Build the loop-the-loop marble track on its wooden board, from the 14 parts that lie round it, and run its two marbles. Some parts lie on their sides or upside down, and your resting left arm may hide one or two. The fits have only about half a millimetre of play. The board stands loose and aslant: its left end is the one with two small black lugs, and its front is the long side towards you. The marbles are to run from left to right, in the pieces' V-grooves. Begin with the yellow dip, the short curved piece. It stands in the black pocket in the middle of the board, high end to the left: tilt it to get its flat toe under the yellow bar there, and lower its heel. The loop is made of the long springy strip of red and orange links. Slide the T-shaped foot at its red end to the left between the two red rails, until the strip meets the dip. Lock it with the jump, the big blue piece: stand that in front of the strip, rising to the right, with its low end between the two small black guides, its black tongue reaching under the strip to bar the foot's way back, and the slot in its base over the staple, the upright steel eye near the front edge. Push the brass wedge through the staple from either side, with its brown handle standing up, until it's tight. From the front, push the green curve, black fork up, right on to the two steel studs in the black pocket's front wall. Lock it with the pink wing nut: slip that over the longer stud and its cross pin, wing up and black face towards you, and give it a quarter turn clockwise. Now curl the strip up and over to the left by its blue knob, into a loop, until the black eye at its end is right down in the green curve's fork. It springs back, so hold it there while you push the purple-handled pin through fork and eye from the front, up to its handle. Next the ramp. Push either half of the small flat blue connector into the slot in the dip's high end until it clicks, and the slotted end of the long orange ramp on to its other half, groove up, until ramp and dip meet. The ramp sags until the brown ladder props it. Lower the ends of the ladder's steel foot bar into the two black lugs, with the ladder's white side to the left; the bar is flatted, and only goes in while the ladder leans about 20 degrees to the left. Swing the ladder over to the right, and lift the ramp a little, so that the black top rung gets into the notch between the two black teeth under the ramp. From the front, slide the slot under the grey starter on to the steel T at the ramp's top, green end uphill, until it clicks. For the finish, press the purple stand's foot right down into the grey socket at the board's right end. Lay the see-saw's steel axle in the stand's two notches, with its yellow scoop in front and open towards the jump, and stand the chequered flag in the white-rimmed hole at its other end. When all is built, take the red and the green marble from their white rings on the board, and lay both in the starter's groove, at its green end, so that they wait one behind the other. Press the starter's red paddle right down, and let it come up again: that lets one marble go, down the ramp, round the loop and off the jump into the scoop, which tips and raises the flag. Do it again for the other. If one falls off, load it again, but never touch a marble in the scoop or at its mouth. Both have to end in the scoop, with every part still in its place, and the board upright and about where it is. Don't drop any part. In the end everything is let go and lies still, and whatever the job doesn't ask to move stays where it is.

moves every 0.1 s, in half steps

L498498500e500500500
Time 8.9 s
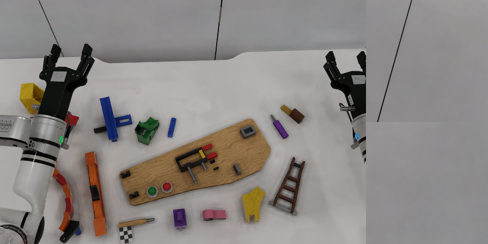C562 R582652371490495599598514511063e582611262 L447640366518483597594472478064e442610258

L490492501502498502500e500500500
L477484503505494507500e500498502
L463476504507490509500e502498502
L451470504509488509500e502498504
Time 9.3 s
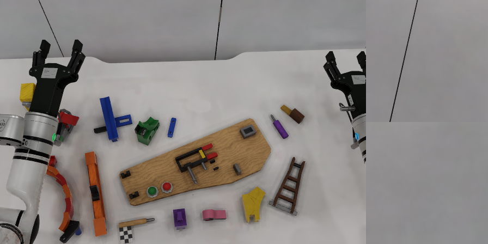C562 R582652371490495599598514511063e582611262 L443637366515480597595477480064e441610258

L445464504511486511500e499496506
L437462503510484515500e497496506
L428458500512482520500e497494508
L424458495512480520500e497494510
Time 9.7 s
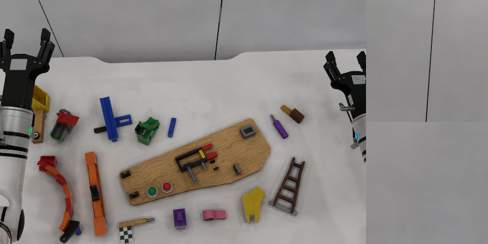C562 R582652371490495599598514511063e582611262 L427629366504473596599490493064e440609259

L419462489510478519500e501494510
L414466482508476521500e505494513
L414470478505474523500e506492515
L421476473503474523500e502490514
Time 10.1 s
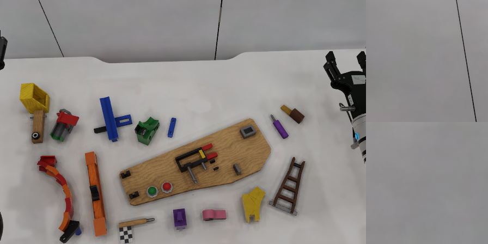C562 R582652371490495599598514511063e582611262 L407622361489468594599504513064e440608261

L421484469499474522500e498490514
L420492462498472520500e497490512
L422498457496472518500e493490509
L429508451492474515500e495490509
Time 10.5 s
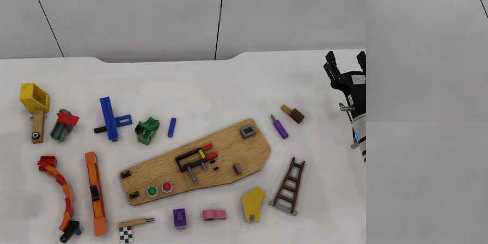C562 R582652371490495599598514511063e582611262 L390622352474468591593518533064e439606263

L436518448490472513500e495490509
L447528450489474509500e495490509
L459534451487476505500e495490509
L468540450486478502500e495490511
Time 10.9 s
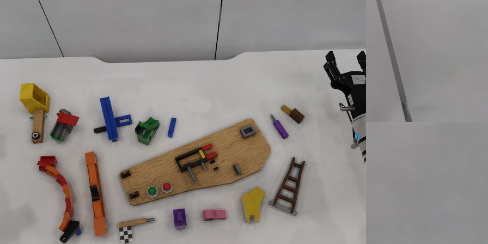C562 R582652371490495599598514511063e582611262 L378629340457474586583526550064e438604265

L481544454486480498500e495490509
L493548457487482494500e495490509
L508550463489486491500e495490509
L518548470489488489500e495490507
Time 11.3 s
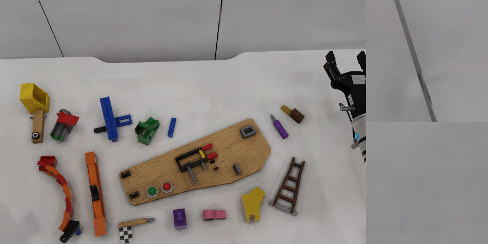C562 R582652371490495599598514511063e582611262 L377640330444485581577527558064e437602267

L527546475489490487500e495490509
L538540484492492485500e497490510
L545536491494494483500e497490510
L551528498498496484500e497492508
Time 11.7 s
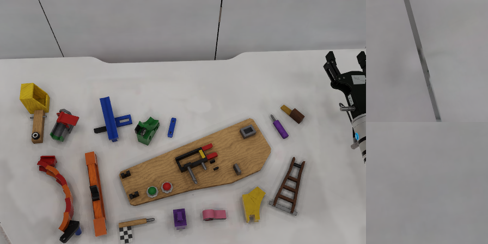C562 R582652371490495599598514511063e582611262 L385650326437497578576521562064e437600269

L552522502500498482500e497492506
L552516506500498482500e497492508
L551508512502498484500e497492508
L550502516504500484500e497492506
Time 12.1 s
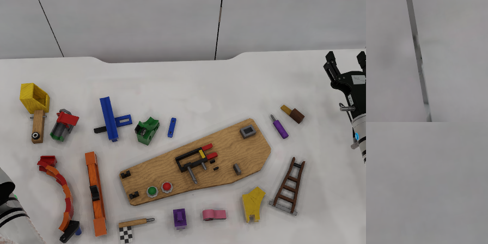C562 R582652371490495599598514511063e582611262 L396653327436505576576511563064e436599270

L545498515504500486500e497494506
L539494515503500488500e497494506
L533492514505500489500e500494504
L527492511505500491500e500496504
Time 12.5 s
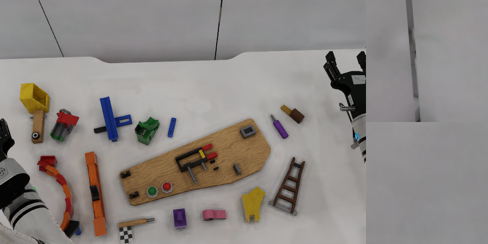C562 R582652371490495599598514511063e582611262 L403653329436509576577502564064e436598271

L519492510503500494500e500498502
L511494507e500498502
L504496504e500500500
hold
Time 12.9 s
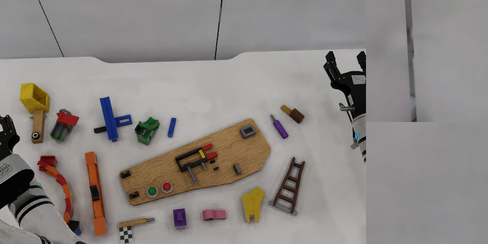C562 R582652371490495599598514511063e582611262 L405652331436510576577500564064e436597271

hold
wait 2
R506502503498500500500e502498502
R521510510495504495500e511492509
R546520523487508490500e520482520
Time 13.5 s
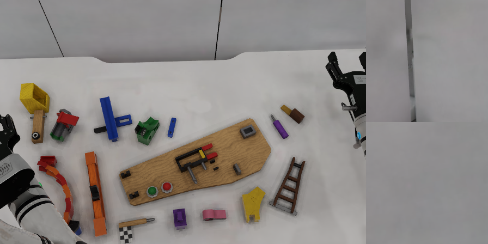C562 R585655372492499600599513508063e583609264 L406652331436510576577500564064e436597271

R565526534481510488500e532468534
R582526540476512483500e543452545
R594522541472514483500e552436554
R600512544470514484500e554424557
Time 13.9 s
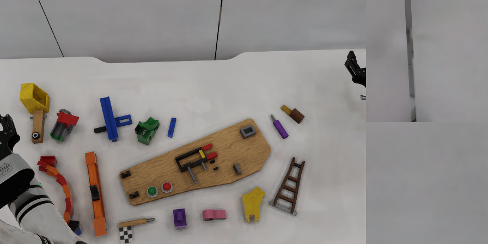C562 R601662379501518598600502498063e591600271 L406652331436510576577500564064e436597271

R596500541468514484500e550414552
R583490532465512486500e551400550
R561474525463506490500e549388546
R538456517464500494500e544378535
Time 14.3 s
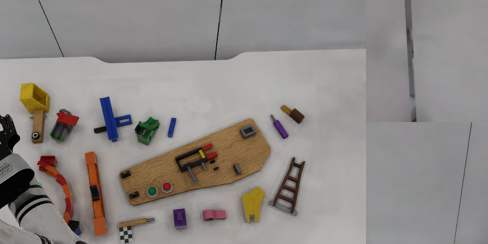C562 R615663383509544589599492494063e600581280 L405652331436510576577500564064e436597271

R507440507466494498500e539372525
R474428495468488500500e535370510
R444416483470480502500e529370497
R421404469471474505500e524372485
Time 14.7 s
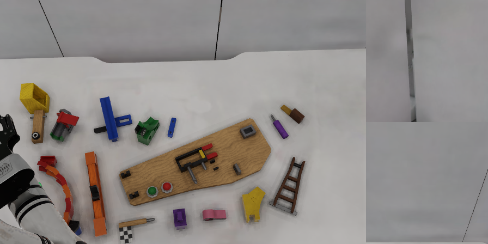C562 R606651379499565576600493507063e606556282 L405652331436510576577500564064e436597271

R405396455476466501500e521378472
R394392441482462502500e519390460
R396396427484460502500e515400453
R401402420486462502500e512414451
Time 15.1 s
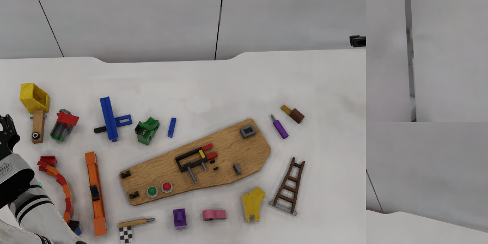C562 R583632365478576561593498536063e610536275 L405652331436510576577500564064e436597271

R409410419490464501500e510428451
R425426421492466497500e508442453
R444442431494470497500e507456459
R462456447498478498500e506470468
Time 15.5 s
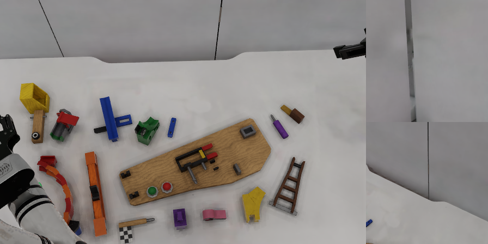C562 R568619349466580550582500557063e611525266 L405652331436510576577500564064e436597271

R479474469498490500500e502482480
R491488489e501492492
R498496498
hold
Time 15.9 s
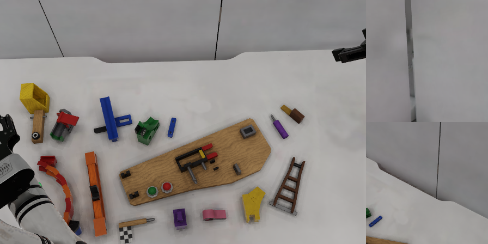C562 R566616347464580548580500560063e612523264 L405652331436510576577500564064e435597271

hold
hold
R495508471498488496500 L509490511501502488472
R491516443497476494500 L515480524501504476472
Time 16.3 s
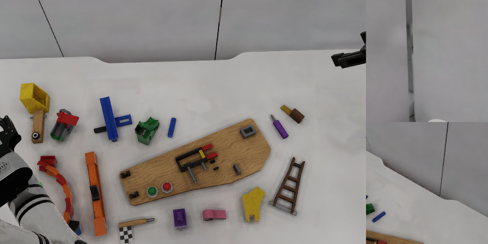C562 R565617345463580547578499563063e612523264 L406653331437513576577498564054e435596272

R494520435495478493500 L516472534503506476482
R495528439495482493500 L514470532503506478500
R489532438495478491500 L519474528501504476500
R489536438495476493500 L519472530501504474500
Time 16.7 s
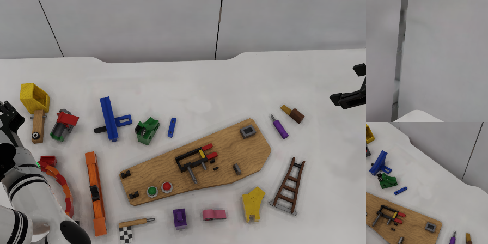C562 R562623330460584537564497577063e614523261 L411647337444525579577481561036e428584277

R489540442497476494500 L519474528501502474500
R489548442495478495500 L519474526501502476500
R484550444495476495500 L521476525501502476500
R490534465496486498500 L512484516500500486500
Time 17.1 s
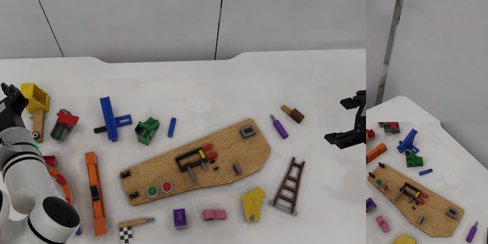C562 R560631319458587528550497587063e616526262 L415643342450534580574468560036e424575279

R488538468498486498500 L513484514500500486500
R484550464498480498500 L522486515499500478500
R480560449494476497500 L526478521499500476500
R486540468496486498500 L515484514498500484500
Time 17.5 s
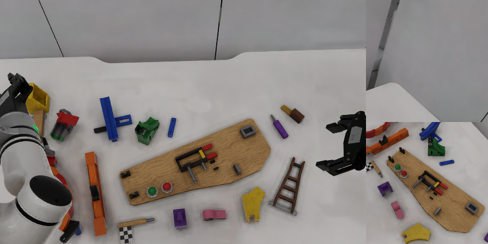C562 R557641312457588521538497592063e616531265 L419641345455542579568459560036e421568279

R485544472496486498500 L517484512498500484500
R481554474498478498500 L523486513498498480500
R478566465496476500500 L528480517499498476500
R485546474496486500500 L517488510498500484500
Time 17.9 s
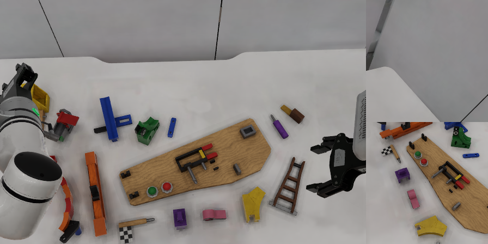C562 R554651306456589513525498597063e615538271 L424638347461549578562451561036e418561278

R484546482496486500500 L519486508498498484500
R482558486498478500500 L527486509496496479500
R476572479496476500500 L535482514497498475500
R482550480496486502500 L519488508496498485500
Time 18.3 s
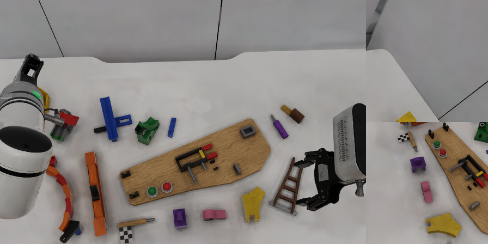C562 R551662304455589506511498599063e613548276 L429635349467556576553444564036e416556277

R479548490496484502500 L519488506496498485500
R480562500496478502500 L529488507495498477500
R474572497496476502500 L535484510495496475500
R483550488494488501500 L519490506498496486500
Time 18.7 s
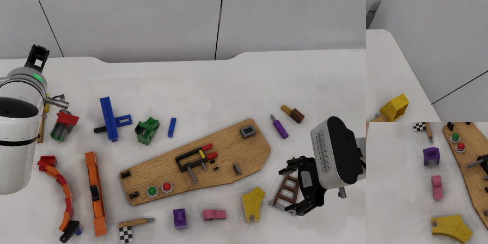C562 R547673304454589498496500600063e610560279 L435633351474563574543439567036e415550276

R479548493496490502500 L529488507494496481500
R475558507498486502500 L543486507489494471500
R478544501496490502500 L533482508495496477500
R485518492 L532486504495494477500
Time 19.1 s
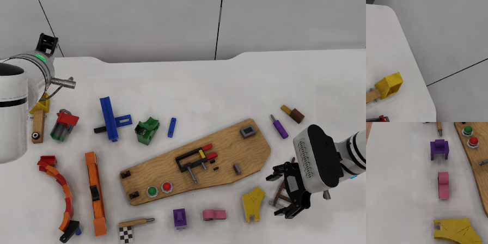C562 R544681305454589494489501599063e606570281 L442631352483570569530437571036e415546275

R495504495 L548486504490492469500
L560482507486490464500
L556484503486488466500
L561484499484488466500
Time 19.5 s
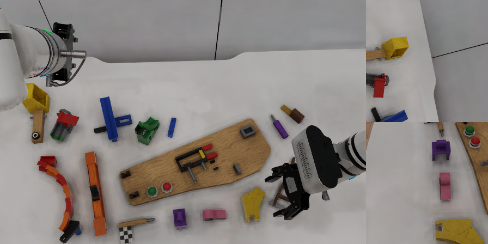C562 R544681305454589493489502599063e606570281 L453628353496579561510439579036e415543275

L561486497482488466500
L561488495482488466500
L559492491482488468500
L562496487479486469500
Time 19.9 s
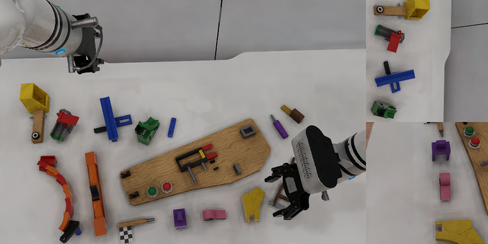C562 R544682305454588493489502599063e606570281 L464625352510586551488450586036e417542276

L562496485477486469500
L563498481477486469500
L559502479475486471500
L557504476475488473500
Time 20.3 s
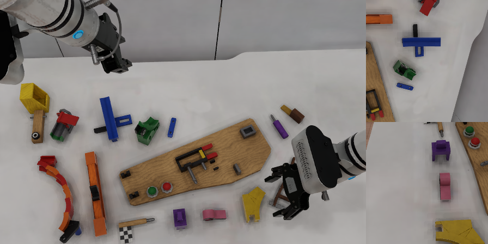C562 R544682305454588493489502599063e606570281 L476624349524589538470469590036e420545279

L559502477473486473500
L558506472473486475500
L556506470473488475500
L552510466471486476500
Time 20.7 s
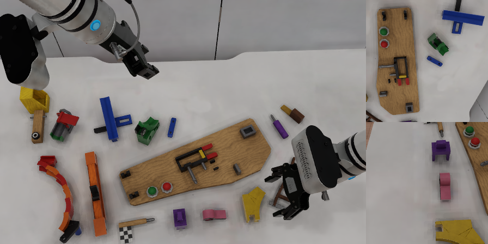C562 R544682305454588493489502599063e606570281 L485625345536589526458490590036e423549281

L550512466468486478500
L549512461468488478500
L549512461468488478500
L541516462470488482500
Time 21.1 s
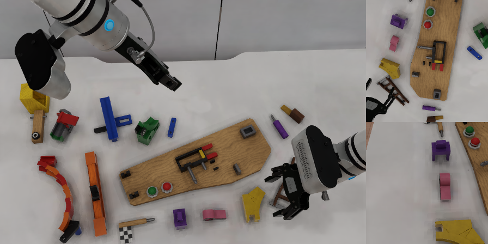C562 R544682305454588493489502599063e606570281 L495627338549587510449519584036e428554284

L532516466473490487500
L528512471477492487500
L516506482487496492500
L512508483491498495500
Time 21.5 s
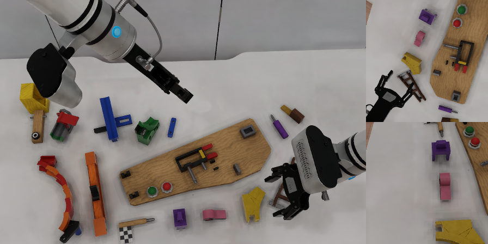C562 R544682305454588493489502599063e606570281 L499629333555584502447533578036e430558285

L512506483489496495500
L512508483487496494500
L512506485489496495500
L514506484490498497500
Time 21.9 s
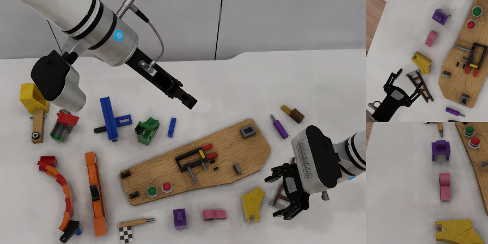C562 R544682305454588493489502599063e606570281 L500630331557582497446541573036e431560285

L512506483491498495500
L512504487491498495500
L507504493494498497500
L507500495
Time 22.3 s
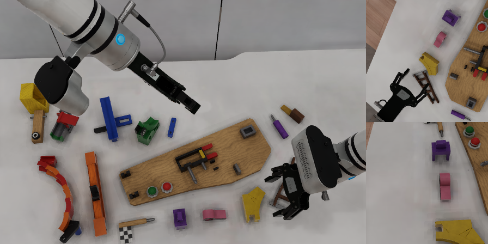C562 R544682305454588493489502599063e605570281 L501631329559581494446545571036e432561286

L504498496
hold
hold
R472508495
R447514490
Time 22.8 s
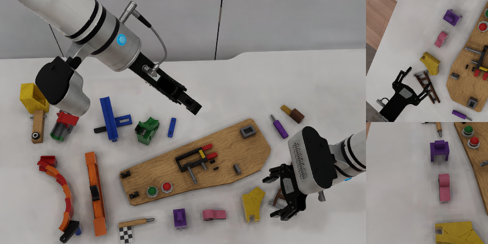C562 R541683304454589494490502599063e604571282 L502631329559581494446545571036e432561286

R447510488
R461516493
R470526495500496500500
R480518496
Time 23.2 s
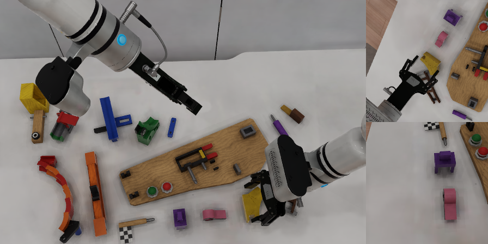C562 R533686303454588493489502599063e599574284 L502631329559580494446545571036e432561286

R486514496
R490516499
R488518497
R490518497
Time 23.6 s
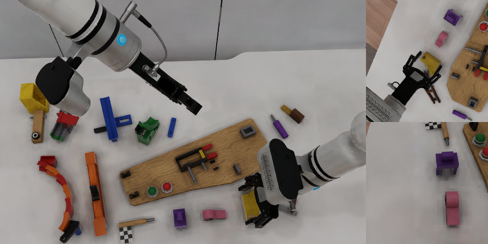C562 R531689302453588493488502599063e596577284 L502631328559580494446545571036e432561286

R496512498
R496510498
R496512500
R496512498
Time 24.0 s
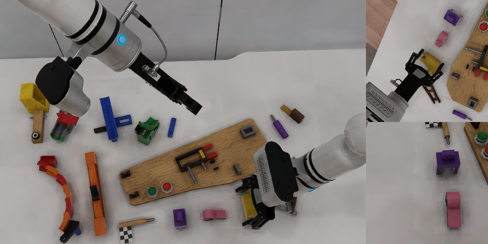C562 R530692302454588493488502599063e595579284 L502631329559580494446545571036e432561286

R496512498
R494514497
R494512497
R496506498
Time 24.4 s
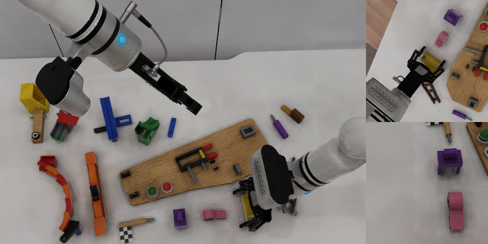C562 R529694302454588492488502599063e594581284 L502631329559580494446545571036e432561286

hold
R502502500502500500460
R502502500502500500460
R504500498500500500460
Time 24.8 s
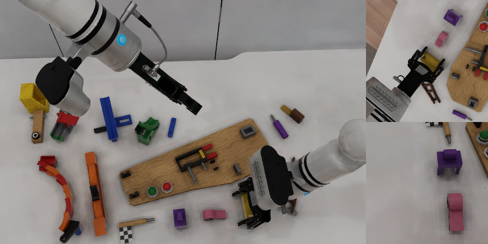C562 R529694302453588493488502599054e594581284 L502631329559580494446545571036e432561286

R504500500500500500460
R502500500500500500460
hold
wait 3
R508476501504496500490
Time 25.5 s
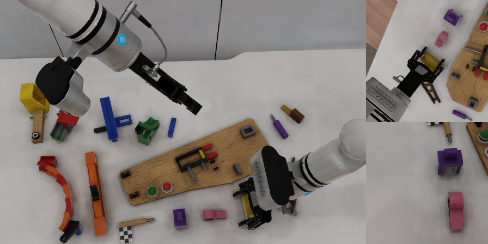C562 R529693301453588493487501599054e595580284 L502631329559580494446545571036e432561286

R514452504506492501490
R529436511516482502490
R540430517524474503490
R544432517526474501490
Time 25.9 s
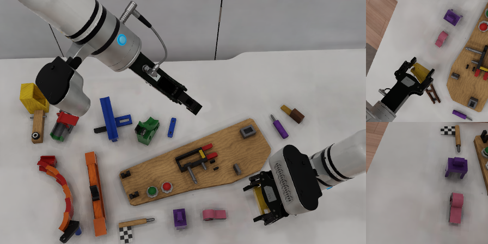C562 R535681302453588496473490596054e603570283 L502631329559580494446545571036e432561286

R540436519524476501490
R532440518524474503490
R528444515524474501490
R525450511524474499490
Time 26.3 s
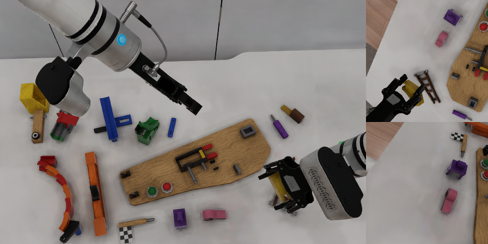C562 R541670305452588502455473585054e611561279 L502631329559580494446545571036e432561286

R514450516526472501490
R510454517524474501490
R509460513522474499490
R501462512524474499490
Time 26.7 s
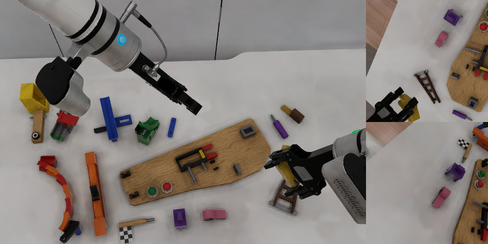C562 R542661308451587508439460568054e615555275 L502631329559580494446545571036e432561286

R494464513524474499490
R488468515524472499490
R484470516525472497490
R478474514525474497490
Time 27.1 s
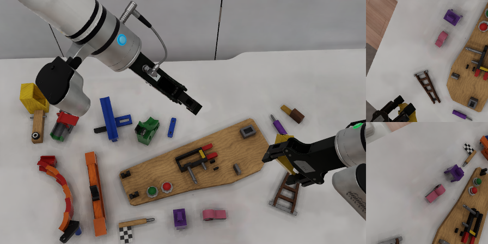C562 R540655310451586513427451547054e615551274 L502631329559580494446545571036e432561286

R472476515527472497490
R468480514527472497490
R464482514527472497490
R458486511527470495490
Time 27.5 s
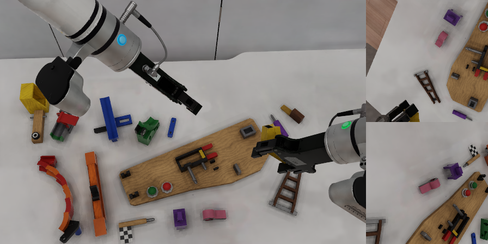C562 R536652313451585519418447523054e612548277 L502631329559580494446545571036e432561286

R452490511527470495490
R444490512527468495490
R441496509527468495490
R441504505527470493490
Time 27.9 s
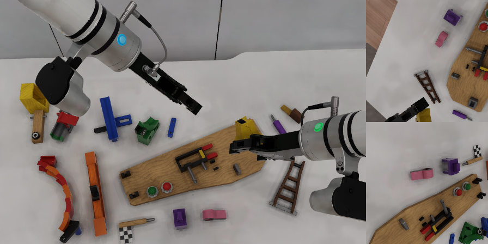C562 R525651316450583525414449496054e607550281 L502631329559580494446545571036e432561286

R444514499525470491490
R446518498521474492490
R448516498517478494490
R458514499515482496490
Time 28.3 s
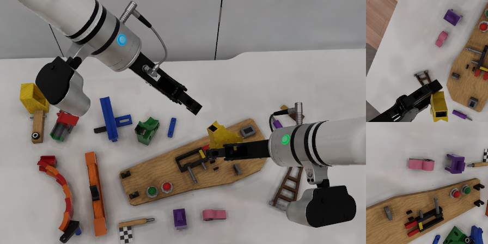C562 R516654317450581529414456474054e603559285 L502631329559580494446545571036e432561286

R462508500512486497490
R468508498508490497490
R476508497506492497490
R478504499506492499490
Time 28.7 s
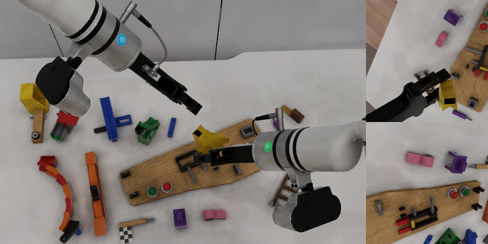C562 R511656317450581531415460465054e599563286 L502631329559580494446545571036e432561286

R480502500506494499490
R482502500506494499490
R480504500506494499490
R482504500504494498490
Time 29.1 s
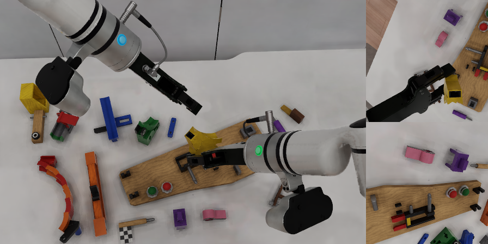C562 R508657317450580532416463460054e597565287 L502631329559580494446545571036e432561286

R486500498
R492498499
R496498500
hold
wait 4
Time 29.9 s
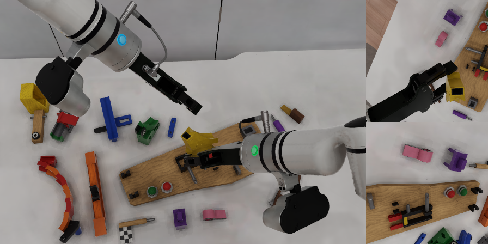C562 R507657317449580532416463459054e596565287 L502631329559580494446545571036e432562286

L507528489
L512552479
L507552479
L508542485
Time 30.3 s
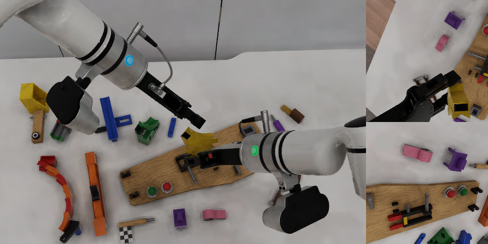C562 R507657317449580532416463459054e596565287 L504639326559580494446545571036e430565285

L512538487
L512536487498500502500
L507520493
L508514497
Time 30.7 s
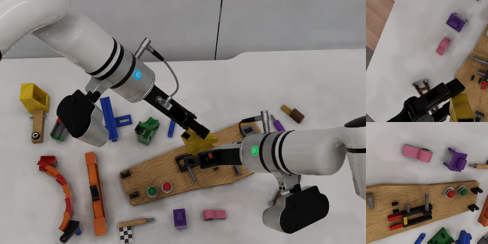C562 R507657317449580532416463459054e596565287 L506644324559581494445545570036e431568284

L510516497
L511518495
L506512497
L506512499
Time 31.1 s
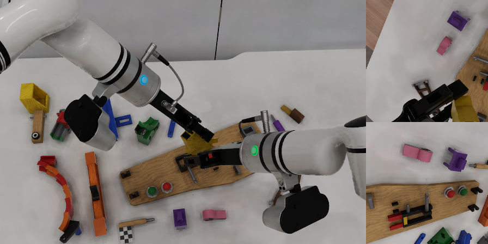C562 R507657317449580532416463459054e596565287 L508646324559581494445546570036e432570284

L506514499
L508514497
L508514497
L504510498
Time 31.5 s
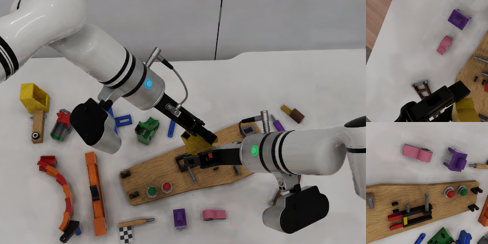C562 R507657317449580532416463459054e596565287 L509648323559581494445546570036e433571285

L500504498
L498502500500500502464
L500502500500500502464
L500502500502502500477
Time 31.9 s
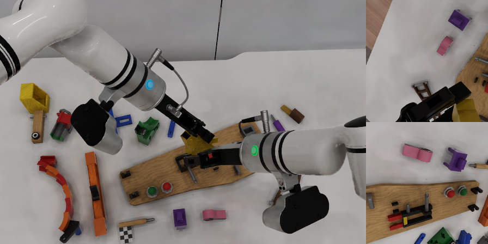C562 R507657317449580532416463459054e596565287 L509649323559581494445546570022e434571285

L500502500502502500479
L498502500500500500479
L498502500500500500479
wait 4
R500500498500500500514
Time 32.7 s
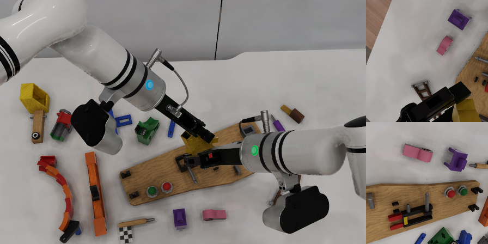C562 R507657317449580532416463459054e596565287 L509649323559581494445545570022e434571285

R500500498500500500510
R500500500500500500508
L504496500
L504496500
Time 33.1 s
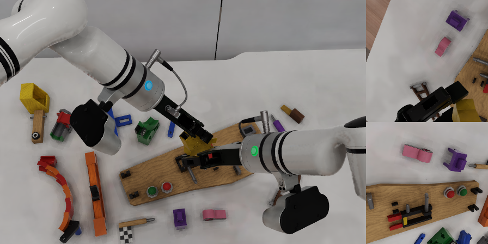C562 R507657317449580532416463459062e596565287 L509649323558581494445545570022e434571284

L504496500
L502498498
R506492497
R511484493
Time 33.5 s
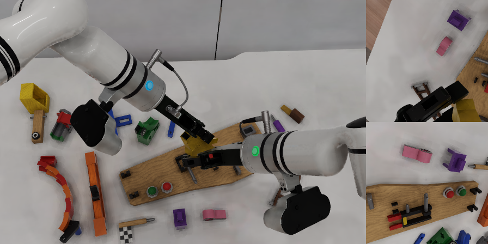C562 R507656316449580532417463459062e597564287 L509649323559581494445545571022e434571285

R521468488
R530458485
R521472494 L496500532510504499490
R510490503 L493498562520506500490
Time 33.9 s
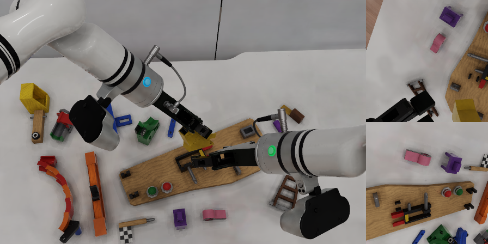C562 R511650314449580532416463459062e601559286 L508649328559581497446542573022e435572285

L497498564520506500490
L497514556526510499490
L492532551532512502490
L489556527532510502490
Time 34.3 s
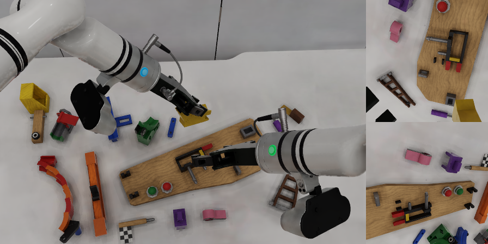C562 R511650314449580532416463459062e601559286 L507653340559580510452524584022e437574285

L487570505530508501490
L489554491518506502490
L488550480514504504490
L497556473518506502490
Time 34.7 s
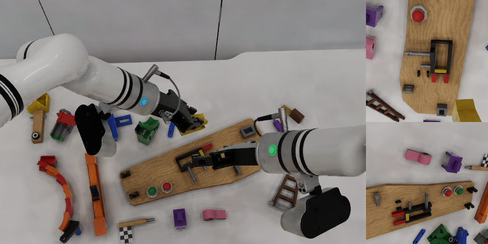C562 R511650314449580532416463459062e601559286 L506664338558579519456510589022e431581280

L490566465516504504490
L492540479510502503490
L498528482506502501490
L500528484508502501490
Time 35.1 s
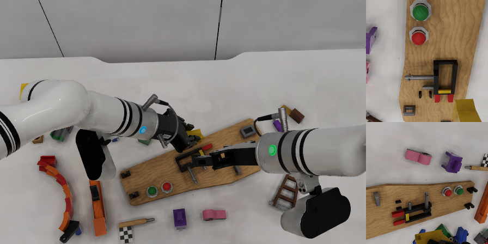C562 R511650314449580532416463459062e601559286 L504672334558578524458503591022e427586275

L499534476506504501490
L500524482
L499514490502500500490
L501514494
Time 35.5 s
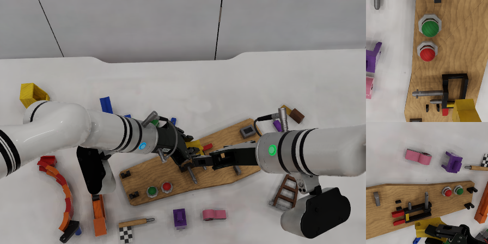C562 R511650314449580532416463459062e601559286 L504676331558578526459501591022e426590272

L502516498
L500518498
L502514498
L502514498
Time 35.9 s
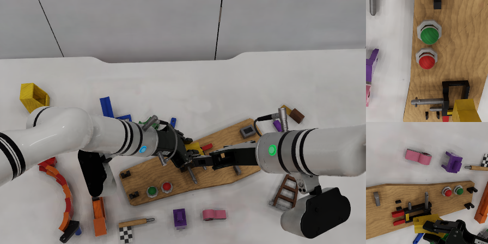C562 R511650314449580532416463459062e601559286 L504680331557578526459500591022e427591272

L504514498
L504508498
L502504496
hold
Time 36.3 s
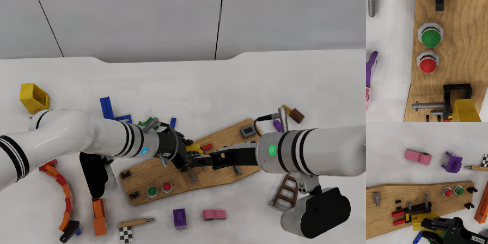C562 R511650314449580532416463459062e601559286 L504681330558578526459500591022e428593271

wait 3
L502502496
L505506495
L505504495
L502502496
L500506500
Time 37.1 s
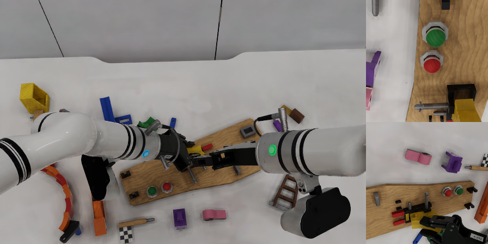C562 R511650314449580532416463459062e601559286 L505682330558578526459500591022e429593271

L498514500
L500516500
L502516498
L502508498
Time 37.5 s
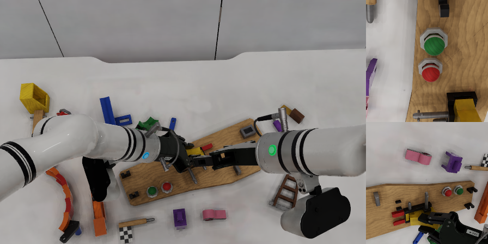C562 R511650314449580532416463459062e601559286 L505684330558578526459500591022e430595271

hold
L504500500
L508500503
L512500503500502498490
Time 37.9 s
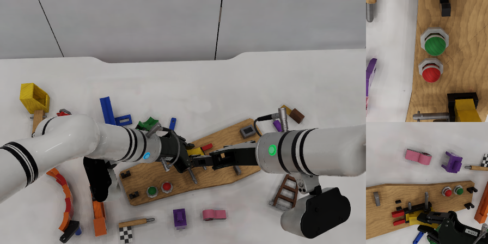C562 R511650314449580532416463459062e601559286 L505685330558577526459500591022e431595271

L513500506
L508500503
L504500500
L500500500503500494490
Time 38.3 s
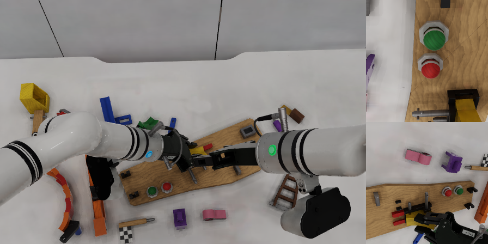C562 R511650314449580532416463459062e601559286 L507685331559577526460500592022e432596270

L498500498505500489490
L496502498504498484490
L496504498504498484490
L500502498501496492490
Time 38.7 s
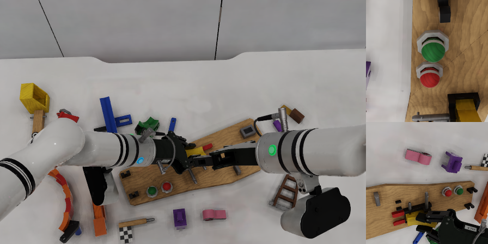C562 R511650314449580532416463459062e601559286 L506685331565570528460501592022e432601265

hold
L500502498505502493490
L496504498508502485490
L498504498501496488490
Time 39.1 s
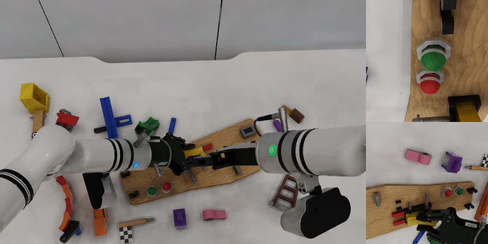C562 R511650314449580532416463459062e601559286 L505686330570565530460500592022e433604263

hold
hold
hold
L502500498500500500514
L502500498500500500511
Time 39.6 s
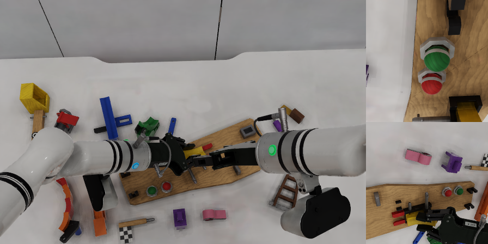C562 R511650314449580532416463459062e601559286 L506686330570564531459501591027e433604262

L500502498500502500508
hold
hold
L504496502
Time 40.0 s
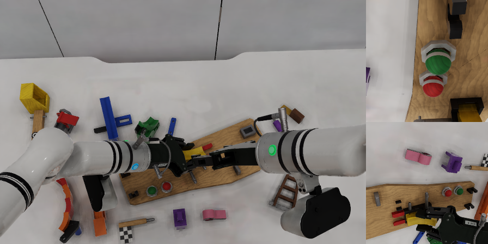C562 R511650314449580532416463459062e601559286 L506686330570564531460501591032e434604262

hold
L492492497
L485486494
L465480488
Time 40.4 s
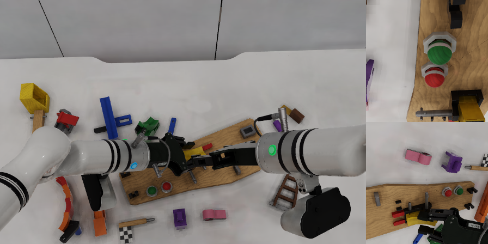C562 R511650314449580532416463459062e601559285 L505683329571563530460501592032e430603261

L451472484
R524480501497510508474 L450478484505504511494
R546462503492520517474 L451488486508512519494
R549470508492518513484 L464492494508512517500
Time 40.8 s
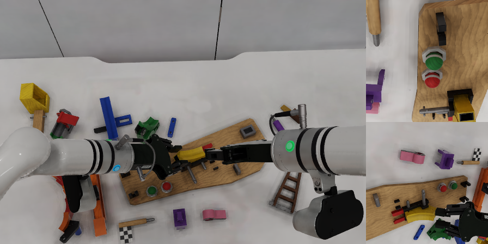C562 R516645314446577533416456467039e608557281 L497678326568568529465496593027e421599259

R537470508492520515500 L462490494510514519500
R521460507489524523500 L459488487511520525500
R505468505485526524500 L451484490513524528500
R487474505485528522500 L449484492513526528500
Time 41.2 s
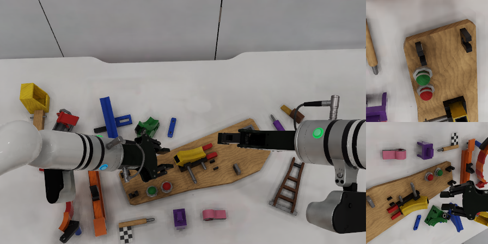C562 R518637316440571537421441486038e615558275 L490676323560576524480484597026e415592261

R458484499485524524500 L447486486511526527500
R440498495483522524500 L447486486511526527500
R430508496483520522500 L451486488509526525500
R424514493486516520500 L453488488507524523500
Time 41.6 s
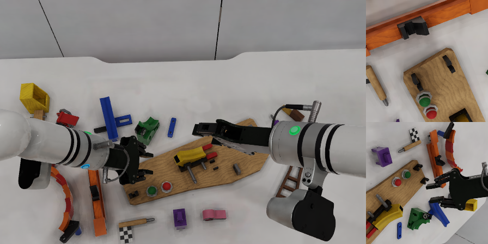C562 R506636317436565540431428505038e612571276 L481673319550584519502477597026e411583264

R440514493490510515500 L465492492506518517500
R471508493495504507500 L463492490506520519500
R492504497 L455490485505526523500
L449490486507530525500
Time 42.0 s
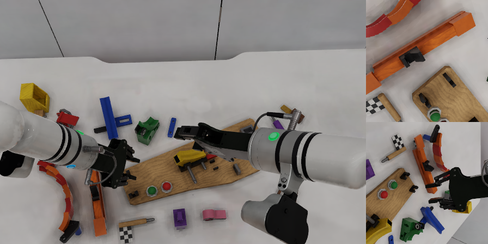C562 R501637316434563540434425510038e608579276 L474671316541590515522475594026e409577265

L447490486505530525500
L450492484503530525500
L451492486503530523500
L453494486501532522500
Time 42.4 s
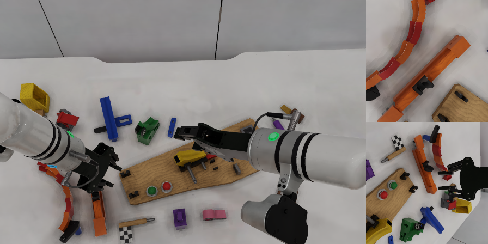C562 R501637316434563540434425510038e608579276 L464670312529595509546478586026e409572267

L451494486501532522500
L455494489500532520500
L455498487498530520500
L457500487498530520500
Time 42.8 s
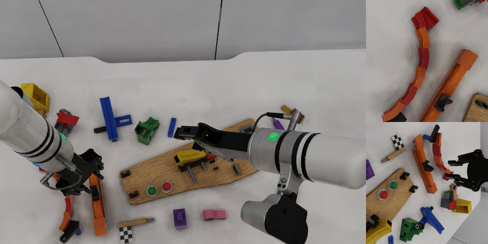C562 R501637316434563540434425510038e608579276 L456670308516599503567487573026e410568270

L459502487498532520500
L463504490496532520500
L465506490494532519500
L471508491494532517500
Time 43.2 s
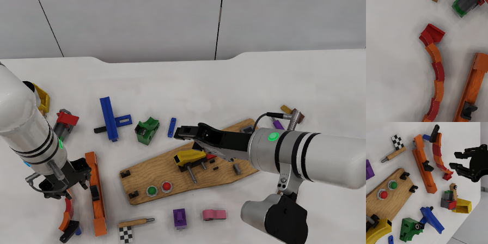C562 R501637316434563540434425510038e608579276 L448671305502600497583500555026e413567273

L477508491494528513500
L485506494495520509500
L488508497497512508500
L490512499497508506500
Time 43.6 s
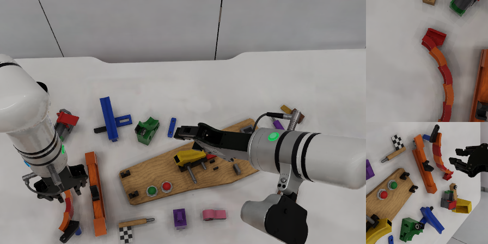C562 R501637316434563540434425510038e608579276 L445673304495600494590507544026e416567275

L492514499498508504500
L492514499498508504500
L492512497497508506500
L494508499498506504500
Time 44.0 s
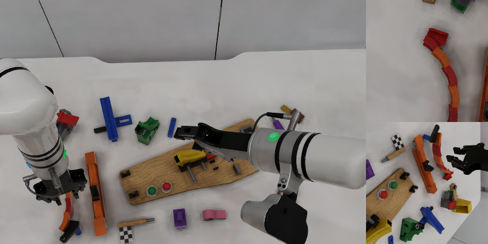C562 R501637316434563540434425510038e608579276 L444675303492599493591510540026e417569276

L498504500
hold
hold
hold
L491526511504502502500
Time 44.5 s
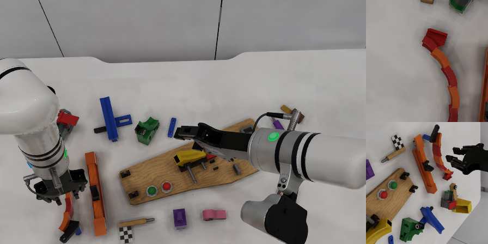C562 R501637316434563540434425510038e608579276 L443676304492599493592510538026e418570276

L483550522506502503500
L486546518504500502500
L491540511504500500500
L493540511
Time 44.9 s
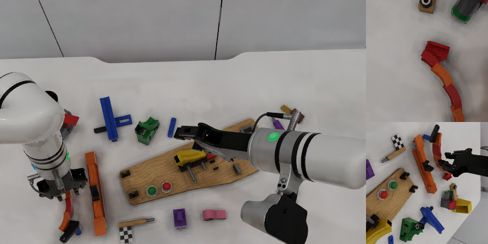C562 R501637316434563540434425510038e608579276 L441685308491599496592510538026e420575276

L489536507502500502500
L496520504
L500518500
L496520500
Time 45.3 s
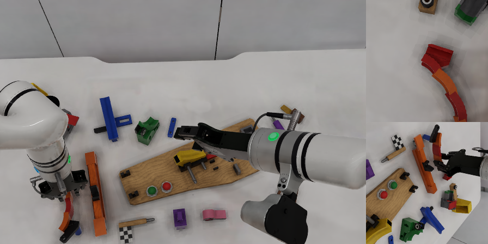C562 R501637316434563540434425510038e608579276 L440690309490599497592510538026e422578276

L496520498
L498512498
L498512500
L496514500
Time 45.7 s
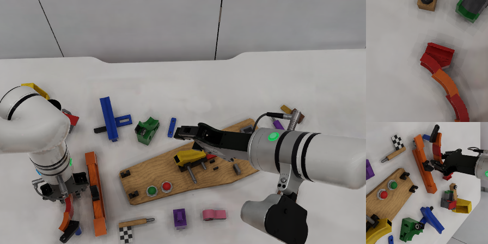C562 R501637316434563540434425510038e608579276 L440693309490599497592510538026e423580276

L496516498
L496514498
L498508498
L498504500
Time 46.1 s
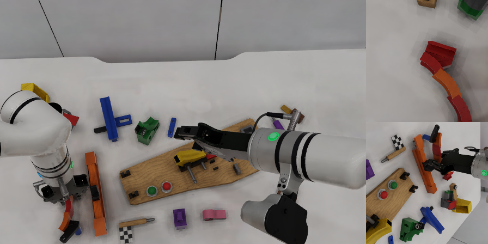C562 R501637316434563540434425510038e608579276 L439695309490599497592510538026e424582276

L498502500500502500474
L498502500500502500474
L496500500500500500486
L496500500500500500489
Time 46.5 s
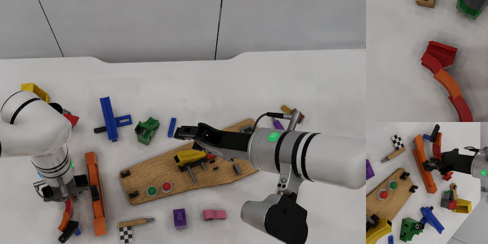C562 R501637316434563540434425510038e608579276 L439695309490599497592510537012e424582276

L498500500500500500489
L498500500500500500489
hold
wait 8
R502500500 L506474501500498496490
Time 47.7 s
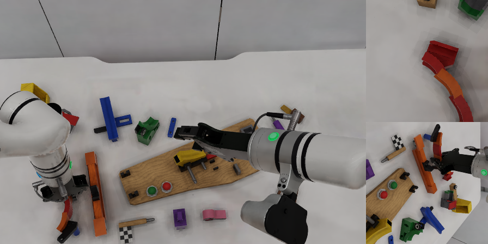C562 R501637316434563540434425510038e608579276 L439694308491600497592510537012e423581275

L512446503501498492490
L521434510501498488490
L527434513502496484490
L535436512502496482490
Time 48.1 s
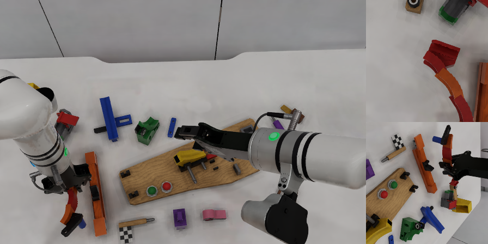C562 R501637316434563540434425510038e608579276 L445682310501600498592500539012e417574275

L537442512500496484490
L541448511500496484490
L547448514500498482490
L551450514500498482490
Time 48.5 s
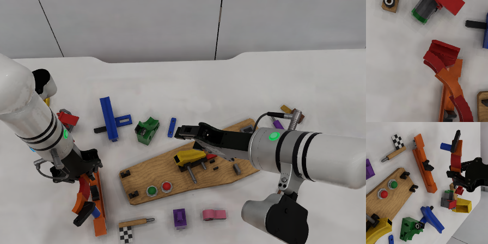C562 R501637316434563541434425510038e608579276 L454671312514599498590488541012e415570274

L554454516500496482490
L557456515500498482490
L559460515500498482490
L562462517500496480490
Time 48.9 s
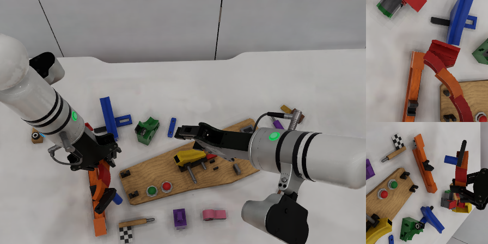C562 R501637316434563540434425510038e608579276 L464664315525597499587478543012e415569274

L563464515500498480490
L565470514498498480490
L561476513498498480490
L553480510500498482490
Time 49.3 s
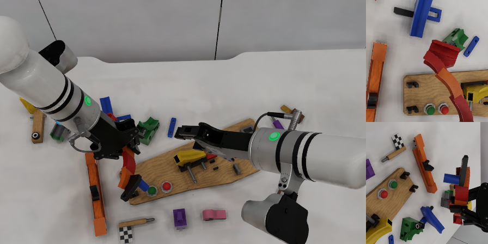C562 R501637316434563540434425510038e608579276 L478657319541591499582464545012e417570275

L543484507500498486490
L526492503499498492490
L522496503499498490490
L526496505499498488490
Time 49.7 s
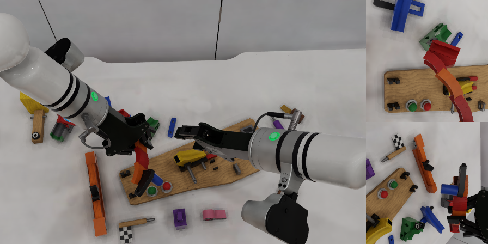C562 R501637316434563540434425510038e608579276 L483655320547588500578458546012e418572275

L524498503497498488490
L522496501497500490490
L518496500499500492490
L520496500499500492490
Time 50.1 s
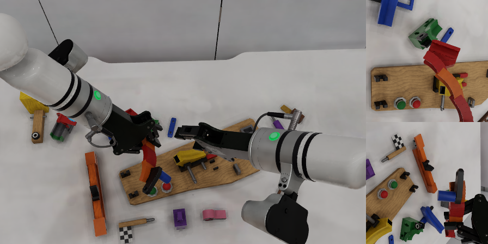C562 R501637316434563540434425510038e608579276 L486655321553585500575453547012e418575275

L518498502499498492490
L518498502499498492490
L512498501
L506498499
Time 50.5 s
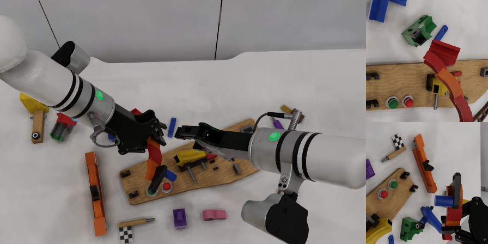C562 R501637316434563540434425510038e608579276 L489655321556583500573451548012e419576275

L504498498
L504496498
L504496500
L504498500
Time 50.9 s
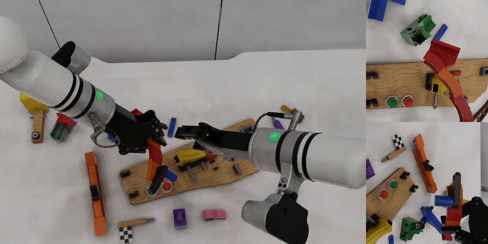C562 R501637316434563540434425510038e608580276 L489655321557582500573450548012e419576275

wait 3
R478520495
R457536491
R455534487
R459526491
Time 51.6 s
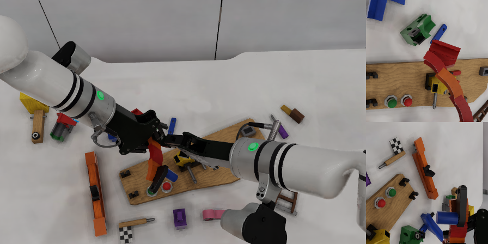C562 R495643315434563541434425510038e602586276 L489655321557582500572450548012e419576275

R466528498
R470524497
R480512498
R484510502
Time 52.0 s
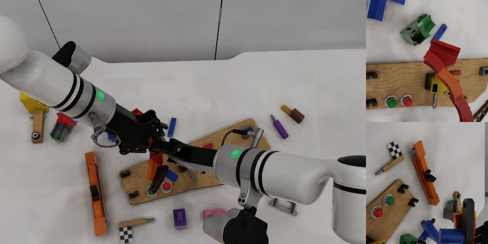C562 R490647315434563540434425510038e598591276 L489655321557582500572450548012e419576275

R485512506
R483510504
R488506503
R489504505
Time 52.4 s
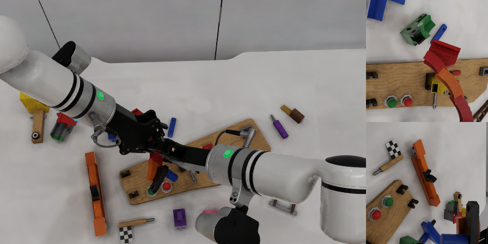C562 R488649316434563540435425510038e595592277 L489655321557582500572450548012e419576275

R489506507
R487508507
R487508505
R492504503
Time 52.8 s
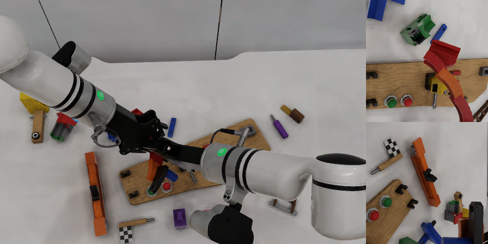C562 R486651317434563540435425510038e593593277 L489655321557582500572450548012e419576275

R496500500
R498500500502498500462
R498500500502498500462
R500500502500500500476
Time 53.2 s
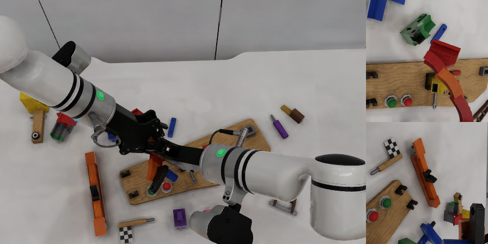C562 R486651316434563540434425509023e593593277 L489655321557582500572450548012e419576275

R498498502500500500478
R498498502500500500478
R500498502500500500478
R500500500
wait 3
L500500500500500500514
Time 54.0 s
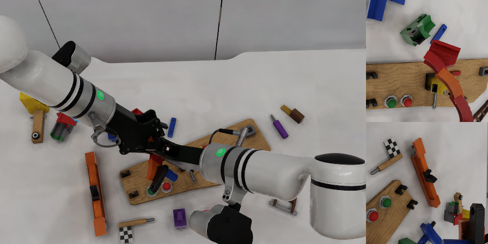C562 R486651317434563540434425510023e593593277 L489655321557582500572450548012e419576275

L500500500500500500511
L498500500500500500508
hold
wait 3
L492490501
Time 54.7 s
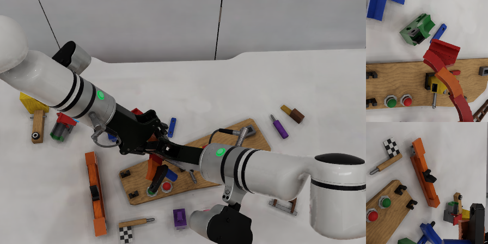C562 R486651317434563540434425509023e593593277 L489654321557582500572450548022e419576275

L488482501
L476468501
L468456500
R509488475489506511490 L475450523499488494515
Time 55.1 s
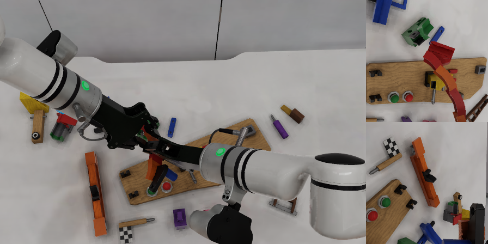C562 R486650316433563540436424511023e594593277 L485647322558582500571449548024e416573274

R518476450480514520490 L489448545499476490515
R516484466486510515490 L494470532499482494510
R521490474484510514490 L505476523499480490500
R528482469478512520490 L515472528498472484500
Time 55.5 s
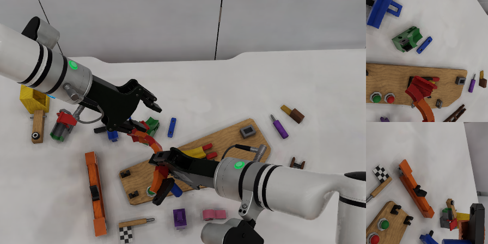C562 R489647308428559537447419526023e601596270 L486639328563577509558445560036e413572272

R534484468473514523490 L520476518498468480500
R539488478473514523490 L524486505496468479500
R541494491473514523490 L526498483494468479500
R542494501473514523490 L525502475497468477500
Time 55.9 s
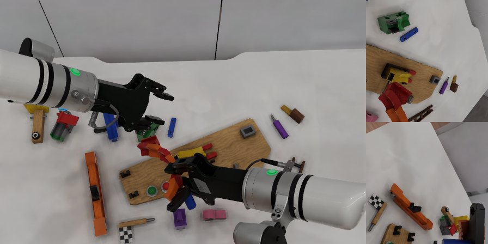C562 R496644303422553533465419547023e611593262 L492636328571566523534439572036e407576264

R543502515471514521490 L523514456495470477500
R542506521471512521490 L522524446493470477500
R534506532476510517490 L519524442494474479500
R526504537482508512490 L510522447496480481500
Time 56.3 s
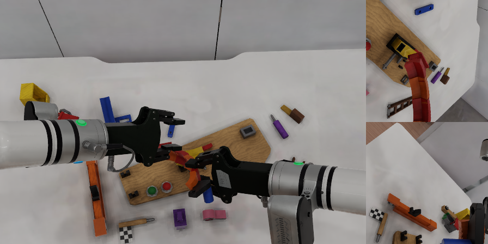C562 R503646306417548529481427566023e616584265 L498639317575556535510439578036e402583249

R516500536489506511490 L505518456498484486500
R509496525491504509490 L506516466495488489500
R507498525491502507490 L504508484498494496500
R505500527493502507490
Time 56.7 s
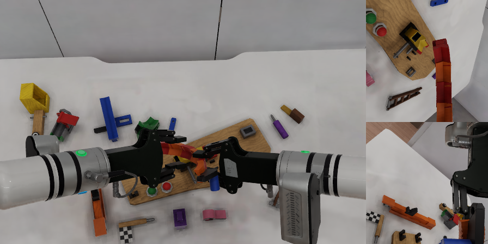C562 R505648311415545527487432573023e614577272 L499641312576552539501439580036e401586241

R503498529495502505490
R500498518495502505490
R500498516495502505490
R500500514493502505490
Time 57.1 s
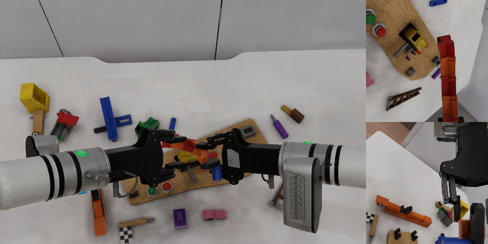C562 R506648315414544527491436576023e611574276 L499641312576552539501439579036e401586241

R500500516495500505490
R500498514497500506490
R499498508
R496496502
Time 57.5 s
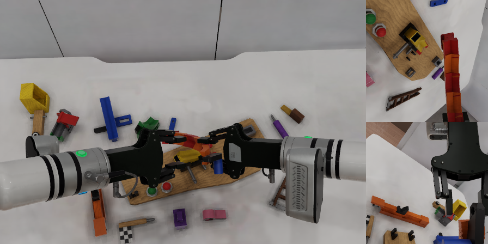C562 R507649317413542527493437578023e609574278 L499641312576552539501439579036e401587242

R496498500
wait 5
L508524517498500498500
L514544532
L519536528
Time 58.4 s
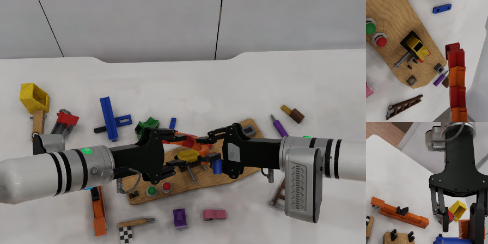C562 R506649317413542526493437577023e609574278 L499648316576552539501440580036e404591243

L525526523
L524524523500502496500
L522522519
L517510510
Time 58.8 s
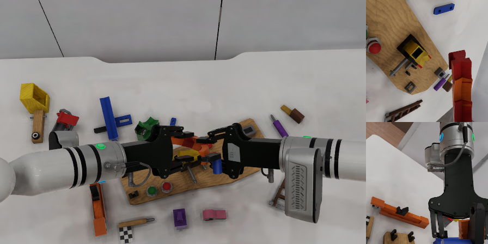C562 R506649317413542526493437577023e609574278 L502653320577551538500440580036e410597246

L517504506
L517506508
L515510510
L511504507
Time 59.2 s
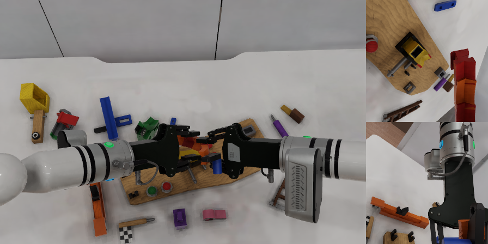C562 R506649317413542526493437577023e609574278 L505655321577551538500440580036e412598248

L511502505
L513504506
L513506506
L513506506
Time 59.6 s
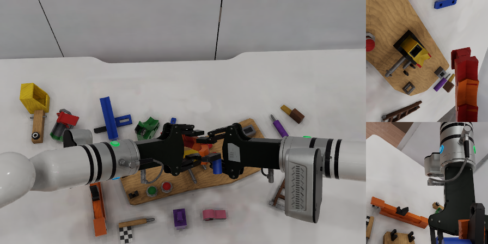C562 R506649317413542526493437577023e609574278 L507656322577551538500440580036e413599249

L509504505
L506500503
L502498502502502500463
L502498502502502500463
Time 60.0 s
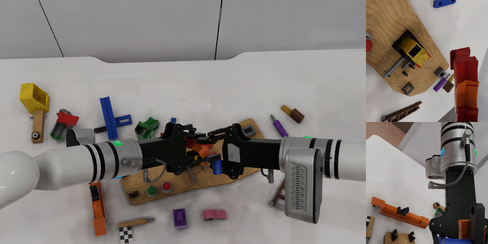C562 R506649317413542526493437577023e609574278 L508656323577551538500440580024e414600249

L502498500500500500476
L502498500500500500478
L500498500500500500478
L500498500500500500478
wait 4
R500500500500500498514
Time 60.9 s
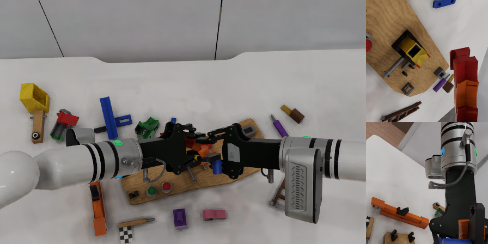C562 R506649317413542526493437577023e609574278 L508656323577551538500440580023e414599249

R500500500500500498511
R502500500500500500509
hold
hold
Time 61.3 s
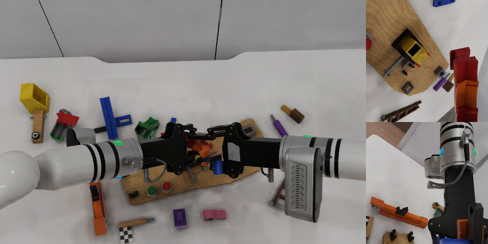C562 R506648317413542527493437577032e609573278 L508656323577551538500440580023e414599249

hold
R509496495
R519492492
R537484490
R550478488
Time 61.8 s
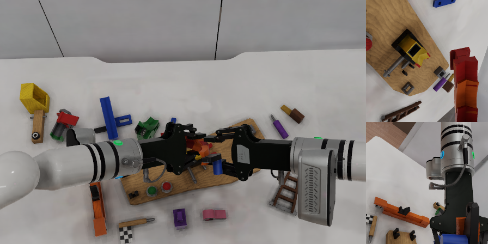C562 R511646315413542526493437578032e612570276 L508656323577551538500440580023e415599251

R555494498500508496500 L511494527492496499490
R555512508501516492500 L522488555484492498490
R555522508501520490500 L533480566486494498490
R540516503499514494500 L527484543492498497490
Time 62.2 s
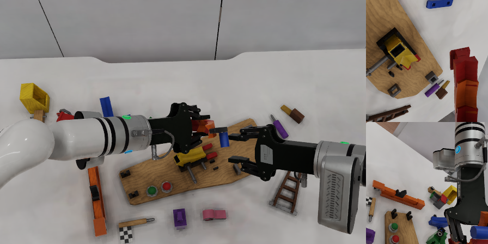C562 R521647316418546534496436577032e619570269 L511654333576554537495448585023e419596260

R539532507497516494500 L534488538490496497490
R544544521501518490500 L543496545482490498490
R550558518499522490500 L554488555484490498490
R533540510499516494500 L540490535492496499490
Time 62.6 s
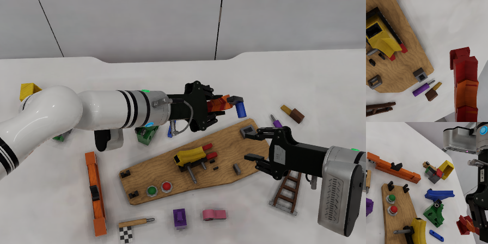C562 R529655320426550545501434575032e622576262 L518653342574557537488458590023e427594270

R529544507496516496500 L544500523488496497490
R534550520501518492500 L551512526480490496490
R540564521499520492500 L565508528480490496490
R523548507496514498500 L551502514488496497490
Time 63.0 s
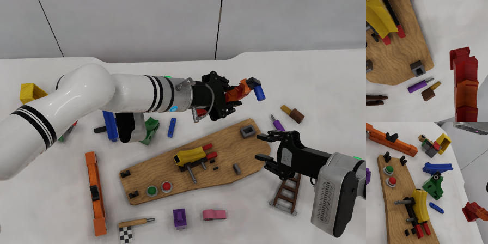C562 R536664324434554553506433574032e621587253 L526656348572560535480469593023e438592276

R521544510498514496500 L544514499488494499490
R527550523503518492500 L543534491482488498490
R532568516499522492500 L550540488482490498490
R518548504498514496500 L536528488488494499490
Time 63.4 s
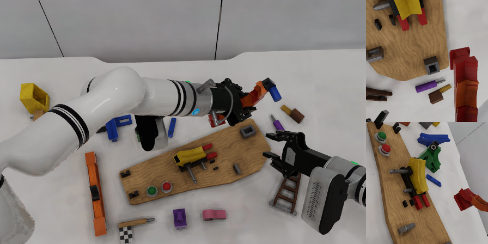C562 R542674329444556561510431572032e616598244 L534662347570563533473481594023e447593278

R512540503498514496500 L526524481490494497490
R518536514503518494500 L517532478492494499490
R514542504498518496500 L511536475492494499490
R508534501498514496500 L509530479492494499490
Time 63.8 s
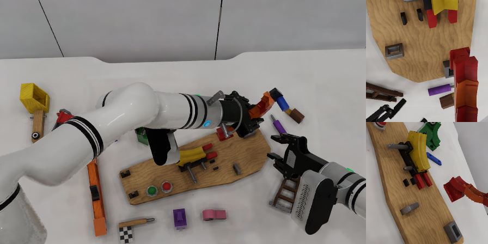C562 R547680332454557568514429569032e608608235 L537668343570564533468487594023e450595277

R504520502500510498500 L508520485494496499490
R498512496 L503518492
R498504498 L496518498
L496518496
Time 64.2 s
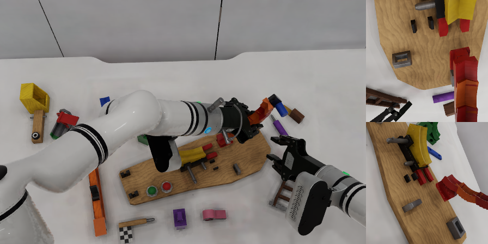C562 R547682332457558569516429569032e604611232 L537671342569564533467488594023e451597275

L499516494
L499516494
L499516494
L500510496
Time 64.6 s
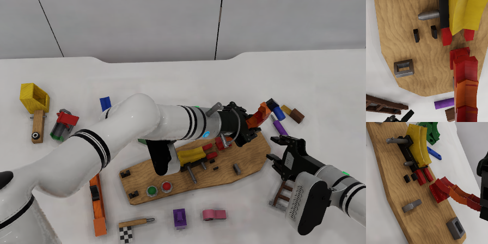C562 R547682332457558569516429569032e604611232 L537674342569564533467488594023e453598274

L500504496
hold
hold
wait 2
L500506498
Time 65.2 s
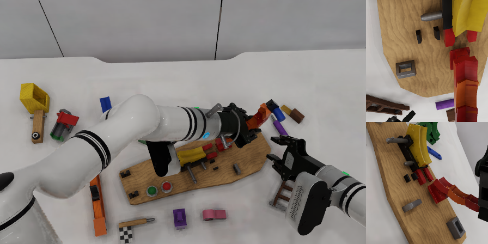C562 R547682332457558569516429569032e604611232 L537674341569564532467488594023e453598274

L498508500
L500510498500502500490
L500508498
L504502498
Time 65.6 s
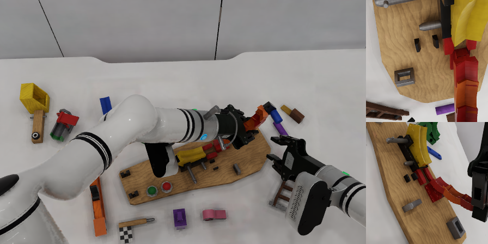C562 R547682332457558569516429569032e604611232 L536676341569564532468488594023e454599274

L504500498
L500500496
L496500496
L491502495
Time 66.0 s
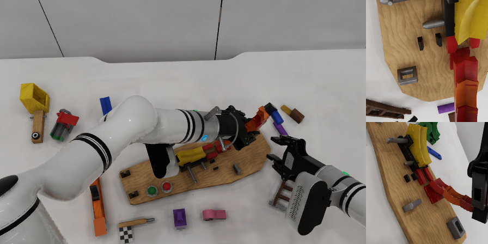C562 R547682332457558569516429569032e604611232 L536676341570564532468488594023e454599274

L486502496
L486502498
L486502498e485494504
L492502499e489492505
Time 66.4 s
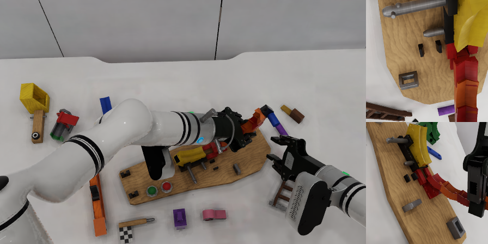C562 R547682332457558569516429569032e604611232 L534676340570564532468488594023e451599274

L494500501
hold
hold
hold
L494500497
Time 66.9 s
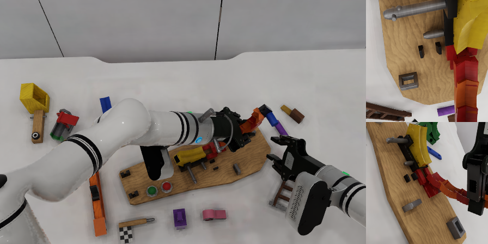C562 R547682332457558569516429569032e604611232 L534676340570564532468488594023e450599274

L490500497
L488500497
L489502495
L487500494
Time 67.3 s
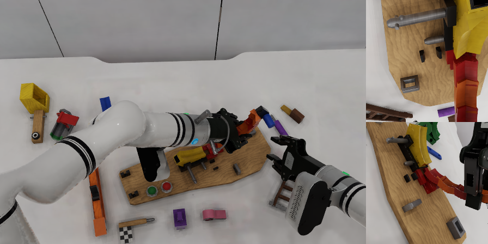C562 R547682332457558569516429569032e604611232 L532676339570564532468488594023e448599273

L487500494
L489502495
L489502495
L492500497
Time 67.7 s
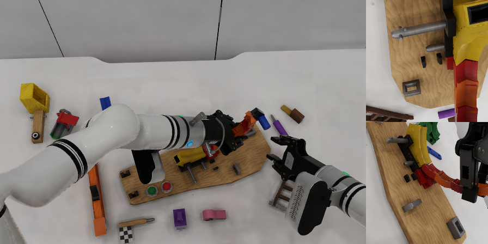C562 R547682332457558569516429569032e604611232 L530676338570564532468488594023e445599273

hold
hold
hold
L500502500498502500514
L500502500498502500511
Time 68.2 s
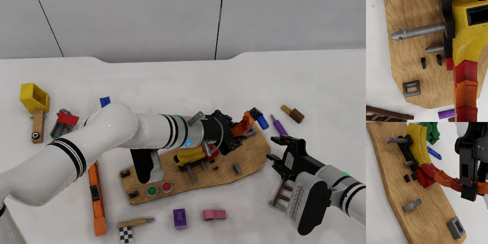C562 R547682332457558569516429569032e604611232 L529676338570564531468489594028e445599273

L500500498500500500508
L504498498
hold
hold
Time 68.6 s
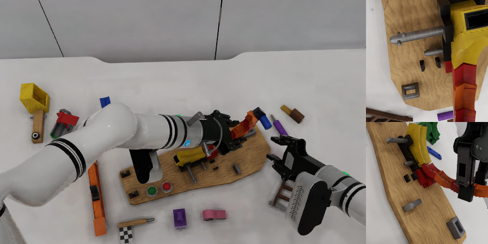C562 R547682332457558569516429569032e604611232 L529676338570565531468488594033e445599272

L504498496
L495492495
L485486494
L465478492
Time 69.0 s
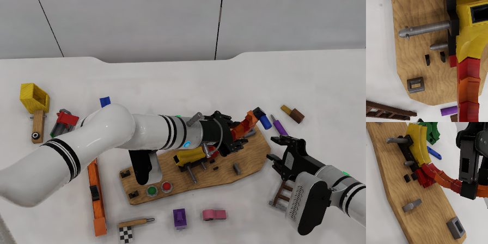C562 R547682332457558569516429569032e604611232 L528674336571564531469489594033e441598273

L453468488
R493498491501504510505 L448462514498490504511
R484494482499510522505 L447460542493480507511
R488496482498510520500 L463460544497484508507
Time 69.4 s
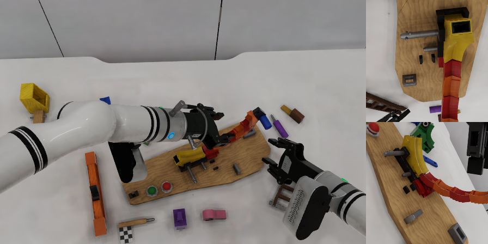C562 R545681330454554571525431568037e605611231 L520667338566567533460494592042e432590275

R486492482498508520500 L464458546499484506500
R479490475497510524500 L458458547495478505500
R482492478500510520500 L460460548495480507500
R475490471499508522500 L460460546495480507500
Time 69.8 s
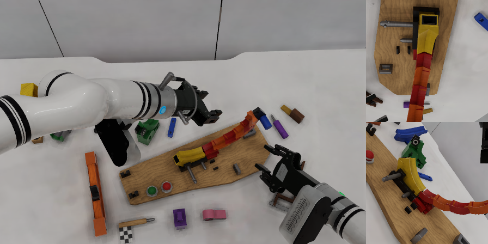C562 R540680325451547573540437567037e605610229 L512660347558571539446498584043e429580280

R468488464497508526500 L455460543493476507500
R481490474498508520500 L462468536497482506500
R477488471497508522500 L458470535499480506500
R464484462497508530500 L448474532493470505500
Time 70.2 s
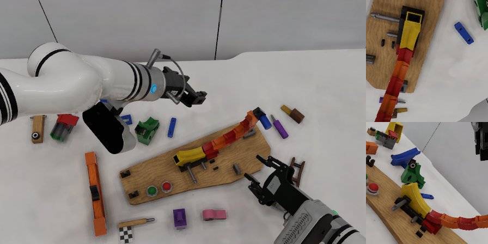C562 R534677318447540575554447566037e605610226 L503654353548576544431501573043e428571282

R475492473498506520500 L463474528500482504500
R478490477498506520500 L461478526500482504500e494482501
R466486464495508530500 L445484524493470505500
R463486457496506532500 L437484525497466506500
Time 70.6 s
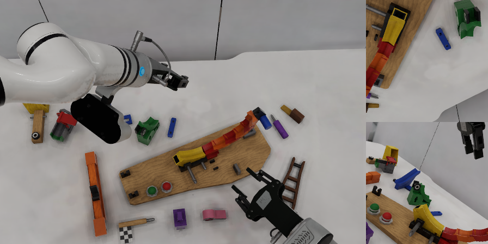C562 R527675311444532577566460564037e604611225 L494651358537578550418502557043e427565283

R466484462496506534500 L439486521497466506500
R469486470496506534500 L436496513497468506500
R471484476496504534500 L439500509500466504500
R483490488498502518500 L440510499500466504500
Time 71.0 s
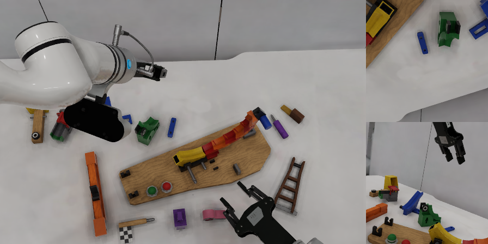C562 R522673305441522578575479563037e601613226 L482650360521580556406501534043e426563283

R494494499 L438518493500466504500
L441524487502464504500
L446532482502464504500
L453540472504466502500
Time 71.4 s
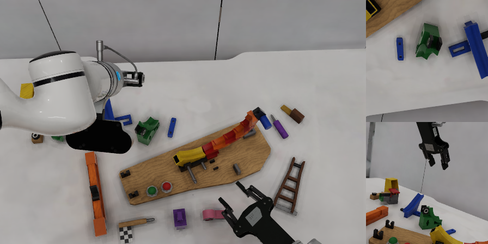C562 R521672305441521578575480563037e600613226 L470655358504579561400500507043e425568281

L454544466504466500500e498558484
L475530477502482502500
L480530478502486500500
L480530478504482498500
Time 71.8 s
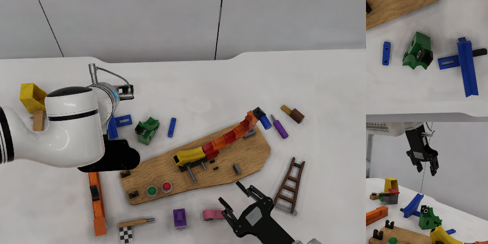C562 R521672305441521578575480563037e600613226 L464661353494578563400500490043e425576279

L477536471502482500500
L486528478500486500500
L492524485500490500500
L493522493502492500500
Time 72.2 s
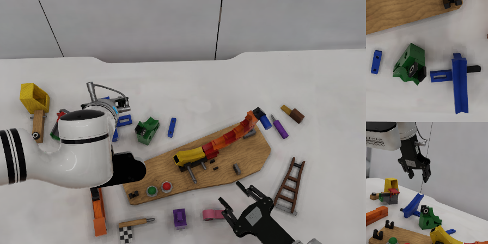C562 R521672305441521578575480563037e600613226 L461666350488577563402500480043e426581278

L493520493502494502500
L495516493500496500500
L495516495500496500500
L493516495502494500500
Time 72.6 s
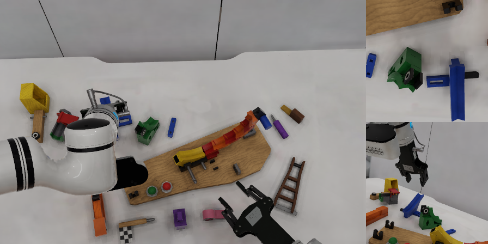C562 R521672305441521578575480563037e600613226 L459669349485576563403500477043e427584277

L495516493
L496512496500498500500
L496506498
hold
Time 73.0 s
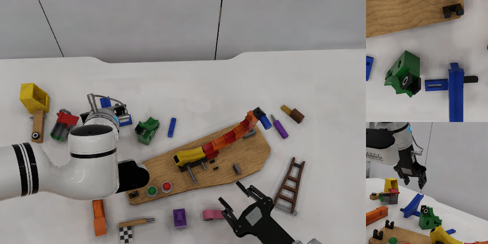C562 R521672305441521578575480563037e600613226 L459671349484576563403500475043e428586276

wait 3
L500530504
L497556508
L500554502
L504544504
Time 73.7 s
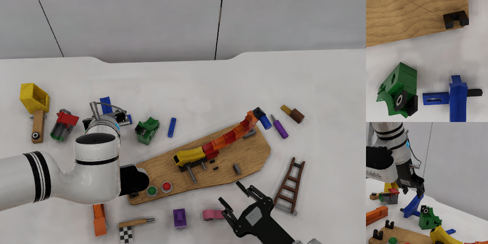C562 R521672305441521578575480563037e600613226 L458678350484576563403500475043e430590275

L501538508
L499534508
L502520504
L501516506
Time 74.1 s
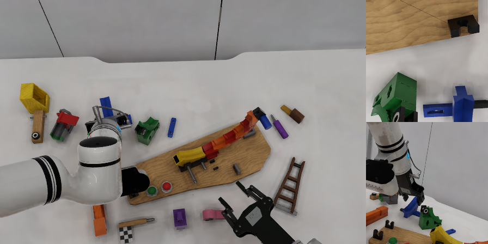C562 R521672305441521578575480563037e600613226 L458685352484576563403500475043e434593274

L499516510
L499514510
L503508506
L503506508
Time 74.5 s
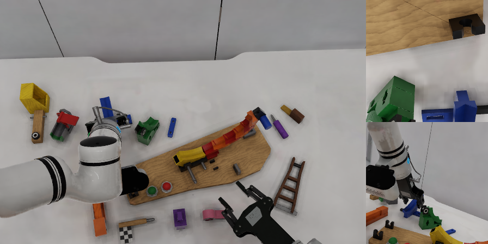C562 R521672305441521578575480563037e600613226 L457688353484576563403500475043e436594274

L503508510
L501510510
L503510508
L503504506
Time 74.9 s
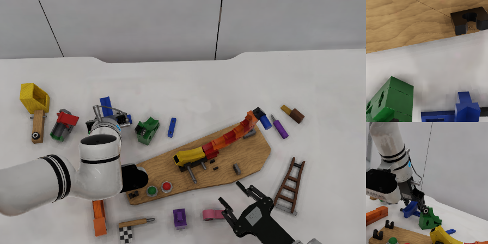C562 R521672305441521578575480563037e600613226 L456690355484576563403500475043e437595274

L504500502
L502500502500500500460
L502500502500500500460
L502498500500500500470
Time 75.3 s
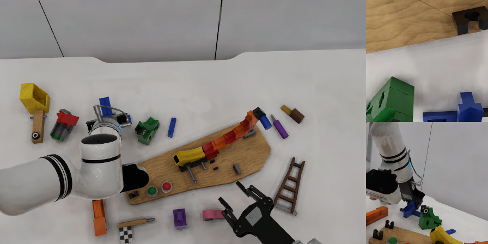C562 R521672305441521578575480563037e600613226 L457690355484576563403500475022e438595274

L504498500500500500479
L500498502500500500479
L498500502500500500479
hold
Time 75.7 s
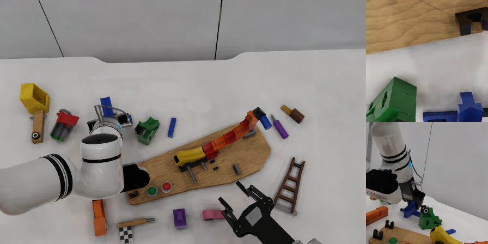C562 R521672305441521578575480563037e600613226 L457690355484576563403500475022e437594274

hold
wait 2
L496474498500504500490
L493450493500510500490
L485438486500522502490
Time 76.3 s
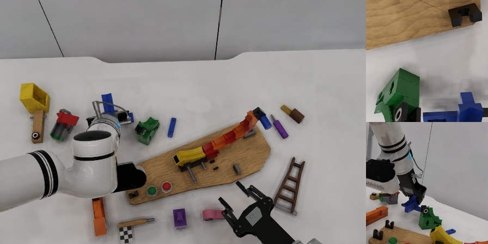C562 R521672305441521578575480563037e600613226 L459683353489576564402501482022e431590274

L479438475500532504490
L488444468502534502490
L500448466502534502490
L521456460504536502490
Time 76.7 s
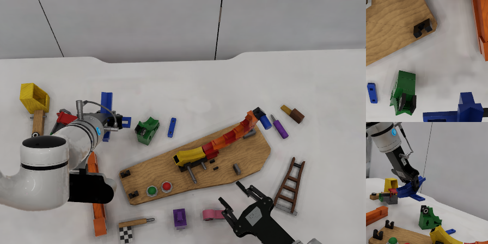C562 R521672305441521578575480563037e600613226 L460672347505576565400499508022e417580272

L531460459504534500490
L517482474502520500490
L523484476504518500490
L544482465506528503490
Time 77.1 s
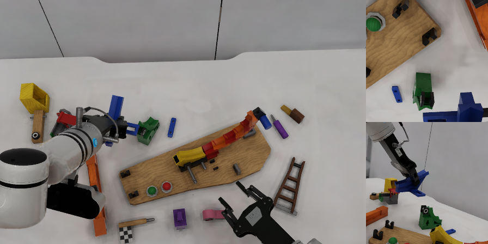C562 R521672305441521578575480563037e600613226 L467667340517574565404498527022e412576269

L540488466504524500490
L537490472504520500490
L550490468506526501490
L552492468506524499490
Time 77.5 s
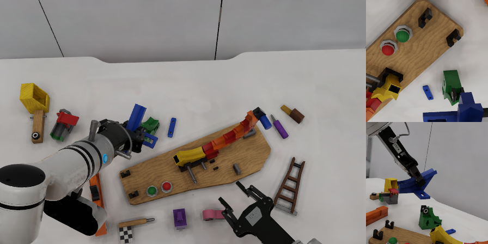C562 R521672305441521578575480563037e600613226 L476664334528571564410496543022e410576267

L550496470506522501490
L560500467506524501490
L562498469506522499490e505524493
L562500471508524499490e507528491
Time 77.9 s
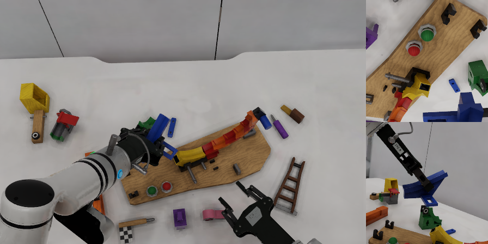C562 R521672305441521578575480563037e600613226 L487663329538568563418493557022e411580266

L564504471508524499490
L559504475506520499490
L538502482504512498490
L532504488504512498490
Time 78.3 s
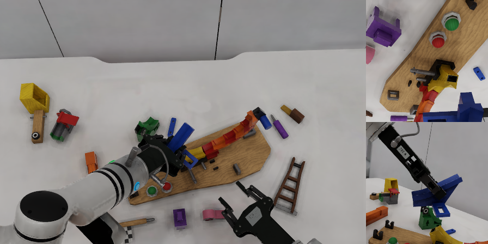C562 R521672305441521578575480563037e600613226 L497663325546565561426490566022e413584266

L529506489504512498490
L529506489504510498490
L525504489504508500490
L521504490502508500490
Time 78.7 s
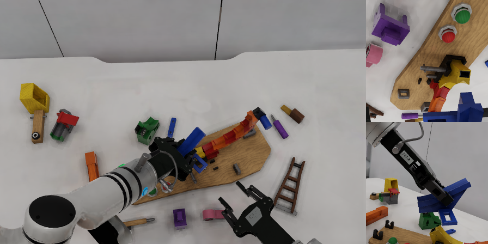C562 R521672305441521578575480563037e600613226 L502664324550563560430488571022e415586266

L519502492502506500490
L517502494502506500490
L519502492502506498490
L519502494502506498490
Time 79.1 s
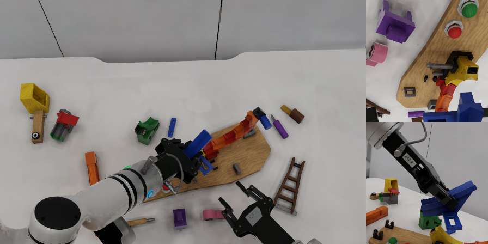C562 R521672305441521578575480563037e600613226 L505664323552562559433487573022e416587266

L513502493
L506500497
hold
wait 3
R482490520
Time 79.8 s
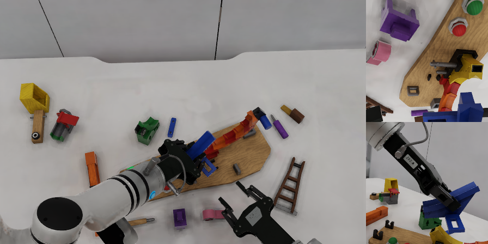C562 R521672305441521578575479563037e600613226 L506665322553561558434487574022e416588266

R463478538
R460474536
R465484528498498502500
R470490529
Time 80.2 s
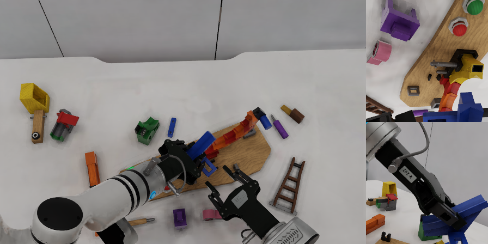C562 R515669312441522578575480563037e598615228 L506665322553562558434487574022e416588266

R473488527
R482494514
R486498513
R486502515
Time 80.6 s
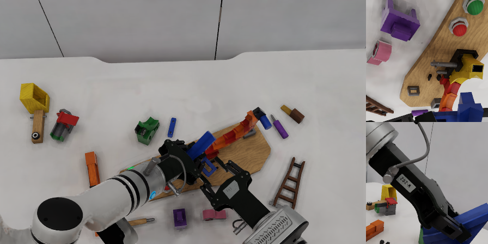C562 R511668316441522578575480563037e596616231 L506665322553562558434487574022e416588266

R486502515
R491500509
R493500509
R491502511
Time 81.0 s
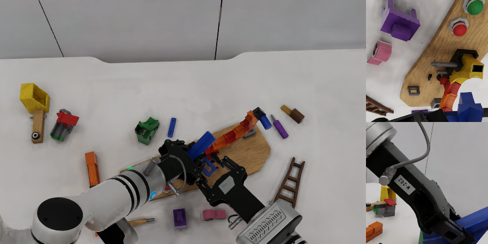C562 R509668318441522578575480563037e594616232 L506665322553562558434487574022e416588266

R488504513e493502521
R491502511e495500524
R493498507
R498498504
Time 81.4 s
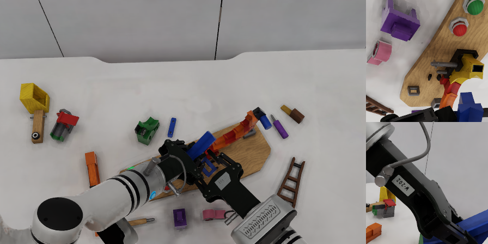C562 R508669320441522578575480563037e593616235 L506665322553562558434487574022e416588266

R498500500500498502463
R500500500500498502463
R500500502502500498476
R500500500500500498478
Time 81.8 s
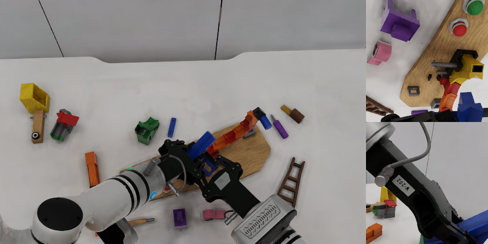C562 R508669320440521577575480563024e593616236 L506665322553562558434487574022e416588266

R500500500500500500478
R500500500500500500478
hold
hold
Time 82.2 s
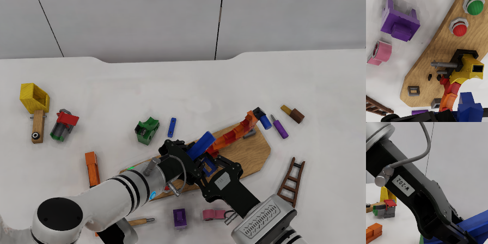C562 R508669320440521577575481563024e593616236 L506665322553562558434487574022e416588266

hold
hold
L500500500502502500514
L500500500502502500511
L500502500500500500508
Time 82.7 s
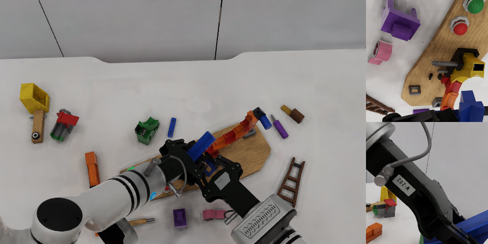C562 R508669320440522577575480563024e593616236 L507664322554561558434487574031e416588266

L496502502
hold
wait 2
L493494495
L487486488
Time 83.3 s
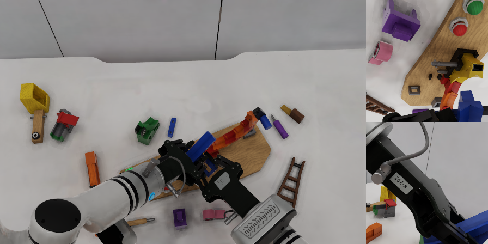C562 R508669320440522577575480563024e593616236 L506664321554561558434487574032e415587265

L478476477
L469470470
R525516493494508503490 L476484481
R552532486485518506490 L486498496
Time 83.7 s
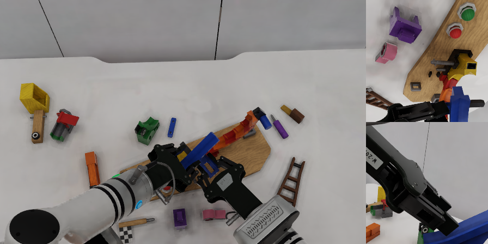C562 R511670319443523579578484561024e593616234 L502659317554561558434487574032e410584263

R552534484485516504490 L496502498
R552532486487516505490
R558536487489516505490
R562542483488516503490e513494493
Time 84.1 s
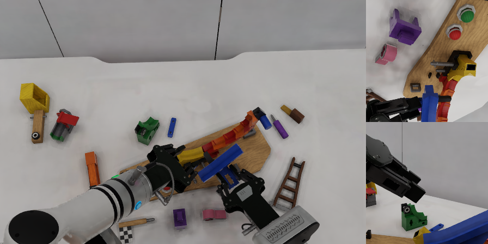C562 R522677316451528583585493552024e594616229 L502659317553561558434487574032e410584263

R558544501488518503490
R548540518487520507490
R534532520489518505490
R507516523496508504490
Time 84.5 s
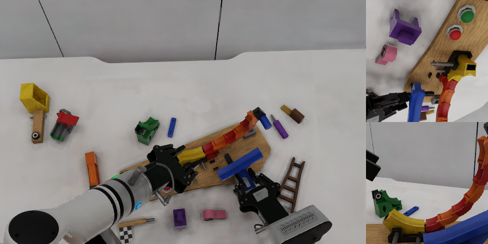C562 R531685318461534586591500542024e593617230 L502659317553561558434487574032e410584263

R493508525
R489502527500500500490
R492500515
R491502511
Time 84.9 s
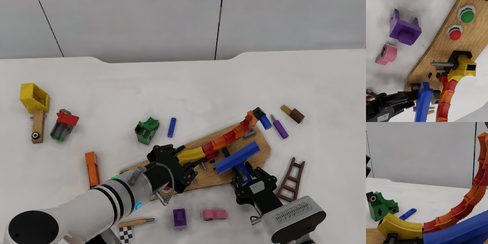C562 R529685322462534586591500541024e591617233 L502659317553561558434487574032e410584263

R492502513
R492500517
R492502515
R492502515
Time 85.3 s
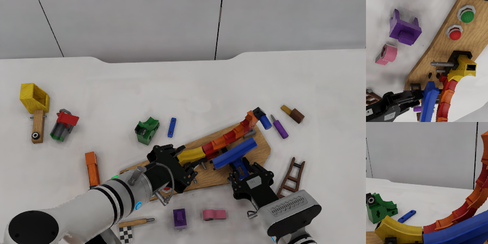C562 R528686325462534586591500541024e590618234 L502659317553561558434487574032e410584263

R492500513e497498522
R495500507e500498518
R499498506
hold
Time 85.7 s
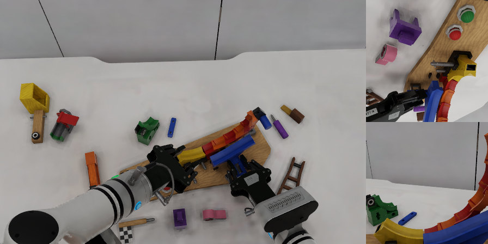C562 R527686326461534586591501541024e589618237 L502659317553561558434487574032e410584263

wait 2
R500500504498500498490
R497502508
R498500504
hold
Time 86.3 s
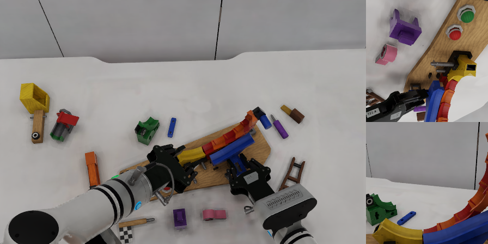C562 R527686327462535586591500541024e589618237 L502659317553561558434487574032e410584263

R498504502
R500510502
R498512502
R498512500
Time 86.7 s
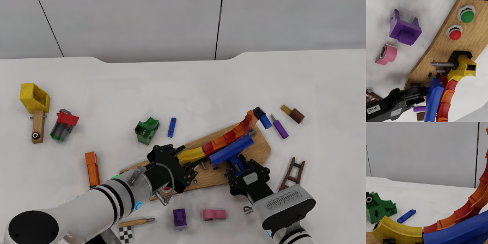C562 R527688327462535586591501541024e588618238 L502659317553561558434487574032e410584263

R500512500
R500512500
R500514500
R500514500
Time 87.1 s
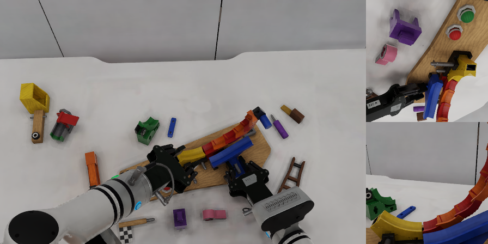C562 R527690327462534586591501541024e586618240 L502659317553561558434487574032e410584263

R500508500e496498514
Re501498510
hold
hold
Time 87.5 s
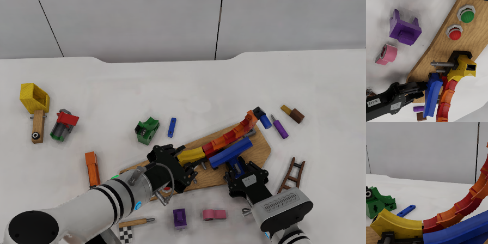C562 R527690327462534586591501541024e585618241 L502659317553561558434487574032e410584263

hold
R500502500498500498514
R500502500498500500511
R500500500500500500508
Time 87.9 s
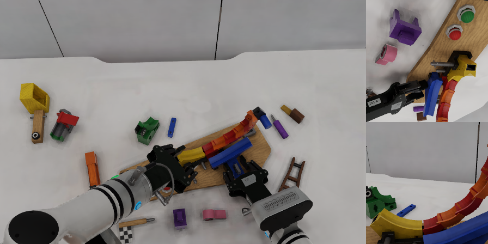C562 R527690327462535585591501541033e585618241 L502659317553561558434487574032e410584263

hold
hold
hold
R503496490
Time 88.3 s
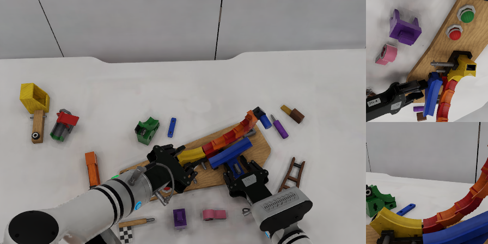C562 R527690327462535586591500541033e586618240 L502659317553561558434487574032e410584263

R508494483
R520490466
R526484453
R555468462494500497500
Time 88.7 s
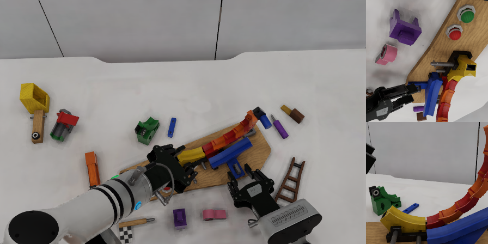C562 R529686320461535585591500542033e593616235 L502659317553561558434487574032e410584263

R581452479491498493500
R591456501489496491500
R582474508485492488500e588440508
R575476513485490486500e578436523
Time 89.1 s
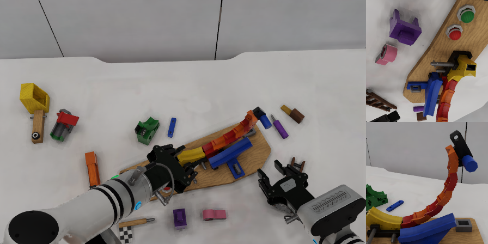C562 R544679320460545580589497546033e610606233 L502659317553561558434487574032e410584263

R551480512491494491500
R550486518489494491500
R556488523483488488500
R572478535485488486500
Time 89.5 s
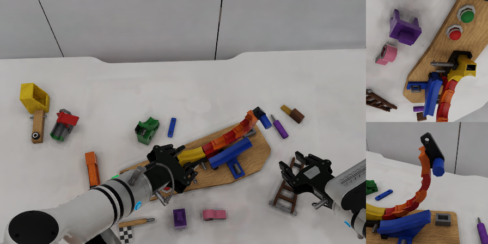C562 R555676323459555572585496552033e620595239 L502659317553561558434487574032e410584263

R550484524491492489500
R547492528491490489500
R553496530485486488500
R571492545486486484500
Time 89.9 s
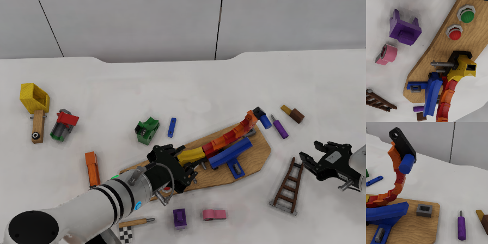C562 R565675328458565563581495559033e625584248 L502659317553561558434487574032e410584263

R545492531491492489500
R539504531493492491500e497484524
R540514533489490491500
R544514535489494493500
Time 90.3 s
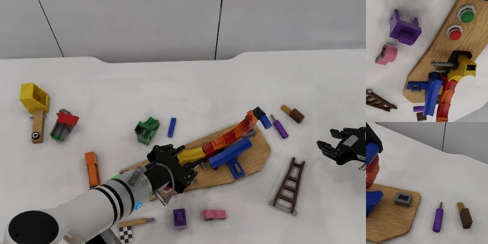C562 R575676335459572556576494564033e625580254 L502659317553561558434487574032e410584263

R529510528491492495500e488512517
R516506518494496497500e491514507
R505516509
R501518512
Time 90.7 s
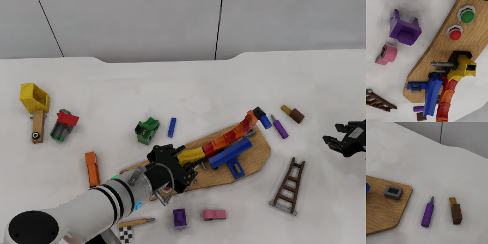C562 R579679339460575552574494566033e623582256 L502659317553561558434487574032e410584263

R502516514498498500500
R499516510
R499510512
R497510510
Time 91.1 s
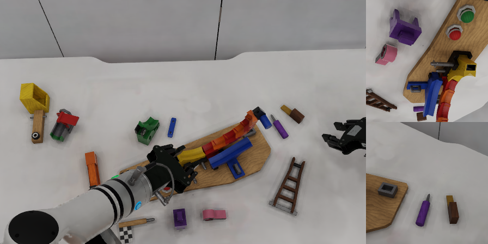C562 R579682341459576551574494567033e620586257 L502659317553561558434487574032e410584263

R499510510
R499510510
R497506506
R496502502
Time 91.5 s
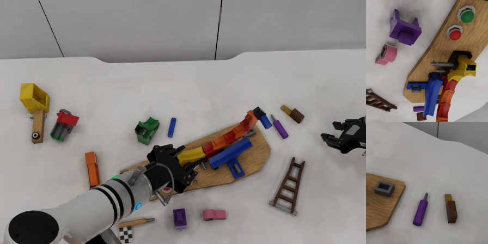C562 R580683342459576551574495567033e618588259 L502659317553561558434487574032e410584263

hold
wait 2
R481508524498500500500
R465516544496500502500
R457510541
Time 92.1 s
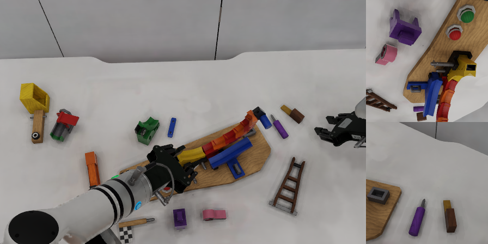C562 R576685347459577550574496567033e613590264 L502659317553561558434487574032e410584263

R460514532498498504500
R471518527
R471516523
R479510512
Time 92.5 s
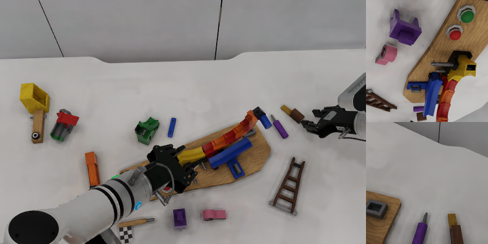C562 R571688353458577549574497567033e605593269 L502659317553561558434487574032e410584263

R485510508
R489514509
R487514509
R487510505
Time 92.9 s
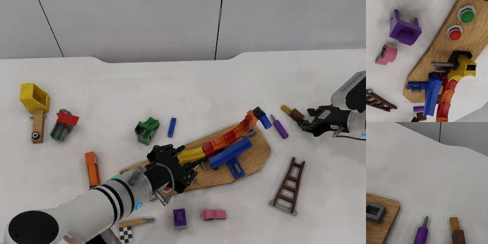C562 R570690354458577549574497567033e600595271 L502659317553561558434487574032e410584263

R489508505
R491510507
R491512507
R489510505
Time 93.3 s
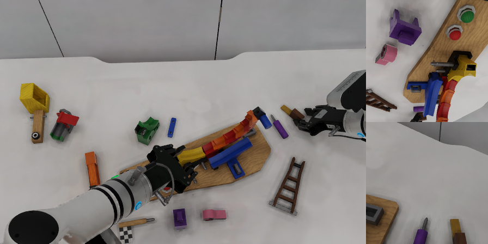C562 R569692356458577549574497567033e595596274 L502659317553561558434487574032e410584263

R490506503
R492502501e477500511
R496500500500500502467e485500506
R500500500500500502467e487500507
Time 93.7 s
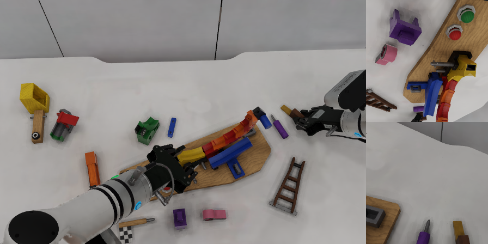C562 R568693356458576549574498567016e592597275 L502659317553561558434487574032e410584263

R500500500500500500480
R498500500500500500489
R504502498500500500489
R508504499498502500489
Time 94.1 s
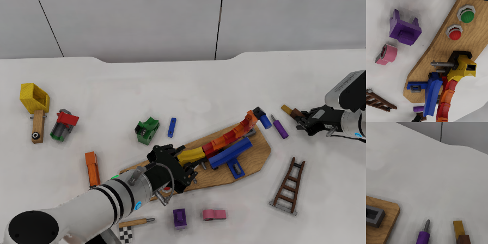C562 R568693356458576549574498567012e591597275 L502659317553561558434487574032e410584263

hold
hold
hold
Re504500496
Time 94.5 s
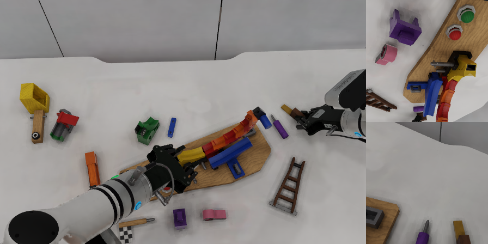C562 R568693356458576549574498567012e590596276 L502659317553561558434487574032e410584263

Re506500497
Re508500497
Re509500495
Re509500495
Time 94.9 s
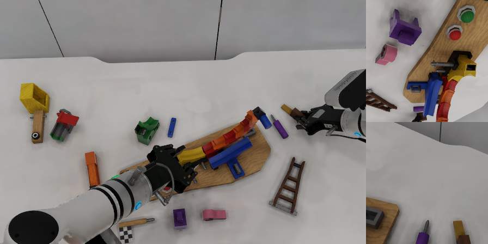C562 R568693356458576549574498567012e591596276 L502659317553561558434487574032e410584263

R500480496500498498490
R498476486
R511458473502494498490
R514444445500492498490
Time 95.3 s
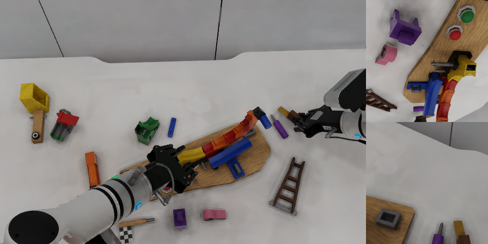C562 R564687351455577546572500569012e604592270 L502659317553561558434487574032e410584263

R507432424502488496490
R511444427503488494490
R511454443503492494490
R504458448500492496490
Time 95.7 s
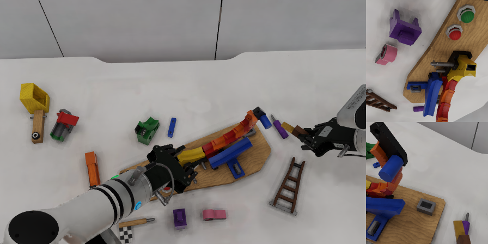C562 R562677335453577542566500575012e619579264 L502659317553561558434487574032e410584263

R505472470500494498490
R503476470502494498490
R494476451500492498490
R489472438500490498490
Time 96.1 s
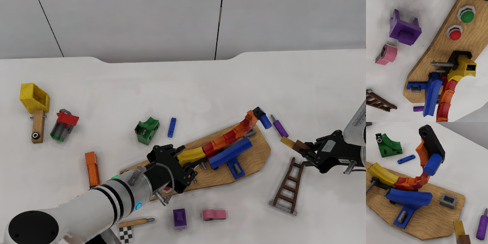C562 R560672325450578539562500579012e623571262 L502659317553561558434487574032e410584263

R497476471502494498490
R493480471502492498490
R483480454500490498490
R477480439500486498490
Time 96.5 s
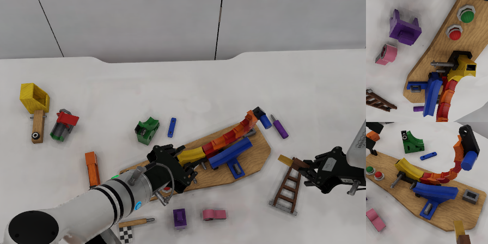C562 R556669314448578535556501583012e625564262 L502659317553561558434487574032e410584263

R489480475504490498490
R485490474502490498490
R475498457500488498490e487476523
R462494445502482500490
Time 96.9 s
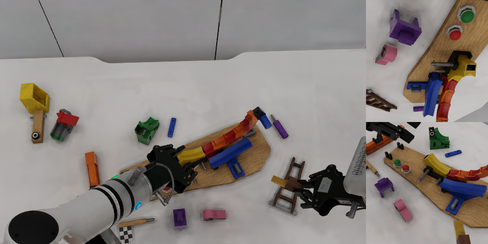C562 R551668304446578530548500588012e623560265 L502659317553561558434487574032e410584263

R476490479504492500490
R476516483502488500490e488514517
R460532483502480500490
R453544468500476500490
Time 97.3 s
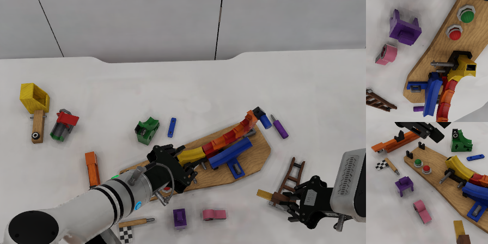C562 R544671299442578524538499592012e621564267 L502659317553561558434487574032e410584263

R459552487500480502490
R469560510500484502490
R486570500494488499490
R486558498492492501490
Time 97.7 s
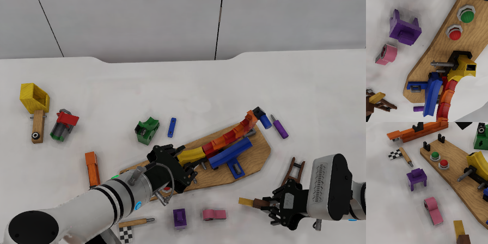C562 R538682301439577518526498597012e620581262 L502659317553561558434487574032e410584263

R487540509496496502490
R491532509496496502490
R495518507
R497516506
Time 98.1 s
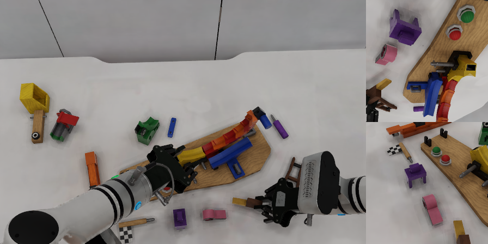C562 R537687303438577515523500597012e616589261 L502659317553561558434487574032e410584263

R500518504
R501518508500500500490
R502514504
R502512502
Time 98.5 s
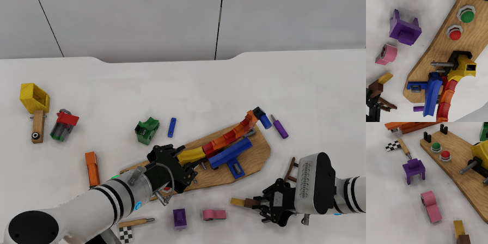C562 R536690303438577515522500597012e614592261 L502659317553561558434487574032e410584263

R502514502
R502516502
R502512500
R502504500
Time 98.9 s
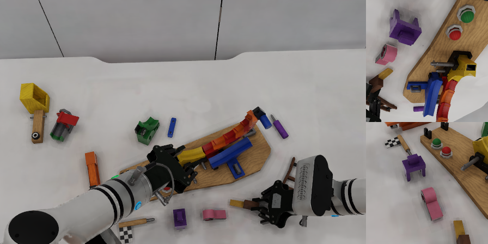C562 R536692303438577514522500597012e613594260 L502659317553561558434487574032e410584263

R504502502
R504500502
R504500502
R504500502
R504502502
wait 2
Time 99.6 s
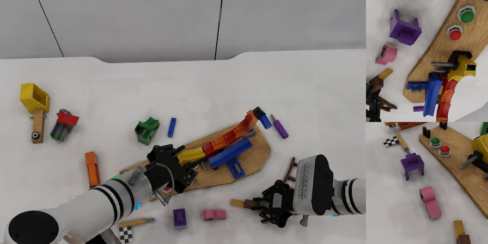C562 R537693304438577515523500597012e613594260 L502659317553561558434487574032e410584263

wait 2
R500500500500498500514
R500500500500498500513
R500500500500500500511
hold
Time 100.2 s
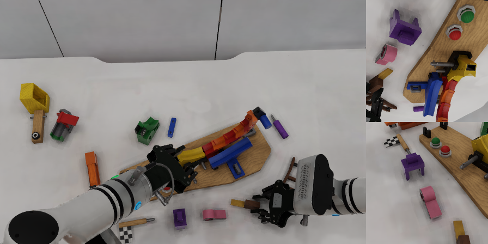C562 R537692304438577514523500597024e613594260 L502659317553561558434487574032e410584263

hold
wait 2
R506492499
R512484497
R527470493
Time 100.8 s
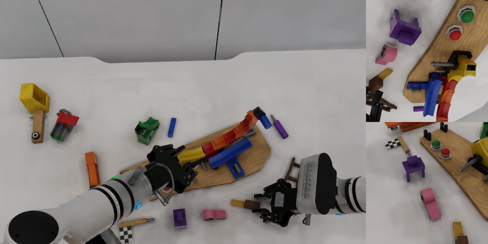C562 R538690303437577514522500598024e615591260 L502659317553561558434487574032e410584263

R539460490
R535456496507492493528
R524456503516484486528
R509462509520476480518
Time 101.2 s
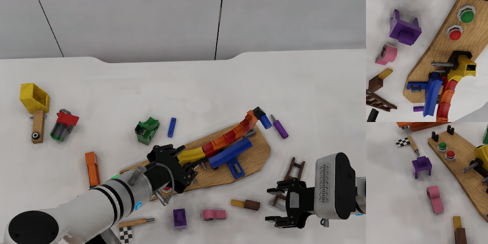C562 R543682301441580514515494599050e619581262 L502659317553561558434487574032e410584263

R504470515523474478500
R498472518525470479500
R494472519525468479500
R490472521522466480500
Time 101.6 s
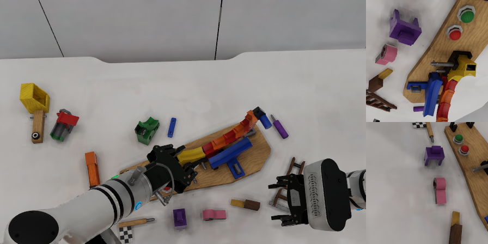C562 R543678302452586515494480598052e616569273 L502659317553561558434487574032e410584263

R488476517522466480500
R493484507519470478500
R494486503517466478500
R491486505514468480500
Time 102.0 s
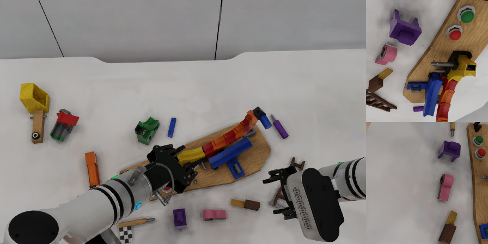C562 R542675304461591516471472592052e612566277 L502659317553561558434487574032e410584263

R491486507514468480500
R489486505512468479500
R489486505510468479500
R489488505510468479500
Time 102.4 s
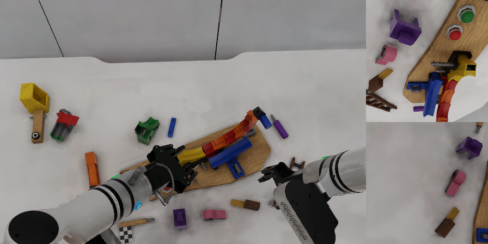C562 R541673305473595517445471578052e605562283 L502659317553561558434487574032e410584263

R489488505510468479500
R487488505509466479500
R487488505507466479500
R487488507506468481500
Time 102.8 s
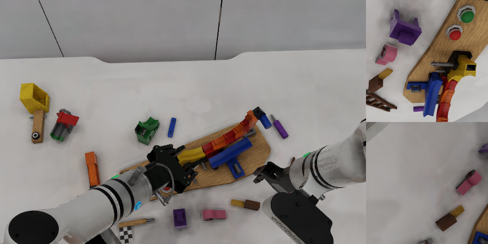C562 R540671305483597517426476563052e596558288 L502659317553561558434487574032e410584263

R487490507506468481500
R489492507505468478500
R487492507503468478500
R487492507502468480500
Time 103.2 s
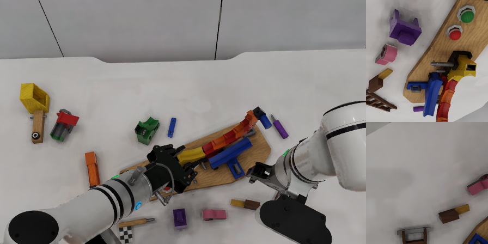C562 R538669307495598517409489540052e584554292 L502659317553561558434487574032e410584263

R487494507500468480500
R491502505500478484500
R491510505501488492500
R496514504501490494500
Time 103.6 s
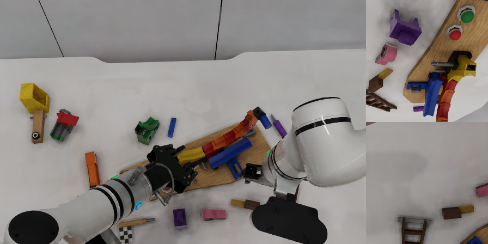C562 R537670308502599517403497526052e576554293 L502659317553561558434487574032e410584263

R495514505499492494500
R496510504499494494500
R498506500
hold
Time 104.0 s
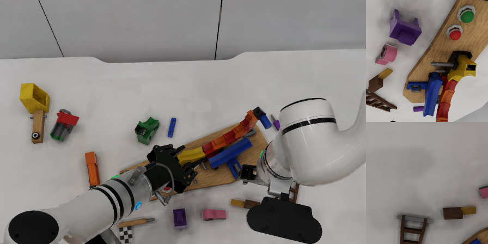C562 R536672309504598517403501523052e572556294 L502659317553561558434487574032e410584263

hold
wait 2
R497528488502498500500
R495552477
R491550471
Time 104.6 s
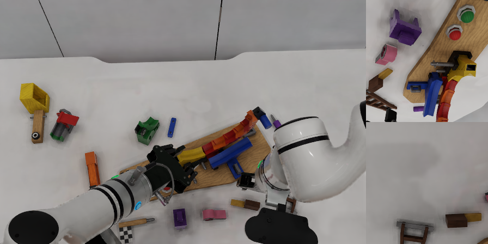C562 R536678307505598518403501522052e571560294 L502659317553561558434487574032e410584263

R490542479
R494540485502500502500
R496538485
R497524490
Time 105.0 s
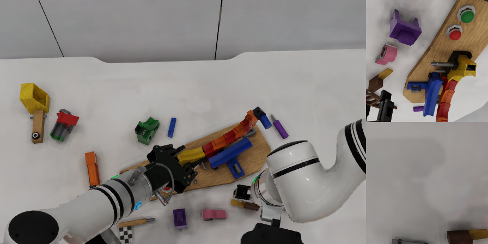C562 R535685304504598519402500522052e569566293 L502659317553561558434487574032e410584263

R498518496
R498520500
R498520498
R498514498
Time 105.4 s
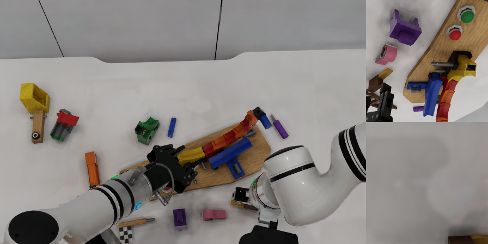C562 R535688304504598519402500522052e568568293 L502659317553561558434487574032e410584263

R500512500
R500514502
R500516500
R500516500
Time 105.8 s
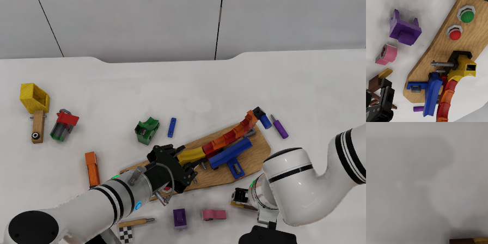C562 R535691305504598519402500522052e568570292 L502659317553561558434487574032e410584263

R500510498
R498504498
R498502498500500500460
R498500498500500500460
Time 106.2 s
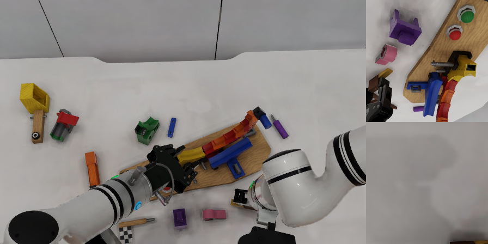C562 R535692305504598519402500522034e568571292 L502659317553561558434487574032e410584263

R500500500500500500461
R500500500500500500472
R500500500500500500472
R500500500500500500472
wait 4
R501470506500494500490
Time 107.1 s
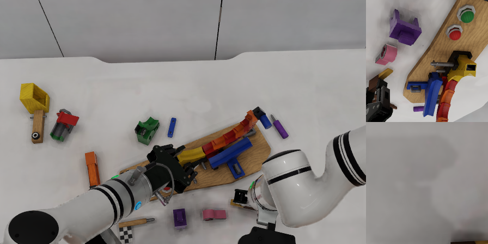C562 R535691304504598518402500521029e568570292 L502659317553561558434487574032e410584263

R505438513498488500490
R513422540500476500490
R525424561500466500490
R530446572500468500490
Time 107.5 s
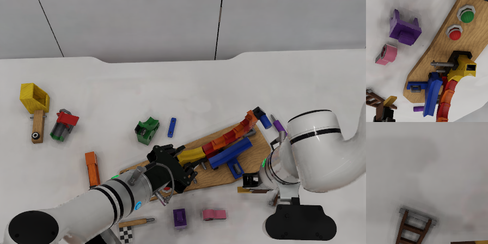C562 R538678311501599517400501498029e574558293 L502659317553561558434487574032e410584263

R532466574502472502490
R524482551502482502490
R522502549500482502490
R516514554498472502490
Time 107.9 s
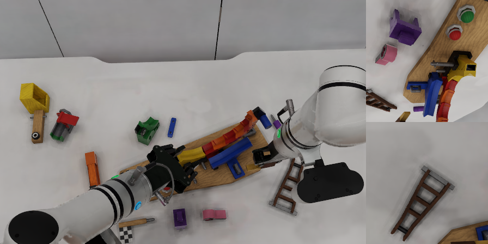C562 R542675322497598517402500480029e580555293 L502659317553561558434487574032e410584263

R515512540500486500490
R504524519500488500490
R494534513498480502490
R496534514498484502490
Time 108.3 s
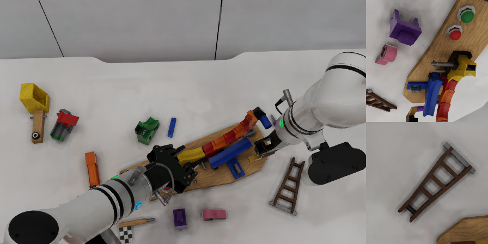C562 R544680330494598517407501464029e581562292 L502659317553561558434487574032e410584263

R497528508498490500490
R492522501500494500490
R489518495
R489516493
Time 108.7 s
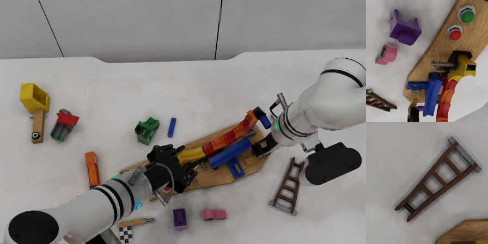C562 R542684330493598517408501460029e580566292 L502659317553561558434487574032e410584263

R491514495
R490512497500498500490
R490512497
R493510495
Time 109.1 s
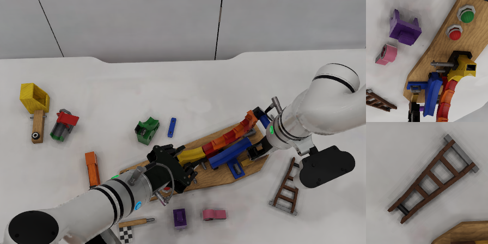C562 R541686330493598517409501459029e578568292 L502659317553561558434487574032e410584263

R496506496
hold
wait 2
R498504498
R496506498
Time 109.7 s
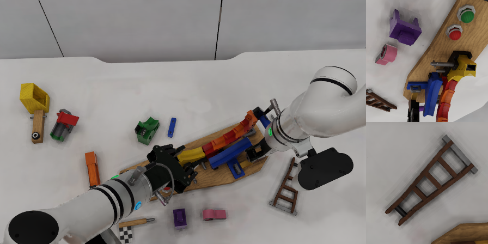C562 R540687329493598517409501459029e577569292 L502659317553561558434487574032e410584263

R495506495
R495504495
R494502497
R496500500
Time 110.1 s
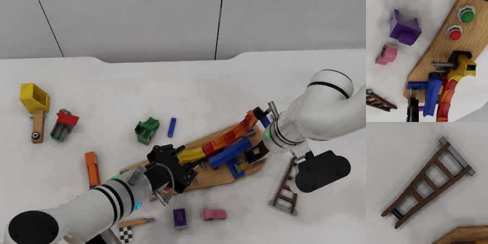C562 R540687329493598517409501459029e577569292 L502659317553561558434487574032e410584263

R492500499
R490500497
R487500494
R485500494
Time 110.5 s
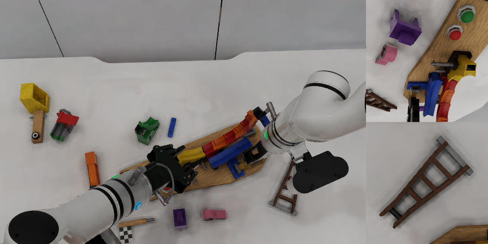C562 R539687329494598517408502460029e576569292 L502659317553561558434487574032e410584263

R481500492
R477502489
R473502489
R471502487
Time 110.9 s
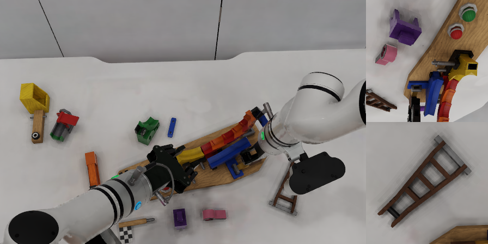C562 R537687328495598517408502460029e574569292 L502659317553561558434487574032e410584263

R473502487
R479502490
R487502492
R489502493
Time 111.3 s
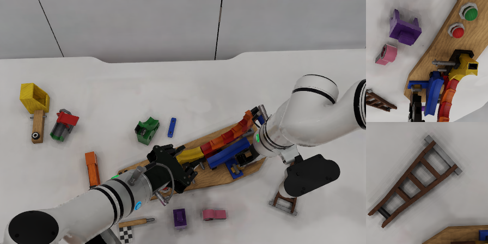C562 R535688327494598517409502460029e573569292 L502659317553561558434487574032e410584263

R489502493
R489502493
R489502493
R489502493
R489502493
R489502493
R489502493
R489502493
R489502493
R489502493
R489502493
R494502497500498502514
R500500500500500500508
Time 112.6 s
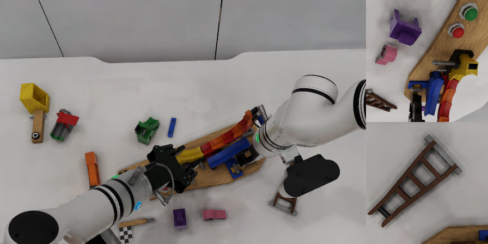C562 R535688327494598517409502459034e573569292 L502659317553561558434487574032e410584263

R496500498500500500505
R495500495
R489500495
R487500494
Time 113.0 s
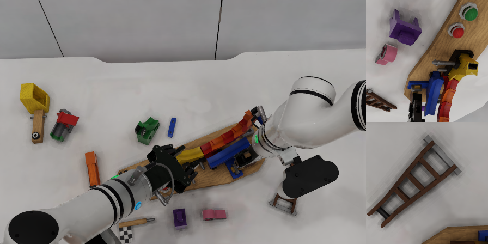C562 R535688327495598518409503459037e572569292 L502659317553561558434487574032e410584263

R483500492500500500500
R481500492
R477500489
R475500489500500502500
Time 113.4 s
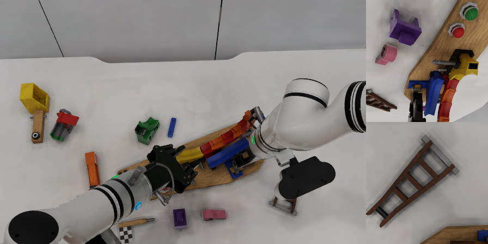C562 R534688327497598519408505460037e570569292 L502659317553561558434487574032e410584263

R477500489
R479500490
R483500490
R485500490
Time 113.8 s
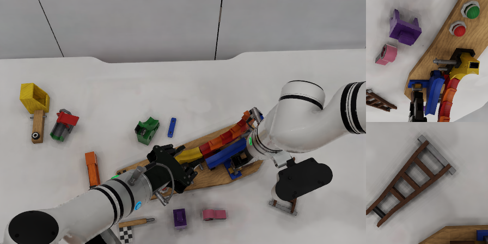C562 R534688327497598519408505460037e569569293 L502659317553561558434487574032e410584263

R485500492
R485500492
R485500492
R487500492
R487500492
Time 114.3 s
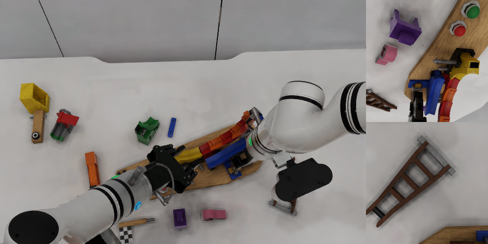C562 R533688326497598519408505460037e569569293 L502659317553561558434487574032e410584263

R487500494
R489500495
R489500495
R489500495
R489500495
R489500495
R489500495
R491500495
R491500495
R491500495
R491500495
R491500495
R490500497
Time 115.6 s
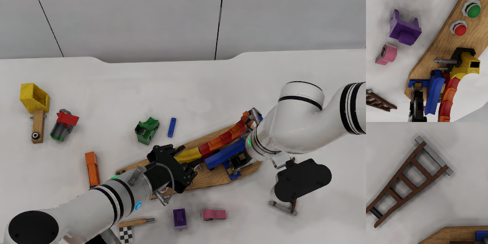C562 R533688326497598519408504460037e569569293 L502659317553561558434487574032e410584263

R492500497
R493500495
hold
R506500503
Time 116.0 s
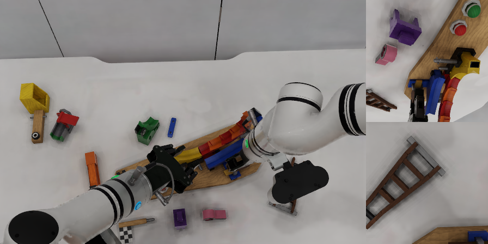C562 R531688325495598518408502460037e569569292 L502659317553561558434487574032e410584263

R506500503
R506500503
R504500502
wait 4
R498500500
R496500500
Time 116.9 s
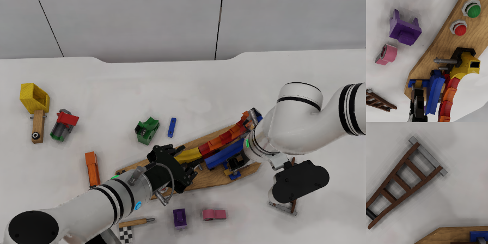C562 R531688325495598518408503460037e569569292 L502659317553561558434487574032e410584263

R496500500
R496500498
hold
hold
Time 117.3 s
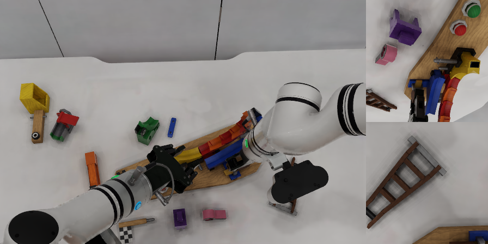C562 R531688325495598518408503460037e569569292 L502659317553561558434487574032e410584263

hold
hold
R502500500500500500510
R508500503500500500510
R506500503500500500507
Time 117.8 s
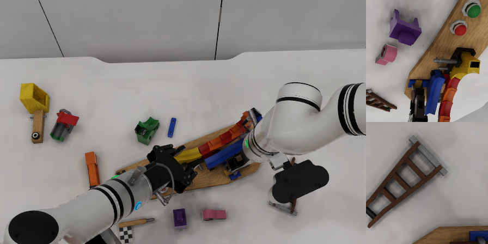C562 R531688326495598518409503459045e569569293 L502659317553561558434487574032e410584263

R504500502
hold
hold
R502490498
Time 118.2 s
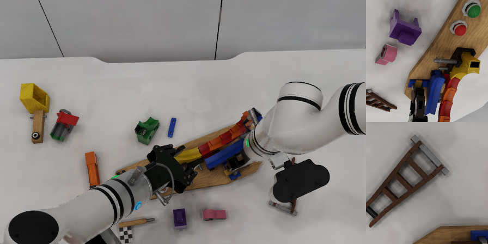C562 R532687326495598518409503460046e569568293 L502659317553561558434487574032e410584263

R502480496
R503460494
R503444494
R517450490502512504460 L480498514490490503510
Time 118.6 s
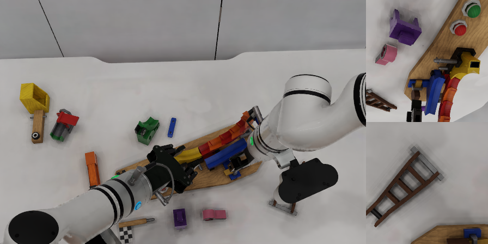C562 R532680323495598517407502462040e572561293 L501660317552562558433488573033e410582264

R530460485501524510460 L459496527479482506510
R536472482499526512467 L445488540479480508506
R536478486498530514486 L439484541481480508500
R527488489499522510500 L456486531487486507500
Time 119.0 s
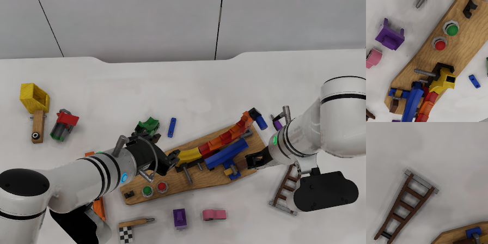C562 R538675319490598518402493481000e581555293 L491658323542573554424495565041e412569271

R525490491499518508500 L458490535487486507500
R523490491497524510500 L449494538483482506500
R523492493497522508500 L455490541489484505500
R521494494497524510500 L461496544489484505500
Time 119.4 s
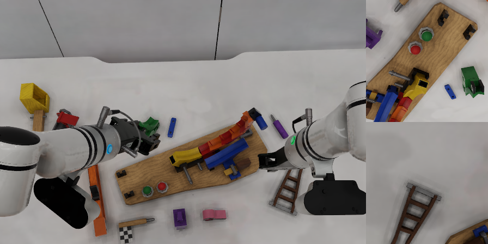C562 R542673317487598518401488495000e586553291 L482658329533579551418498557041e414558275

R519492494496528514500 L454508545483480506500
R519496496497520510500 L471500541489484505500
R518498498495522509500 L496510538494488503500
R516498498494532513500 L498536536492488503500
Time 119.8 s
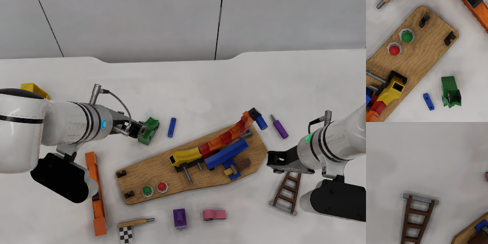C562 R545672316482597518403479516000e594553289 L473662338522586547410499545041e423551281

R520500502492536515500 L503524523496494502500e532510518
R518502504492534515500 L516504504
R513504510492536515500 L506500497
R511506509490534515500
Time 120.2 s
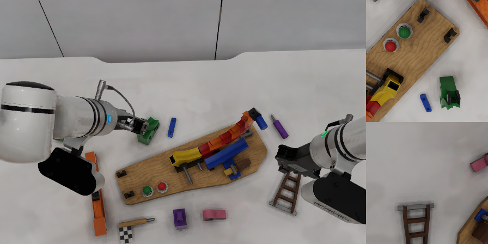C562 R548673316476596517411472537000e599554286 L474664340522586546410500543041e426552283

R508508515490536515500
R506512517490536515500
R500514518488536515500
R498518518486536516500
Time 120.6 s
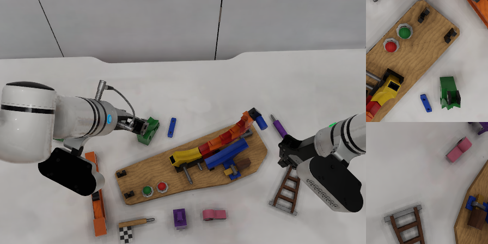C562 R548675321469594517429466562000e603559284 L475664340522586546410500544041e426552283

R494522519486534516500
R496526520484536514500
R488526521484534514500
R483528524484534514500
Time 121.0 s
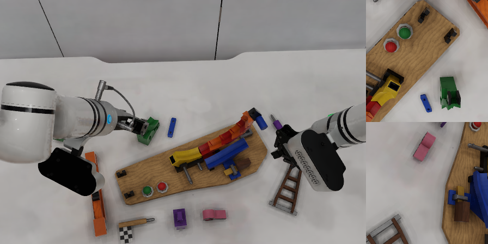C562 R546679327463592516451466580000e603568283 L475664340522586546410500544041e426552283

R479532526484534514500
R473532527484532514500
R471530523484528514500
R474526519487524511500
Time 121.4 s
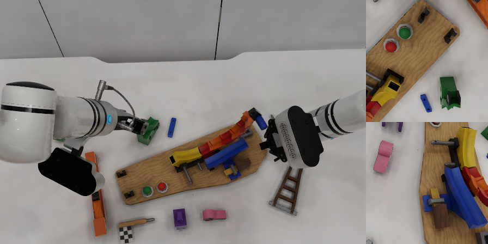C562 R542684333458589516473471592000e598577283 L475664340522586546410500544041e426552283

R478522514487520509500
R483512510493510507500
R487514505496506504500
R494518501496506502500
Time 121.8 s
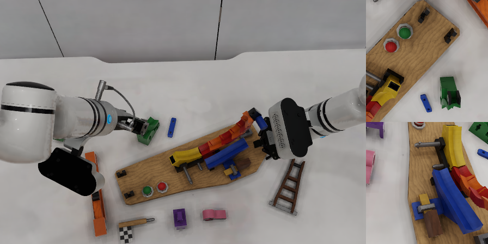C562 R539687336456589515482475595000e593583284 L475664340522586546410500544041e426552283

R492516503
R492514503498502502500
R492514503498504504500
R492512503
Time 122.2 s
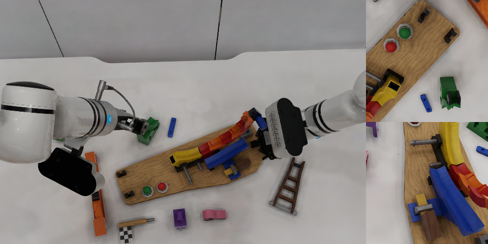C562 R538690337456588515484475596000e590586283 L475664340522586546410500544041e426552283

R496512500
R498508498
hold
hold
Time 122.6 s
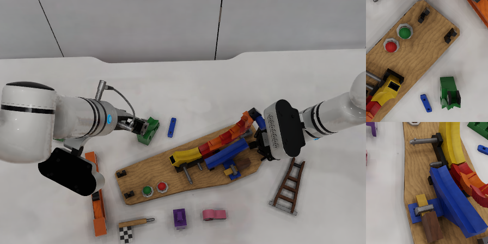C562 R538691337455588515484476596000e588587283 L475664340522586546410500544041e426553283

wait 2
L500530500
L498558498
L495558491
L499550494496498500500
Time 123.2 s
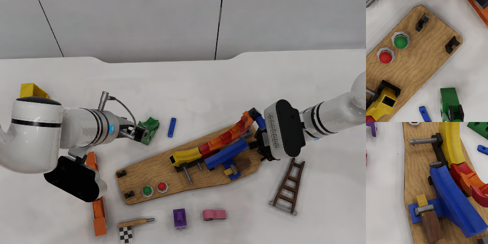C562 R538691337455588515484476596000e588587283 L474671340522586546410499544041e426560283

L504542502
L504540498
L505524495
L502520500
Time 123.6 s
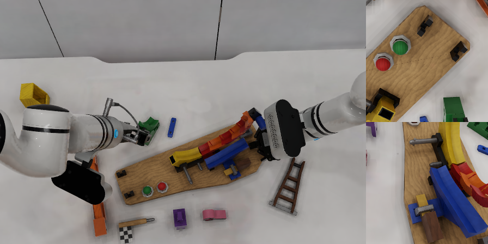C562 R538691337455588515484476596000e588587283 L475678340522586546410500543041e428565284

L501518506
L504518504
L506512501
L504512502
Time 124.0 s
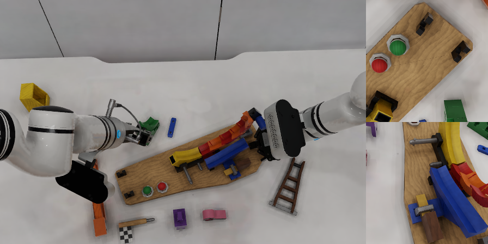C562 R538691337455588515484476596000e588587283 L475681342522586545410500543041e430568284

L502514504
L504514504
L505512505
L504508502
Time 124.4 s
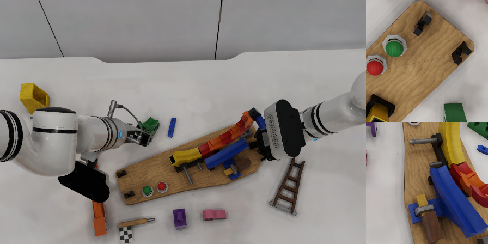C562 R538691337455588515484476596000e588587283 L475684343521587545410500543041e432569284

L504502500
L502500500500502500460
L502500500500502500460
L500500502500500500472
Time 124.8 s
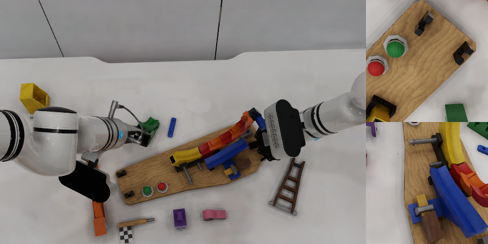C562 R538691337455588515484476596000e588587283 L476684342522587545410500543020e433569285

L500498502500500500481
L500500500500500500481
L500500500500500500481
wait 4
R500502500498502500500 L505470495
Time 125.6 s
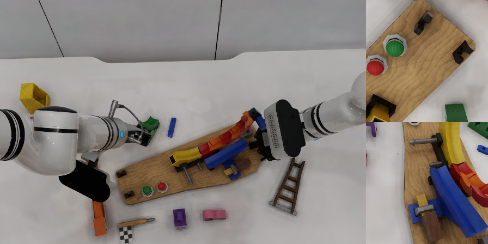C562 R538692337455588515485476596000e588587283 L476683342522587545410500543020e432568285

R500506500 L507440491
L506448503502502500490
R498502500 L505452495502506502490
R500502500 L519448474500512502490
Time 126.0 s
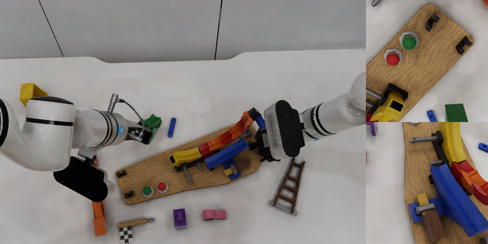C562 R538692336455588515485477596000e587588283 L478673338523587543411500546020e430560285

R500504500 L527436473500514500490
R500504500 L514456487502510500490
R500506500 L518466480502514502490
R500506500 L529468461500524504490
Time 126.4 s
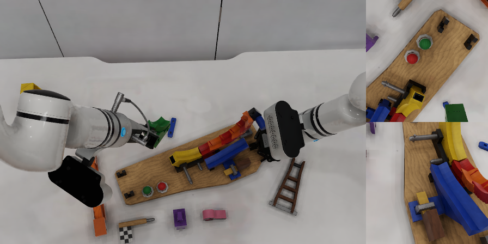C562 R538693337456588515485477596000e586589283 L483665332527588540417500556020e430552285

R500506498 L539464456500526502490
R500506498 L539472458500528500490
R502508498 L542484451500532500490
R502508498 L532490464500524500490
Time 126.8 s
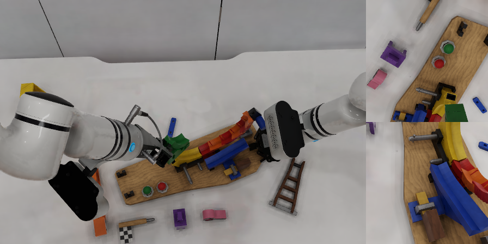C562 R538693337455588515486477596000e586589283 L491661322534588533430501571020e431546285

R502508498 L535502462500526500490
R502508498 L540512454502532500490
R502508498 L535512458500524498490e498518502
R502508496 L530524463500522498490
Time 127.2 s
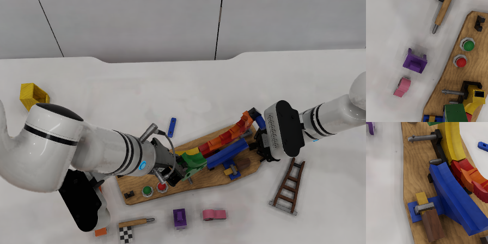C562 R538693337455588515486477596000e585589283 L498663314540588527444500583020e432548285

R502508496 L531540461500524498490
R502508496 L533542458500524498490
R500500500500500500500 L500500500500500500490
R500500500 L500500500500500500490
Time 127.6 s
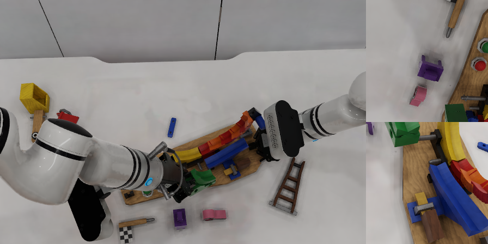C562 R538693337455588515486476596000e585589283 L501667310543587523452500588020e433553286

L502504500
L505508491
hold
hold
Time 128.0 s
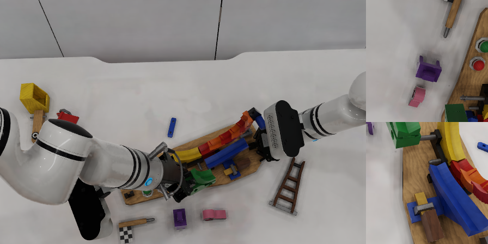C562 R538693337454588515486476596000e585589283 L501668309543587523453500588020e433553286

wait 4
R502504498
R502506496
R503508494500500498500
R505510495
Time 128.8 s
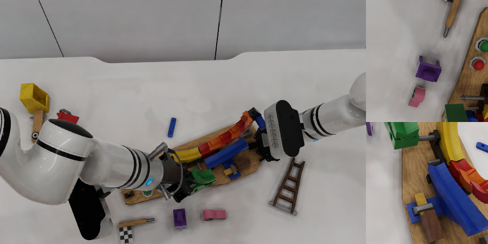C562 R538693337454588515487476596000e585590282 L501668309543587523453500588020e433554286

R505508495 L514506485500508498490
R505508495 L527512473500514498490
R505508495 L521528478498510498490
R505508495 L509538495
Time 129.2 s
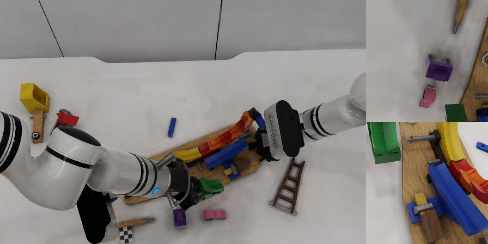C562 R538693337454588515487476596000e586590282 L505672307545587520459500591020e434557287

R505508495 L498540500
R505508495 L500532496
R505508495 L500520496
R505508495 L498514502
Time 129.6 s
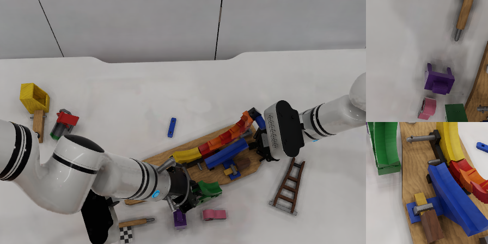C562 R538693337454588515487476596000e586590282 L505677307545587520460500591020e435562287

R505508495 L495512507
R505508495 L495510509
R505508495 L497510508
R505508495 L499510508
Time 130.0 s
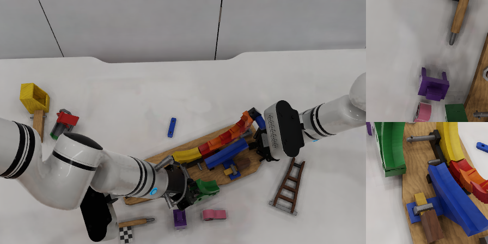C562 R538693337454588515487476596000e586590282 L504679309545587520459500591020e436563287

R505508495 L497510510
R505508495 L499504506
R505508495
R505508495
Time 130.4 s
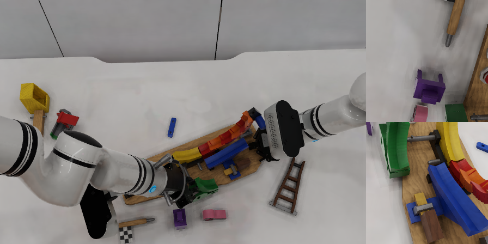C562 R538693337454588515487476596000e586590282 L503680310545587520459500591020e437564287

R505508495
R505508495
R505508495
R505508495
R505508495
R505508495
R505508495
R505508495
R505508495
R505508495
R505508495
R505508495 L498502502500502500490
R505508495 L497504506
R505508495 L497504508
R505508495 L499502506
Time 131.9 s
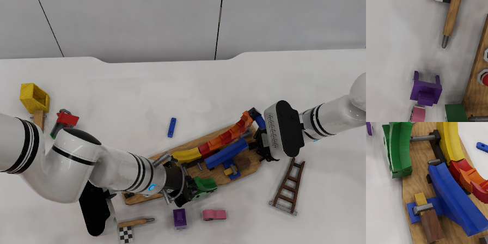C562 R538693337454588515487476596000e586590282 L503681311546587519460501592020e438564287

R505508495 L498502504
R505508495
R505508495 L499500506
R505508495 L495500511500502500490
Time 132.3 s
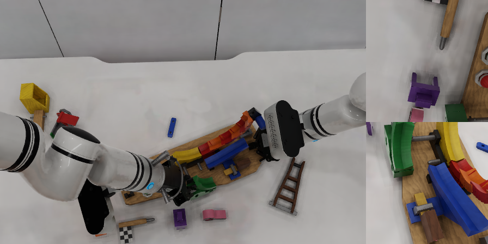C562 R538693337454588515487476596000e586590282 L502681311546587519461501592020e438563288

R505508495 L494500515
R505508495 L496498516
R505508495 L497500512
R505508495 L497500508
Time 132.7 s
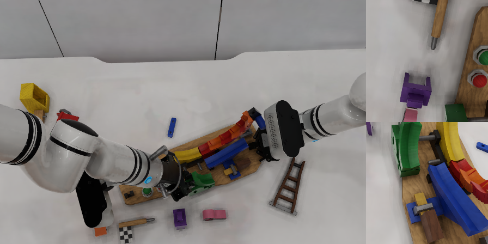C562 R538693337454588515487476596000e586590282 L502681313546587519461501592020e440562288

R505508495
R505508495
R505508495
R505508495
R505508495
R505508495
R505508495
R505508495
R505508495
R505508495
R505508495
R505508495 L498500504
R505508495 L497500510502500502490
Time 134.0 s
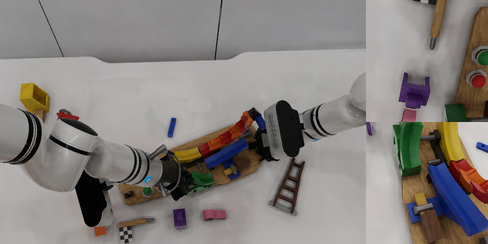C562 R538693337454588515487476596000e586590282 L502681314546587519461501592020e440562288

R505508495 L494500513
R505508495 L494498513
R505508495 L494498513
R505508495 L494498515
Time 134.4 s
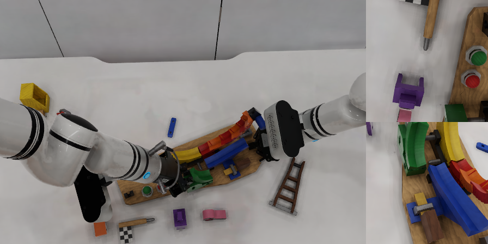C562 R538693337454588515487476596000e586590282 L501681316545587519461500592020e442561289

R505508495 L494498517
R505508495 L494498517504498500490
R505508495 L494500513e494502499
R505508495 L497500506
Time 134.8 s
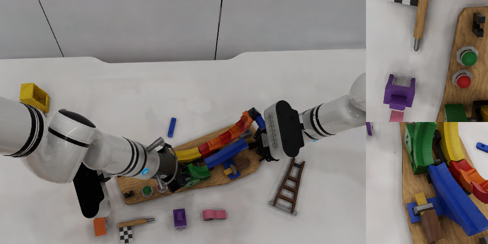C562 R538693337454588515487476596000e586590282 L500681318545587520461499592020e442561289

R505508495 L497500510
R505508495 L494500513
R505508495 L494500513
R505508495 L496500514
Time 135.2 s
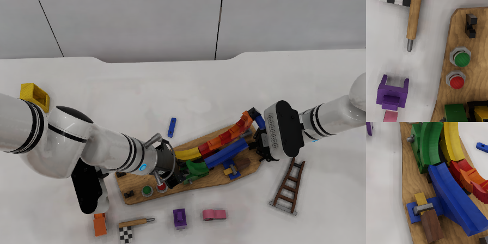C562 R538693337454588515487476596000e586590282 L499681320545587521460499592020e443561289

R505508495 L496500514502500500490
R505508495 L497500512
R505508495 L497500508
R505508495 L497500506
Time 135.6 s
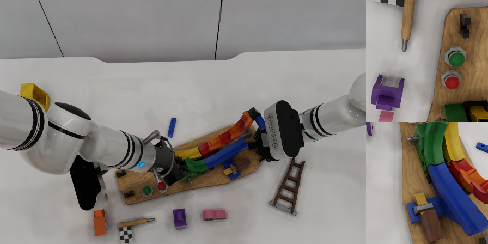C562 R538693337454588515487476596000e586589282 L498681321545587521461499592020e444561289

R505508495 L497500506
R505508495 L497500506
R505508495 L499500506
R505508495 L499500506
R505508495 L497500506
R505508495 L497500506
R505508495 L497500506
R505508495 L497500506
R505508495 L497500506
R505508495 L497500506
R505508495 L497500506
R504498496 L500500502
R504486498 L500500500
R512466497 L500500500500500500514
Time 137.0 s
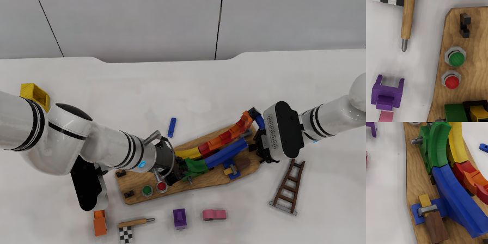C562 R537692336455588514486478596000e588588283 L498681321545587521460498592020e443561289

R520452502 L500500500500500500511
R519468506 L496490498500502500508
R513488508 L493482493
R506498503 L481464492
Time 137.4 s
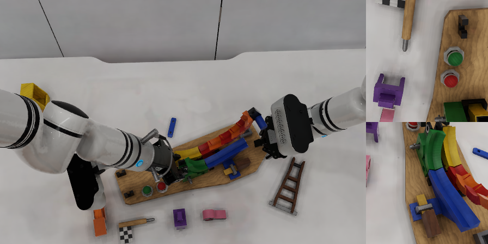C562 R540687336455588515486477596000e593583283 L497679320545587520461499592029e442558289

L473452489
L487446474500506500507
L503448458500514500507
L510462467500512498500
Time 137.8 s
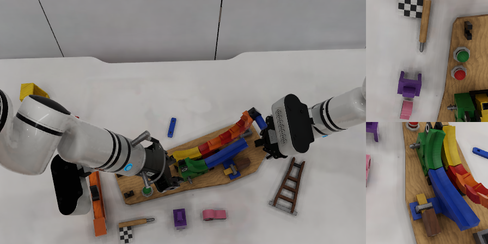C562 R540687336455588515486477596000e593583283 L496669314546587517466500594035e438549288

L518480466500518498500
L534488450498528498500
L531492457498522498500
L532504467498518498500
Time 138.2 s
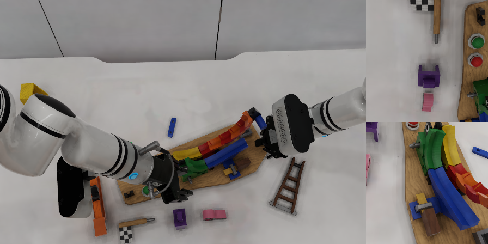C562 R540687336455588515486477596000e593583283 L501667307549586510479500598035e440547288

L532514467498518498500
L537514462498518498500
L530510469498514500500
L522512480500508500500
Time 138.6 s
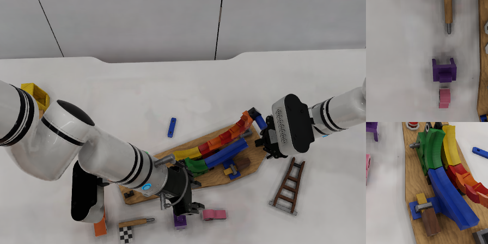C562 R540687336455588515486477596000e593583283 L507669301551586505489501599035e444550289

L518514488
L513516489
L511514491498502500500
L511512491
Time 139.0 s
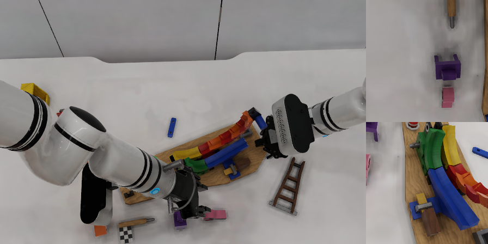C562 R540687336455588515486477596000e593583283 L509672301551586504490501600035e446552289

L509512489
L509512489498502498500
L507510491
L505506493
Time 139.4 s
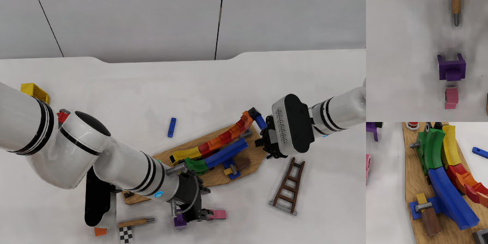C562 R540687336455588515486477596000e593583283 L511674300551586504491501600035e446554290

L503502494
L500500496
L500500496
L500500496
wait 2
R496478483490506513523 L504502496
R492456469483512526523 L509502495502502500500
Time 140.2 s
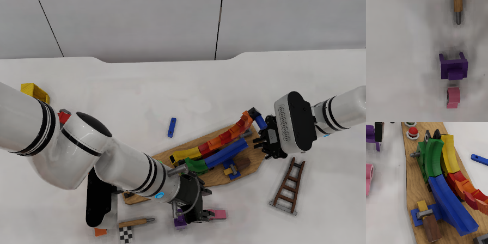C562 R538683334450585512489479597012e595583282 L511674299551586504491501600035e447555290

R499450458476514529518 L509500495
R502450450477514527500 L502500496
R500468466484510516500
R502470464484508514500
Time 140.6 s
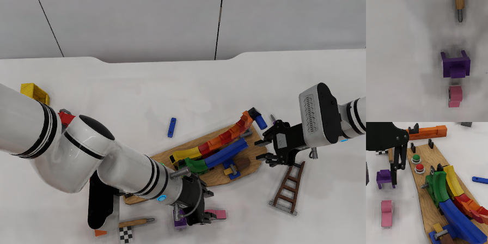C562 R538675326437578506499492600023e603582278 L512674298551586504492501600035e447555290

R493458453482508520500
R499466460484508516500
R501466458482508516500
R494458449478508520500
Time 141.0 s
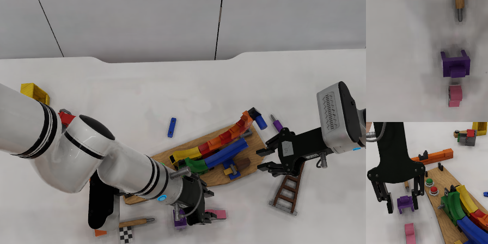C562 R536667317428569499504505600023e609581274 L512674299551586504492501600035e447555290

R495466455482506516500
R497468455482506518500
R494460447477508522500
R495472455480506516500
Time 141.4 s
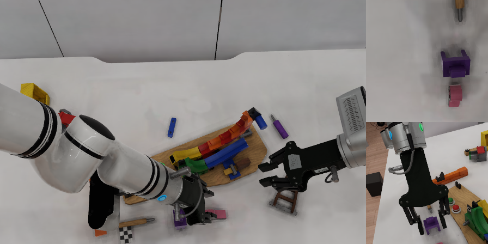C562 R534659307419559493506520598023e613581270 L512674299551586504492501600035e447555290

R495474457480504516500
R493470455476504517500
R494478461480504514500
R494482469482504514500
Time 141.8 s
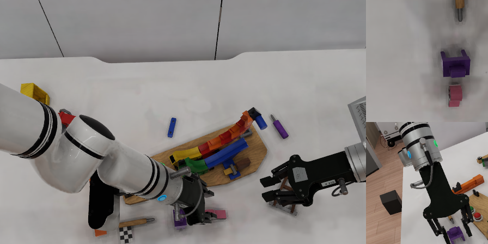C562 R533655300414550488506532595023e615583267 L512674299551586504492501600035e447555290

R494484469480504514500
R495488471482502512500
R495490477487502511500
R497494488491502507500
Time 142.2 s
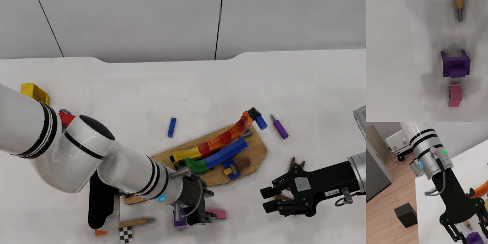C562 R533652294410541484504543590023e614586266 L512674299551586504492501600035e447555290

R497496490491502507500
R497498488489500509500
R496498483487500509500
R492496483487500509500
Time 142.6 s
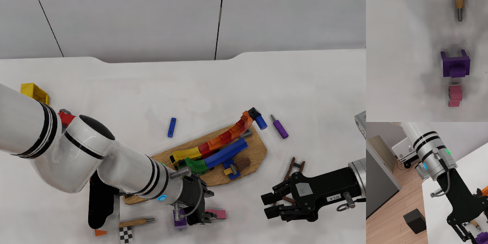C562 R532652291408535481502550586023e612589266 L512674299551586504492501600035e447555290

R494494485487500511500
R495496489491500507500
R495498495
R496498500
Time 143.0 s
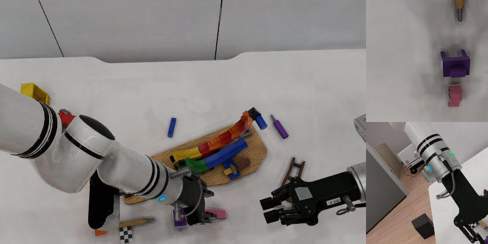C562 R532651290407531480500554584023e610591267 L512674299551586504492501600035e447555290

hold
hold
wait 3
L500530500
L498558502
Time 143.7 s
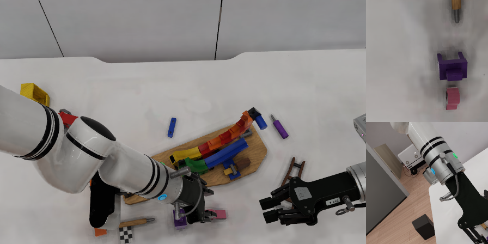C562 R532651290407531480500554584023e610591267 L512678300552586505492500600035e447558290

L497556494
L501546488
L507542493
L505538493
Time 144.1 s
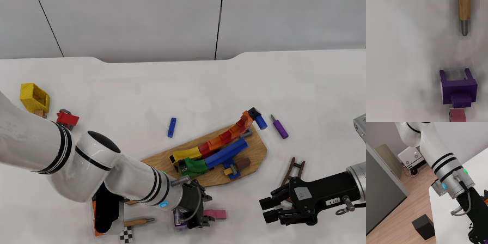C562 R532651290407531480500554584023e610591267 L512687300551586504492500600035e448567289

L505522493
L507518495
L508518497
L509518495
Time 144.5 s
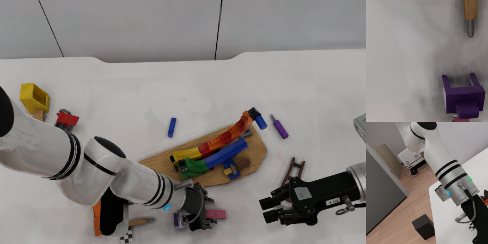C562 R532651290407531480500554584023e610591267 L513690299552586504492500600035e450571288

L505512495
L504512496
L506514497
L508514497
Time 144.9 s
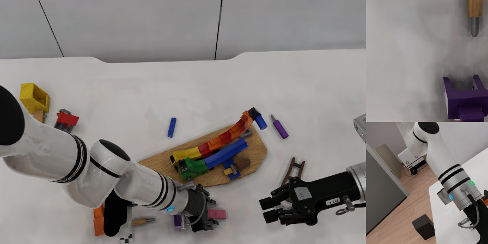C562 R532651290407531480500554584023e610591267 L515693299551586504492500600035e451573288

L509512495
L504508496
L502504496
L500502498500498500464
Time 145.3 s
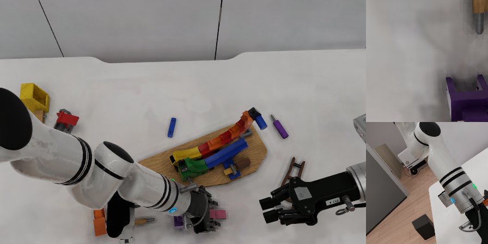C562 R532651290407531480500554584023e610591267 L516694299552586504492500600029e453574288

L500502498500498500464
L498502498498498500477
L498502502500500500483
L498502500500500500483
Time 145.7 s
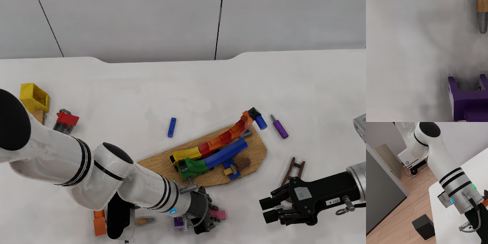C562 R532651290407531480500554584023e610591267 L516694299552585504492501600018e451574287

L498502500500500500483
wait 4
L498476500506500499490
L498452498511502495490
L490440499521502490490
L482440502532504488490
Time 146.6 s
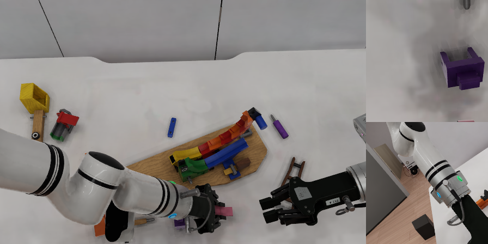C562 R532651290407531480500554584023e610591267 L518683298558581512496488599018e437575284

L471448491532500488490
L469452488534500488490
L474454481533500490490
L476454481533500490490
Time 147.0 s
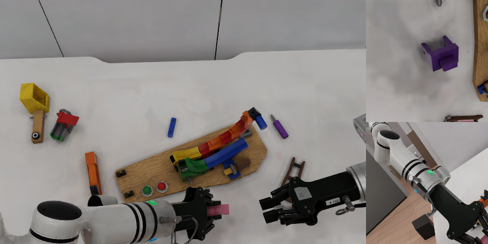C562 R532651290407531480500554584023e610591267 L515671296565569531497462593018e416586266

L480454482533500490490
L480456482535500490490
L484458480535498492490
L487460476533498492490
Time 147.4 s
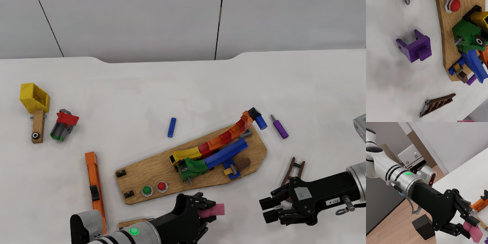C562 R532651290407531480500554584023e610591267 L512661293569555547495439579018e408595240

L490460479535498492490
L490464481535496492490
L492470479533496492490
L494474479533494494490
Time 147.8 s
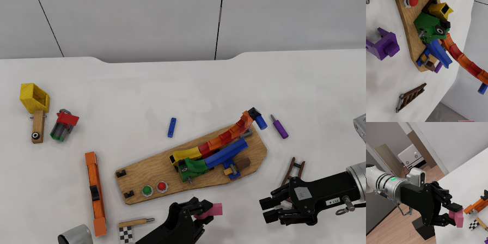C562 R532651290407531480500554584023e610591267 L509653291571536561492419558018e413601211

L500488484519496496490
L505496489501496494490
hold
hold
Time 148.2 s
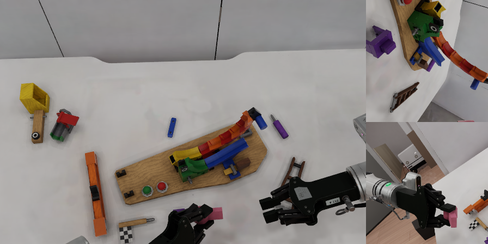C562 R532651290407531480500554584023e610591267 L510652289570532564489417555018e421603199

hold
hold
R471494503
R445488506498502500500
R451488504
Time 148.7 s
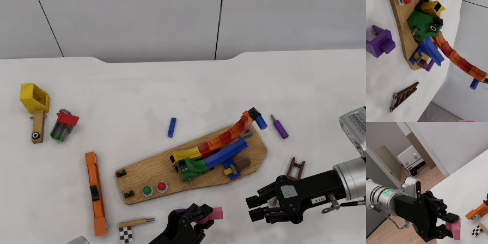C562 R525650290407530480500556583023e610591267 L510652289570532564489417555018e421603199

R461494504
R464500502
R464500498
R480500498
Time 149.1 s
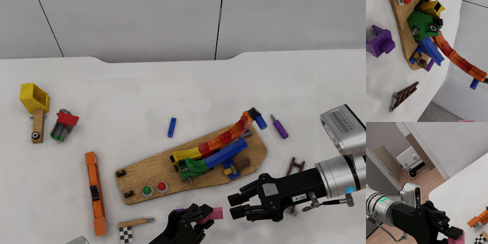C562 R518649291407530480501555583023e609591268 L510652289570532564489417555018e421603199

R484502496
R482506496
R483506494
R488504497
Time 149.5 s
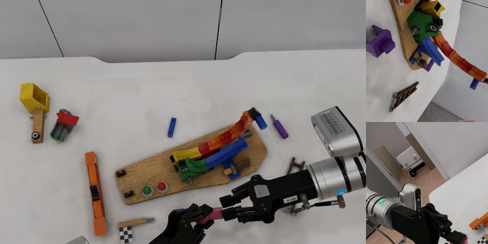C562 R515650290407530480501555583023e608592268 L510652289570532564489417555018e421603199

R490506497
R488506497
R487506494
R486504496
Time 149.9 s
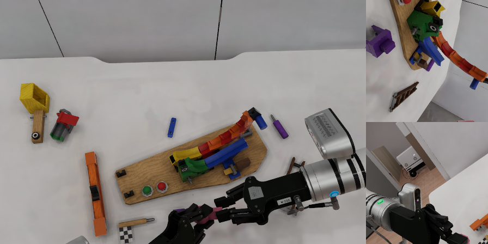C562 R512650290407530480501555583023e607592268 L510652289570532564489417555018e421603199

R492504497
R496502498
R500502498500500498477
R500502498500500498477
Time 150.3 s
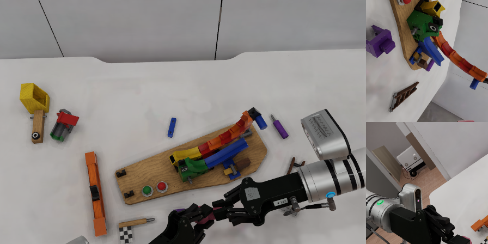C562 R511650290407530480501555583010e607592268 L510652289570532564489417555018e421603199

R502502500502500498488
R502502500500500500493
R502502500500500500493
R502502500500500500493
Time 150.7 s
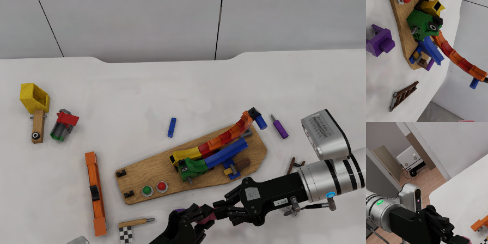C562 R511650290407530480500555583008e607592268 L510652289570532563488417555018e421603199

hold
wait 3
L498502502500500500514
L498502502500500500511
L500500502500500500508
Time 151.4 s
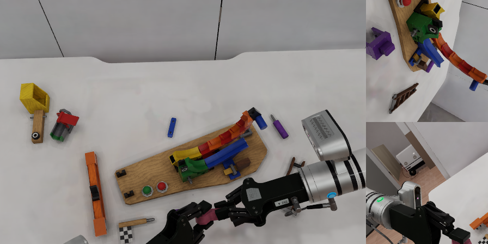C562 R512651289407531480501555583008e607592268 L509652290570532564488417555027e421603199

R496496500 L504498496
R496496500 L502498498
hold
hold
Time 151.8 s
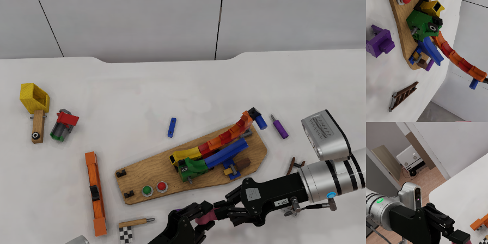C562 R512651289407531480501555583008e607592268 L510652289570532564488417555028e421603199

L493498493
L485494486
L471488472
L460484465
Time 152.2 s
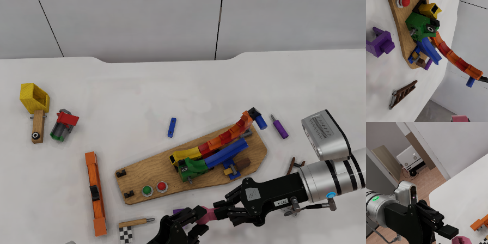C562 R512651289407531480501555583009e607592268 L506649286571531564488417554028e419599196

R522498503515498496493 L444504477493502507500
R546498505529494491493 L434520494488504513500
R541500507521496492493 L451516504495504511500
R538502506521496492493 L468524518490508515500
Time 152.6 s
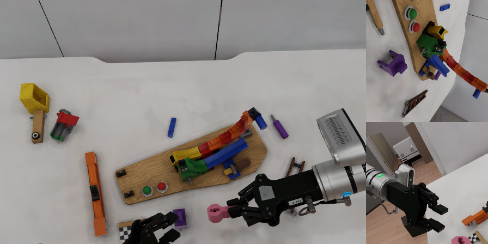C562 R518650290409537482499542591008e612588266 L496653285569540560494421561028e410592199

R540500505529494493493 L468536533482508518500
R536502504521496492493 L467526538492508519500
R536504504521494492493 L473526539494510515500
R538502506527490491493 L473536541488508515500
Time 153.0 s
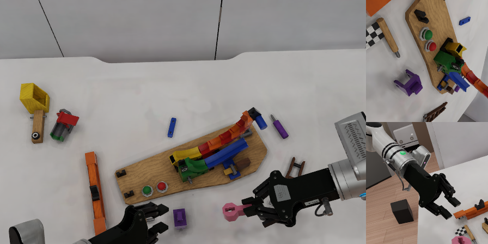C562 R524650291411544485496525597008e617584263 L490660291567554551505428569028e399586220

R532504506521494492493 L473526543494506515500
R532504506523494493493 L489506523501504508500
R538504504529490489493 L500500504
R541506507534488488493
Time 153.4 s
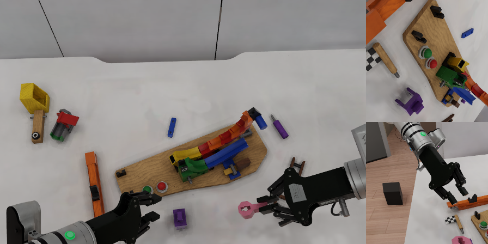C562 R531651292415552489490506599008e621580261 L487662295565558549510429570028e397583230

R539508507534486486493
R536512506532486486493
R531510508532484488493
R528512505532484486493
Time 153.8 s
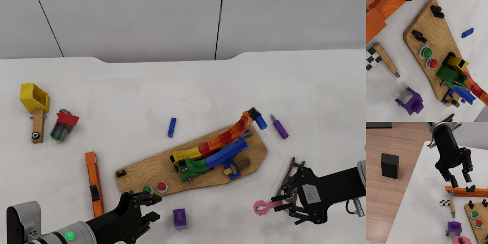C562 R537653293421561493479484596008e624575258 L487662295565558549510429570028e397583230

R525512507532482486493
R523512507530482485493
R519512508530482485493
R513514506530480485493
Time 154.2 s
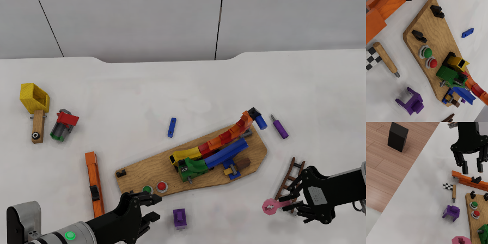C562 R541655294429570497464466587008e626571257 L487662295565558549510429570028e397583230

R511516507530480485493
R507516509528478483493
R505516509528478483493
R499514512528476485493
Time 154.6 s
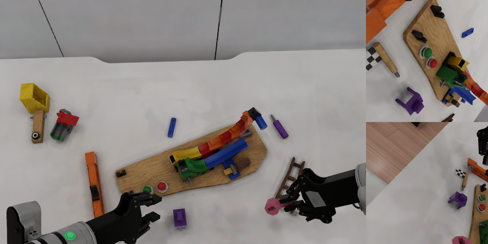C562 R542659295437578502447455572009e625568259 L487662295565558549510429570028e397583230

R497516510528476483493
R493514511526474483493
R488512513526472483493
R482516516526474483493
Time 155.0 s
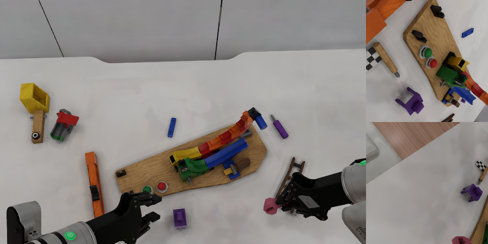C562 R542664296447585506430453554009e622565265 L487662295565558549510429570028e397583230

R476516513526472483493
R472514515526470483493
R468514514524468483493
R464518512522468482493
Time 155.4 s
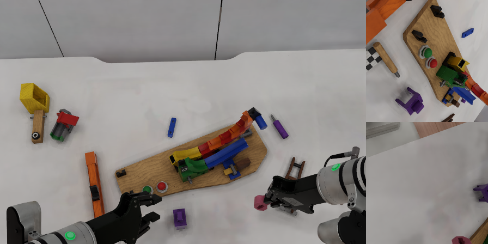C562 R537667299457590511416456531009e615565274 L487662295565558549510429570028e397583230

R463520508520468482493
R461522508518468482493
R457522509518470480493
R452522511516470480493
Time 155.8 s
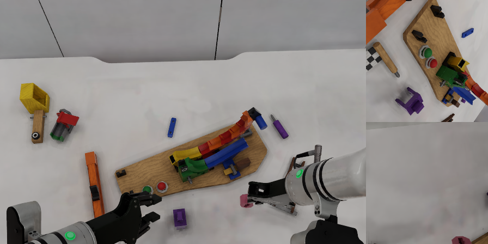C562 R531672301468593515406466508009e604570282 L487662295565558549510429570028e397583230

R449522508516468480493
R446522512516468480493
R442522511514468480493
R438522513512468479493
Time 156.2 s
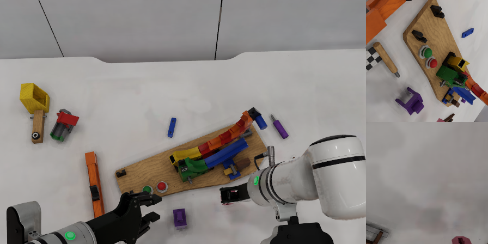C562 R521677304479596519403481484009e587574289 L487662295565558549510429570028e397583230

R436522511510470479493
R457512503505482489493
R462510502505484491493
R467512508506484487493
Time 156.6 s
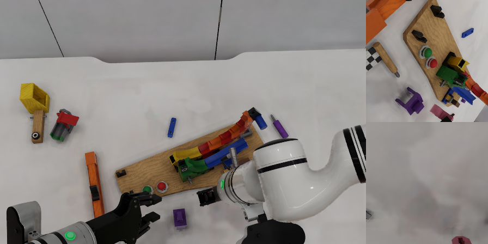C562 R513681306486597521405493470009e572575291 L487662295565558549510429570028e397583230

R461510506505484489493
R470510502505488493493
R481508508503492494493
R487504511500496496493e474494499
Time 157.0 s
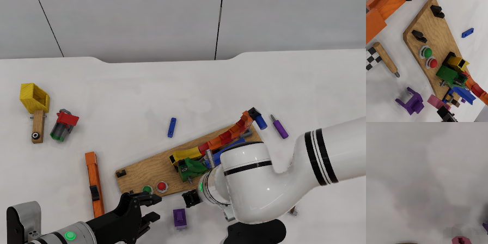C562 R508682306489597522407498462009e563575291 L487662295565558549510429570028e397583230

R488502513
R486502513502496498493
R488504513
R489504511
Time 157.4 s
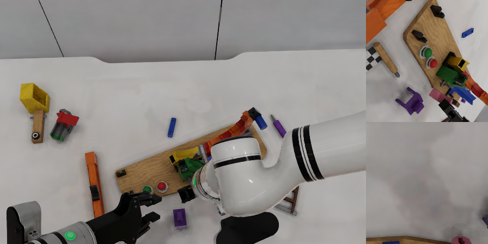C562 R506683309490597523408500461009e560575290 L487662295565558549510429570028e397583230

R493502507
R496498504
R496498502
R498498502
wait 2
R497498506498500498492
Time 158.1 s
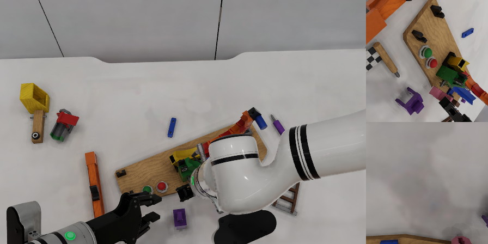C562 R506683310490597522408500461009e559575290 L487662295565558549510429570028e397583230

R495498509496502498493
R497500508
hold
R500500502
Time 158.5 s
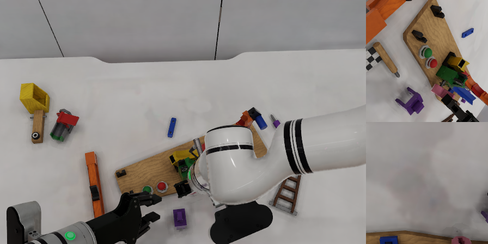C562 R505683311491597521408500462009e558575290 L487662295565558549510429570028e397583230

R497500506
R497500508
R497500508
R495500509
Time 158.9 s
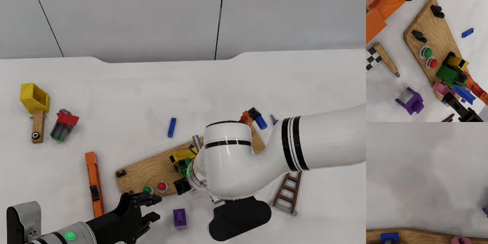C562 R505683313492597521408500462009e557575290 L487662295565558549510429570028e397583230

R493500509
R496500504
hold
hold
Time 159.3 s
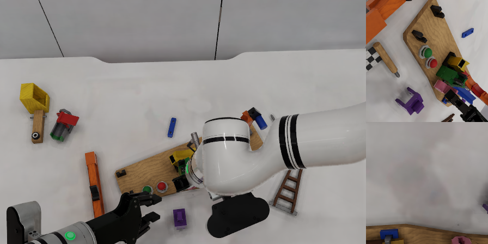C562 R504683314492597521407500462009e557575289 L487662295565558549510429570028e397583230

hold
R496500504
R495500507
R495500509502498500493
R495500509
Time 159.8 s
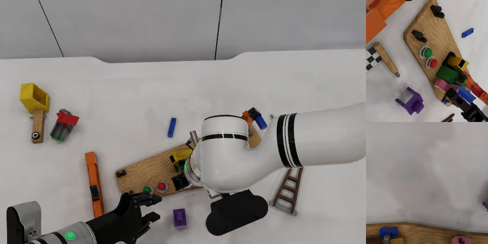C562 R504683314492597521408500462009e556576289 L487662295565558549510429570028e397583230

R495500507
R497498506
R497498506
R498500504
R498500504
R497498506
R498498504
R498500504
R498500504
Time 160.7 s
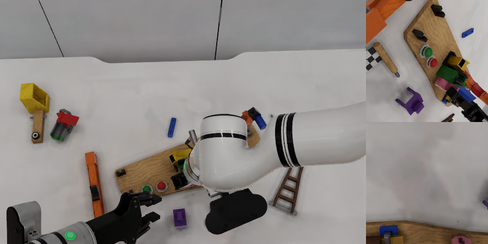C562 R503683315492597521408501461009e557576289 L487662295565558549510429570028e397583230

hold
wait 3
R502500502497498512493
R504500504491498523493
R507500505489504529493
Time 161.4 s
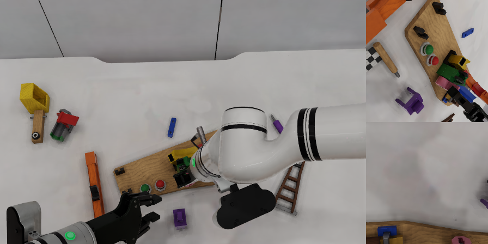C562 R503683316481597518409490459009e564577290 L487662295565558549510429570028e397583230

R507500505487506529493
R510502503487504529493
R512502503487506529492
R513504506487506527492
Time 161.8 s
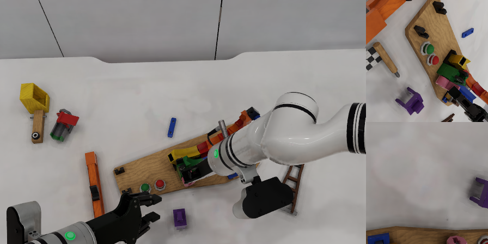C562 R503683316461592510414468460010e577581288 L487662295565558549510429570028e397583230

R515506506485506526491
R515506506490508515490
R516508502494508503490
R512506499
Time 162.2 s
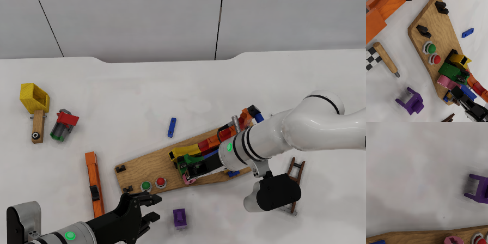C562 R503683317452588507417458463011e583585286 L487662295565558549510429570028e397583230

R512506499
R512506497
R512506497
R510506499
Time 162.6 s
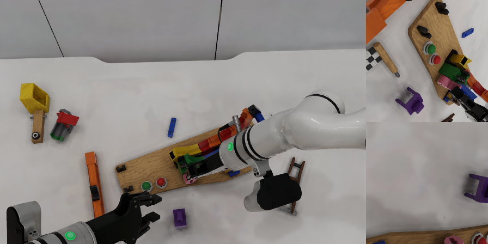C562 R503683317452588506417457464011e583585286 L487662295565558549510429570028e397583230

R508506499
R508506497
R508506497
R508506497
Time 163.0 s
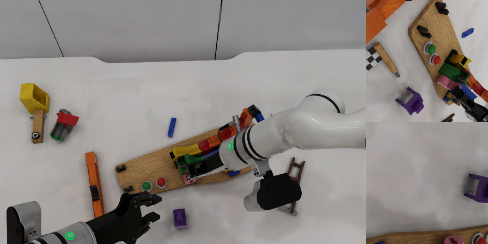C562 R503683317452588506417457464011e583585286 L487662295565558549510429570028e397583230

R508506497
R508506499
R508506499
R508506497
R508506497
R508504499506502487490
R506504501511502475490
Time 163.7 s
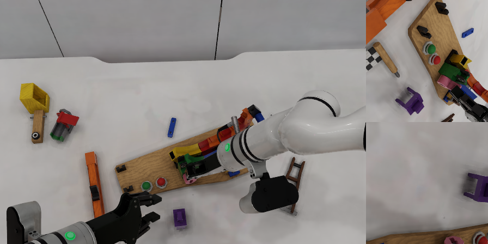C562 R503683317457590509414462467011e580583287 L487662295565558549510429570028e397583230

R504502502516496470490
R504500502516496470490
R502500500516494470491
R498500498514494469491
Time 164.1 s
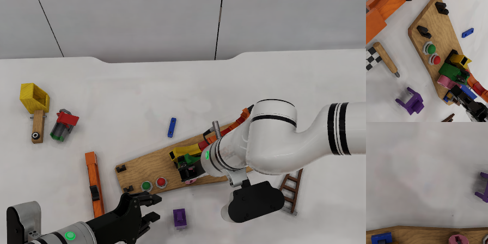C562 R504683317473595517408480465009e570577291 L487662295565558549510429570028e397583230

R496500498514496469492
R493498495511496471492
R493500495506496483493
R496500496503498494493
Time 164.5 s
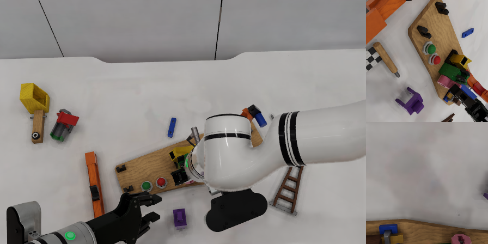C562 R503683317490597524407499463008e556575290 L487662295565558549510429570028e397583230

R498500496
R498500496
R498500496
R498500496
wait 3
R501500492
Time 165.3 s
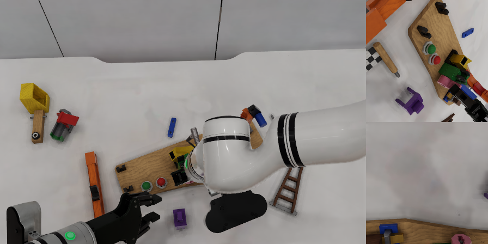C562 R503683317490597524407500463008e556574290 L487662295565558549510429570028e397583230

R504500486504500502493
R503500490
hold
R500500496
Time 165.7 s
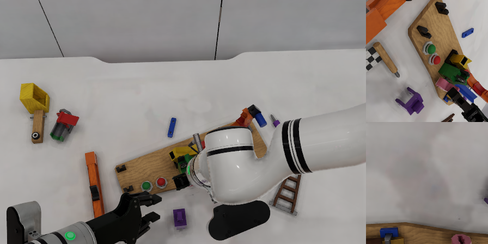C562 R504683315490596526407500463008e557574290 L487662295565558549510429570028e397583230

R503500490
R504500486
R504500484
R506500487
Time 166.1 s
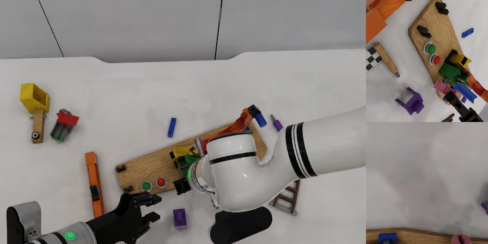C562 R504683313489596526407499463008e558574290 L487662295565558549510429570028e397583230

R507502489
R507502495
R504502496
R504500498
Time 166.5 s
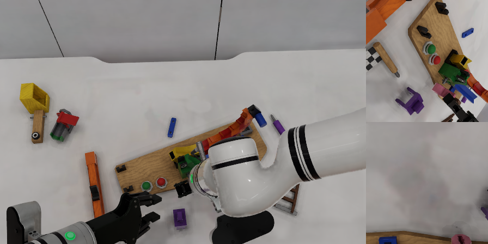C562 R505683312489596526407499462008e559574290 L487662295565558549510429570028e397583230

R504502498
R504502500
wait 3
R512486487501506506493
R519472472503510512493
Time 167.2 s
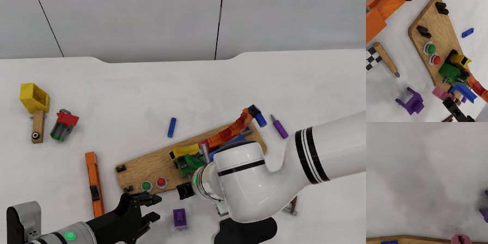C562 R506681309487595527406496466008e562573291 L487662295565558549510429570028e397583230

R530468471504514521493
R533468480505518527493
R540472485505518527493
R540472487503520529493
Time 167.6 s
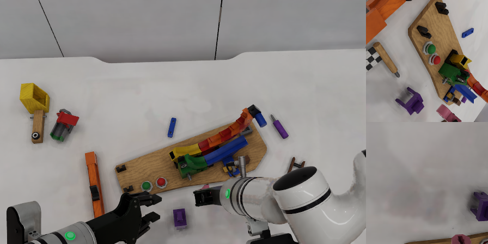C562 R512675305472591532405479478008e580575290 L487662295565558549510429570028e397582233

R542474489500520530493 L527492509484504496500
R543476493500520530493 L554484516470506495500
R543478495500520530493 L560470535472510499500
R541480495499520530493 L553474532472510501500
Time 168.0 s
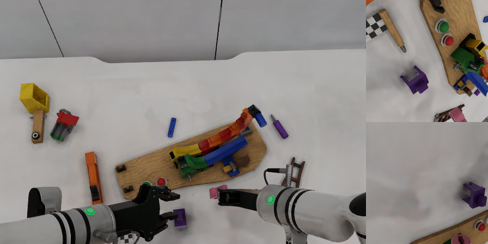C562 R518669303457582537410458490008e601580280 L496661296568565533510446584028e401573255

R541482495497520530493 L549474532472510501500
R541484495496518532493 L549476526470510499500
R539486494494518532493 L552476524470510500500
R539490494492518531493 L554478518468508500500
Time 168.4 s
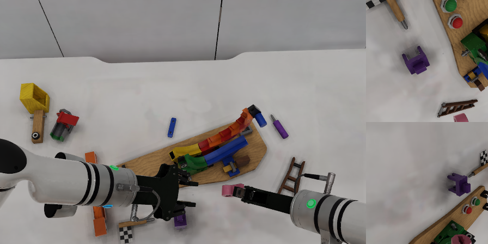C562 R524665303444572541422437502008e618583263 L504658300569571513514469594028e414560275

R533492496493516529493 L558474517470508500500
R529496491493512527493 L553478514473508503500
R517496492496508520493 L541484509482508502500
R511502493497504508493 L534486504488506501500
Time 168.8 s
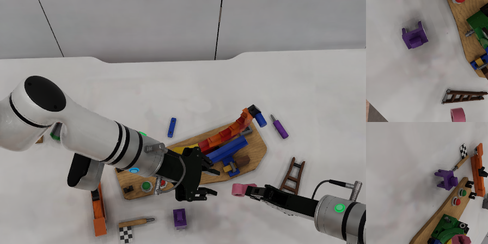C562 R529664302436563543434426510008e625585248 L513655303568573498518486597028e429553285

L526492503488504501500
L526492505490504501500
L520494502492502501500
L518494500492502501500
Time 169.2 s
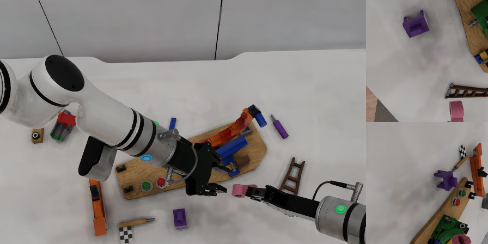C562 R529664302436563543434425511008e625585247 L517654304567574492519493598028e435552287

L516496502494502501500
L518494502494502501500
L516494500492502501500
L510496501
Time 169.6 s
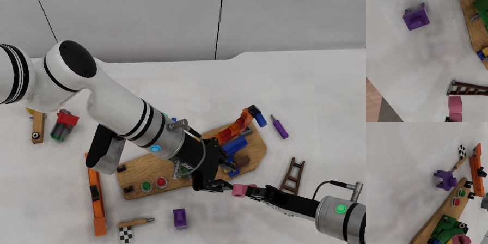C562 R529663302436563543434425511008e625585247 L519653305566574488520498598028e440553288

L506500499
hold
hold
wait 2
L504528498502498500500
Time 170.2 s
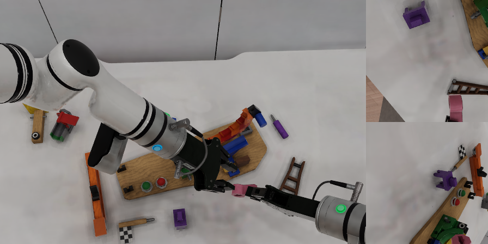C562 R529663302436563543434425511008e625585247 L520654305566574488520498598028e441554288

L508556499502498502500
L507554495
L511544493
L511540493500500502500
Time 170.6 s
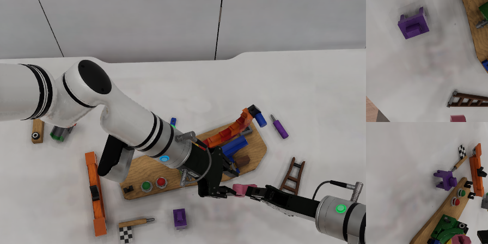C562 R529663302436563543434425511008e625585247 L522663305566575489519498598028e443561289

L511536493
L507520495
L506516497
L508518497
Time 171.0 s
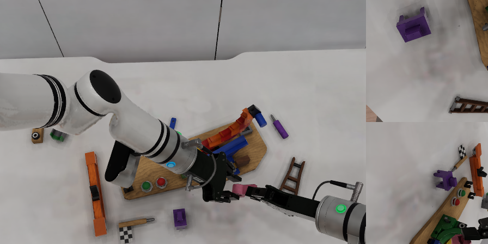C562 R529663302436563543434425511008e625585247 L524667304565575489519498598028e446564289

L509518495
L505512495
L504510498
L506512499
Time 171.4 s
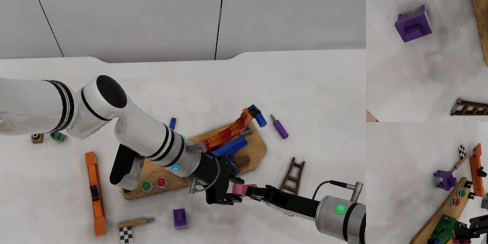C562 R529663302436563543434425511008e625585247 L525670304565575489519498598028e447567289

L508514497
L508512497
L504508496
L500504498
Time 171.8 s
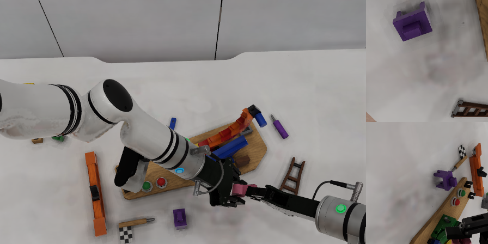C562 R529663302436563543434425511008e625585247 L527671304565575489519498598028e449568289

L498502500500498500472
L498502500500498500472
L498500500500500500483
L498500500500500500483
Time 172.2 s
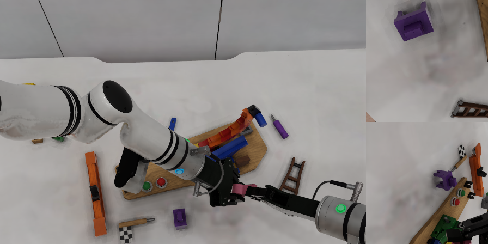C562 R529663302435563543434425511008e625585247 L527671303565575489519498598018e449568289

L500500500502500500483
hold
hold
hold
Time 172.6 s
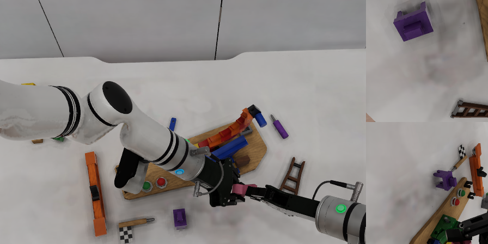C562 R529663302435563543434425511008e625585247 L527671303565575490519497598018e448568289

hold
R500500500500500500514
R500500500500500500512
R500500500500500500509
hold
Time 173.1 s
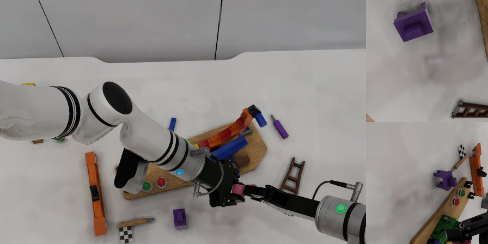C562 R529663302435563543434425511019e625585247 L526671303565575490519497598018e448568289

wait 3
R507494495
R513488491
R526474483
R535466476
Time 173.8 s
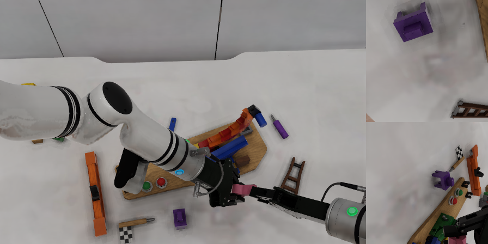C562 R532659299435563543435425510019e627581245 L526671303565575490519497598018e448568289

R526480483
R513496495
hold
hold
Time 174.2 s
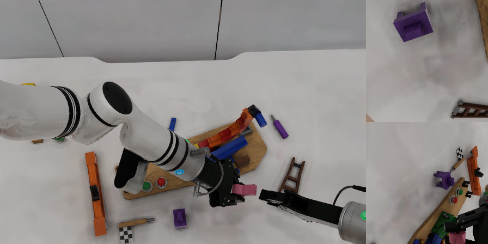C562 R535658298436563543434426511019e629578242 L526671303565575490519497598018e448568289

Re499506490
hold
R496500496
R498500498
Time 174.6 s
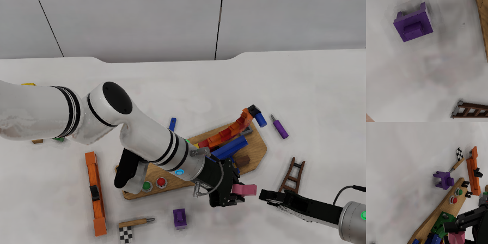C562 R535658298436563543434425511019e629579241 L526671303565575490519497598018e448568289

hold
hold
hold
hold
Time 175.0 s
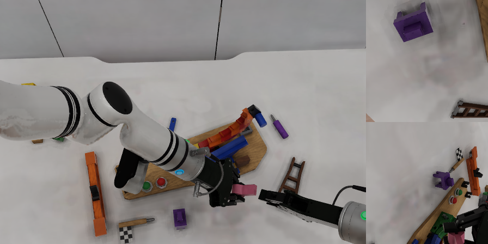C562 R535658298436563543434425510019e629579241 L526671303565575490519497598018e448568289

hold
hold
R487474507 L483494508508510501490
R474448513 L468488514516518500490
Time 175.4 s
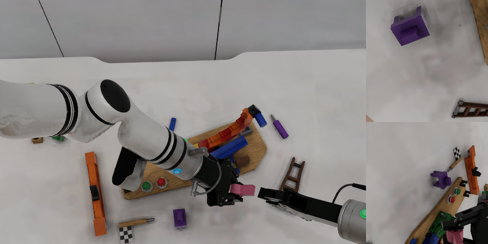C562 R534657298436563543434426512019e629578242 L526671303565575489522495597018e448568289

R472446513502498502500 L468488516514516500490
R465462522 L464488514512514499490
R452468531502498502500 L460486515514516500490
R438462533504496504500 L453484521516516500490
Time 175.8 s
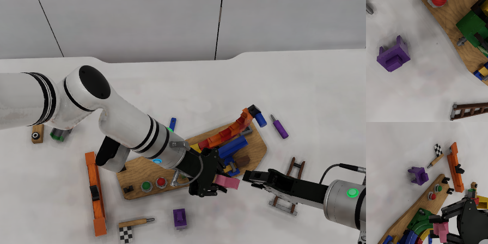C562 R525647304435562544436424511019e627576252 L518667308564576490535482592018e443565288

R459476519 L470490513510508499490
R457478519502496502500 L466490514508508499490
R448478528 L456484515512516499490
R436472535504496504500 L443482526516516502490
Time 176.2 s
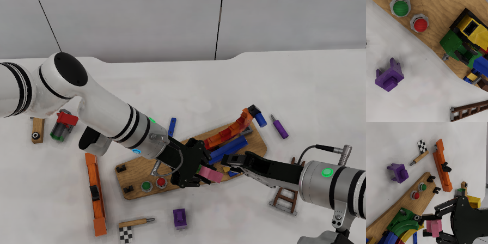C562 R516642309433560543437423509019e621577262 L510664311564577491544474586018e438563288

R455480521 L464490516510510501490
R457482521 L464488516510510499490
R448478530 L454482517512516499490
R438470533502498502500 L441482525514516502490
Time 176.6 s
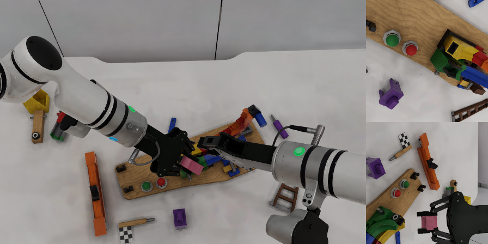C562 R507638314432559543438422509019e615577271 L502661315563577491552466578018e434561287

R462482516 L466490514508508501490
R485494504 L471492511508508499490
L466488512512514499490
L460488517512512501490
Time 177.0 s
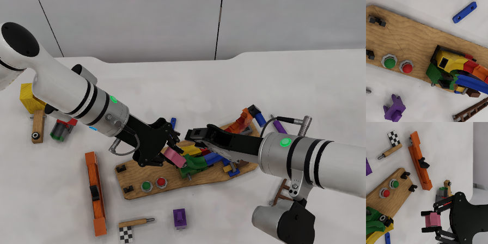C562 R503637316431558543439421508019e612577274 L495658318563578492558460571018e432560286

L469490510510510501490
L475494507508510501490
L479496506508510499490
L483496506506508499490
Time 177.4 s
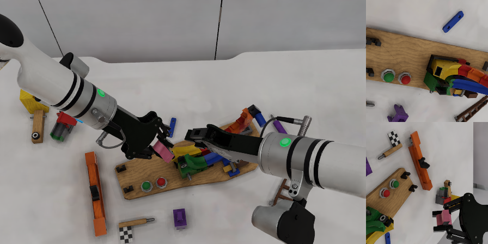C562 R503637316431558543438422508019e612577274 L491656320563578493563455563018e430560285

L481498504504506500490
L485496504506508501490
L486496502506508501490
L485498504506506501490
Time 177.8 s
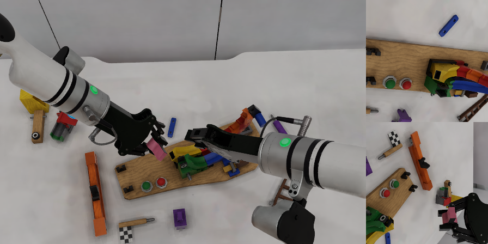C562 R503637316431558543438422508019e612577274 L488655321562578493566453558018e429560285

L490500503
L494502499
hold
hold
R478518495
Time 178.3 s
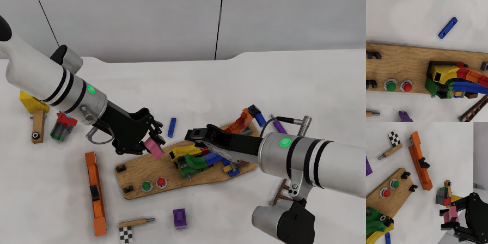C562 R503638316431559543438422508019e611578274 L488655321562578493567452557018e429560285

R457534491
R455530489
R461524491
R466524498500500498500
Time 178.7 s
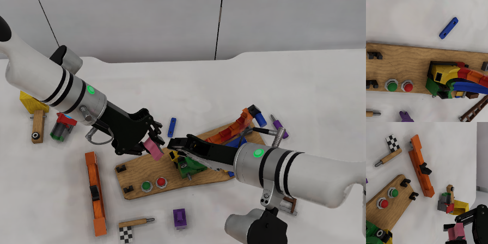C562 R495644315432559543438422508019e604586275 L487655321562578493567452557018e429560284

R468522498
R480508500
R486508502
R487510507
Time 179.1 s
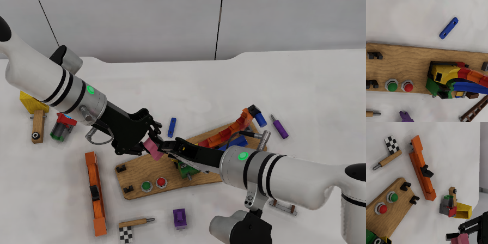C562 R492647315432560543437423509019e600589276 L487655321562578493567452557018e429560284

R483508504
R488504503
R490504503
R489506505
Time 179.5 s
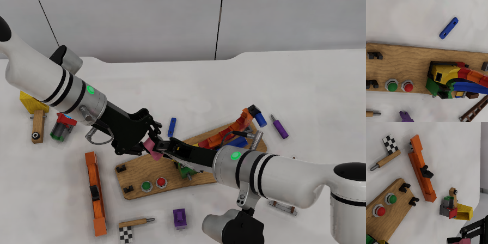C562 R489648316432560543437422509019e598590277 L487655321562578493567452557018e429560284

R489506507
R489506505
R494502503
R496500500
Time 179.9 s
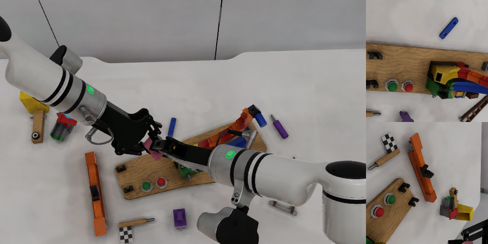C562 R488650317432559543437422508019e596591277 L487655321562578493567452557018e429560284

R498498500500500500481
R498498500500500500481
R498498500500500500491
R500500500500500500493
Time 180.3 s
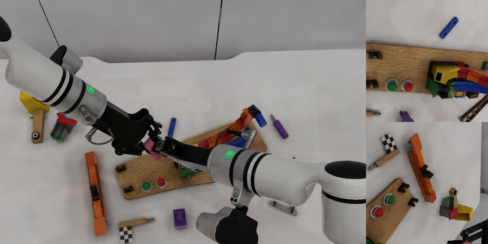C562 R488649317432560543437423508008e596591277 L487655321562578493567452557018e429560284

R500500500500500500493
R500500500500500500493
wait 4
L500500500500500500514
L500500500500500500511
L500500500500500500508
hold
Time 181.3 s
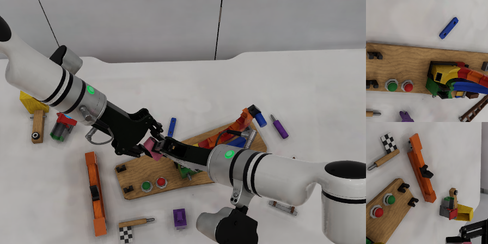C562 R488649317432560543437423508008e596591277 L487655321562578493567452557028e429559284

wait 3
L494490501
L488482503
L486480502
L488480501
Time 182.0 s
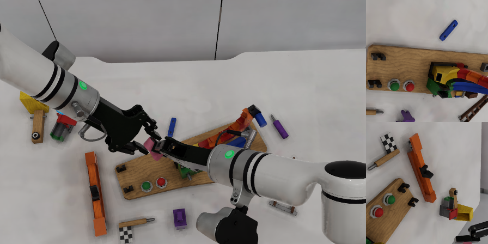C562 R488649317432560543437423508008e596591277 L485653321562578493567452557028e428558284

L492484501
L494486501
L494486501
L492486501
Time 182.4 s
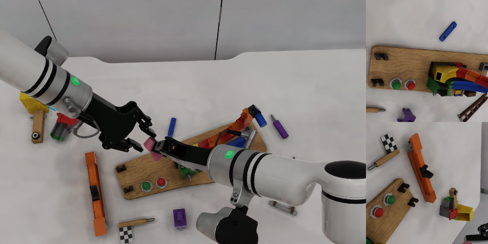C562 R488649317432560543437423508008e596591277 L483650321562578493567452557028e427556283

L494486501
L496490502
L500494502
L502496500
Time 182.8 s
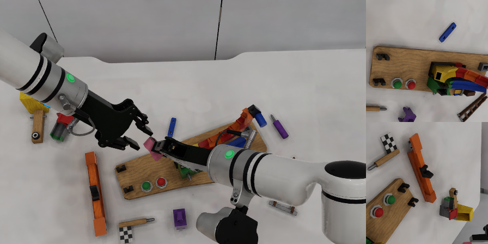C562 R488649317432560543437423508008e596591277 L481649322562578493567452557028e426555283

L504498500
L504498500
L504498498
hold
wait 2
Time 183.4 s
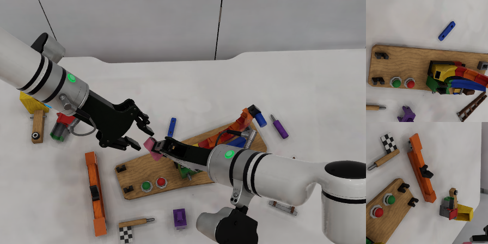C562 R488649317432560543437423509008e596591277 L482649321562578493567452557028e426555283

Re500498500
R500500500498502502493e500498502
R498502500494504503493e498496504
R498502500490506503493e495496505
R498504498485510504493e493496507
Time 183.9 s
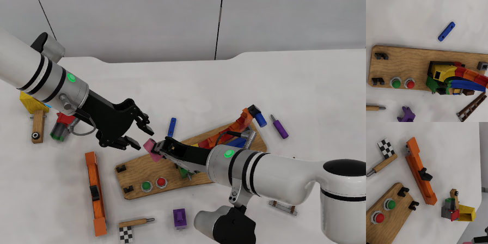C562 R488650317432561542439422515008e595590278 L482648321562578493567452557028e426555283

R498504498483514506493e491494509
R498508496481516506493e489494511
R498508496479518506493e487492511
R497508494477520507493e486492513
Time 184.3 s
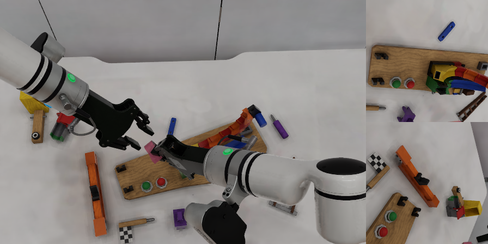C562 R488652316435564541447423535008e593589280 L482648321562578493567452557028e426555283

R497510494475522507493e484490512
R499512494475524507493e484490512
R501510494473526509493e484488514
R501510492473528509493e482488514
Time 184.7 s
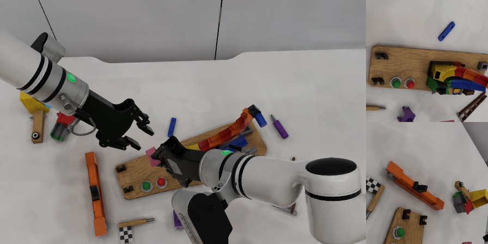C562 R488654315438568540461429559008e590587282 L482648321562578493567452557028e426555283

R503512494473530507493e480488514
R501512492471530507493e478486514
R501510492471532509493e478486514
R505512495471534509493e478484514
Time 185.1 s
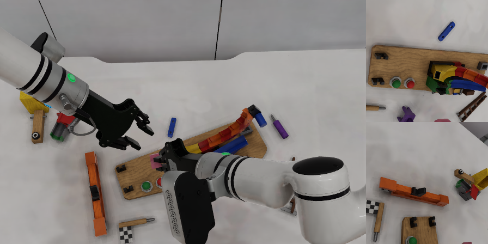C562 R488656313443572539479441578008e587585285 L482648321562578493567452557028e426555283

R507512495473536507493e478484514
R509510495473538507493e476484513
R509510493475538507493e477484511
R511510495475538507493e477484511
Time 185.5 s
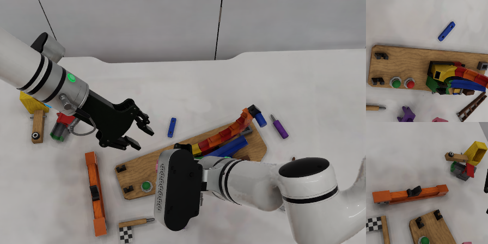C562 R491659312450578539510461591008e582581288 L482648321562578493567452557028e426555283

R511510495477538505493e477484511
R514508498479540506493e475484511
R514508498479540506493e475484509
R514506498481540506493e477482509
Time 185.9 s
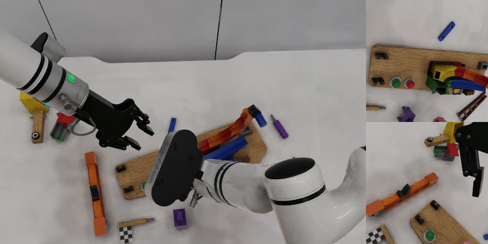C562 R494661311458582540540477589008e577578290 L482648321562578493567452557028e426555283

R516504498483540506493e475484507
R516504500485538504493e477484507
R516504500487538505493e477484507
R516502500489536505493e477484505
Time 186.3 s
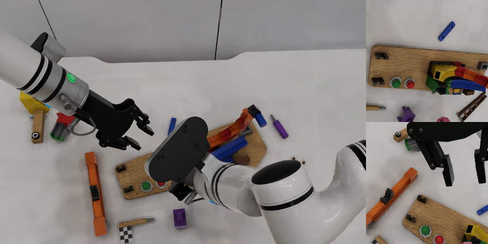C562 R497662311467585541565489575008e572575291 L482648321562578493567452557028e426555283

R516500500491534505493e479486504
R518500502493534505493e481486504
R516500502494530503493e481488504
R514498502494528503493e484488502
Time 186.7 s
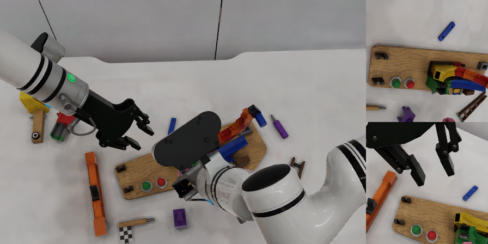C562 R501662311474586543582496558008e569573292 L482648321562578493567452557028e426555283

R514498502496528504493e484488502
R514498504498524504493e486490502
R512498501498520504493e490492501
R510498503498516502493e490492501
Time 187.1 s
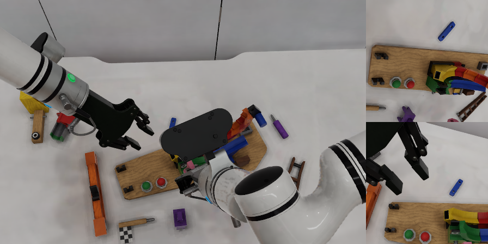C562 R504662312479587545590499543008e567571292 L482648321562578493567452557028e426555283

R508498503500512502493e492494501
R506498503500510502493e494496501
R504498500500506500493e496498500
Re496498500
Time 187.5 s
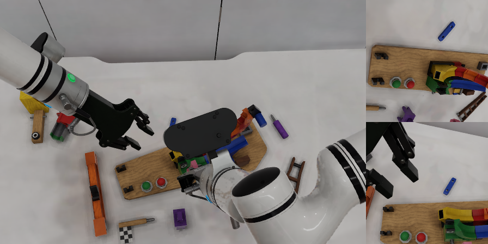C562 R505662312481587546592500538008e566570292 L482648321562578493567452557028e426555283

hold
hold
hold
hold
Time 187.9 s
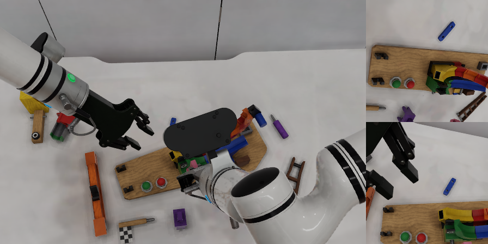C562 R505662312481587546593500538008e565571292 L482648321562578493567452557028e426555283

R506524485
R514548465
R512542463
R502548480
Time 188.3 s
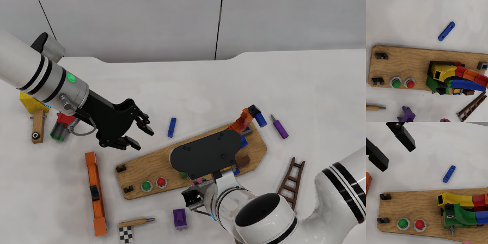C562 R507669307481587546593500538008e565576291 L482648321562578493567452557028e426555283

R498556496
R501556492
R494544497
R496536504
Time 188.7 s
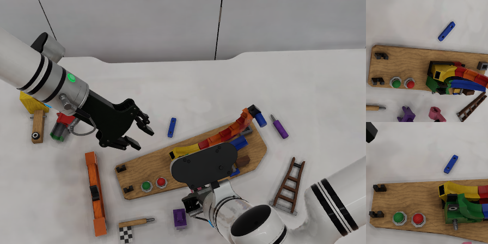C562 R507678307482587546593500538008e564582288 L482648321562578493567452557028e426555283

R495530505
R498524504
R498514500
R496508504
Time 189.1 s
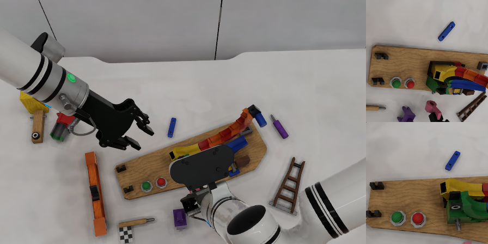C562 R506683309481587546593500538008e564584287 L482648321562578493567452557028e426555283

R495506509
R494506513
R492504513
R493502511
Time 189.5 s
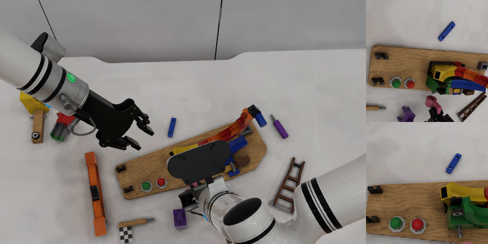C562 R505684311482587546593500538008e563584287 L482648321562578493567452557028e426555283

R495502507
R496502504
hold
hold
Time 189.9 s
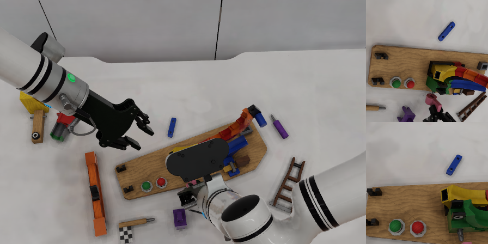C562 R505684312481587546593500538008e563584287 L482648321562578493567452557028e426555283

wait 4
R500500504
R499500510
R501500508
R502498504
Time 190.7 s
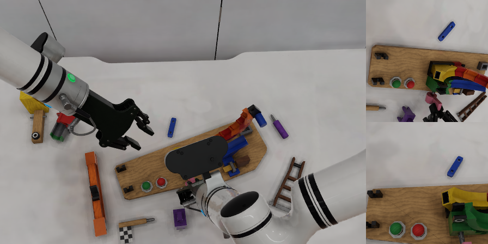C562 R504684313481587546593500538008e562584287 L482648321562578493567452557028e426555283

R499500506
R499500508
R499500510
R497500510
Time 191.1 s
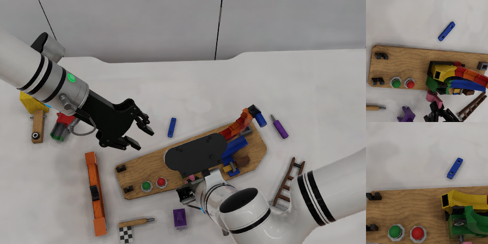C562 R504685314482587546593500538008e562584287 L482648321562578493567452557028e426555283

R497498512
R495498509
R497500508
R498500502
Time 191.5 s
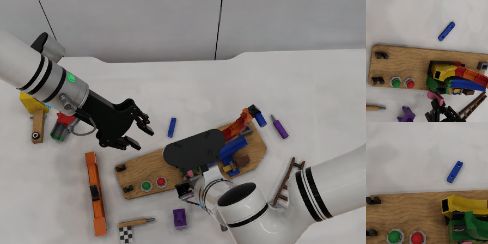C562 R504684316481587546593500538008e562583287 L482648321562578493567452557028e426555283

hold
hold
R498500504
R495500507502500502493
R495500509
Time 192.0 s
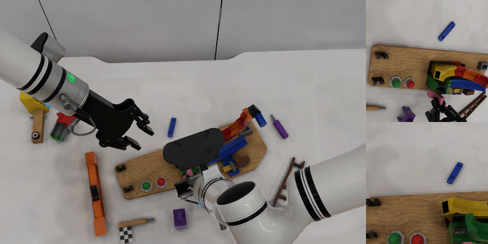C562 R503684316481587546593500537008e562583287 L482648321562578493567452557028e426555283

R495500509
R495500505
R496498504
R498498502
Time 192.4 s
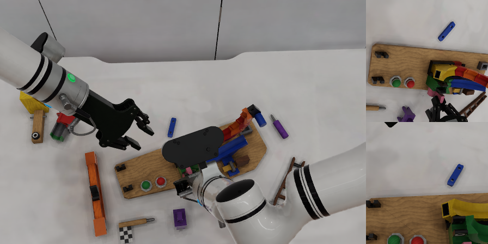C562 R503685317481587546593500537008e563584287 L482648321562578493567452557028e426555283

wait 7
R500500502497502512493
R502500502491502523493
R506500503489500527493
R510500503487502527493
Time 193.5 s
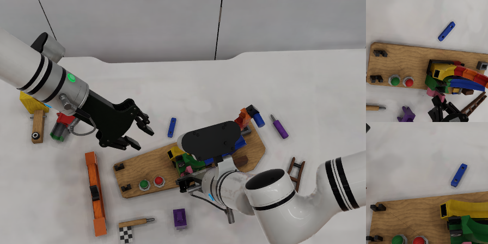C562 R503684318470585542592514537008e571584288 L482648321562578493567452557028e426555283

R510500503487502527493
R508502503489502527493
R507502505489502527493
R507502505489502529493
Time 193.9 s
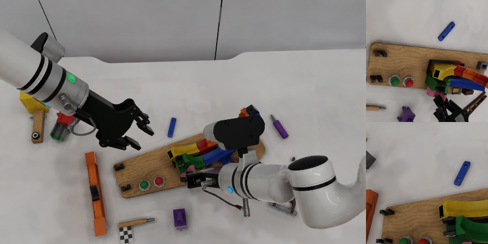C562 R503685318451580534586537534008e584585285 L482648321562578493567452557028e426555283

R506500503492502517493
R506500503
hold
hold
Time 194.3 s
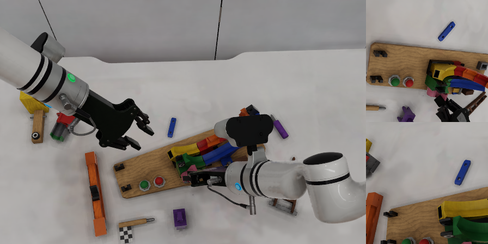C562 R504685318448579533584542533008e588586284 L482648321562578493567452557028e426555283

hold
R500500500
hold
R498500500500500500514
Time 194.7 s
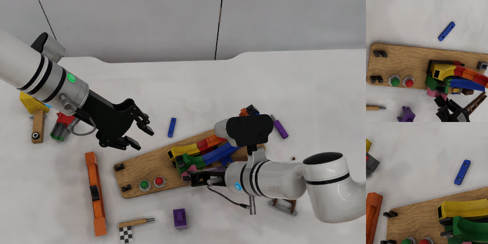C562 R504685318448579533584542533009e588586284 L482648321562578493567452557028e426555283

R498500500500500500512
R500500500500500500509
R502502498
R502504498
R502504498
R502502498
R507496495
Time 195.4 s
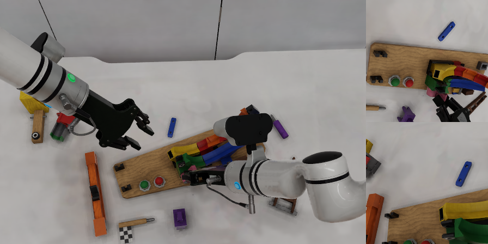C562 R503684318447578533584543533019e588585284 L482648321562578493567452557028e426555283

R511488491
R517478492
R523470493
R519464494510492497481
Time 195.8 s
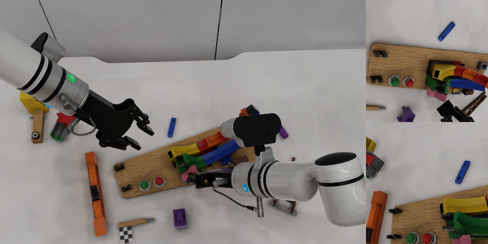C562 R506680316447579532584543533019e591583284 L482648321562578493567452557028e426555283

R512462497521486492481
R502466498525482489491
R496472498527480489500
R490478501530478487500
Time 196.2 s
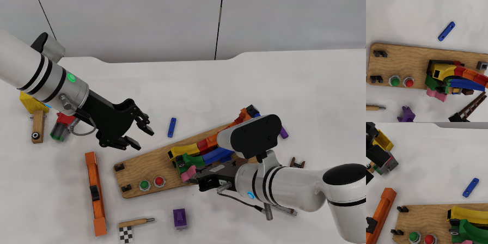C562 R507673316448575540580527553000e594583283 L482648321562578493567452557028e426555283

R488486499528478487500
R482494496528480487500
R480498498528480487500
R480510496528480485500
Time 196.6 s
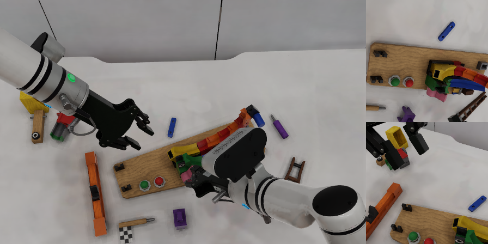C562 R504672316449572548573506568000e591586283 L482648321562578493567452557028e426555283

R480516500528480485500
R480522500526482485500
R484524500522484486500
R488520499515488490500
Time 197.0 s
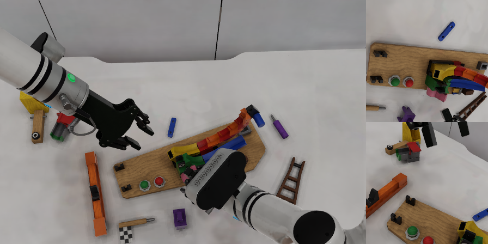C562 R501676316450568554563486576000e585591282 L482648321562578493567452557028e426555283

R490516503509494495500
R489512505
R491512505
R491512505502498500500
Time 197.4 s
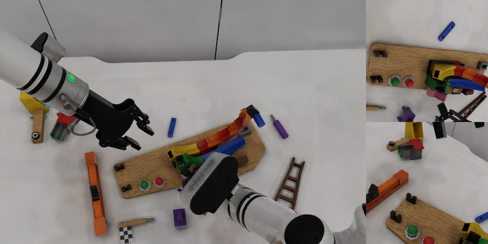C562 R499679318451567555562482577000e583593281 L482648321562578493567452557028e426555283

R491510507
R492512503502498498500
R496508502
R496502498
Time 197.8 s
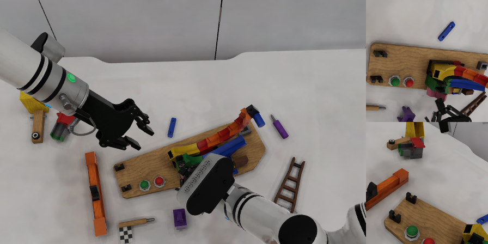C562 R499680318451567556561481577000e581594280 L482648321562578493567452557028e426555283

hold
hold
R506504503
R513508506
R523512509
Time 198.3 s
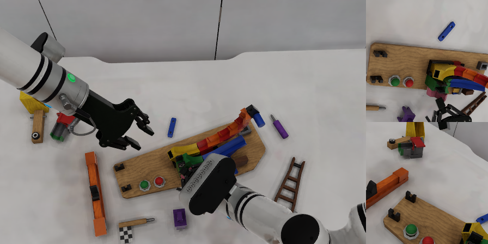C562 R500681319450567556560481577000e582594280 L482648321562578493567452557028e426555283

R525512509
R523512511
R521514510
R521516510
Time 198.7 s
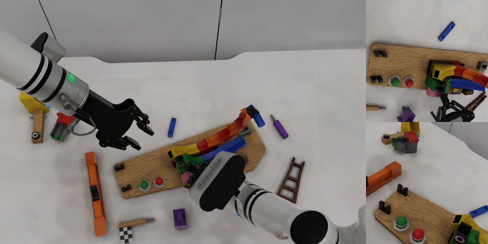C562 R503683321450566556561481577000e585595279 L482648321562578493567452557028e426555283

R519518510
R517518512
R515518510
R509510505
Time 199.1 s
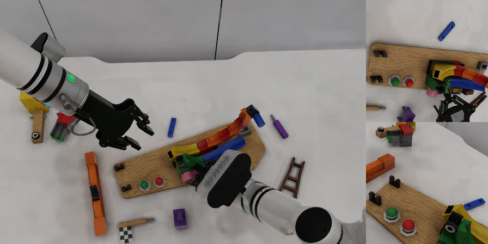C562 R506687323450567556560480577000e586596278 L482648321562578493567452557028e426555283

R504504500
hold
hold
R505488495
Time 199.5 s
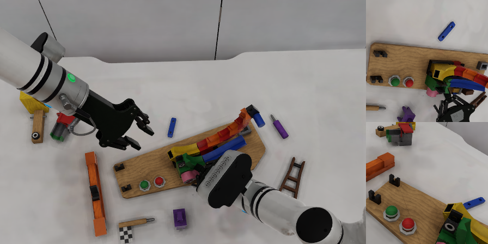C562 R507687322450567556560481577000e587595278 L482648321562578493567452557028e426555283

R509474489
R522466480
R531462475
R524478485
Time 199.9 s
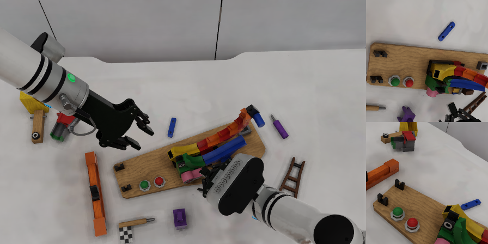C562 R510680318450566555560481577000e592592279 L482648321562578493567452557028e426555283

R512494497
R506500501
hold
hold
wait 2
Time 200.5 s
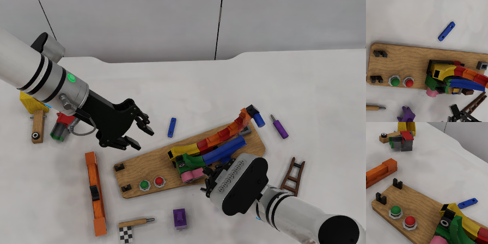C562 R511680318450567556561481577000e593591279 L482648321562578493567452557028e426555283

L499528512511500505472
L495558522521500510472
L492554517517500510484
L494552517520500514500
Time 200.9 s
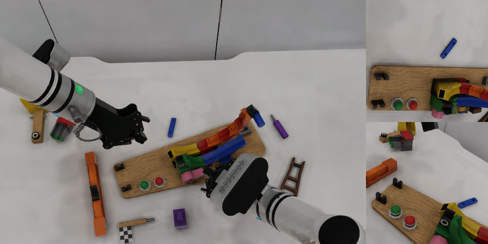C562 R511680318450567556561481577000e593591279 L481656325558582501569450552000e425556283

L498558520530500518500
L497560522534502520500
L493560527534502520500
L499564528532502522500
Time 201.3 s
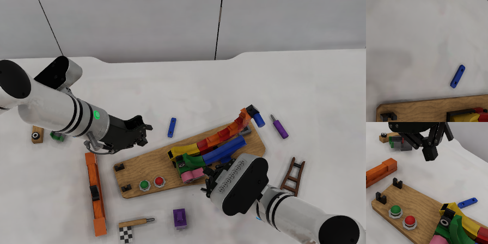C562 R511680318450567556561481577000e593591279 L479671330544587523578451539000e427557283

L505566525528502521500
L510542515519504512500
L514542516513504510500
L508554521515502512500
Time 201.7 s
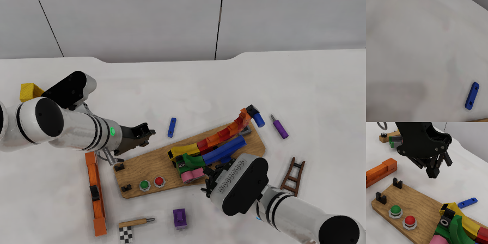C562 R511680318450567556561481577000e593591279 L479681335534587535583455531000e433562286

L514554516513502510500
L514532504505502505500
L509526505
L507528511502500502500
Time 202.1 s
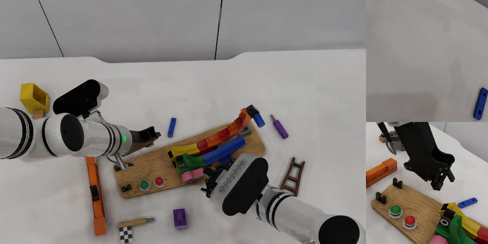C562 R511680318450567556561481577000e593591279 L481688338531587539585456529000e439569287

L507530507
L508528499
L504516498
L506514499
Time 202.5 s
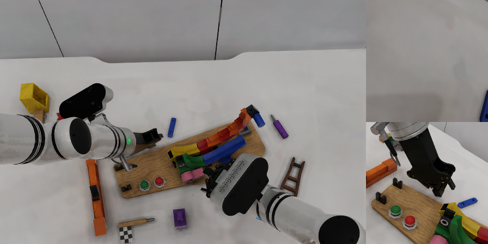C562 R511680318450567556561481577000e593591279 L482692339531587539586457528000e441573286

L506514503
L506514501
L506516499
L508516503
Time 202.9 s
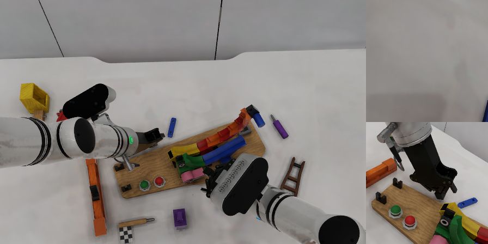C562 R511680318450567556561481577000e593591279 L483694341531587539586457528000e442576286

L506512499
L505506495
hold
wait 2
L505502493502500500500
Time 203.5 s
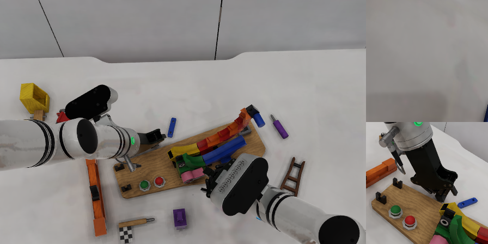C562 R511680318450567556561481577000e593591279 L483695340531587539586457528000e443577285

L508502487
L510500485
L512498485
L514500480
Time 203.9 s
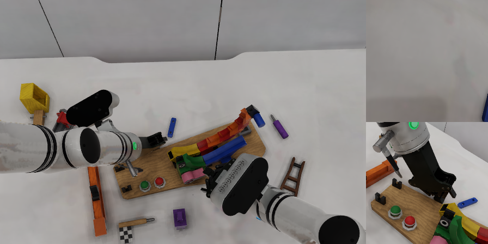C562 R511680318450567556561481577000e593591279 L484695339530586541586457528000e443576286

L517502476
L517504474
L517504474
L515504478
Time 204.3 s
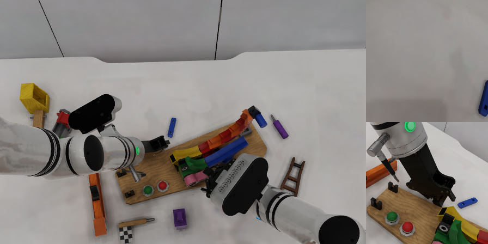C562 R511680318450567556561481577000e593591279 L485695337530586542586457528000e444575286

L512504481
L506498487
L499492490
L494478485
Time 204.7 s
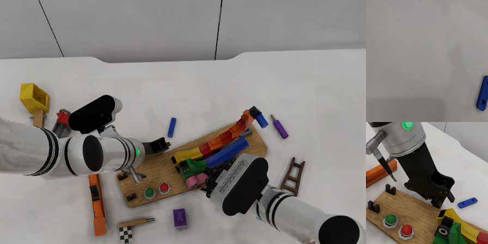C562 R511680318450567556561481577000e593591279 L486693335531586540586457528000e444573287

L490468483
L491478495
L493488509
L498496504
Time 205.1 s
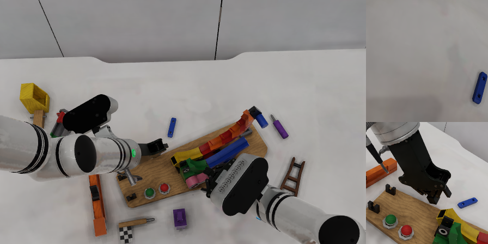C562 R511680318450567556561481577000e593591279 L485690333531587539586457528000e442569288

hold
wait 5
R525486509494504499532 L505480489500502498528
R550472518490510499532 L511458475502504496528
R563462531492512499524 L513446475503504494521
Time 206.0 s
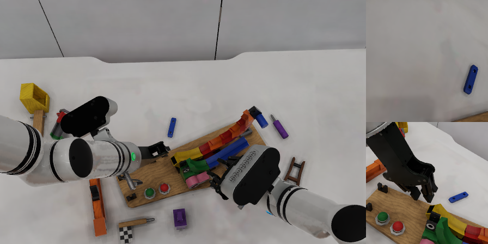C562 R517677319453570554564485575028e596586280 L486685329533586539585455527025e440565288

R542474523496508500506 L505462491502502496505
R544478521492510499500 L508466487505506495500
R554474520486514500500 L515458472505510489500
R567466532486518500500 L514456463504508486500
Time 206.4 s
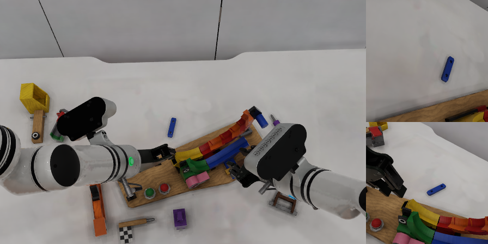C562 R528672323458574552570491570031e602576282 L490677324541582539583449521027e434560286

R544476523494512499500 L498474480503504494500
R542480523492512499500 L505472476505506493500
R552482520486518500500 L514460465508510487500
R567478532488520499500 L513460455506510485500
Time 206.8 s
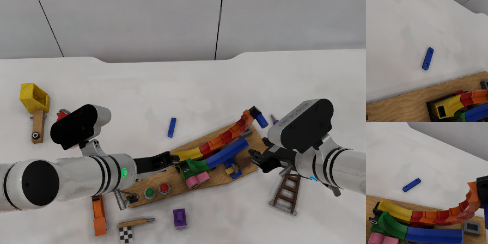C562 R538669327464579550578496562031e604566283 L493669317550577539580441514027e425559282

R567488532488520499500 L509464457506508485500
R566496536486522498500 L512464453506510485500
R564500536488522497500 L512466453506510485500
R554512537492518499500 L512476453506508487500
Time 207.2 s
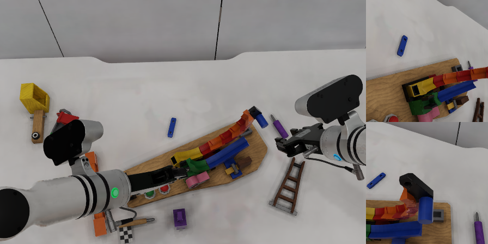C562 R552670333473584547587500550031e604558284 L497661308561569538573432506027e414562275

R542528533494514499500 L509488455503506490500
R535532526494510499500 L511492461503506492500
R522526517494506501500 L511490473503504492500
R509512511 L506494483
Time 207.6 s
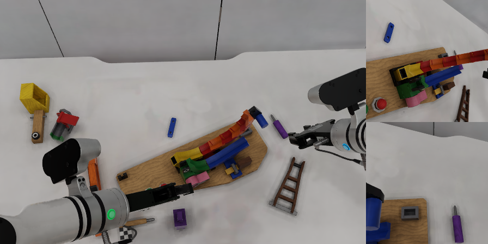C562 R560675337477586545590502543031e603559285 L499659301567565537569428502027e409565270

R499514510 L501500494
R497520510
R501522506500502500500
R500518504
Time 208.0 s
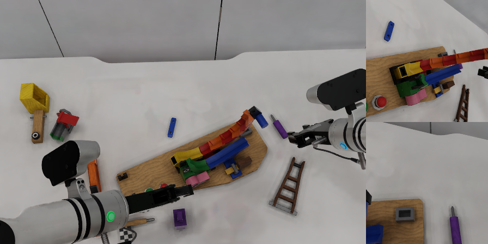C562 R560678339477586545590502543031e602561285 L499659301567565537569428502027e409566269

R497516506
R499514506
R500516502
R500516504
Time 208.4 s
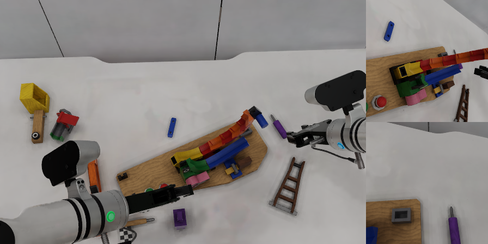C562 R561681340477586545591502542031e601564285 L499659301567565537569428502027e409566269

R498510502
R498504500
hold
hold
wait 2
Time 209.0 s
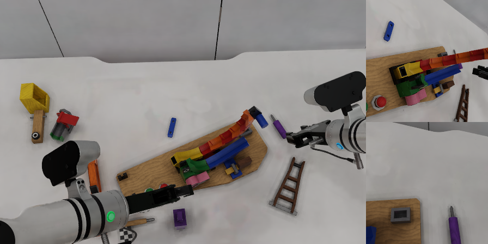C562 R561682340477586545591502542031e599565286 L499659301567564537569428502027e409566269

R487514523498500500490
R477526546498500500490
R462516548502500502493
R462516536
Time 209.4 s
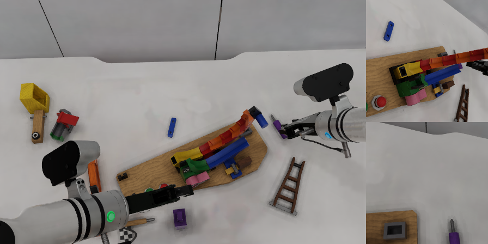C562 R558687348478587545591502541022e590568289 L499659301567564537569428502027e409566269

R474522529
R474518529
R476510515
R483510508
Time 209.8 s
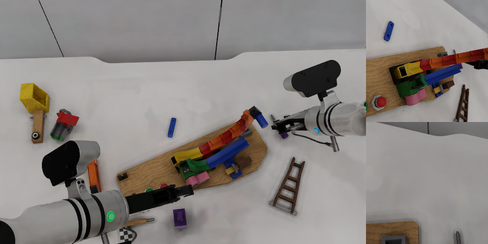C562 R556690352478587545591502542021e583572291 L499659301567564537569428502027e409566269

R489512511
R489512511
R487508507
R489508505
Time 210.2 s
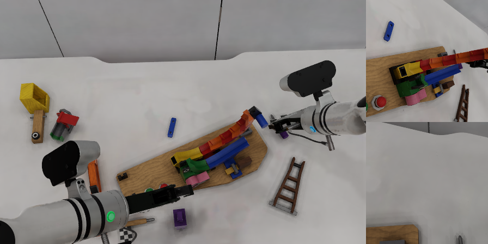C562 R555692353477587545591502542021e580574290 L499659301567564537569428502027e409566269

R491510507
R491512507
R491512505
R494508501
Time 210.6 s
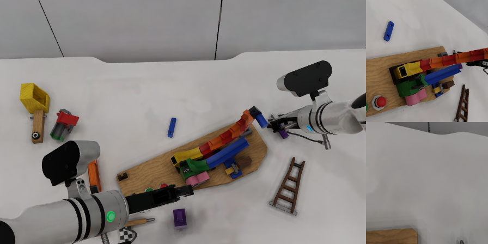C562 R554695355477586545591502542021e576578290 L499659301567564537569428502027e409566269

R494504499
R496500498498500500479
R496500498498500500479
R494498501500500502488
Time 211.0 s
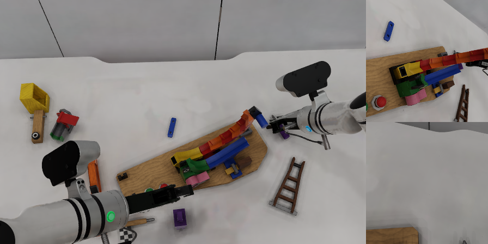C562 R554695355477587544591502542013e575578290 L499659301567564537569428502027e409566269

R496498502500500502488
R502500500500500500488
hold
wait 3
R504474486
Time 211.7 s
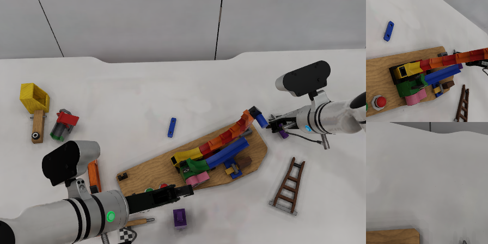C562 R553694354477587544591503542013e578577290 L499659301567564537569428502027e409566269

R509446475
R517426454501506508490
R521418438503510512490
R519432420498516520490
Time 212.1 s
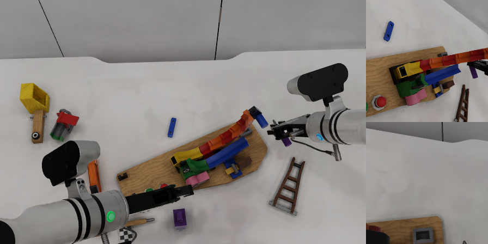C562 R550680343470584545591511540013e597567286 L499659301567564537569428502027e409566269

R503440422499518526490
R484458432497516528490
R479476441495514528490
R478484461495510522490
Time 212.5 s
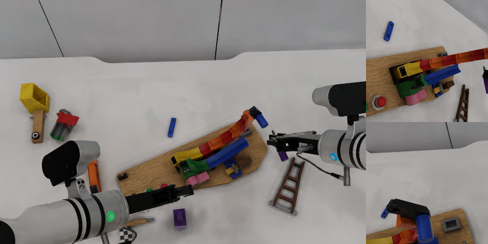C562 R545670331458577547590531530013e614570274 L499659301567564537569428502027e409566269

R468488462493510521490
R449482468495512526490
R455490469495508522490
R453498472493506521490
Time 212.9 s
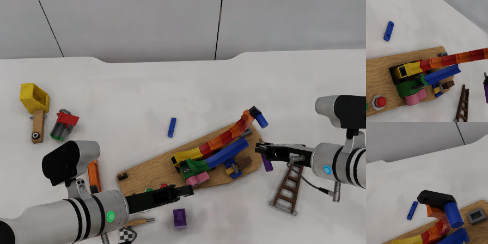C562 R536667325449571548586546522013e617577268 L499659301567564537569428502027e409566269

R438492479493508525490
R434492480493506523490
R433498486494506519490
R428496496494506519490
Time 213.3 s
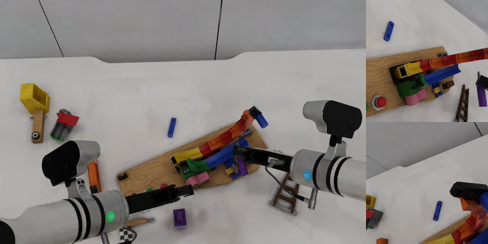C562 R524665323441565548579560516013e615585265 L499659301567564537569428502027e409566269

R428498496494504519490
R446500498496502514490
R457502503497502508490
R463502508
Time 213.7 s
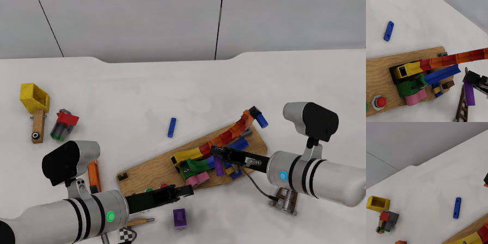C562 R514665323437561548574566512013e610592265 L499659301567564537569428502027e409566269

R465500510500500504490
R469500506
R475500505
R479498506
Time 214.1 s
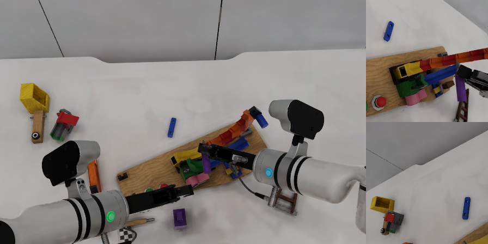C562 R509666325436561548573567512013e606594267 L499659301567564537569428502027e409566269

R481498506
R483500506500500502490
R483500504
R485500504
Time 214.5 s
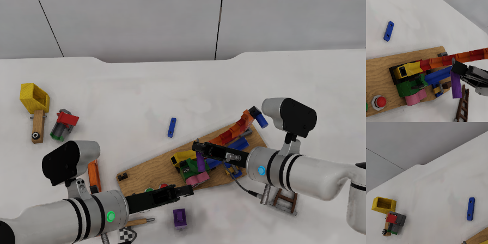C562 R506666325436560548573568512013e604595268 L499659301567564537569428502027e409566269

R488498503
R494498501
hold
hold
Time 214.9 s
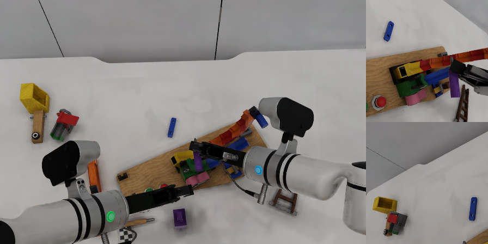C562 R505666326436560548572568512013e604595269 L499659301567564537569428502027e409566269

hold
L513512524
L525524543500498498500
L528518539
L525520523
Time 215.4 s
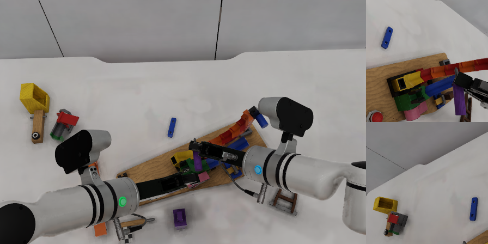C562 R505666326436560548572568512013e603595269 L503663308567564538569427503027e412570272

L525518523
L524514521498500498500
L515508510
L511510505
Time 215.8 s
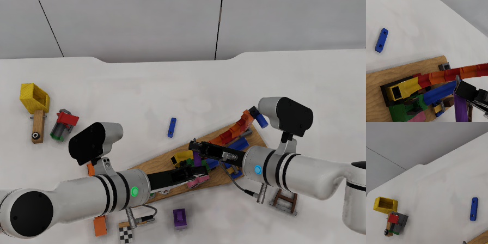C562 R505666326436560548572568512013e603595269 L506666312567564538568427503027e415573273

L511512505
L513510508
L511506505
L510506503
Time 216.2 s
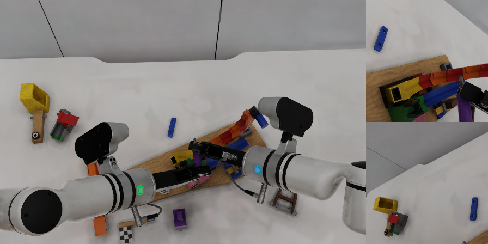C562 R505666326436560548572568512013e603595269 L508668313567564538568427503027e417576274

L510506503
L511508505
L511508505
L508504503
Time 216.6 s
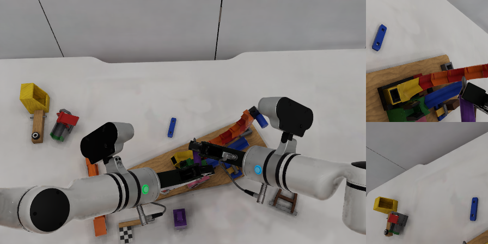C562 R505666326436560548572568512013e603595269 L510670314567564538568427503027e419577274

L504500500
L502498500500500500472
L502498500500500500472
L500500500500500500484
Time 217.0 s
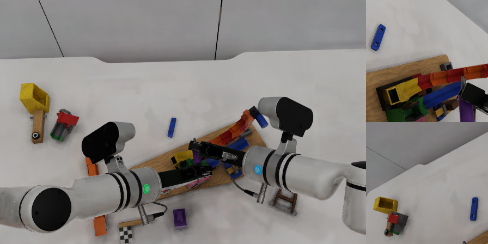C562 R505666326436560548572568512013e603595269 L510669314567564538568427503013e419577275

L500500500500500500488
L500500500500500500488
L500500500500500500488
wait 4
R500500500500500502514
R500500500500500502512
R502500500500500500509
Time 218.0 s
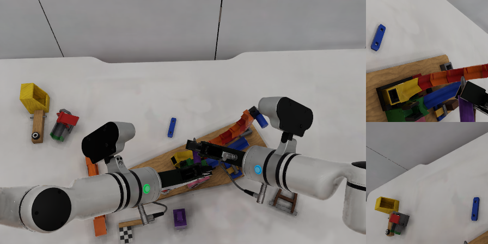C562 R504666326435560548572568512023e604595269 L510669314567564538568427503013e419577275

hold
hold
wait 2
R507494495
R513488489
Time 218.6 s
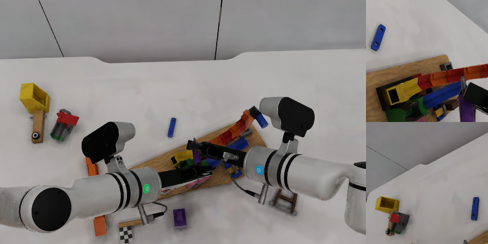C562 R505665325435560547572568512023e604595269 L510669314567564538568427503013e419577275

R528478483
R539470476
R541474473491508507500 L507516477496486502490
R538482470484516512500 L515532453494474503490
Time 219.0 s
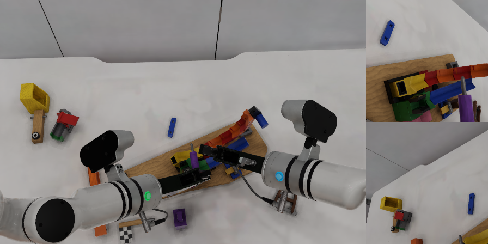C562 R511659320434559547570571507023e612591264 L510672310563565541569428509013e422578276

R524492481489512507500 L522518466496484502490
R519498474487512509500 L522518470498484500490
R522494468480516516500 L513536459498478502490
R517500474485512510500 L515530453494486499490
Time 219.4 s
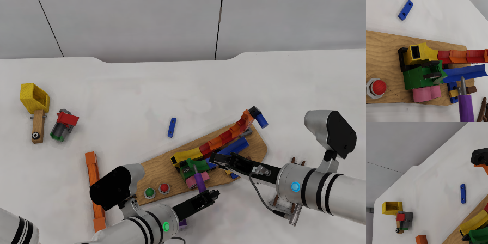C562 R515658314434559547564577493023e616592257 L513677303557567547567429519013e430585277

R517502476485514510500 L509530471494482499490
R516500466478518516500 L500542484496472502490
R517506456476520517500 L497538494494480499490
R517506458476520517500 L490522515496494500490
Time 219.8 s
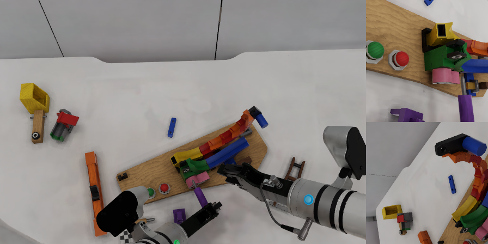C562 R518658307434558546553581474023e619593248 L513684301551568552564429530013e434593274

R513510455474522519500 L487506523
R513508459476522519500 L495500511
R509510461476520519500
R508510467476518517500
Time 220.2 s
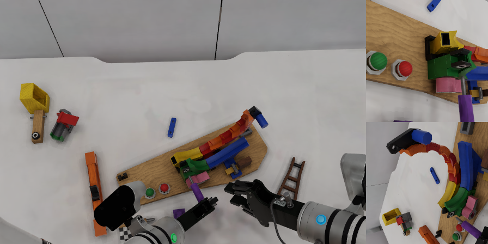C562 R520659300433558546539581456023e621595239 L512685302550569552564430530013e434593274

R505506478485512510500
R504504480487510509500
R502504480487512511500
R504504482487512511500
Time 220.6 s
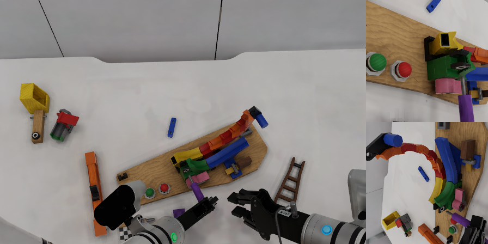C562 R521661295432557546527577443023e621595233 L512685303550569553564430530013e434592274

R504504486489508509500
R503502488489508509500
R506504487485512508500
R506504485483512510500
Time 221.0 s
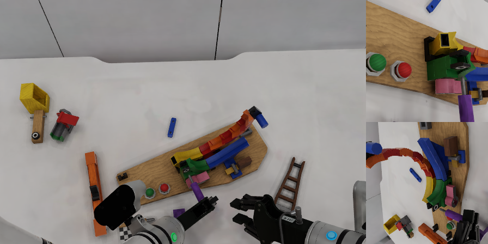C562 R522661293431557545517573434023e621595230 L512684303550568553564430530013e434592274

R503502490489508507500
R502504496
hold
hold
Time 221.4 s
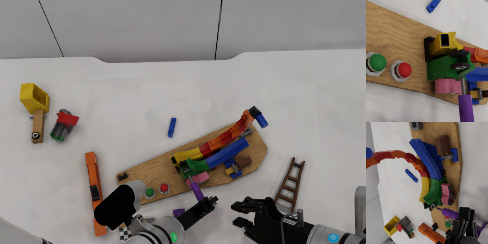C562 R522661292431557545514571431023e621595230 L512685303550568553564430530013e434592274

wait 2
R503492529505496493509
R505482557512490485509
R502472569516486482506
R504474567514486480500
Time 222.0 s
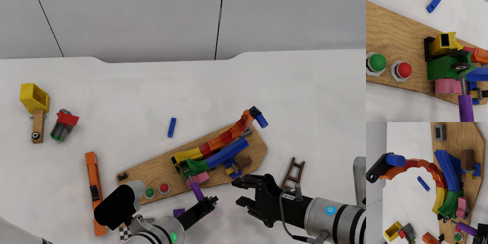C562 R523659301434560545524574436032e622593238 L512685303550568553564430530013e434592274

R504472567514486480500
R503474561512486481500
R507474559512486479500
R513472564517484478500
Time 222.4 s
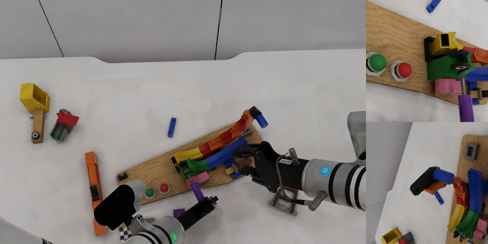C562 R525653315440566545542574447032e621584256 L512685303550568553564430530013e434592274

R510476552514486482500
R512474552512486479500
R515470558513480475500
R511472546512486483500
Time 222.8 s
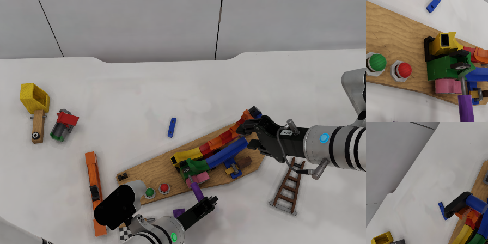C562 R527649325444571544558571459032e618571269 L512685303550568553564430530013e434592274

R511468546512488483500
R515472542513482475500
R518460554517478474500
R519462546515478474500
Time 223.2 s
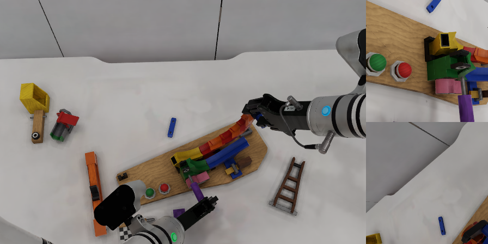C562 R531645332451576543574562474032e614558276 L512685303550568553564430530013e434592274

R520462539515478474500
R516464532515478474500
R520472522513478473500
R518476514511476473500
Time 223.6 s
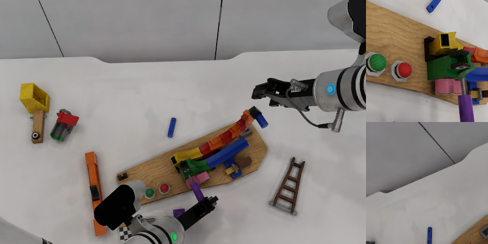C562 R535639337459581543588547494032e609547279 L512685303550568553564430530013e434592274

R520480504509476473500
R519484496509476475500
R518490486509476475500
R519496478507476473500
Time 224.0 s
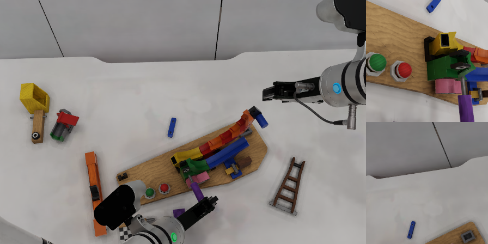C562 R539637335468585541595530512032e607541280 L512685303550568553564430530013e434592274

R516500470507472473500
R514504463507472475500
R511510459505476476500
R509510461504480480500
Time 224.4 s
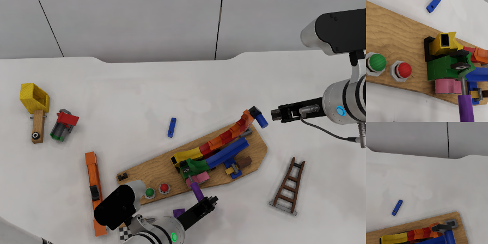C562 R542639328476589540595512530032e605538280 L512685303550568553564430530013e434592274

R504510466504482484500
R503508478501488490500
R500510486501492494500
R499512488501494494500
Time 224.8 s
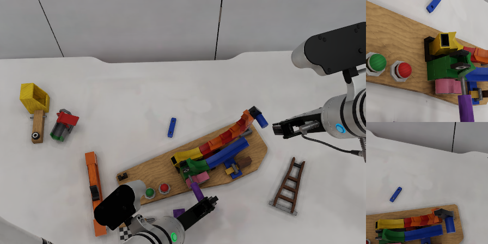C562 R543641323479590539593505537032e603538281 L512685303550568553564430530013e434592274

R500514486501494494500
R499512488501494494500
R499512488500494496500
R499510488500494496500
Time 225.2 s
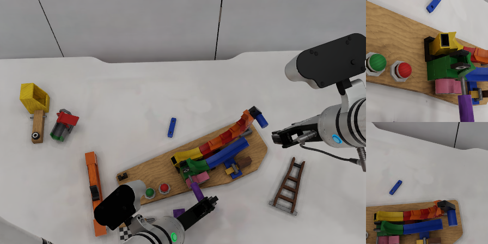C562 R543643321481590539591502541032e602539282 L512685303550568553564430530013e434592274

R499512488498494496500
R501508492
hold
hold
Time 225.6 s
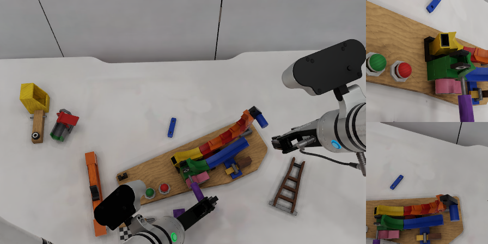C562 R543644320481591538590501543032e601540283 L512685303550568553564430530013e434592274

hold
R489516523
R479530546
R477528538
R481526526
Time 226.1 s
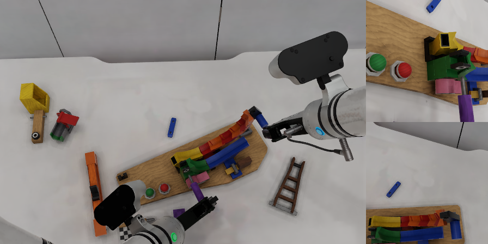C562 R540649327482591538590500543032e598544286 L512685303550568553564430530013e434592274

R483528524
R486526520
R491516507
R496516504
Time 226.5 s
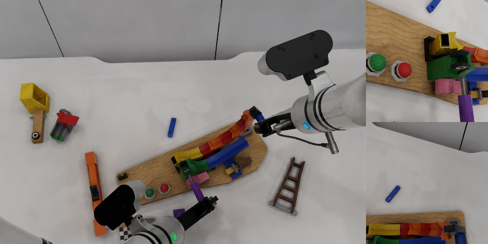C562 R538653331481591538590501543032e595548288 L512685303550568553564430530013e434592274

R495518505
R495518505
R496512504
R498512504
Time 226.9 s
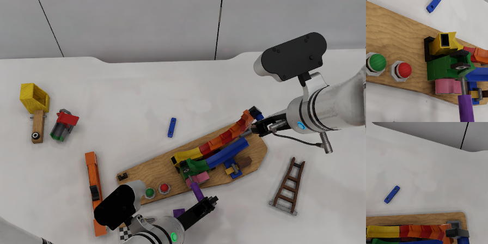C562 R537656332481591538590501543032e594550289 L512685303550568553564430530013e434592274

R498514504
R500516504
R498514504
R500508502
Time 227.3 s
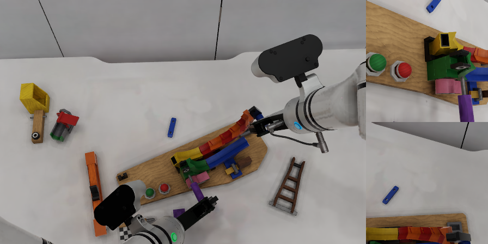C562 R537658333481591538590501543032e593552289 L512685303550568553564430530013e434592274

R498504498
R500502498500500498468
R500502498500500498468
R500500498500500500481
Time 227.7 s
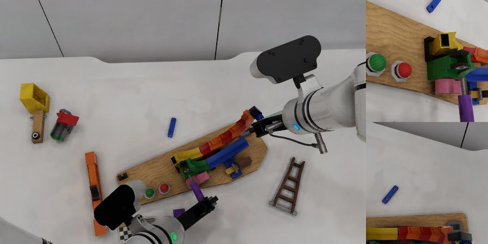C562 R537658333482591538590500543014e592552289 L512685303550568553564430530013e434592274

R500500500500500500487
R500500500500500500487
R500500500500500500487
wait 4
R481494490495500511490
R460486479489500523490
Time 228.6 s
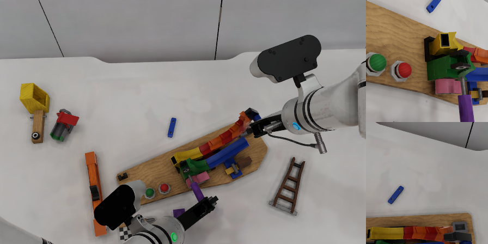C562 R534657332477590536590506543014e594552289 L512685303550568553564430530013e434592274

R452486476487502529490
R454490477487502529490
R454498477487502529490
R454502477485504528490
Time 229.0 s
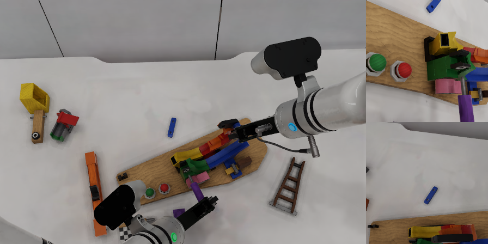C562 R524656327459587527586528542014e598555287 L512685303550568553564430530013e434592274

R452508478485504528490
R450514476484502530490
R452520476484502530490
R456526477482506530490
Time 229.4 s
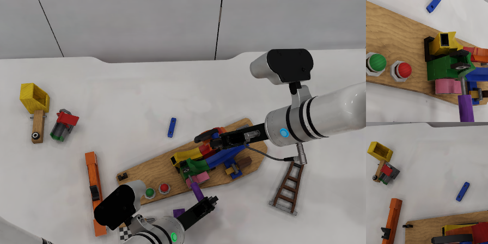C562 R514658322441579519578549539014e602566284 L512685303550568553564430530013e434592274

R461534475480504532490
R463540475480504532490
R466548478481506528490
R468546478486504520490
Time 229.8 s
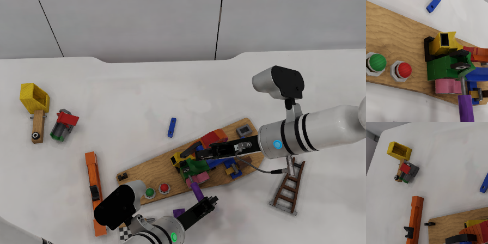C562 R507665319427567512567567533014e602586277 L512685303550568553564430530013e434592274

R478532483490504513490
R485522488495502505490
R489520491
R491520493
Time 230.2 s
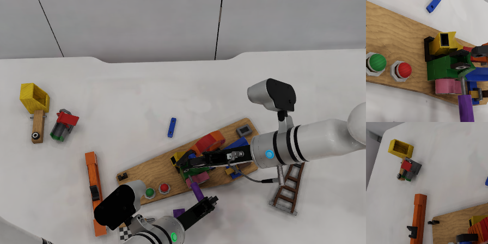C562 R503669317424564511564570530014e599592274 L512685303550568553564430530013e434592274

R493520493
R496520496
R496518496
R498514498
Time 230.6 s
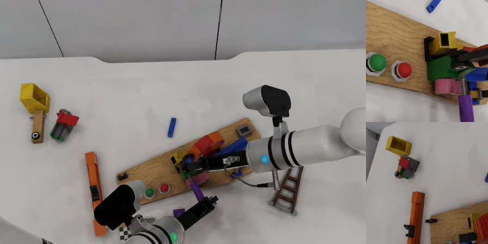C562 R502673317424564511564570530014e597595274 L512685303550568553564430530013e434592274

R498514498
R500516498
R500514498
R502508500
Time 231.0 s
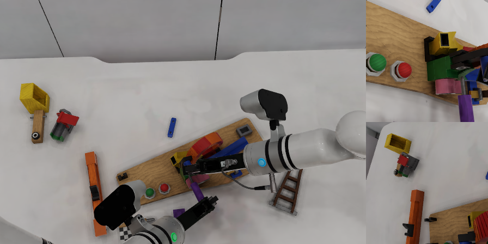C562 R501674316424564511564571530014e596596273 L512685303550568553564430530013e434592274

R504506502
R506506501
R506506501
R506506501
R506506501
R506506501
R506506501
R506506501
R506504501
R506504501
R506506501
R504504500
R502502500
R500498500
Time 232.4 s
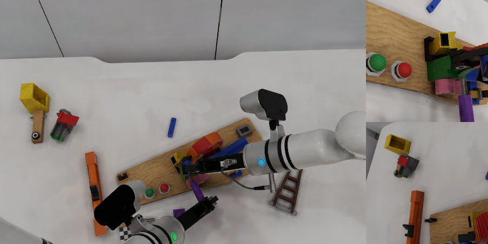C562 R501674316424564511564571530014e596596273 L512685303550568553564430530013e434592274

L498500502
L497500506
L497500508
L497498510
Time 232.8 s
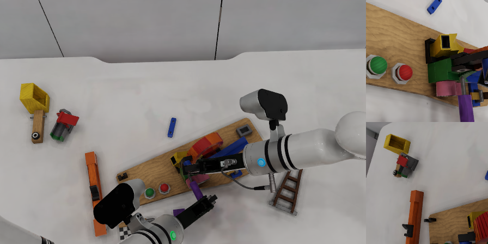C562 R501674316424564511564571530014e596596273 L512685304550569553564430531013e434592275

L499498506
L500498504
L497500506
L497500510
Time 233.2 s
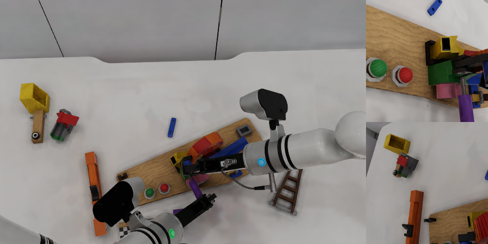C562 R501674316424564511564570530014e596596273 L511685305550569552564430531013e433592275

L494498513
L494498513
L494498513
L494498513
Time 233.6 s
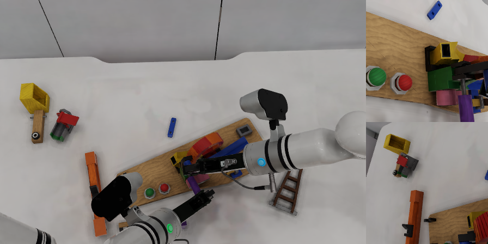C562 R501674316424564511564570530014e596596273 L511685306551569552564430530013e433591275

L492500517
L492500517
L495498511
L495498509
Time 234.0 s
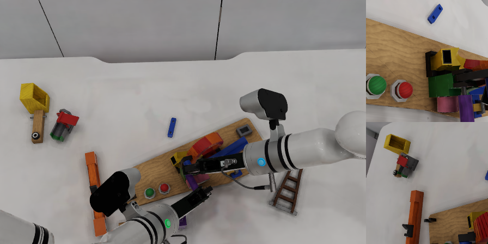C562 R501674316424564511564570530014e596596273 L510685308551569552564430530013e432590276

L497498508
L497498506
L498498504
L500498504
L500498504
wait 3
R500502500500500502514
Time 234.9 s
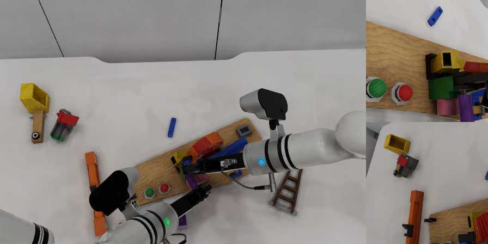C562 R501674316424564511564571530015e596596273 L510685309550569553564430531013e432590276

R500502500500500502508
R500500500500502502505
R496496500
hold
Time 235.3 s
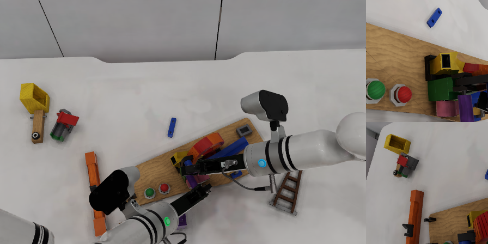C562 R501675316424564511564571530022e596597273 L510684309550568553564429530013e432590276

hold
L498500502
L498500504
L495500507
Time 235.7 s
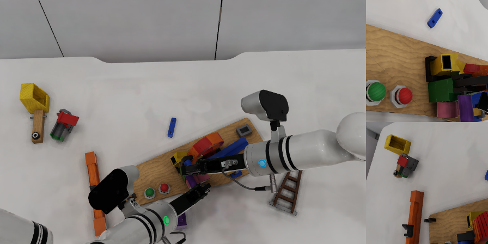C562 R501675316424564511564571530022e596597273 L509684309550569553564430530013e432589276

L495500507
L497500506
hold
hold
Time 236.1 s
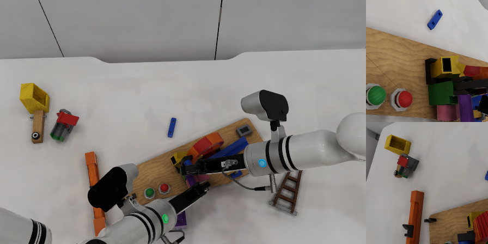C562 R501674316424564511564571530022e596597273 L509685310551569552564430530013e432589276

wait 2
L500500500
R500500500500500500510 L500500500500500500514
R500500500500500500510 L500500500500500500512
R500500500500500500507 L500500500500500500509
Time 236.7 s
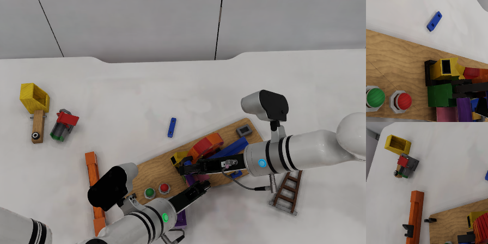C562 R501674316424564511564571530030e596597273 L509684311550568553564429530023e432589276

hold
hold
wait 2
R506494499 L495494493
R512488497 L491488489
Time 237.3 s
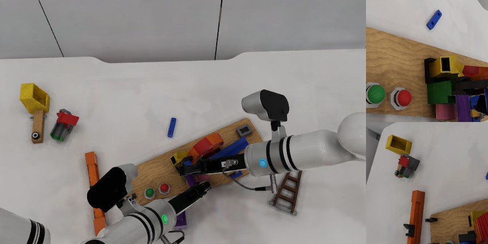C562 R502674316423563511563571530031e597596272 L509683309551568552564429530023e431588276

R524482499 L484482486
R532480498 L478476483
R539476496 L472472481
R541472497 L470470480
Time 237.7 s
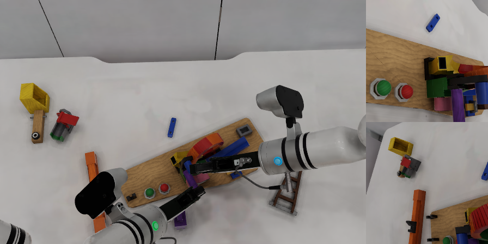C562 R507669315423563511563572530031e603593271 L505678305551568552564429530023e428585276

R542468499488508499495 L488456482501488508500
R542466501478516497495 L505442489502476514500
R540464505474518495500 L514434502502474516500
R536462504470518495500 L500438514501474522500
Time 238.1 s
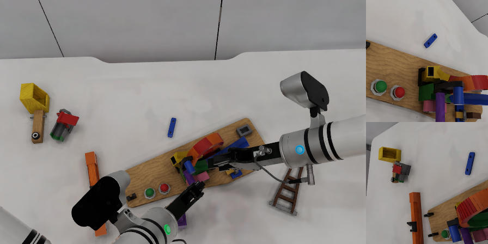C562 R515662315425566509567574509027e609585272 L504666305534572560565436540023e435583281

R530464505474516495500 L480454532501482526500
R526468505478514495500 L467470540501492528500
R522476505482512496500 L461478544501494524500
R519476506483512494500 L462486550501500522500
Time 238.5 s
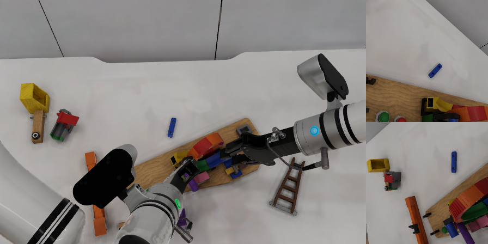C562 R520656315428569506568572488027e611578274 L498660313516577562573448545023e443575286

R520474502481514494500 L455496555499506524500
R517472506482512496500 L457496557499508522500e485456508
R521472507478516495500 L459502558497514524500e483460504
R525466507475520493500 L459514558495518526500
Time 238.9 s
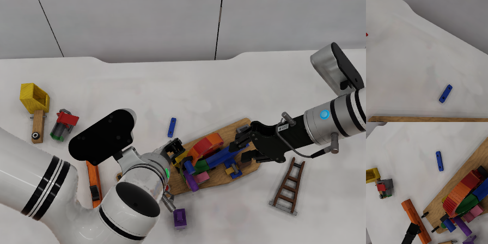C562 R524651316431572502568566468027e611572276 L489661324508580559585464538023e441567288

R517476506487512494500 L473508541498510516500
R517476508487512494500 L482512532498514514500
R520472504474520495500 L484524534496526520500
R523464511473524493500 L483526540495528522500
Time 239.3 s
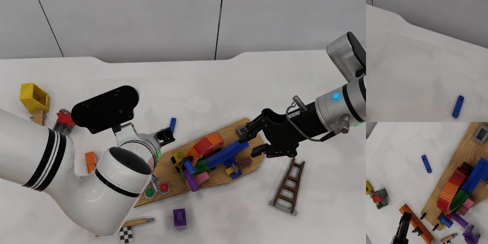C562 R527645317433575499564557449027e611565278 L485665331505582556594477525023e442562288

R523466511473524491500 L496526534496528520500
R519468510475522491500 L507528525496530518500
R517470510475522491500 L514532516494532517500
R515472508477522491500 L519530510494530515500
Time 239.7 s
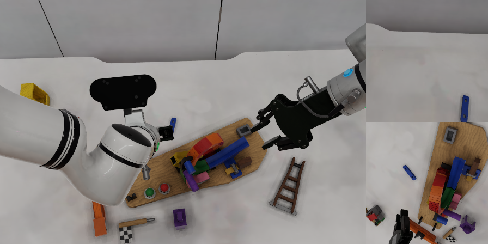C562 R531639318438578495556540428027e609559280 L485671337505585552600492504023e447561289

R513476508481518492500 L521526507497526512500
R511482505485514494500 L520520502499520510500
R507488505489512495500 L516518500499514508500
R506492503493510495500 L516514500497512506500
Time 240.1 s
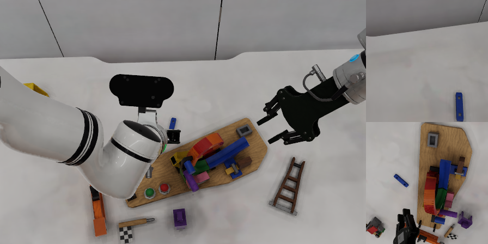C562 R533636319440580493549530418027e608556281 L488675338506586551600499490023e452562290

R504492502492508497500 L512514499498512504500
R504492500492508497500 L512512501500510504500
R504492500493508495500 L510512499499510506500
R504492500493506495500 L512512497499510506500
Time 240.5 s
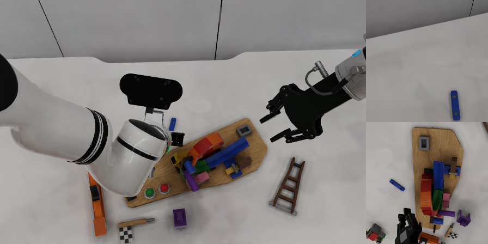C562 R534635319442581492544523414027e607554282 L490678338507587550599502483023e454563290

R502494502 L508508499500506502500
L504504498
hold
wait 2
L500524518498500500495
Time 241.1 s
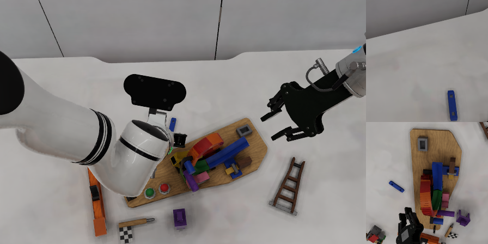C562 R534634319442581491544522413027e606553282 L491679339507587549598503481023e456564290

L502546534498502498495
L505542525
L509540513
L508534515498500496500
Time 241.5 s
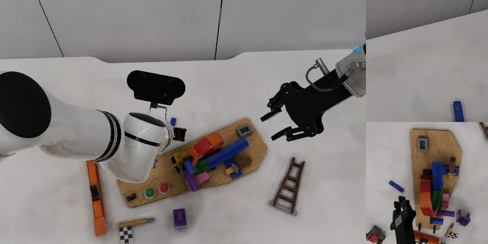C562 R534634319442581491544522413027e606553282 L491686345509587549598502480019e459571288

L507532513
L504520502
L504516500
L504518504
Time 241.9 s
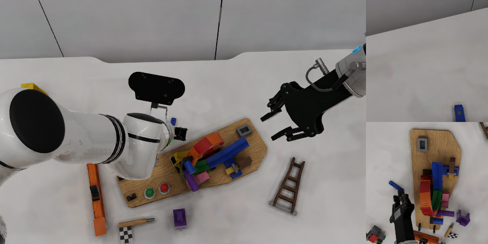C562 R534634319442581491544522413027e606553282 L491690348510587549598501480019e460575287

L503518506
L506512501
L504512500
L502514502
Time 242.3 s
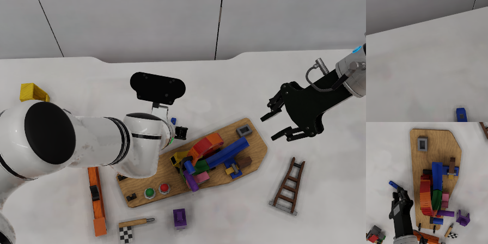C562 R534634319442581491544522413027e606553282 L492693349510587549598501480019e462578286

L502516502
L504514500
L502508498
L502504498
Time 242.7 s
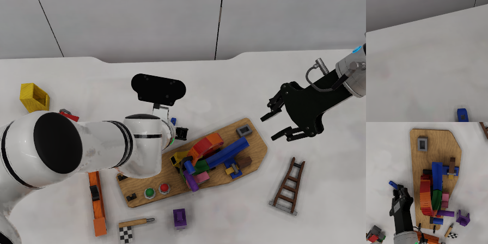C562 R534634319442581491544522413027e606553282 L492695350510587549598500480019e463580285

L500502500500500500481
L500502498500498498481
L502502498500500500489
L500502498498500500489
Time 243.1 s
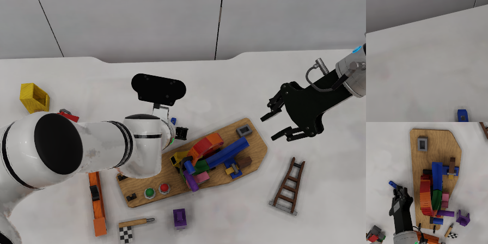C562 R534634319442581491544522413027e606553282 L492695350510587549598500480011e463580285

L500502496498498498489
hold
hold
hold
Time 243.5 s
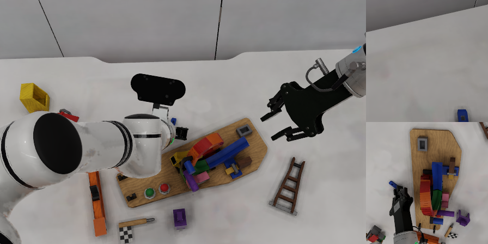C562 R534634319442581491544522413027e606553282 L492695350510587549598500480011e463580285

hold
R502502500 L495474495500504500490
L491446493500508502490
L486422500505520505490
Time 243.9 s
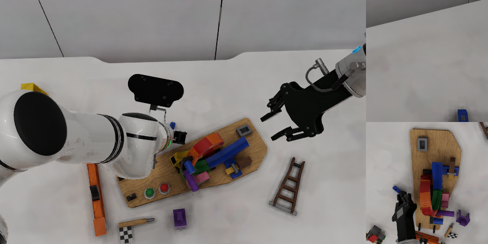C562 R534635319442581491544522413027e606553282 L491690345512588546597499476011e459573287

L484416502510526503490
L482430500507526505490
L489432495508524503490
L502428486508526503490
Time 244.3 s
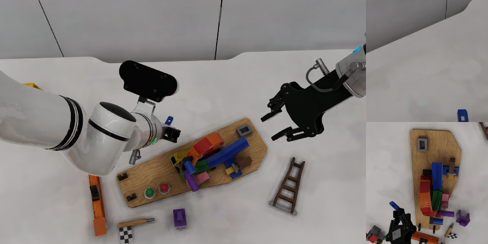C562 R534635319442581491544522413027e606553282 L490677341519587546591502458011e449561290

L503440488508520503490
L511442489510522503490
L527440477510526503490
L524448483508522501490
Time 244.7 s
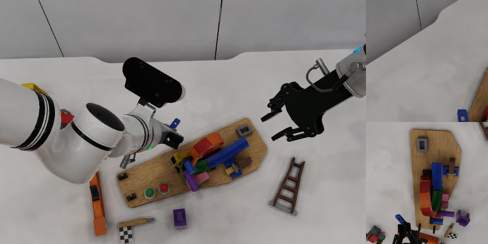C562 R534635319442581491544522413027e606553282 L492668336524586546584505446011e444553289

L530452485508522501490
L539452476510526503490
L543456477510524501490
L546460481510522501490
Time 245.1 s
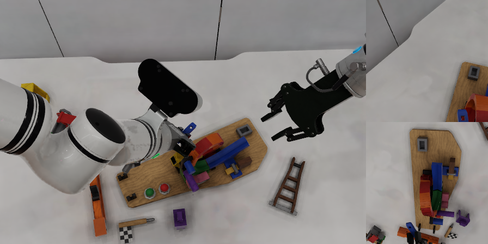C562 R534635319442581491544522413027e606553282 L500660329531584545573509432011e443547288

L551462480510524503490
L555466478510524501490
L557472480510524501490
L559478481510524501490
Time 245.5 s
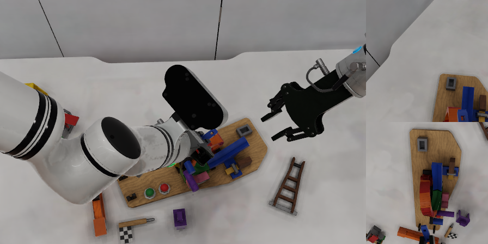C562 R534635319442581491544522413027e606553282 L510654324537582544561514422011e447544289

L560480483510522501490
L537486490508514501490
L533490494506512499490
L533492496506512499490
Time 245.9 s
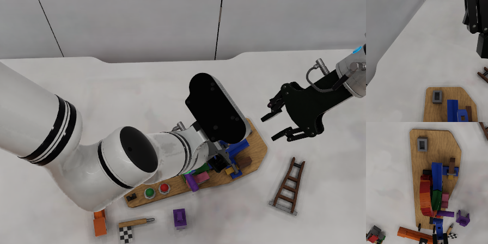C562 R534635319442581491544522413027e606553282 L517653321541580543553518417011e451544289

L535492496506512501490
L529494497506510501490
L522494499504508500490
L520494500504506500490
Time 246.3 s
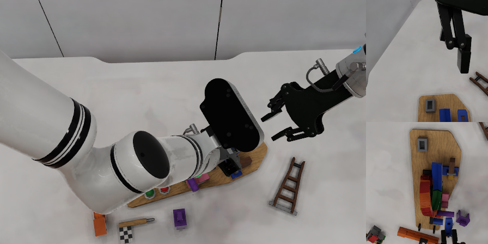C562 R534635319442581491544522413027e606553282 L522653320543580543548520414011e454545289

L520492500504506498490
L520494500504506498490
L520494500504506500490
L514494502
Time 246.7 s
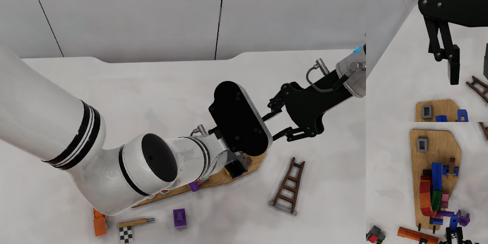C562 R534635319442581491544522413027e606553282 L525652319544579542545521413011e456545289

L508494503
L504496504
L504496504
L504496504
L504496504
L504496502
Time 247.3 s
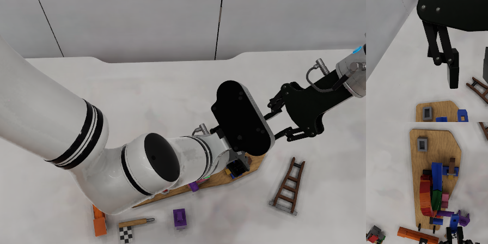C562 R534635319442581491544522413027e606554282 L525652319544579543545522413011e456545289

hold
hold
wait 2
R497530506500502500500
R493556509
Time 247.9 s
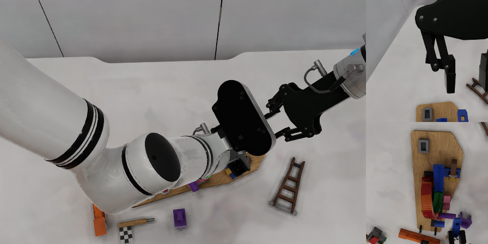C562 R534638320442581492544522413027e606555283 L525652319545579543544522413011e456545289

R493554505
R488542503
R487540505500502500500
R490538503
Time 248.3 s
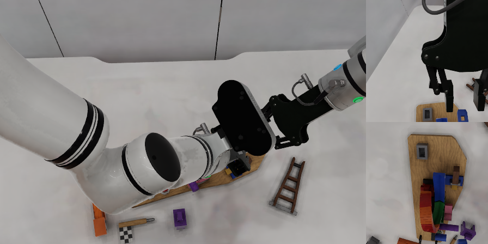C562 R532646321442581492543522412027e603561284 L525652319545579543544522413011e457545289

R494520501
R492514499
R490516501
R490518499
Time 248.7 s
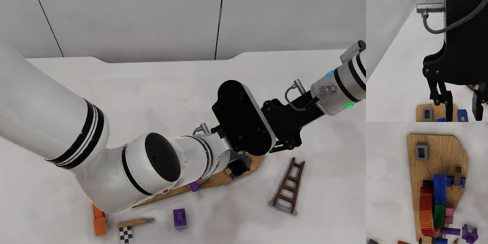C562 R531650321442581492543522412027e602564285 L525652319545579543544522413011e457545289

R494512499
R496510500
R494512501
R492514499
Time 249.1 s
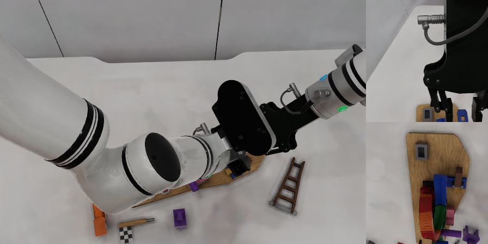C562 R529653321442581492543522412027e601566285 L525652319545579543544522413011e457545289

R492512499
R496506500
hold
R500502502500502500473
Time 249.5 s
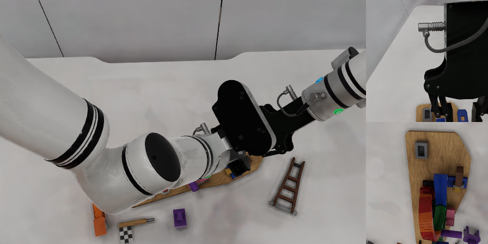C562 R528654321442581492542522412021e600566285 L525652319545579543544522413011e457545289

R500502500500502500473
R500502500500500500486
R500500500500500500490
R500500500500500498490
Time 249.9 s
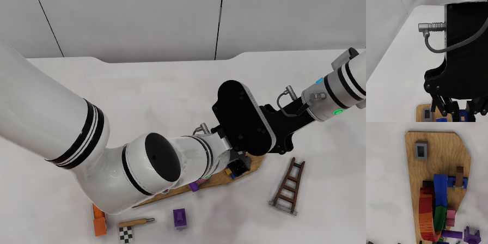C562 R528654321442581492542522412012e600566285 L525652319545579543544522413011e457545289

R500500500500500498490
hold
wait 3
L500500500500500500514
L500500500500500500511
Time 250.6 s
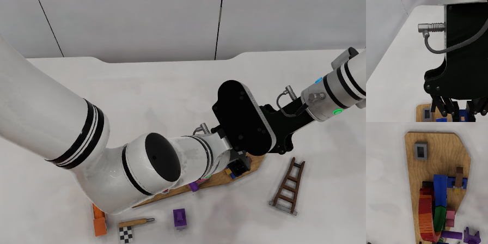C562 R528654321443582492542522412012e600566285 L526652319545579543544522413016e456544289

L500500500500500500508
hold
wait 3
L493492495
L489484491
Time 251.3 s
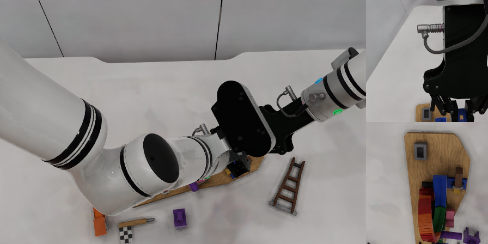C562 R529654321443582492542522412012e600566285 L525651319545579542544522413021e456544289

L482468486
L476456481
R500490500503506510490 L479440488499496490500
R500482500506512521490 L487428494496490483500
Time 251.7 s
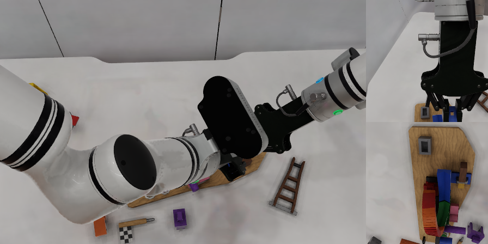C562 R527652321438578495539526412012e603567283 L522641314547577542546519413021e449537287

R508488499504514519490 L484440500494490485500
R510484499502516520490 L484440498490488479500
R504472498505518527490 L484432496487484472500
R510486497502512516490 L484458500492488483500
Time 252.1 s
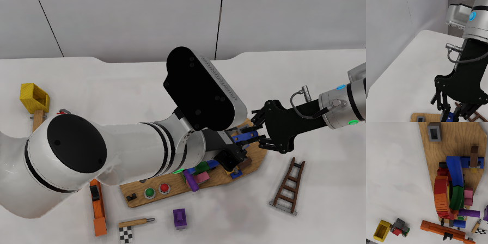C562 R527647321426568505526534410012e612571275 L520629313555572541555505417021e436531282

R511486493500512518490 L484466502492490483500
R502466498505516527490 L487460492487488474500
R509470493502520530490 L478464495483484472500
R509472495500518530490 L474478495481484472500
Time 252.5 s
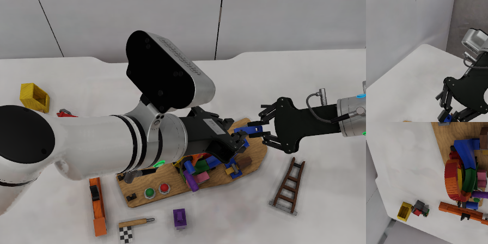C562 R527640321417554514512541409012e618575267 L518621312564566540560490421021e425532277

R507476495500518532490 L476488495481486472500
R501478492502516534490 L476500495481486474500
R501494490498510520490 L476510495479486473500
R501504492495504505490 L479516493477488471500
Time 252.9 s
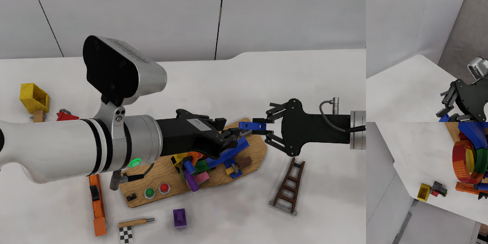C562 R528636321410537523494542410012e621585257 L515618311574555537561465429021e410545269

L479524493475488473500
L481530492475490473500
R502504500 L487530490475492471500
R502504500 L487534488473492473500
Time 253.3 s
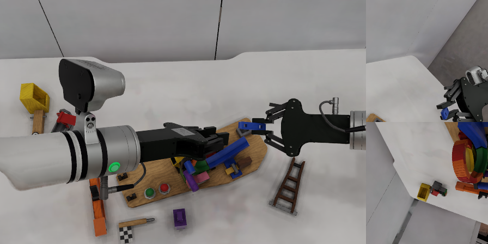C562 R528636321410537523494542410012e621585257 L513622310581547534557445439021e402558262

R502502500 L493520491484494484500
L495516493485496486500
L496514496486498482500
L494518497484496484500
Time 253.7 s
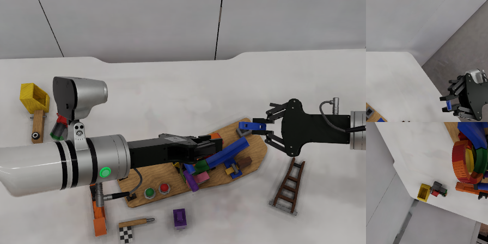C562 R528636321410537523494542409012e621585257 L511627309586540531551431449021e401567258

L498510496489498489500
L498510496489498489500
L498512498487498486500
L498514496486498484500
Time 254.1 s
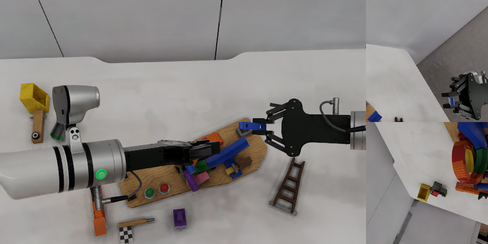C562 R528636321410537523494542409012e621585257 L510629309589535529545423455021e401572256

L498512496487498486500
L498506496493498493500
hold
hold
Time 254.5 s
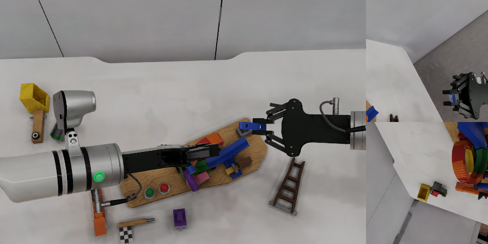C562 R528636321410537523494542409012e621585257 L510630308590532529542419458021e401574256

hold
hold
L520500522
L539500543
L540496537
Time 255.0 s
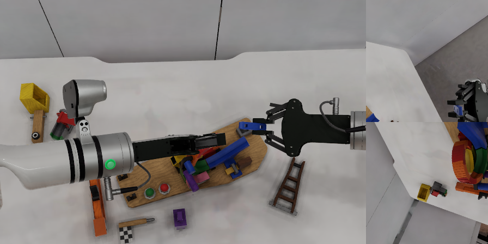C562 R528636321410537523494542409012e621585257 L514631314590532529542419459021e404575260

L539496525498502500500
L535502524
L533500524
L519500510
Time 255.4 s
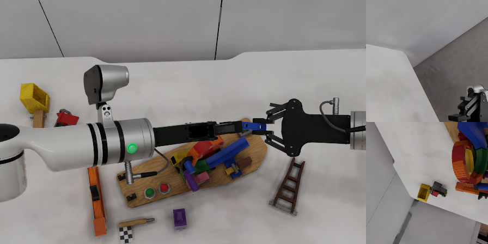C562 R528636321410537523494542409012e621585257 L520631318590533529542419460021e409576266

L517502506
L517506506
L520504504
L514502504
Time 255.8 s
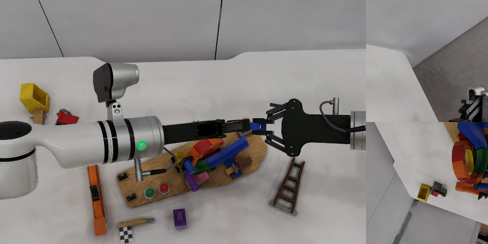C562 R528636321410537523494542409012e621585257 L523631319590533529542419460021e411577268

L512504503
L512506503
L514506502
L514504504
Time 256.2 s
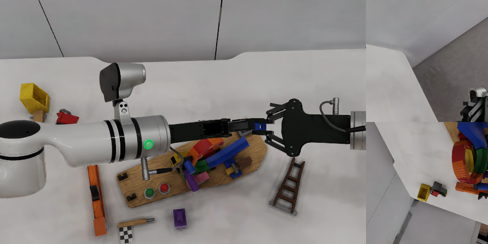C562 R528636321410537523494542409012e621585257 L525632320590533529542418460021e413579269

L510502501
L504500500
L502500500500500500479
L502500500500500500479
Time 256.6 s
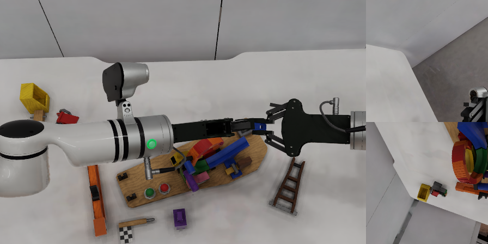C562 R528636321410537523494542409012e621585257 L526633320590533529542418460009e414579269

L502500500502500500489
L500500500502500500495
L500500500500500500495
L500500500500500500495
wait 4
R500500498500500500514
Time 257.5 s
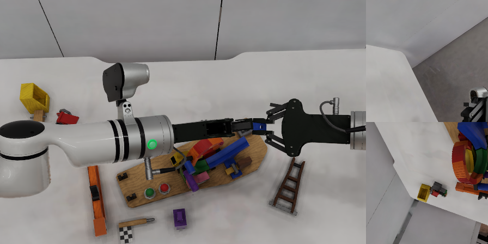C562 R528636321410537523494542409012e621585257 L526633321590533529542419460006e414579269

R500500498500500500511
R500500500500500500508
hold
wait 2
R510496497
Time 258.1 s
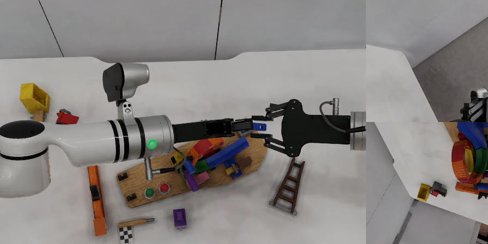C562 R528636320410537523494542409021e621585257 L526633321590533529542419460006e414579269

R519492494
R537486492
R550480488
R536484486507496489500 L480504500489492507495
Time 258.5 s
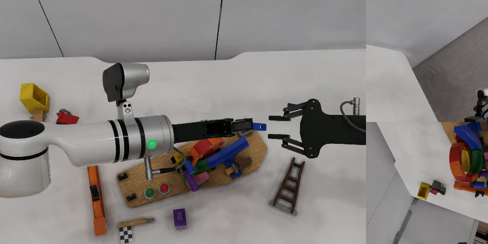C562 R535633318410537523495543410021e624581254 L526633320590534529543418462006e413578269

R516488486514490480500 L458510501478482516495
R487498486517486476500 L439522507478478518495
R471514489517486474500 L431528508480478516495
R471510491514488482500 L445526504484484512495
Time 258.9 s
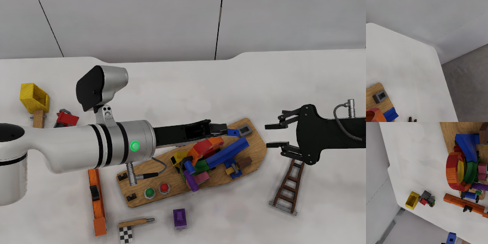C562 R532634315415549520510551415021e625575256 L515638320581548535555419482006e409569269

R466514496512488485500 L451528504489486511495
R458528495512488481500 L445536504487484511495
R446526494514486482500 L437544503482480512495
R444528495514484484500 L441546505484480512495
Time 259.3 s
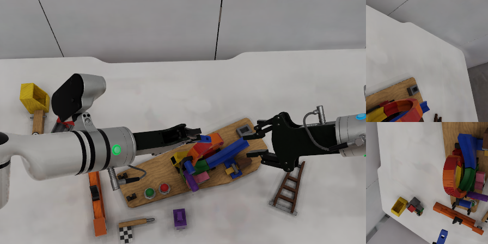C562 R524640314421559517524555420021e622572263 L504645321572557538563422498006e407566267

R444532497514484484500 L445550504487482511495
R440534495514484484500 L447552502487482511495
R456516497509488491500 L462538502491486507495
R458518499509486491500 L470538502491486507495
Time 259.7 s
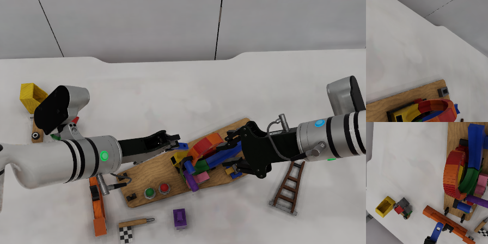C562 R515647313426565514536557426021e615570273 L495654321564565541567427511006e406566266

R456538499510486485500 L466554502487482509495
R444538495512482485500 L461564504487480509495
R458518499511488491500 L478540501491488505495
R468520498509488491500 L486540498491490505495
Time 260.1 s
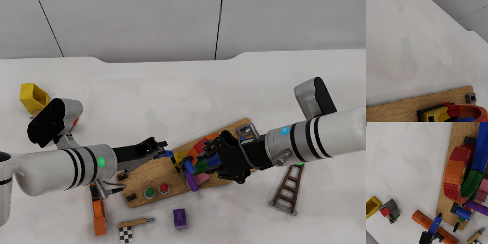C562 R508654312431572512548557433021e606569281 L489664322556571543569432523006e408570267

R472528499507486489500 L490540503493488505495
R468526498507486489500 L492540503493488505495
R474524495507488491500 L494534499494490503495
R480512498505490495500 L494524499496494502495
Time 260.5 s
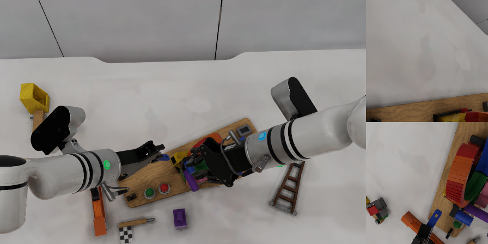C562 R504660311436576510557556440021e598568286 L487671323550574544569435531006e410574268

R490504499 L502518500
R494500499 L504518502
L506516501498498502495
L506516499
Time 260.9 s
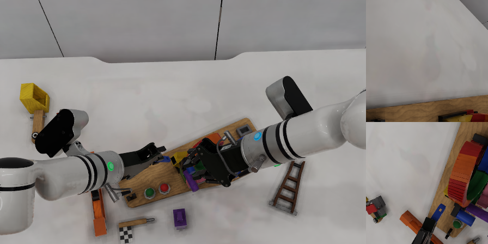C562 R503660311436577509558555441021e597569286 L487674323549575544569436533006e411577268

L508514501
L508514503
L504510502
L504506500
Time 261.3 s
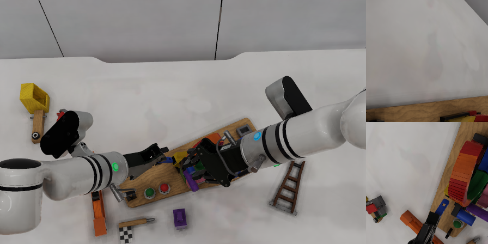C562 R503660311436577509559555441021e597569287 L488676324549575544569436533006e413579269

L502502498
hold
hold
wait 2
L500504500
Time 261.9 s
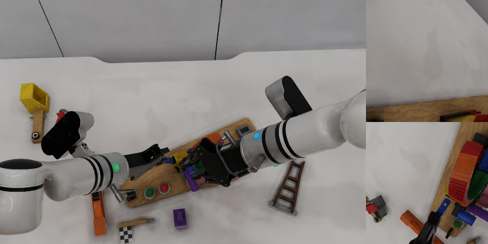C562 R503660311436577509559556441021e597569287 L489677324549575544569436533006e413579269

L504508502
L504506500
L504500498
L504502500
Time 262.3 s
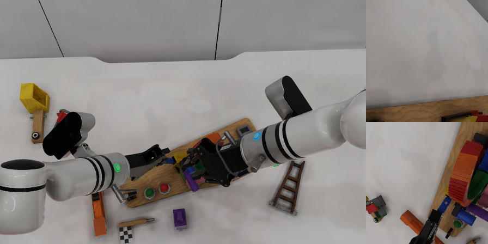C562 R503660311436577509559556441021e597569287 L489678324549575544569436533006e414580269

L508506503
L510508503
L510508501
L510510503
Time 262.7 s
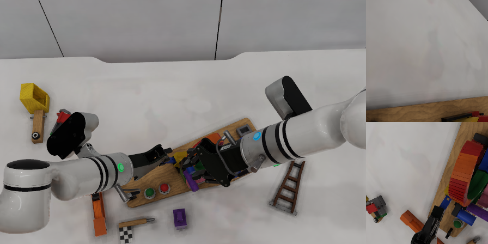C562 R503660311436577509559556441021e597569287 L490679325549575544569436533006e415581269

L510510503
L510508501
L508508501
L508510503
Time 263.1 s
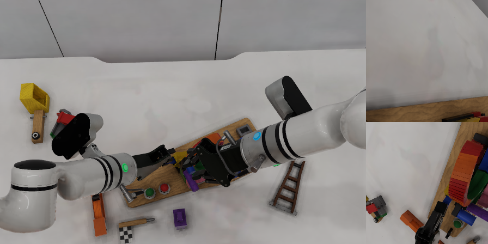C562 R503660311436577509559556441021e597569287 L492681325549575544569436533006e416583270

L508510503
L508510501
L508510503
L506506501
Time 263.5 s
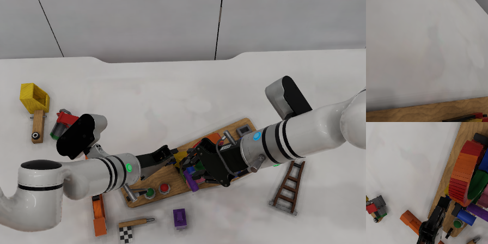C562 R503660311436577509559556441021e597569287 L493683326549575544569436533006e418584270

hold
hold
hold
L500502498500498500514
L500502498500498500511
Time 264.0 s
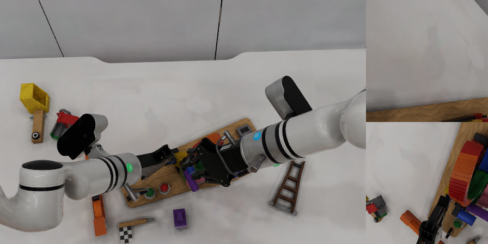C562 R503660311436577509559556441021e597569287 L493683326549575544569436533011e418585270

L502502498500500500508
hold
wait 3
L495492495
L489484493
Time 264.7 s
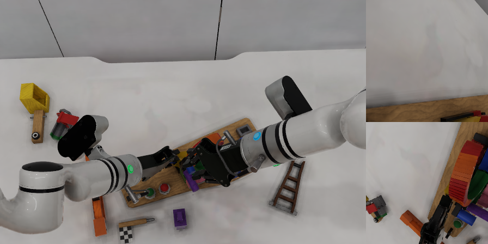C562 R503660311436577509559556441021e597568287 L493682325549575544569436532016e417584269

L476470485
L466460480
R504470502513492495479 L451458488502494514519
R506442503525482493479 L439460501507490527519
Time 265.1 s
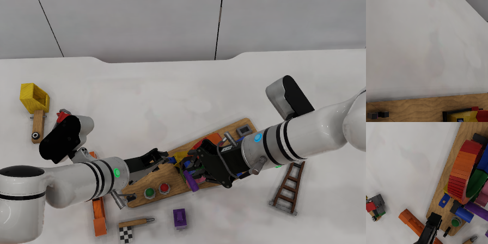C562 R503657310438577510562557446006e596564287 L487674321544578546573440533027e412578268

R503424512533476492489 L443460501510492533513
R507430513533476490500 L446466496512492536500
R507436513533474490500 L450476484512494538500
R507440513531476490500 L453484472512496538500
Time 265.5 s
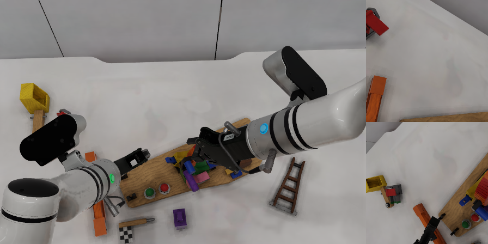C562 R504644312441579517573561470000e595548288 L475668319520582554585458533035e413576270

R511450511530478487500 L460496461512498536500
R509452509532474488500 L463504457512500536500
R509462509530476487500 L466518450512502534500
R511470507526480487500 L470528448512504532500
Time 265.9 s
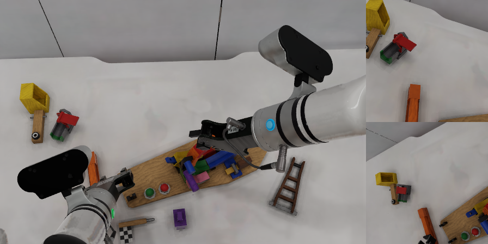C562 R506636313444580523581558496000e594538286 L466670310498579562593479529035e420585272

R507480505517486490500 L482522462508502519500
R505484505515486492500 L484526466506502515500
R507488505517484490500 L470538462510502521500
R507488505517486490500 L471544456508502521500
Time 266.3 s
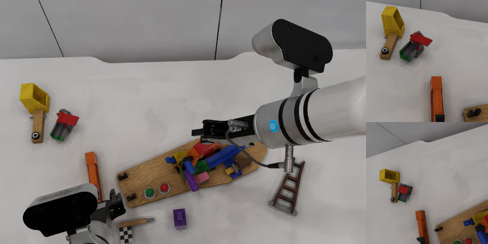C562 R507633314447581527585552511000e593535285 L460677303488574566596493526035e426595268

R509490507521482488500 L478542463508502517500
R509490507526478485500 L473546469508502515500
R511496507526476483500 L486530478503502508500
R509498505524476483500 L499510492
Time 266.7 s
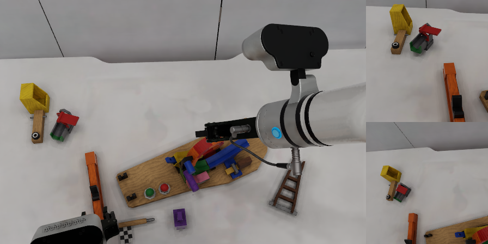C562 R509631316451581534586539533000e592533285 L456684298483570570597500524035e430602263

R511508505522476482500
R509512505524476483500
R510520503522476480500
R510526501522476480500
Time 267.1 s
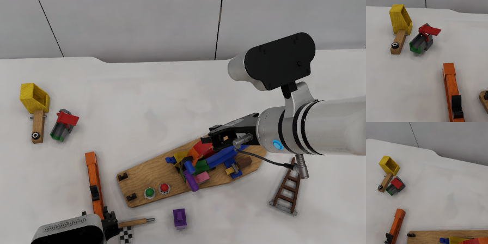C562 R511634317456580540583519553000e589535286 L456684298483570570597500524035e430602263

R510532503522476480500
R510540501521476478500
R510546501519476478500
R508548499519476478500
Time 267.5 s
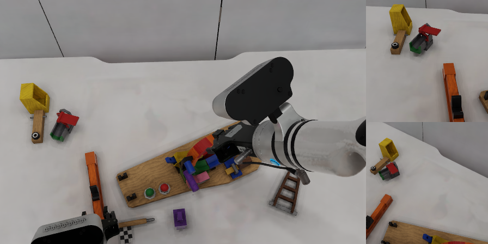C562 R514642319461580545573497568000e584541290 L456684298483570570597500524035e430602263

R510554501519478478500
R506560499519476478500
R506568499519476478500
R504572498517476478500
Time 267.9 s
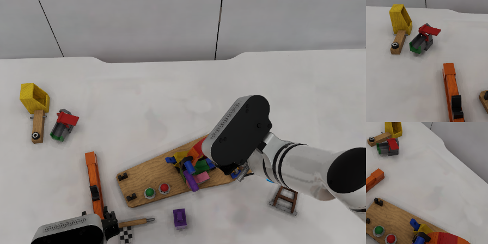C562 R516652320466579551561478576000e579550293 L456684298483570570597500524035e430602263

R504576496515478478500
R502576496515480478500
R501554492510486485500
R497554492508486487500
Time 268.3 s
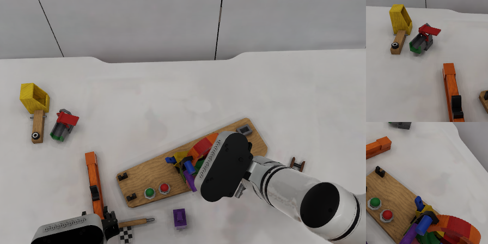C562 R517666321471578555544460580000e570562293 L456684298483570570597500524035e430602263

R502566500510484483500
R503562494508486485500
R499556492508486487500
R500554496508488487500
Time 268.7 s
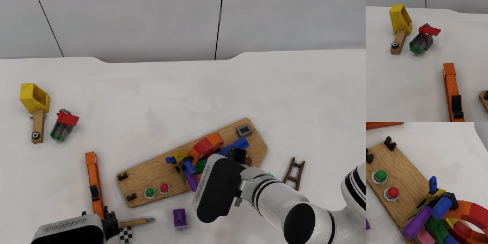C562 R518678322474577558531450581000e565571292 L456684298483570570597500524035e430602263

R499548494505490489500
R497536494503492492500
R499530494502496496500
R500526496
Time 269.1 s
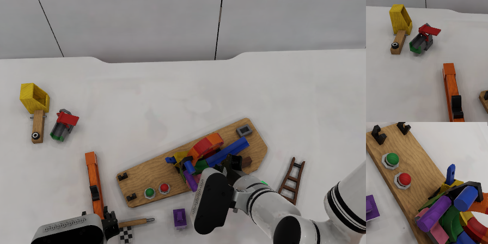C562 R518685322475576560525446580000e561578290 L456684298483570570597500524035e430602263

R501524494500498498500
R500520496
R500518496
R500516496500498498500
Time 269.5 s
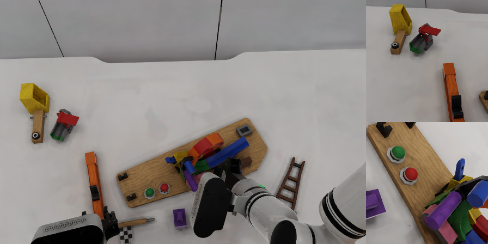C562 R518688322476576560524445580000e561581288 L456684298483570570597500524035e430602263

R502518496
R500516496
R500508496
R500504496
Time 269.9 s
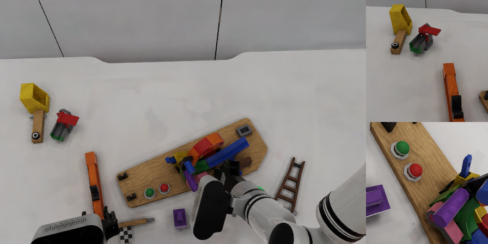C562 R518690321476576560523445580000e560582288 L456684298483570570597500524035e431603262

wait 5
L499508512516500504500
L495516524529500507500
L499522522530500505500
L503520523522500503500
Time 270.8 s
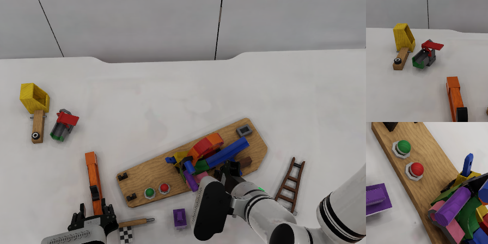C562 R518690321476577560523445580000e560582288 L454686303479555581597501525035e436609257

L504516517514500502500
L503512512508500501500
L501512512
L501510512
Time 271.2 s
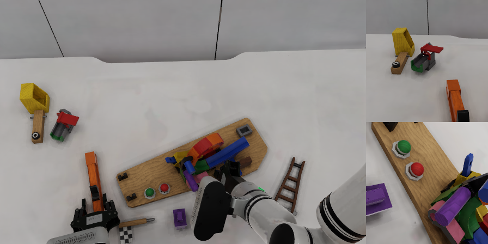C562 R518690321476577560523445580000e560582288 L454689306478551584597501525035e438611255

L501504508
L501504508e493502491
L501506512e493502491
L495508509
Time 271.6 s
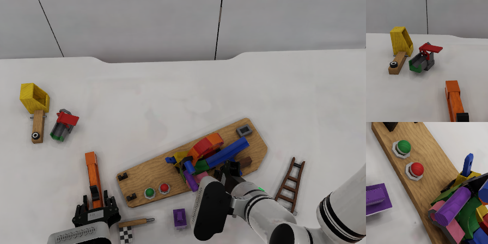C562 R518690321476577560523445580000e560582288 L454690308479551584597500525035e438611254

L497506510
L499502506
hold
L502500500502500498464
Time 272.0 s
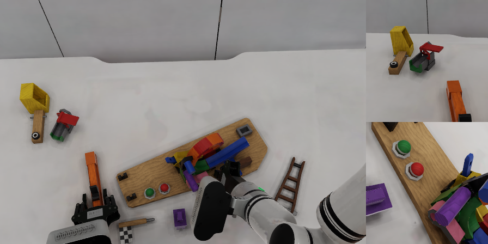C562 R518690321476577560523445580000e560582288 L453691309478550584597500525029e438611254

L502500500502500498464
L502500498500502500477
L502500498500502500487
L500500500500500500487
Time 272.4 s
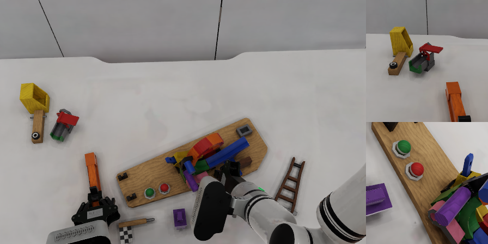C562 R518690321476577560523445580000e560582288 L453691309479550584597500524014e437611254

L500500500500500500487
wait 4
R500504500 L502480500501500494490
R500506498 L502458500501500488490
R502508498 L499450508505498476490
R502510498 L497452512506496466490
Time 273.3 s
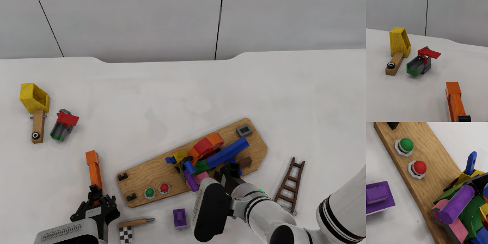C562 R518692321476577560523445580000e560583287 L455684308486552584596486525014e431607256

R500510500 L495454511504496464490
R498510498 L497454512504496464490
R500508498 L497454510504496466490
R502508498 L499454508502496466490
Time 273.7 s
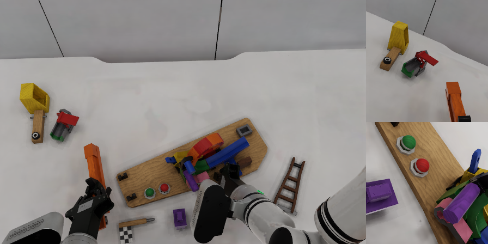C562 R518693321475576560523444580000e560585286 L456676309498554584587460528014e421600258

R502508498 L499454508500496464490
R500500500 L500500500500500500490
R500500500500500500500 L500500500500500500490
R500498504 L513496495498498486490
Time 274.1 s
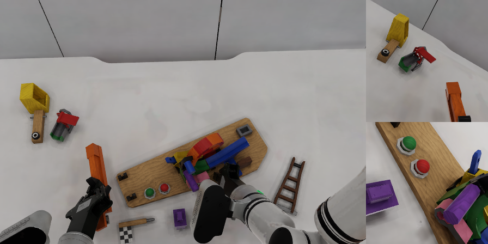C562 R518693321475576560523444580000e560585286 L457674308503555584583452529014e418597258

L496488504
L496496504
hold
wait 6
R502502500
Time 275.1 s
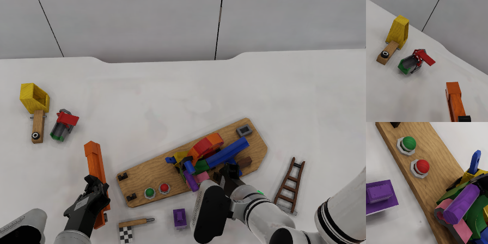C562 R518693321475576560523444580000e560585286 L457673309503554584582451529014e417596258

R502506500
R502508498
R502508498498500498500
R504508496 L503492512498498484490
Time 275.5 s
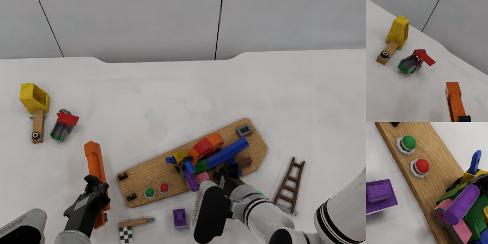C562 R518693321475575561522443579000e560586286 L457673309504555584580448530014e416595258

R505508495 L505484527498496470490
R505508495 L502478532498498468490
R505508495e512506499 L503478529496498467490
R505508495e514506500 L503478527494498467490
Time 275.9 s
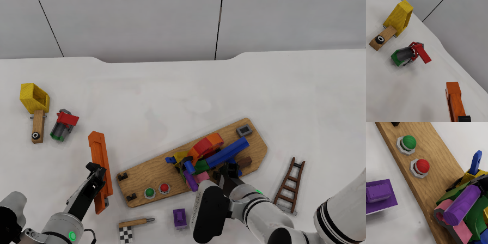C562 R517693321475576561521443579000e561586286 L458669315515555582563431534014e410587259

R505508495 L503478527494498467490
R505508495 L503478525492498467490
R505508495 L503478523492498467490
R505508493 L503478523490498469490
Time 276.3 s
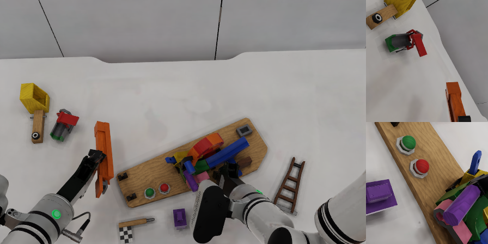C562 R517693321475575561522443579000e562586286 L460664320528554579541419541014e405578259

R505508493 L504480519490498469490
R505508495 L504478517490498469490
R505508495 L505482513487498470490
R505508493 L503484510485498470490
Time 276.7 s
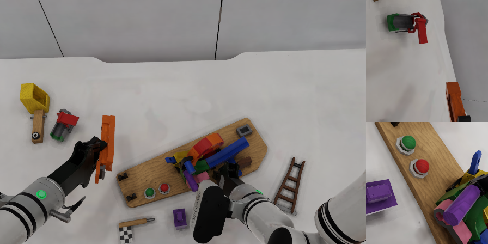C562 R517693321475575561522443579000e562586286 L462660323539553575518415550014e402571258

R505508493e514506498 L505482509485498470490
R505508495e514508498 L505484507485500472490
R505508495 L506486503485500472490
R505508493 L506488503485500472490
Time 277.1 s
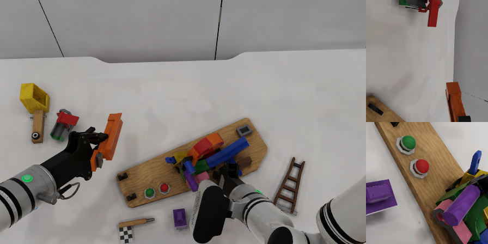C562 R517693322475575561522443579000e563587286 L463656325550551570496420560014e400566257

R505508493 L508488501483500472490
R505508495 L510488499483500472490
R505508495 L512486499483500472490
R505508493 L512488499483502474490
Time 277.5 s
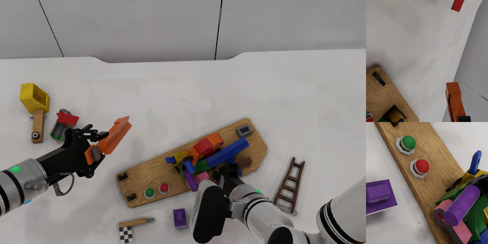C562 R517693322475575561522443579000e563587286 L465654324560548564478433571014e401564260

R505508493 L514488500481502474490
R505508495 L517490496481502474490
R505508495 L519490492481502472490
R505508493e512506497 L517496490479502473490
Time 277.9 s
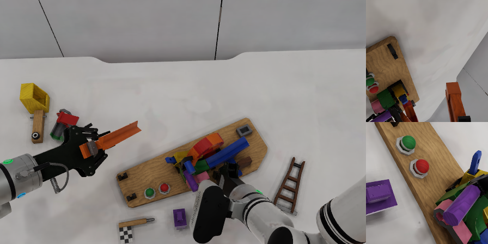C562 R517693322475575561522443579000e563587286 L467653323569545557465451580014e404564264

R505508493e514506498 L520498488477504473490
R505508493 L520500486477504473490
R505508493 L520502482477502475490
R505508495 L520506480475502475490
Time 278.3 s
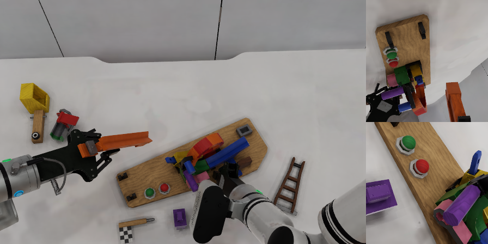C562 R517693322475575561522443579000e565588285 L469653320577540549458475587014e407569267

R505508495 L518508480475504475490
R505508493 L519512476475504477490
R505508493 L519514474476504479490
R505508493 L512512479484502486490
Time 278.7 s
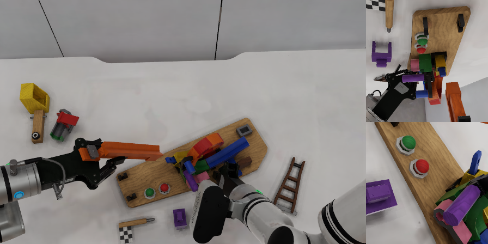C562 R517693322475575561522443579000e565588285 L472655316584536541457497590014e411575268

R505508493 L511512491493500493490
R505508495 L510514499
R505508493 L510516501
R505508493 L508514501
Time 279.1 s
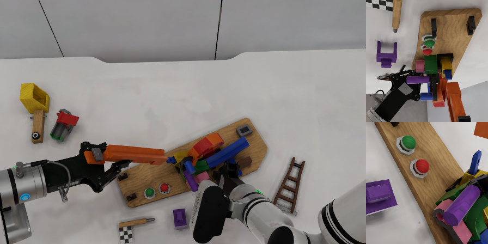C562 R517693322475575561522443579000e565588285 L474657316585535540458499591014e412579268

R505508493 L508514501
R505508495e512506497 L508512501
R505508495e512506497 L506508501
R505508493 L502504500
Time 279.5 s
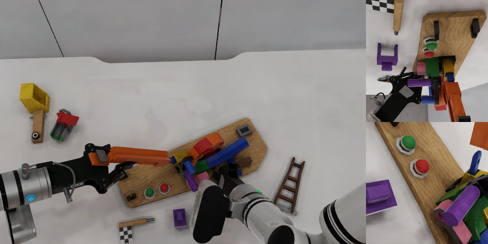C562 R517693322475575561522443579000e566588285 L475659316585535540458500591014e413581268

R505508493
R505508493
R505508493
R505508493
R505508493
R505508493
R505508493
R505508493
R505508493
R505508493
R505508493
R505508493 Le484506478
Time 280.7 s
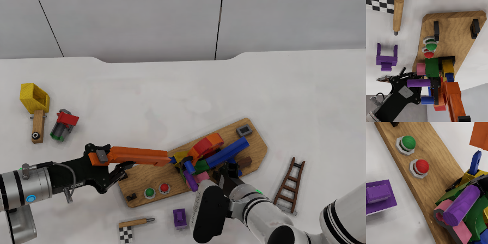C562 R517693322475575561522443579000e566589285 L476659317585534540457500590014e413581267

R505508493 Le467514454
R505508493 L491508493e465522441
R505508493 L487516488e474524445
R505508493 L481522492495498505490
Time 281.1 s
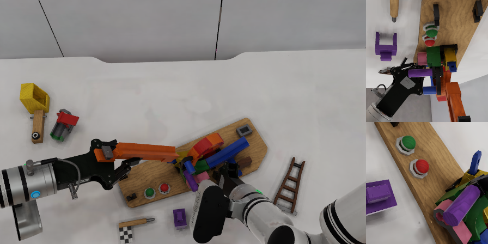C562 R517693322475575561522443579000e566589285 L478656316587531538460498592014e408584260

R505508493 L472528497491494507490
R505508493 L477518503494494503490
R505508493 L483508504498494502490
R505508493 L492506501
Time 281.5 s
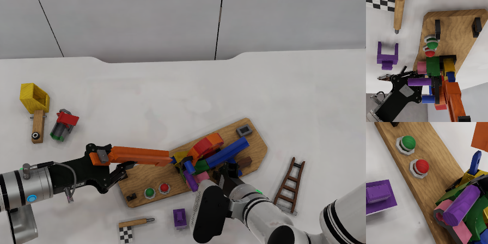C562 R517693322475575561522443579000e566589285 L476659316585534540458500591014e407585258

R505508493 L496502502
R505508493 L495500505
R505508493
R505508493
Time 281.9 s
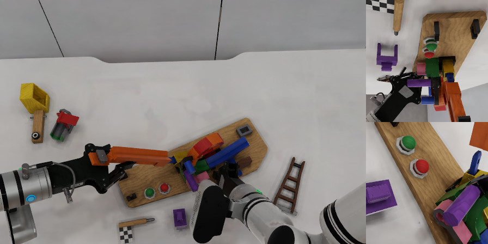C562 R517693322475575561522443579000e566589285 L475659316585534540458500591014e407585257

R505508493
R505508493
R505508493
R505508493
R505508493 L502502500
R505508493 L504506500
R505508493 L506506501
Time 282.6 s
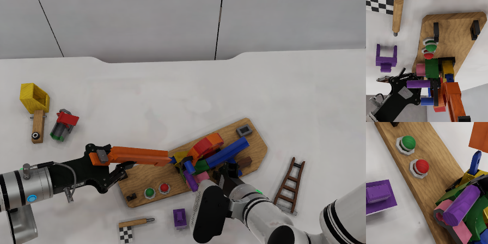C562 R517693322475575561522443579000e566589285 L475660316585534540457500590014e407585257

R505508493 L506506501498498500490
R505508493 L504504502
R505508493
R505508493 L502502502
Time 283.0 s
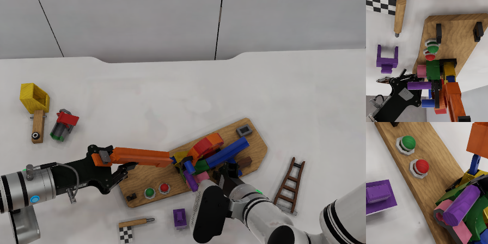C562 R517693322475575561522443579000e566589285 L476661316585535540457501590014e408586257

R505508493 L505506505
R505508493 L507508505
R505508493 L509508505
R505508493 L509508505
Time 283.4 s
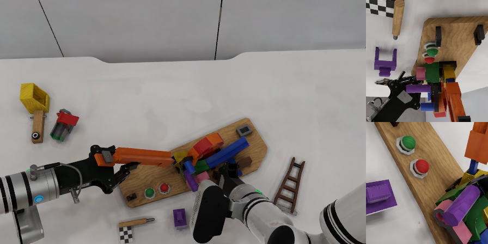C562 R517693322475575561522443579000e566589285 L477663317584535541456501590014e409588258

R505508493 L510508503
R505508493 L510508503
R505508493 L510508503
R505508493 L510508503
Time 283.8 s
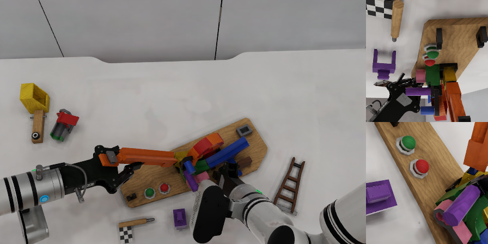C562 R517693322475575561522443579000e566589285 L478664318584535541456501590014e411590258

R505508493 L510508503
R505508493 L510510503
R505508493 L510510503
R505508493 L506506501
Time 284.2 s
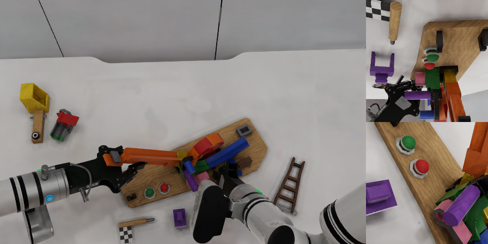C562 R517693322475575561522443579000e566589285 L480666319584535541456501590014e413592259

R505508493
R505508493
R505508493
R505508493
R505508493
R505508493
R505508493
R505508493
R505508493
R505508493
R505508493
R505508493
R505496495 L498504498503502494490
R502486496500500500500 L495506495505502489490
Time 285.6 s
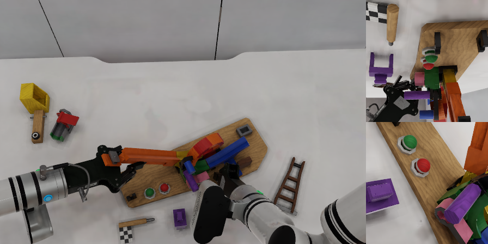C562 R518693321476576560522444580000e566588286 L479666319586532541457501590014e415594259

R503470490 L501504494503500490490
R506456485 L505502495
R505472491 L500500500498500498514
R505490505 L500500500500500500510
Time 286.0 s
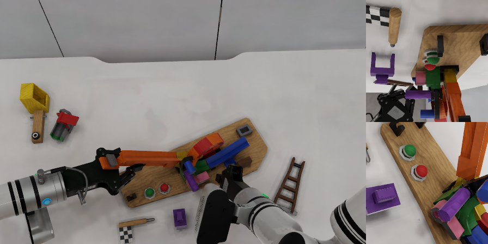C562 R519687318475576560521444580000e567585287 L479667318587529541457502590019e420599258

R504498504 L502498498500500500508e496496500
R502498502
L494500503
hold
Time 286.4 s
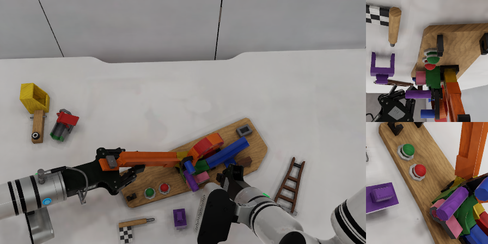C562 R519687318475576560522443580000e568585287 L479667318586530541457502590023e419598258

hold
L493498495
L481494492
L464490484
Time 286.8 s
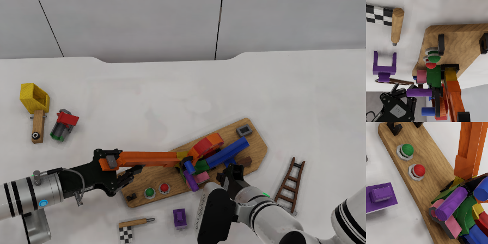C562 R519687318475576561522443580000e568584287 L477666317587529541457502590023e417597257

L450486476
R525488497498494496540 L444484463496500502500
R549478494495490491540 L445482455492498501500
R561472497495490489540 L443482455490498503500
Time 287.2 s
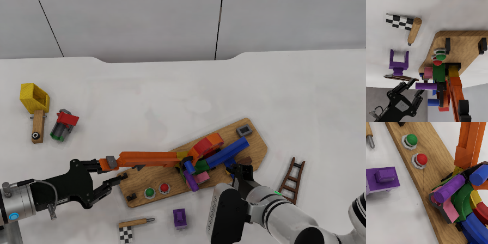C562 R525684317475578557516445582035e572580289 L467662309587530540457506590023e410592253

R562472501495488489534 L443482453488498503500
R564474501495486487521 L445480451486496502500
R568472504495488487510 L446478449484496502500
R544478505497492494500 L457486469490498503500
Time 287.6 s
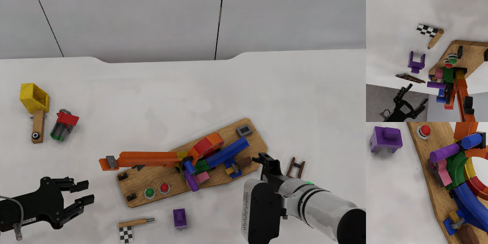C562 R537680316477582552504447585062e579568292 L457658300586534538455515588023e401583248

R544478505497490492500 L461482469488498503500
R554476500493484489500 L461474457482496500500
R566474504491484487500 L449470450480494502500
R543478509497490492500 L464480468488496503500
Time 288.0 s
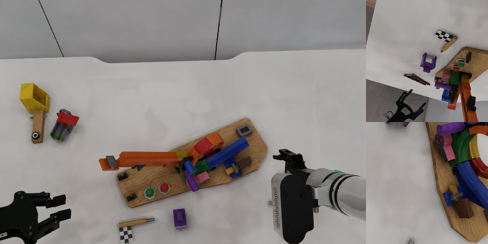C562 R547676315478586546492452587062e584559292 L451653293585538537453524585023e397575245

R543478507497488492500 L471476470484496502500
R557478499491480489500 L474466465474494501500
R560476507493484489500 L469466468477494503500
R557472513493480489500 L482462482477492505500
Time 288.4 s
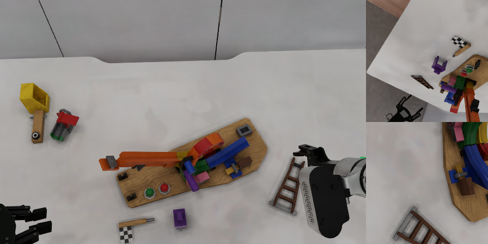C562 R558672315480590538477458588062e590547290 L446646285583544533449539576023e394562243

R564472507490474485500 L497458488469490504500
R547478510493484489500 L498468500481494504500
R535480512493482491500 L512472516481494504500
R544482505487472488500 L534468522468490502500
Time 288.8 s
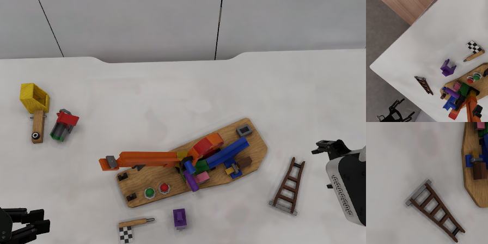C562 R568668315482594528459467585062e592539287 L449640285581552529443553563023e394550244

R543482511487474488500 L546462540473490505500
R531486510489478489500 L549472548479492508500
R522492505491478491500 L547478546481492506500
R514496504491478493500 L549482548485494504500
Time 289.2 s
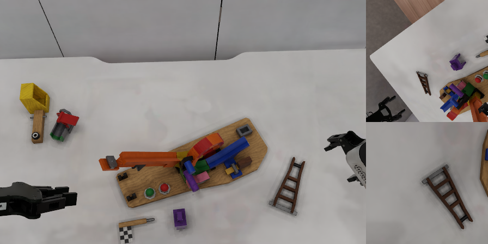C562 R574666317486597518443477579062e593535285 L459635293577559525437562547023e398539250

R510498503491480493500 L553486550486494502500
R506502503491480493500 L556486551486494502500
R500502502492486497500 L540490533492498503500
R494504499492486497500 L540494535494498503500
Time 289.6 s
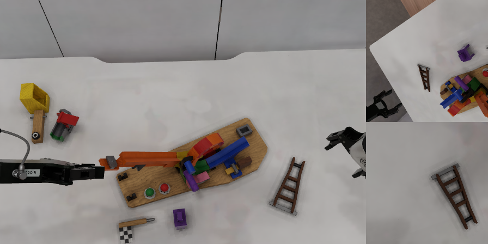C562 R575666318488599510434484573062e591536286 L467634302575563523434565537023e403536257

R494508497491482495500 L545500544488494503500
R488508499489478495500 L561492549488496501500
R492506501492486497500 L540494533494500501500
R484510498492486497500 L540496535496500502500
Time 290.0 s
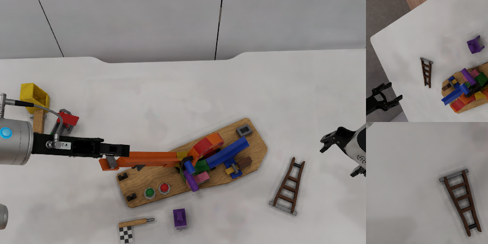C562 R574667318490599503425490565062e588539288 L476633310573565520432567529023e408536264

R478514495490482497500 L545502544490494503500
R470516497488478497500 L560498551490496503500
R482512498492484497500 L542498533494500501500
R472518495492484497500 L539500531496500502500
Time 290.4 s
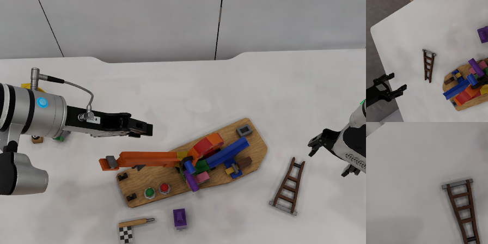C562 R569669318492600496417496556062e584544291 L484633318571568518430568522023e415536272

R464520494490482497500 L536504532492496503500
R459520493490482499500 L542500535496498502500
R468518494490486499500 L535500526496500502500
R485512494494492499500 L517502512
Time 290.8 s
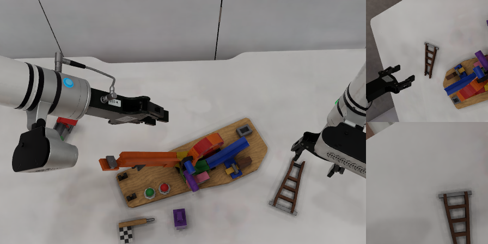C562 R563672318494599490412499547062e578550293 L490634324570569517429568517023e421536277

R487514492496494500500 L510498503
R487516492496494500500
R485518494496494500500
R489516493
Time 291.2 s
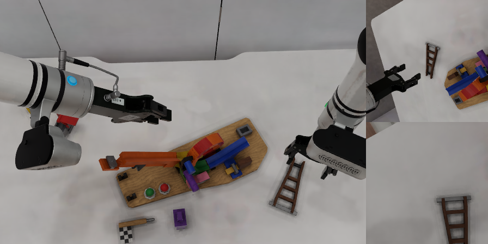C562 R560675317495599488410501544062e575553293 L491634324570569517429568517023e422537277

R489514493496496500500
R491512493
R489514495496496500500
R491512495
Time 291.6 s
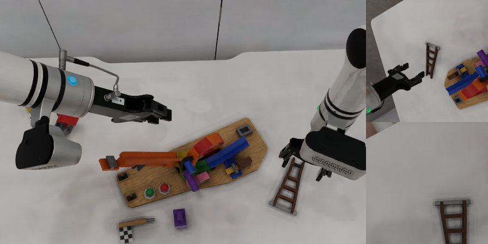C562 R558677317495599486409502542062e573556294 L491634324570569517429568517023e422536277

R495508495
R499504494
hold
hold
R492522479
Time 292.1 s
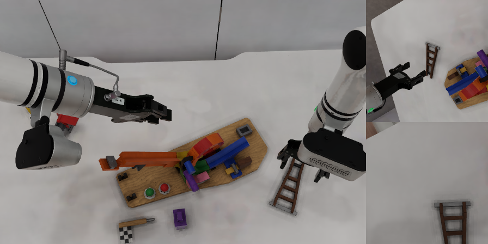C562 R557678316495599486409502542062e573557294 L491634324570569517429568517023e422536277

R484542462
R487540460
R489534471500498502500
R493534477
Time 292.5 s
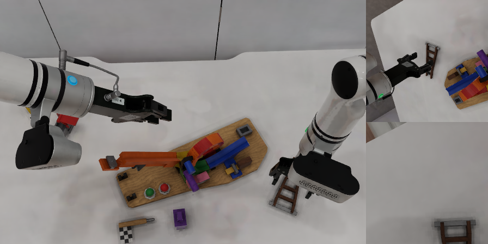C562 R554685310494599485409501542062e571560294 L491634324570569517429568517023e422536277

R495532477
R496520485
R499516492
R501518494
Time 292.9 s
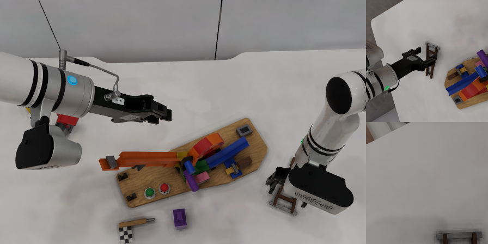C562 R553690307494599485409501542062e571563293 L491634324570569517429568517023e422536277

R500520496
R502514498
R502512498
R502514498
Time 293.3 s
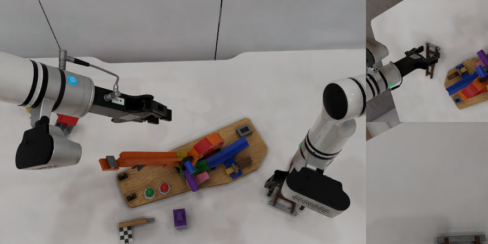C562 R553693307494599485409501542062e570566293 L491634324570569517429568517023e422536277

R502516496
R502516496
R502510498
hold
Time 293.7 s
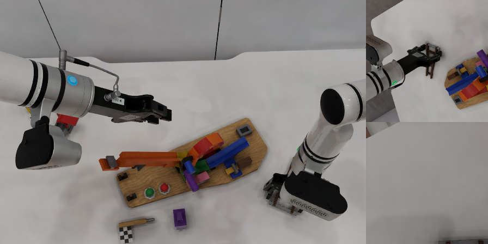C562 R553695306494599485409501542062e570568293 L491634324570569517429568517023e422536277

R502500500500500500460
R502500500500500500460
R502500502500500500460
R502500502500500500460
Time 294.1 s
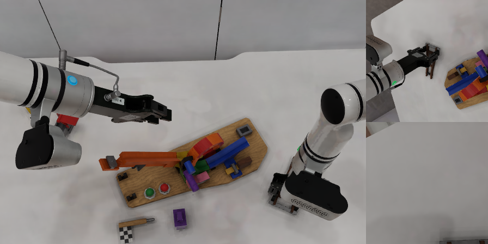C562 R553695306494599485409501542043e570568293 L491634324570569517429568517023e422536277

R500500500500500500460
R500500498500500500460
hold
hold
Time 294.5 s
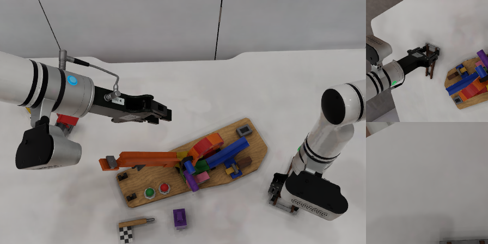C562 R553695306494599485409501542043e571567293 L491634324570569517429568517023e422536277

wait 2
R508472501502494502490
R514444504502490504490
R526426517507480511490
R536420522510470517490
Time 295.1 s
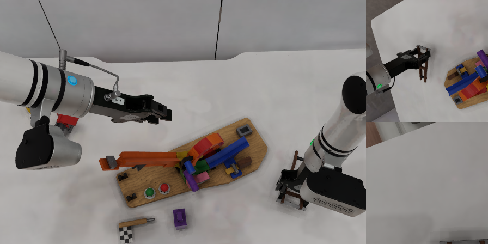C562 R556684306490598486404494529043e577557293 L491634324570569517429568517023e422536277

R540424519512472518490
R534428520512474516490
R522434519512472516490
R516438518514472516490
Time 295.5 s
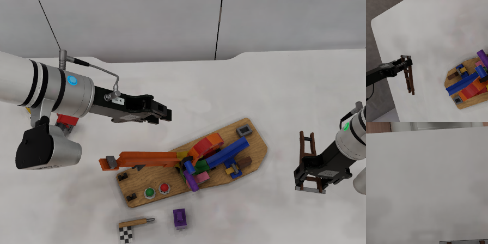C562 R560672309481598490402482507043e590547290 L491634324570569517429568517023e422536277

R509444513514472516490
R502448514515472514490
R492454515515472514490
R484458514515470514490
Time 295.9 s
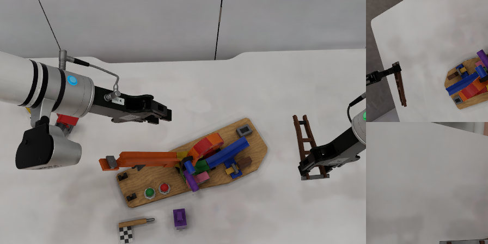C562 R558660312471596495407471479043e600542284 L491634324570569517429568517023e422536277

R479466512515472514490
R473470511516472514490
R465476510517472512490
R460478513519472512490
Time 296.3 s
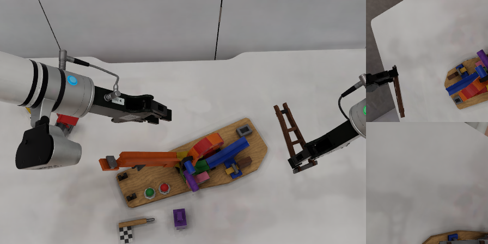C562 R552654314463593499416466458043e604541282 L491634324570569517429568517023e422536277

R452484513521470512490
R450490510519472512490
R441496507519472512490
R437500509521472510490
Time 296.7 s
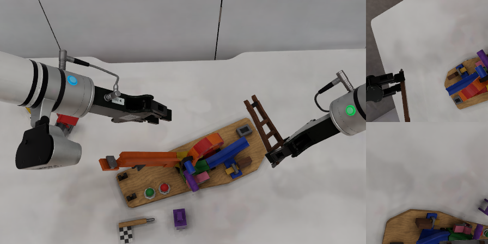C562 R539651317454589504433468433043e604544282 L491634324570569517429568517023e422536277

R431504506521472510490
R427508506521472510490
R456508501513484508490
R458512499511486507490
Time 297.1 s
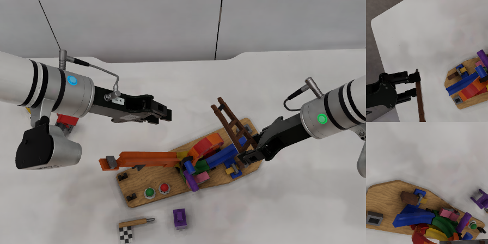C562 R527652318447585507447474419043e602549284 L491634324570569517429568517023e422536277

R451514504515482506490
R447512502515484506490
R458512501511486505490
R464510502509490505490
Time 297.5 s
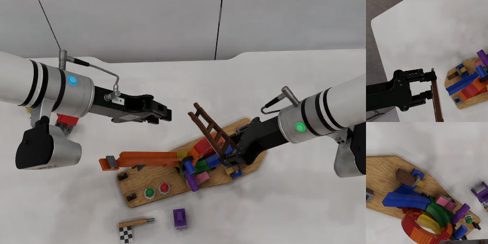C562 R518654318443582509458481412043e599554286 L491634324570569517429568517023e422536277

R472510501508494503490
R478508499506494503490
R482506500506494503490
R486506502506496503490
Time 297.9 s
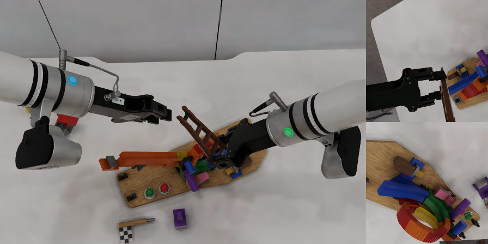C562 R514656319441580511462484409043e598556287 L491634324570569517429568517023e422536277

R486506500504496500490
R486506500504496500490
R483504504506494503490
R492502503
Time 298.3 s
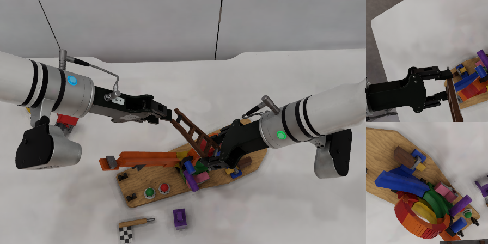C562 R511657319440579511465487407043e597558288 L491634324570569517429568517023e422537277

hold
hold
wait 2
L518522488
L533540478500498498500
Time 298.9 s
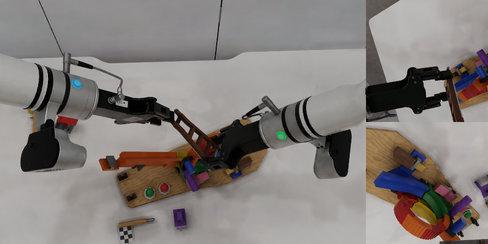C562 R511657319440579511465487407043e597559288 L494636323570569517429568518023e422538278

L529538473
L520534482
L523530491
L525526489
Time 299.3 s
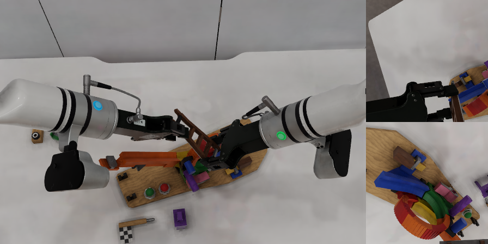C562 R511657319440579511465487407043e597559288 L499643320570569518429568517023e422543279

L513516493
L510512497
L512514501
L514514502
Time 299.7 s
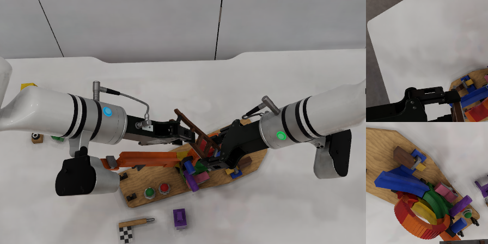C562 R511657319440579511465487407043e597559288 L501646320570569517429568517023e423546281

L508508501
L508506501
L510508503
L512510501
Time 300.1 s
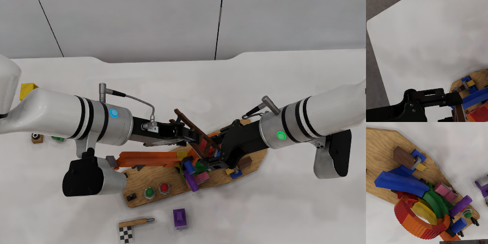C562 R511657319440579511465487407043e597559288 L503647320570569517429568517023e424547282

L510510501
L506506501
hold
L500500502498498500476
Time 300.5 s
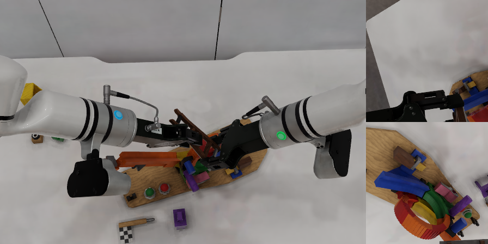C562 R511657319440579511465487407043e597559288 L504648320570569517429568516018e425548282

L500500502498498500476
L500500500500500500488
L500500500500500500491
L500500500500500500491
L500500500500500500491
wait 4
R500500500500500500514
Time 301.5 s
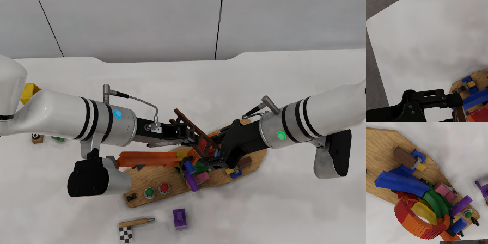C562 R511657319440579511465487407043e597559288 L504648320570569517429568516010e425548282

R500500500500500500512
R500500500500500500509
hold
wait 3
R506492499
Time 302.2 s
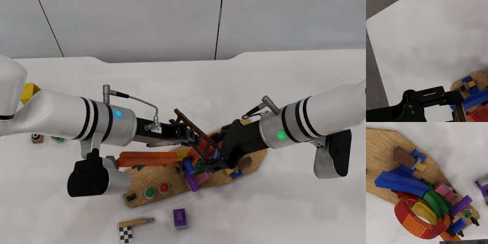C562 R511657319440579511465487407053e597559288 L504648320570569517429568516010e425548282

R512484497
R525468497
R533456496
R524470501 L500470500
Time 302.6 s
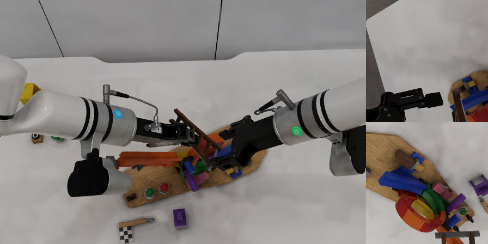C562 R515650318440579511466487407053e601554285 L504648320570569517429568516010e425547282

R512490503 L500440500
L501420506
L499420508
L501420506
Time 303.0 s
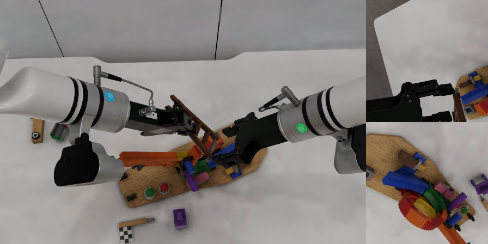C562 R516649318440579511465487407053e602553285 L503634320570570517428568515010e426535279

L510414503
L500428504
L502438504
L502450502
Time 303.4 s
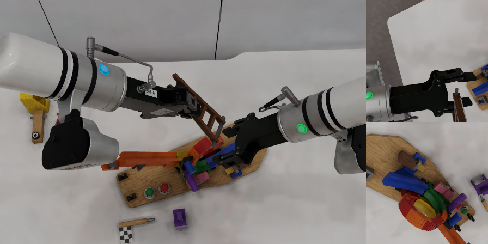C562 R516650318440579511465487407053e602553285 L504621320570569517429569515010e427525275

L502470502
L500476502
L498476500
L500474502
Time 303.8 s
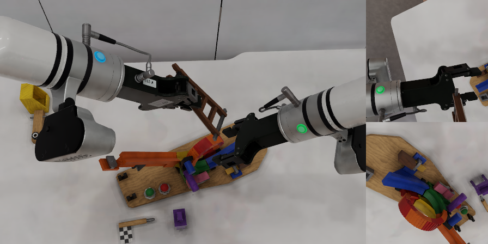C562 R516650318440579511465487407053e602553285 L504616320570569517429569516010e428522273

L500480500
L500482500
L500484500
L500484500
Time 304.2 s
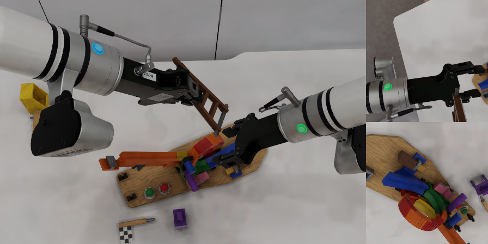C562 R516650318440579511465487407053e602553285 L504613320570569517429569516010e428519271

L500484500
L500488502
L500494500
hold
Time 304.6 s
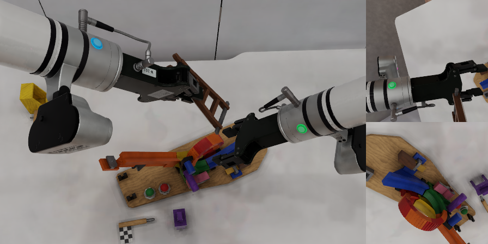C562 R516650318440579511465487407053e602553285 L504611320570569517429569516010e429518270

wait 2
Le500500500
L500498500e498502500
L502498500502502498491e498502500
L504498498503502494491e498504502
L504498496501500494491e496504502
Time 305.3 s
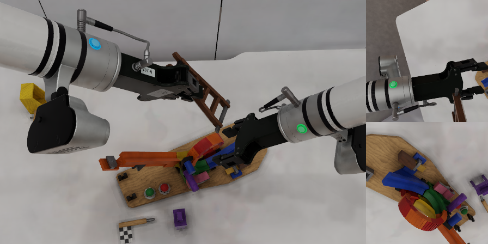C562 R516650318440579511465487407053e602553285 L504610320572567518430570518010e428519270

L509496495503502492491e494506501
L508494497505502493491e492506501
L506494499505502493491e492506499
L506490501507502491491e490506499
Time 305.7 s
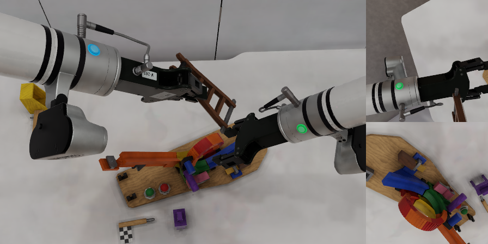C562 R516650318440579511465487407053e602553285 L506609320575563519434572522010e427520270

L506490503509500489491e490508499
L506490503509500489491e488508499
L501490506509498491491e488508499
L501490510511496489491e488508499
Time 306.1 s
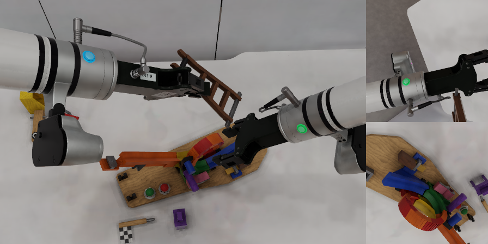C562 R516650318440579511465487407053e602553285 L507607320580556523439574528010e425521270

L499490512511496489491e488510499
L494492513511494491491e486510498
L492492517513494493491e486510496
L488492521515492494491e486510496
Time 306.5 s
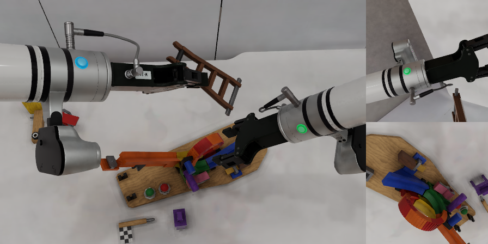C562 R516650318440579511465487407053e602553285 L506606323581549531442574534010e422523270

L481494524517490494491e486510496
L477498525515488496491e484510496
L473500527514486498491e484510496
L469502527514486500491e485510494
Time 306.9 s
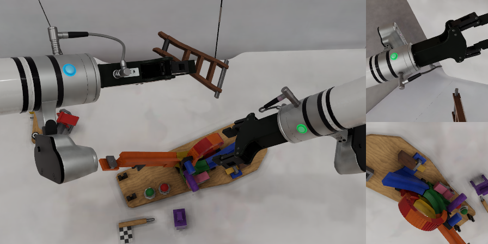C562 R516650318440579511465487407053e602553285 L501605329579543543441571539010e420525269

L463506528514484502491e485510494
L457510527515484506491e485510494
L453516527513482508491e485510494
L447520526511482509491e485512494
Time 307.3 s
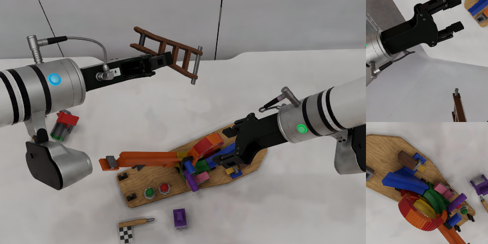C562 R516650318440579511465487407053e602553285 L492608334572541556433563539010e417527268

L443524522509482511491e485512494
L440526517511482513491e485510492
L438530515508482515491e485512494
L434536510506482517491e487510492
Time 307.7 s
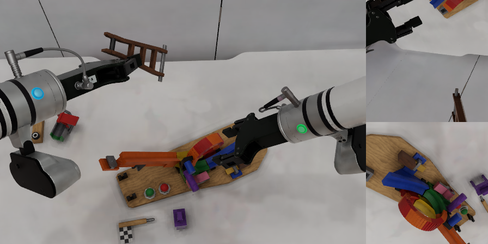C562 R516650318440579511465487407053e602553285 L480614338559544567422551535010e414529267

L433538506504484519491e487510492
L432540500502484520491e487508492
L432542494501486522491e487508490
L433542488498486520491e487508490
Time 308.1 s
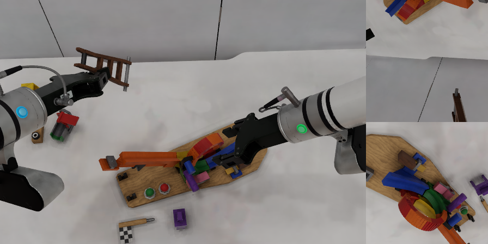C562 R516650318440579511465487407053e602553285 L467622337545551573412537528010e411531266

L433544486495486522491e487508490
L434544480495488522491e489508493
L439542475494490519491e489508493
L441540473493492521491e489506493
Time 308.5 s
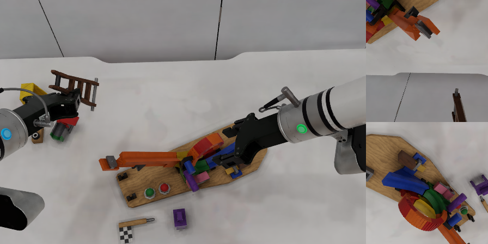C562 R516650318440579511465487407053e602553285 L455630333532559574406525522010e410532264

L447538472494492519491e491506493
L451538470492494517491e491508493
L453536468490496517491e493506493
L458532467490496517491e493504493
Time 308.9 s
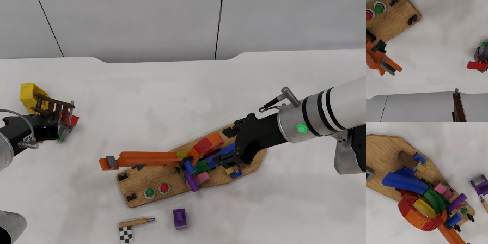C562 R516650318440579511465487407053e602553285 L444638326520567571402511517010e408533263

L463528470492496515491e493506495
L467526472493496511491e495506495
L473522475493498509491e495504495
L478518477493500509491e496504496
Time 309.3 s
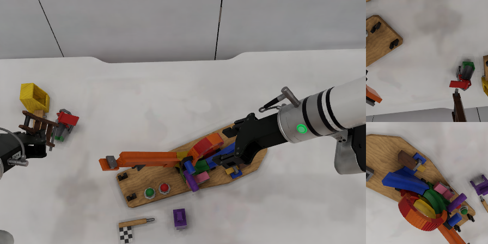C562 R516650318440579511465487407053e602553285 L437643321512573568401503515010e407534262

L484514482495500507491e496502498
L489510487497498506491e498504498
L493506491e498502498
L498502496e498500498
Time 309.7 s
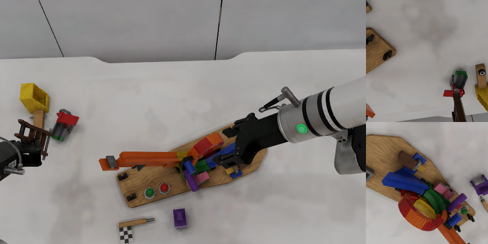C562 R516650318440579511465487407053e602553285 L435645318509574566401500514010e406534261

hold
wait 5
R499498492504496504500 L470496497500496498491
R498494486507492511500 L440494493499492494491
R500494484508492515500 L419494489499488494491
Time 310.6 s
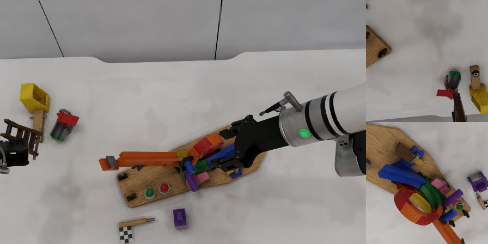C562 R515648316435575511471489405053e605556283 L429644318510574567401504511010e403533256

R505500491505496509500 L445498490498492498491
R496510483505494509500 L448506482498490496491
R476510477512490516500 L442506479499484490491
R475518469508490517500 L423512471497482492491
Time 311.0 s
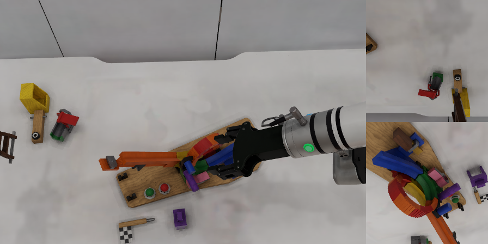C562 R512649313428568512478494403053e610565278 L418644316508573567401510501010e400533249

R474522467512488521500 L458532463497476488491
R469524470517486526500 L489548454498472484491
R485524472504494515500 L535554460496474481491
R496514483495502505500 L553546474497482488491
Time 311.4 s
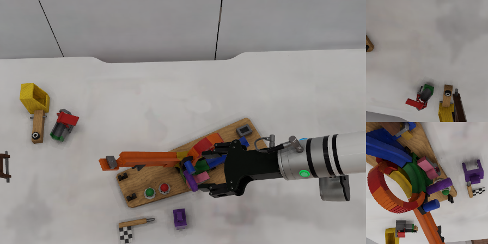C562 R508653308419558511486500401053e613581271 L417652309503573568403519484010e397541248

L567544482500484486491
L542528489501490492491
L544526489499492494491
L555528492499490494491
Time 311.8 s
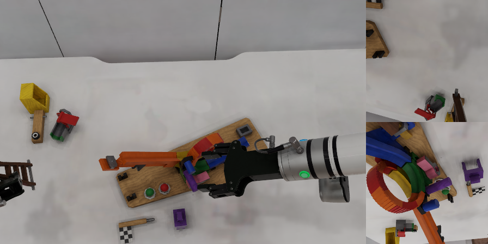C562 R508653308419557512486500401053e613581270 L426658307501573569406524477010e397552253

L576534491499490490491
L551522496499494492491
L549522494499496494491
L557524499500494496491
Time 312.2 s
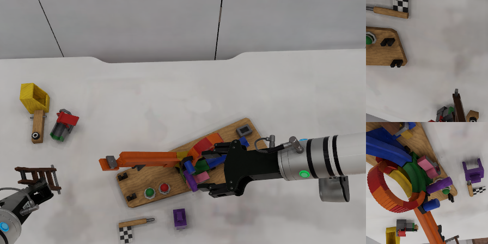C562 R508652308419557512486500401053e613581270 L437662306501572569408528472010e400564258

L577528495499492492491
L551520494499496494491
L553520496499496494491
L558522501498494496491
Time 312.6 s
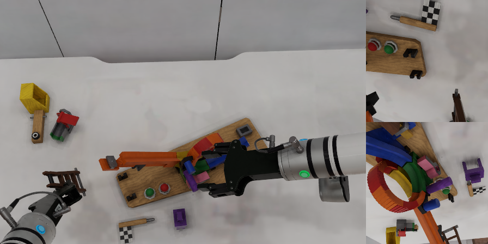C562 R508652308419557512486500401053e613581270 L448666306500572569411531468010e406576262

L575526499499496494491
L547516497
L538512498498498498491
L536512502500496498491
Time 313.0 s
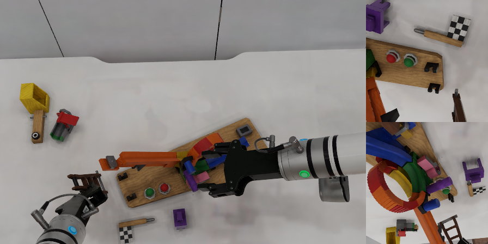C562 R508652308419557512486500401053e613581270 L457669306500573569412533465010e413584265

L544512501
L534512498
L522506501498500498491
L518506504
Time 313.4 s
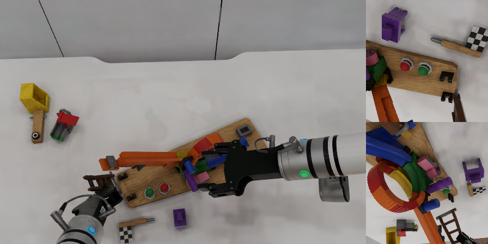C562 R508652308419557512486500401053e613581270 L463671306500573569413534464010e417589266

L515506506
L518506504
L515504506
L515504506
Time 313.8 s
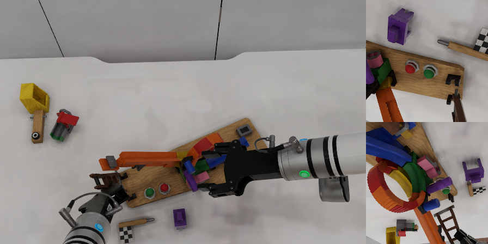C562 R508652308419557512486500401053e613581270 L465672308500573569413534464010e419590267

L515504506
L512504503
L506502503
hold
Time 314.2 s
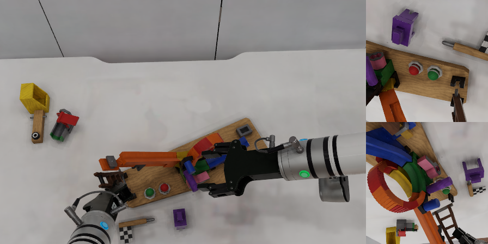C562 R508652308419557512486500401053e613581270 L467672308500573569413534464010e421591267

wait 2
L504504500
L502510498
L502512498
L502514496
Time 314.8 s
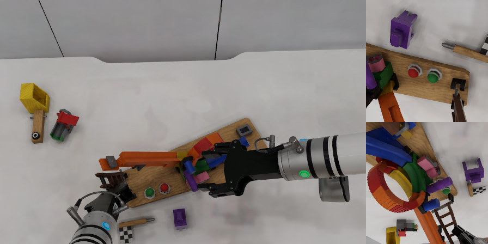C562 R508652308419557512486500401053e613581270 L467674308500573569413534465010e421592267

L502508498
L500504496
L503502494
L505502493
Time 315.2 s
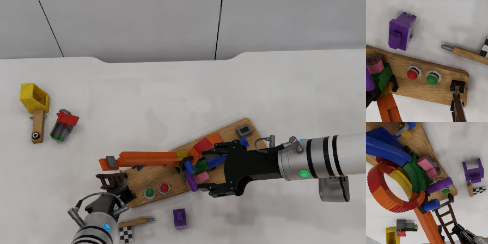C562 R508652308419557512486500401053e613581270 L467675308500573569413534465010e421592267

L505502493
L505500491
L505500493
L502502496
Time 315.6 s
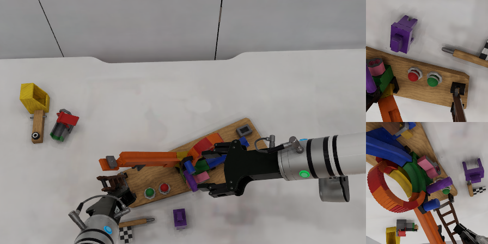C562 R508652308419557512486500401053e613581270 L467674307500573569413534464010e422592267

L500504500494500499491
L500506502490500497491
L500506502489502495491
L500506502489502495491
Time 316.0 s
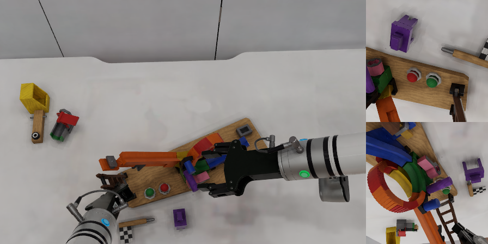C562 R508652308419557512486500401053e613581270 L467675308502576564414534462010e420589268

L498508502489500495491
L498508502491500495491
L500508504491502495491
L498510504491500495491
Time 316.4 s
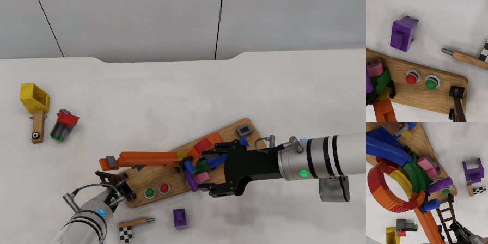C562 R508652308419557512486500401053e613581270 L467677309505581559415534460010e418584270

L500506502494500497491
hold
hold
hold
L506498503493500511491
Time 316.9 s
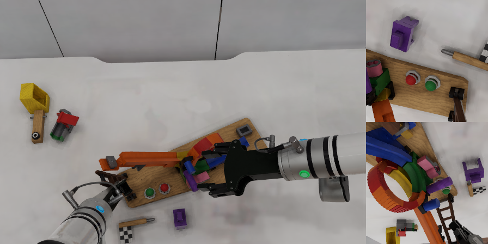C562 R508652308419557512486500401053e613581270 L467677309504582557415532459010e419583271

L509496505488500521491
L515494508489500525491
L515496506489500527491
L512498503492500515491
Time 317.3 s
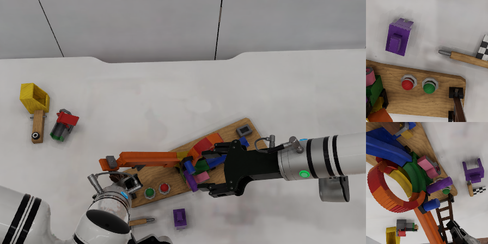C562 R508652308419557512486500401053e613581270 L469677311490586550411515457010e431581280

L510498503494502513491
L511498505492502519491
L512498503492500515491
L512498503494500515491
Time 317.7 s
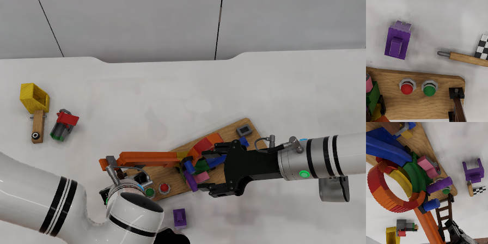C562 R508652308419557512486500401053e613581270 L470677311481587545410502457010e440580283

L511498505491500521491
L512498503492500517491
L506498501497500506491
hold
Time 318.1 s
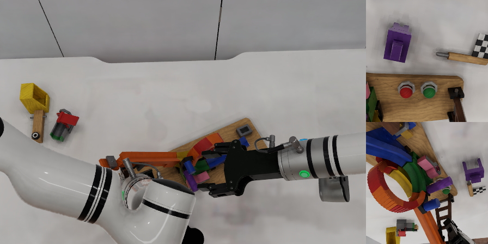C562 R508652308419557512486500401053e613581270 L472676312473587542410493457010e448580285

hold
hold
hold
L502500502500500500514
L502500502500500500511
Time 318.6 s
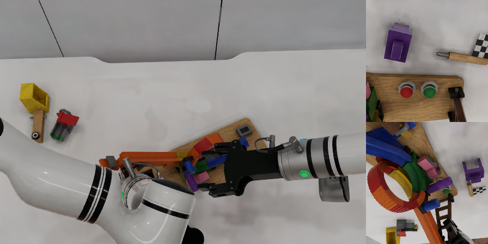C562 R508652308419557512486500401053e613581270 L472676312473587542410493457011e448580285

L502500500500500500508
hold
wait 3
L500492496
L505482491
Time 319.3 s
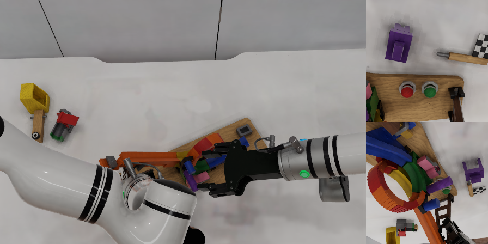C562 R508652308419557512485500401053e613581270 L472675311473587542410493457020e448579285

L512466483
L512452479
L520432470492504503510
L522416464483508506511
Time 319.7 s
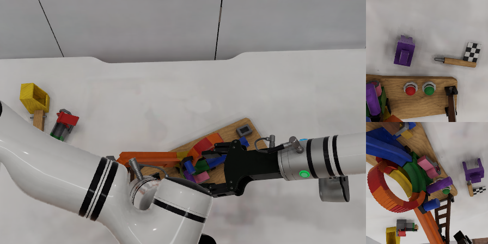C562 R508652308419557512485500401053e613581270 L476664305473589538409490459026e448574287

L499402476482510502507
L468398484482508496500
L429410506492502485500
L407426517497498473500
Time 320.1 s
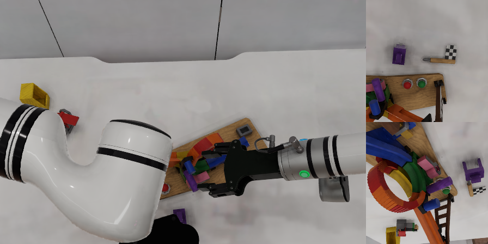C562 R508652308419557512485500401053e613581270 L472645303484594530405494468030e434559285

L401452521503492470500
L409470524508488469500
L436486513504492480500
L446494510505490478500
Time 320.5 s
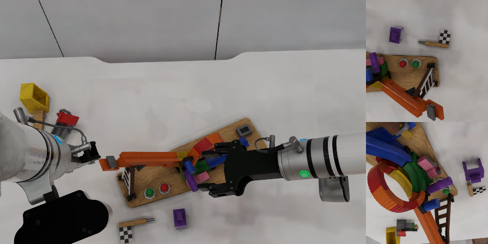C562 R508652308419557512485500401053e613581270 L459639307502594534407515466030e406550266

L461494510508494467500
L451500508510490465500
L457508503510488467500
L474510501510490465500
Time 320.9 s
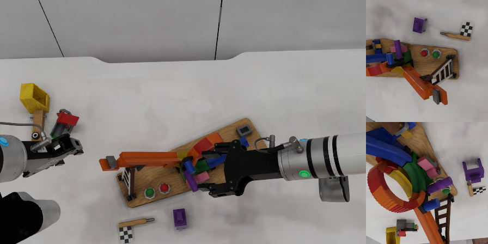C562 R508652308419557512485500401053e613581270 L454638310525587542415541467030e394547244

L484512500510492465500
L494512499510492463500
L504514498510492463500
L508514501505490472500
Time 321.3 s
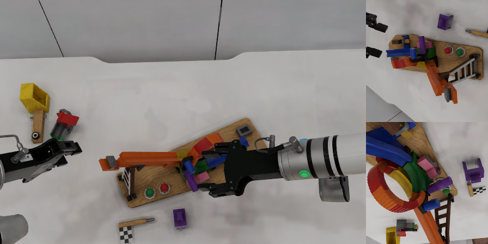C562 R508652308419557512485500401053e613581270 L454640310544575550427562470030e392550232

L510514499500492482500
L512510503501498488500
L510512501501496488500
L512512499501498490500
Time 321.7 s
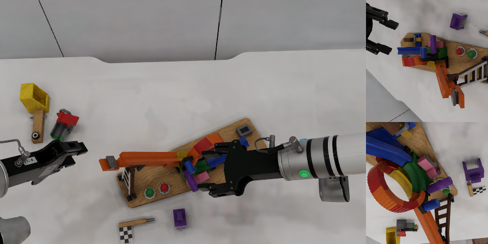C562 R508652308419557512485500401053e613581270 L456642311549570552433568471030e391558228

L508510499501498492500
L504504500
hold
hold
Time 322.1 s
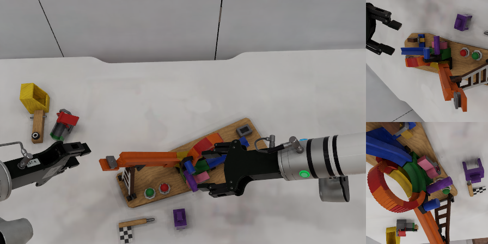C562 R508652308419557512485500401053e613581270 L457642311550568553435570471030e391561227

hold
L518524498
L537544496
L538528502
L535514514506506501500
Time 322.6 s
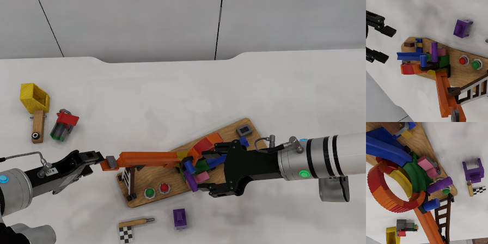C562 R508652308419557512485500401053e613581270 L462650311550569552436570469030e392564232

L529524509
L527526507
L518514504
L512512503
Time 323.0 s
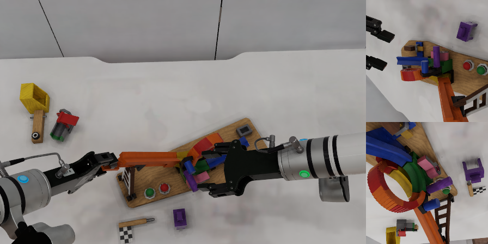C562 R508652308419557512485500401053e613581270 L467654312551569552436570470030e393572233

L509512507
L511512509
L507506507
L507506507
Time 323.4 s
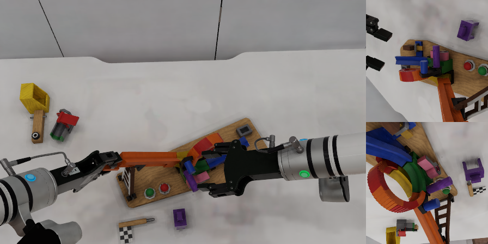C562 R508652308419557512485500401053e613581270 L468656313551569552436570470030e395576233

L507508507
L509508507
L509508507
L505504505
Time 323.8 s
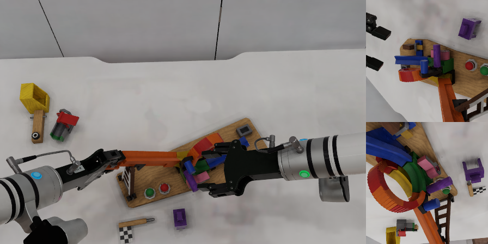C562 R508652308419557512485500401053e613581270 L469657315551569552436570470030e395578234

L504502500
L500506496500502500470
L500506496500502500470
L498506496498500502482
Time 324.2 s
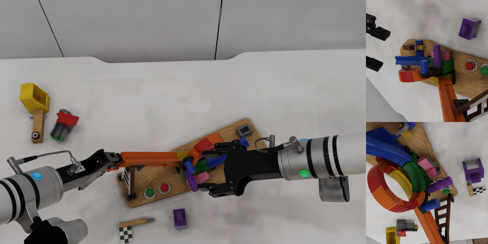C562 R508652308419557512485500401053e613581270 L469657315551568552436571470015e395578235

L502500500500500500486
L500502500500500500486
L500500498500500500486
hold
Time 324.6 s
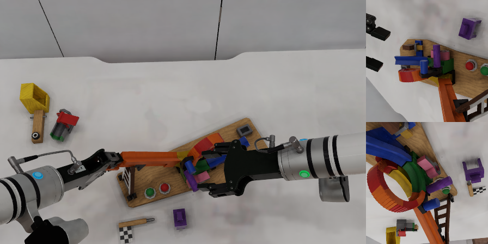C562 R508652308419557512485500401053e613581270 L469657315551568552436571470015e396578235

hold
hold
hold
L506494503497500506490
L511488505495500511490
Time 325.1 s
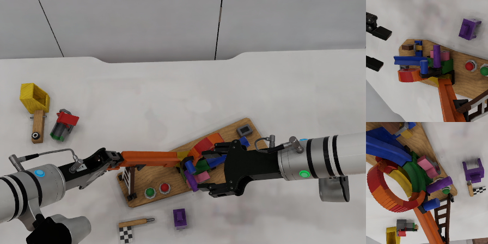C562 R508652308419557512485500401053e613581270 L470657315549571551434568468015e396579235

L515486508494500513490
L519486510494502513490
L519484510496502514490
L519482510496502514490
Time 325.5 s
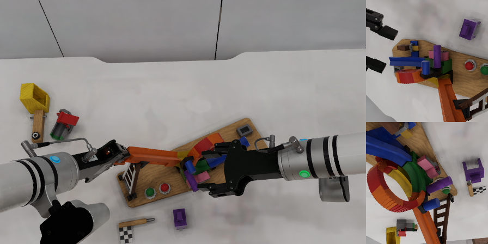C562 R508652308419557512485500401053e613581270 L473654316542577548429560465015e398582241

L513488508497502508490
L507494505
L504498502
hold
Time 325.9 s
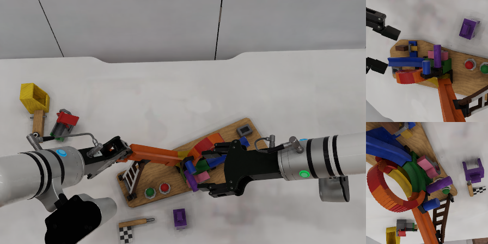C562 R508652308419557512485500401053e613581270 L474653317540579547427558465015e399582244

hold
L504498500
L504498500
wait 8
L500502500502500496490
L496508498505500493490
L493510495505500489490
L491510495505500489490
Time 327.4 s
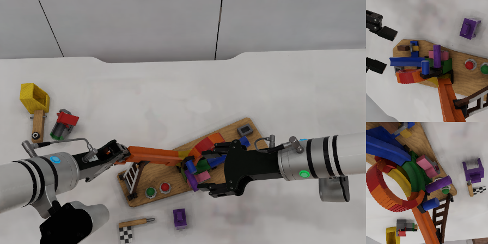C562 R508652308419557512485500401053e613581270 L472655316544575549430563467015e398582240

L494506497503500492490
hold
L502498500500500500514
L502498500500500500510
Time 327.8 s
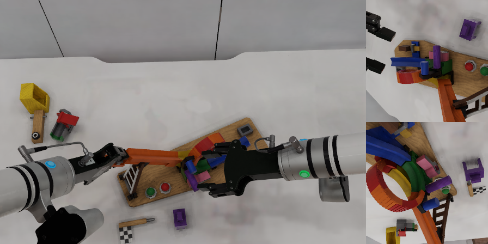C562 R508652308419557512485500401053e613581270 L472655316545574550431564467019e397581238

L502498502500500500508
hold
hold
hold
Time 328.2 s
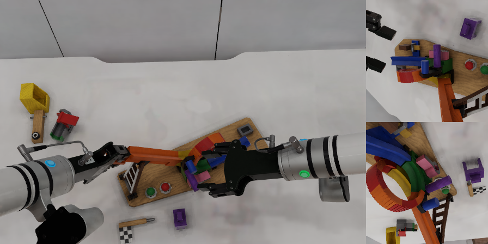C562 R508652308419557512485500401053e613581270 L472655316545574550431564467023e397581238

L497492494
L493484489
L480470482
L471460476
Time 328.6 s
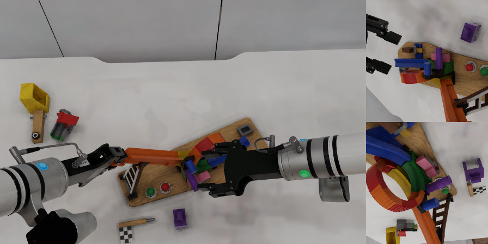C562 R508652308419557512485500401053e614581270 L470650313546574549431565467024e395576236

R491472491501500508500 L459464503505504511523
R482444482502500514500 L453470537508510519523
R488456484501500512500 L469476539506510515515
R491460487501500512500 L469482543508512515500
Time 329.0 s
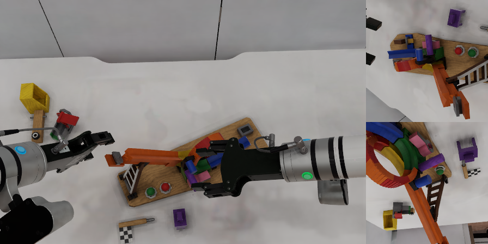C562 R505644305414550513486501401053e616581267 L463646317542576549423559474047e393566240

R488452482502500516500 L460490550508514519500
R488456480500500516500 L461486554508510517500
R490462481499502512500 L466490552508512517500
R486456480501500512500 L458502553508516521500
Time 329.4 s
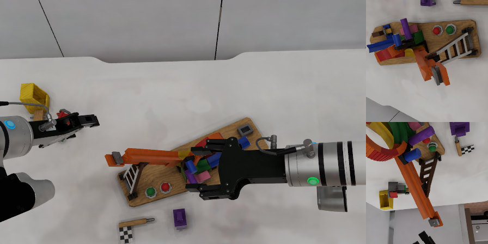C562 R502634302410541513486500401053e618583263 L455645327536579549414548486047e394561246

R489460487501500510500 L462502548506512517500
R497484494 L465506544506512515500
L459518544506516519500
L466516536504512515500
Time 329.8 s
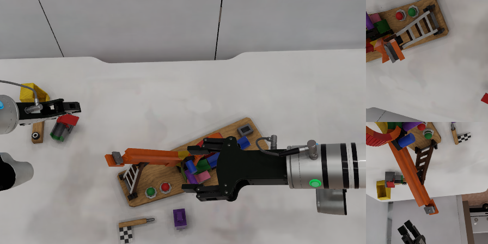C562 R501631300408538513486500401053e619583261 L446647335531581550407537496047e396561251

L470522535504512515500
L462532536506516521500
L471526527504512517500
L475532523502514514500
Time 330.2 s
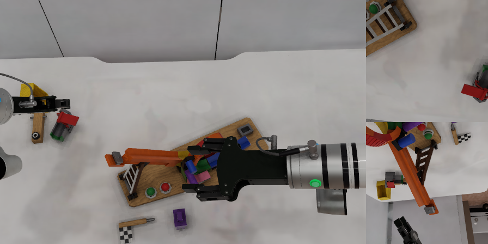C562 R501631301408538513486500401053e619583261 L438654342525583550403524508047e398565255

L465546524504520521500
L476536515502512514500
L487532507503510512500
L483536506504514517500
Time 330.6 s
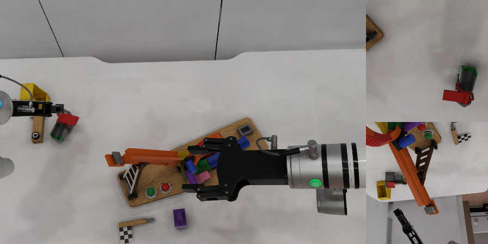C562 R501631301408538513486500401053e619583261 L432662344520585549402512518047e401569257

L482540502502514516500
L491524505501510510500
L496520504501506506500
L498518504502504504500
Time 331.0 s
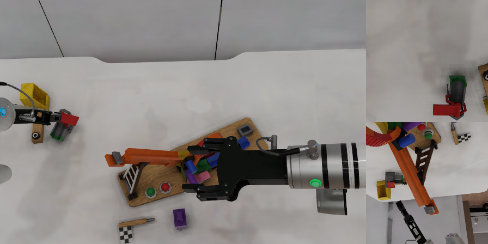C562 R501631301408538513486500401053e619583261 L430667344517586548403505524047e402572259

L498520502502504504500
L498516502502504504500
L498516500
L496514502500502504500
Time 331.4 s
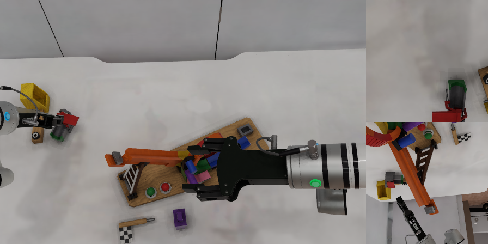C562 R501631301408538513486500401053e619583261 L429671344516586548404503526047e403574259

L496516500499504506500
L500510502
L502504504
L500500504
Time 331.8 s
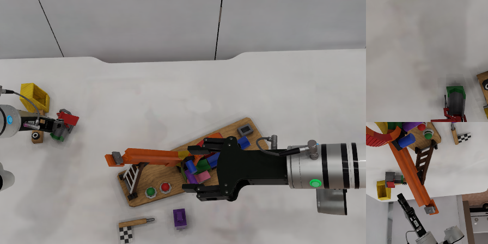C562 R501631301408538513486500401053e619583261 L429673344515587548404501528047e404575260

L500498504
L500498504
L502498504
hold
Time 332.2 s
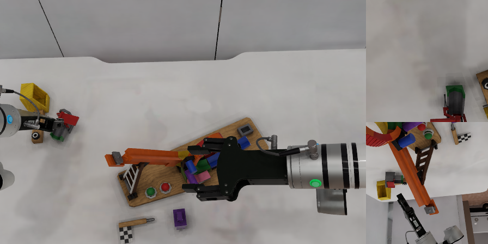C562 R501631301408538513486500401053e619583261 L429673344515586548404501528047e404576260

hold
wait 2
L498530498
L498556498
L503556490
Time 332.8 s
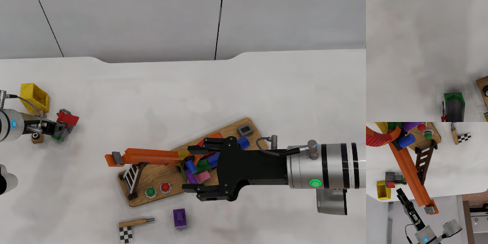C562 R501631301408538513486500401053e619583261 L428679345514586549404499529047e406580260

L507548495
L504542500
L506538501
L508522499
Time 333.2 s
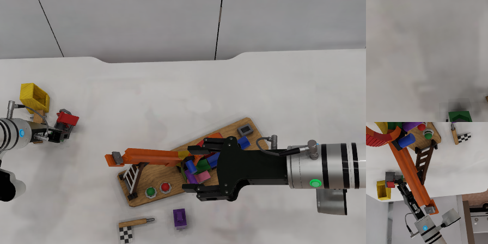C562 R501631301408538513486500401053e619583261 L428686345514586548404500529047e410585261

L508516503
L503516508
L505516507
L508512503
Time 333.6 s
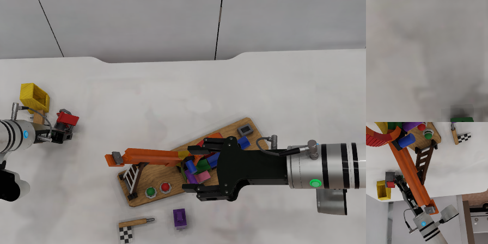C562 R501631301408538513486500401053e619583261 L429690346514586548404500528047e413589262

L507510505
L505510507
L507512507
L505512507
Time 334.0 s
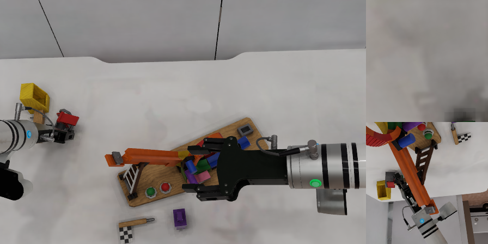C562 R501631301408538513486500401053e619583261 L429692347514586548404500528047e416590263

L506506503
L506502501
L502500500500500500460
L502500500500500500460
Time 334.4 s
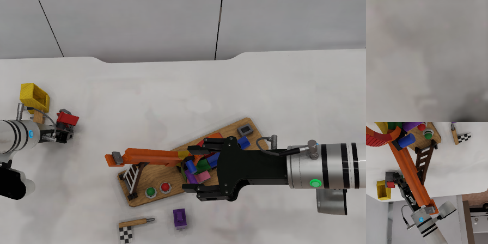C562 R501631301408538513486500401053e619583261 L430693348514586548404500528031e417591264

L500500500500500500465
L500500500500500500475
L500500500500500500475
L500500500500500500475
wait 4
L502468496498502502490
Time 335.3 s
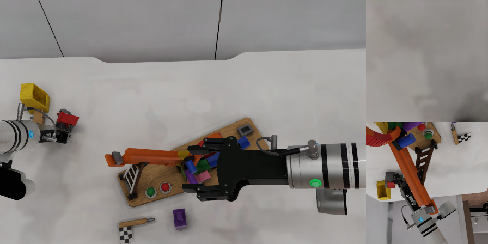C562 R501631301408538513486500401053e619583261 L431692347515587547404501528026e416589264

L507436495497504506490
L505404491496512516490
L506390485491516521490
L514384482491520523490
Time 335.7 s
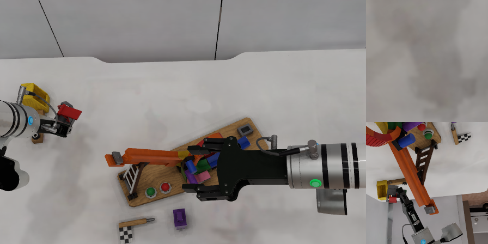C562 R501631301408538513486500401053e619583261 L435674342511591541406495535026e409573266

L519386476489520523490
L528394465487520523490
L535398460487518523490
L546408453486520520490
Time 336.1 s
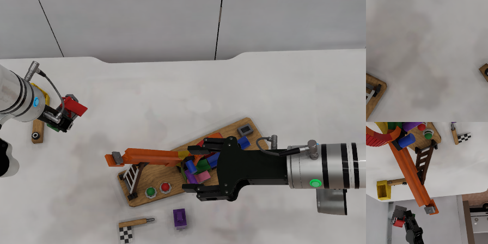C562 R501631301408538513486500401053e619583261 L442654334501595530414486549026e410556271

L550412449484522520490
L559420444482522520490
L565426441482524520490
L563446445482524518490
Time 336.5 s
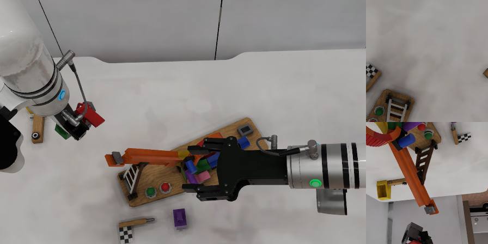C562 R501631301408538513486500401053e619583261 L452640323492598519423482562026e417546277

L556464450482520514490
L545476459484516512490
L547486457482520512490
L552494452478524514490
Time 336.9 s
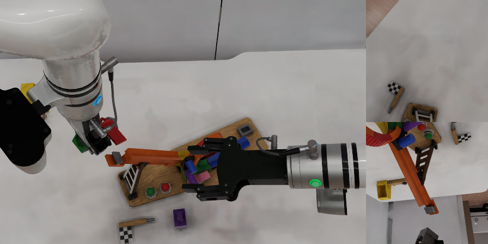C562 R501631301408538513486500401053e619583261 L463635312483598506436484575026e430543284

L538500464485516510490
L536514468483516510490
L534524466477520511490
L532520471483516508490
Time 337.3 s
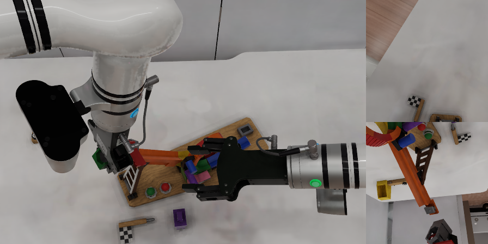C562 R501631301408538513486500401053e619583261 L470637306476597496447491584026e443547288

L518524482487512507490
L509532489485512506490
L511532489485510506490
L509526491489510505490
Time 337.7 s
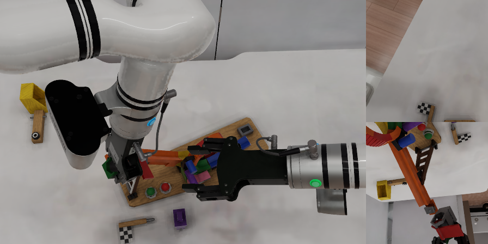C562 R501631301408538513486500401053e619583261 L473643304472595489454497589026e450551290

L507518493494506503490
L498512502496502502490
L495508507
L491508511498502502490
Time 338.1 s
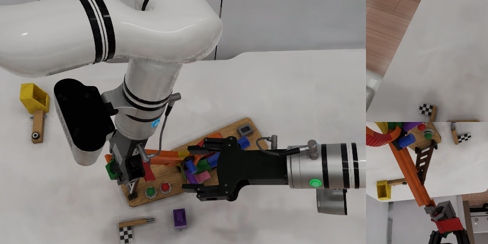C562 R501631301408538513486500401053e619583261 L473645305471595487456499590026e453553290

L491510509
L491510509
L491508507498500502490
L494504503
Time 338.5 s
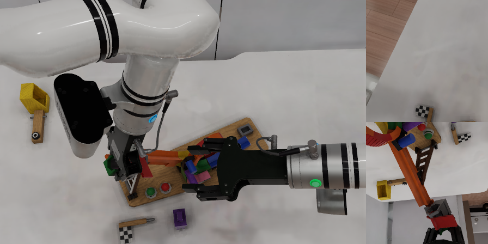C562 R501631301408538513486500401053e619583261 L472646306470594486457500590026e454555290

hold
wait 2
L498502500
L498504504
L500504504
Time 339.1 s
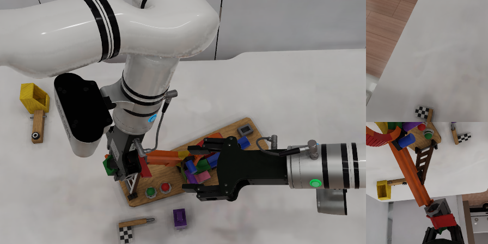C562 R501631301408538513486500401053e619583261 L471647307470594486457500590026e454555290

L500502502
L498500504
L495500509
L495500509
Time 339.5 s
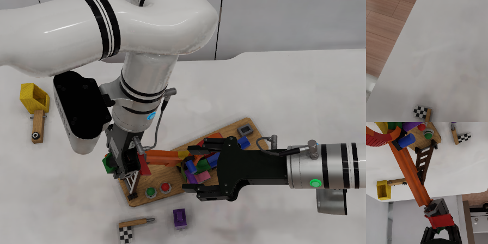C562 R501631301408538513486500401053e619583261 L471647308470594486457500590026e454555290

L497502508
L497502508
L497500508
L497500506
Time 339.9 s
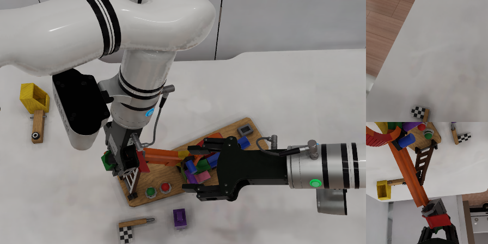C562 R501631301408538513486500401053e619583261 L470647309470594486457500590026e455556290

hold
hold
hold
L502498498498502500490
L503496492494504497490
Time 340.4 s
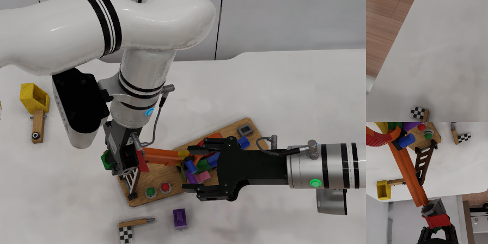C562 R501631301408538513486500401053e619583261 L470647309470594485458501591026e455556290

L503496492
hold
L502500496
L505500491
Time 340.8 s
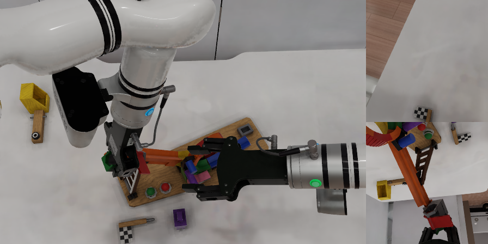C562 R501631301408538513486500401053e619583261 L471647308470594484459502591026e455556290

L503500492
hold
hold
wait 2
L500500504
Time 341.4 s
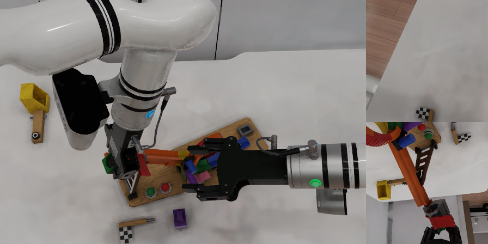C562 R501631301408538513486500401053e619583261 L471647307471594484459503591026e455556290

L497500508
L498500504
hold
L498500504
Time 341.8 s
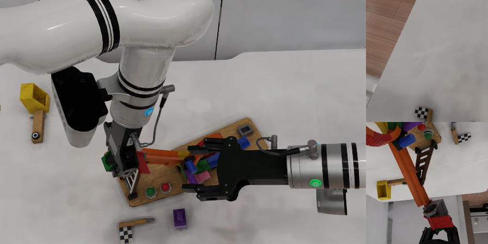C562 R501631301408538513486500401053e619583261 L470647308471594484458503591026e455556290

L497500508
L497502510
L497502508
L497500508
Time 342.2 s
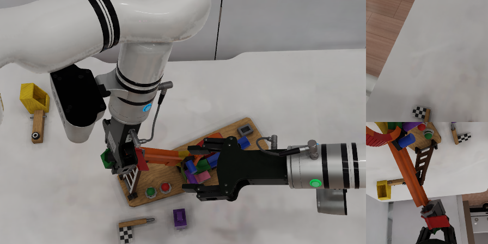C562 R501631301408538513486500401053e619583261 L470647310471594483458503591026e455556290

L497500508
L497500506
L498500504
L498500504
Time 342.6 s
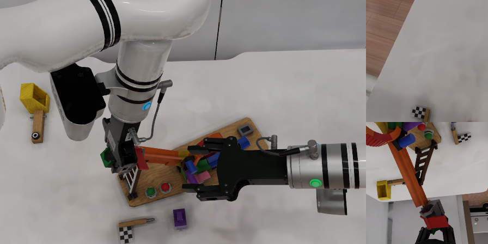C562 R501631301408538513486500401053e619583261 L470647310471594483458503591026e456556290

L498500504
L498500504
L498500504
L498500504
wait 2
L500500496
L503498490498500500490
L503498492
L503498492
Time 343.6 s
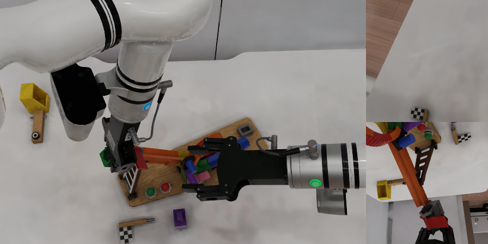C562 R501631301408538513486500401053e619583261 L470647310470594484459502591026e456556290

L503500492
L506500487
L508498483
L508498487
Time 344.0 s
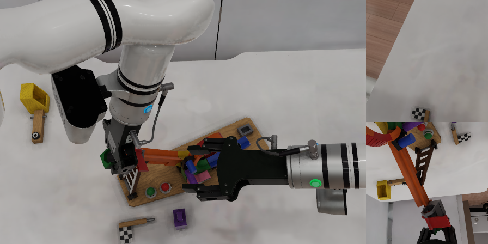C562 R501631301408538513486500401053e619583261 L470647309470594484459502591026e456556290

L505500491
L505500491
L505500491
L505500491
L505500491
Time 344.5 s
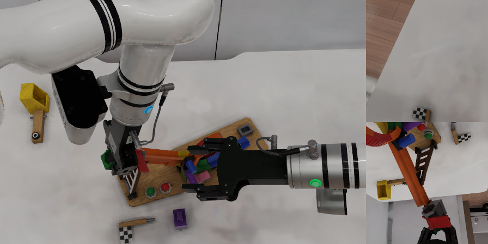C562 R501631301408538513486500401053e619583261 L470647309470594484459503591026e455556290

L503500494
hold
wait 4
L498500504
L497500506
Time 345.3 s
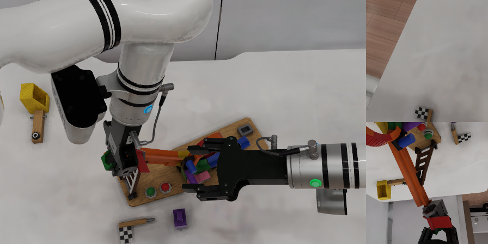C562 R501631301408538513486500401053e619583261 L470646309471594483458504591026e455556290

L498500504
hold
L497500506
L495502509
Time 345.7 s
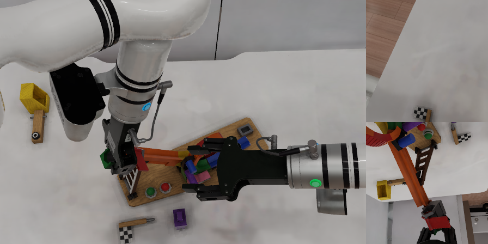C562 R501631301408538513486500401053e619583261 L470646309471594483458504591026e456556290

L497502510
L497502508
L497500510
L497500512
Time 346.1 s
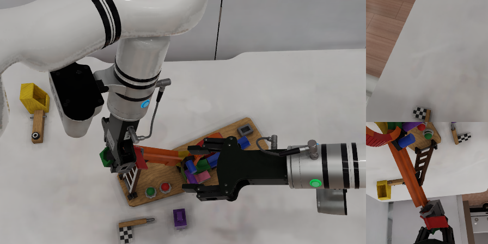C562 R501631301408538513486500401053e619583261 L470647310472594482458505591026e456557290

L497500510
L497500508
L497500508
L497500508
L497500508
L497500508
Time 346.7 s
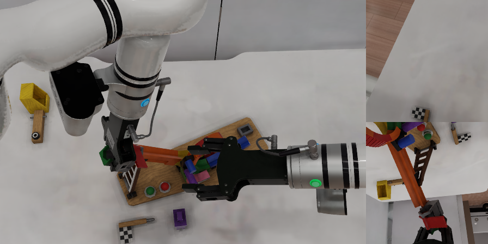C562 R501631301408538513486500401053e619583261 L469647311471594482458505591026e457557290

L499500506
hold
hold
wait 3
L500500496500502500490
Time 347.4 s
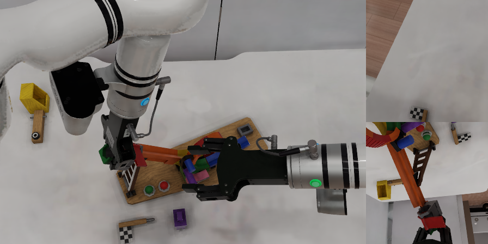C562 R501631301408538513486500401053e619583261 L469647311471594483459504591026e457557290

L501498490500504498490
L503498492
L501498492
L502500486
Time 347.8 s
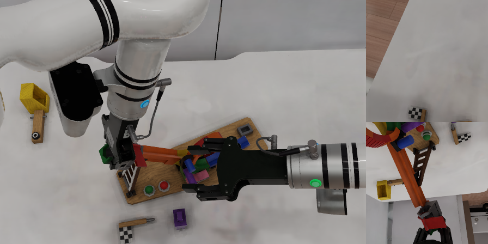C562 R501631301408538513486500401053e619583261 L469647311471594485461503592026e455556290

L504500482
L504500486
L503498490
L501498490
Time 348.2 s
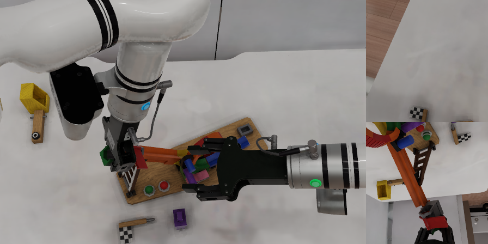C562 R501631301408538513486500401053e619583261 L470647310471594485461503592026e455556290

L501500490
L501500490
L501498490
L501498492
L500500496
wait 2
L498500502
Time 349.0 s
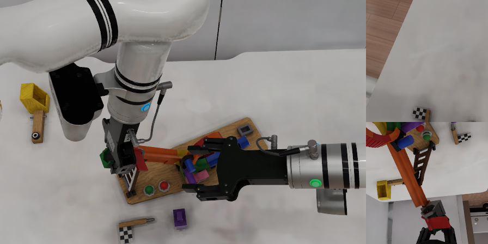C562 R501631301408538513486500401053e619583261 L470646310471594484460504592026e455556290

L497500506
L497500506
hold
L498500504
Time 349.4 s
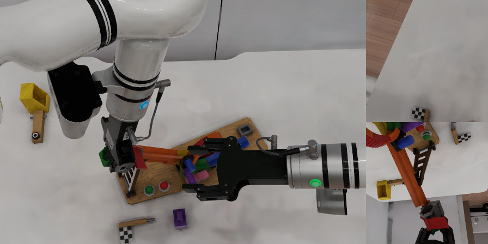C562 R501631301408538513486500401053e619583261 L469646310472594483460504591026e455556290

L497500508
L497502510
L497502510
L497500510
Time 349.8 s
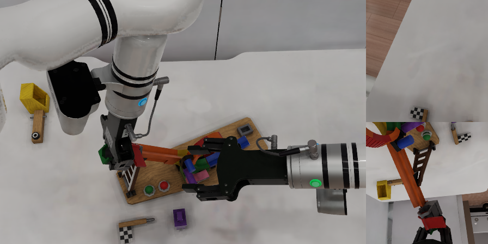C562 R501631301408538513486500401053e619583261 L469647311472594483460505591026e456557290

L497500512
L497500510
L497500508
L497500508
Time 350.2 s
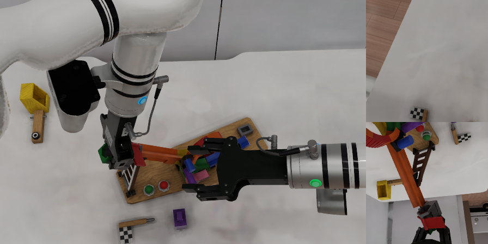C562 R501631301408538513486500401053e619583261 L469647312472594482460505591026e456557290

L497500508
L497500508
L497500508
L499500506
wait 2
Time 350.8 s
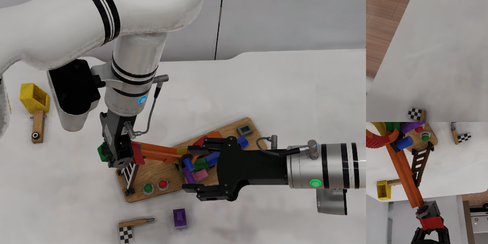C562 R501631301408538513486500401053e619583261 L468647312471594483460504592026e456557290

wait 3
L500498496500504500490
L501498490
L501498490
L499500490
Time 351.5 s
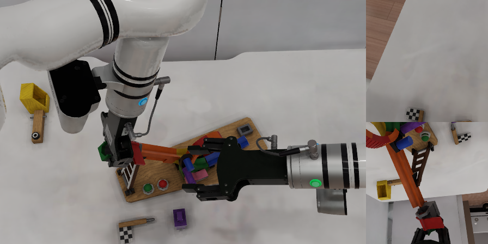C562 R501631301408538513486500401053e619583261 L469647313471594485462503593026e456556290

L502500486
L504498482
L504498484
L501498488
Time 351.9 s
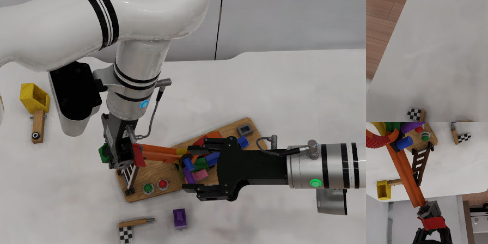C562 R501631301408538513486500401053e619583261 L469647312471594485462503593026e455556290

L501500488
L501500488
L501500490
L501500490
L499498492
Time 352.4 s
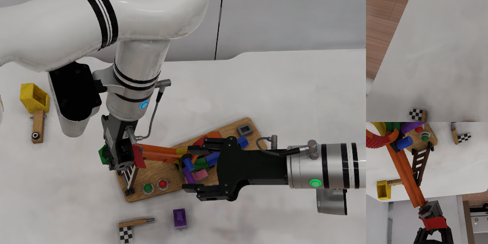C562 R501631301408538513486500401053e619583261 L469647311471594485462503592026e455556290

L501500494
hold
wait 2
L500500498502500502490
L500502500506498503490
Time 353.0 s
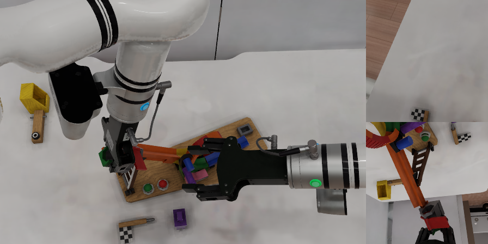C562 R501631301408538513486500401053e619583261 L469647310471594485461503592026e455556290

hold
hold
L497500506
L497500508
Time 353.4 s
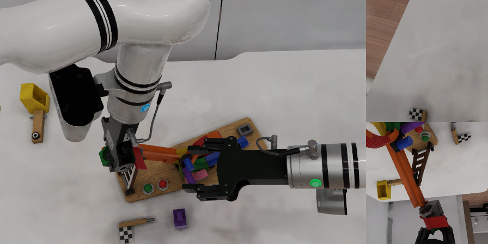C562 R501631301408538513486500401053e619583261 L469647311470594486461502592026e455556290

L497500508
L497500508
L497500508
L499500508
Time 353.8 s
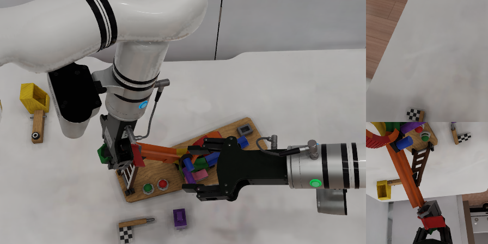C562 R501631301408538513486500401053e619583261 L468647312470594486461502592026e455556290

L499500506
hold
hold
hold
L502500498
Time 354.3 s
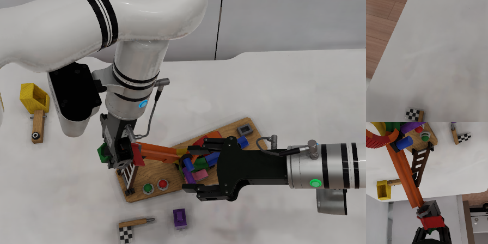C562 R501631301408538513486500401053e619583261 L468647312470594486461502592026e455556290

L505498493
L507498489
L505498491
L505498495
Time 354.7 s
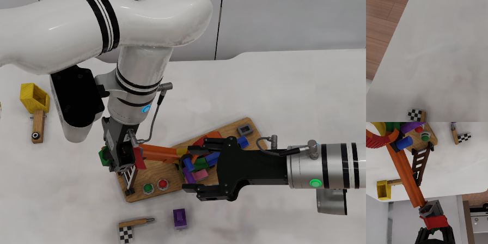C562 R501631301408538513486500401053e619583261 L469647311469594486461501592026e455556290

L502500496
L502500500
L500500504
hold
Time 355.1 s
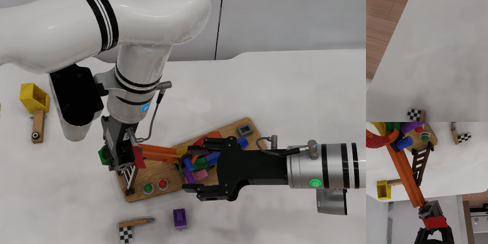C562 R501631301408538513486500401053e619583261 L469647311470594486461501592026e455556290

hold
hold
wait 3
L502500502
hold
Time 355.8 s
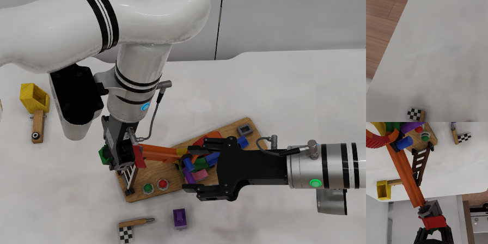C562 R501631301408538513486500401053e619583261 L469647311470594486461501592026e455556290

hold
L500500502
L499500506
L497500508
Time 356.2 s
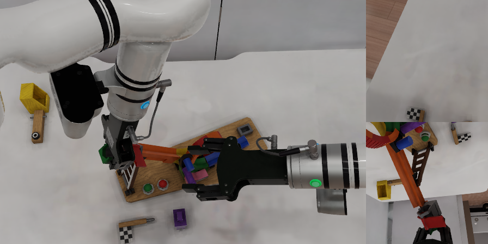C562 R501631301408538513486500401053e619583261 L469647312470594486461502592026e455556290

L497500510
L497502506
L500502504
hold
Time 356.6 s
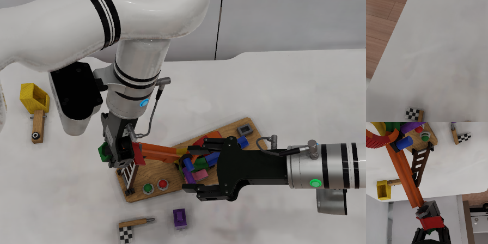C562 R501631301408538513486500401053e619583261 L469647312470594485461502592026e456557290

hold
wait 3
L497502506
L497502510498502500490
L497502508
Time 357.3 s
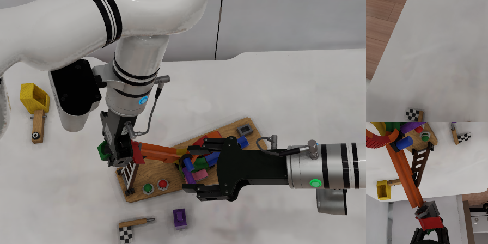C562 R501631301408538513486500401053e619583261 L468647313470594485462503592026e457557290

L500502504
L500502504
L497502506
L497502508
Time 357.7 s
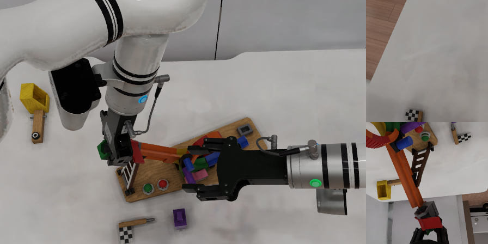C562 R501631301408538513486500401053e619583261 L468647313470594484462503592026e457557290

L497502510
L497502508
L497502508
L497502506
L497502506
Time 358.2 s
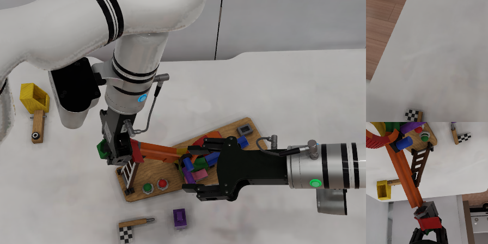C562 R501631301408538513486500401053e619583261 L468647314470594484462503592026e458557290

L499502506
L499502506
L497502506
L497502506
L497502506
L499502506
L499502506
L497502506
L497502506
L497502508
L495500507
L495500507
L498500504
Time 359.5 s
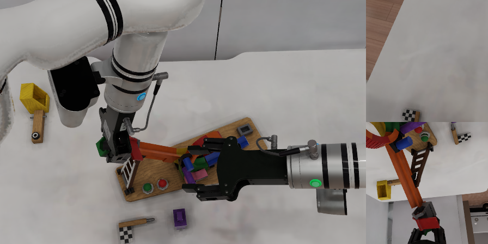C562 R501631301408538513486500401053e619583261 L468647315470594485462502592026e457557290

hold
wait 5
L498500504
L495500507498502500490
L495500509
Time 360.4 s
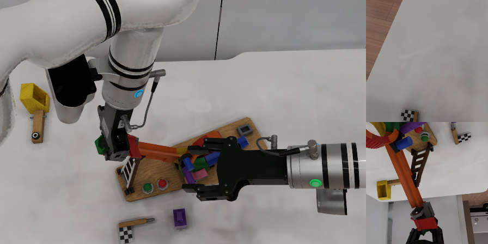C562 R501631301408538513486500401053e619583261 L467647316471594485462503593026e458558290

L497500508
L497500508
L497500510
L497500512
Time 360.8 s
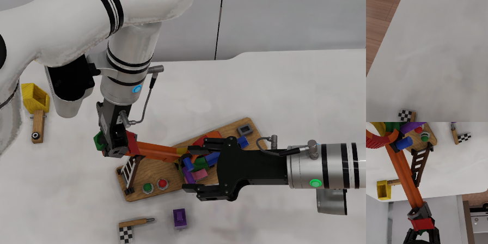C562 R501631301408538513486500401053e619583261 L466647318471594484462504593026e460558290

L497500510
L497500510498502500490
L497500512
L497500510
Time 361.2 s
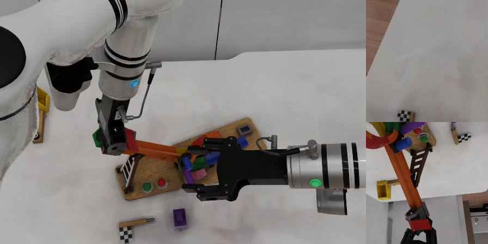C562 R501631301408538513486500401053e619583261 L466647319471594483463506593026e462559290

L499500506
L500500500
L502500496504500502490
L503500492
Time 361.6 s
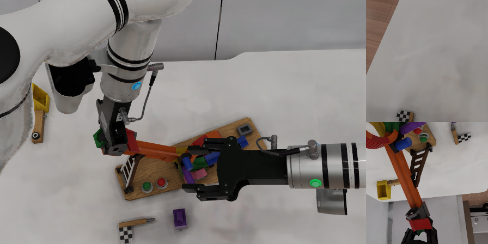C562 R501631301408538513486500401053e619583261 L466647318470594484463504593026e461559290

L505500489502498500490
L503500492
hold
hold
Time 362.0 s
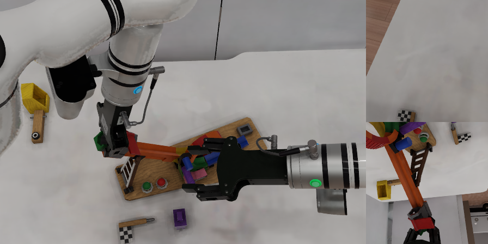C562 R501631301408538513486500401053e619583261 L466647317470594485462503593026e459558290

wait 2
L500500500500500500514
L500500500500500500511
L500500500500500500508
hold
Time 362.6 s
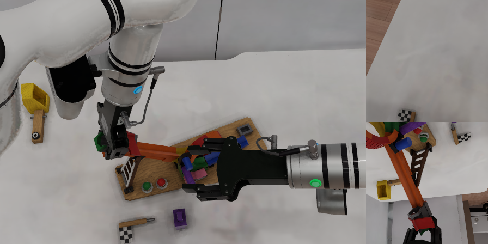C562 R501631301408538513486500401053e619583261 L466647317470594485462503592036e459558290

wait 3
L504490500
L508480503
L513460508
L517446510
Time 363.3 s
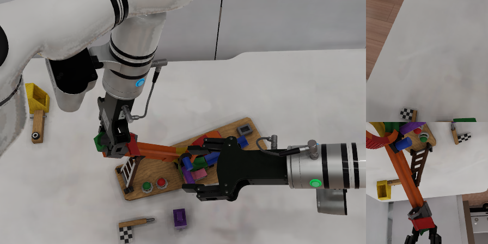C562 R501631301408538513486500401053e620583261 L468642318470594484462503592036e460556290

R525498495492510497500 L538450498503506492520
R552494488485518494500 L556460484506512487520
R556498488487518492500 L546470483504512486513
R555502494489518491500 L543494481503510488500
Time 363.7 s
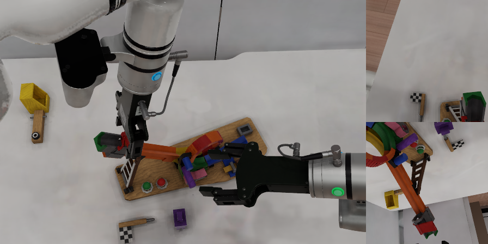C562 R509630298411542519475492404053e625576256 L478635315477597488468504595055e458550290

R557500493487520492500 L549516474505508489500
R561500493485520492500 L557528464504512486500
R565502496485522492500 L550536468503510488500
R567502498487522492500 L546542469505508489500
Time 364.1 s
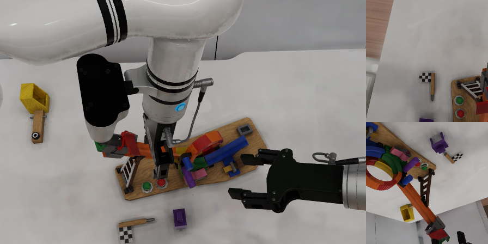C562 R521629297417549527461483409053e630566249 L489641308485599493475503597055e455552290

R567504498487522494500 L544548469505510491500
R566506500485522494500 L540552470503510490500
R566506502485522494500 L537558472503510490500
R568504502487522494500 L535560472503508492500
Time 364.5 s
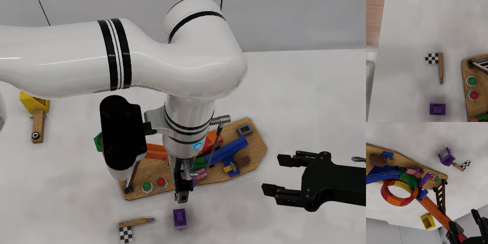C562 R534629298423554534447477418053e633558241 L497651302492600497481502598055e454558290

R543506497492514497500 L522536482500506496500
R542508499490514497500 L520538484501506494500
R554504504488520499500 L524554485505506493500
R566506504488524497500 L525564477503508492500
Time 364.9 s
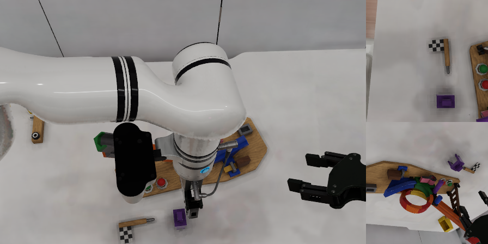C562 R544630299429558540437473427053e634554234 L502661299496600499485500599055e455564290

R570512502486526496500 L520558482503508494500
R574512507484526498500 L513556489502506496500
R566510508488524499500 L511546491500504496500
R565512510488524499500 L507524495
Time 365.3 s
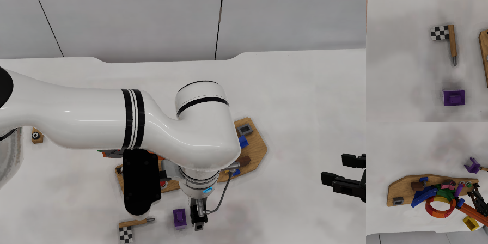C562 R557631301437562547425468442053e633549226 L505670297500600500488500599055e456570289

R569512510488528499500 L502508498
R563510511490524497500
R561512511490524499500
R568512520490528499500
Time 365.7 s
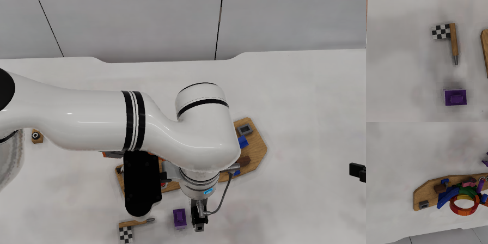C562 R570633304446566553416464459053e633545223 L505671297500600500488500599055e456570289

R559512515492524499500
R556510519494524499500
R564512522492530501500
R552510518494524501500
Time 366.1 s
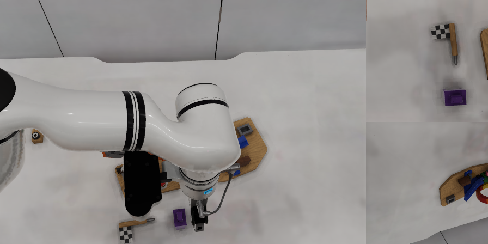C562 R581635308456569558410462477053e632544222 L505671297500600500488500599055e456570289

R550512520494524501500
R559516527492532503500
R541508525496522500500
R537508526498522500500
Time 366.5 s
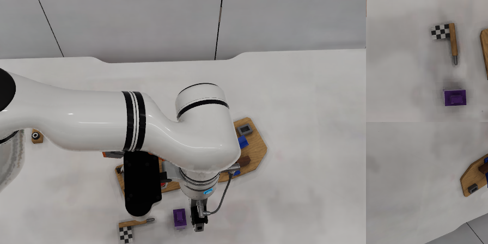C562 R591638312467571562408460496053e632543224 L505671297500600500488500599055e456570289

R546512534496532504500
R551514542498536504500
R541512545500534502500
R521506531502520502500
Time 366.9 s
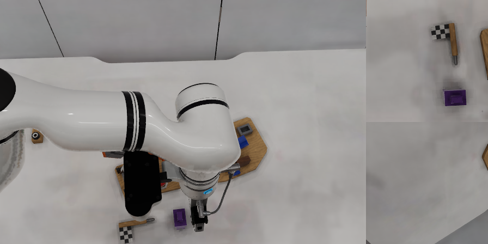C562 R601642318480573566411459519053e633544229 L505671297500600500488500599055e456570289

R508502531502518502500
R513510528500524504500
R508504533502520504500
R504502521502512502500
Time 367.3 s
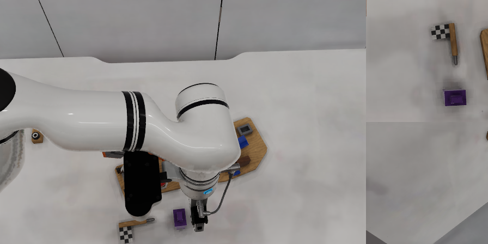C562 R604643324489572569415457531053e633547234 L505671297500600500488500599055e456570289

R502504516502510502500
R500506514502512502500
R498506516502512502500
R496506516502510502500
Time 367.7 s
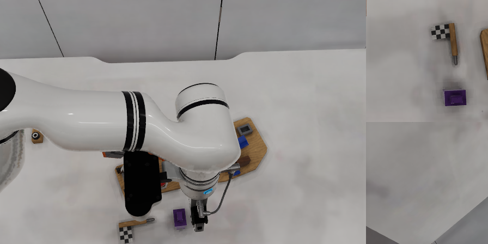C562 R605644327495571570419456538053e633550237 L505671297500600500488500599055e456570289

R498506514502510504500
R498506514500512504500
R499504510500508502500
R495498507
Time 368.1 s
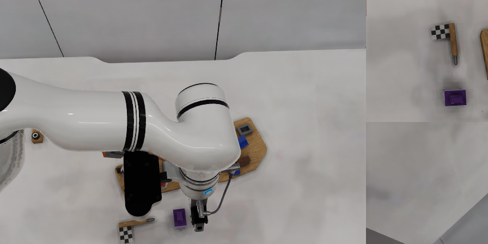C562 R605645329498571571422455543053e633552239 L505671297500600500488500599055e456570289

hold
hold
hold
L482524500
L468546498
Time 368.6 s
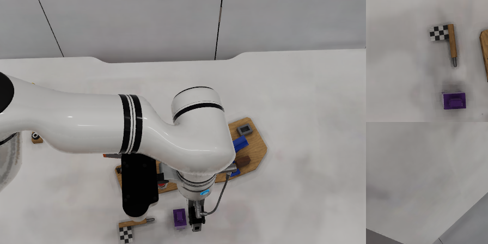C562 R605645329497571571422454543053e633553239 L502674297500600501489499599055e455572288

L470544495
L482536496
L484536498
L484534498
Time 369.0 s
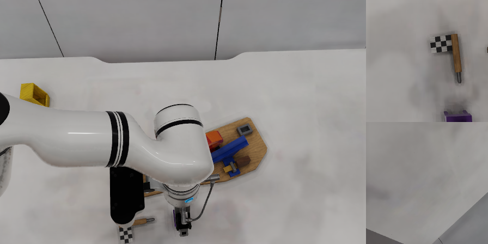C562 R605645329497571571422454543053e633553239 L498682297499600501489499599055e452576287

L494518497
L498514498
L500518500
L498518498
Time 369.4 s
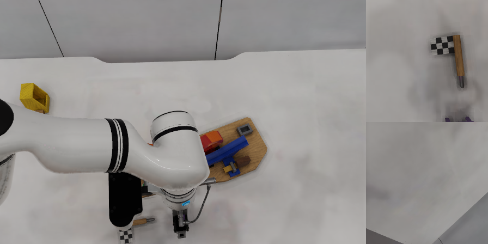C562 R605645329497571571422454543053e633553239 L497686297500600501489499599055e452578286

L500512498
L500512498
L500514500
L502514498
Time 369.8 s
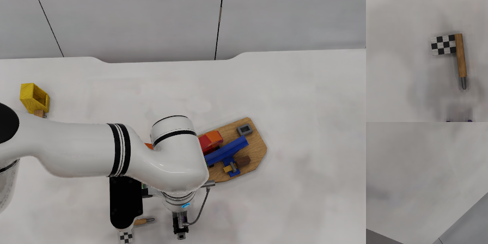C562 R605645329497571571422454543053e633553239 L497688297500600500489499599055e452580285

L502512498
L500508498
hold
L500500500500500500460
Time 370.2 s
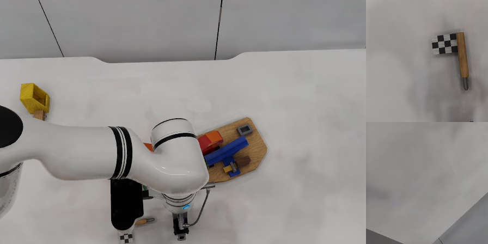C562 R605645329497571571422454543053e633553239 L497690297500600500488500599049e453581285

L500500500500500500460
L500500500500500500460
L500500500500500500467
L500500500500500500467
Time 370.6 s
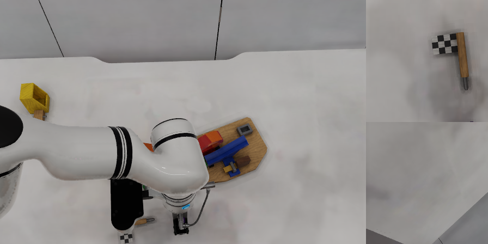C562 R605645329497571571422454543053e633552240 L497690297500600500489500599034e451580285

L500500500500500500467
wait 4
R476492515496492514495 L486474500504500496490
R452482529493484525495 L472450499507502493490
R450474530495484524500 L447448508511504491490
R455474525496488520500 L434454512515504490490
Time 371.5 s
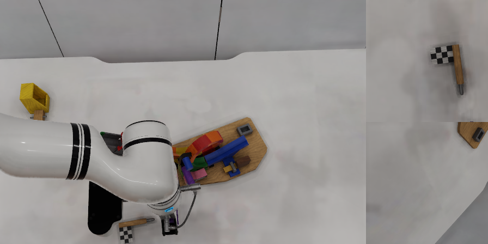C562 R596643332480572566426445539049e632547243 L492681295506600506492495600034e440575285

R454480519494488519500 L431458508516502488490
R468482518499492512500 L451470508511500491490
R464482516499490512500 L451470506511502491490
R453486509494490517500 L449458504516504488490
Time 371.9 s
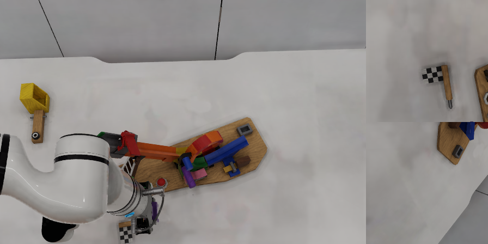C562 R588641334468572561431438537049e630544248 L482674296515598515495486599034e424568280

R442478515496488520500 L433454504518502488490
R458482513499490512500 L451470506511502491490
R453486509496490514500 L453468505513502491490
R437488505494488519500 L453454505520504486490
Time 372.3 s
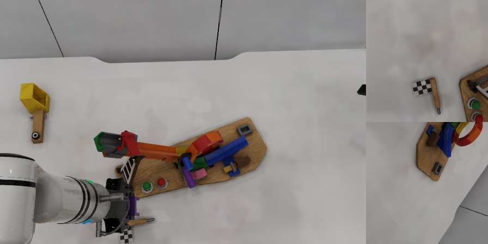C562 R578638335456570556436432535049e628543253 L474666296524594524497476597034e409561270

R431484506496486520500 L443454503520504486490
R429486502494486519500 L445456504520504486490
R426488497491486521500 L453454503520504484490
R426486497494484519500 L456458501518502486490
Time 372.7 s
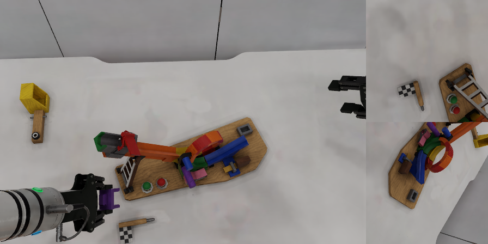C562 R564636335441565547443424533049e625545259 L466656297536586536497462592034e397552252

R426490493492486519500 L464460500520502488490
R425490491492486519500 L472460499521504488490
R423490489492484519500 L475466493518504486490
R427494485492484519500 L481470494518504486490
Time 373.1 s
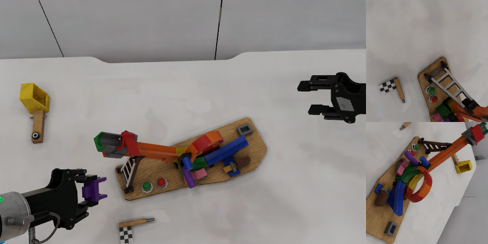C562 R549634333428559537451419533049e623550265 L462647299547575547497448585034e392549236

R425494483492484519500 L489472495520504488490
R426496481490486519500 L493476491518502486490
R426496479490486519500 L503478492518502484490
R426498475490484519500 L511478493520502484490
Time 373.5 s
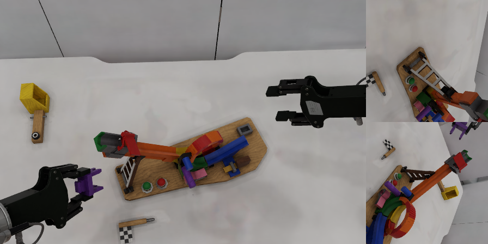C562 R535633329417550526459415534049e619556271 L462641299555561556494435576034e391553222

R432498476490484519500 L515478494518502486490
R433500474490484519500 L525480497520502486490
R431500470488482521500 L536478500524504485490
R439502471490484517500 L534482500518502484490
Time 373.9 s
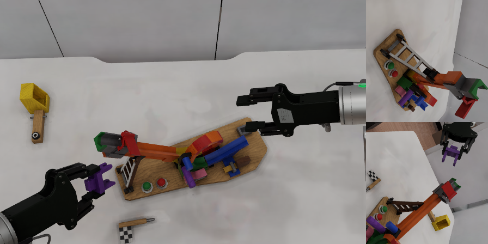C562 R522633324409540513467413537049e613565276 L467636298562547563490425565034e393564212

R441504467490484517500 L546484503520500482490
R444504463488484519500 L556484505524502483490
R450504466490484517500 L552486502520502484490
R463504474492488513500 L542492503515500490490
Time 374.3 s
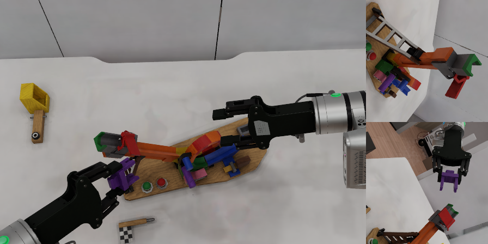C562 R513633318404529501474412540049e606574280 L477634299567531568484417554034e398577206

R474504479493490509500 L538494502513500491490
R480504482493492507500 L532496502509500491490
R484504486495492505500 L526496503507500493490
R487504486497494506500 L520498502506500497490
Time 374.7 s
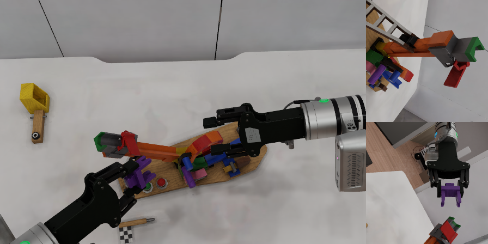C562 R509634315403524495476413543049e601579281 L482633299568523569480415548034e403585204

R487502488497496506500 L518498502506500497490
R489502491498496504500 L516498500504500496490
R491500493498496504500 L516498500504500496490
R491500493 L514498502504500496490
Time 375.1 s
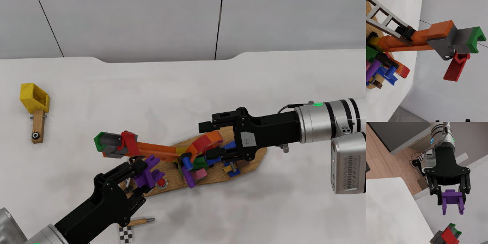C562 R507634313403521492477413544049e599582281 L486633300569519570479413545034e405589203

R493500493500496504500 L512498501
R496500496 L506498501
hold
hold
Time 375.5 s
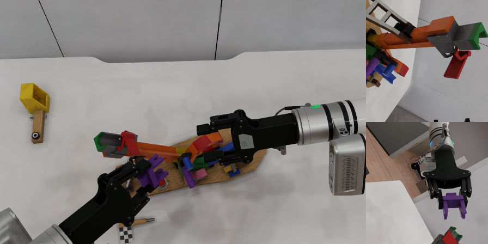C562 R507635312402520490478413544049e597583281 L487633300569518570478413544034e406590203

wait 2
R476496483500500498500
R453494468
R461492471
R468496482498502500500
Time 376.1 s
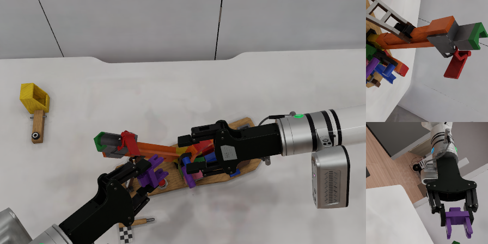C562 R499634307403521490477413544049e599581281 L487633300569518570478413544034e406590203

R469500486
R469498486
R481498494
R484500496
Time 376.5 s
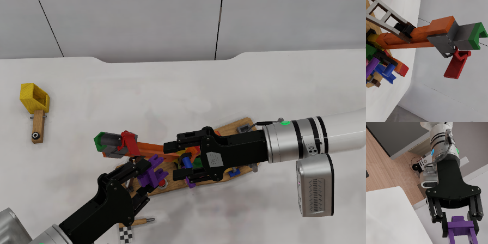C562 R494634304403521490477413544049e599581281 L487633300569518570478413544034e406590203

R482502498
R480500498
R486500500
R488500501
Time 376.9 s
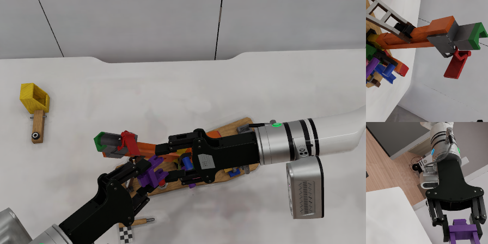C562 R491634304403521490477413544049e597582282 L487633300569518570478413544034e406590203

R488502501
R484502500
R484502500
R492500501
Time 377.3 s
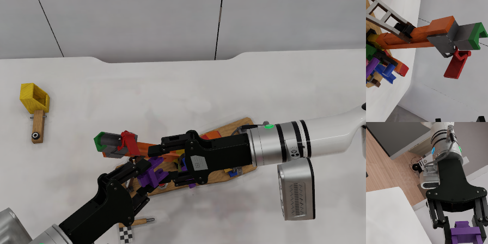C562 R488635303403521490477413544049e596582282 L487633300569518570478413544034e406590203

hold
R500498502500502500460
R500498502500502500460
R502500502500502500465
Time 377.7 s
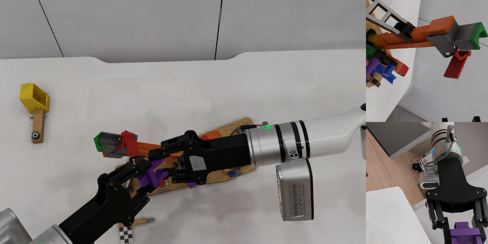C562 R488635303403521490477413544034e596582282 L487633300569518570478413544034e406590203

R502500502500502500467
R502500502498500500467
R502500502498500500467
hold
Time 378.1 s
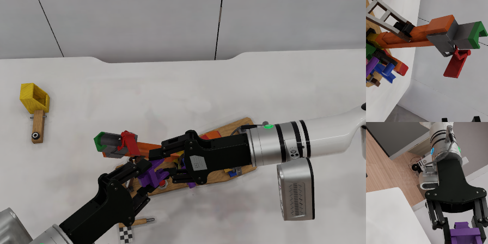C562 R488634303403520490477413545034e596582282 L487633300569518570478413544034e406590203

hold
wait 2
L500500500500500500514
L500500500500500500511
L500500500502500500509
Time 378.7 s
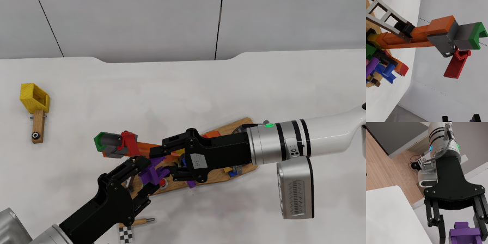C562 R488635304403521491478414545034e596582282 L487633300569518570478413544043e406590203

R498500496
R498500496
R498500496
R498500496
L493498491
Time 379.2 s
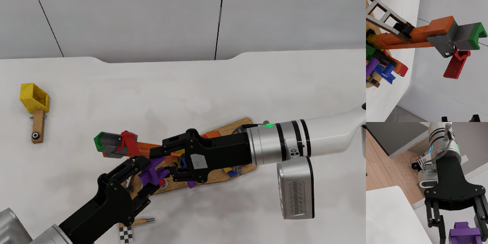C562 R488635304403521491478414545034e596582282 L487633300569518570478413544043e406590202

L486496484
L471496472
L460494461
R507500509515504494490 L473498473
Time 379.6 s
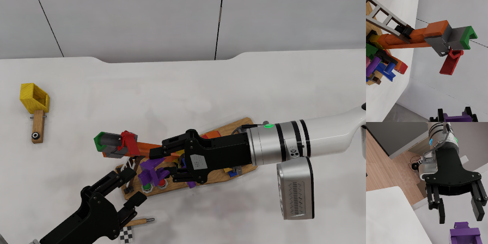C562 R488635304403521491477413543034e597582282 L481631294569517570477413543043e406585198

R516500518528510487490 L489504491
R529504530532514484490
R534510534532512482490
R536512536531512479490
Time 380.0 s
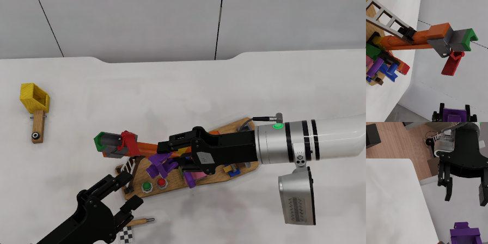C562 R492636309406533504469408524034e605577280 L481631294569517570478413544043e405584197

R538512539531510479490
R540516539531510479490
R542518541531510479490
R544520541529508477490
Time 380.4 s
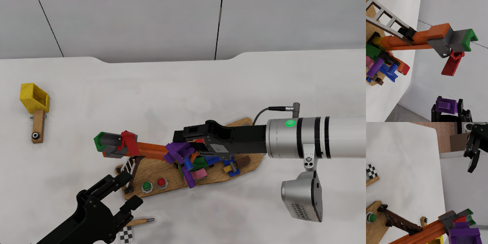C562 R500639316412544518456410505034e610573277 L481631294569517570478413544043e405584197

R545522544529506477490
R543522545529506475490
R545526544527506475490
R545528544527504475490 L511508513491502509500
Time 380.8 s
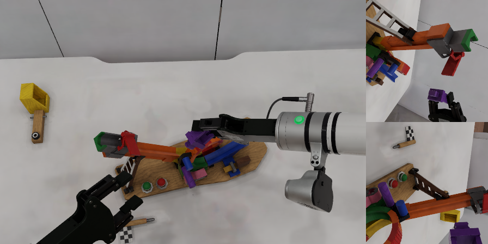C562 R508644324421553531441420489034e611571276 L481632294569519570479413545043e404584199

R545530546527504473490 L521518525482504516500
R543532543525504473490 L536520538479508522500
R539530543523502473490 L543522547479508526500
R525518527514502484490 L530508534490506517500
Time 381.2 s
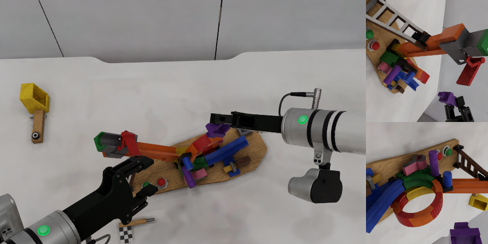C562 R517651332433561542427435478034e611569277 L487636301567539564492419558043e398581216

R521516527514500484490 L530508534490506515500
R531528532519500476490 L540522541480504520500
R523520529516500482490 L536504538490506517500
R519520526514500484490 L538504539492508515500
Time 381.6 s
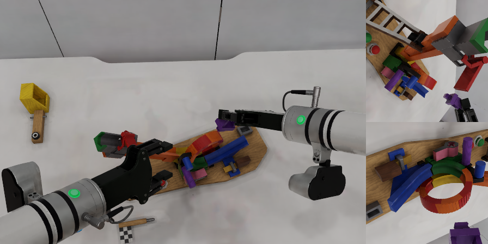C562 R521655337441565548419448471034e608569279 L493640308563553557503425566043e397578238

R527530529517500478490 L543518543482506518500
R521524525512502481490 L539504543488508517500
R516522522512500481490 L544502541490508515500
R521528527515498478490 L545516546484506518500
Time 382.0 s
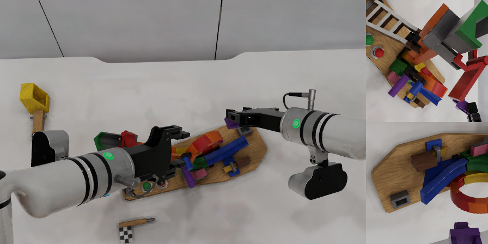C562 R527661342451568555413465466034e604570282 L500645316557567547514436575043e405569263

R519526524512500479490 L547506544488508515500
R516526522512500479490 L553500544493508511500
R516530522513500477490 L551512542491506511500
R514528520510500479490 L550506538493504509500
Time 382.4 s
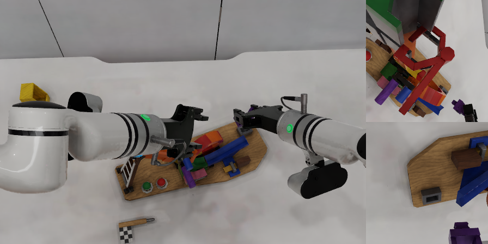C562 R531668346463570561408483464034e598572285 L508648325552576540522443579043e420558279

R508528517510498481490 L532498518496504504500
R508528517508498481490 L516498502
R509526513508500481490
R503516510508500487490
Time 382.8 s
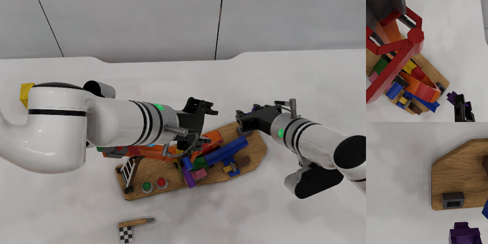C562 R534673349472571565408498462034e591574288 L511647327552577538523444580043e425555283

R500516504503500494490
R500516502
R502516502
R502518498
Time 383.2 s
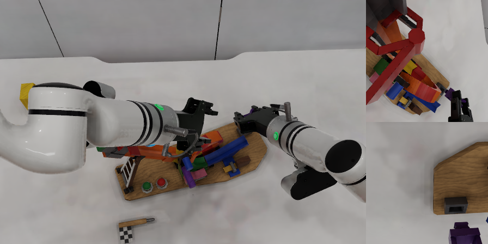C562 R533676350473571565408500462034e588576288 L511647327552577538523444580043e425555283

R504518498
R502516500
R504512500
R502506500
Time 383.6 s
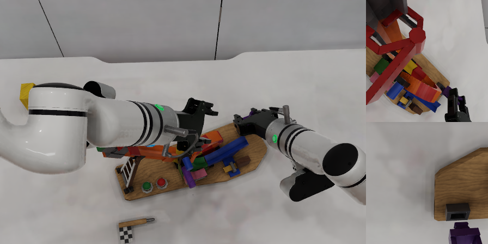C562 R533679350473571565408500462034e588578287 L511647327552577538523445580043e425555283

R504502500
hold
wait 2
R504504500498502498490
R504508498
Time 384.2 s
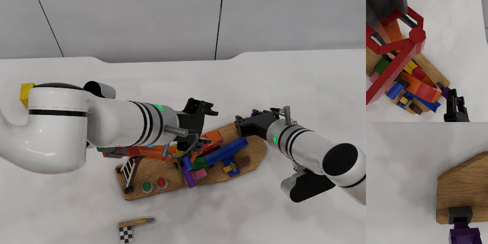C562 R534680349474572565407500463034e588578287 L511647327552577538523445580043e425555283

R498506500496500498490
R500506500
hold
hold
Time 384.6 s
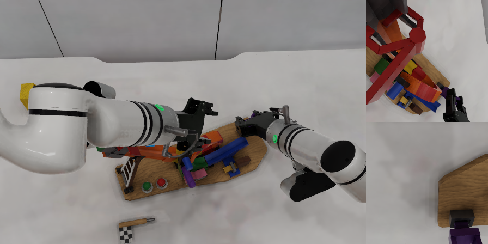C562 R535680349475573564407500463034e586578288 L511647327552577538523445580043e425555283

R498504500
R498508500
R498510498
R498512498
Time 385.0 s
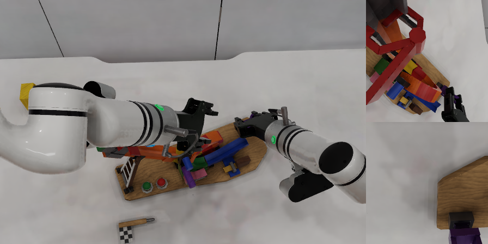C562 R534682350474573564407500462034e586579287 L511647327552577538523445580043e425555283

R500512500
R502510500
R502510500
R502510500
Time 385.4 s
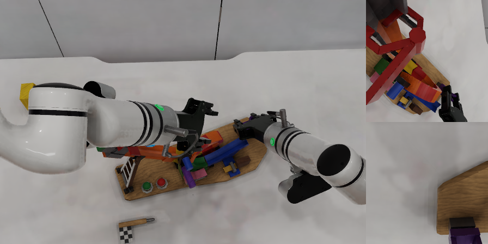C562 R534684349474573563407500462034e586581287 L511647327552577538523445580043e425555283

R502506500
hold
R502504498
R502504498
R502504498
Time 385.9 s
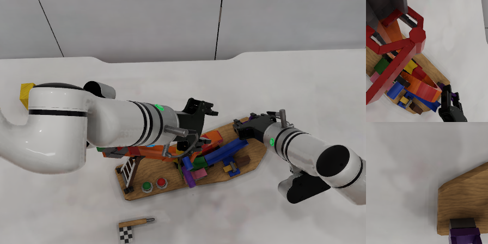C562 R534684350474573564408500462034e585581287 L511647327552577538523445580043e425555283

R502504498
R502504498
R502504498
R502504498
R502504498
R502504498
R502504498
R502504496
R502502498
R502500500
R502500500500500500514
R502500500500500500511
R502500500500500500509
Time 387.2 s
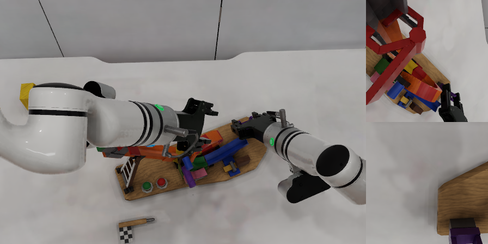C562 R534684350474573564408500462043e585581287 L511647327552577538523445580043e425555283

hold
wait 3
R503492492
R506486487
R511470477
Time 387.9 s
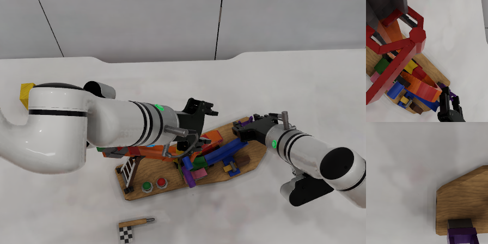C562 R535682347474573563408500462044e587579287 L511647327552577538523445580043e425554283

R516458470
R511446477502492498500 L481490522507504507500
R508436487502484498500 L464482546514508516500
R505432493502482498500 L461472562518508518500
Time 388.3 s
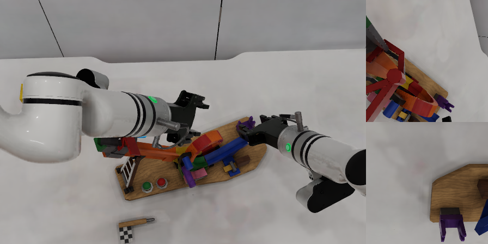C562 R536672341470573561411500455044e593569288 L506646332547578541531442576043e426550283

R505432495502478498500 L461472556518510516500
R501428494504476500500 L452478551518512516500
R502432496504478498500 L450484547516510516500
R498436496504478498500 L449486542516510518500
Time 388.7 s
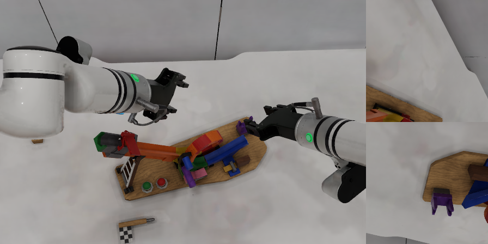C562 R535659339460573556419501441044e600557286 L496644341541579546544439565043e428542283

R495434495504476500500 L443490536516510518500
R496436496504476500500 L440494535516510518500
R498440498506478501500 L436500529514510520500
R496442498506478501500 L431506524512510520500
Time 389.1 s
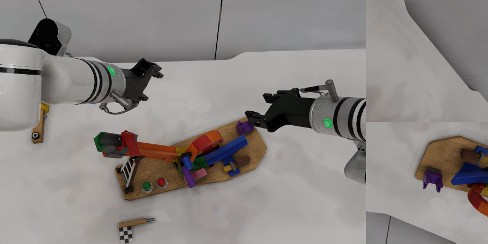C562 R533647337450571550431502428044e606548282 L483644347533579551558440555043e427539281

R497448494504478500500 L433504524514510520500
R499452494504478500500 L429510518514510520500
R500456496506478501500 L424518511512510520500
R501458494506480501500 L422522509510508519500
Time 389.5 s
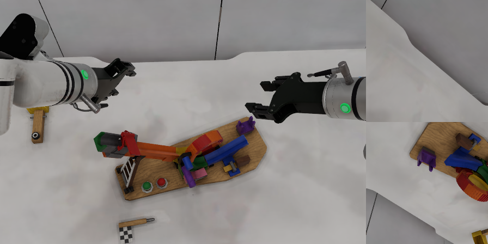C562 R531636336441568543444504417044e612545276 L469646350527579556570444545043e422541279

R505478495502488500500 L451512506507504513500
R502480496502488500500 L451516502507504513500
R496470496504482502500 L443520501508510517500
R496464496506480503500 L422530497508508521500
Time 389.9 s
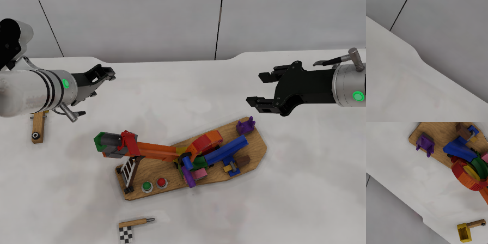C562 R530629335435566538455507411044e616547272 L458650351521578559578450538043e418544277

R503484494502488502500 L448520498506504515500
R498484496502488502500 L450524494506506515500
R493476495506484503500 L442530493508508517500
R491470495505480505500 L427538487506508521500
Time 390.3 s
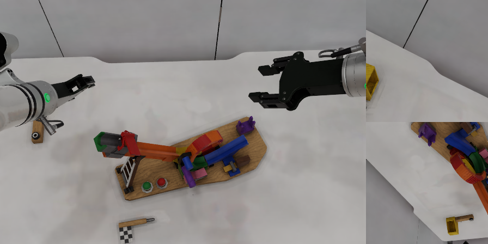C562 R529624334430563533466510407044e619549271 L447655350515577562585458531043e413550274

R497484494502488504500 L451526490502506514500
R496486496502488504500 L457528489504506515500
R491478493505482505500 L449536486506508519500
R488472497507482507500 L434548476506506521500
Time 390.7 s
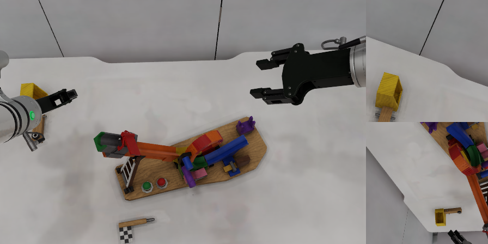C562 R528620333425560526477513404044e619553270 L437661348509576565591468525043e409555271

R493486495504488504500 L457530485504504515500
R494488497504488504500 L462534479502506514500
R493482495507482507500 L456540479504508519500
R490478497507480507500 L445552469504508521500
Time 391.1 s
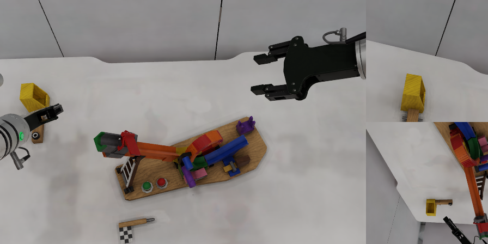C562 R527616332420557520487517402044e618556271 L428668345503574567596479519043e406562267

R493488495502488504500 L464536478502506514500
R490486497503488506500 L471536476502504514500
R490486497507484507500 L470538478504506517500
R490488497507486507500 L469544472502506516500
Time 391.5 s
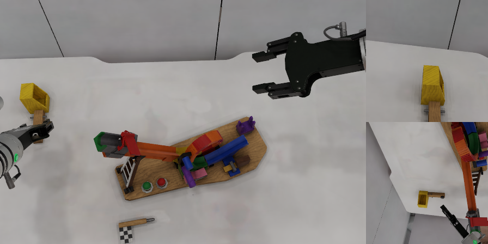C562 R526614332417554515495520402044e617559273 L423674341498573569598488515043e405568264

R491488495505488507500 L475536475501506512500
R492490497504492504500 L484524484501504508500
R494494501 L487522490501502506500
R494494501 L491520493501502506500
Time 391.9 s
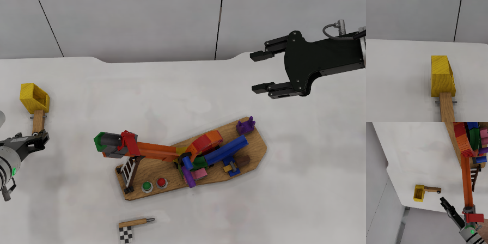C562 R526613331415551511500522403044e616560274 L418680338495571570599496512043e405574262

R496496502 L493520493
R496496500 L495518495500500504500
R496496500 L495516495500500504500
R498496500 L496514496500502504500
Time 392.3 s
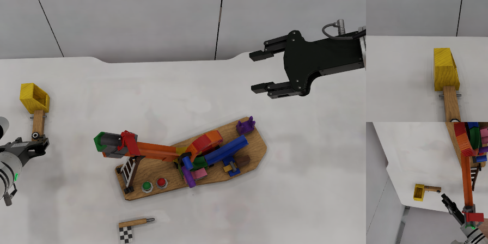C562 R525613331415551511501523403044e616561274 L417683338493571570599498511043e406577262

L494512497
L494512497502502504500
L496508498
L498504496
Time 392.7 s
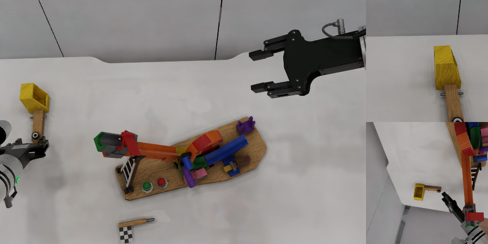C562 R525613331415551511501523403044e616560274 L417685337493571570600501510043e407579262

hold
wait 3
L495506530
L494512556
L502506555
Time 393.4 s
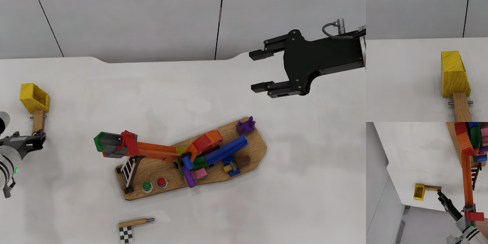C562 R525613331415551511501523403044e616560274 L414686344492571570599501511043e410581264

L509512541
L504514539
L506512537
L510508519
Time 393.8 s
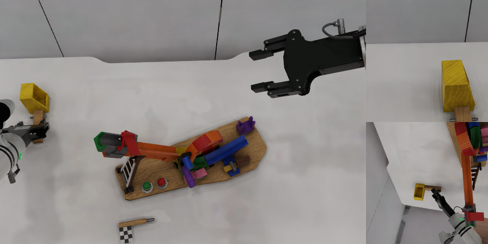C562 R525613331415551511501523403044e616560274 L414689350492571570599501511043e414584266

L509510513
L502510516
L502510514
L505510507
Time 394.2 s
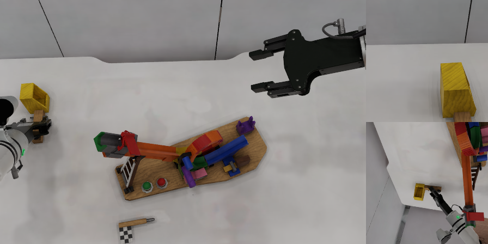C562 R525613331415551511501523403044e616560274 L414691353492571570599501510043e417587267

L505510507
L501510508
L501512510
L501512508
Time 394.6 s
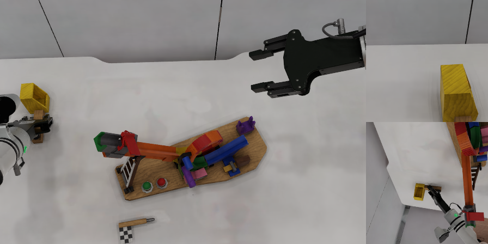C562 R525613331415551511501523403044e616560274 L414692355492570571599501510043e419590267

L504510502
L504506498
L502502498500498498460
L500500500500498498460
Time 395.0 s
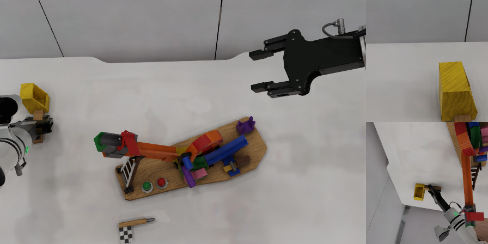C562 R525613331415551511501523403044e616561274 L414693355492571570599500510038e419590266

L500500500500500500463
L500500500500500500463
L500500500500500500463
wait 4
R503514474492500501500 L502474482504500500514
R508528449484500500500 L504450466510500501506
R513538439482500498500 L492434467512498501500
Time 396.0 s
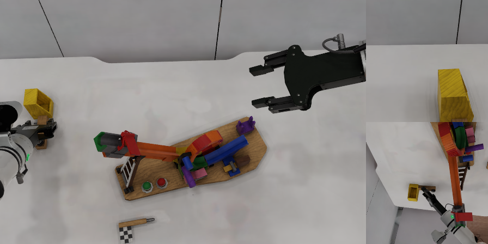C562 R525616324414551507501516401044e618561272 L417688350494568573600499509044e414586265

R513536441480500498500 L485448456514496504500
R513536441476502497500 L489468438514496504500
R513536439476500497500 L496480429512500503500
R511534439476500497500 L496498431512500501500
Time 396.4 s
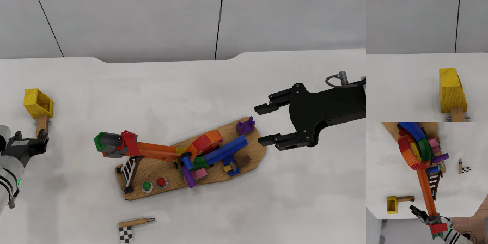C562 R528623312415553499501500400044e620561269 L417681339492560579600500510043e407583259

R511534439476500497500 L497514435514498502500
R510528447480500498500 L503524438510500501500
R508520465486502498500 L507518455506500499500
R505516470490502499500 L500516482506498501500
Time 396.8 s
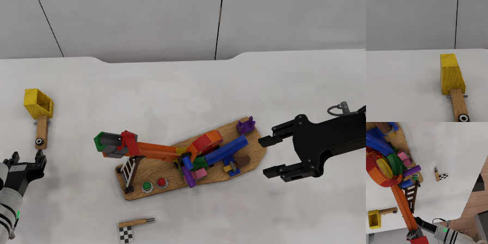C562 R529627303416554493501488401044e622562267 L417684329491554583599500511043e407590251

R505518472492500499500 L500520498506500501500
R505516474494500499500 L504520500
R505514478494500499500 L506516501502500500500
R506512483 L504512500
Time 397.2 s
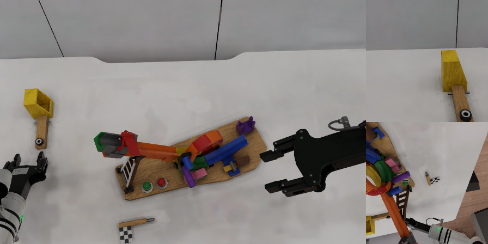C562 R530630298416554490501484401044e623563265 L417687329491552585599500511043e410594250

R506510487496500498500 L504512500504500500500
R504510486496500498500 L500512500
R504510486496500498500 L504512498
R504512486494502499500 L504510500502500498500
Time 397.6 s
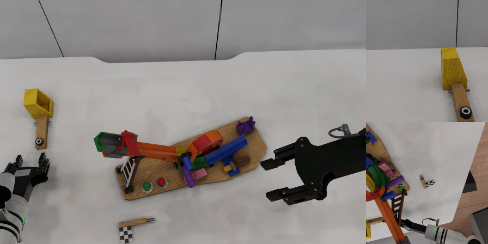C562 R530631295417554489501482402044e623563265 L417689330490550586599500511043e412597249

R505508493 L502506500
R502506496 L502504498
hold
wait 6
L504500496
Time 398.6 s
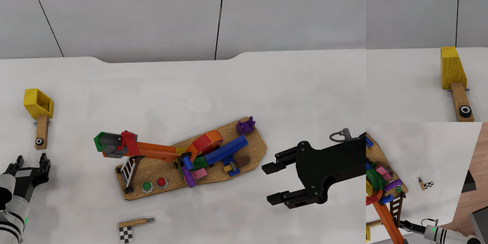C562 R530632295417554489501481402044e624563264 L417690330491550586599500511043e412598249

L511500493498502500500
L513502489
L507500491
L503498494
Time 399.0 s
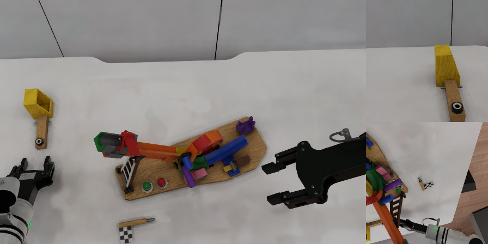C562 R530632295417554489501480402044e624563264 L420690328492551586600500510043e412598249

hold
hold
hold
hold
hold
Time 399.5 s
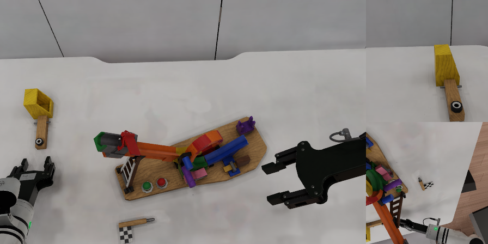C562 R530632295417554489501480402044e624563264 L420690328492551586600500510043e412598249

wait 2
L497498530
L494496554500502502500
L500492554
L505500543
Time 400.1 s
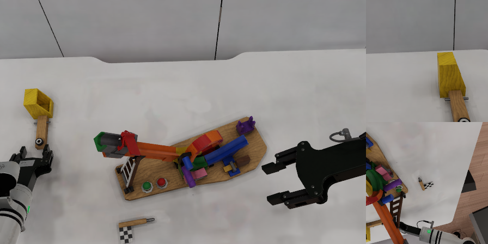C562 R530632295417554489501480402044e624563264 L418690336491551586600501509043e414597253

L504504537
L504502535502500500500
L505506527
L508508521
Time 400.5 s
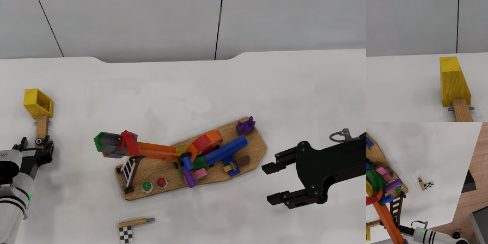C562 R530632295417554489501480402044e624563264 L417691341490550586599502510043e417599255

L508508517
L507504513
L507504511
L507506513
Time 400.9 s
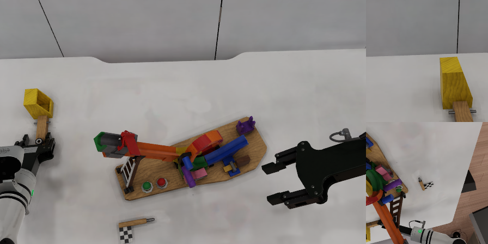C562 R530632295417554489501480402044e624563264 L417692343491550586599501510043e419600256

L506508515
L509508513
L509504507
L508500503
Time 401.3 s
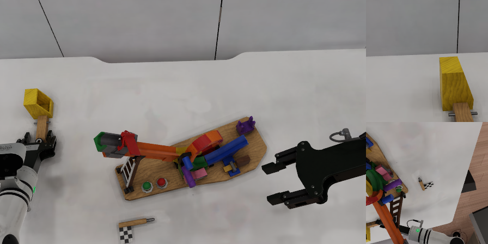C562 R530632295417554489501480402044e624563264 L417693345491550586599501510043e422601257

L506500503500502500460
L504498502500500500460
L504498502500500500470
L502498502500500500480
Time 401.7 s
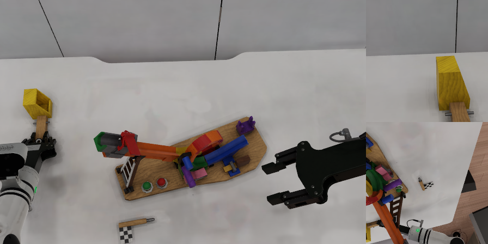C562 R530632295417554489501480402044e624563264 L418693345491550586600501510021e422601257

L500498502500500500480
L500500502500500500480
hold
hold
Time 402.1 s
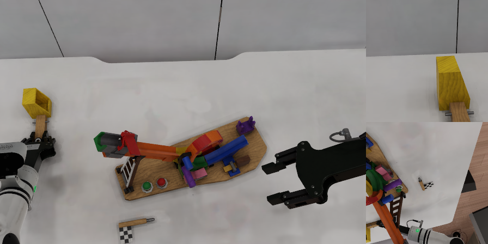C562 R530632295417554489501480402044e624563264 L417693346491550586600501510021e420600257

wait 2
L497474488498504500490
L493448473494510501490
L470426450489516505490
L460418429487524509490
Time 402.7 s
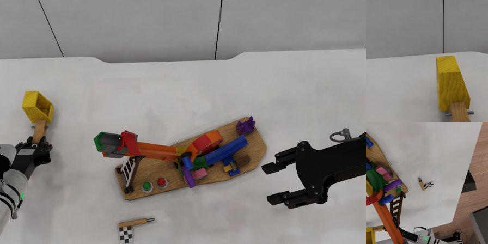C562 R530632295417554489501480402044e624563264 L419684336501557582600502498021e409586257

L472420416485530508490
L481422417485532506490
L497426419485532506490
L509430421485534508490
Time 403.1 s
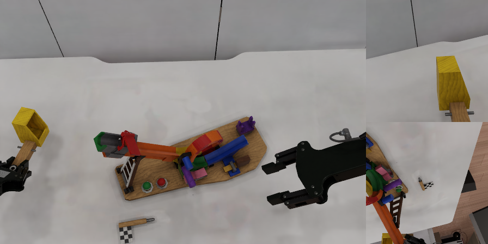C562 R530632295417554489501480402044e624563264 L420670318517567573597503474021e398563253

L518442434489530505490
L520452448492526503490
L526462453492524503490
L531466455494526503490
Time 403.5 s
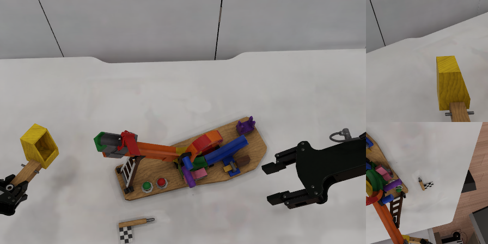C562 R530632295417554489501480402044e624563264 L426661305530572563590502455021e396549251

L538468454494526501490
L537470456494524501490
L543472461494524499490
L549476461494526499490
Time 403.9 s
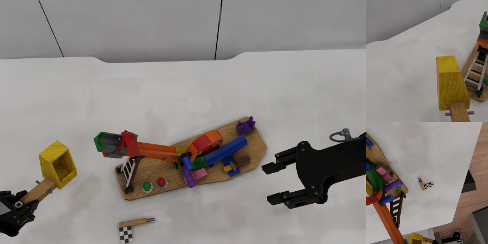C562 R530632295417554489501480402044e624563264 L435656296541575552580499440021e398541250

L549478463494526499490
L552480468494526499490
L558482471496526500490
L560484473496526498490
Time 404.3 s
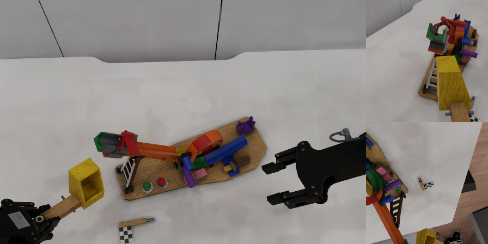C562 R530632295417554489501480402044e624563264 L447653288550576541568495426021e400537252

L559488475494526497490
L563490479496526498490
L567490480496526496490
L567496482495526493490
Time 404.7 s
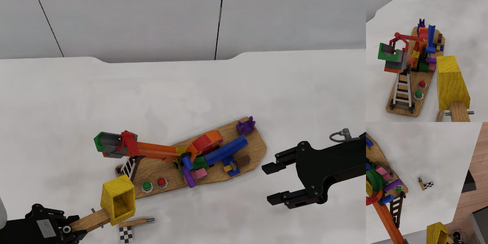C562 R530632295417554489501480402044e624563264 L460651283559576528553490416021e403535257

L572498486497528494490
L572500488499526494490
L571502492497526494490
L573506496497526494490
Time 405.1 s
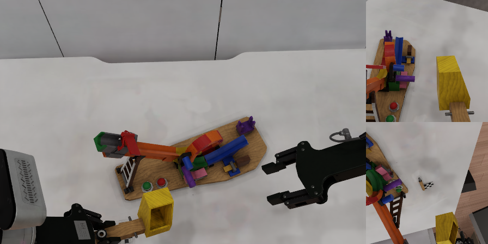C562 R530632295417554489501480402044e624563264 L474651282566574515537486408021e408538266

L575506499499528494490
L576508503497526492490
L575510509497526490490
L568512506499526492490
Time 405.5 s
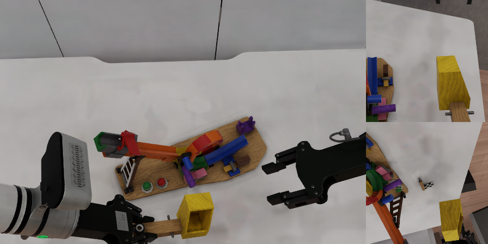C562 R530632295417554489501480402044e624563264 L488653283571570502520483404021e418543276

L546508499499518494490
L536508502498514496490
L531510508498512496490
L533508510501512494490
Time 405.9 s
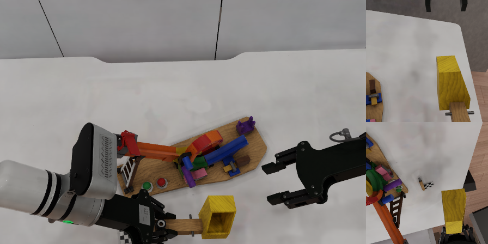C562 R530632295417554489501480402044e624563264 L496654285574567495509482402021e425547282

L526506505498510496490
L520506502498506498490
L518504502500506498490
L516504504500506498490
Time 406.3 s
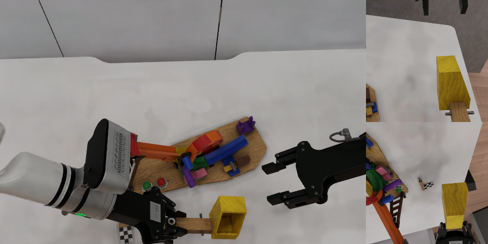C562 R530632295417554489501480402044e624563264 L499656286575566491505481402021e429549284

L515502506
L516504504498504498490
L514504504498504498490
L506502501
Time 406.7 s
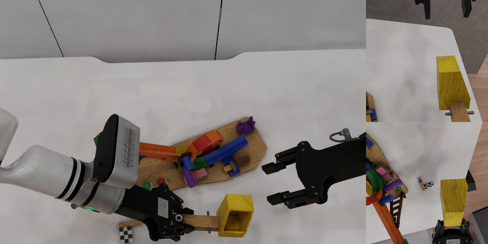C562 R530632295417554489501480402044e623563264 L502656287575565488502481402021e431551285

hold
hold
hold
R489526495502498498500
R479550490
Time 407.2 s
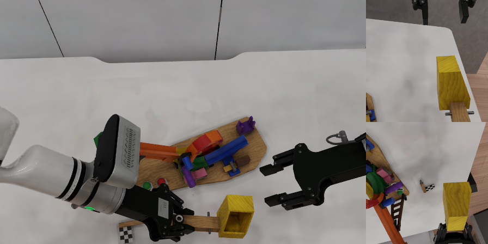C562 R529636294417555489501481402044e623565265 L502656287575565488501481402021e431551285

R479544488
R479534491
R479532493500500498500
R479528491
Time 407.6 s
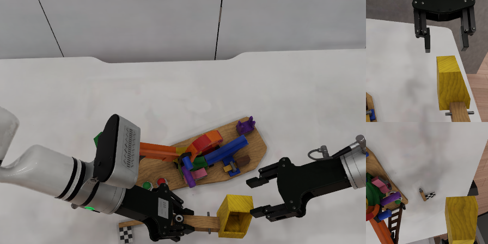C562 R525643293418556489501481402044e621570266 L502656287575565488501480402021e431551285

R487512494
R486508496
R484510498
R484510496
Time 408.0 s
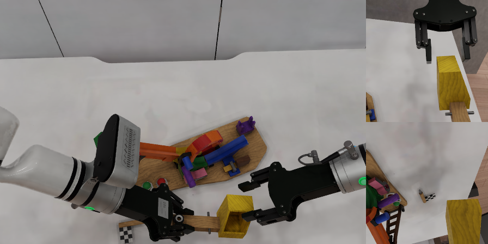C562 R523646292418556489501481402044e620572267 L502656287575565488501480402021e431551285

R488506499
R490506499
R488506499
R488508497
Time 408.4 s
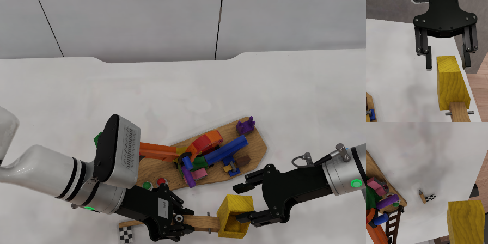C562 R521647292418556489501481402044e619573267 L502656287575565488501480402021e431551285

R488506497
R492502497
R494500499
R498500500500498500460
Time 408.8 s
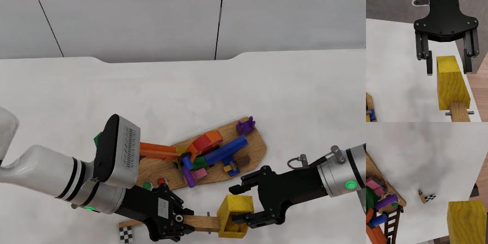C562 R520648291418556489501481402037e618574268 L502656287575565488501480402021e431551285

R498500500500498500460
R500500500500500500470
R500498500500500500473
R500498500500500500473
R500500500500500500473
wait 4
L500500500500500500514
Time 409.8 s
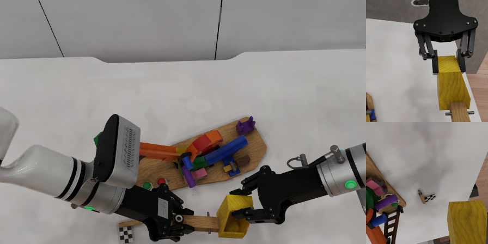C562 R519648291418556488501481402028e618574268 L502656287575565488501480402021e431551285

L502500500500500500510
L500500500500500500508
hold
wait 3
L492494501
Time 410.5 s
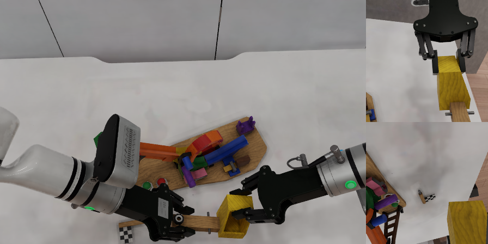C562 R519648291418556488501481402028e618574268 L502656287575565488501480402030e431550285

L486486502
L469474504
L459464507
R524494515499512494490 L468470529504490504500
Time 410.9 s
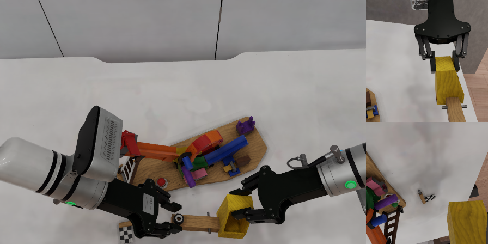C562 R520648292418556489500481402028e619573268 L496651288575565489503480402030e429546284

R551488530500526486490 L486476549507478511500
R545492525501520488490 L496484538505482509500
R541494527501518490490 L509494545505482507500
R544494535499524490490 L521502559505476509500
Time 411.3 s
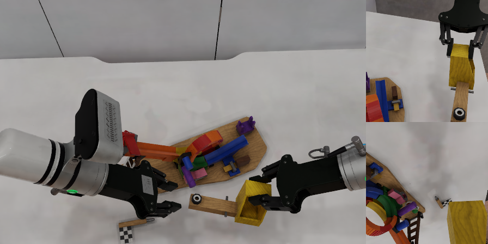C562 R528646298422562502483481403028e623565264 L497649297572570502518484403030e428540282

R542494533499522490490 L524502555505480509500
R538496533499522490490 L524508553505482509500
R536496536501522490490 L534512556505480509500
R537494543501522490490 L538514557505478509500
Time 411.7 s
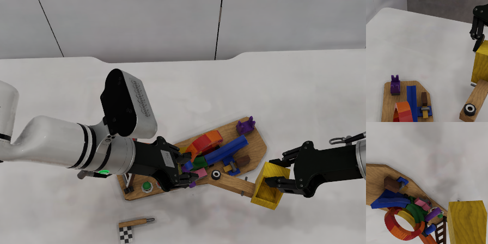C562 R535645304427567512469482407028e625559262 L502650308567573514531489406030e431540283

R523496527501514494490 L521512531501486506500
R519498528502514496490 L517516528499484506500
R524500537501520494490 L529520546503478506500
R529500546501524492490 L534522550503476506500
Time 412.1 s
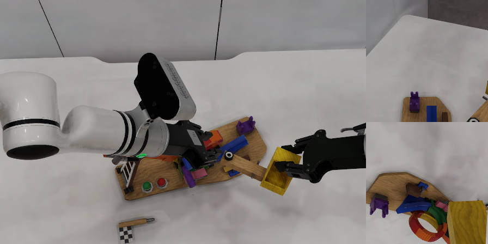C562 R541645312433571523454484413028e625555262 L513649320563573526543495410030e428550283

R528500558505528491490 L507544543499466512500
R529504566505532491490 L509546547504464515500
R520506571507532491490 L512528520503480508500
R512508572507534493490 L506516497
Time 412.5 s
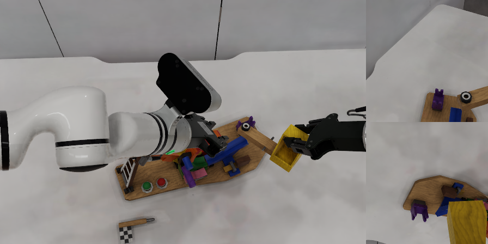C562 R548649324446575539432489427028e620549268 L515654327552577538560500420030e426570281

R496510568509532495490 L498504498
R486514565511532495490
R475524558511532495490
R466528550508530497490
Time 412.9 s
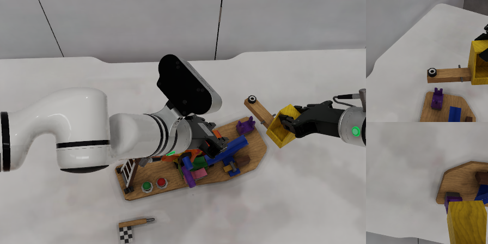C562 R548654337462574555416497446028e608549280 L515655327551577538560500420030e426570281

R467518526504518500490
R470520515504514500490
R478528514504516498490
R475528511504514498490
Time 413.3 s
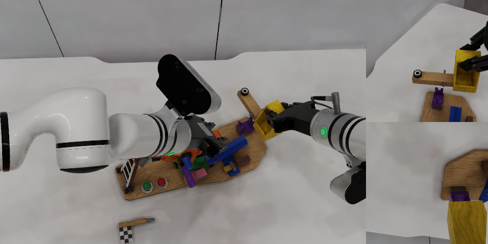C562 R543658341470572562410499457028e598554287 L515655327551577538560500420030e426570281

R477522509504512500490
R487514505502508500490
R492514499
R496514500
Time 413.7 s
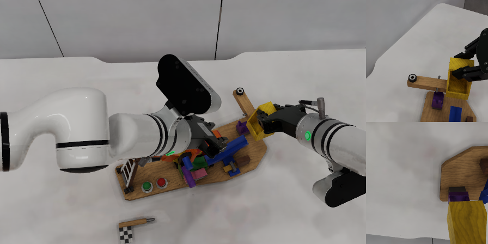C562 R541661342473571564408500461028e594559289 L515655327551577538560500420030e426570281

R496516498
R498518498
R498516498
R498516498
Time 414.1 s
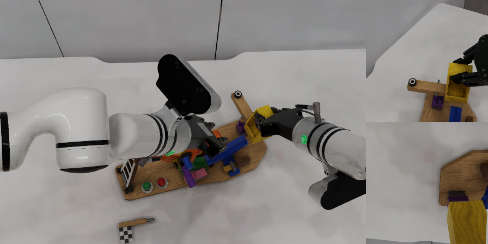C562 R540664342473571564408500461028e593561289 L515655327551577538560500420030e426570281

R500512498
R502506498
hold
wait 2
R502506498
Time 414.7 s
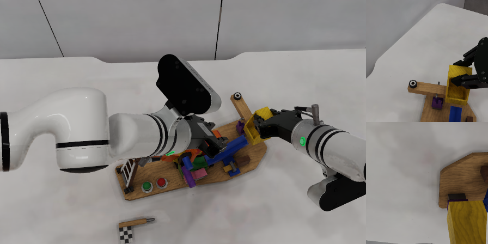C562 R540665342473571564408500461028e593562289 L515655327551577538560500420030e426570281

R502512498502498500490
R502510498
R502506496
R500508500
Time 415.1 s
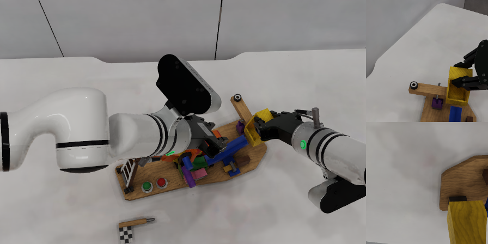C562 R541667342472571565408500460028e593564289 L515655327551577538560500420030e426570281

R500512500
R500516498
R500516498
R500516498
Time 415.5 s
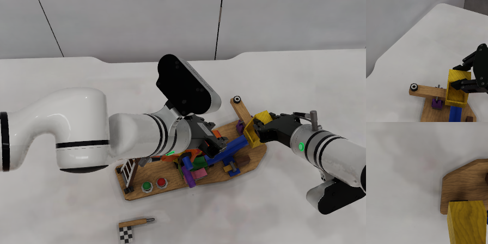C562 R541669342472571565408500461028e593567288 L515655327551577538560500420030e426570281

R498516498
R498510496
R498506496
R500508496506500503490
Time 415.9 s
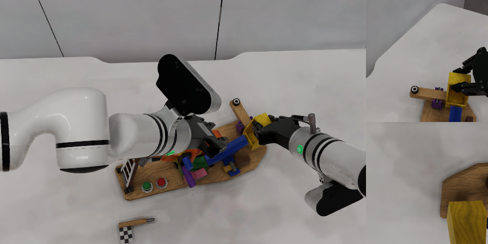C562 R540671341472570566408500460028e593569288 L515655327551577538560500420030e426570281

R502512496511500505490
R503512494508502503490
R503510492506502503490
R501510494509500505490
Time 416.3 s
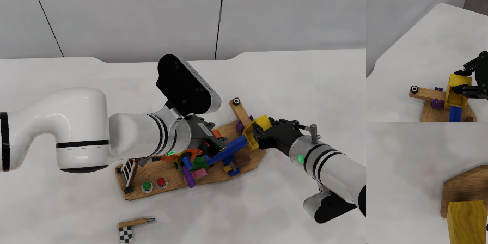C562 R541672341470565570408501461028e595575286 L515655327551577538560500420030e426570281

R503510494507500505490
R500506496
hold
hold
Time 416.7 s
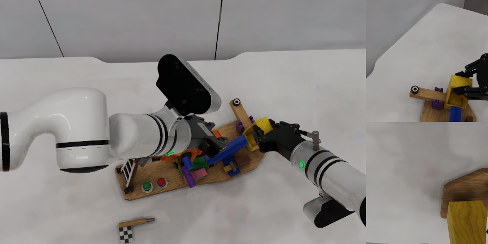C562 R541673340469563572408500460028e596578284 L515655327551577538560500420030e426570281

hold
R500502500500500500514
R500502500500500500511
R500502498498500500509
hold
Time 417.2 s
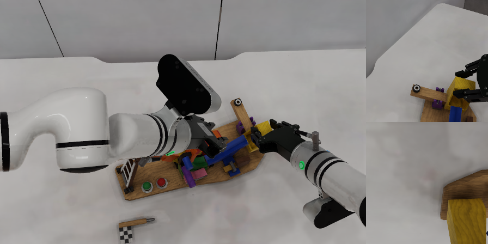C562 R541674340469563571408500461037e596578284 L515655327551577538560500420030e426570281

hold
hold
R503492494
R508486487
R515474474
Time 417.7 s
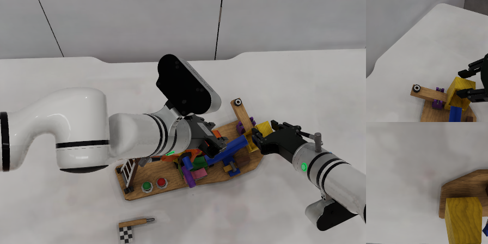C562 R542672338469563571408500460038e598576284 L515655327551577538560500420030e426569281

R521466462
R506440466496498502486 L484460486499506510494
R493418475492494503486 L467420474497512522494
R476398499487484509491 L449406470500514530500
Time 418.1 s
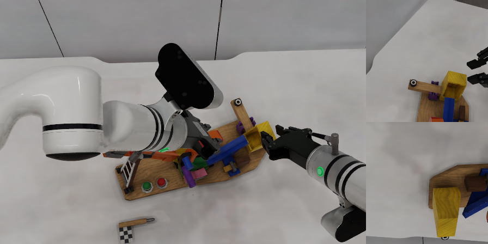C562 R540659330464566566410495457025e602564284 L510646322545583534555504417025e425557283

R468396512480480512500 L436416462500514532500
R473408523485480508500 L434450458499514530500
R475424521487482507500 L440474463497512524500
R478438516485484506500 L440488459495512522500
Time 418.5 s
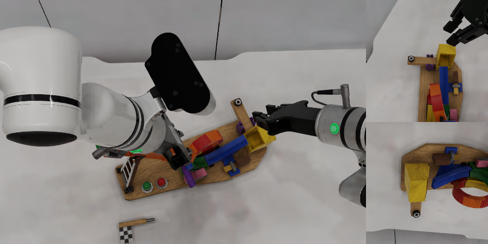C562 R533643332451571551418481446024e605543281 L498637313531591528544512411025e425539280

R476440517485486506500 L444502461496510520500
R478444518485486506500 L444518461495510522500
R474444517485484508500 L444526459495512522500
R489468511491490505500 L471514476497508512500
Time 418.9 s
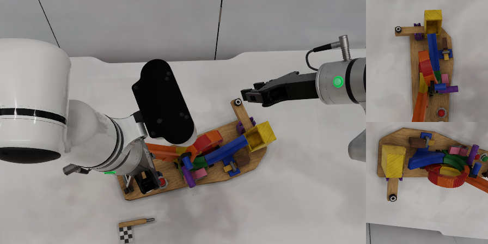C562 R527632336442572538425471440024e606537279 L487641305520595523536514408025e425536279

R491474509490492503500 L474526481497506510500
R479462508483488506500 L467542474497508512500
R468442518483486508500 L460554463494510515500
R481468508489490505500 L478532479495506509500
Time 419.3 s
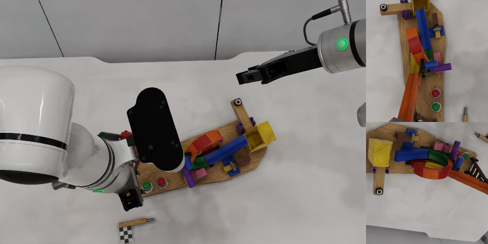C562 R524623338437573526431463438024e604537280 L480648300513597519530515406025e426538280

R477468505491492505500 L484536482495506507500
R473460505489490505500 L478554481497508512500
R464444512491490505500 L473566473494510513500
R475466505494494503500 L488540484495506507500
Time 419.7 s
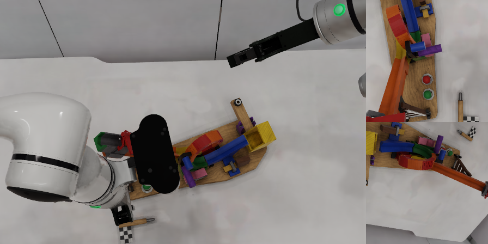C562 R519615340434573518436457437024e600537282 L475658296506598516524514404025e428544283

R488486501 L489542487495504505500
R498500496 L487552488495506507500
L488556482495506507500
L495544489495506505500
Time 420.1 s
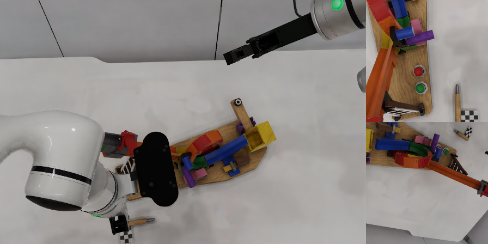C562 R518615340433573517436456436024e599537283 L472667295501599514520513403025e431550285

L495536491496504504500
L499530494
L499524494498502502500
L498520496
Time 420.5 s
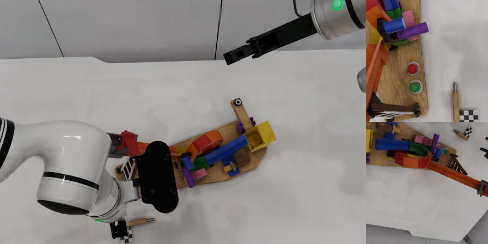C562 R518615340433573517436456436024e599537283 L472673294500599512519512402025e433554286

L500518496
L498516496500502502500
L498516498
L498516498498502502500
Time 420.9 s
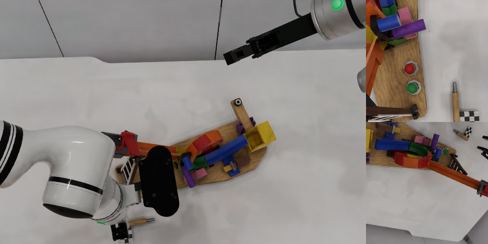C562 R518615340433573517436456436024e599537283 L471676294499599512517512402025e434556287

L498512498
L500506496
L500502496
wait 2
L518526502500500500492
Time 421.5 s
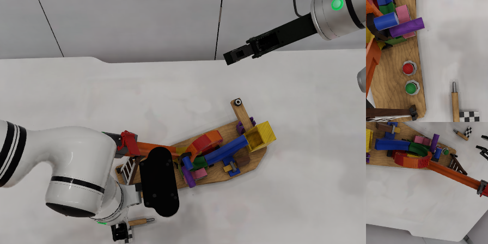C562 R518615340433573517436456436024e599537283 L471678294499599512517512402023e435558287

L531548508498500502492
L534544504498502500495
L526538499
L520536502498500500500
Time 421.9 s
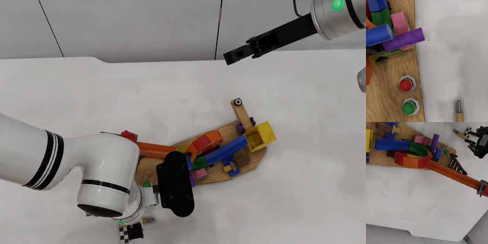C562 R518615340433573517436456436024e599537283 L477686296498599511517511402017e441565288

L516534502
L512520497
L504518496
L502520500
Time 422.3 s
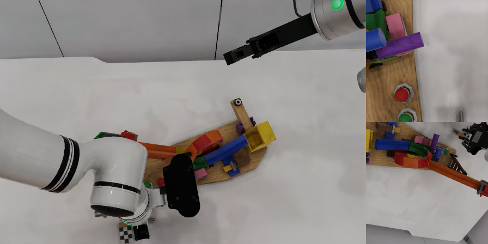C562 R518615340433573517436456436024e599537283 L478691296498599510518511402017e444569288

L500518500
L502512498
L500512500
L502514502
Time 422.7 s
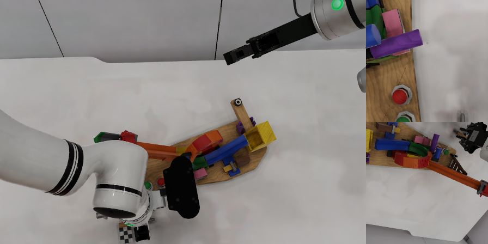C562 R518615340433573517436456436024e599537283 L478693296498599510518510402017e445571288

L502514502
L500514500
L500508498
L500504498
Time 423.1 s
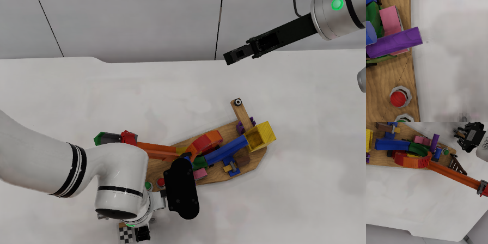C562 R518615340433573517436456436024e599537283 L478695297498599510517510402017e445573287

L500502500500500500483
L500500500500500500483
L500500500500500500492
L500500500500500500492
L500500500500500500492
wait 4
L502476502500494498492
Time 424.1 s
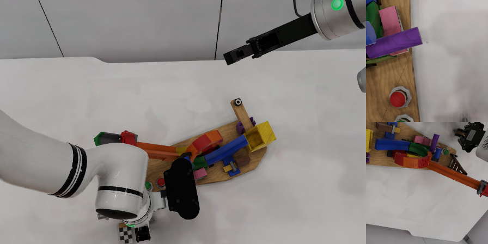C562 R518615340433573517436456436024e599537283 L479695296499600510518510402009e445572287

L502454502502488496492
L503444512507478493492
L502446516507468491492
L504448519507464489492
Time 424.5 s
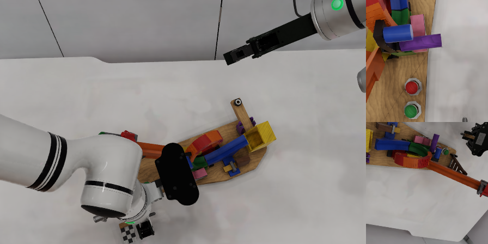C562 R518615340433573517436456436024e599537283 L480685297503599513538511408009e440565288

L502448516507466489492
L502450514507466489492
L502452514506464487492
L504454515506466487492
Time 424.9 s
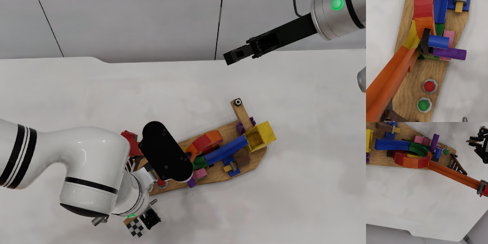C562 R518615340433573517436456436024e599537283 L482674299508598518561509421009e434560286

L500454516506464487492
L504456517504464486492
L502458516504466486492
L504458515504466486492
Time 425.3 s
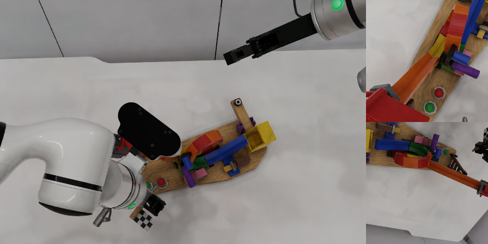C562 R518615340433573517436456436024e599537283 L484665302513596523580503441009e429557284

L504458515502464484492
L506460515502466484492
L504462515502466484492
L506464515500466484492
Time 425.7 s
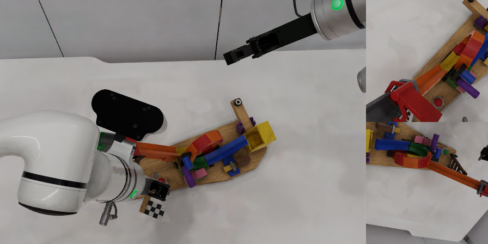C562 R518615340433573517436456436024e599537283 L486657304519594528593493463009e424555282

L506464517500466484492
L506466515500466482492
L508466515498466482492
L506468517498466482492
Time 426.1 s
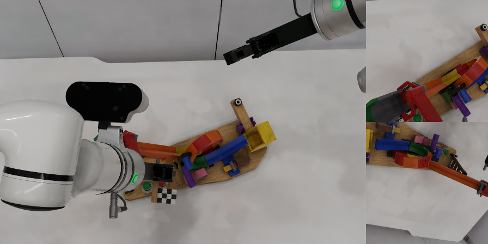C562 R518615340433573517436456436024e599537283 L489650307524591533597479488009e420553280

L508468515498466482492
L506472515498468482492
L510472517498468480492
L508474517496468479492
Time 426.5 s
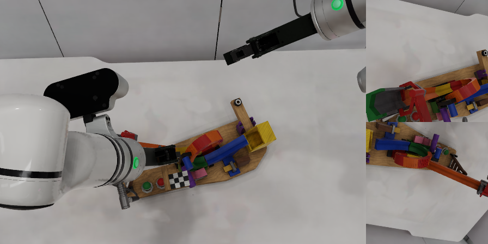C562 R518615340433573517436456436024e599537283 L491644310529588537593465512009e418554278

L508474515496470479492
L508476515494468479492
L510476515494468479492
L510478515494470479492
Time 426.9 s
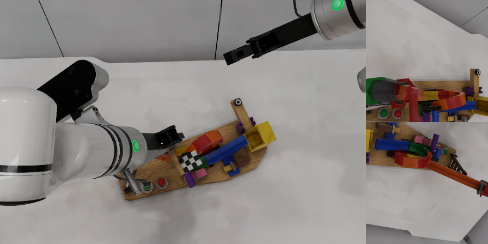C562 R518615340433573517436456436024e599537283 L494638314534585541581452534009e415555276

L510480515495470477492
L505490509497482488492
hold
hold
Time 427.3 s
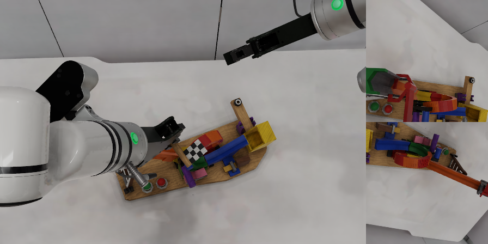C562 R518615340433573517436456436024e599537283 L495637315535583543573447543009e414556275

hold
hold
L505492507497488490492
L511484513494474479492
L512482516493472475492
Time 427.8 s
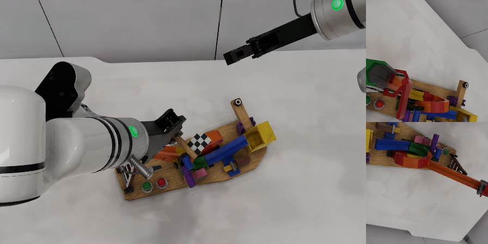C562 R518615340433573517436456436024e599537283 L496635317537581545564442551009e413558275

L511486513491472477492
L510488515491472475492
L512490516493472475492
L511492513491472475492
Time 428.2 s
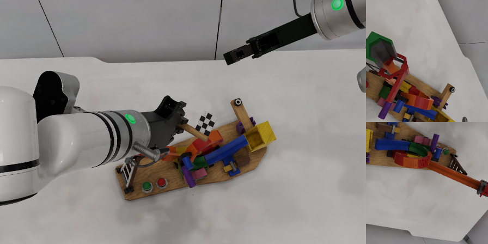C562 R518615340433573517436456436024e599537283 L499631320543576549537436567009e412563273

L513492512489474475492
L513494514489474475492
L511496513489474475492
L511496513489474473492
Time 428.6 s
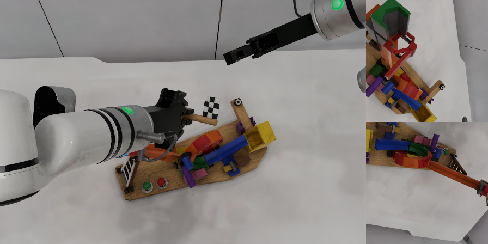C562 R518615340433573517436456436024e599537283 L502629323547571552511437577009e411569270

L511498513489474473492
L511500511487476472492
L513502512487476472492
L511504513487476472492
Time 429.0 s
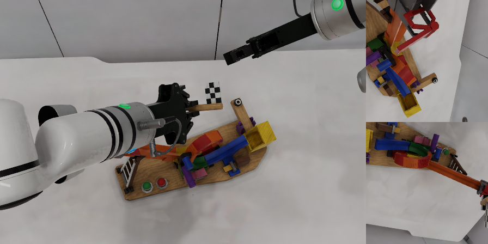C562 R518615340433573517436456436024e599537283 L504629326551566555484444581009e411578267

L511504511487476472492
L509506511487476470492
L511506511485478470492
L509510511485478470492
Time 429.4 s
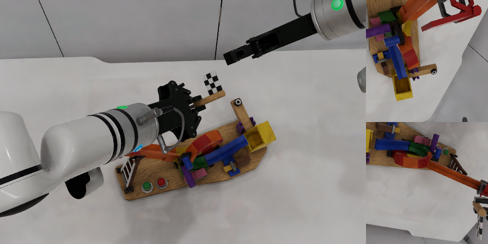C562 R518615340433573517436456436024e599537283 L506630328555560558460458581009e412587261

L511510509485478470492
L509514507483478470492
L509512509485480470492
L507514509485480470492
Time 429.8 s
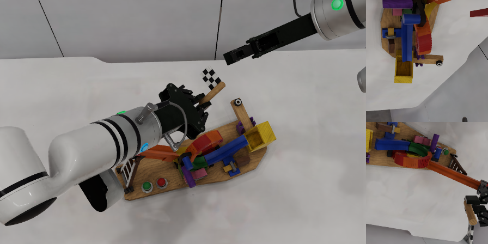C562 R518615340433573517436456436024e599537283 L508632330558554561441478577009e414596255

L507516509484480468492
L507516509483482470492
L505516507485486474492
L504512504490488479492
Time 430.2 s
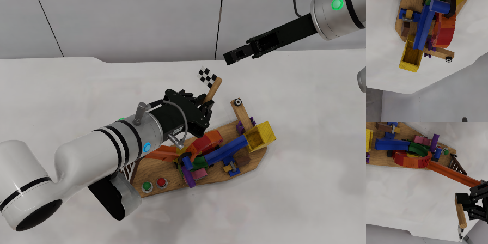C562 R518615340433573517436456436024e599537283 L510635332561549562430498571009e417602249

L502512504490488481492
L504514504488490480492
L504514504488490480492
L502510502491492487492
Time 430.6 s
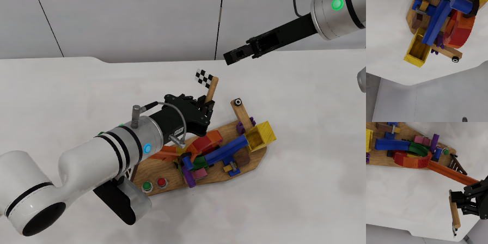C562 R518615340433573517436456436024e599537283 L510637333563545563426512566009e418605245

L500504500497496494492
L500500500
hold
hold
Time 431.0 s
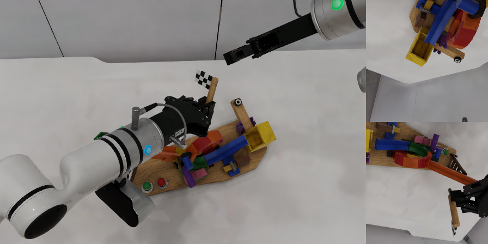C562 R518615340433573517436456436024e599537283 L511637333563544563425514565009e419606244

hold
R491528491
R482552484
R484552480
R485542486496500498500
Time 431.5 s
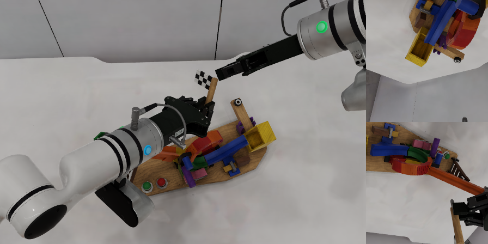C562 R515622337433573516436456437024e599540284 L510638333563545563425514565009e419606244

R485538492
R483532492
R489518495
R492518497
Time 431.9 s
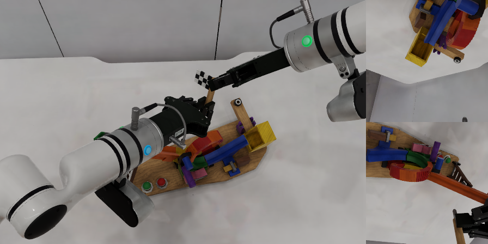C562 R513627336434573516436456437024e597542286 L510638333563544564425514565009e419606244

R490518501
R490518501
R494512501
R494510503
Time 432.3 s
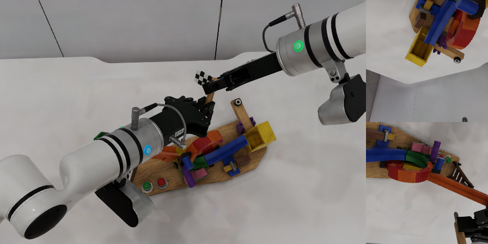C562 R511630336434573516436456437024e596544287 L510638333563544564425514565009e419606244

R492512503
R492514503
R492512503
R496508502
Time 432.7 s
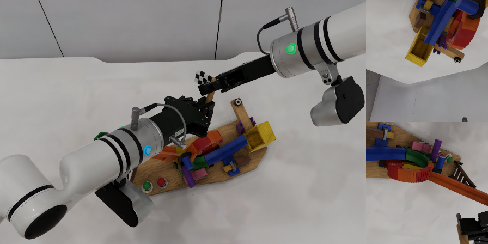C562 R509631337434573516436456437024e594546288 L510638333563544564425514565009e419606244

R498504500
R500502500502500500476
R500502500500500500476
R502502500500500500487
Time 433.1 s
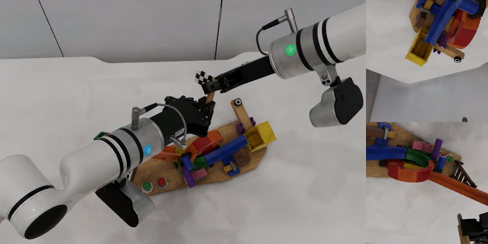C562 R509632337434573516436456437009e594546288 L511637333563544564425514565009e419606244

R500500500500500500492
R500500500500500500492
R500500500500500500492
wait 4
L500500500500500500514
L500500500500500500512
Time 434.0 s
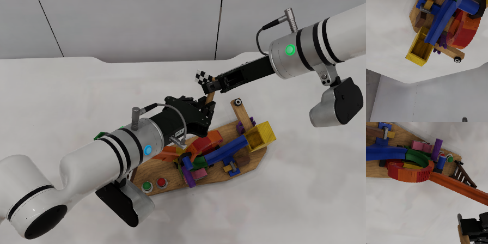C562 R509632337434573516436456437009e594546288 L511637333563544564425514565014e419606244

L500500500500500500509
hold
hold
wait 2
L493496493
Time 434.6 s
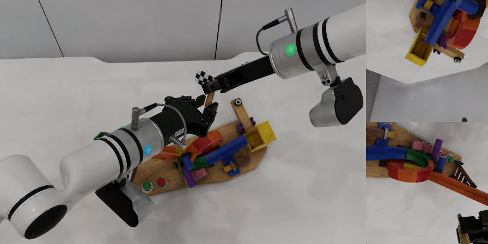C562 R509632337434573516436456437009e594546288 L510637333563544564425514565020e419606244

L485490486
L475484475
L466478466
R511500509512510497492 L475488477
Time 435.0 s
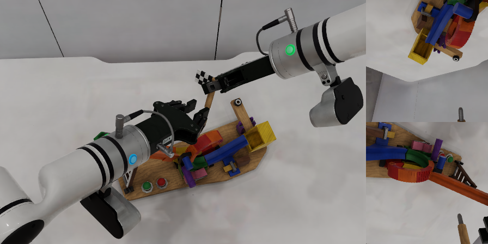C562 R510632337434573518435457438009e595545287 L506634328563544564425514565020e414604240

R524498521523518495492 L489500493
R535500530529520493492
R536504536531522494492
R540518537529522491492
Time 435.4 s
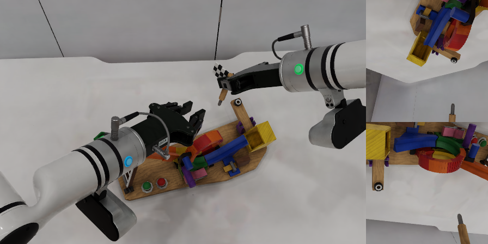C562 R518635343443571542423472442009e596541286 L505634327563544564425514565020e413603239

R538524539529520491492
R532536536529520493492
R529546530525518495492
R518540516516512498492
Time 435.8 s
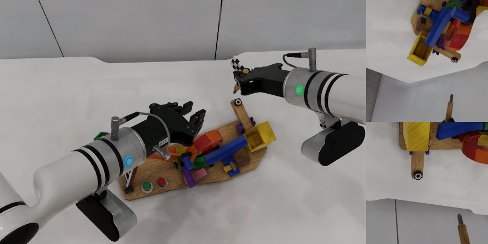C562 R525642351454563562415487450009e591546289 L505634327563544564425514565020e413603239

R516548516515512496492
R522558523517514494492
R518560516515514496492
R511554509513512495492
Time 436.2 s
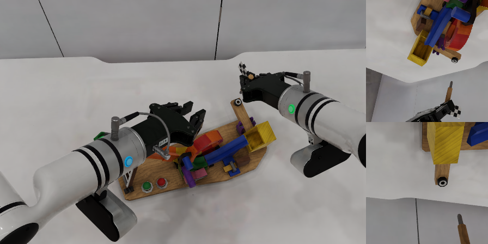C562 R530652356463557573410496457009e587558291 L505634327563544564425514565020e413603239

R505546507510510497492
R502540504506506499492
R502532502504504496492
R500518500
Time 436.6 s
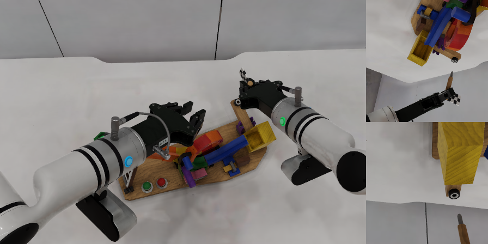C562 R531658357467554578408499461009e584568291 L505634327563544564425514565020e413603239

R498516500
R500516504
R500516502
R498516500
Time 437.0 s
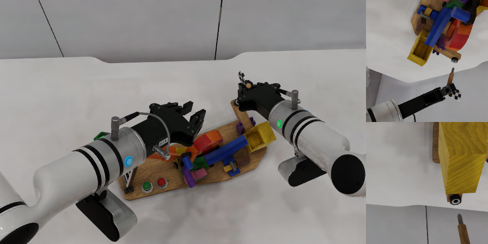C562 R531661358467554578408500462009e583570291 L505634327563544564425514565020e413603239

R500516502
R498516502502500500492
R498510500
R498506498
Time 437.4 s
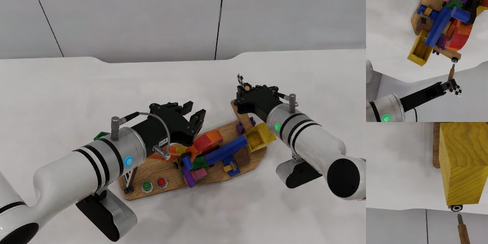C562 R530663358467553578408500462009e582573290 L505634327563544564425514565020e413603239

hold
hold
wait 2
R502504500
R502506500
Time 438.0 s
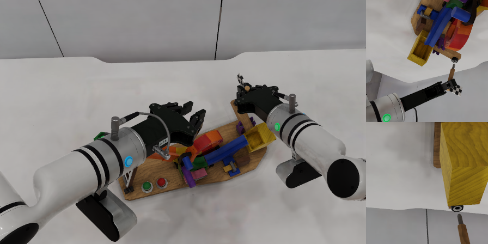C562 R531664358467553578408500462009e582573290 L505634327563544564425514565020e413603239

R502508500498502500492
R500508502
R498504502
hold
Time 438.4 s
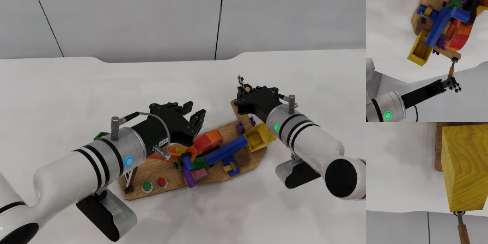C562 R531665358468554578407500462009e581574290 L505634327563544564425514565020e413603239

R498506502
R498510502
R498512500
R498514500
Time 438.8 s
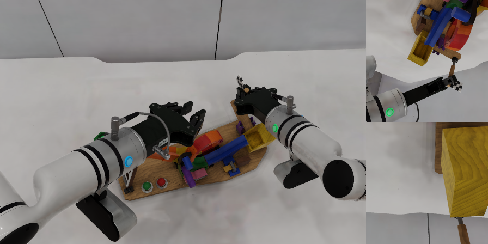C562 R531667359468553578407500462009e581576290 L505634327563544564425514565020e413603239

R498514502
R498514502
R498514500
R498514500
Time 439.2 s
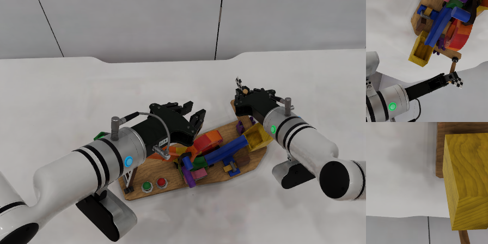C562 R530669359468553578407500463009e580578289 L505634327563544564425514565020e413603239

R498508500
hold
hold
hold
R498504504493500495492
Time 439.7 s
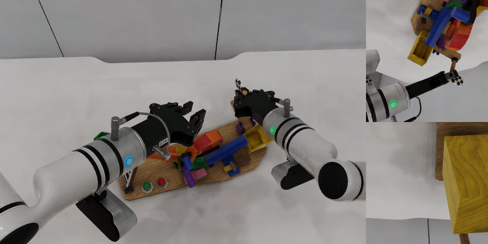C562 R530670359468554578407500462009e579578289 L505634327563544564425514565020e413603239

R497508508485500492492
R497508510481500492492
R497508510481500492492
R497508510481500492492
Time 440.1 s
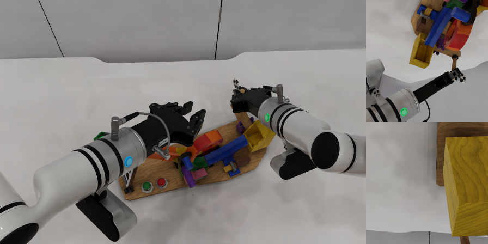C562 R530672361472566570407501463009e575571292 L505634327563544564425514565020e413603239

R495508509481500492492
R495508507481500494492
R493508507481500494492
R495504505489500495492
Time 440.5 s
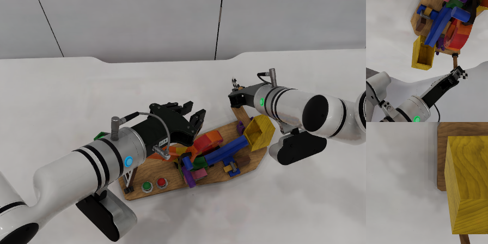C562 R530674363476576561407500463009e568566293 L505634327563544564425514565020e413603239

R494500501
R496500500500498500514
R498498500500500500512
R500500500500500500509
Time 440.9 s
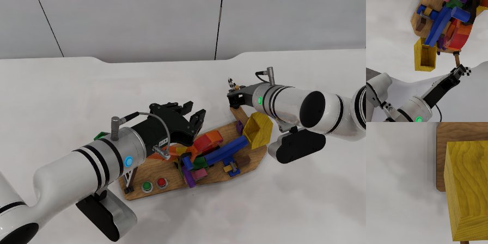C562 R529674363476577560407501463019e566565293 L505634327563544564425514565020e413603239

hold
hold
hold
hold
R503492494
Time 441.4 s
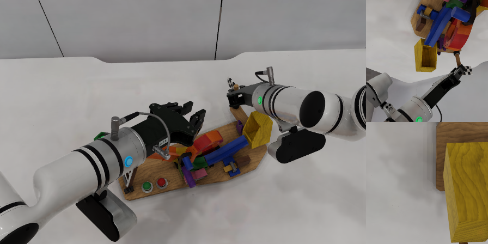C562 R529674362476577560407500462019e567564293 L505634327563544564425514565020e413603239

R506482487
R509466479
R511454473
R510452479 L477496522502506498510
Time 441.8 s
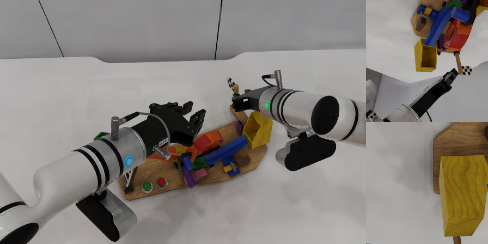C562 R531669356476577559407500462019e569557294 L505634327564544563426515566021e412600241

R510454487 L457490541504512496510
R509456491 L437486557508512499506
R507470495 L457484541508506499500
R504466496 L450468547510502499500
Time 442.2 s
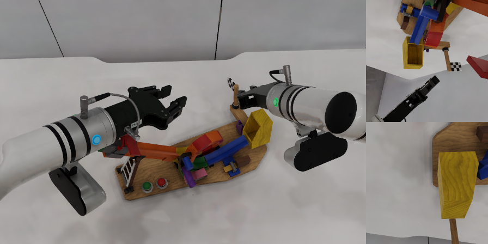C562 R532662354476577559407500462019e571550293 L497635333570541558431517570029e402577254

R502476496 L474478517506508497500
R502468498 L444454546518510502500
R507458495 L447450538519516496500
R504466498 L461476520512512501500
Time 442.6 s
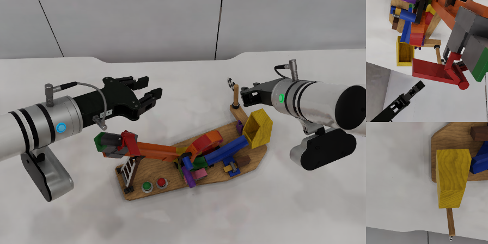C562 R533656352476577559408500462019e571544292 L486631338574537556436514575029e404558265

R502484504 L470468499510510499500
L453476474506510499500
L431482474508508501500
L459486485504504498500
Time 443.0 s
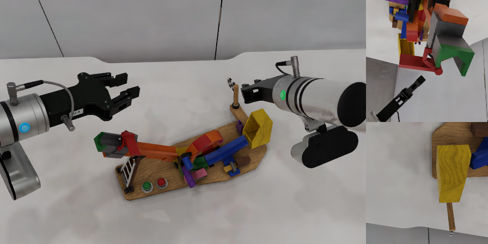C562 R533655353476576560407500462019e571543292 L477626334578533553441512580029e403554263

L469494470502502502500
L468490448
L453494438
L466498464
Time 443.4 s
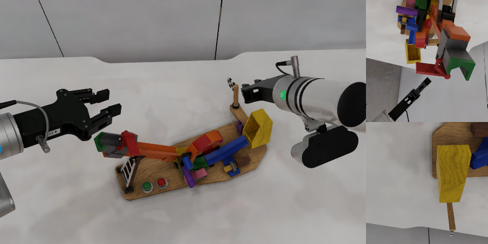C562 R533654353476576560407501462019e571543292 L471625325578534553441511580029e399550257

L477504459500496504500
L481504441499494506500
L472510430495490505500
L477508459498492504500
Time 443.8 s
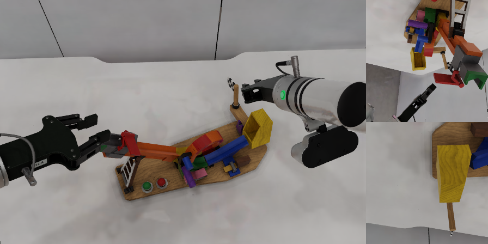C562 R533654353476576560407501462019e571543292 L468625314575536555438510578029e396547250

L487518460495490505500
L494526447495486509500
L494536433489484509500
L490524461491488505500
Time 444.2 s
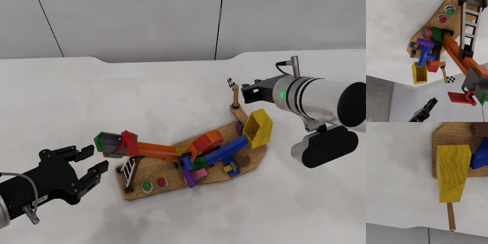C562 R533654353476576560407501462019e571543292 L468630304569542559432509573029e394547243

L499534472491486505500
L512548469493480511500
L517560460487476509500
L519564472483474506500
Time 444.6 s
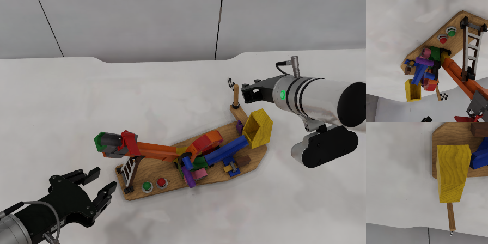C562 R533654353476576560407501462019e571543292 L470639299557550566423504563029e392555238

L526570487483474506500
L533566492484476502500
L534564504485478504500
L536560518489480505500
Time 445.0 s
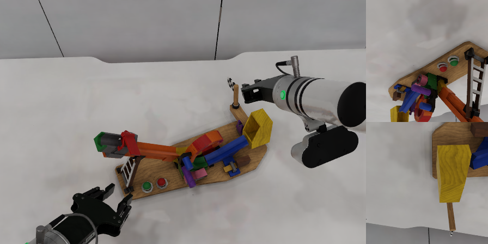C562 R533654353476576560407501462019e571543292 L474653298542559569413504549029e395573240

L542558521491480505500
L531538512494488503500
L532536516494490501500
L525544525495488507500
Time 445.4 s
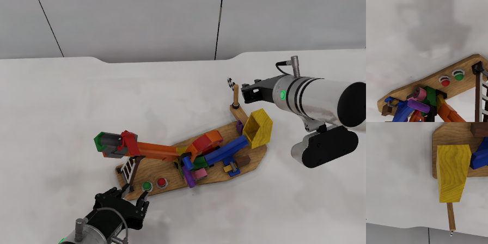C562 R533654353476576560407501462019e571543292 L479663302532564570408503540029e404587248

L531542524495490505500
L530534518496492504500
L517518512
L515514510498498500500
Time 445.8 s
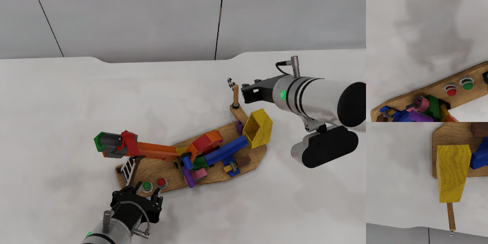C562 R533654353476576560407501462019e571543292 L483669305527567569406502535029e411595252

L508518515500498502500
L508516515500498502500
L509512511
L507510511500498502500
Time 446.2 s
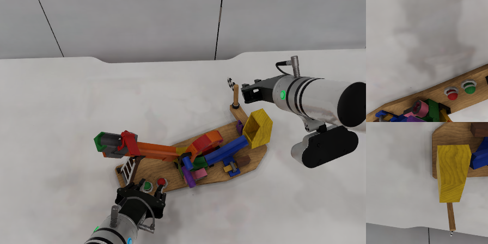C562 R533654353476576560407501462019e571543292 L485672308525568569406501533029e414597254

L507510509
L509508509500498502500
L507510509
L505506507
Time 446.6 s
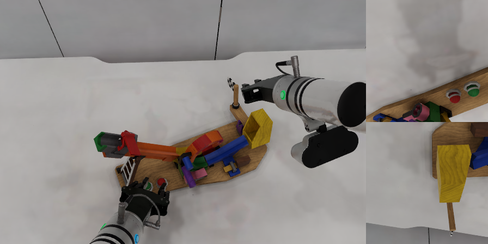C562 R533654353476576560407501462019e571543292 L486674309523568569405500532029e417599255

L502502504
hold
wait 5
L501524508
L502548514
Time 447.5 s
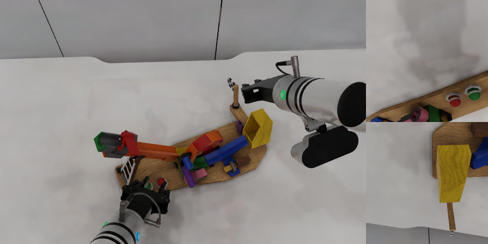C562 R533654353476576560407501462019e571543292 L486678311523568569405500531029e418599255

L506552515
L511544511
L507526507
L507518509
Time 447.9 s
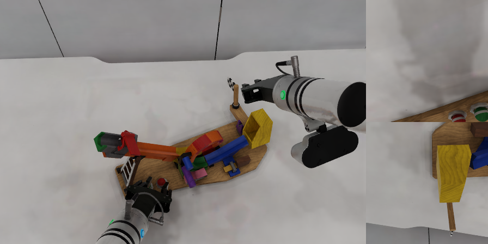C562 R533654353476576560407501462019e571543292 L486686314523568569405500531029e421602255

L507518513
L507512511
L507508509
L505508509
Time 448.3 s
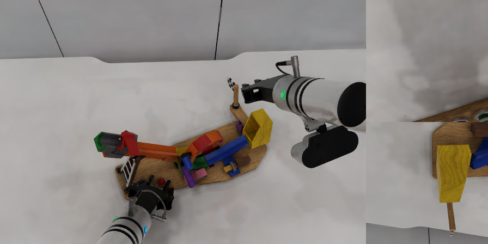C562 R533654353476576560407501462019e571543292 L487689316523568569405500531029e423603256

L505508511
L507508511
L505508511
L505508509
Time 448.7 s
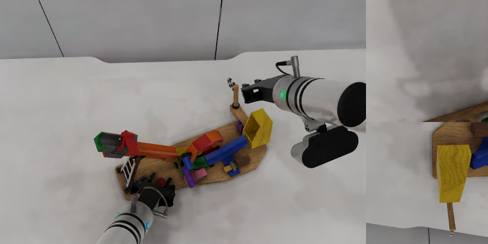C562 R533654353476576560407501462019e571543292 L488690318523568569405500532029e425604257

L503504506
L504502502
hold
hold
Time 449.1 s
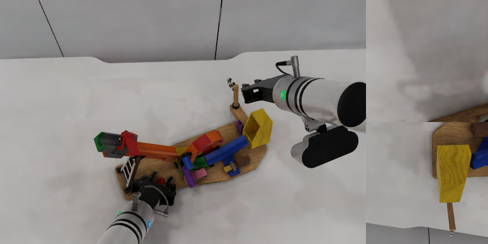C562 R533654353476576560407501462019e571543292 L488691318523568569405500532029e426604257

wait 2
L500498500
hold
L500498500500500500483
L498498500500500500483
L498498500500500500489
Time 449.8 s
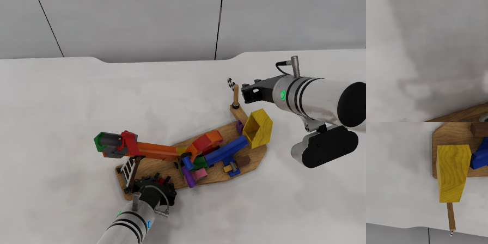C562 R533654353476576560407501462019e571543292 L489691318523568569405500532017e425603257

L498500500500500500495
L500500500500500500495
L500500500500500500495
L500500500500500500505
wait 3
L500480480496500504500
L501458460493500507500
L508438449484502516500
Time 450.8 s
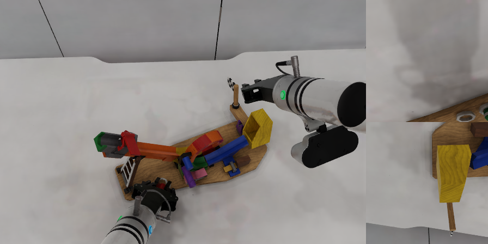C562 R533654353476576560407501462019e571543292 L489685312520572566405497532017e425601260

L512426447477504525500
L515412455475508523500
L511410459473510523500
L495406471475514525500
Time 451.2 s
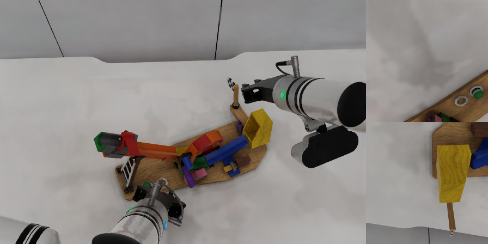C562 R533654353476576560407501462020e571543292 L491667303510586550408488538017e431591274

L489404477475518523500
L470404495477518522500
L459402507477520522500
L442408528484522520500
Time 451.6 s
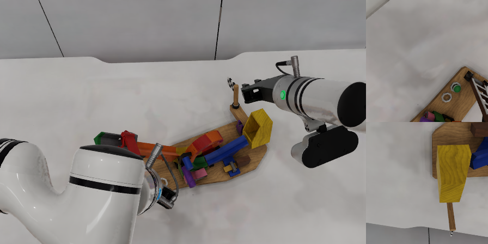C562 R533654353476576560407501462020e571543292 L486648302503594533418483555017e431571283

L437416543488522519500
L436442549492518515500
L450462549499514510500
L457478537499510508500
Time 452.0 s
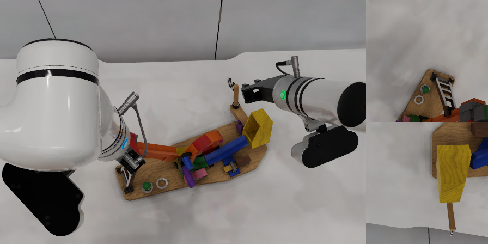C562 R533654353476576560407501462020e571543292 L475637311498596529429478567017e424558282

L475488521500504504500
L482496518502504504500
L484502520502508504500
L479502522502506502500
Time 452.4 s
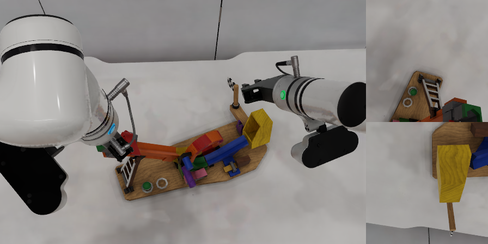C562 R533654353476576560407501462020e571543292 L471636315496595530433476570017e422556281

L482502518502504502500
L486502515
L493506509500502502500
L493512507
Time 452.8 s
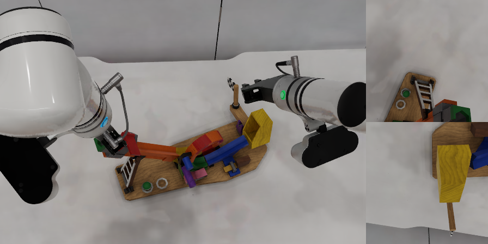C562 R533654353476576560407501462020e571543292 L469636318496595530435474571017e421556280

L495514505502502500500
L496516504
L496512502
L498506502
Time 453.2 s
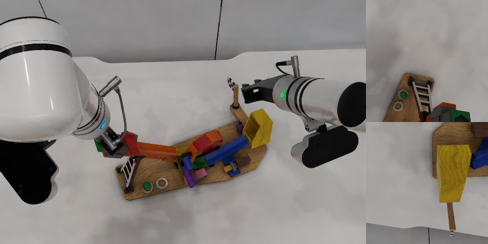C562 R533654353476576560407501462020e571543292 L468638319496595531435473571017e420557280

hold
hold
hold
hold
L500502498500502502514
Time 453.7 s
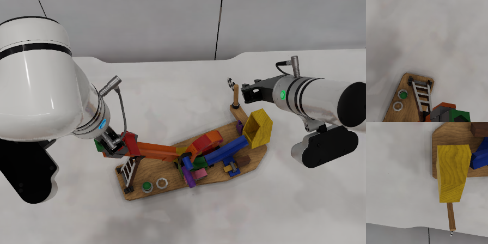C562 R533654353476576560407501462020e571543292 L468639319496595531435473572018e420557280

L500502500500502502509
L500500500500500500505
hold
hold
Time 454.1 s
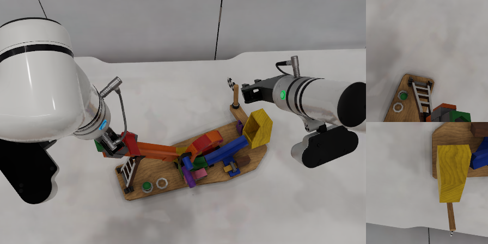C562 R533654353476576560407501462020e571543292 L468639319495595531436473572026e420557280

hold
L500492498
L501484494
L501472490
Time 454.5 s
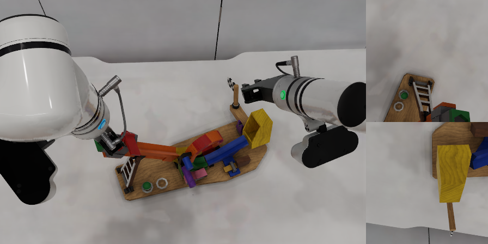C562 R533654353476576560407501462020e571543292 L468637318496595531436474572026e421556280

L501464488
L525478477494492501500
L548498465487482505500
L552504468490488503500
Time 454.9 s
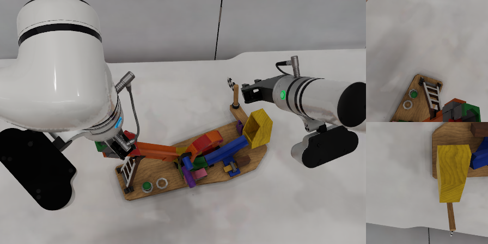C562 R533654353476576560407501462020e571543292 L472634314492596526430476567026e426553283

L556508470492486503500
L556516468489476505500
L554514472492484503500
L549518476495478505500
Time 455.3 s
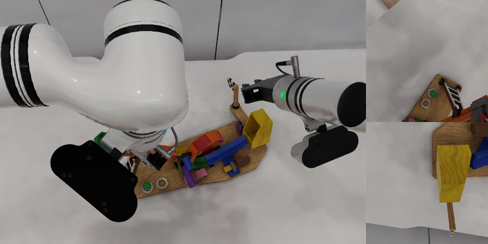C562 R533654353476576560407501462020e571543292 L483636308486597519420478555026e442555289

L549522476497468506500
L553526478500468504500
L540528485504468504500
L529530493508468503500
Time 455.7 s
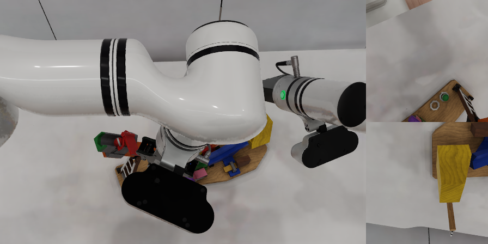C562 R533654353476576560407501462020e571543292 L491641305479597516408475531026e456558290

L523530497510468501500
L514532500514468502500
L510534501516468500500
L504534504516470498500
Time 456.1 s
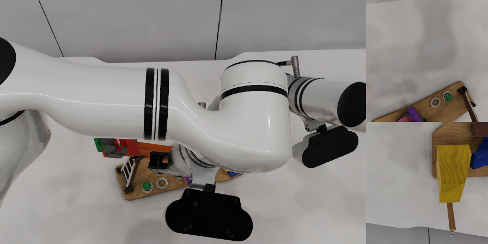C562 R533654353476576560407501462020e571543292 L493648306474595520404473504026e462563289

L499536506517470496500
L491538507519470496500
L489540507519470496500
L485542506519470494500
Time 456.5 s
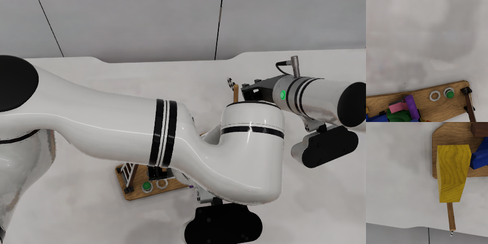C562 R533654353476576560407501462020e571543292 L491655308472592527405478477026e463568288

L483542506519472494500
L479542506519472494500
L479544506521472492500
L477542503521476492500
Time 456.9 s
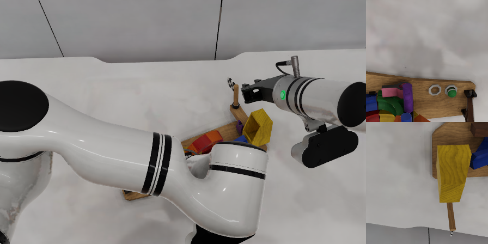C562 R533654353476576560407501462020e571543292 L487663310470588536412488454026e461575287

L480538502517480492500
L484530502513484493500
L488524503508490497500
L492520501504494498500
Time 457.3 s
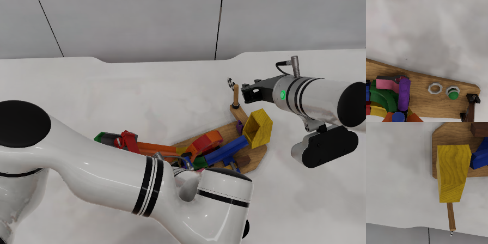C562 R533654353476576560407501462020e571543292 L484669311469586540417496445026e460580285

L492518501504494498500
L494516503504496498500
L494514501502496498500
L494514501502496498500
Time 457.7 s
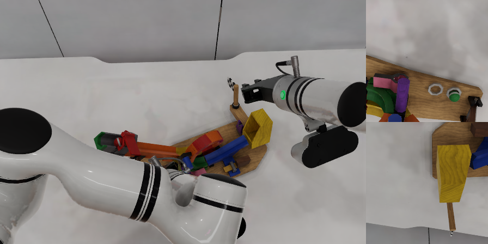C562 R533654353476576560407501462020e571543292 L482672312469585542419499442026e459582284

L492514503504496498500
L496510502
L498504500
hold
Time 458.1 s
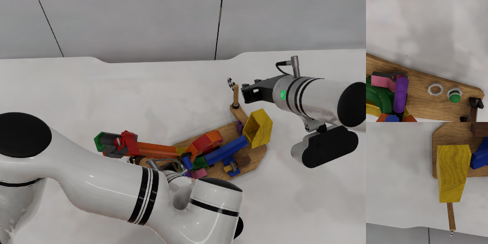C562 R533654353476576560407501462020e571543292 L482673313469585543420500440026e459584284

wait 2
L498526498
L498552500
L500558498
L502548498
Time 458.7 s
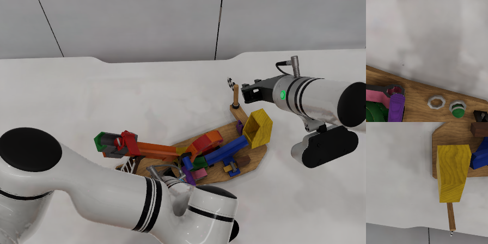C562 R533654353476576560407501462020e571543292 L481682313469585543420500440026e460587282

L500530498
L498524502
L495524505
L498518504
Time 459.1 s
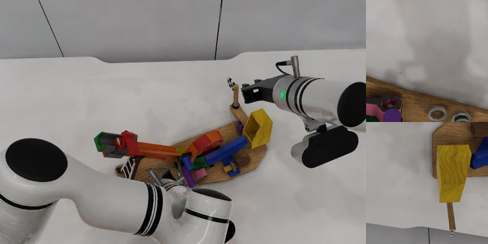C562 R533654353476576560407501462020e571543292 L480687314469585543420500440026e460590280

L498514502e510498501
L498514504e508496501
L499510506
L497510508
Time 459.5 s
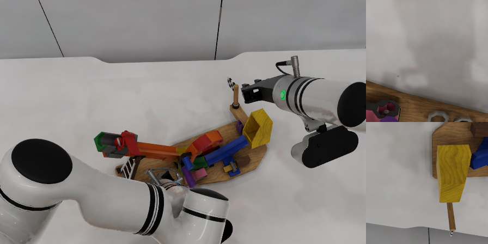C562 R533654353476576560407501462020e571543292 L480690315469585543420501440026e461590280

L497512506
L495512505
L498508502
hold
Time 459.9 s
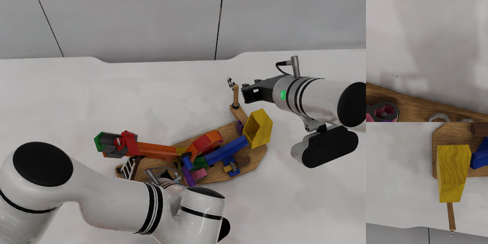C562 R533654353476576560407501462020e571543292 L479691316469585543420501440026e461591280

hold
hold
L500500500500500500486
L500500500500500500486
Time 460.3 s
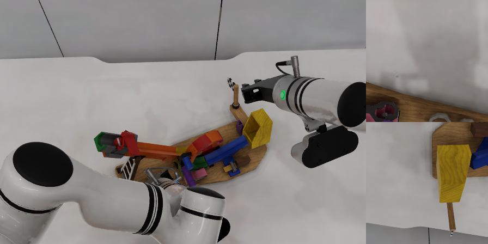C562 R533654353476576560407501462020e571543292 L479691316469585543420501440019e461591280

L500500498498498502491
L500500498498498500495
L500500498500500500495
L500500500500500500495
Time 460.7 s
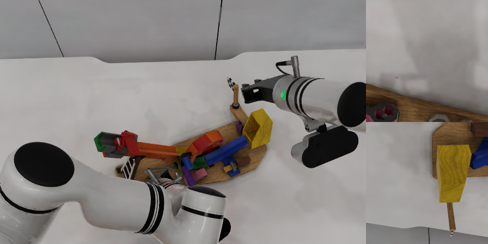C562 R533654353476576560407501462020e571543292 L479691316468585542420500440017e461591280

L500500500500500500505
hold
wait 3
L498476484500496498500
L494450467498492496500
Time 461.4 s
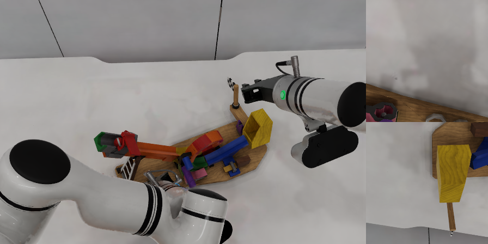C562 R533654353476576560407501462020e571543292 L479690314469586541421501439017e461590280

L468426460499482494500
L446412460499474494500
L436406464497470494500
L437404469497468492500
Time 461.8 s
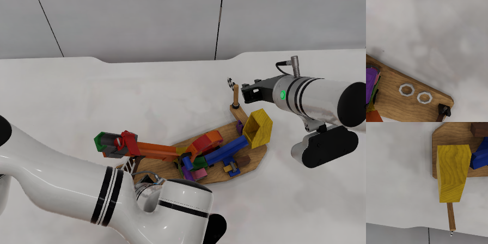C562 R533654353476576560407501462020e571543292 L472671303469589533434504425017e448581284

L440398481497466494500
L441396487495464493500
L447398502497464494500
L452402511496462496500
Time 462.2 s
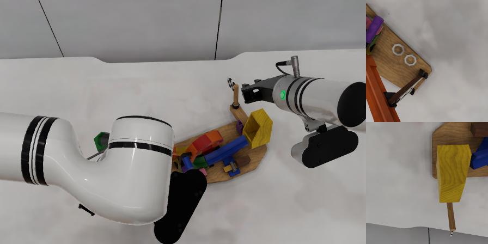C562 R533654353476576560407501462020e571543292 L462650300468592520456504410017e437570286

L467414524496462498500
L478424534496462498500e493430507
L497442544496462498500e513440510
L512454556498462496500
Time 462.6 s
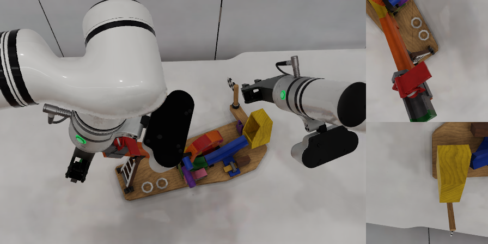C562 R533654353476576560407501462020e571543292 L459637308466594507483502401017e437559287

L520476549498470498500
L520494535498480500500
L520502522498488500500
L514502520498490500500
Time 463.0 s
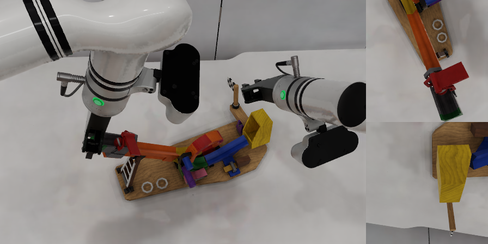C562 R533654353476576560407501462020e571543292 L462635314466594501497500400017e443557289

L510500515500494500500
L507504511502496500500
L505508507
L505512509500498502500e514494502
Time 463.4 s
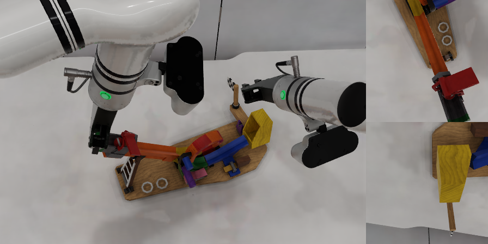C562 R533654353476576560407501462020e571543292 L463637316466594500502500400017e446557290

L505512509500496502500e516496502
L509508507
L506504503
hold
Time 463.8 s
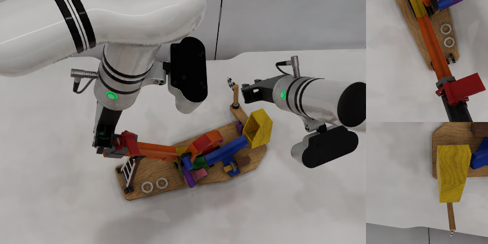C562 R533654353476576560407501462020e571543292 L465638317466594499503500400017e448557290

hold
hold
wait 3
L500500500500500500514
L500500500500500500509
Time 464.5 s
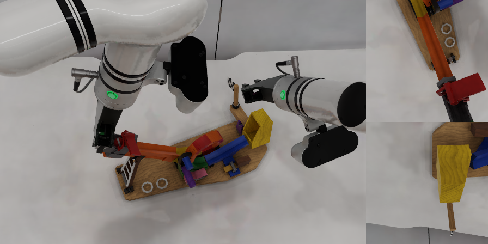C562 R533654353476576560407501462020e571543292 L465638317466594499503500400023e449557290

L500500500500500500505
hold
hold
hold
L502492500
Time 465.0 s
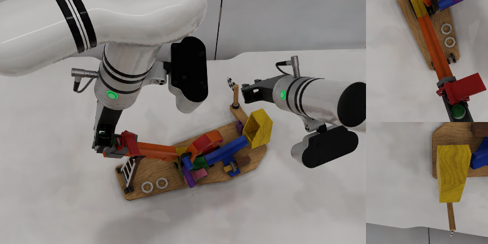C562 R533654353476576560407501462020e571543292 L465638317466594499503500400026e449557290

L504484500
L510472501
L514464502
L540476499503496494474
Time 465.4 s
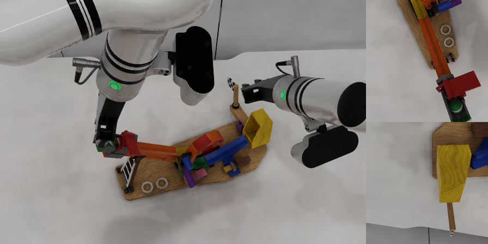C562 R533654353476576560407501462020e571543292 L467633318466594499504501400020e451555290

L565492496507492489474
L561500493505494491486
L545518493503498494500
L535532494505496495500
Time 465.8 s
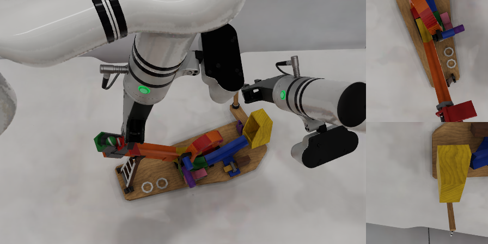C562 R533654353476576560407501462020e571543292 L478634317471596502508505400000e455555290

L529534495505496495500
L519528496
L510516497
L506516497500498498500
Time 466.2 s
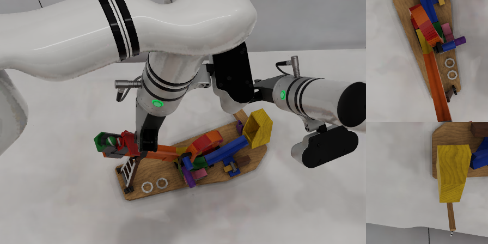C562 R533654353476576560407501462020e571543292 L481639316473596503509506401000e457558290

L504518498
L504518496
L504516498500498498500
L504516498
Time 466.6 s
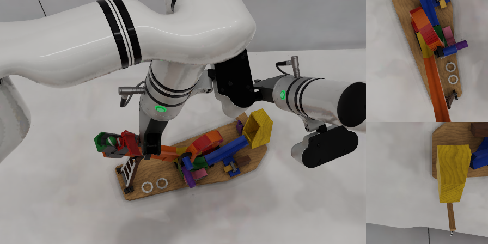C562 R533654353476576560407501462020e571543292 L482642316474597504510507401000e457560290

L502516498
L502514498
L500508498
L500504498
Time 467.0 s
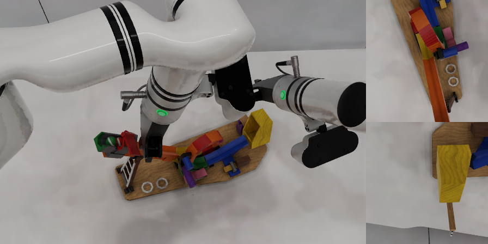C562 R533654353476576560407501462020e571543292 L483644316474597504510506401000e457561290

hold
hold
L490510497
L483516492500498498500
L479518488
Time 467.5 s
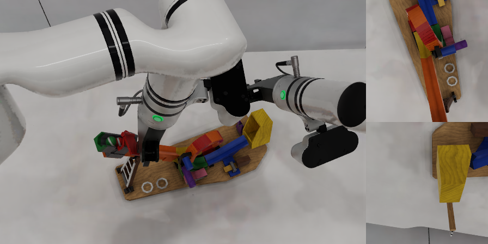C562 R533654353476576560407501462020e571543292 L482645315475597504510506401000e455562290

L482516486
L481516488
L479516490
L485510494
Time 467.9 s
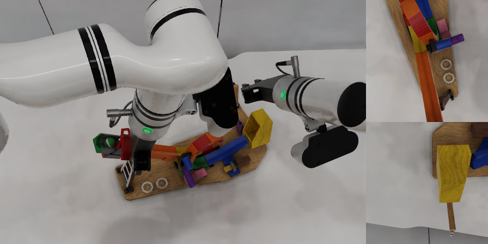C562 R533654353476576560407501462020e571543292 L478649312475597504511506401000e450564290

L492504499
L496500502
hold
hold
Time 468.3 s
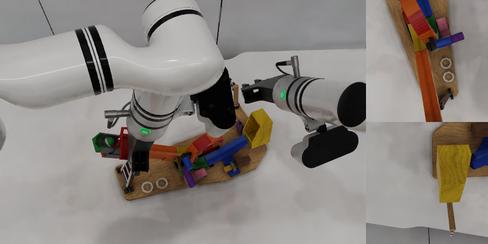C562 R533654353476576560407501462020e571543292 L478649312475597503511506401000e450564289

hold
L509492505
L519482512
L528476515
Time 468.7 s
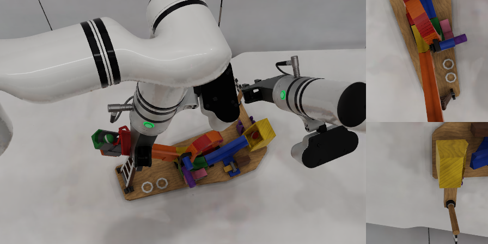C562 R533654353476576560407501462020e571543292 L479647314475597503512507401000e452563290

L528476515
L519484508
L510494499
L506500497
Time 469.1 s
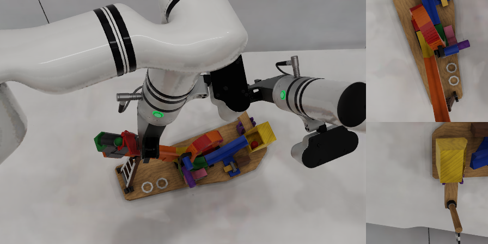C562 R533654353476576560407501462020e571543292 L482645316475597504512507401000e455561290

L506500497
L504498498
L504498498
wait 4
L494506497
L487514492
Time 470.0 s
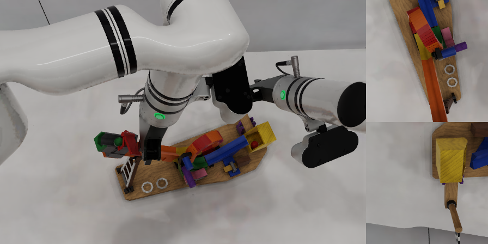C562 R533654353476576560407501462020e571543292 L482645315475597503511506401000e455562290

L479518490
L479516488
L479516491
L477518493
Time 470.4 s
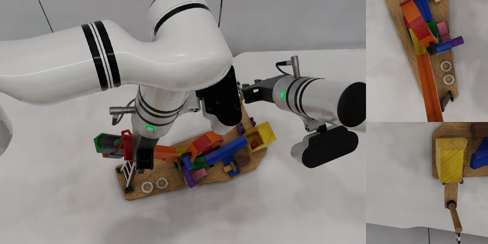C562 R533654353476576560407501462020e571543292 L479648313476597504511506401000e451563290

L482512496
L490504499
L496502504
L496502504
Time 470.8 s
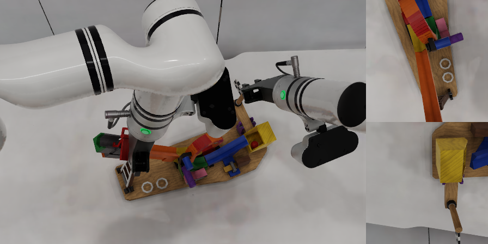C562 R533654353476576560407501462020e571543292 L478649312475597503511506401000e450564289

L496502502
hold
L507492507
L519482512
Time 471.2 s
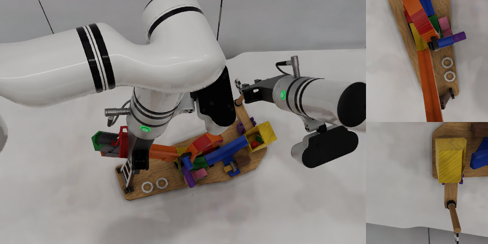C562 R533654353476576560407501462020e571543292 L478648313475597503512507401000e451564290

L528474515
L530474516
L519484508
L510494501
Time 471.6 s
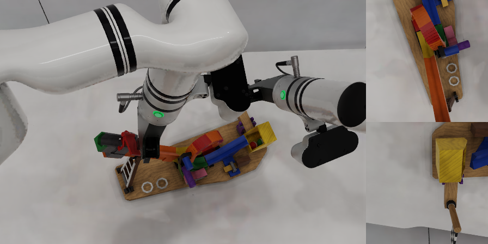C562 R533654353476576560407501462020e571543292 L482645316475597504512507401000e456561290

L504500496
L504500498
L504500498
L504500498
L504498498
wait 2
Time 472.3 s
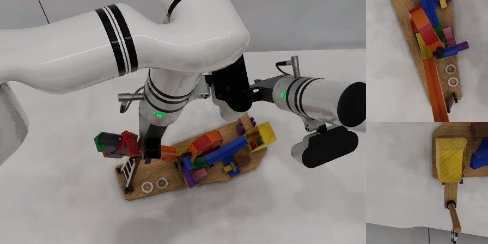C562 R533654353476576560407501462020e571542292 L482644316475597503511506401000e456561290

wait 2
R508476483 L504470498
R514454463 L508442499
R510462479 L508444503
R504482500 L502464504
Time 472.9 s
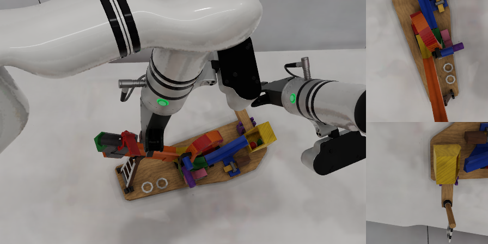C562 R534649348476577560407500462020e573537290 L484636315475597503511506401000e457556290

R502496504 L500476502
L500482502
L502484502
L502484502
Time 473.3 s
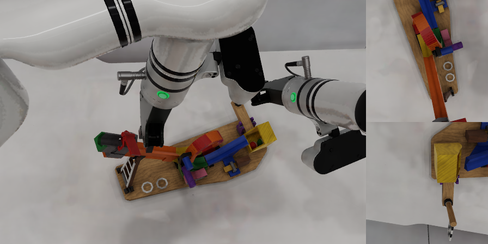C562 R535649348476576560407501462020e573537290 L484632315475597503511506401000e457554290

L502484500
L500484500
L500490502
L500496502
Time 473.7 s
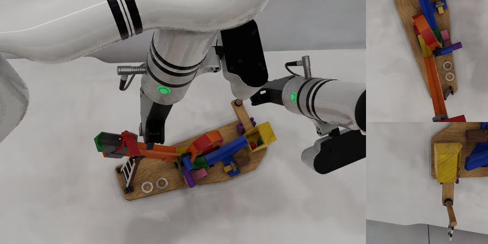C562 R535649348476576560407501462020e573537290 L484630315475597503511506401000e458553290

hold
hold
hold
R500500500500500500540 L500498500502500500540
R500500500500500500540 L500498500502500500540
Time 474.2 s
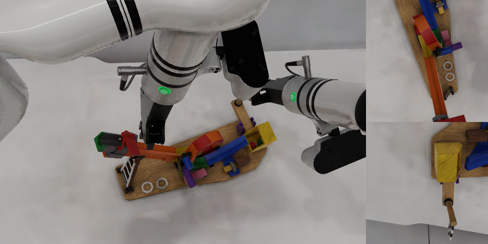C562 R535649348476576560407501462042e573537290 L484630315475597504511507401018e458553290

R500500500500500500531 L498500502500500500540
R500500500500500500512 L498500502500500500534
L500500500500500500521
L500500500500500500510
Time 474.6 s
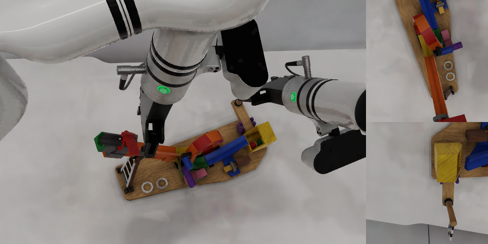C562 R535649348476576560407501462062e573537290 L484630316475597504511507401061e458553290

hold
hold
hold
hold
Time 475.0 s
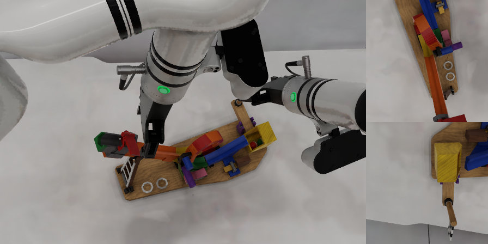C562 R535649348476576560407501462062e573537290 L484630316475597504511507401062e458553290

hold
hold
hold
hold
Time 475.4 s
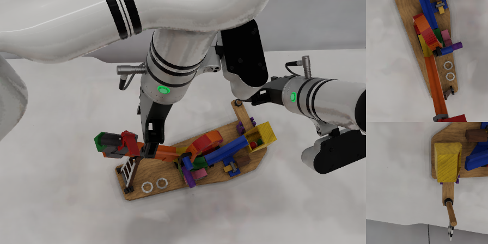C562 R535649348476576560407501462062e573537290 L484630316475597504511507401062e458553290

hold
hold
hold
hold
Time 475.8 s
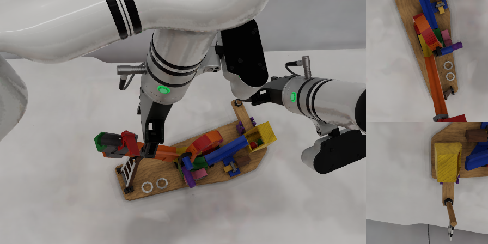C562 R535649348476576560407501462062e573537290 L484630316475597504511507401062e458553290

done
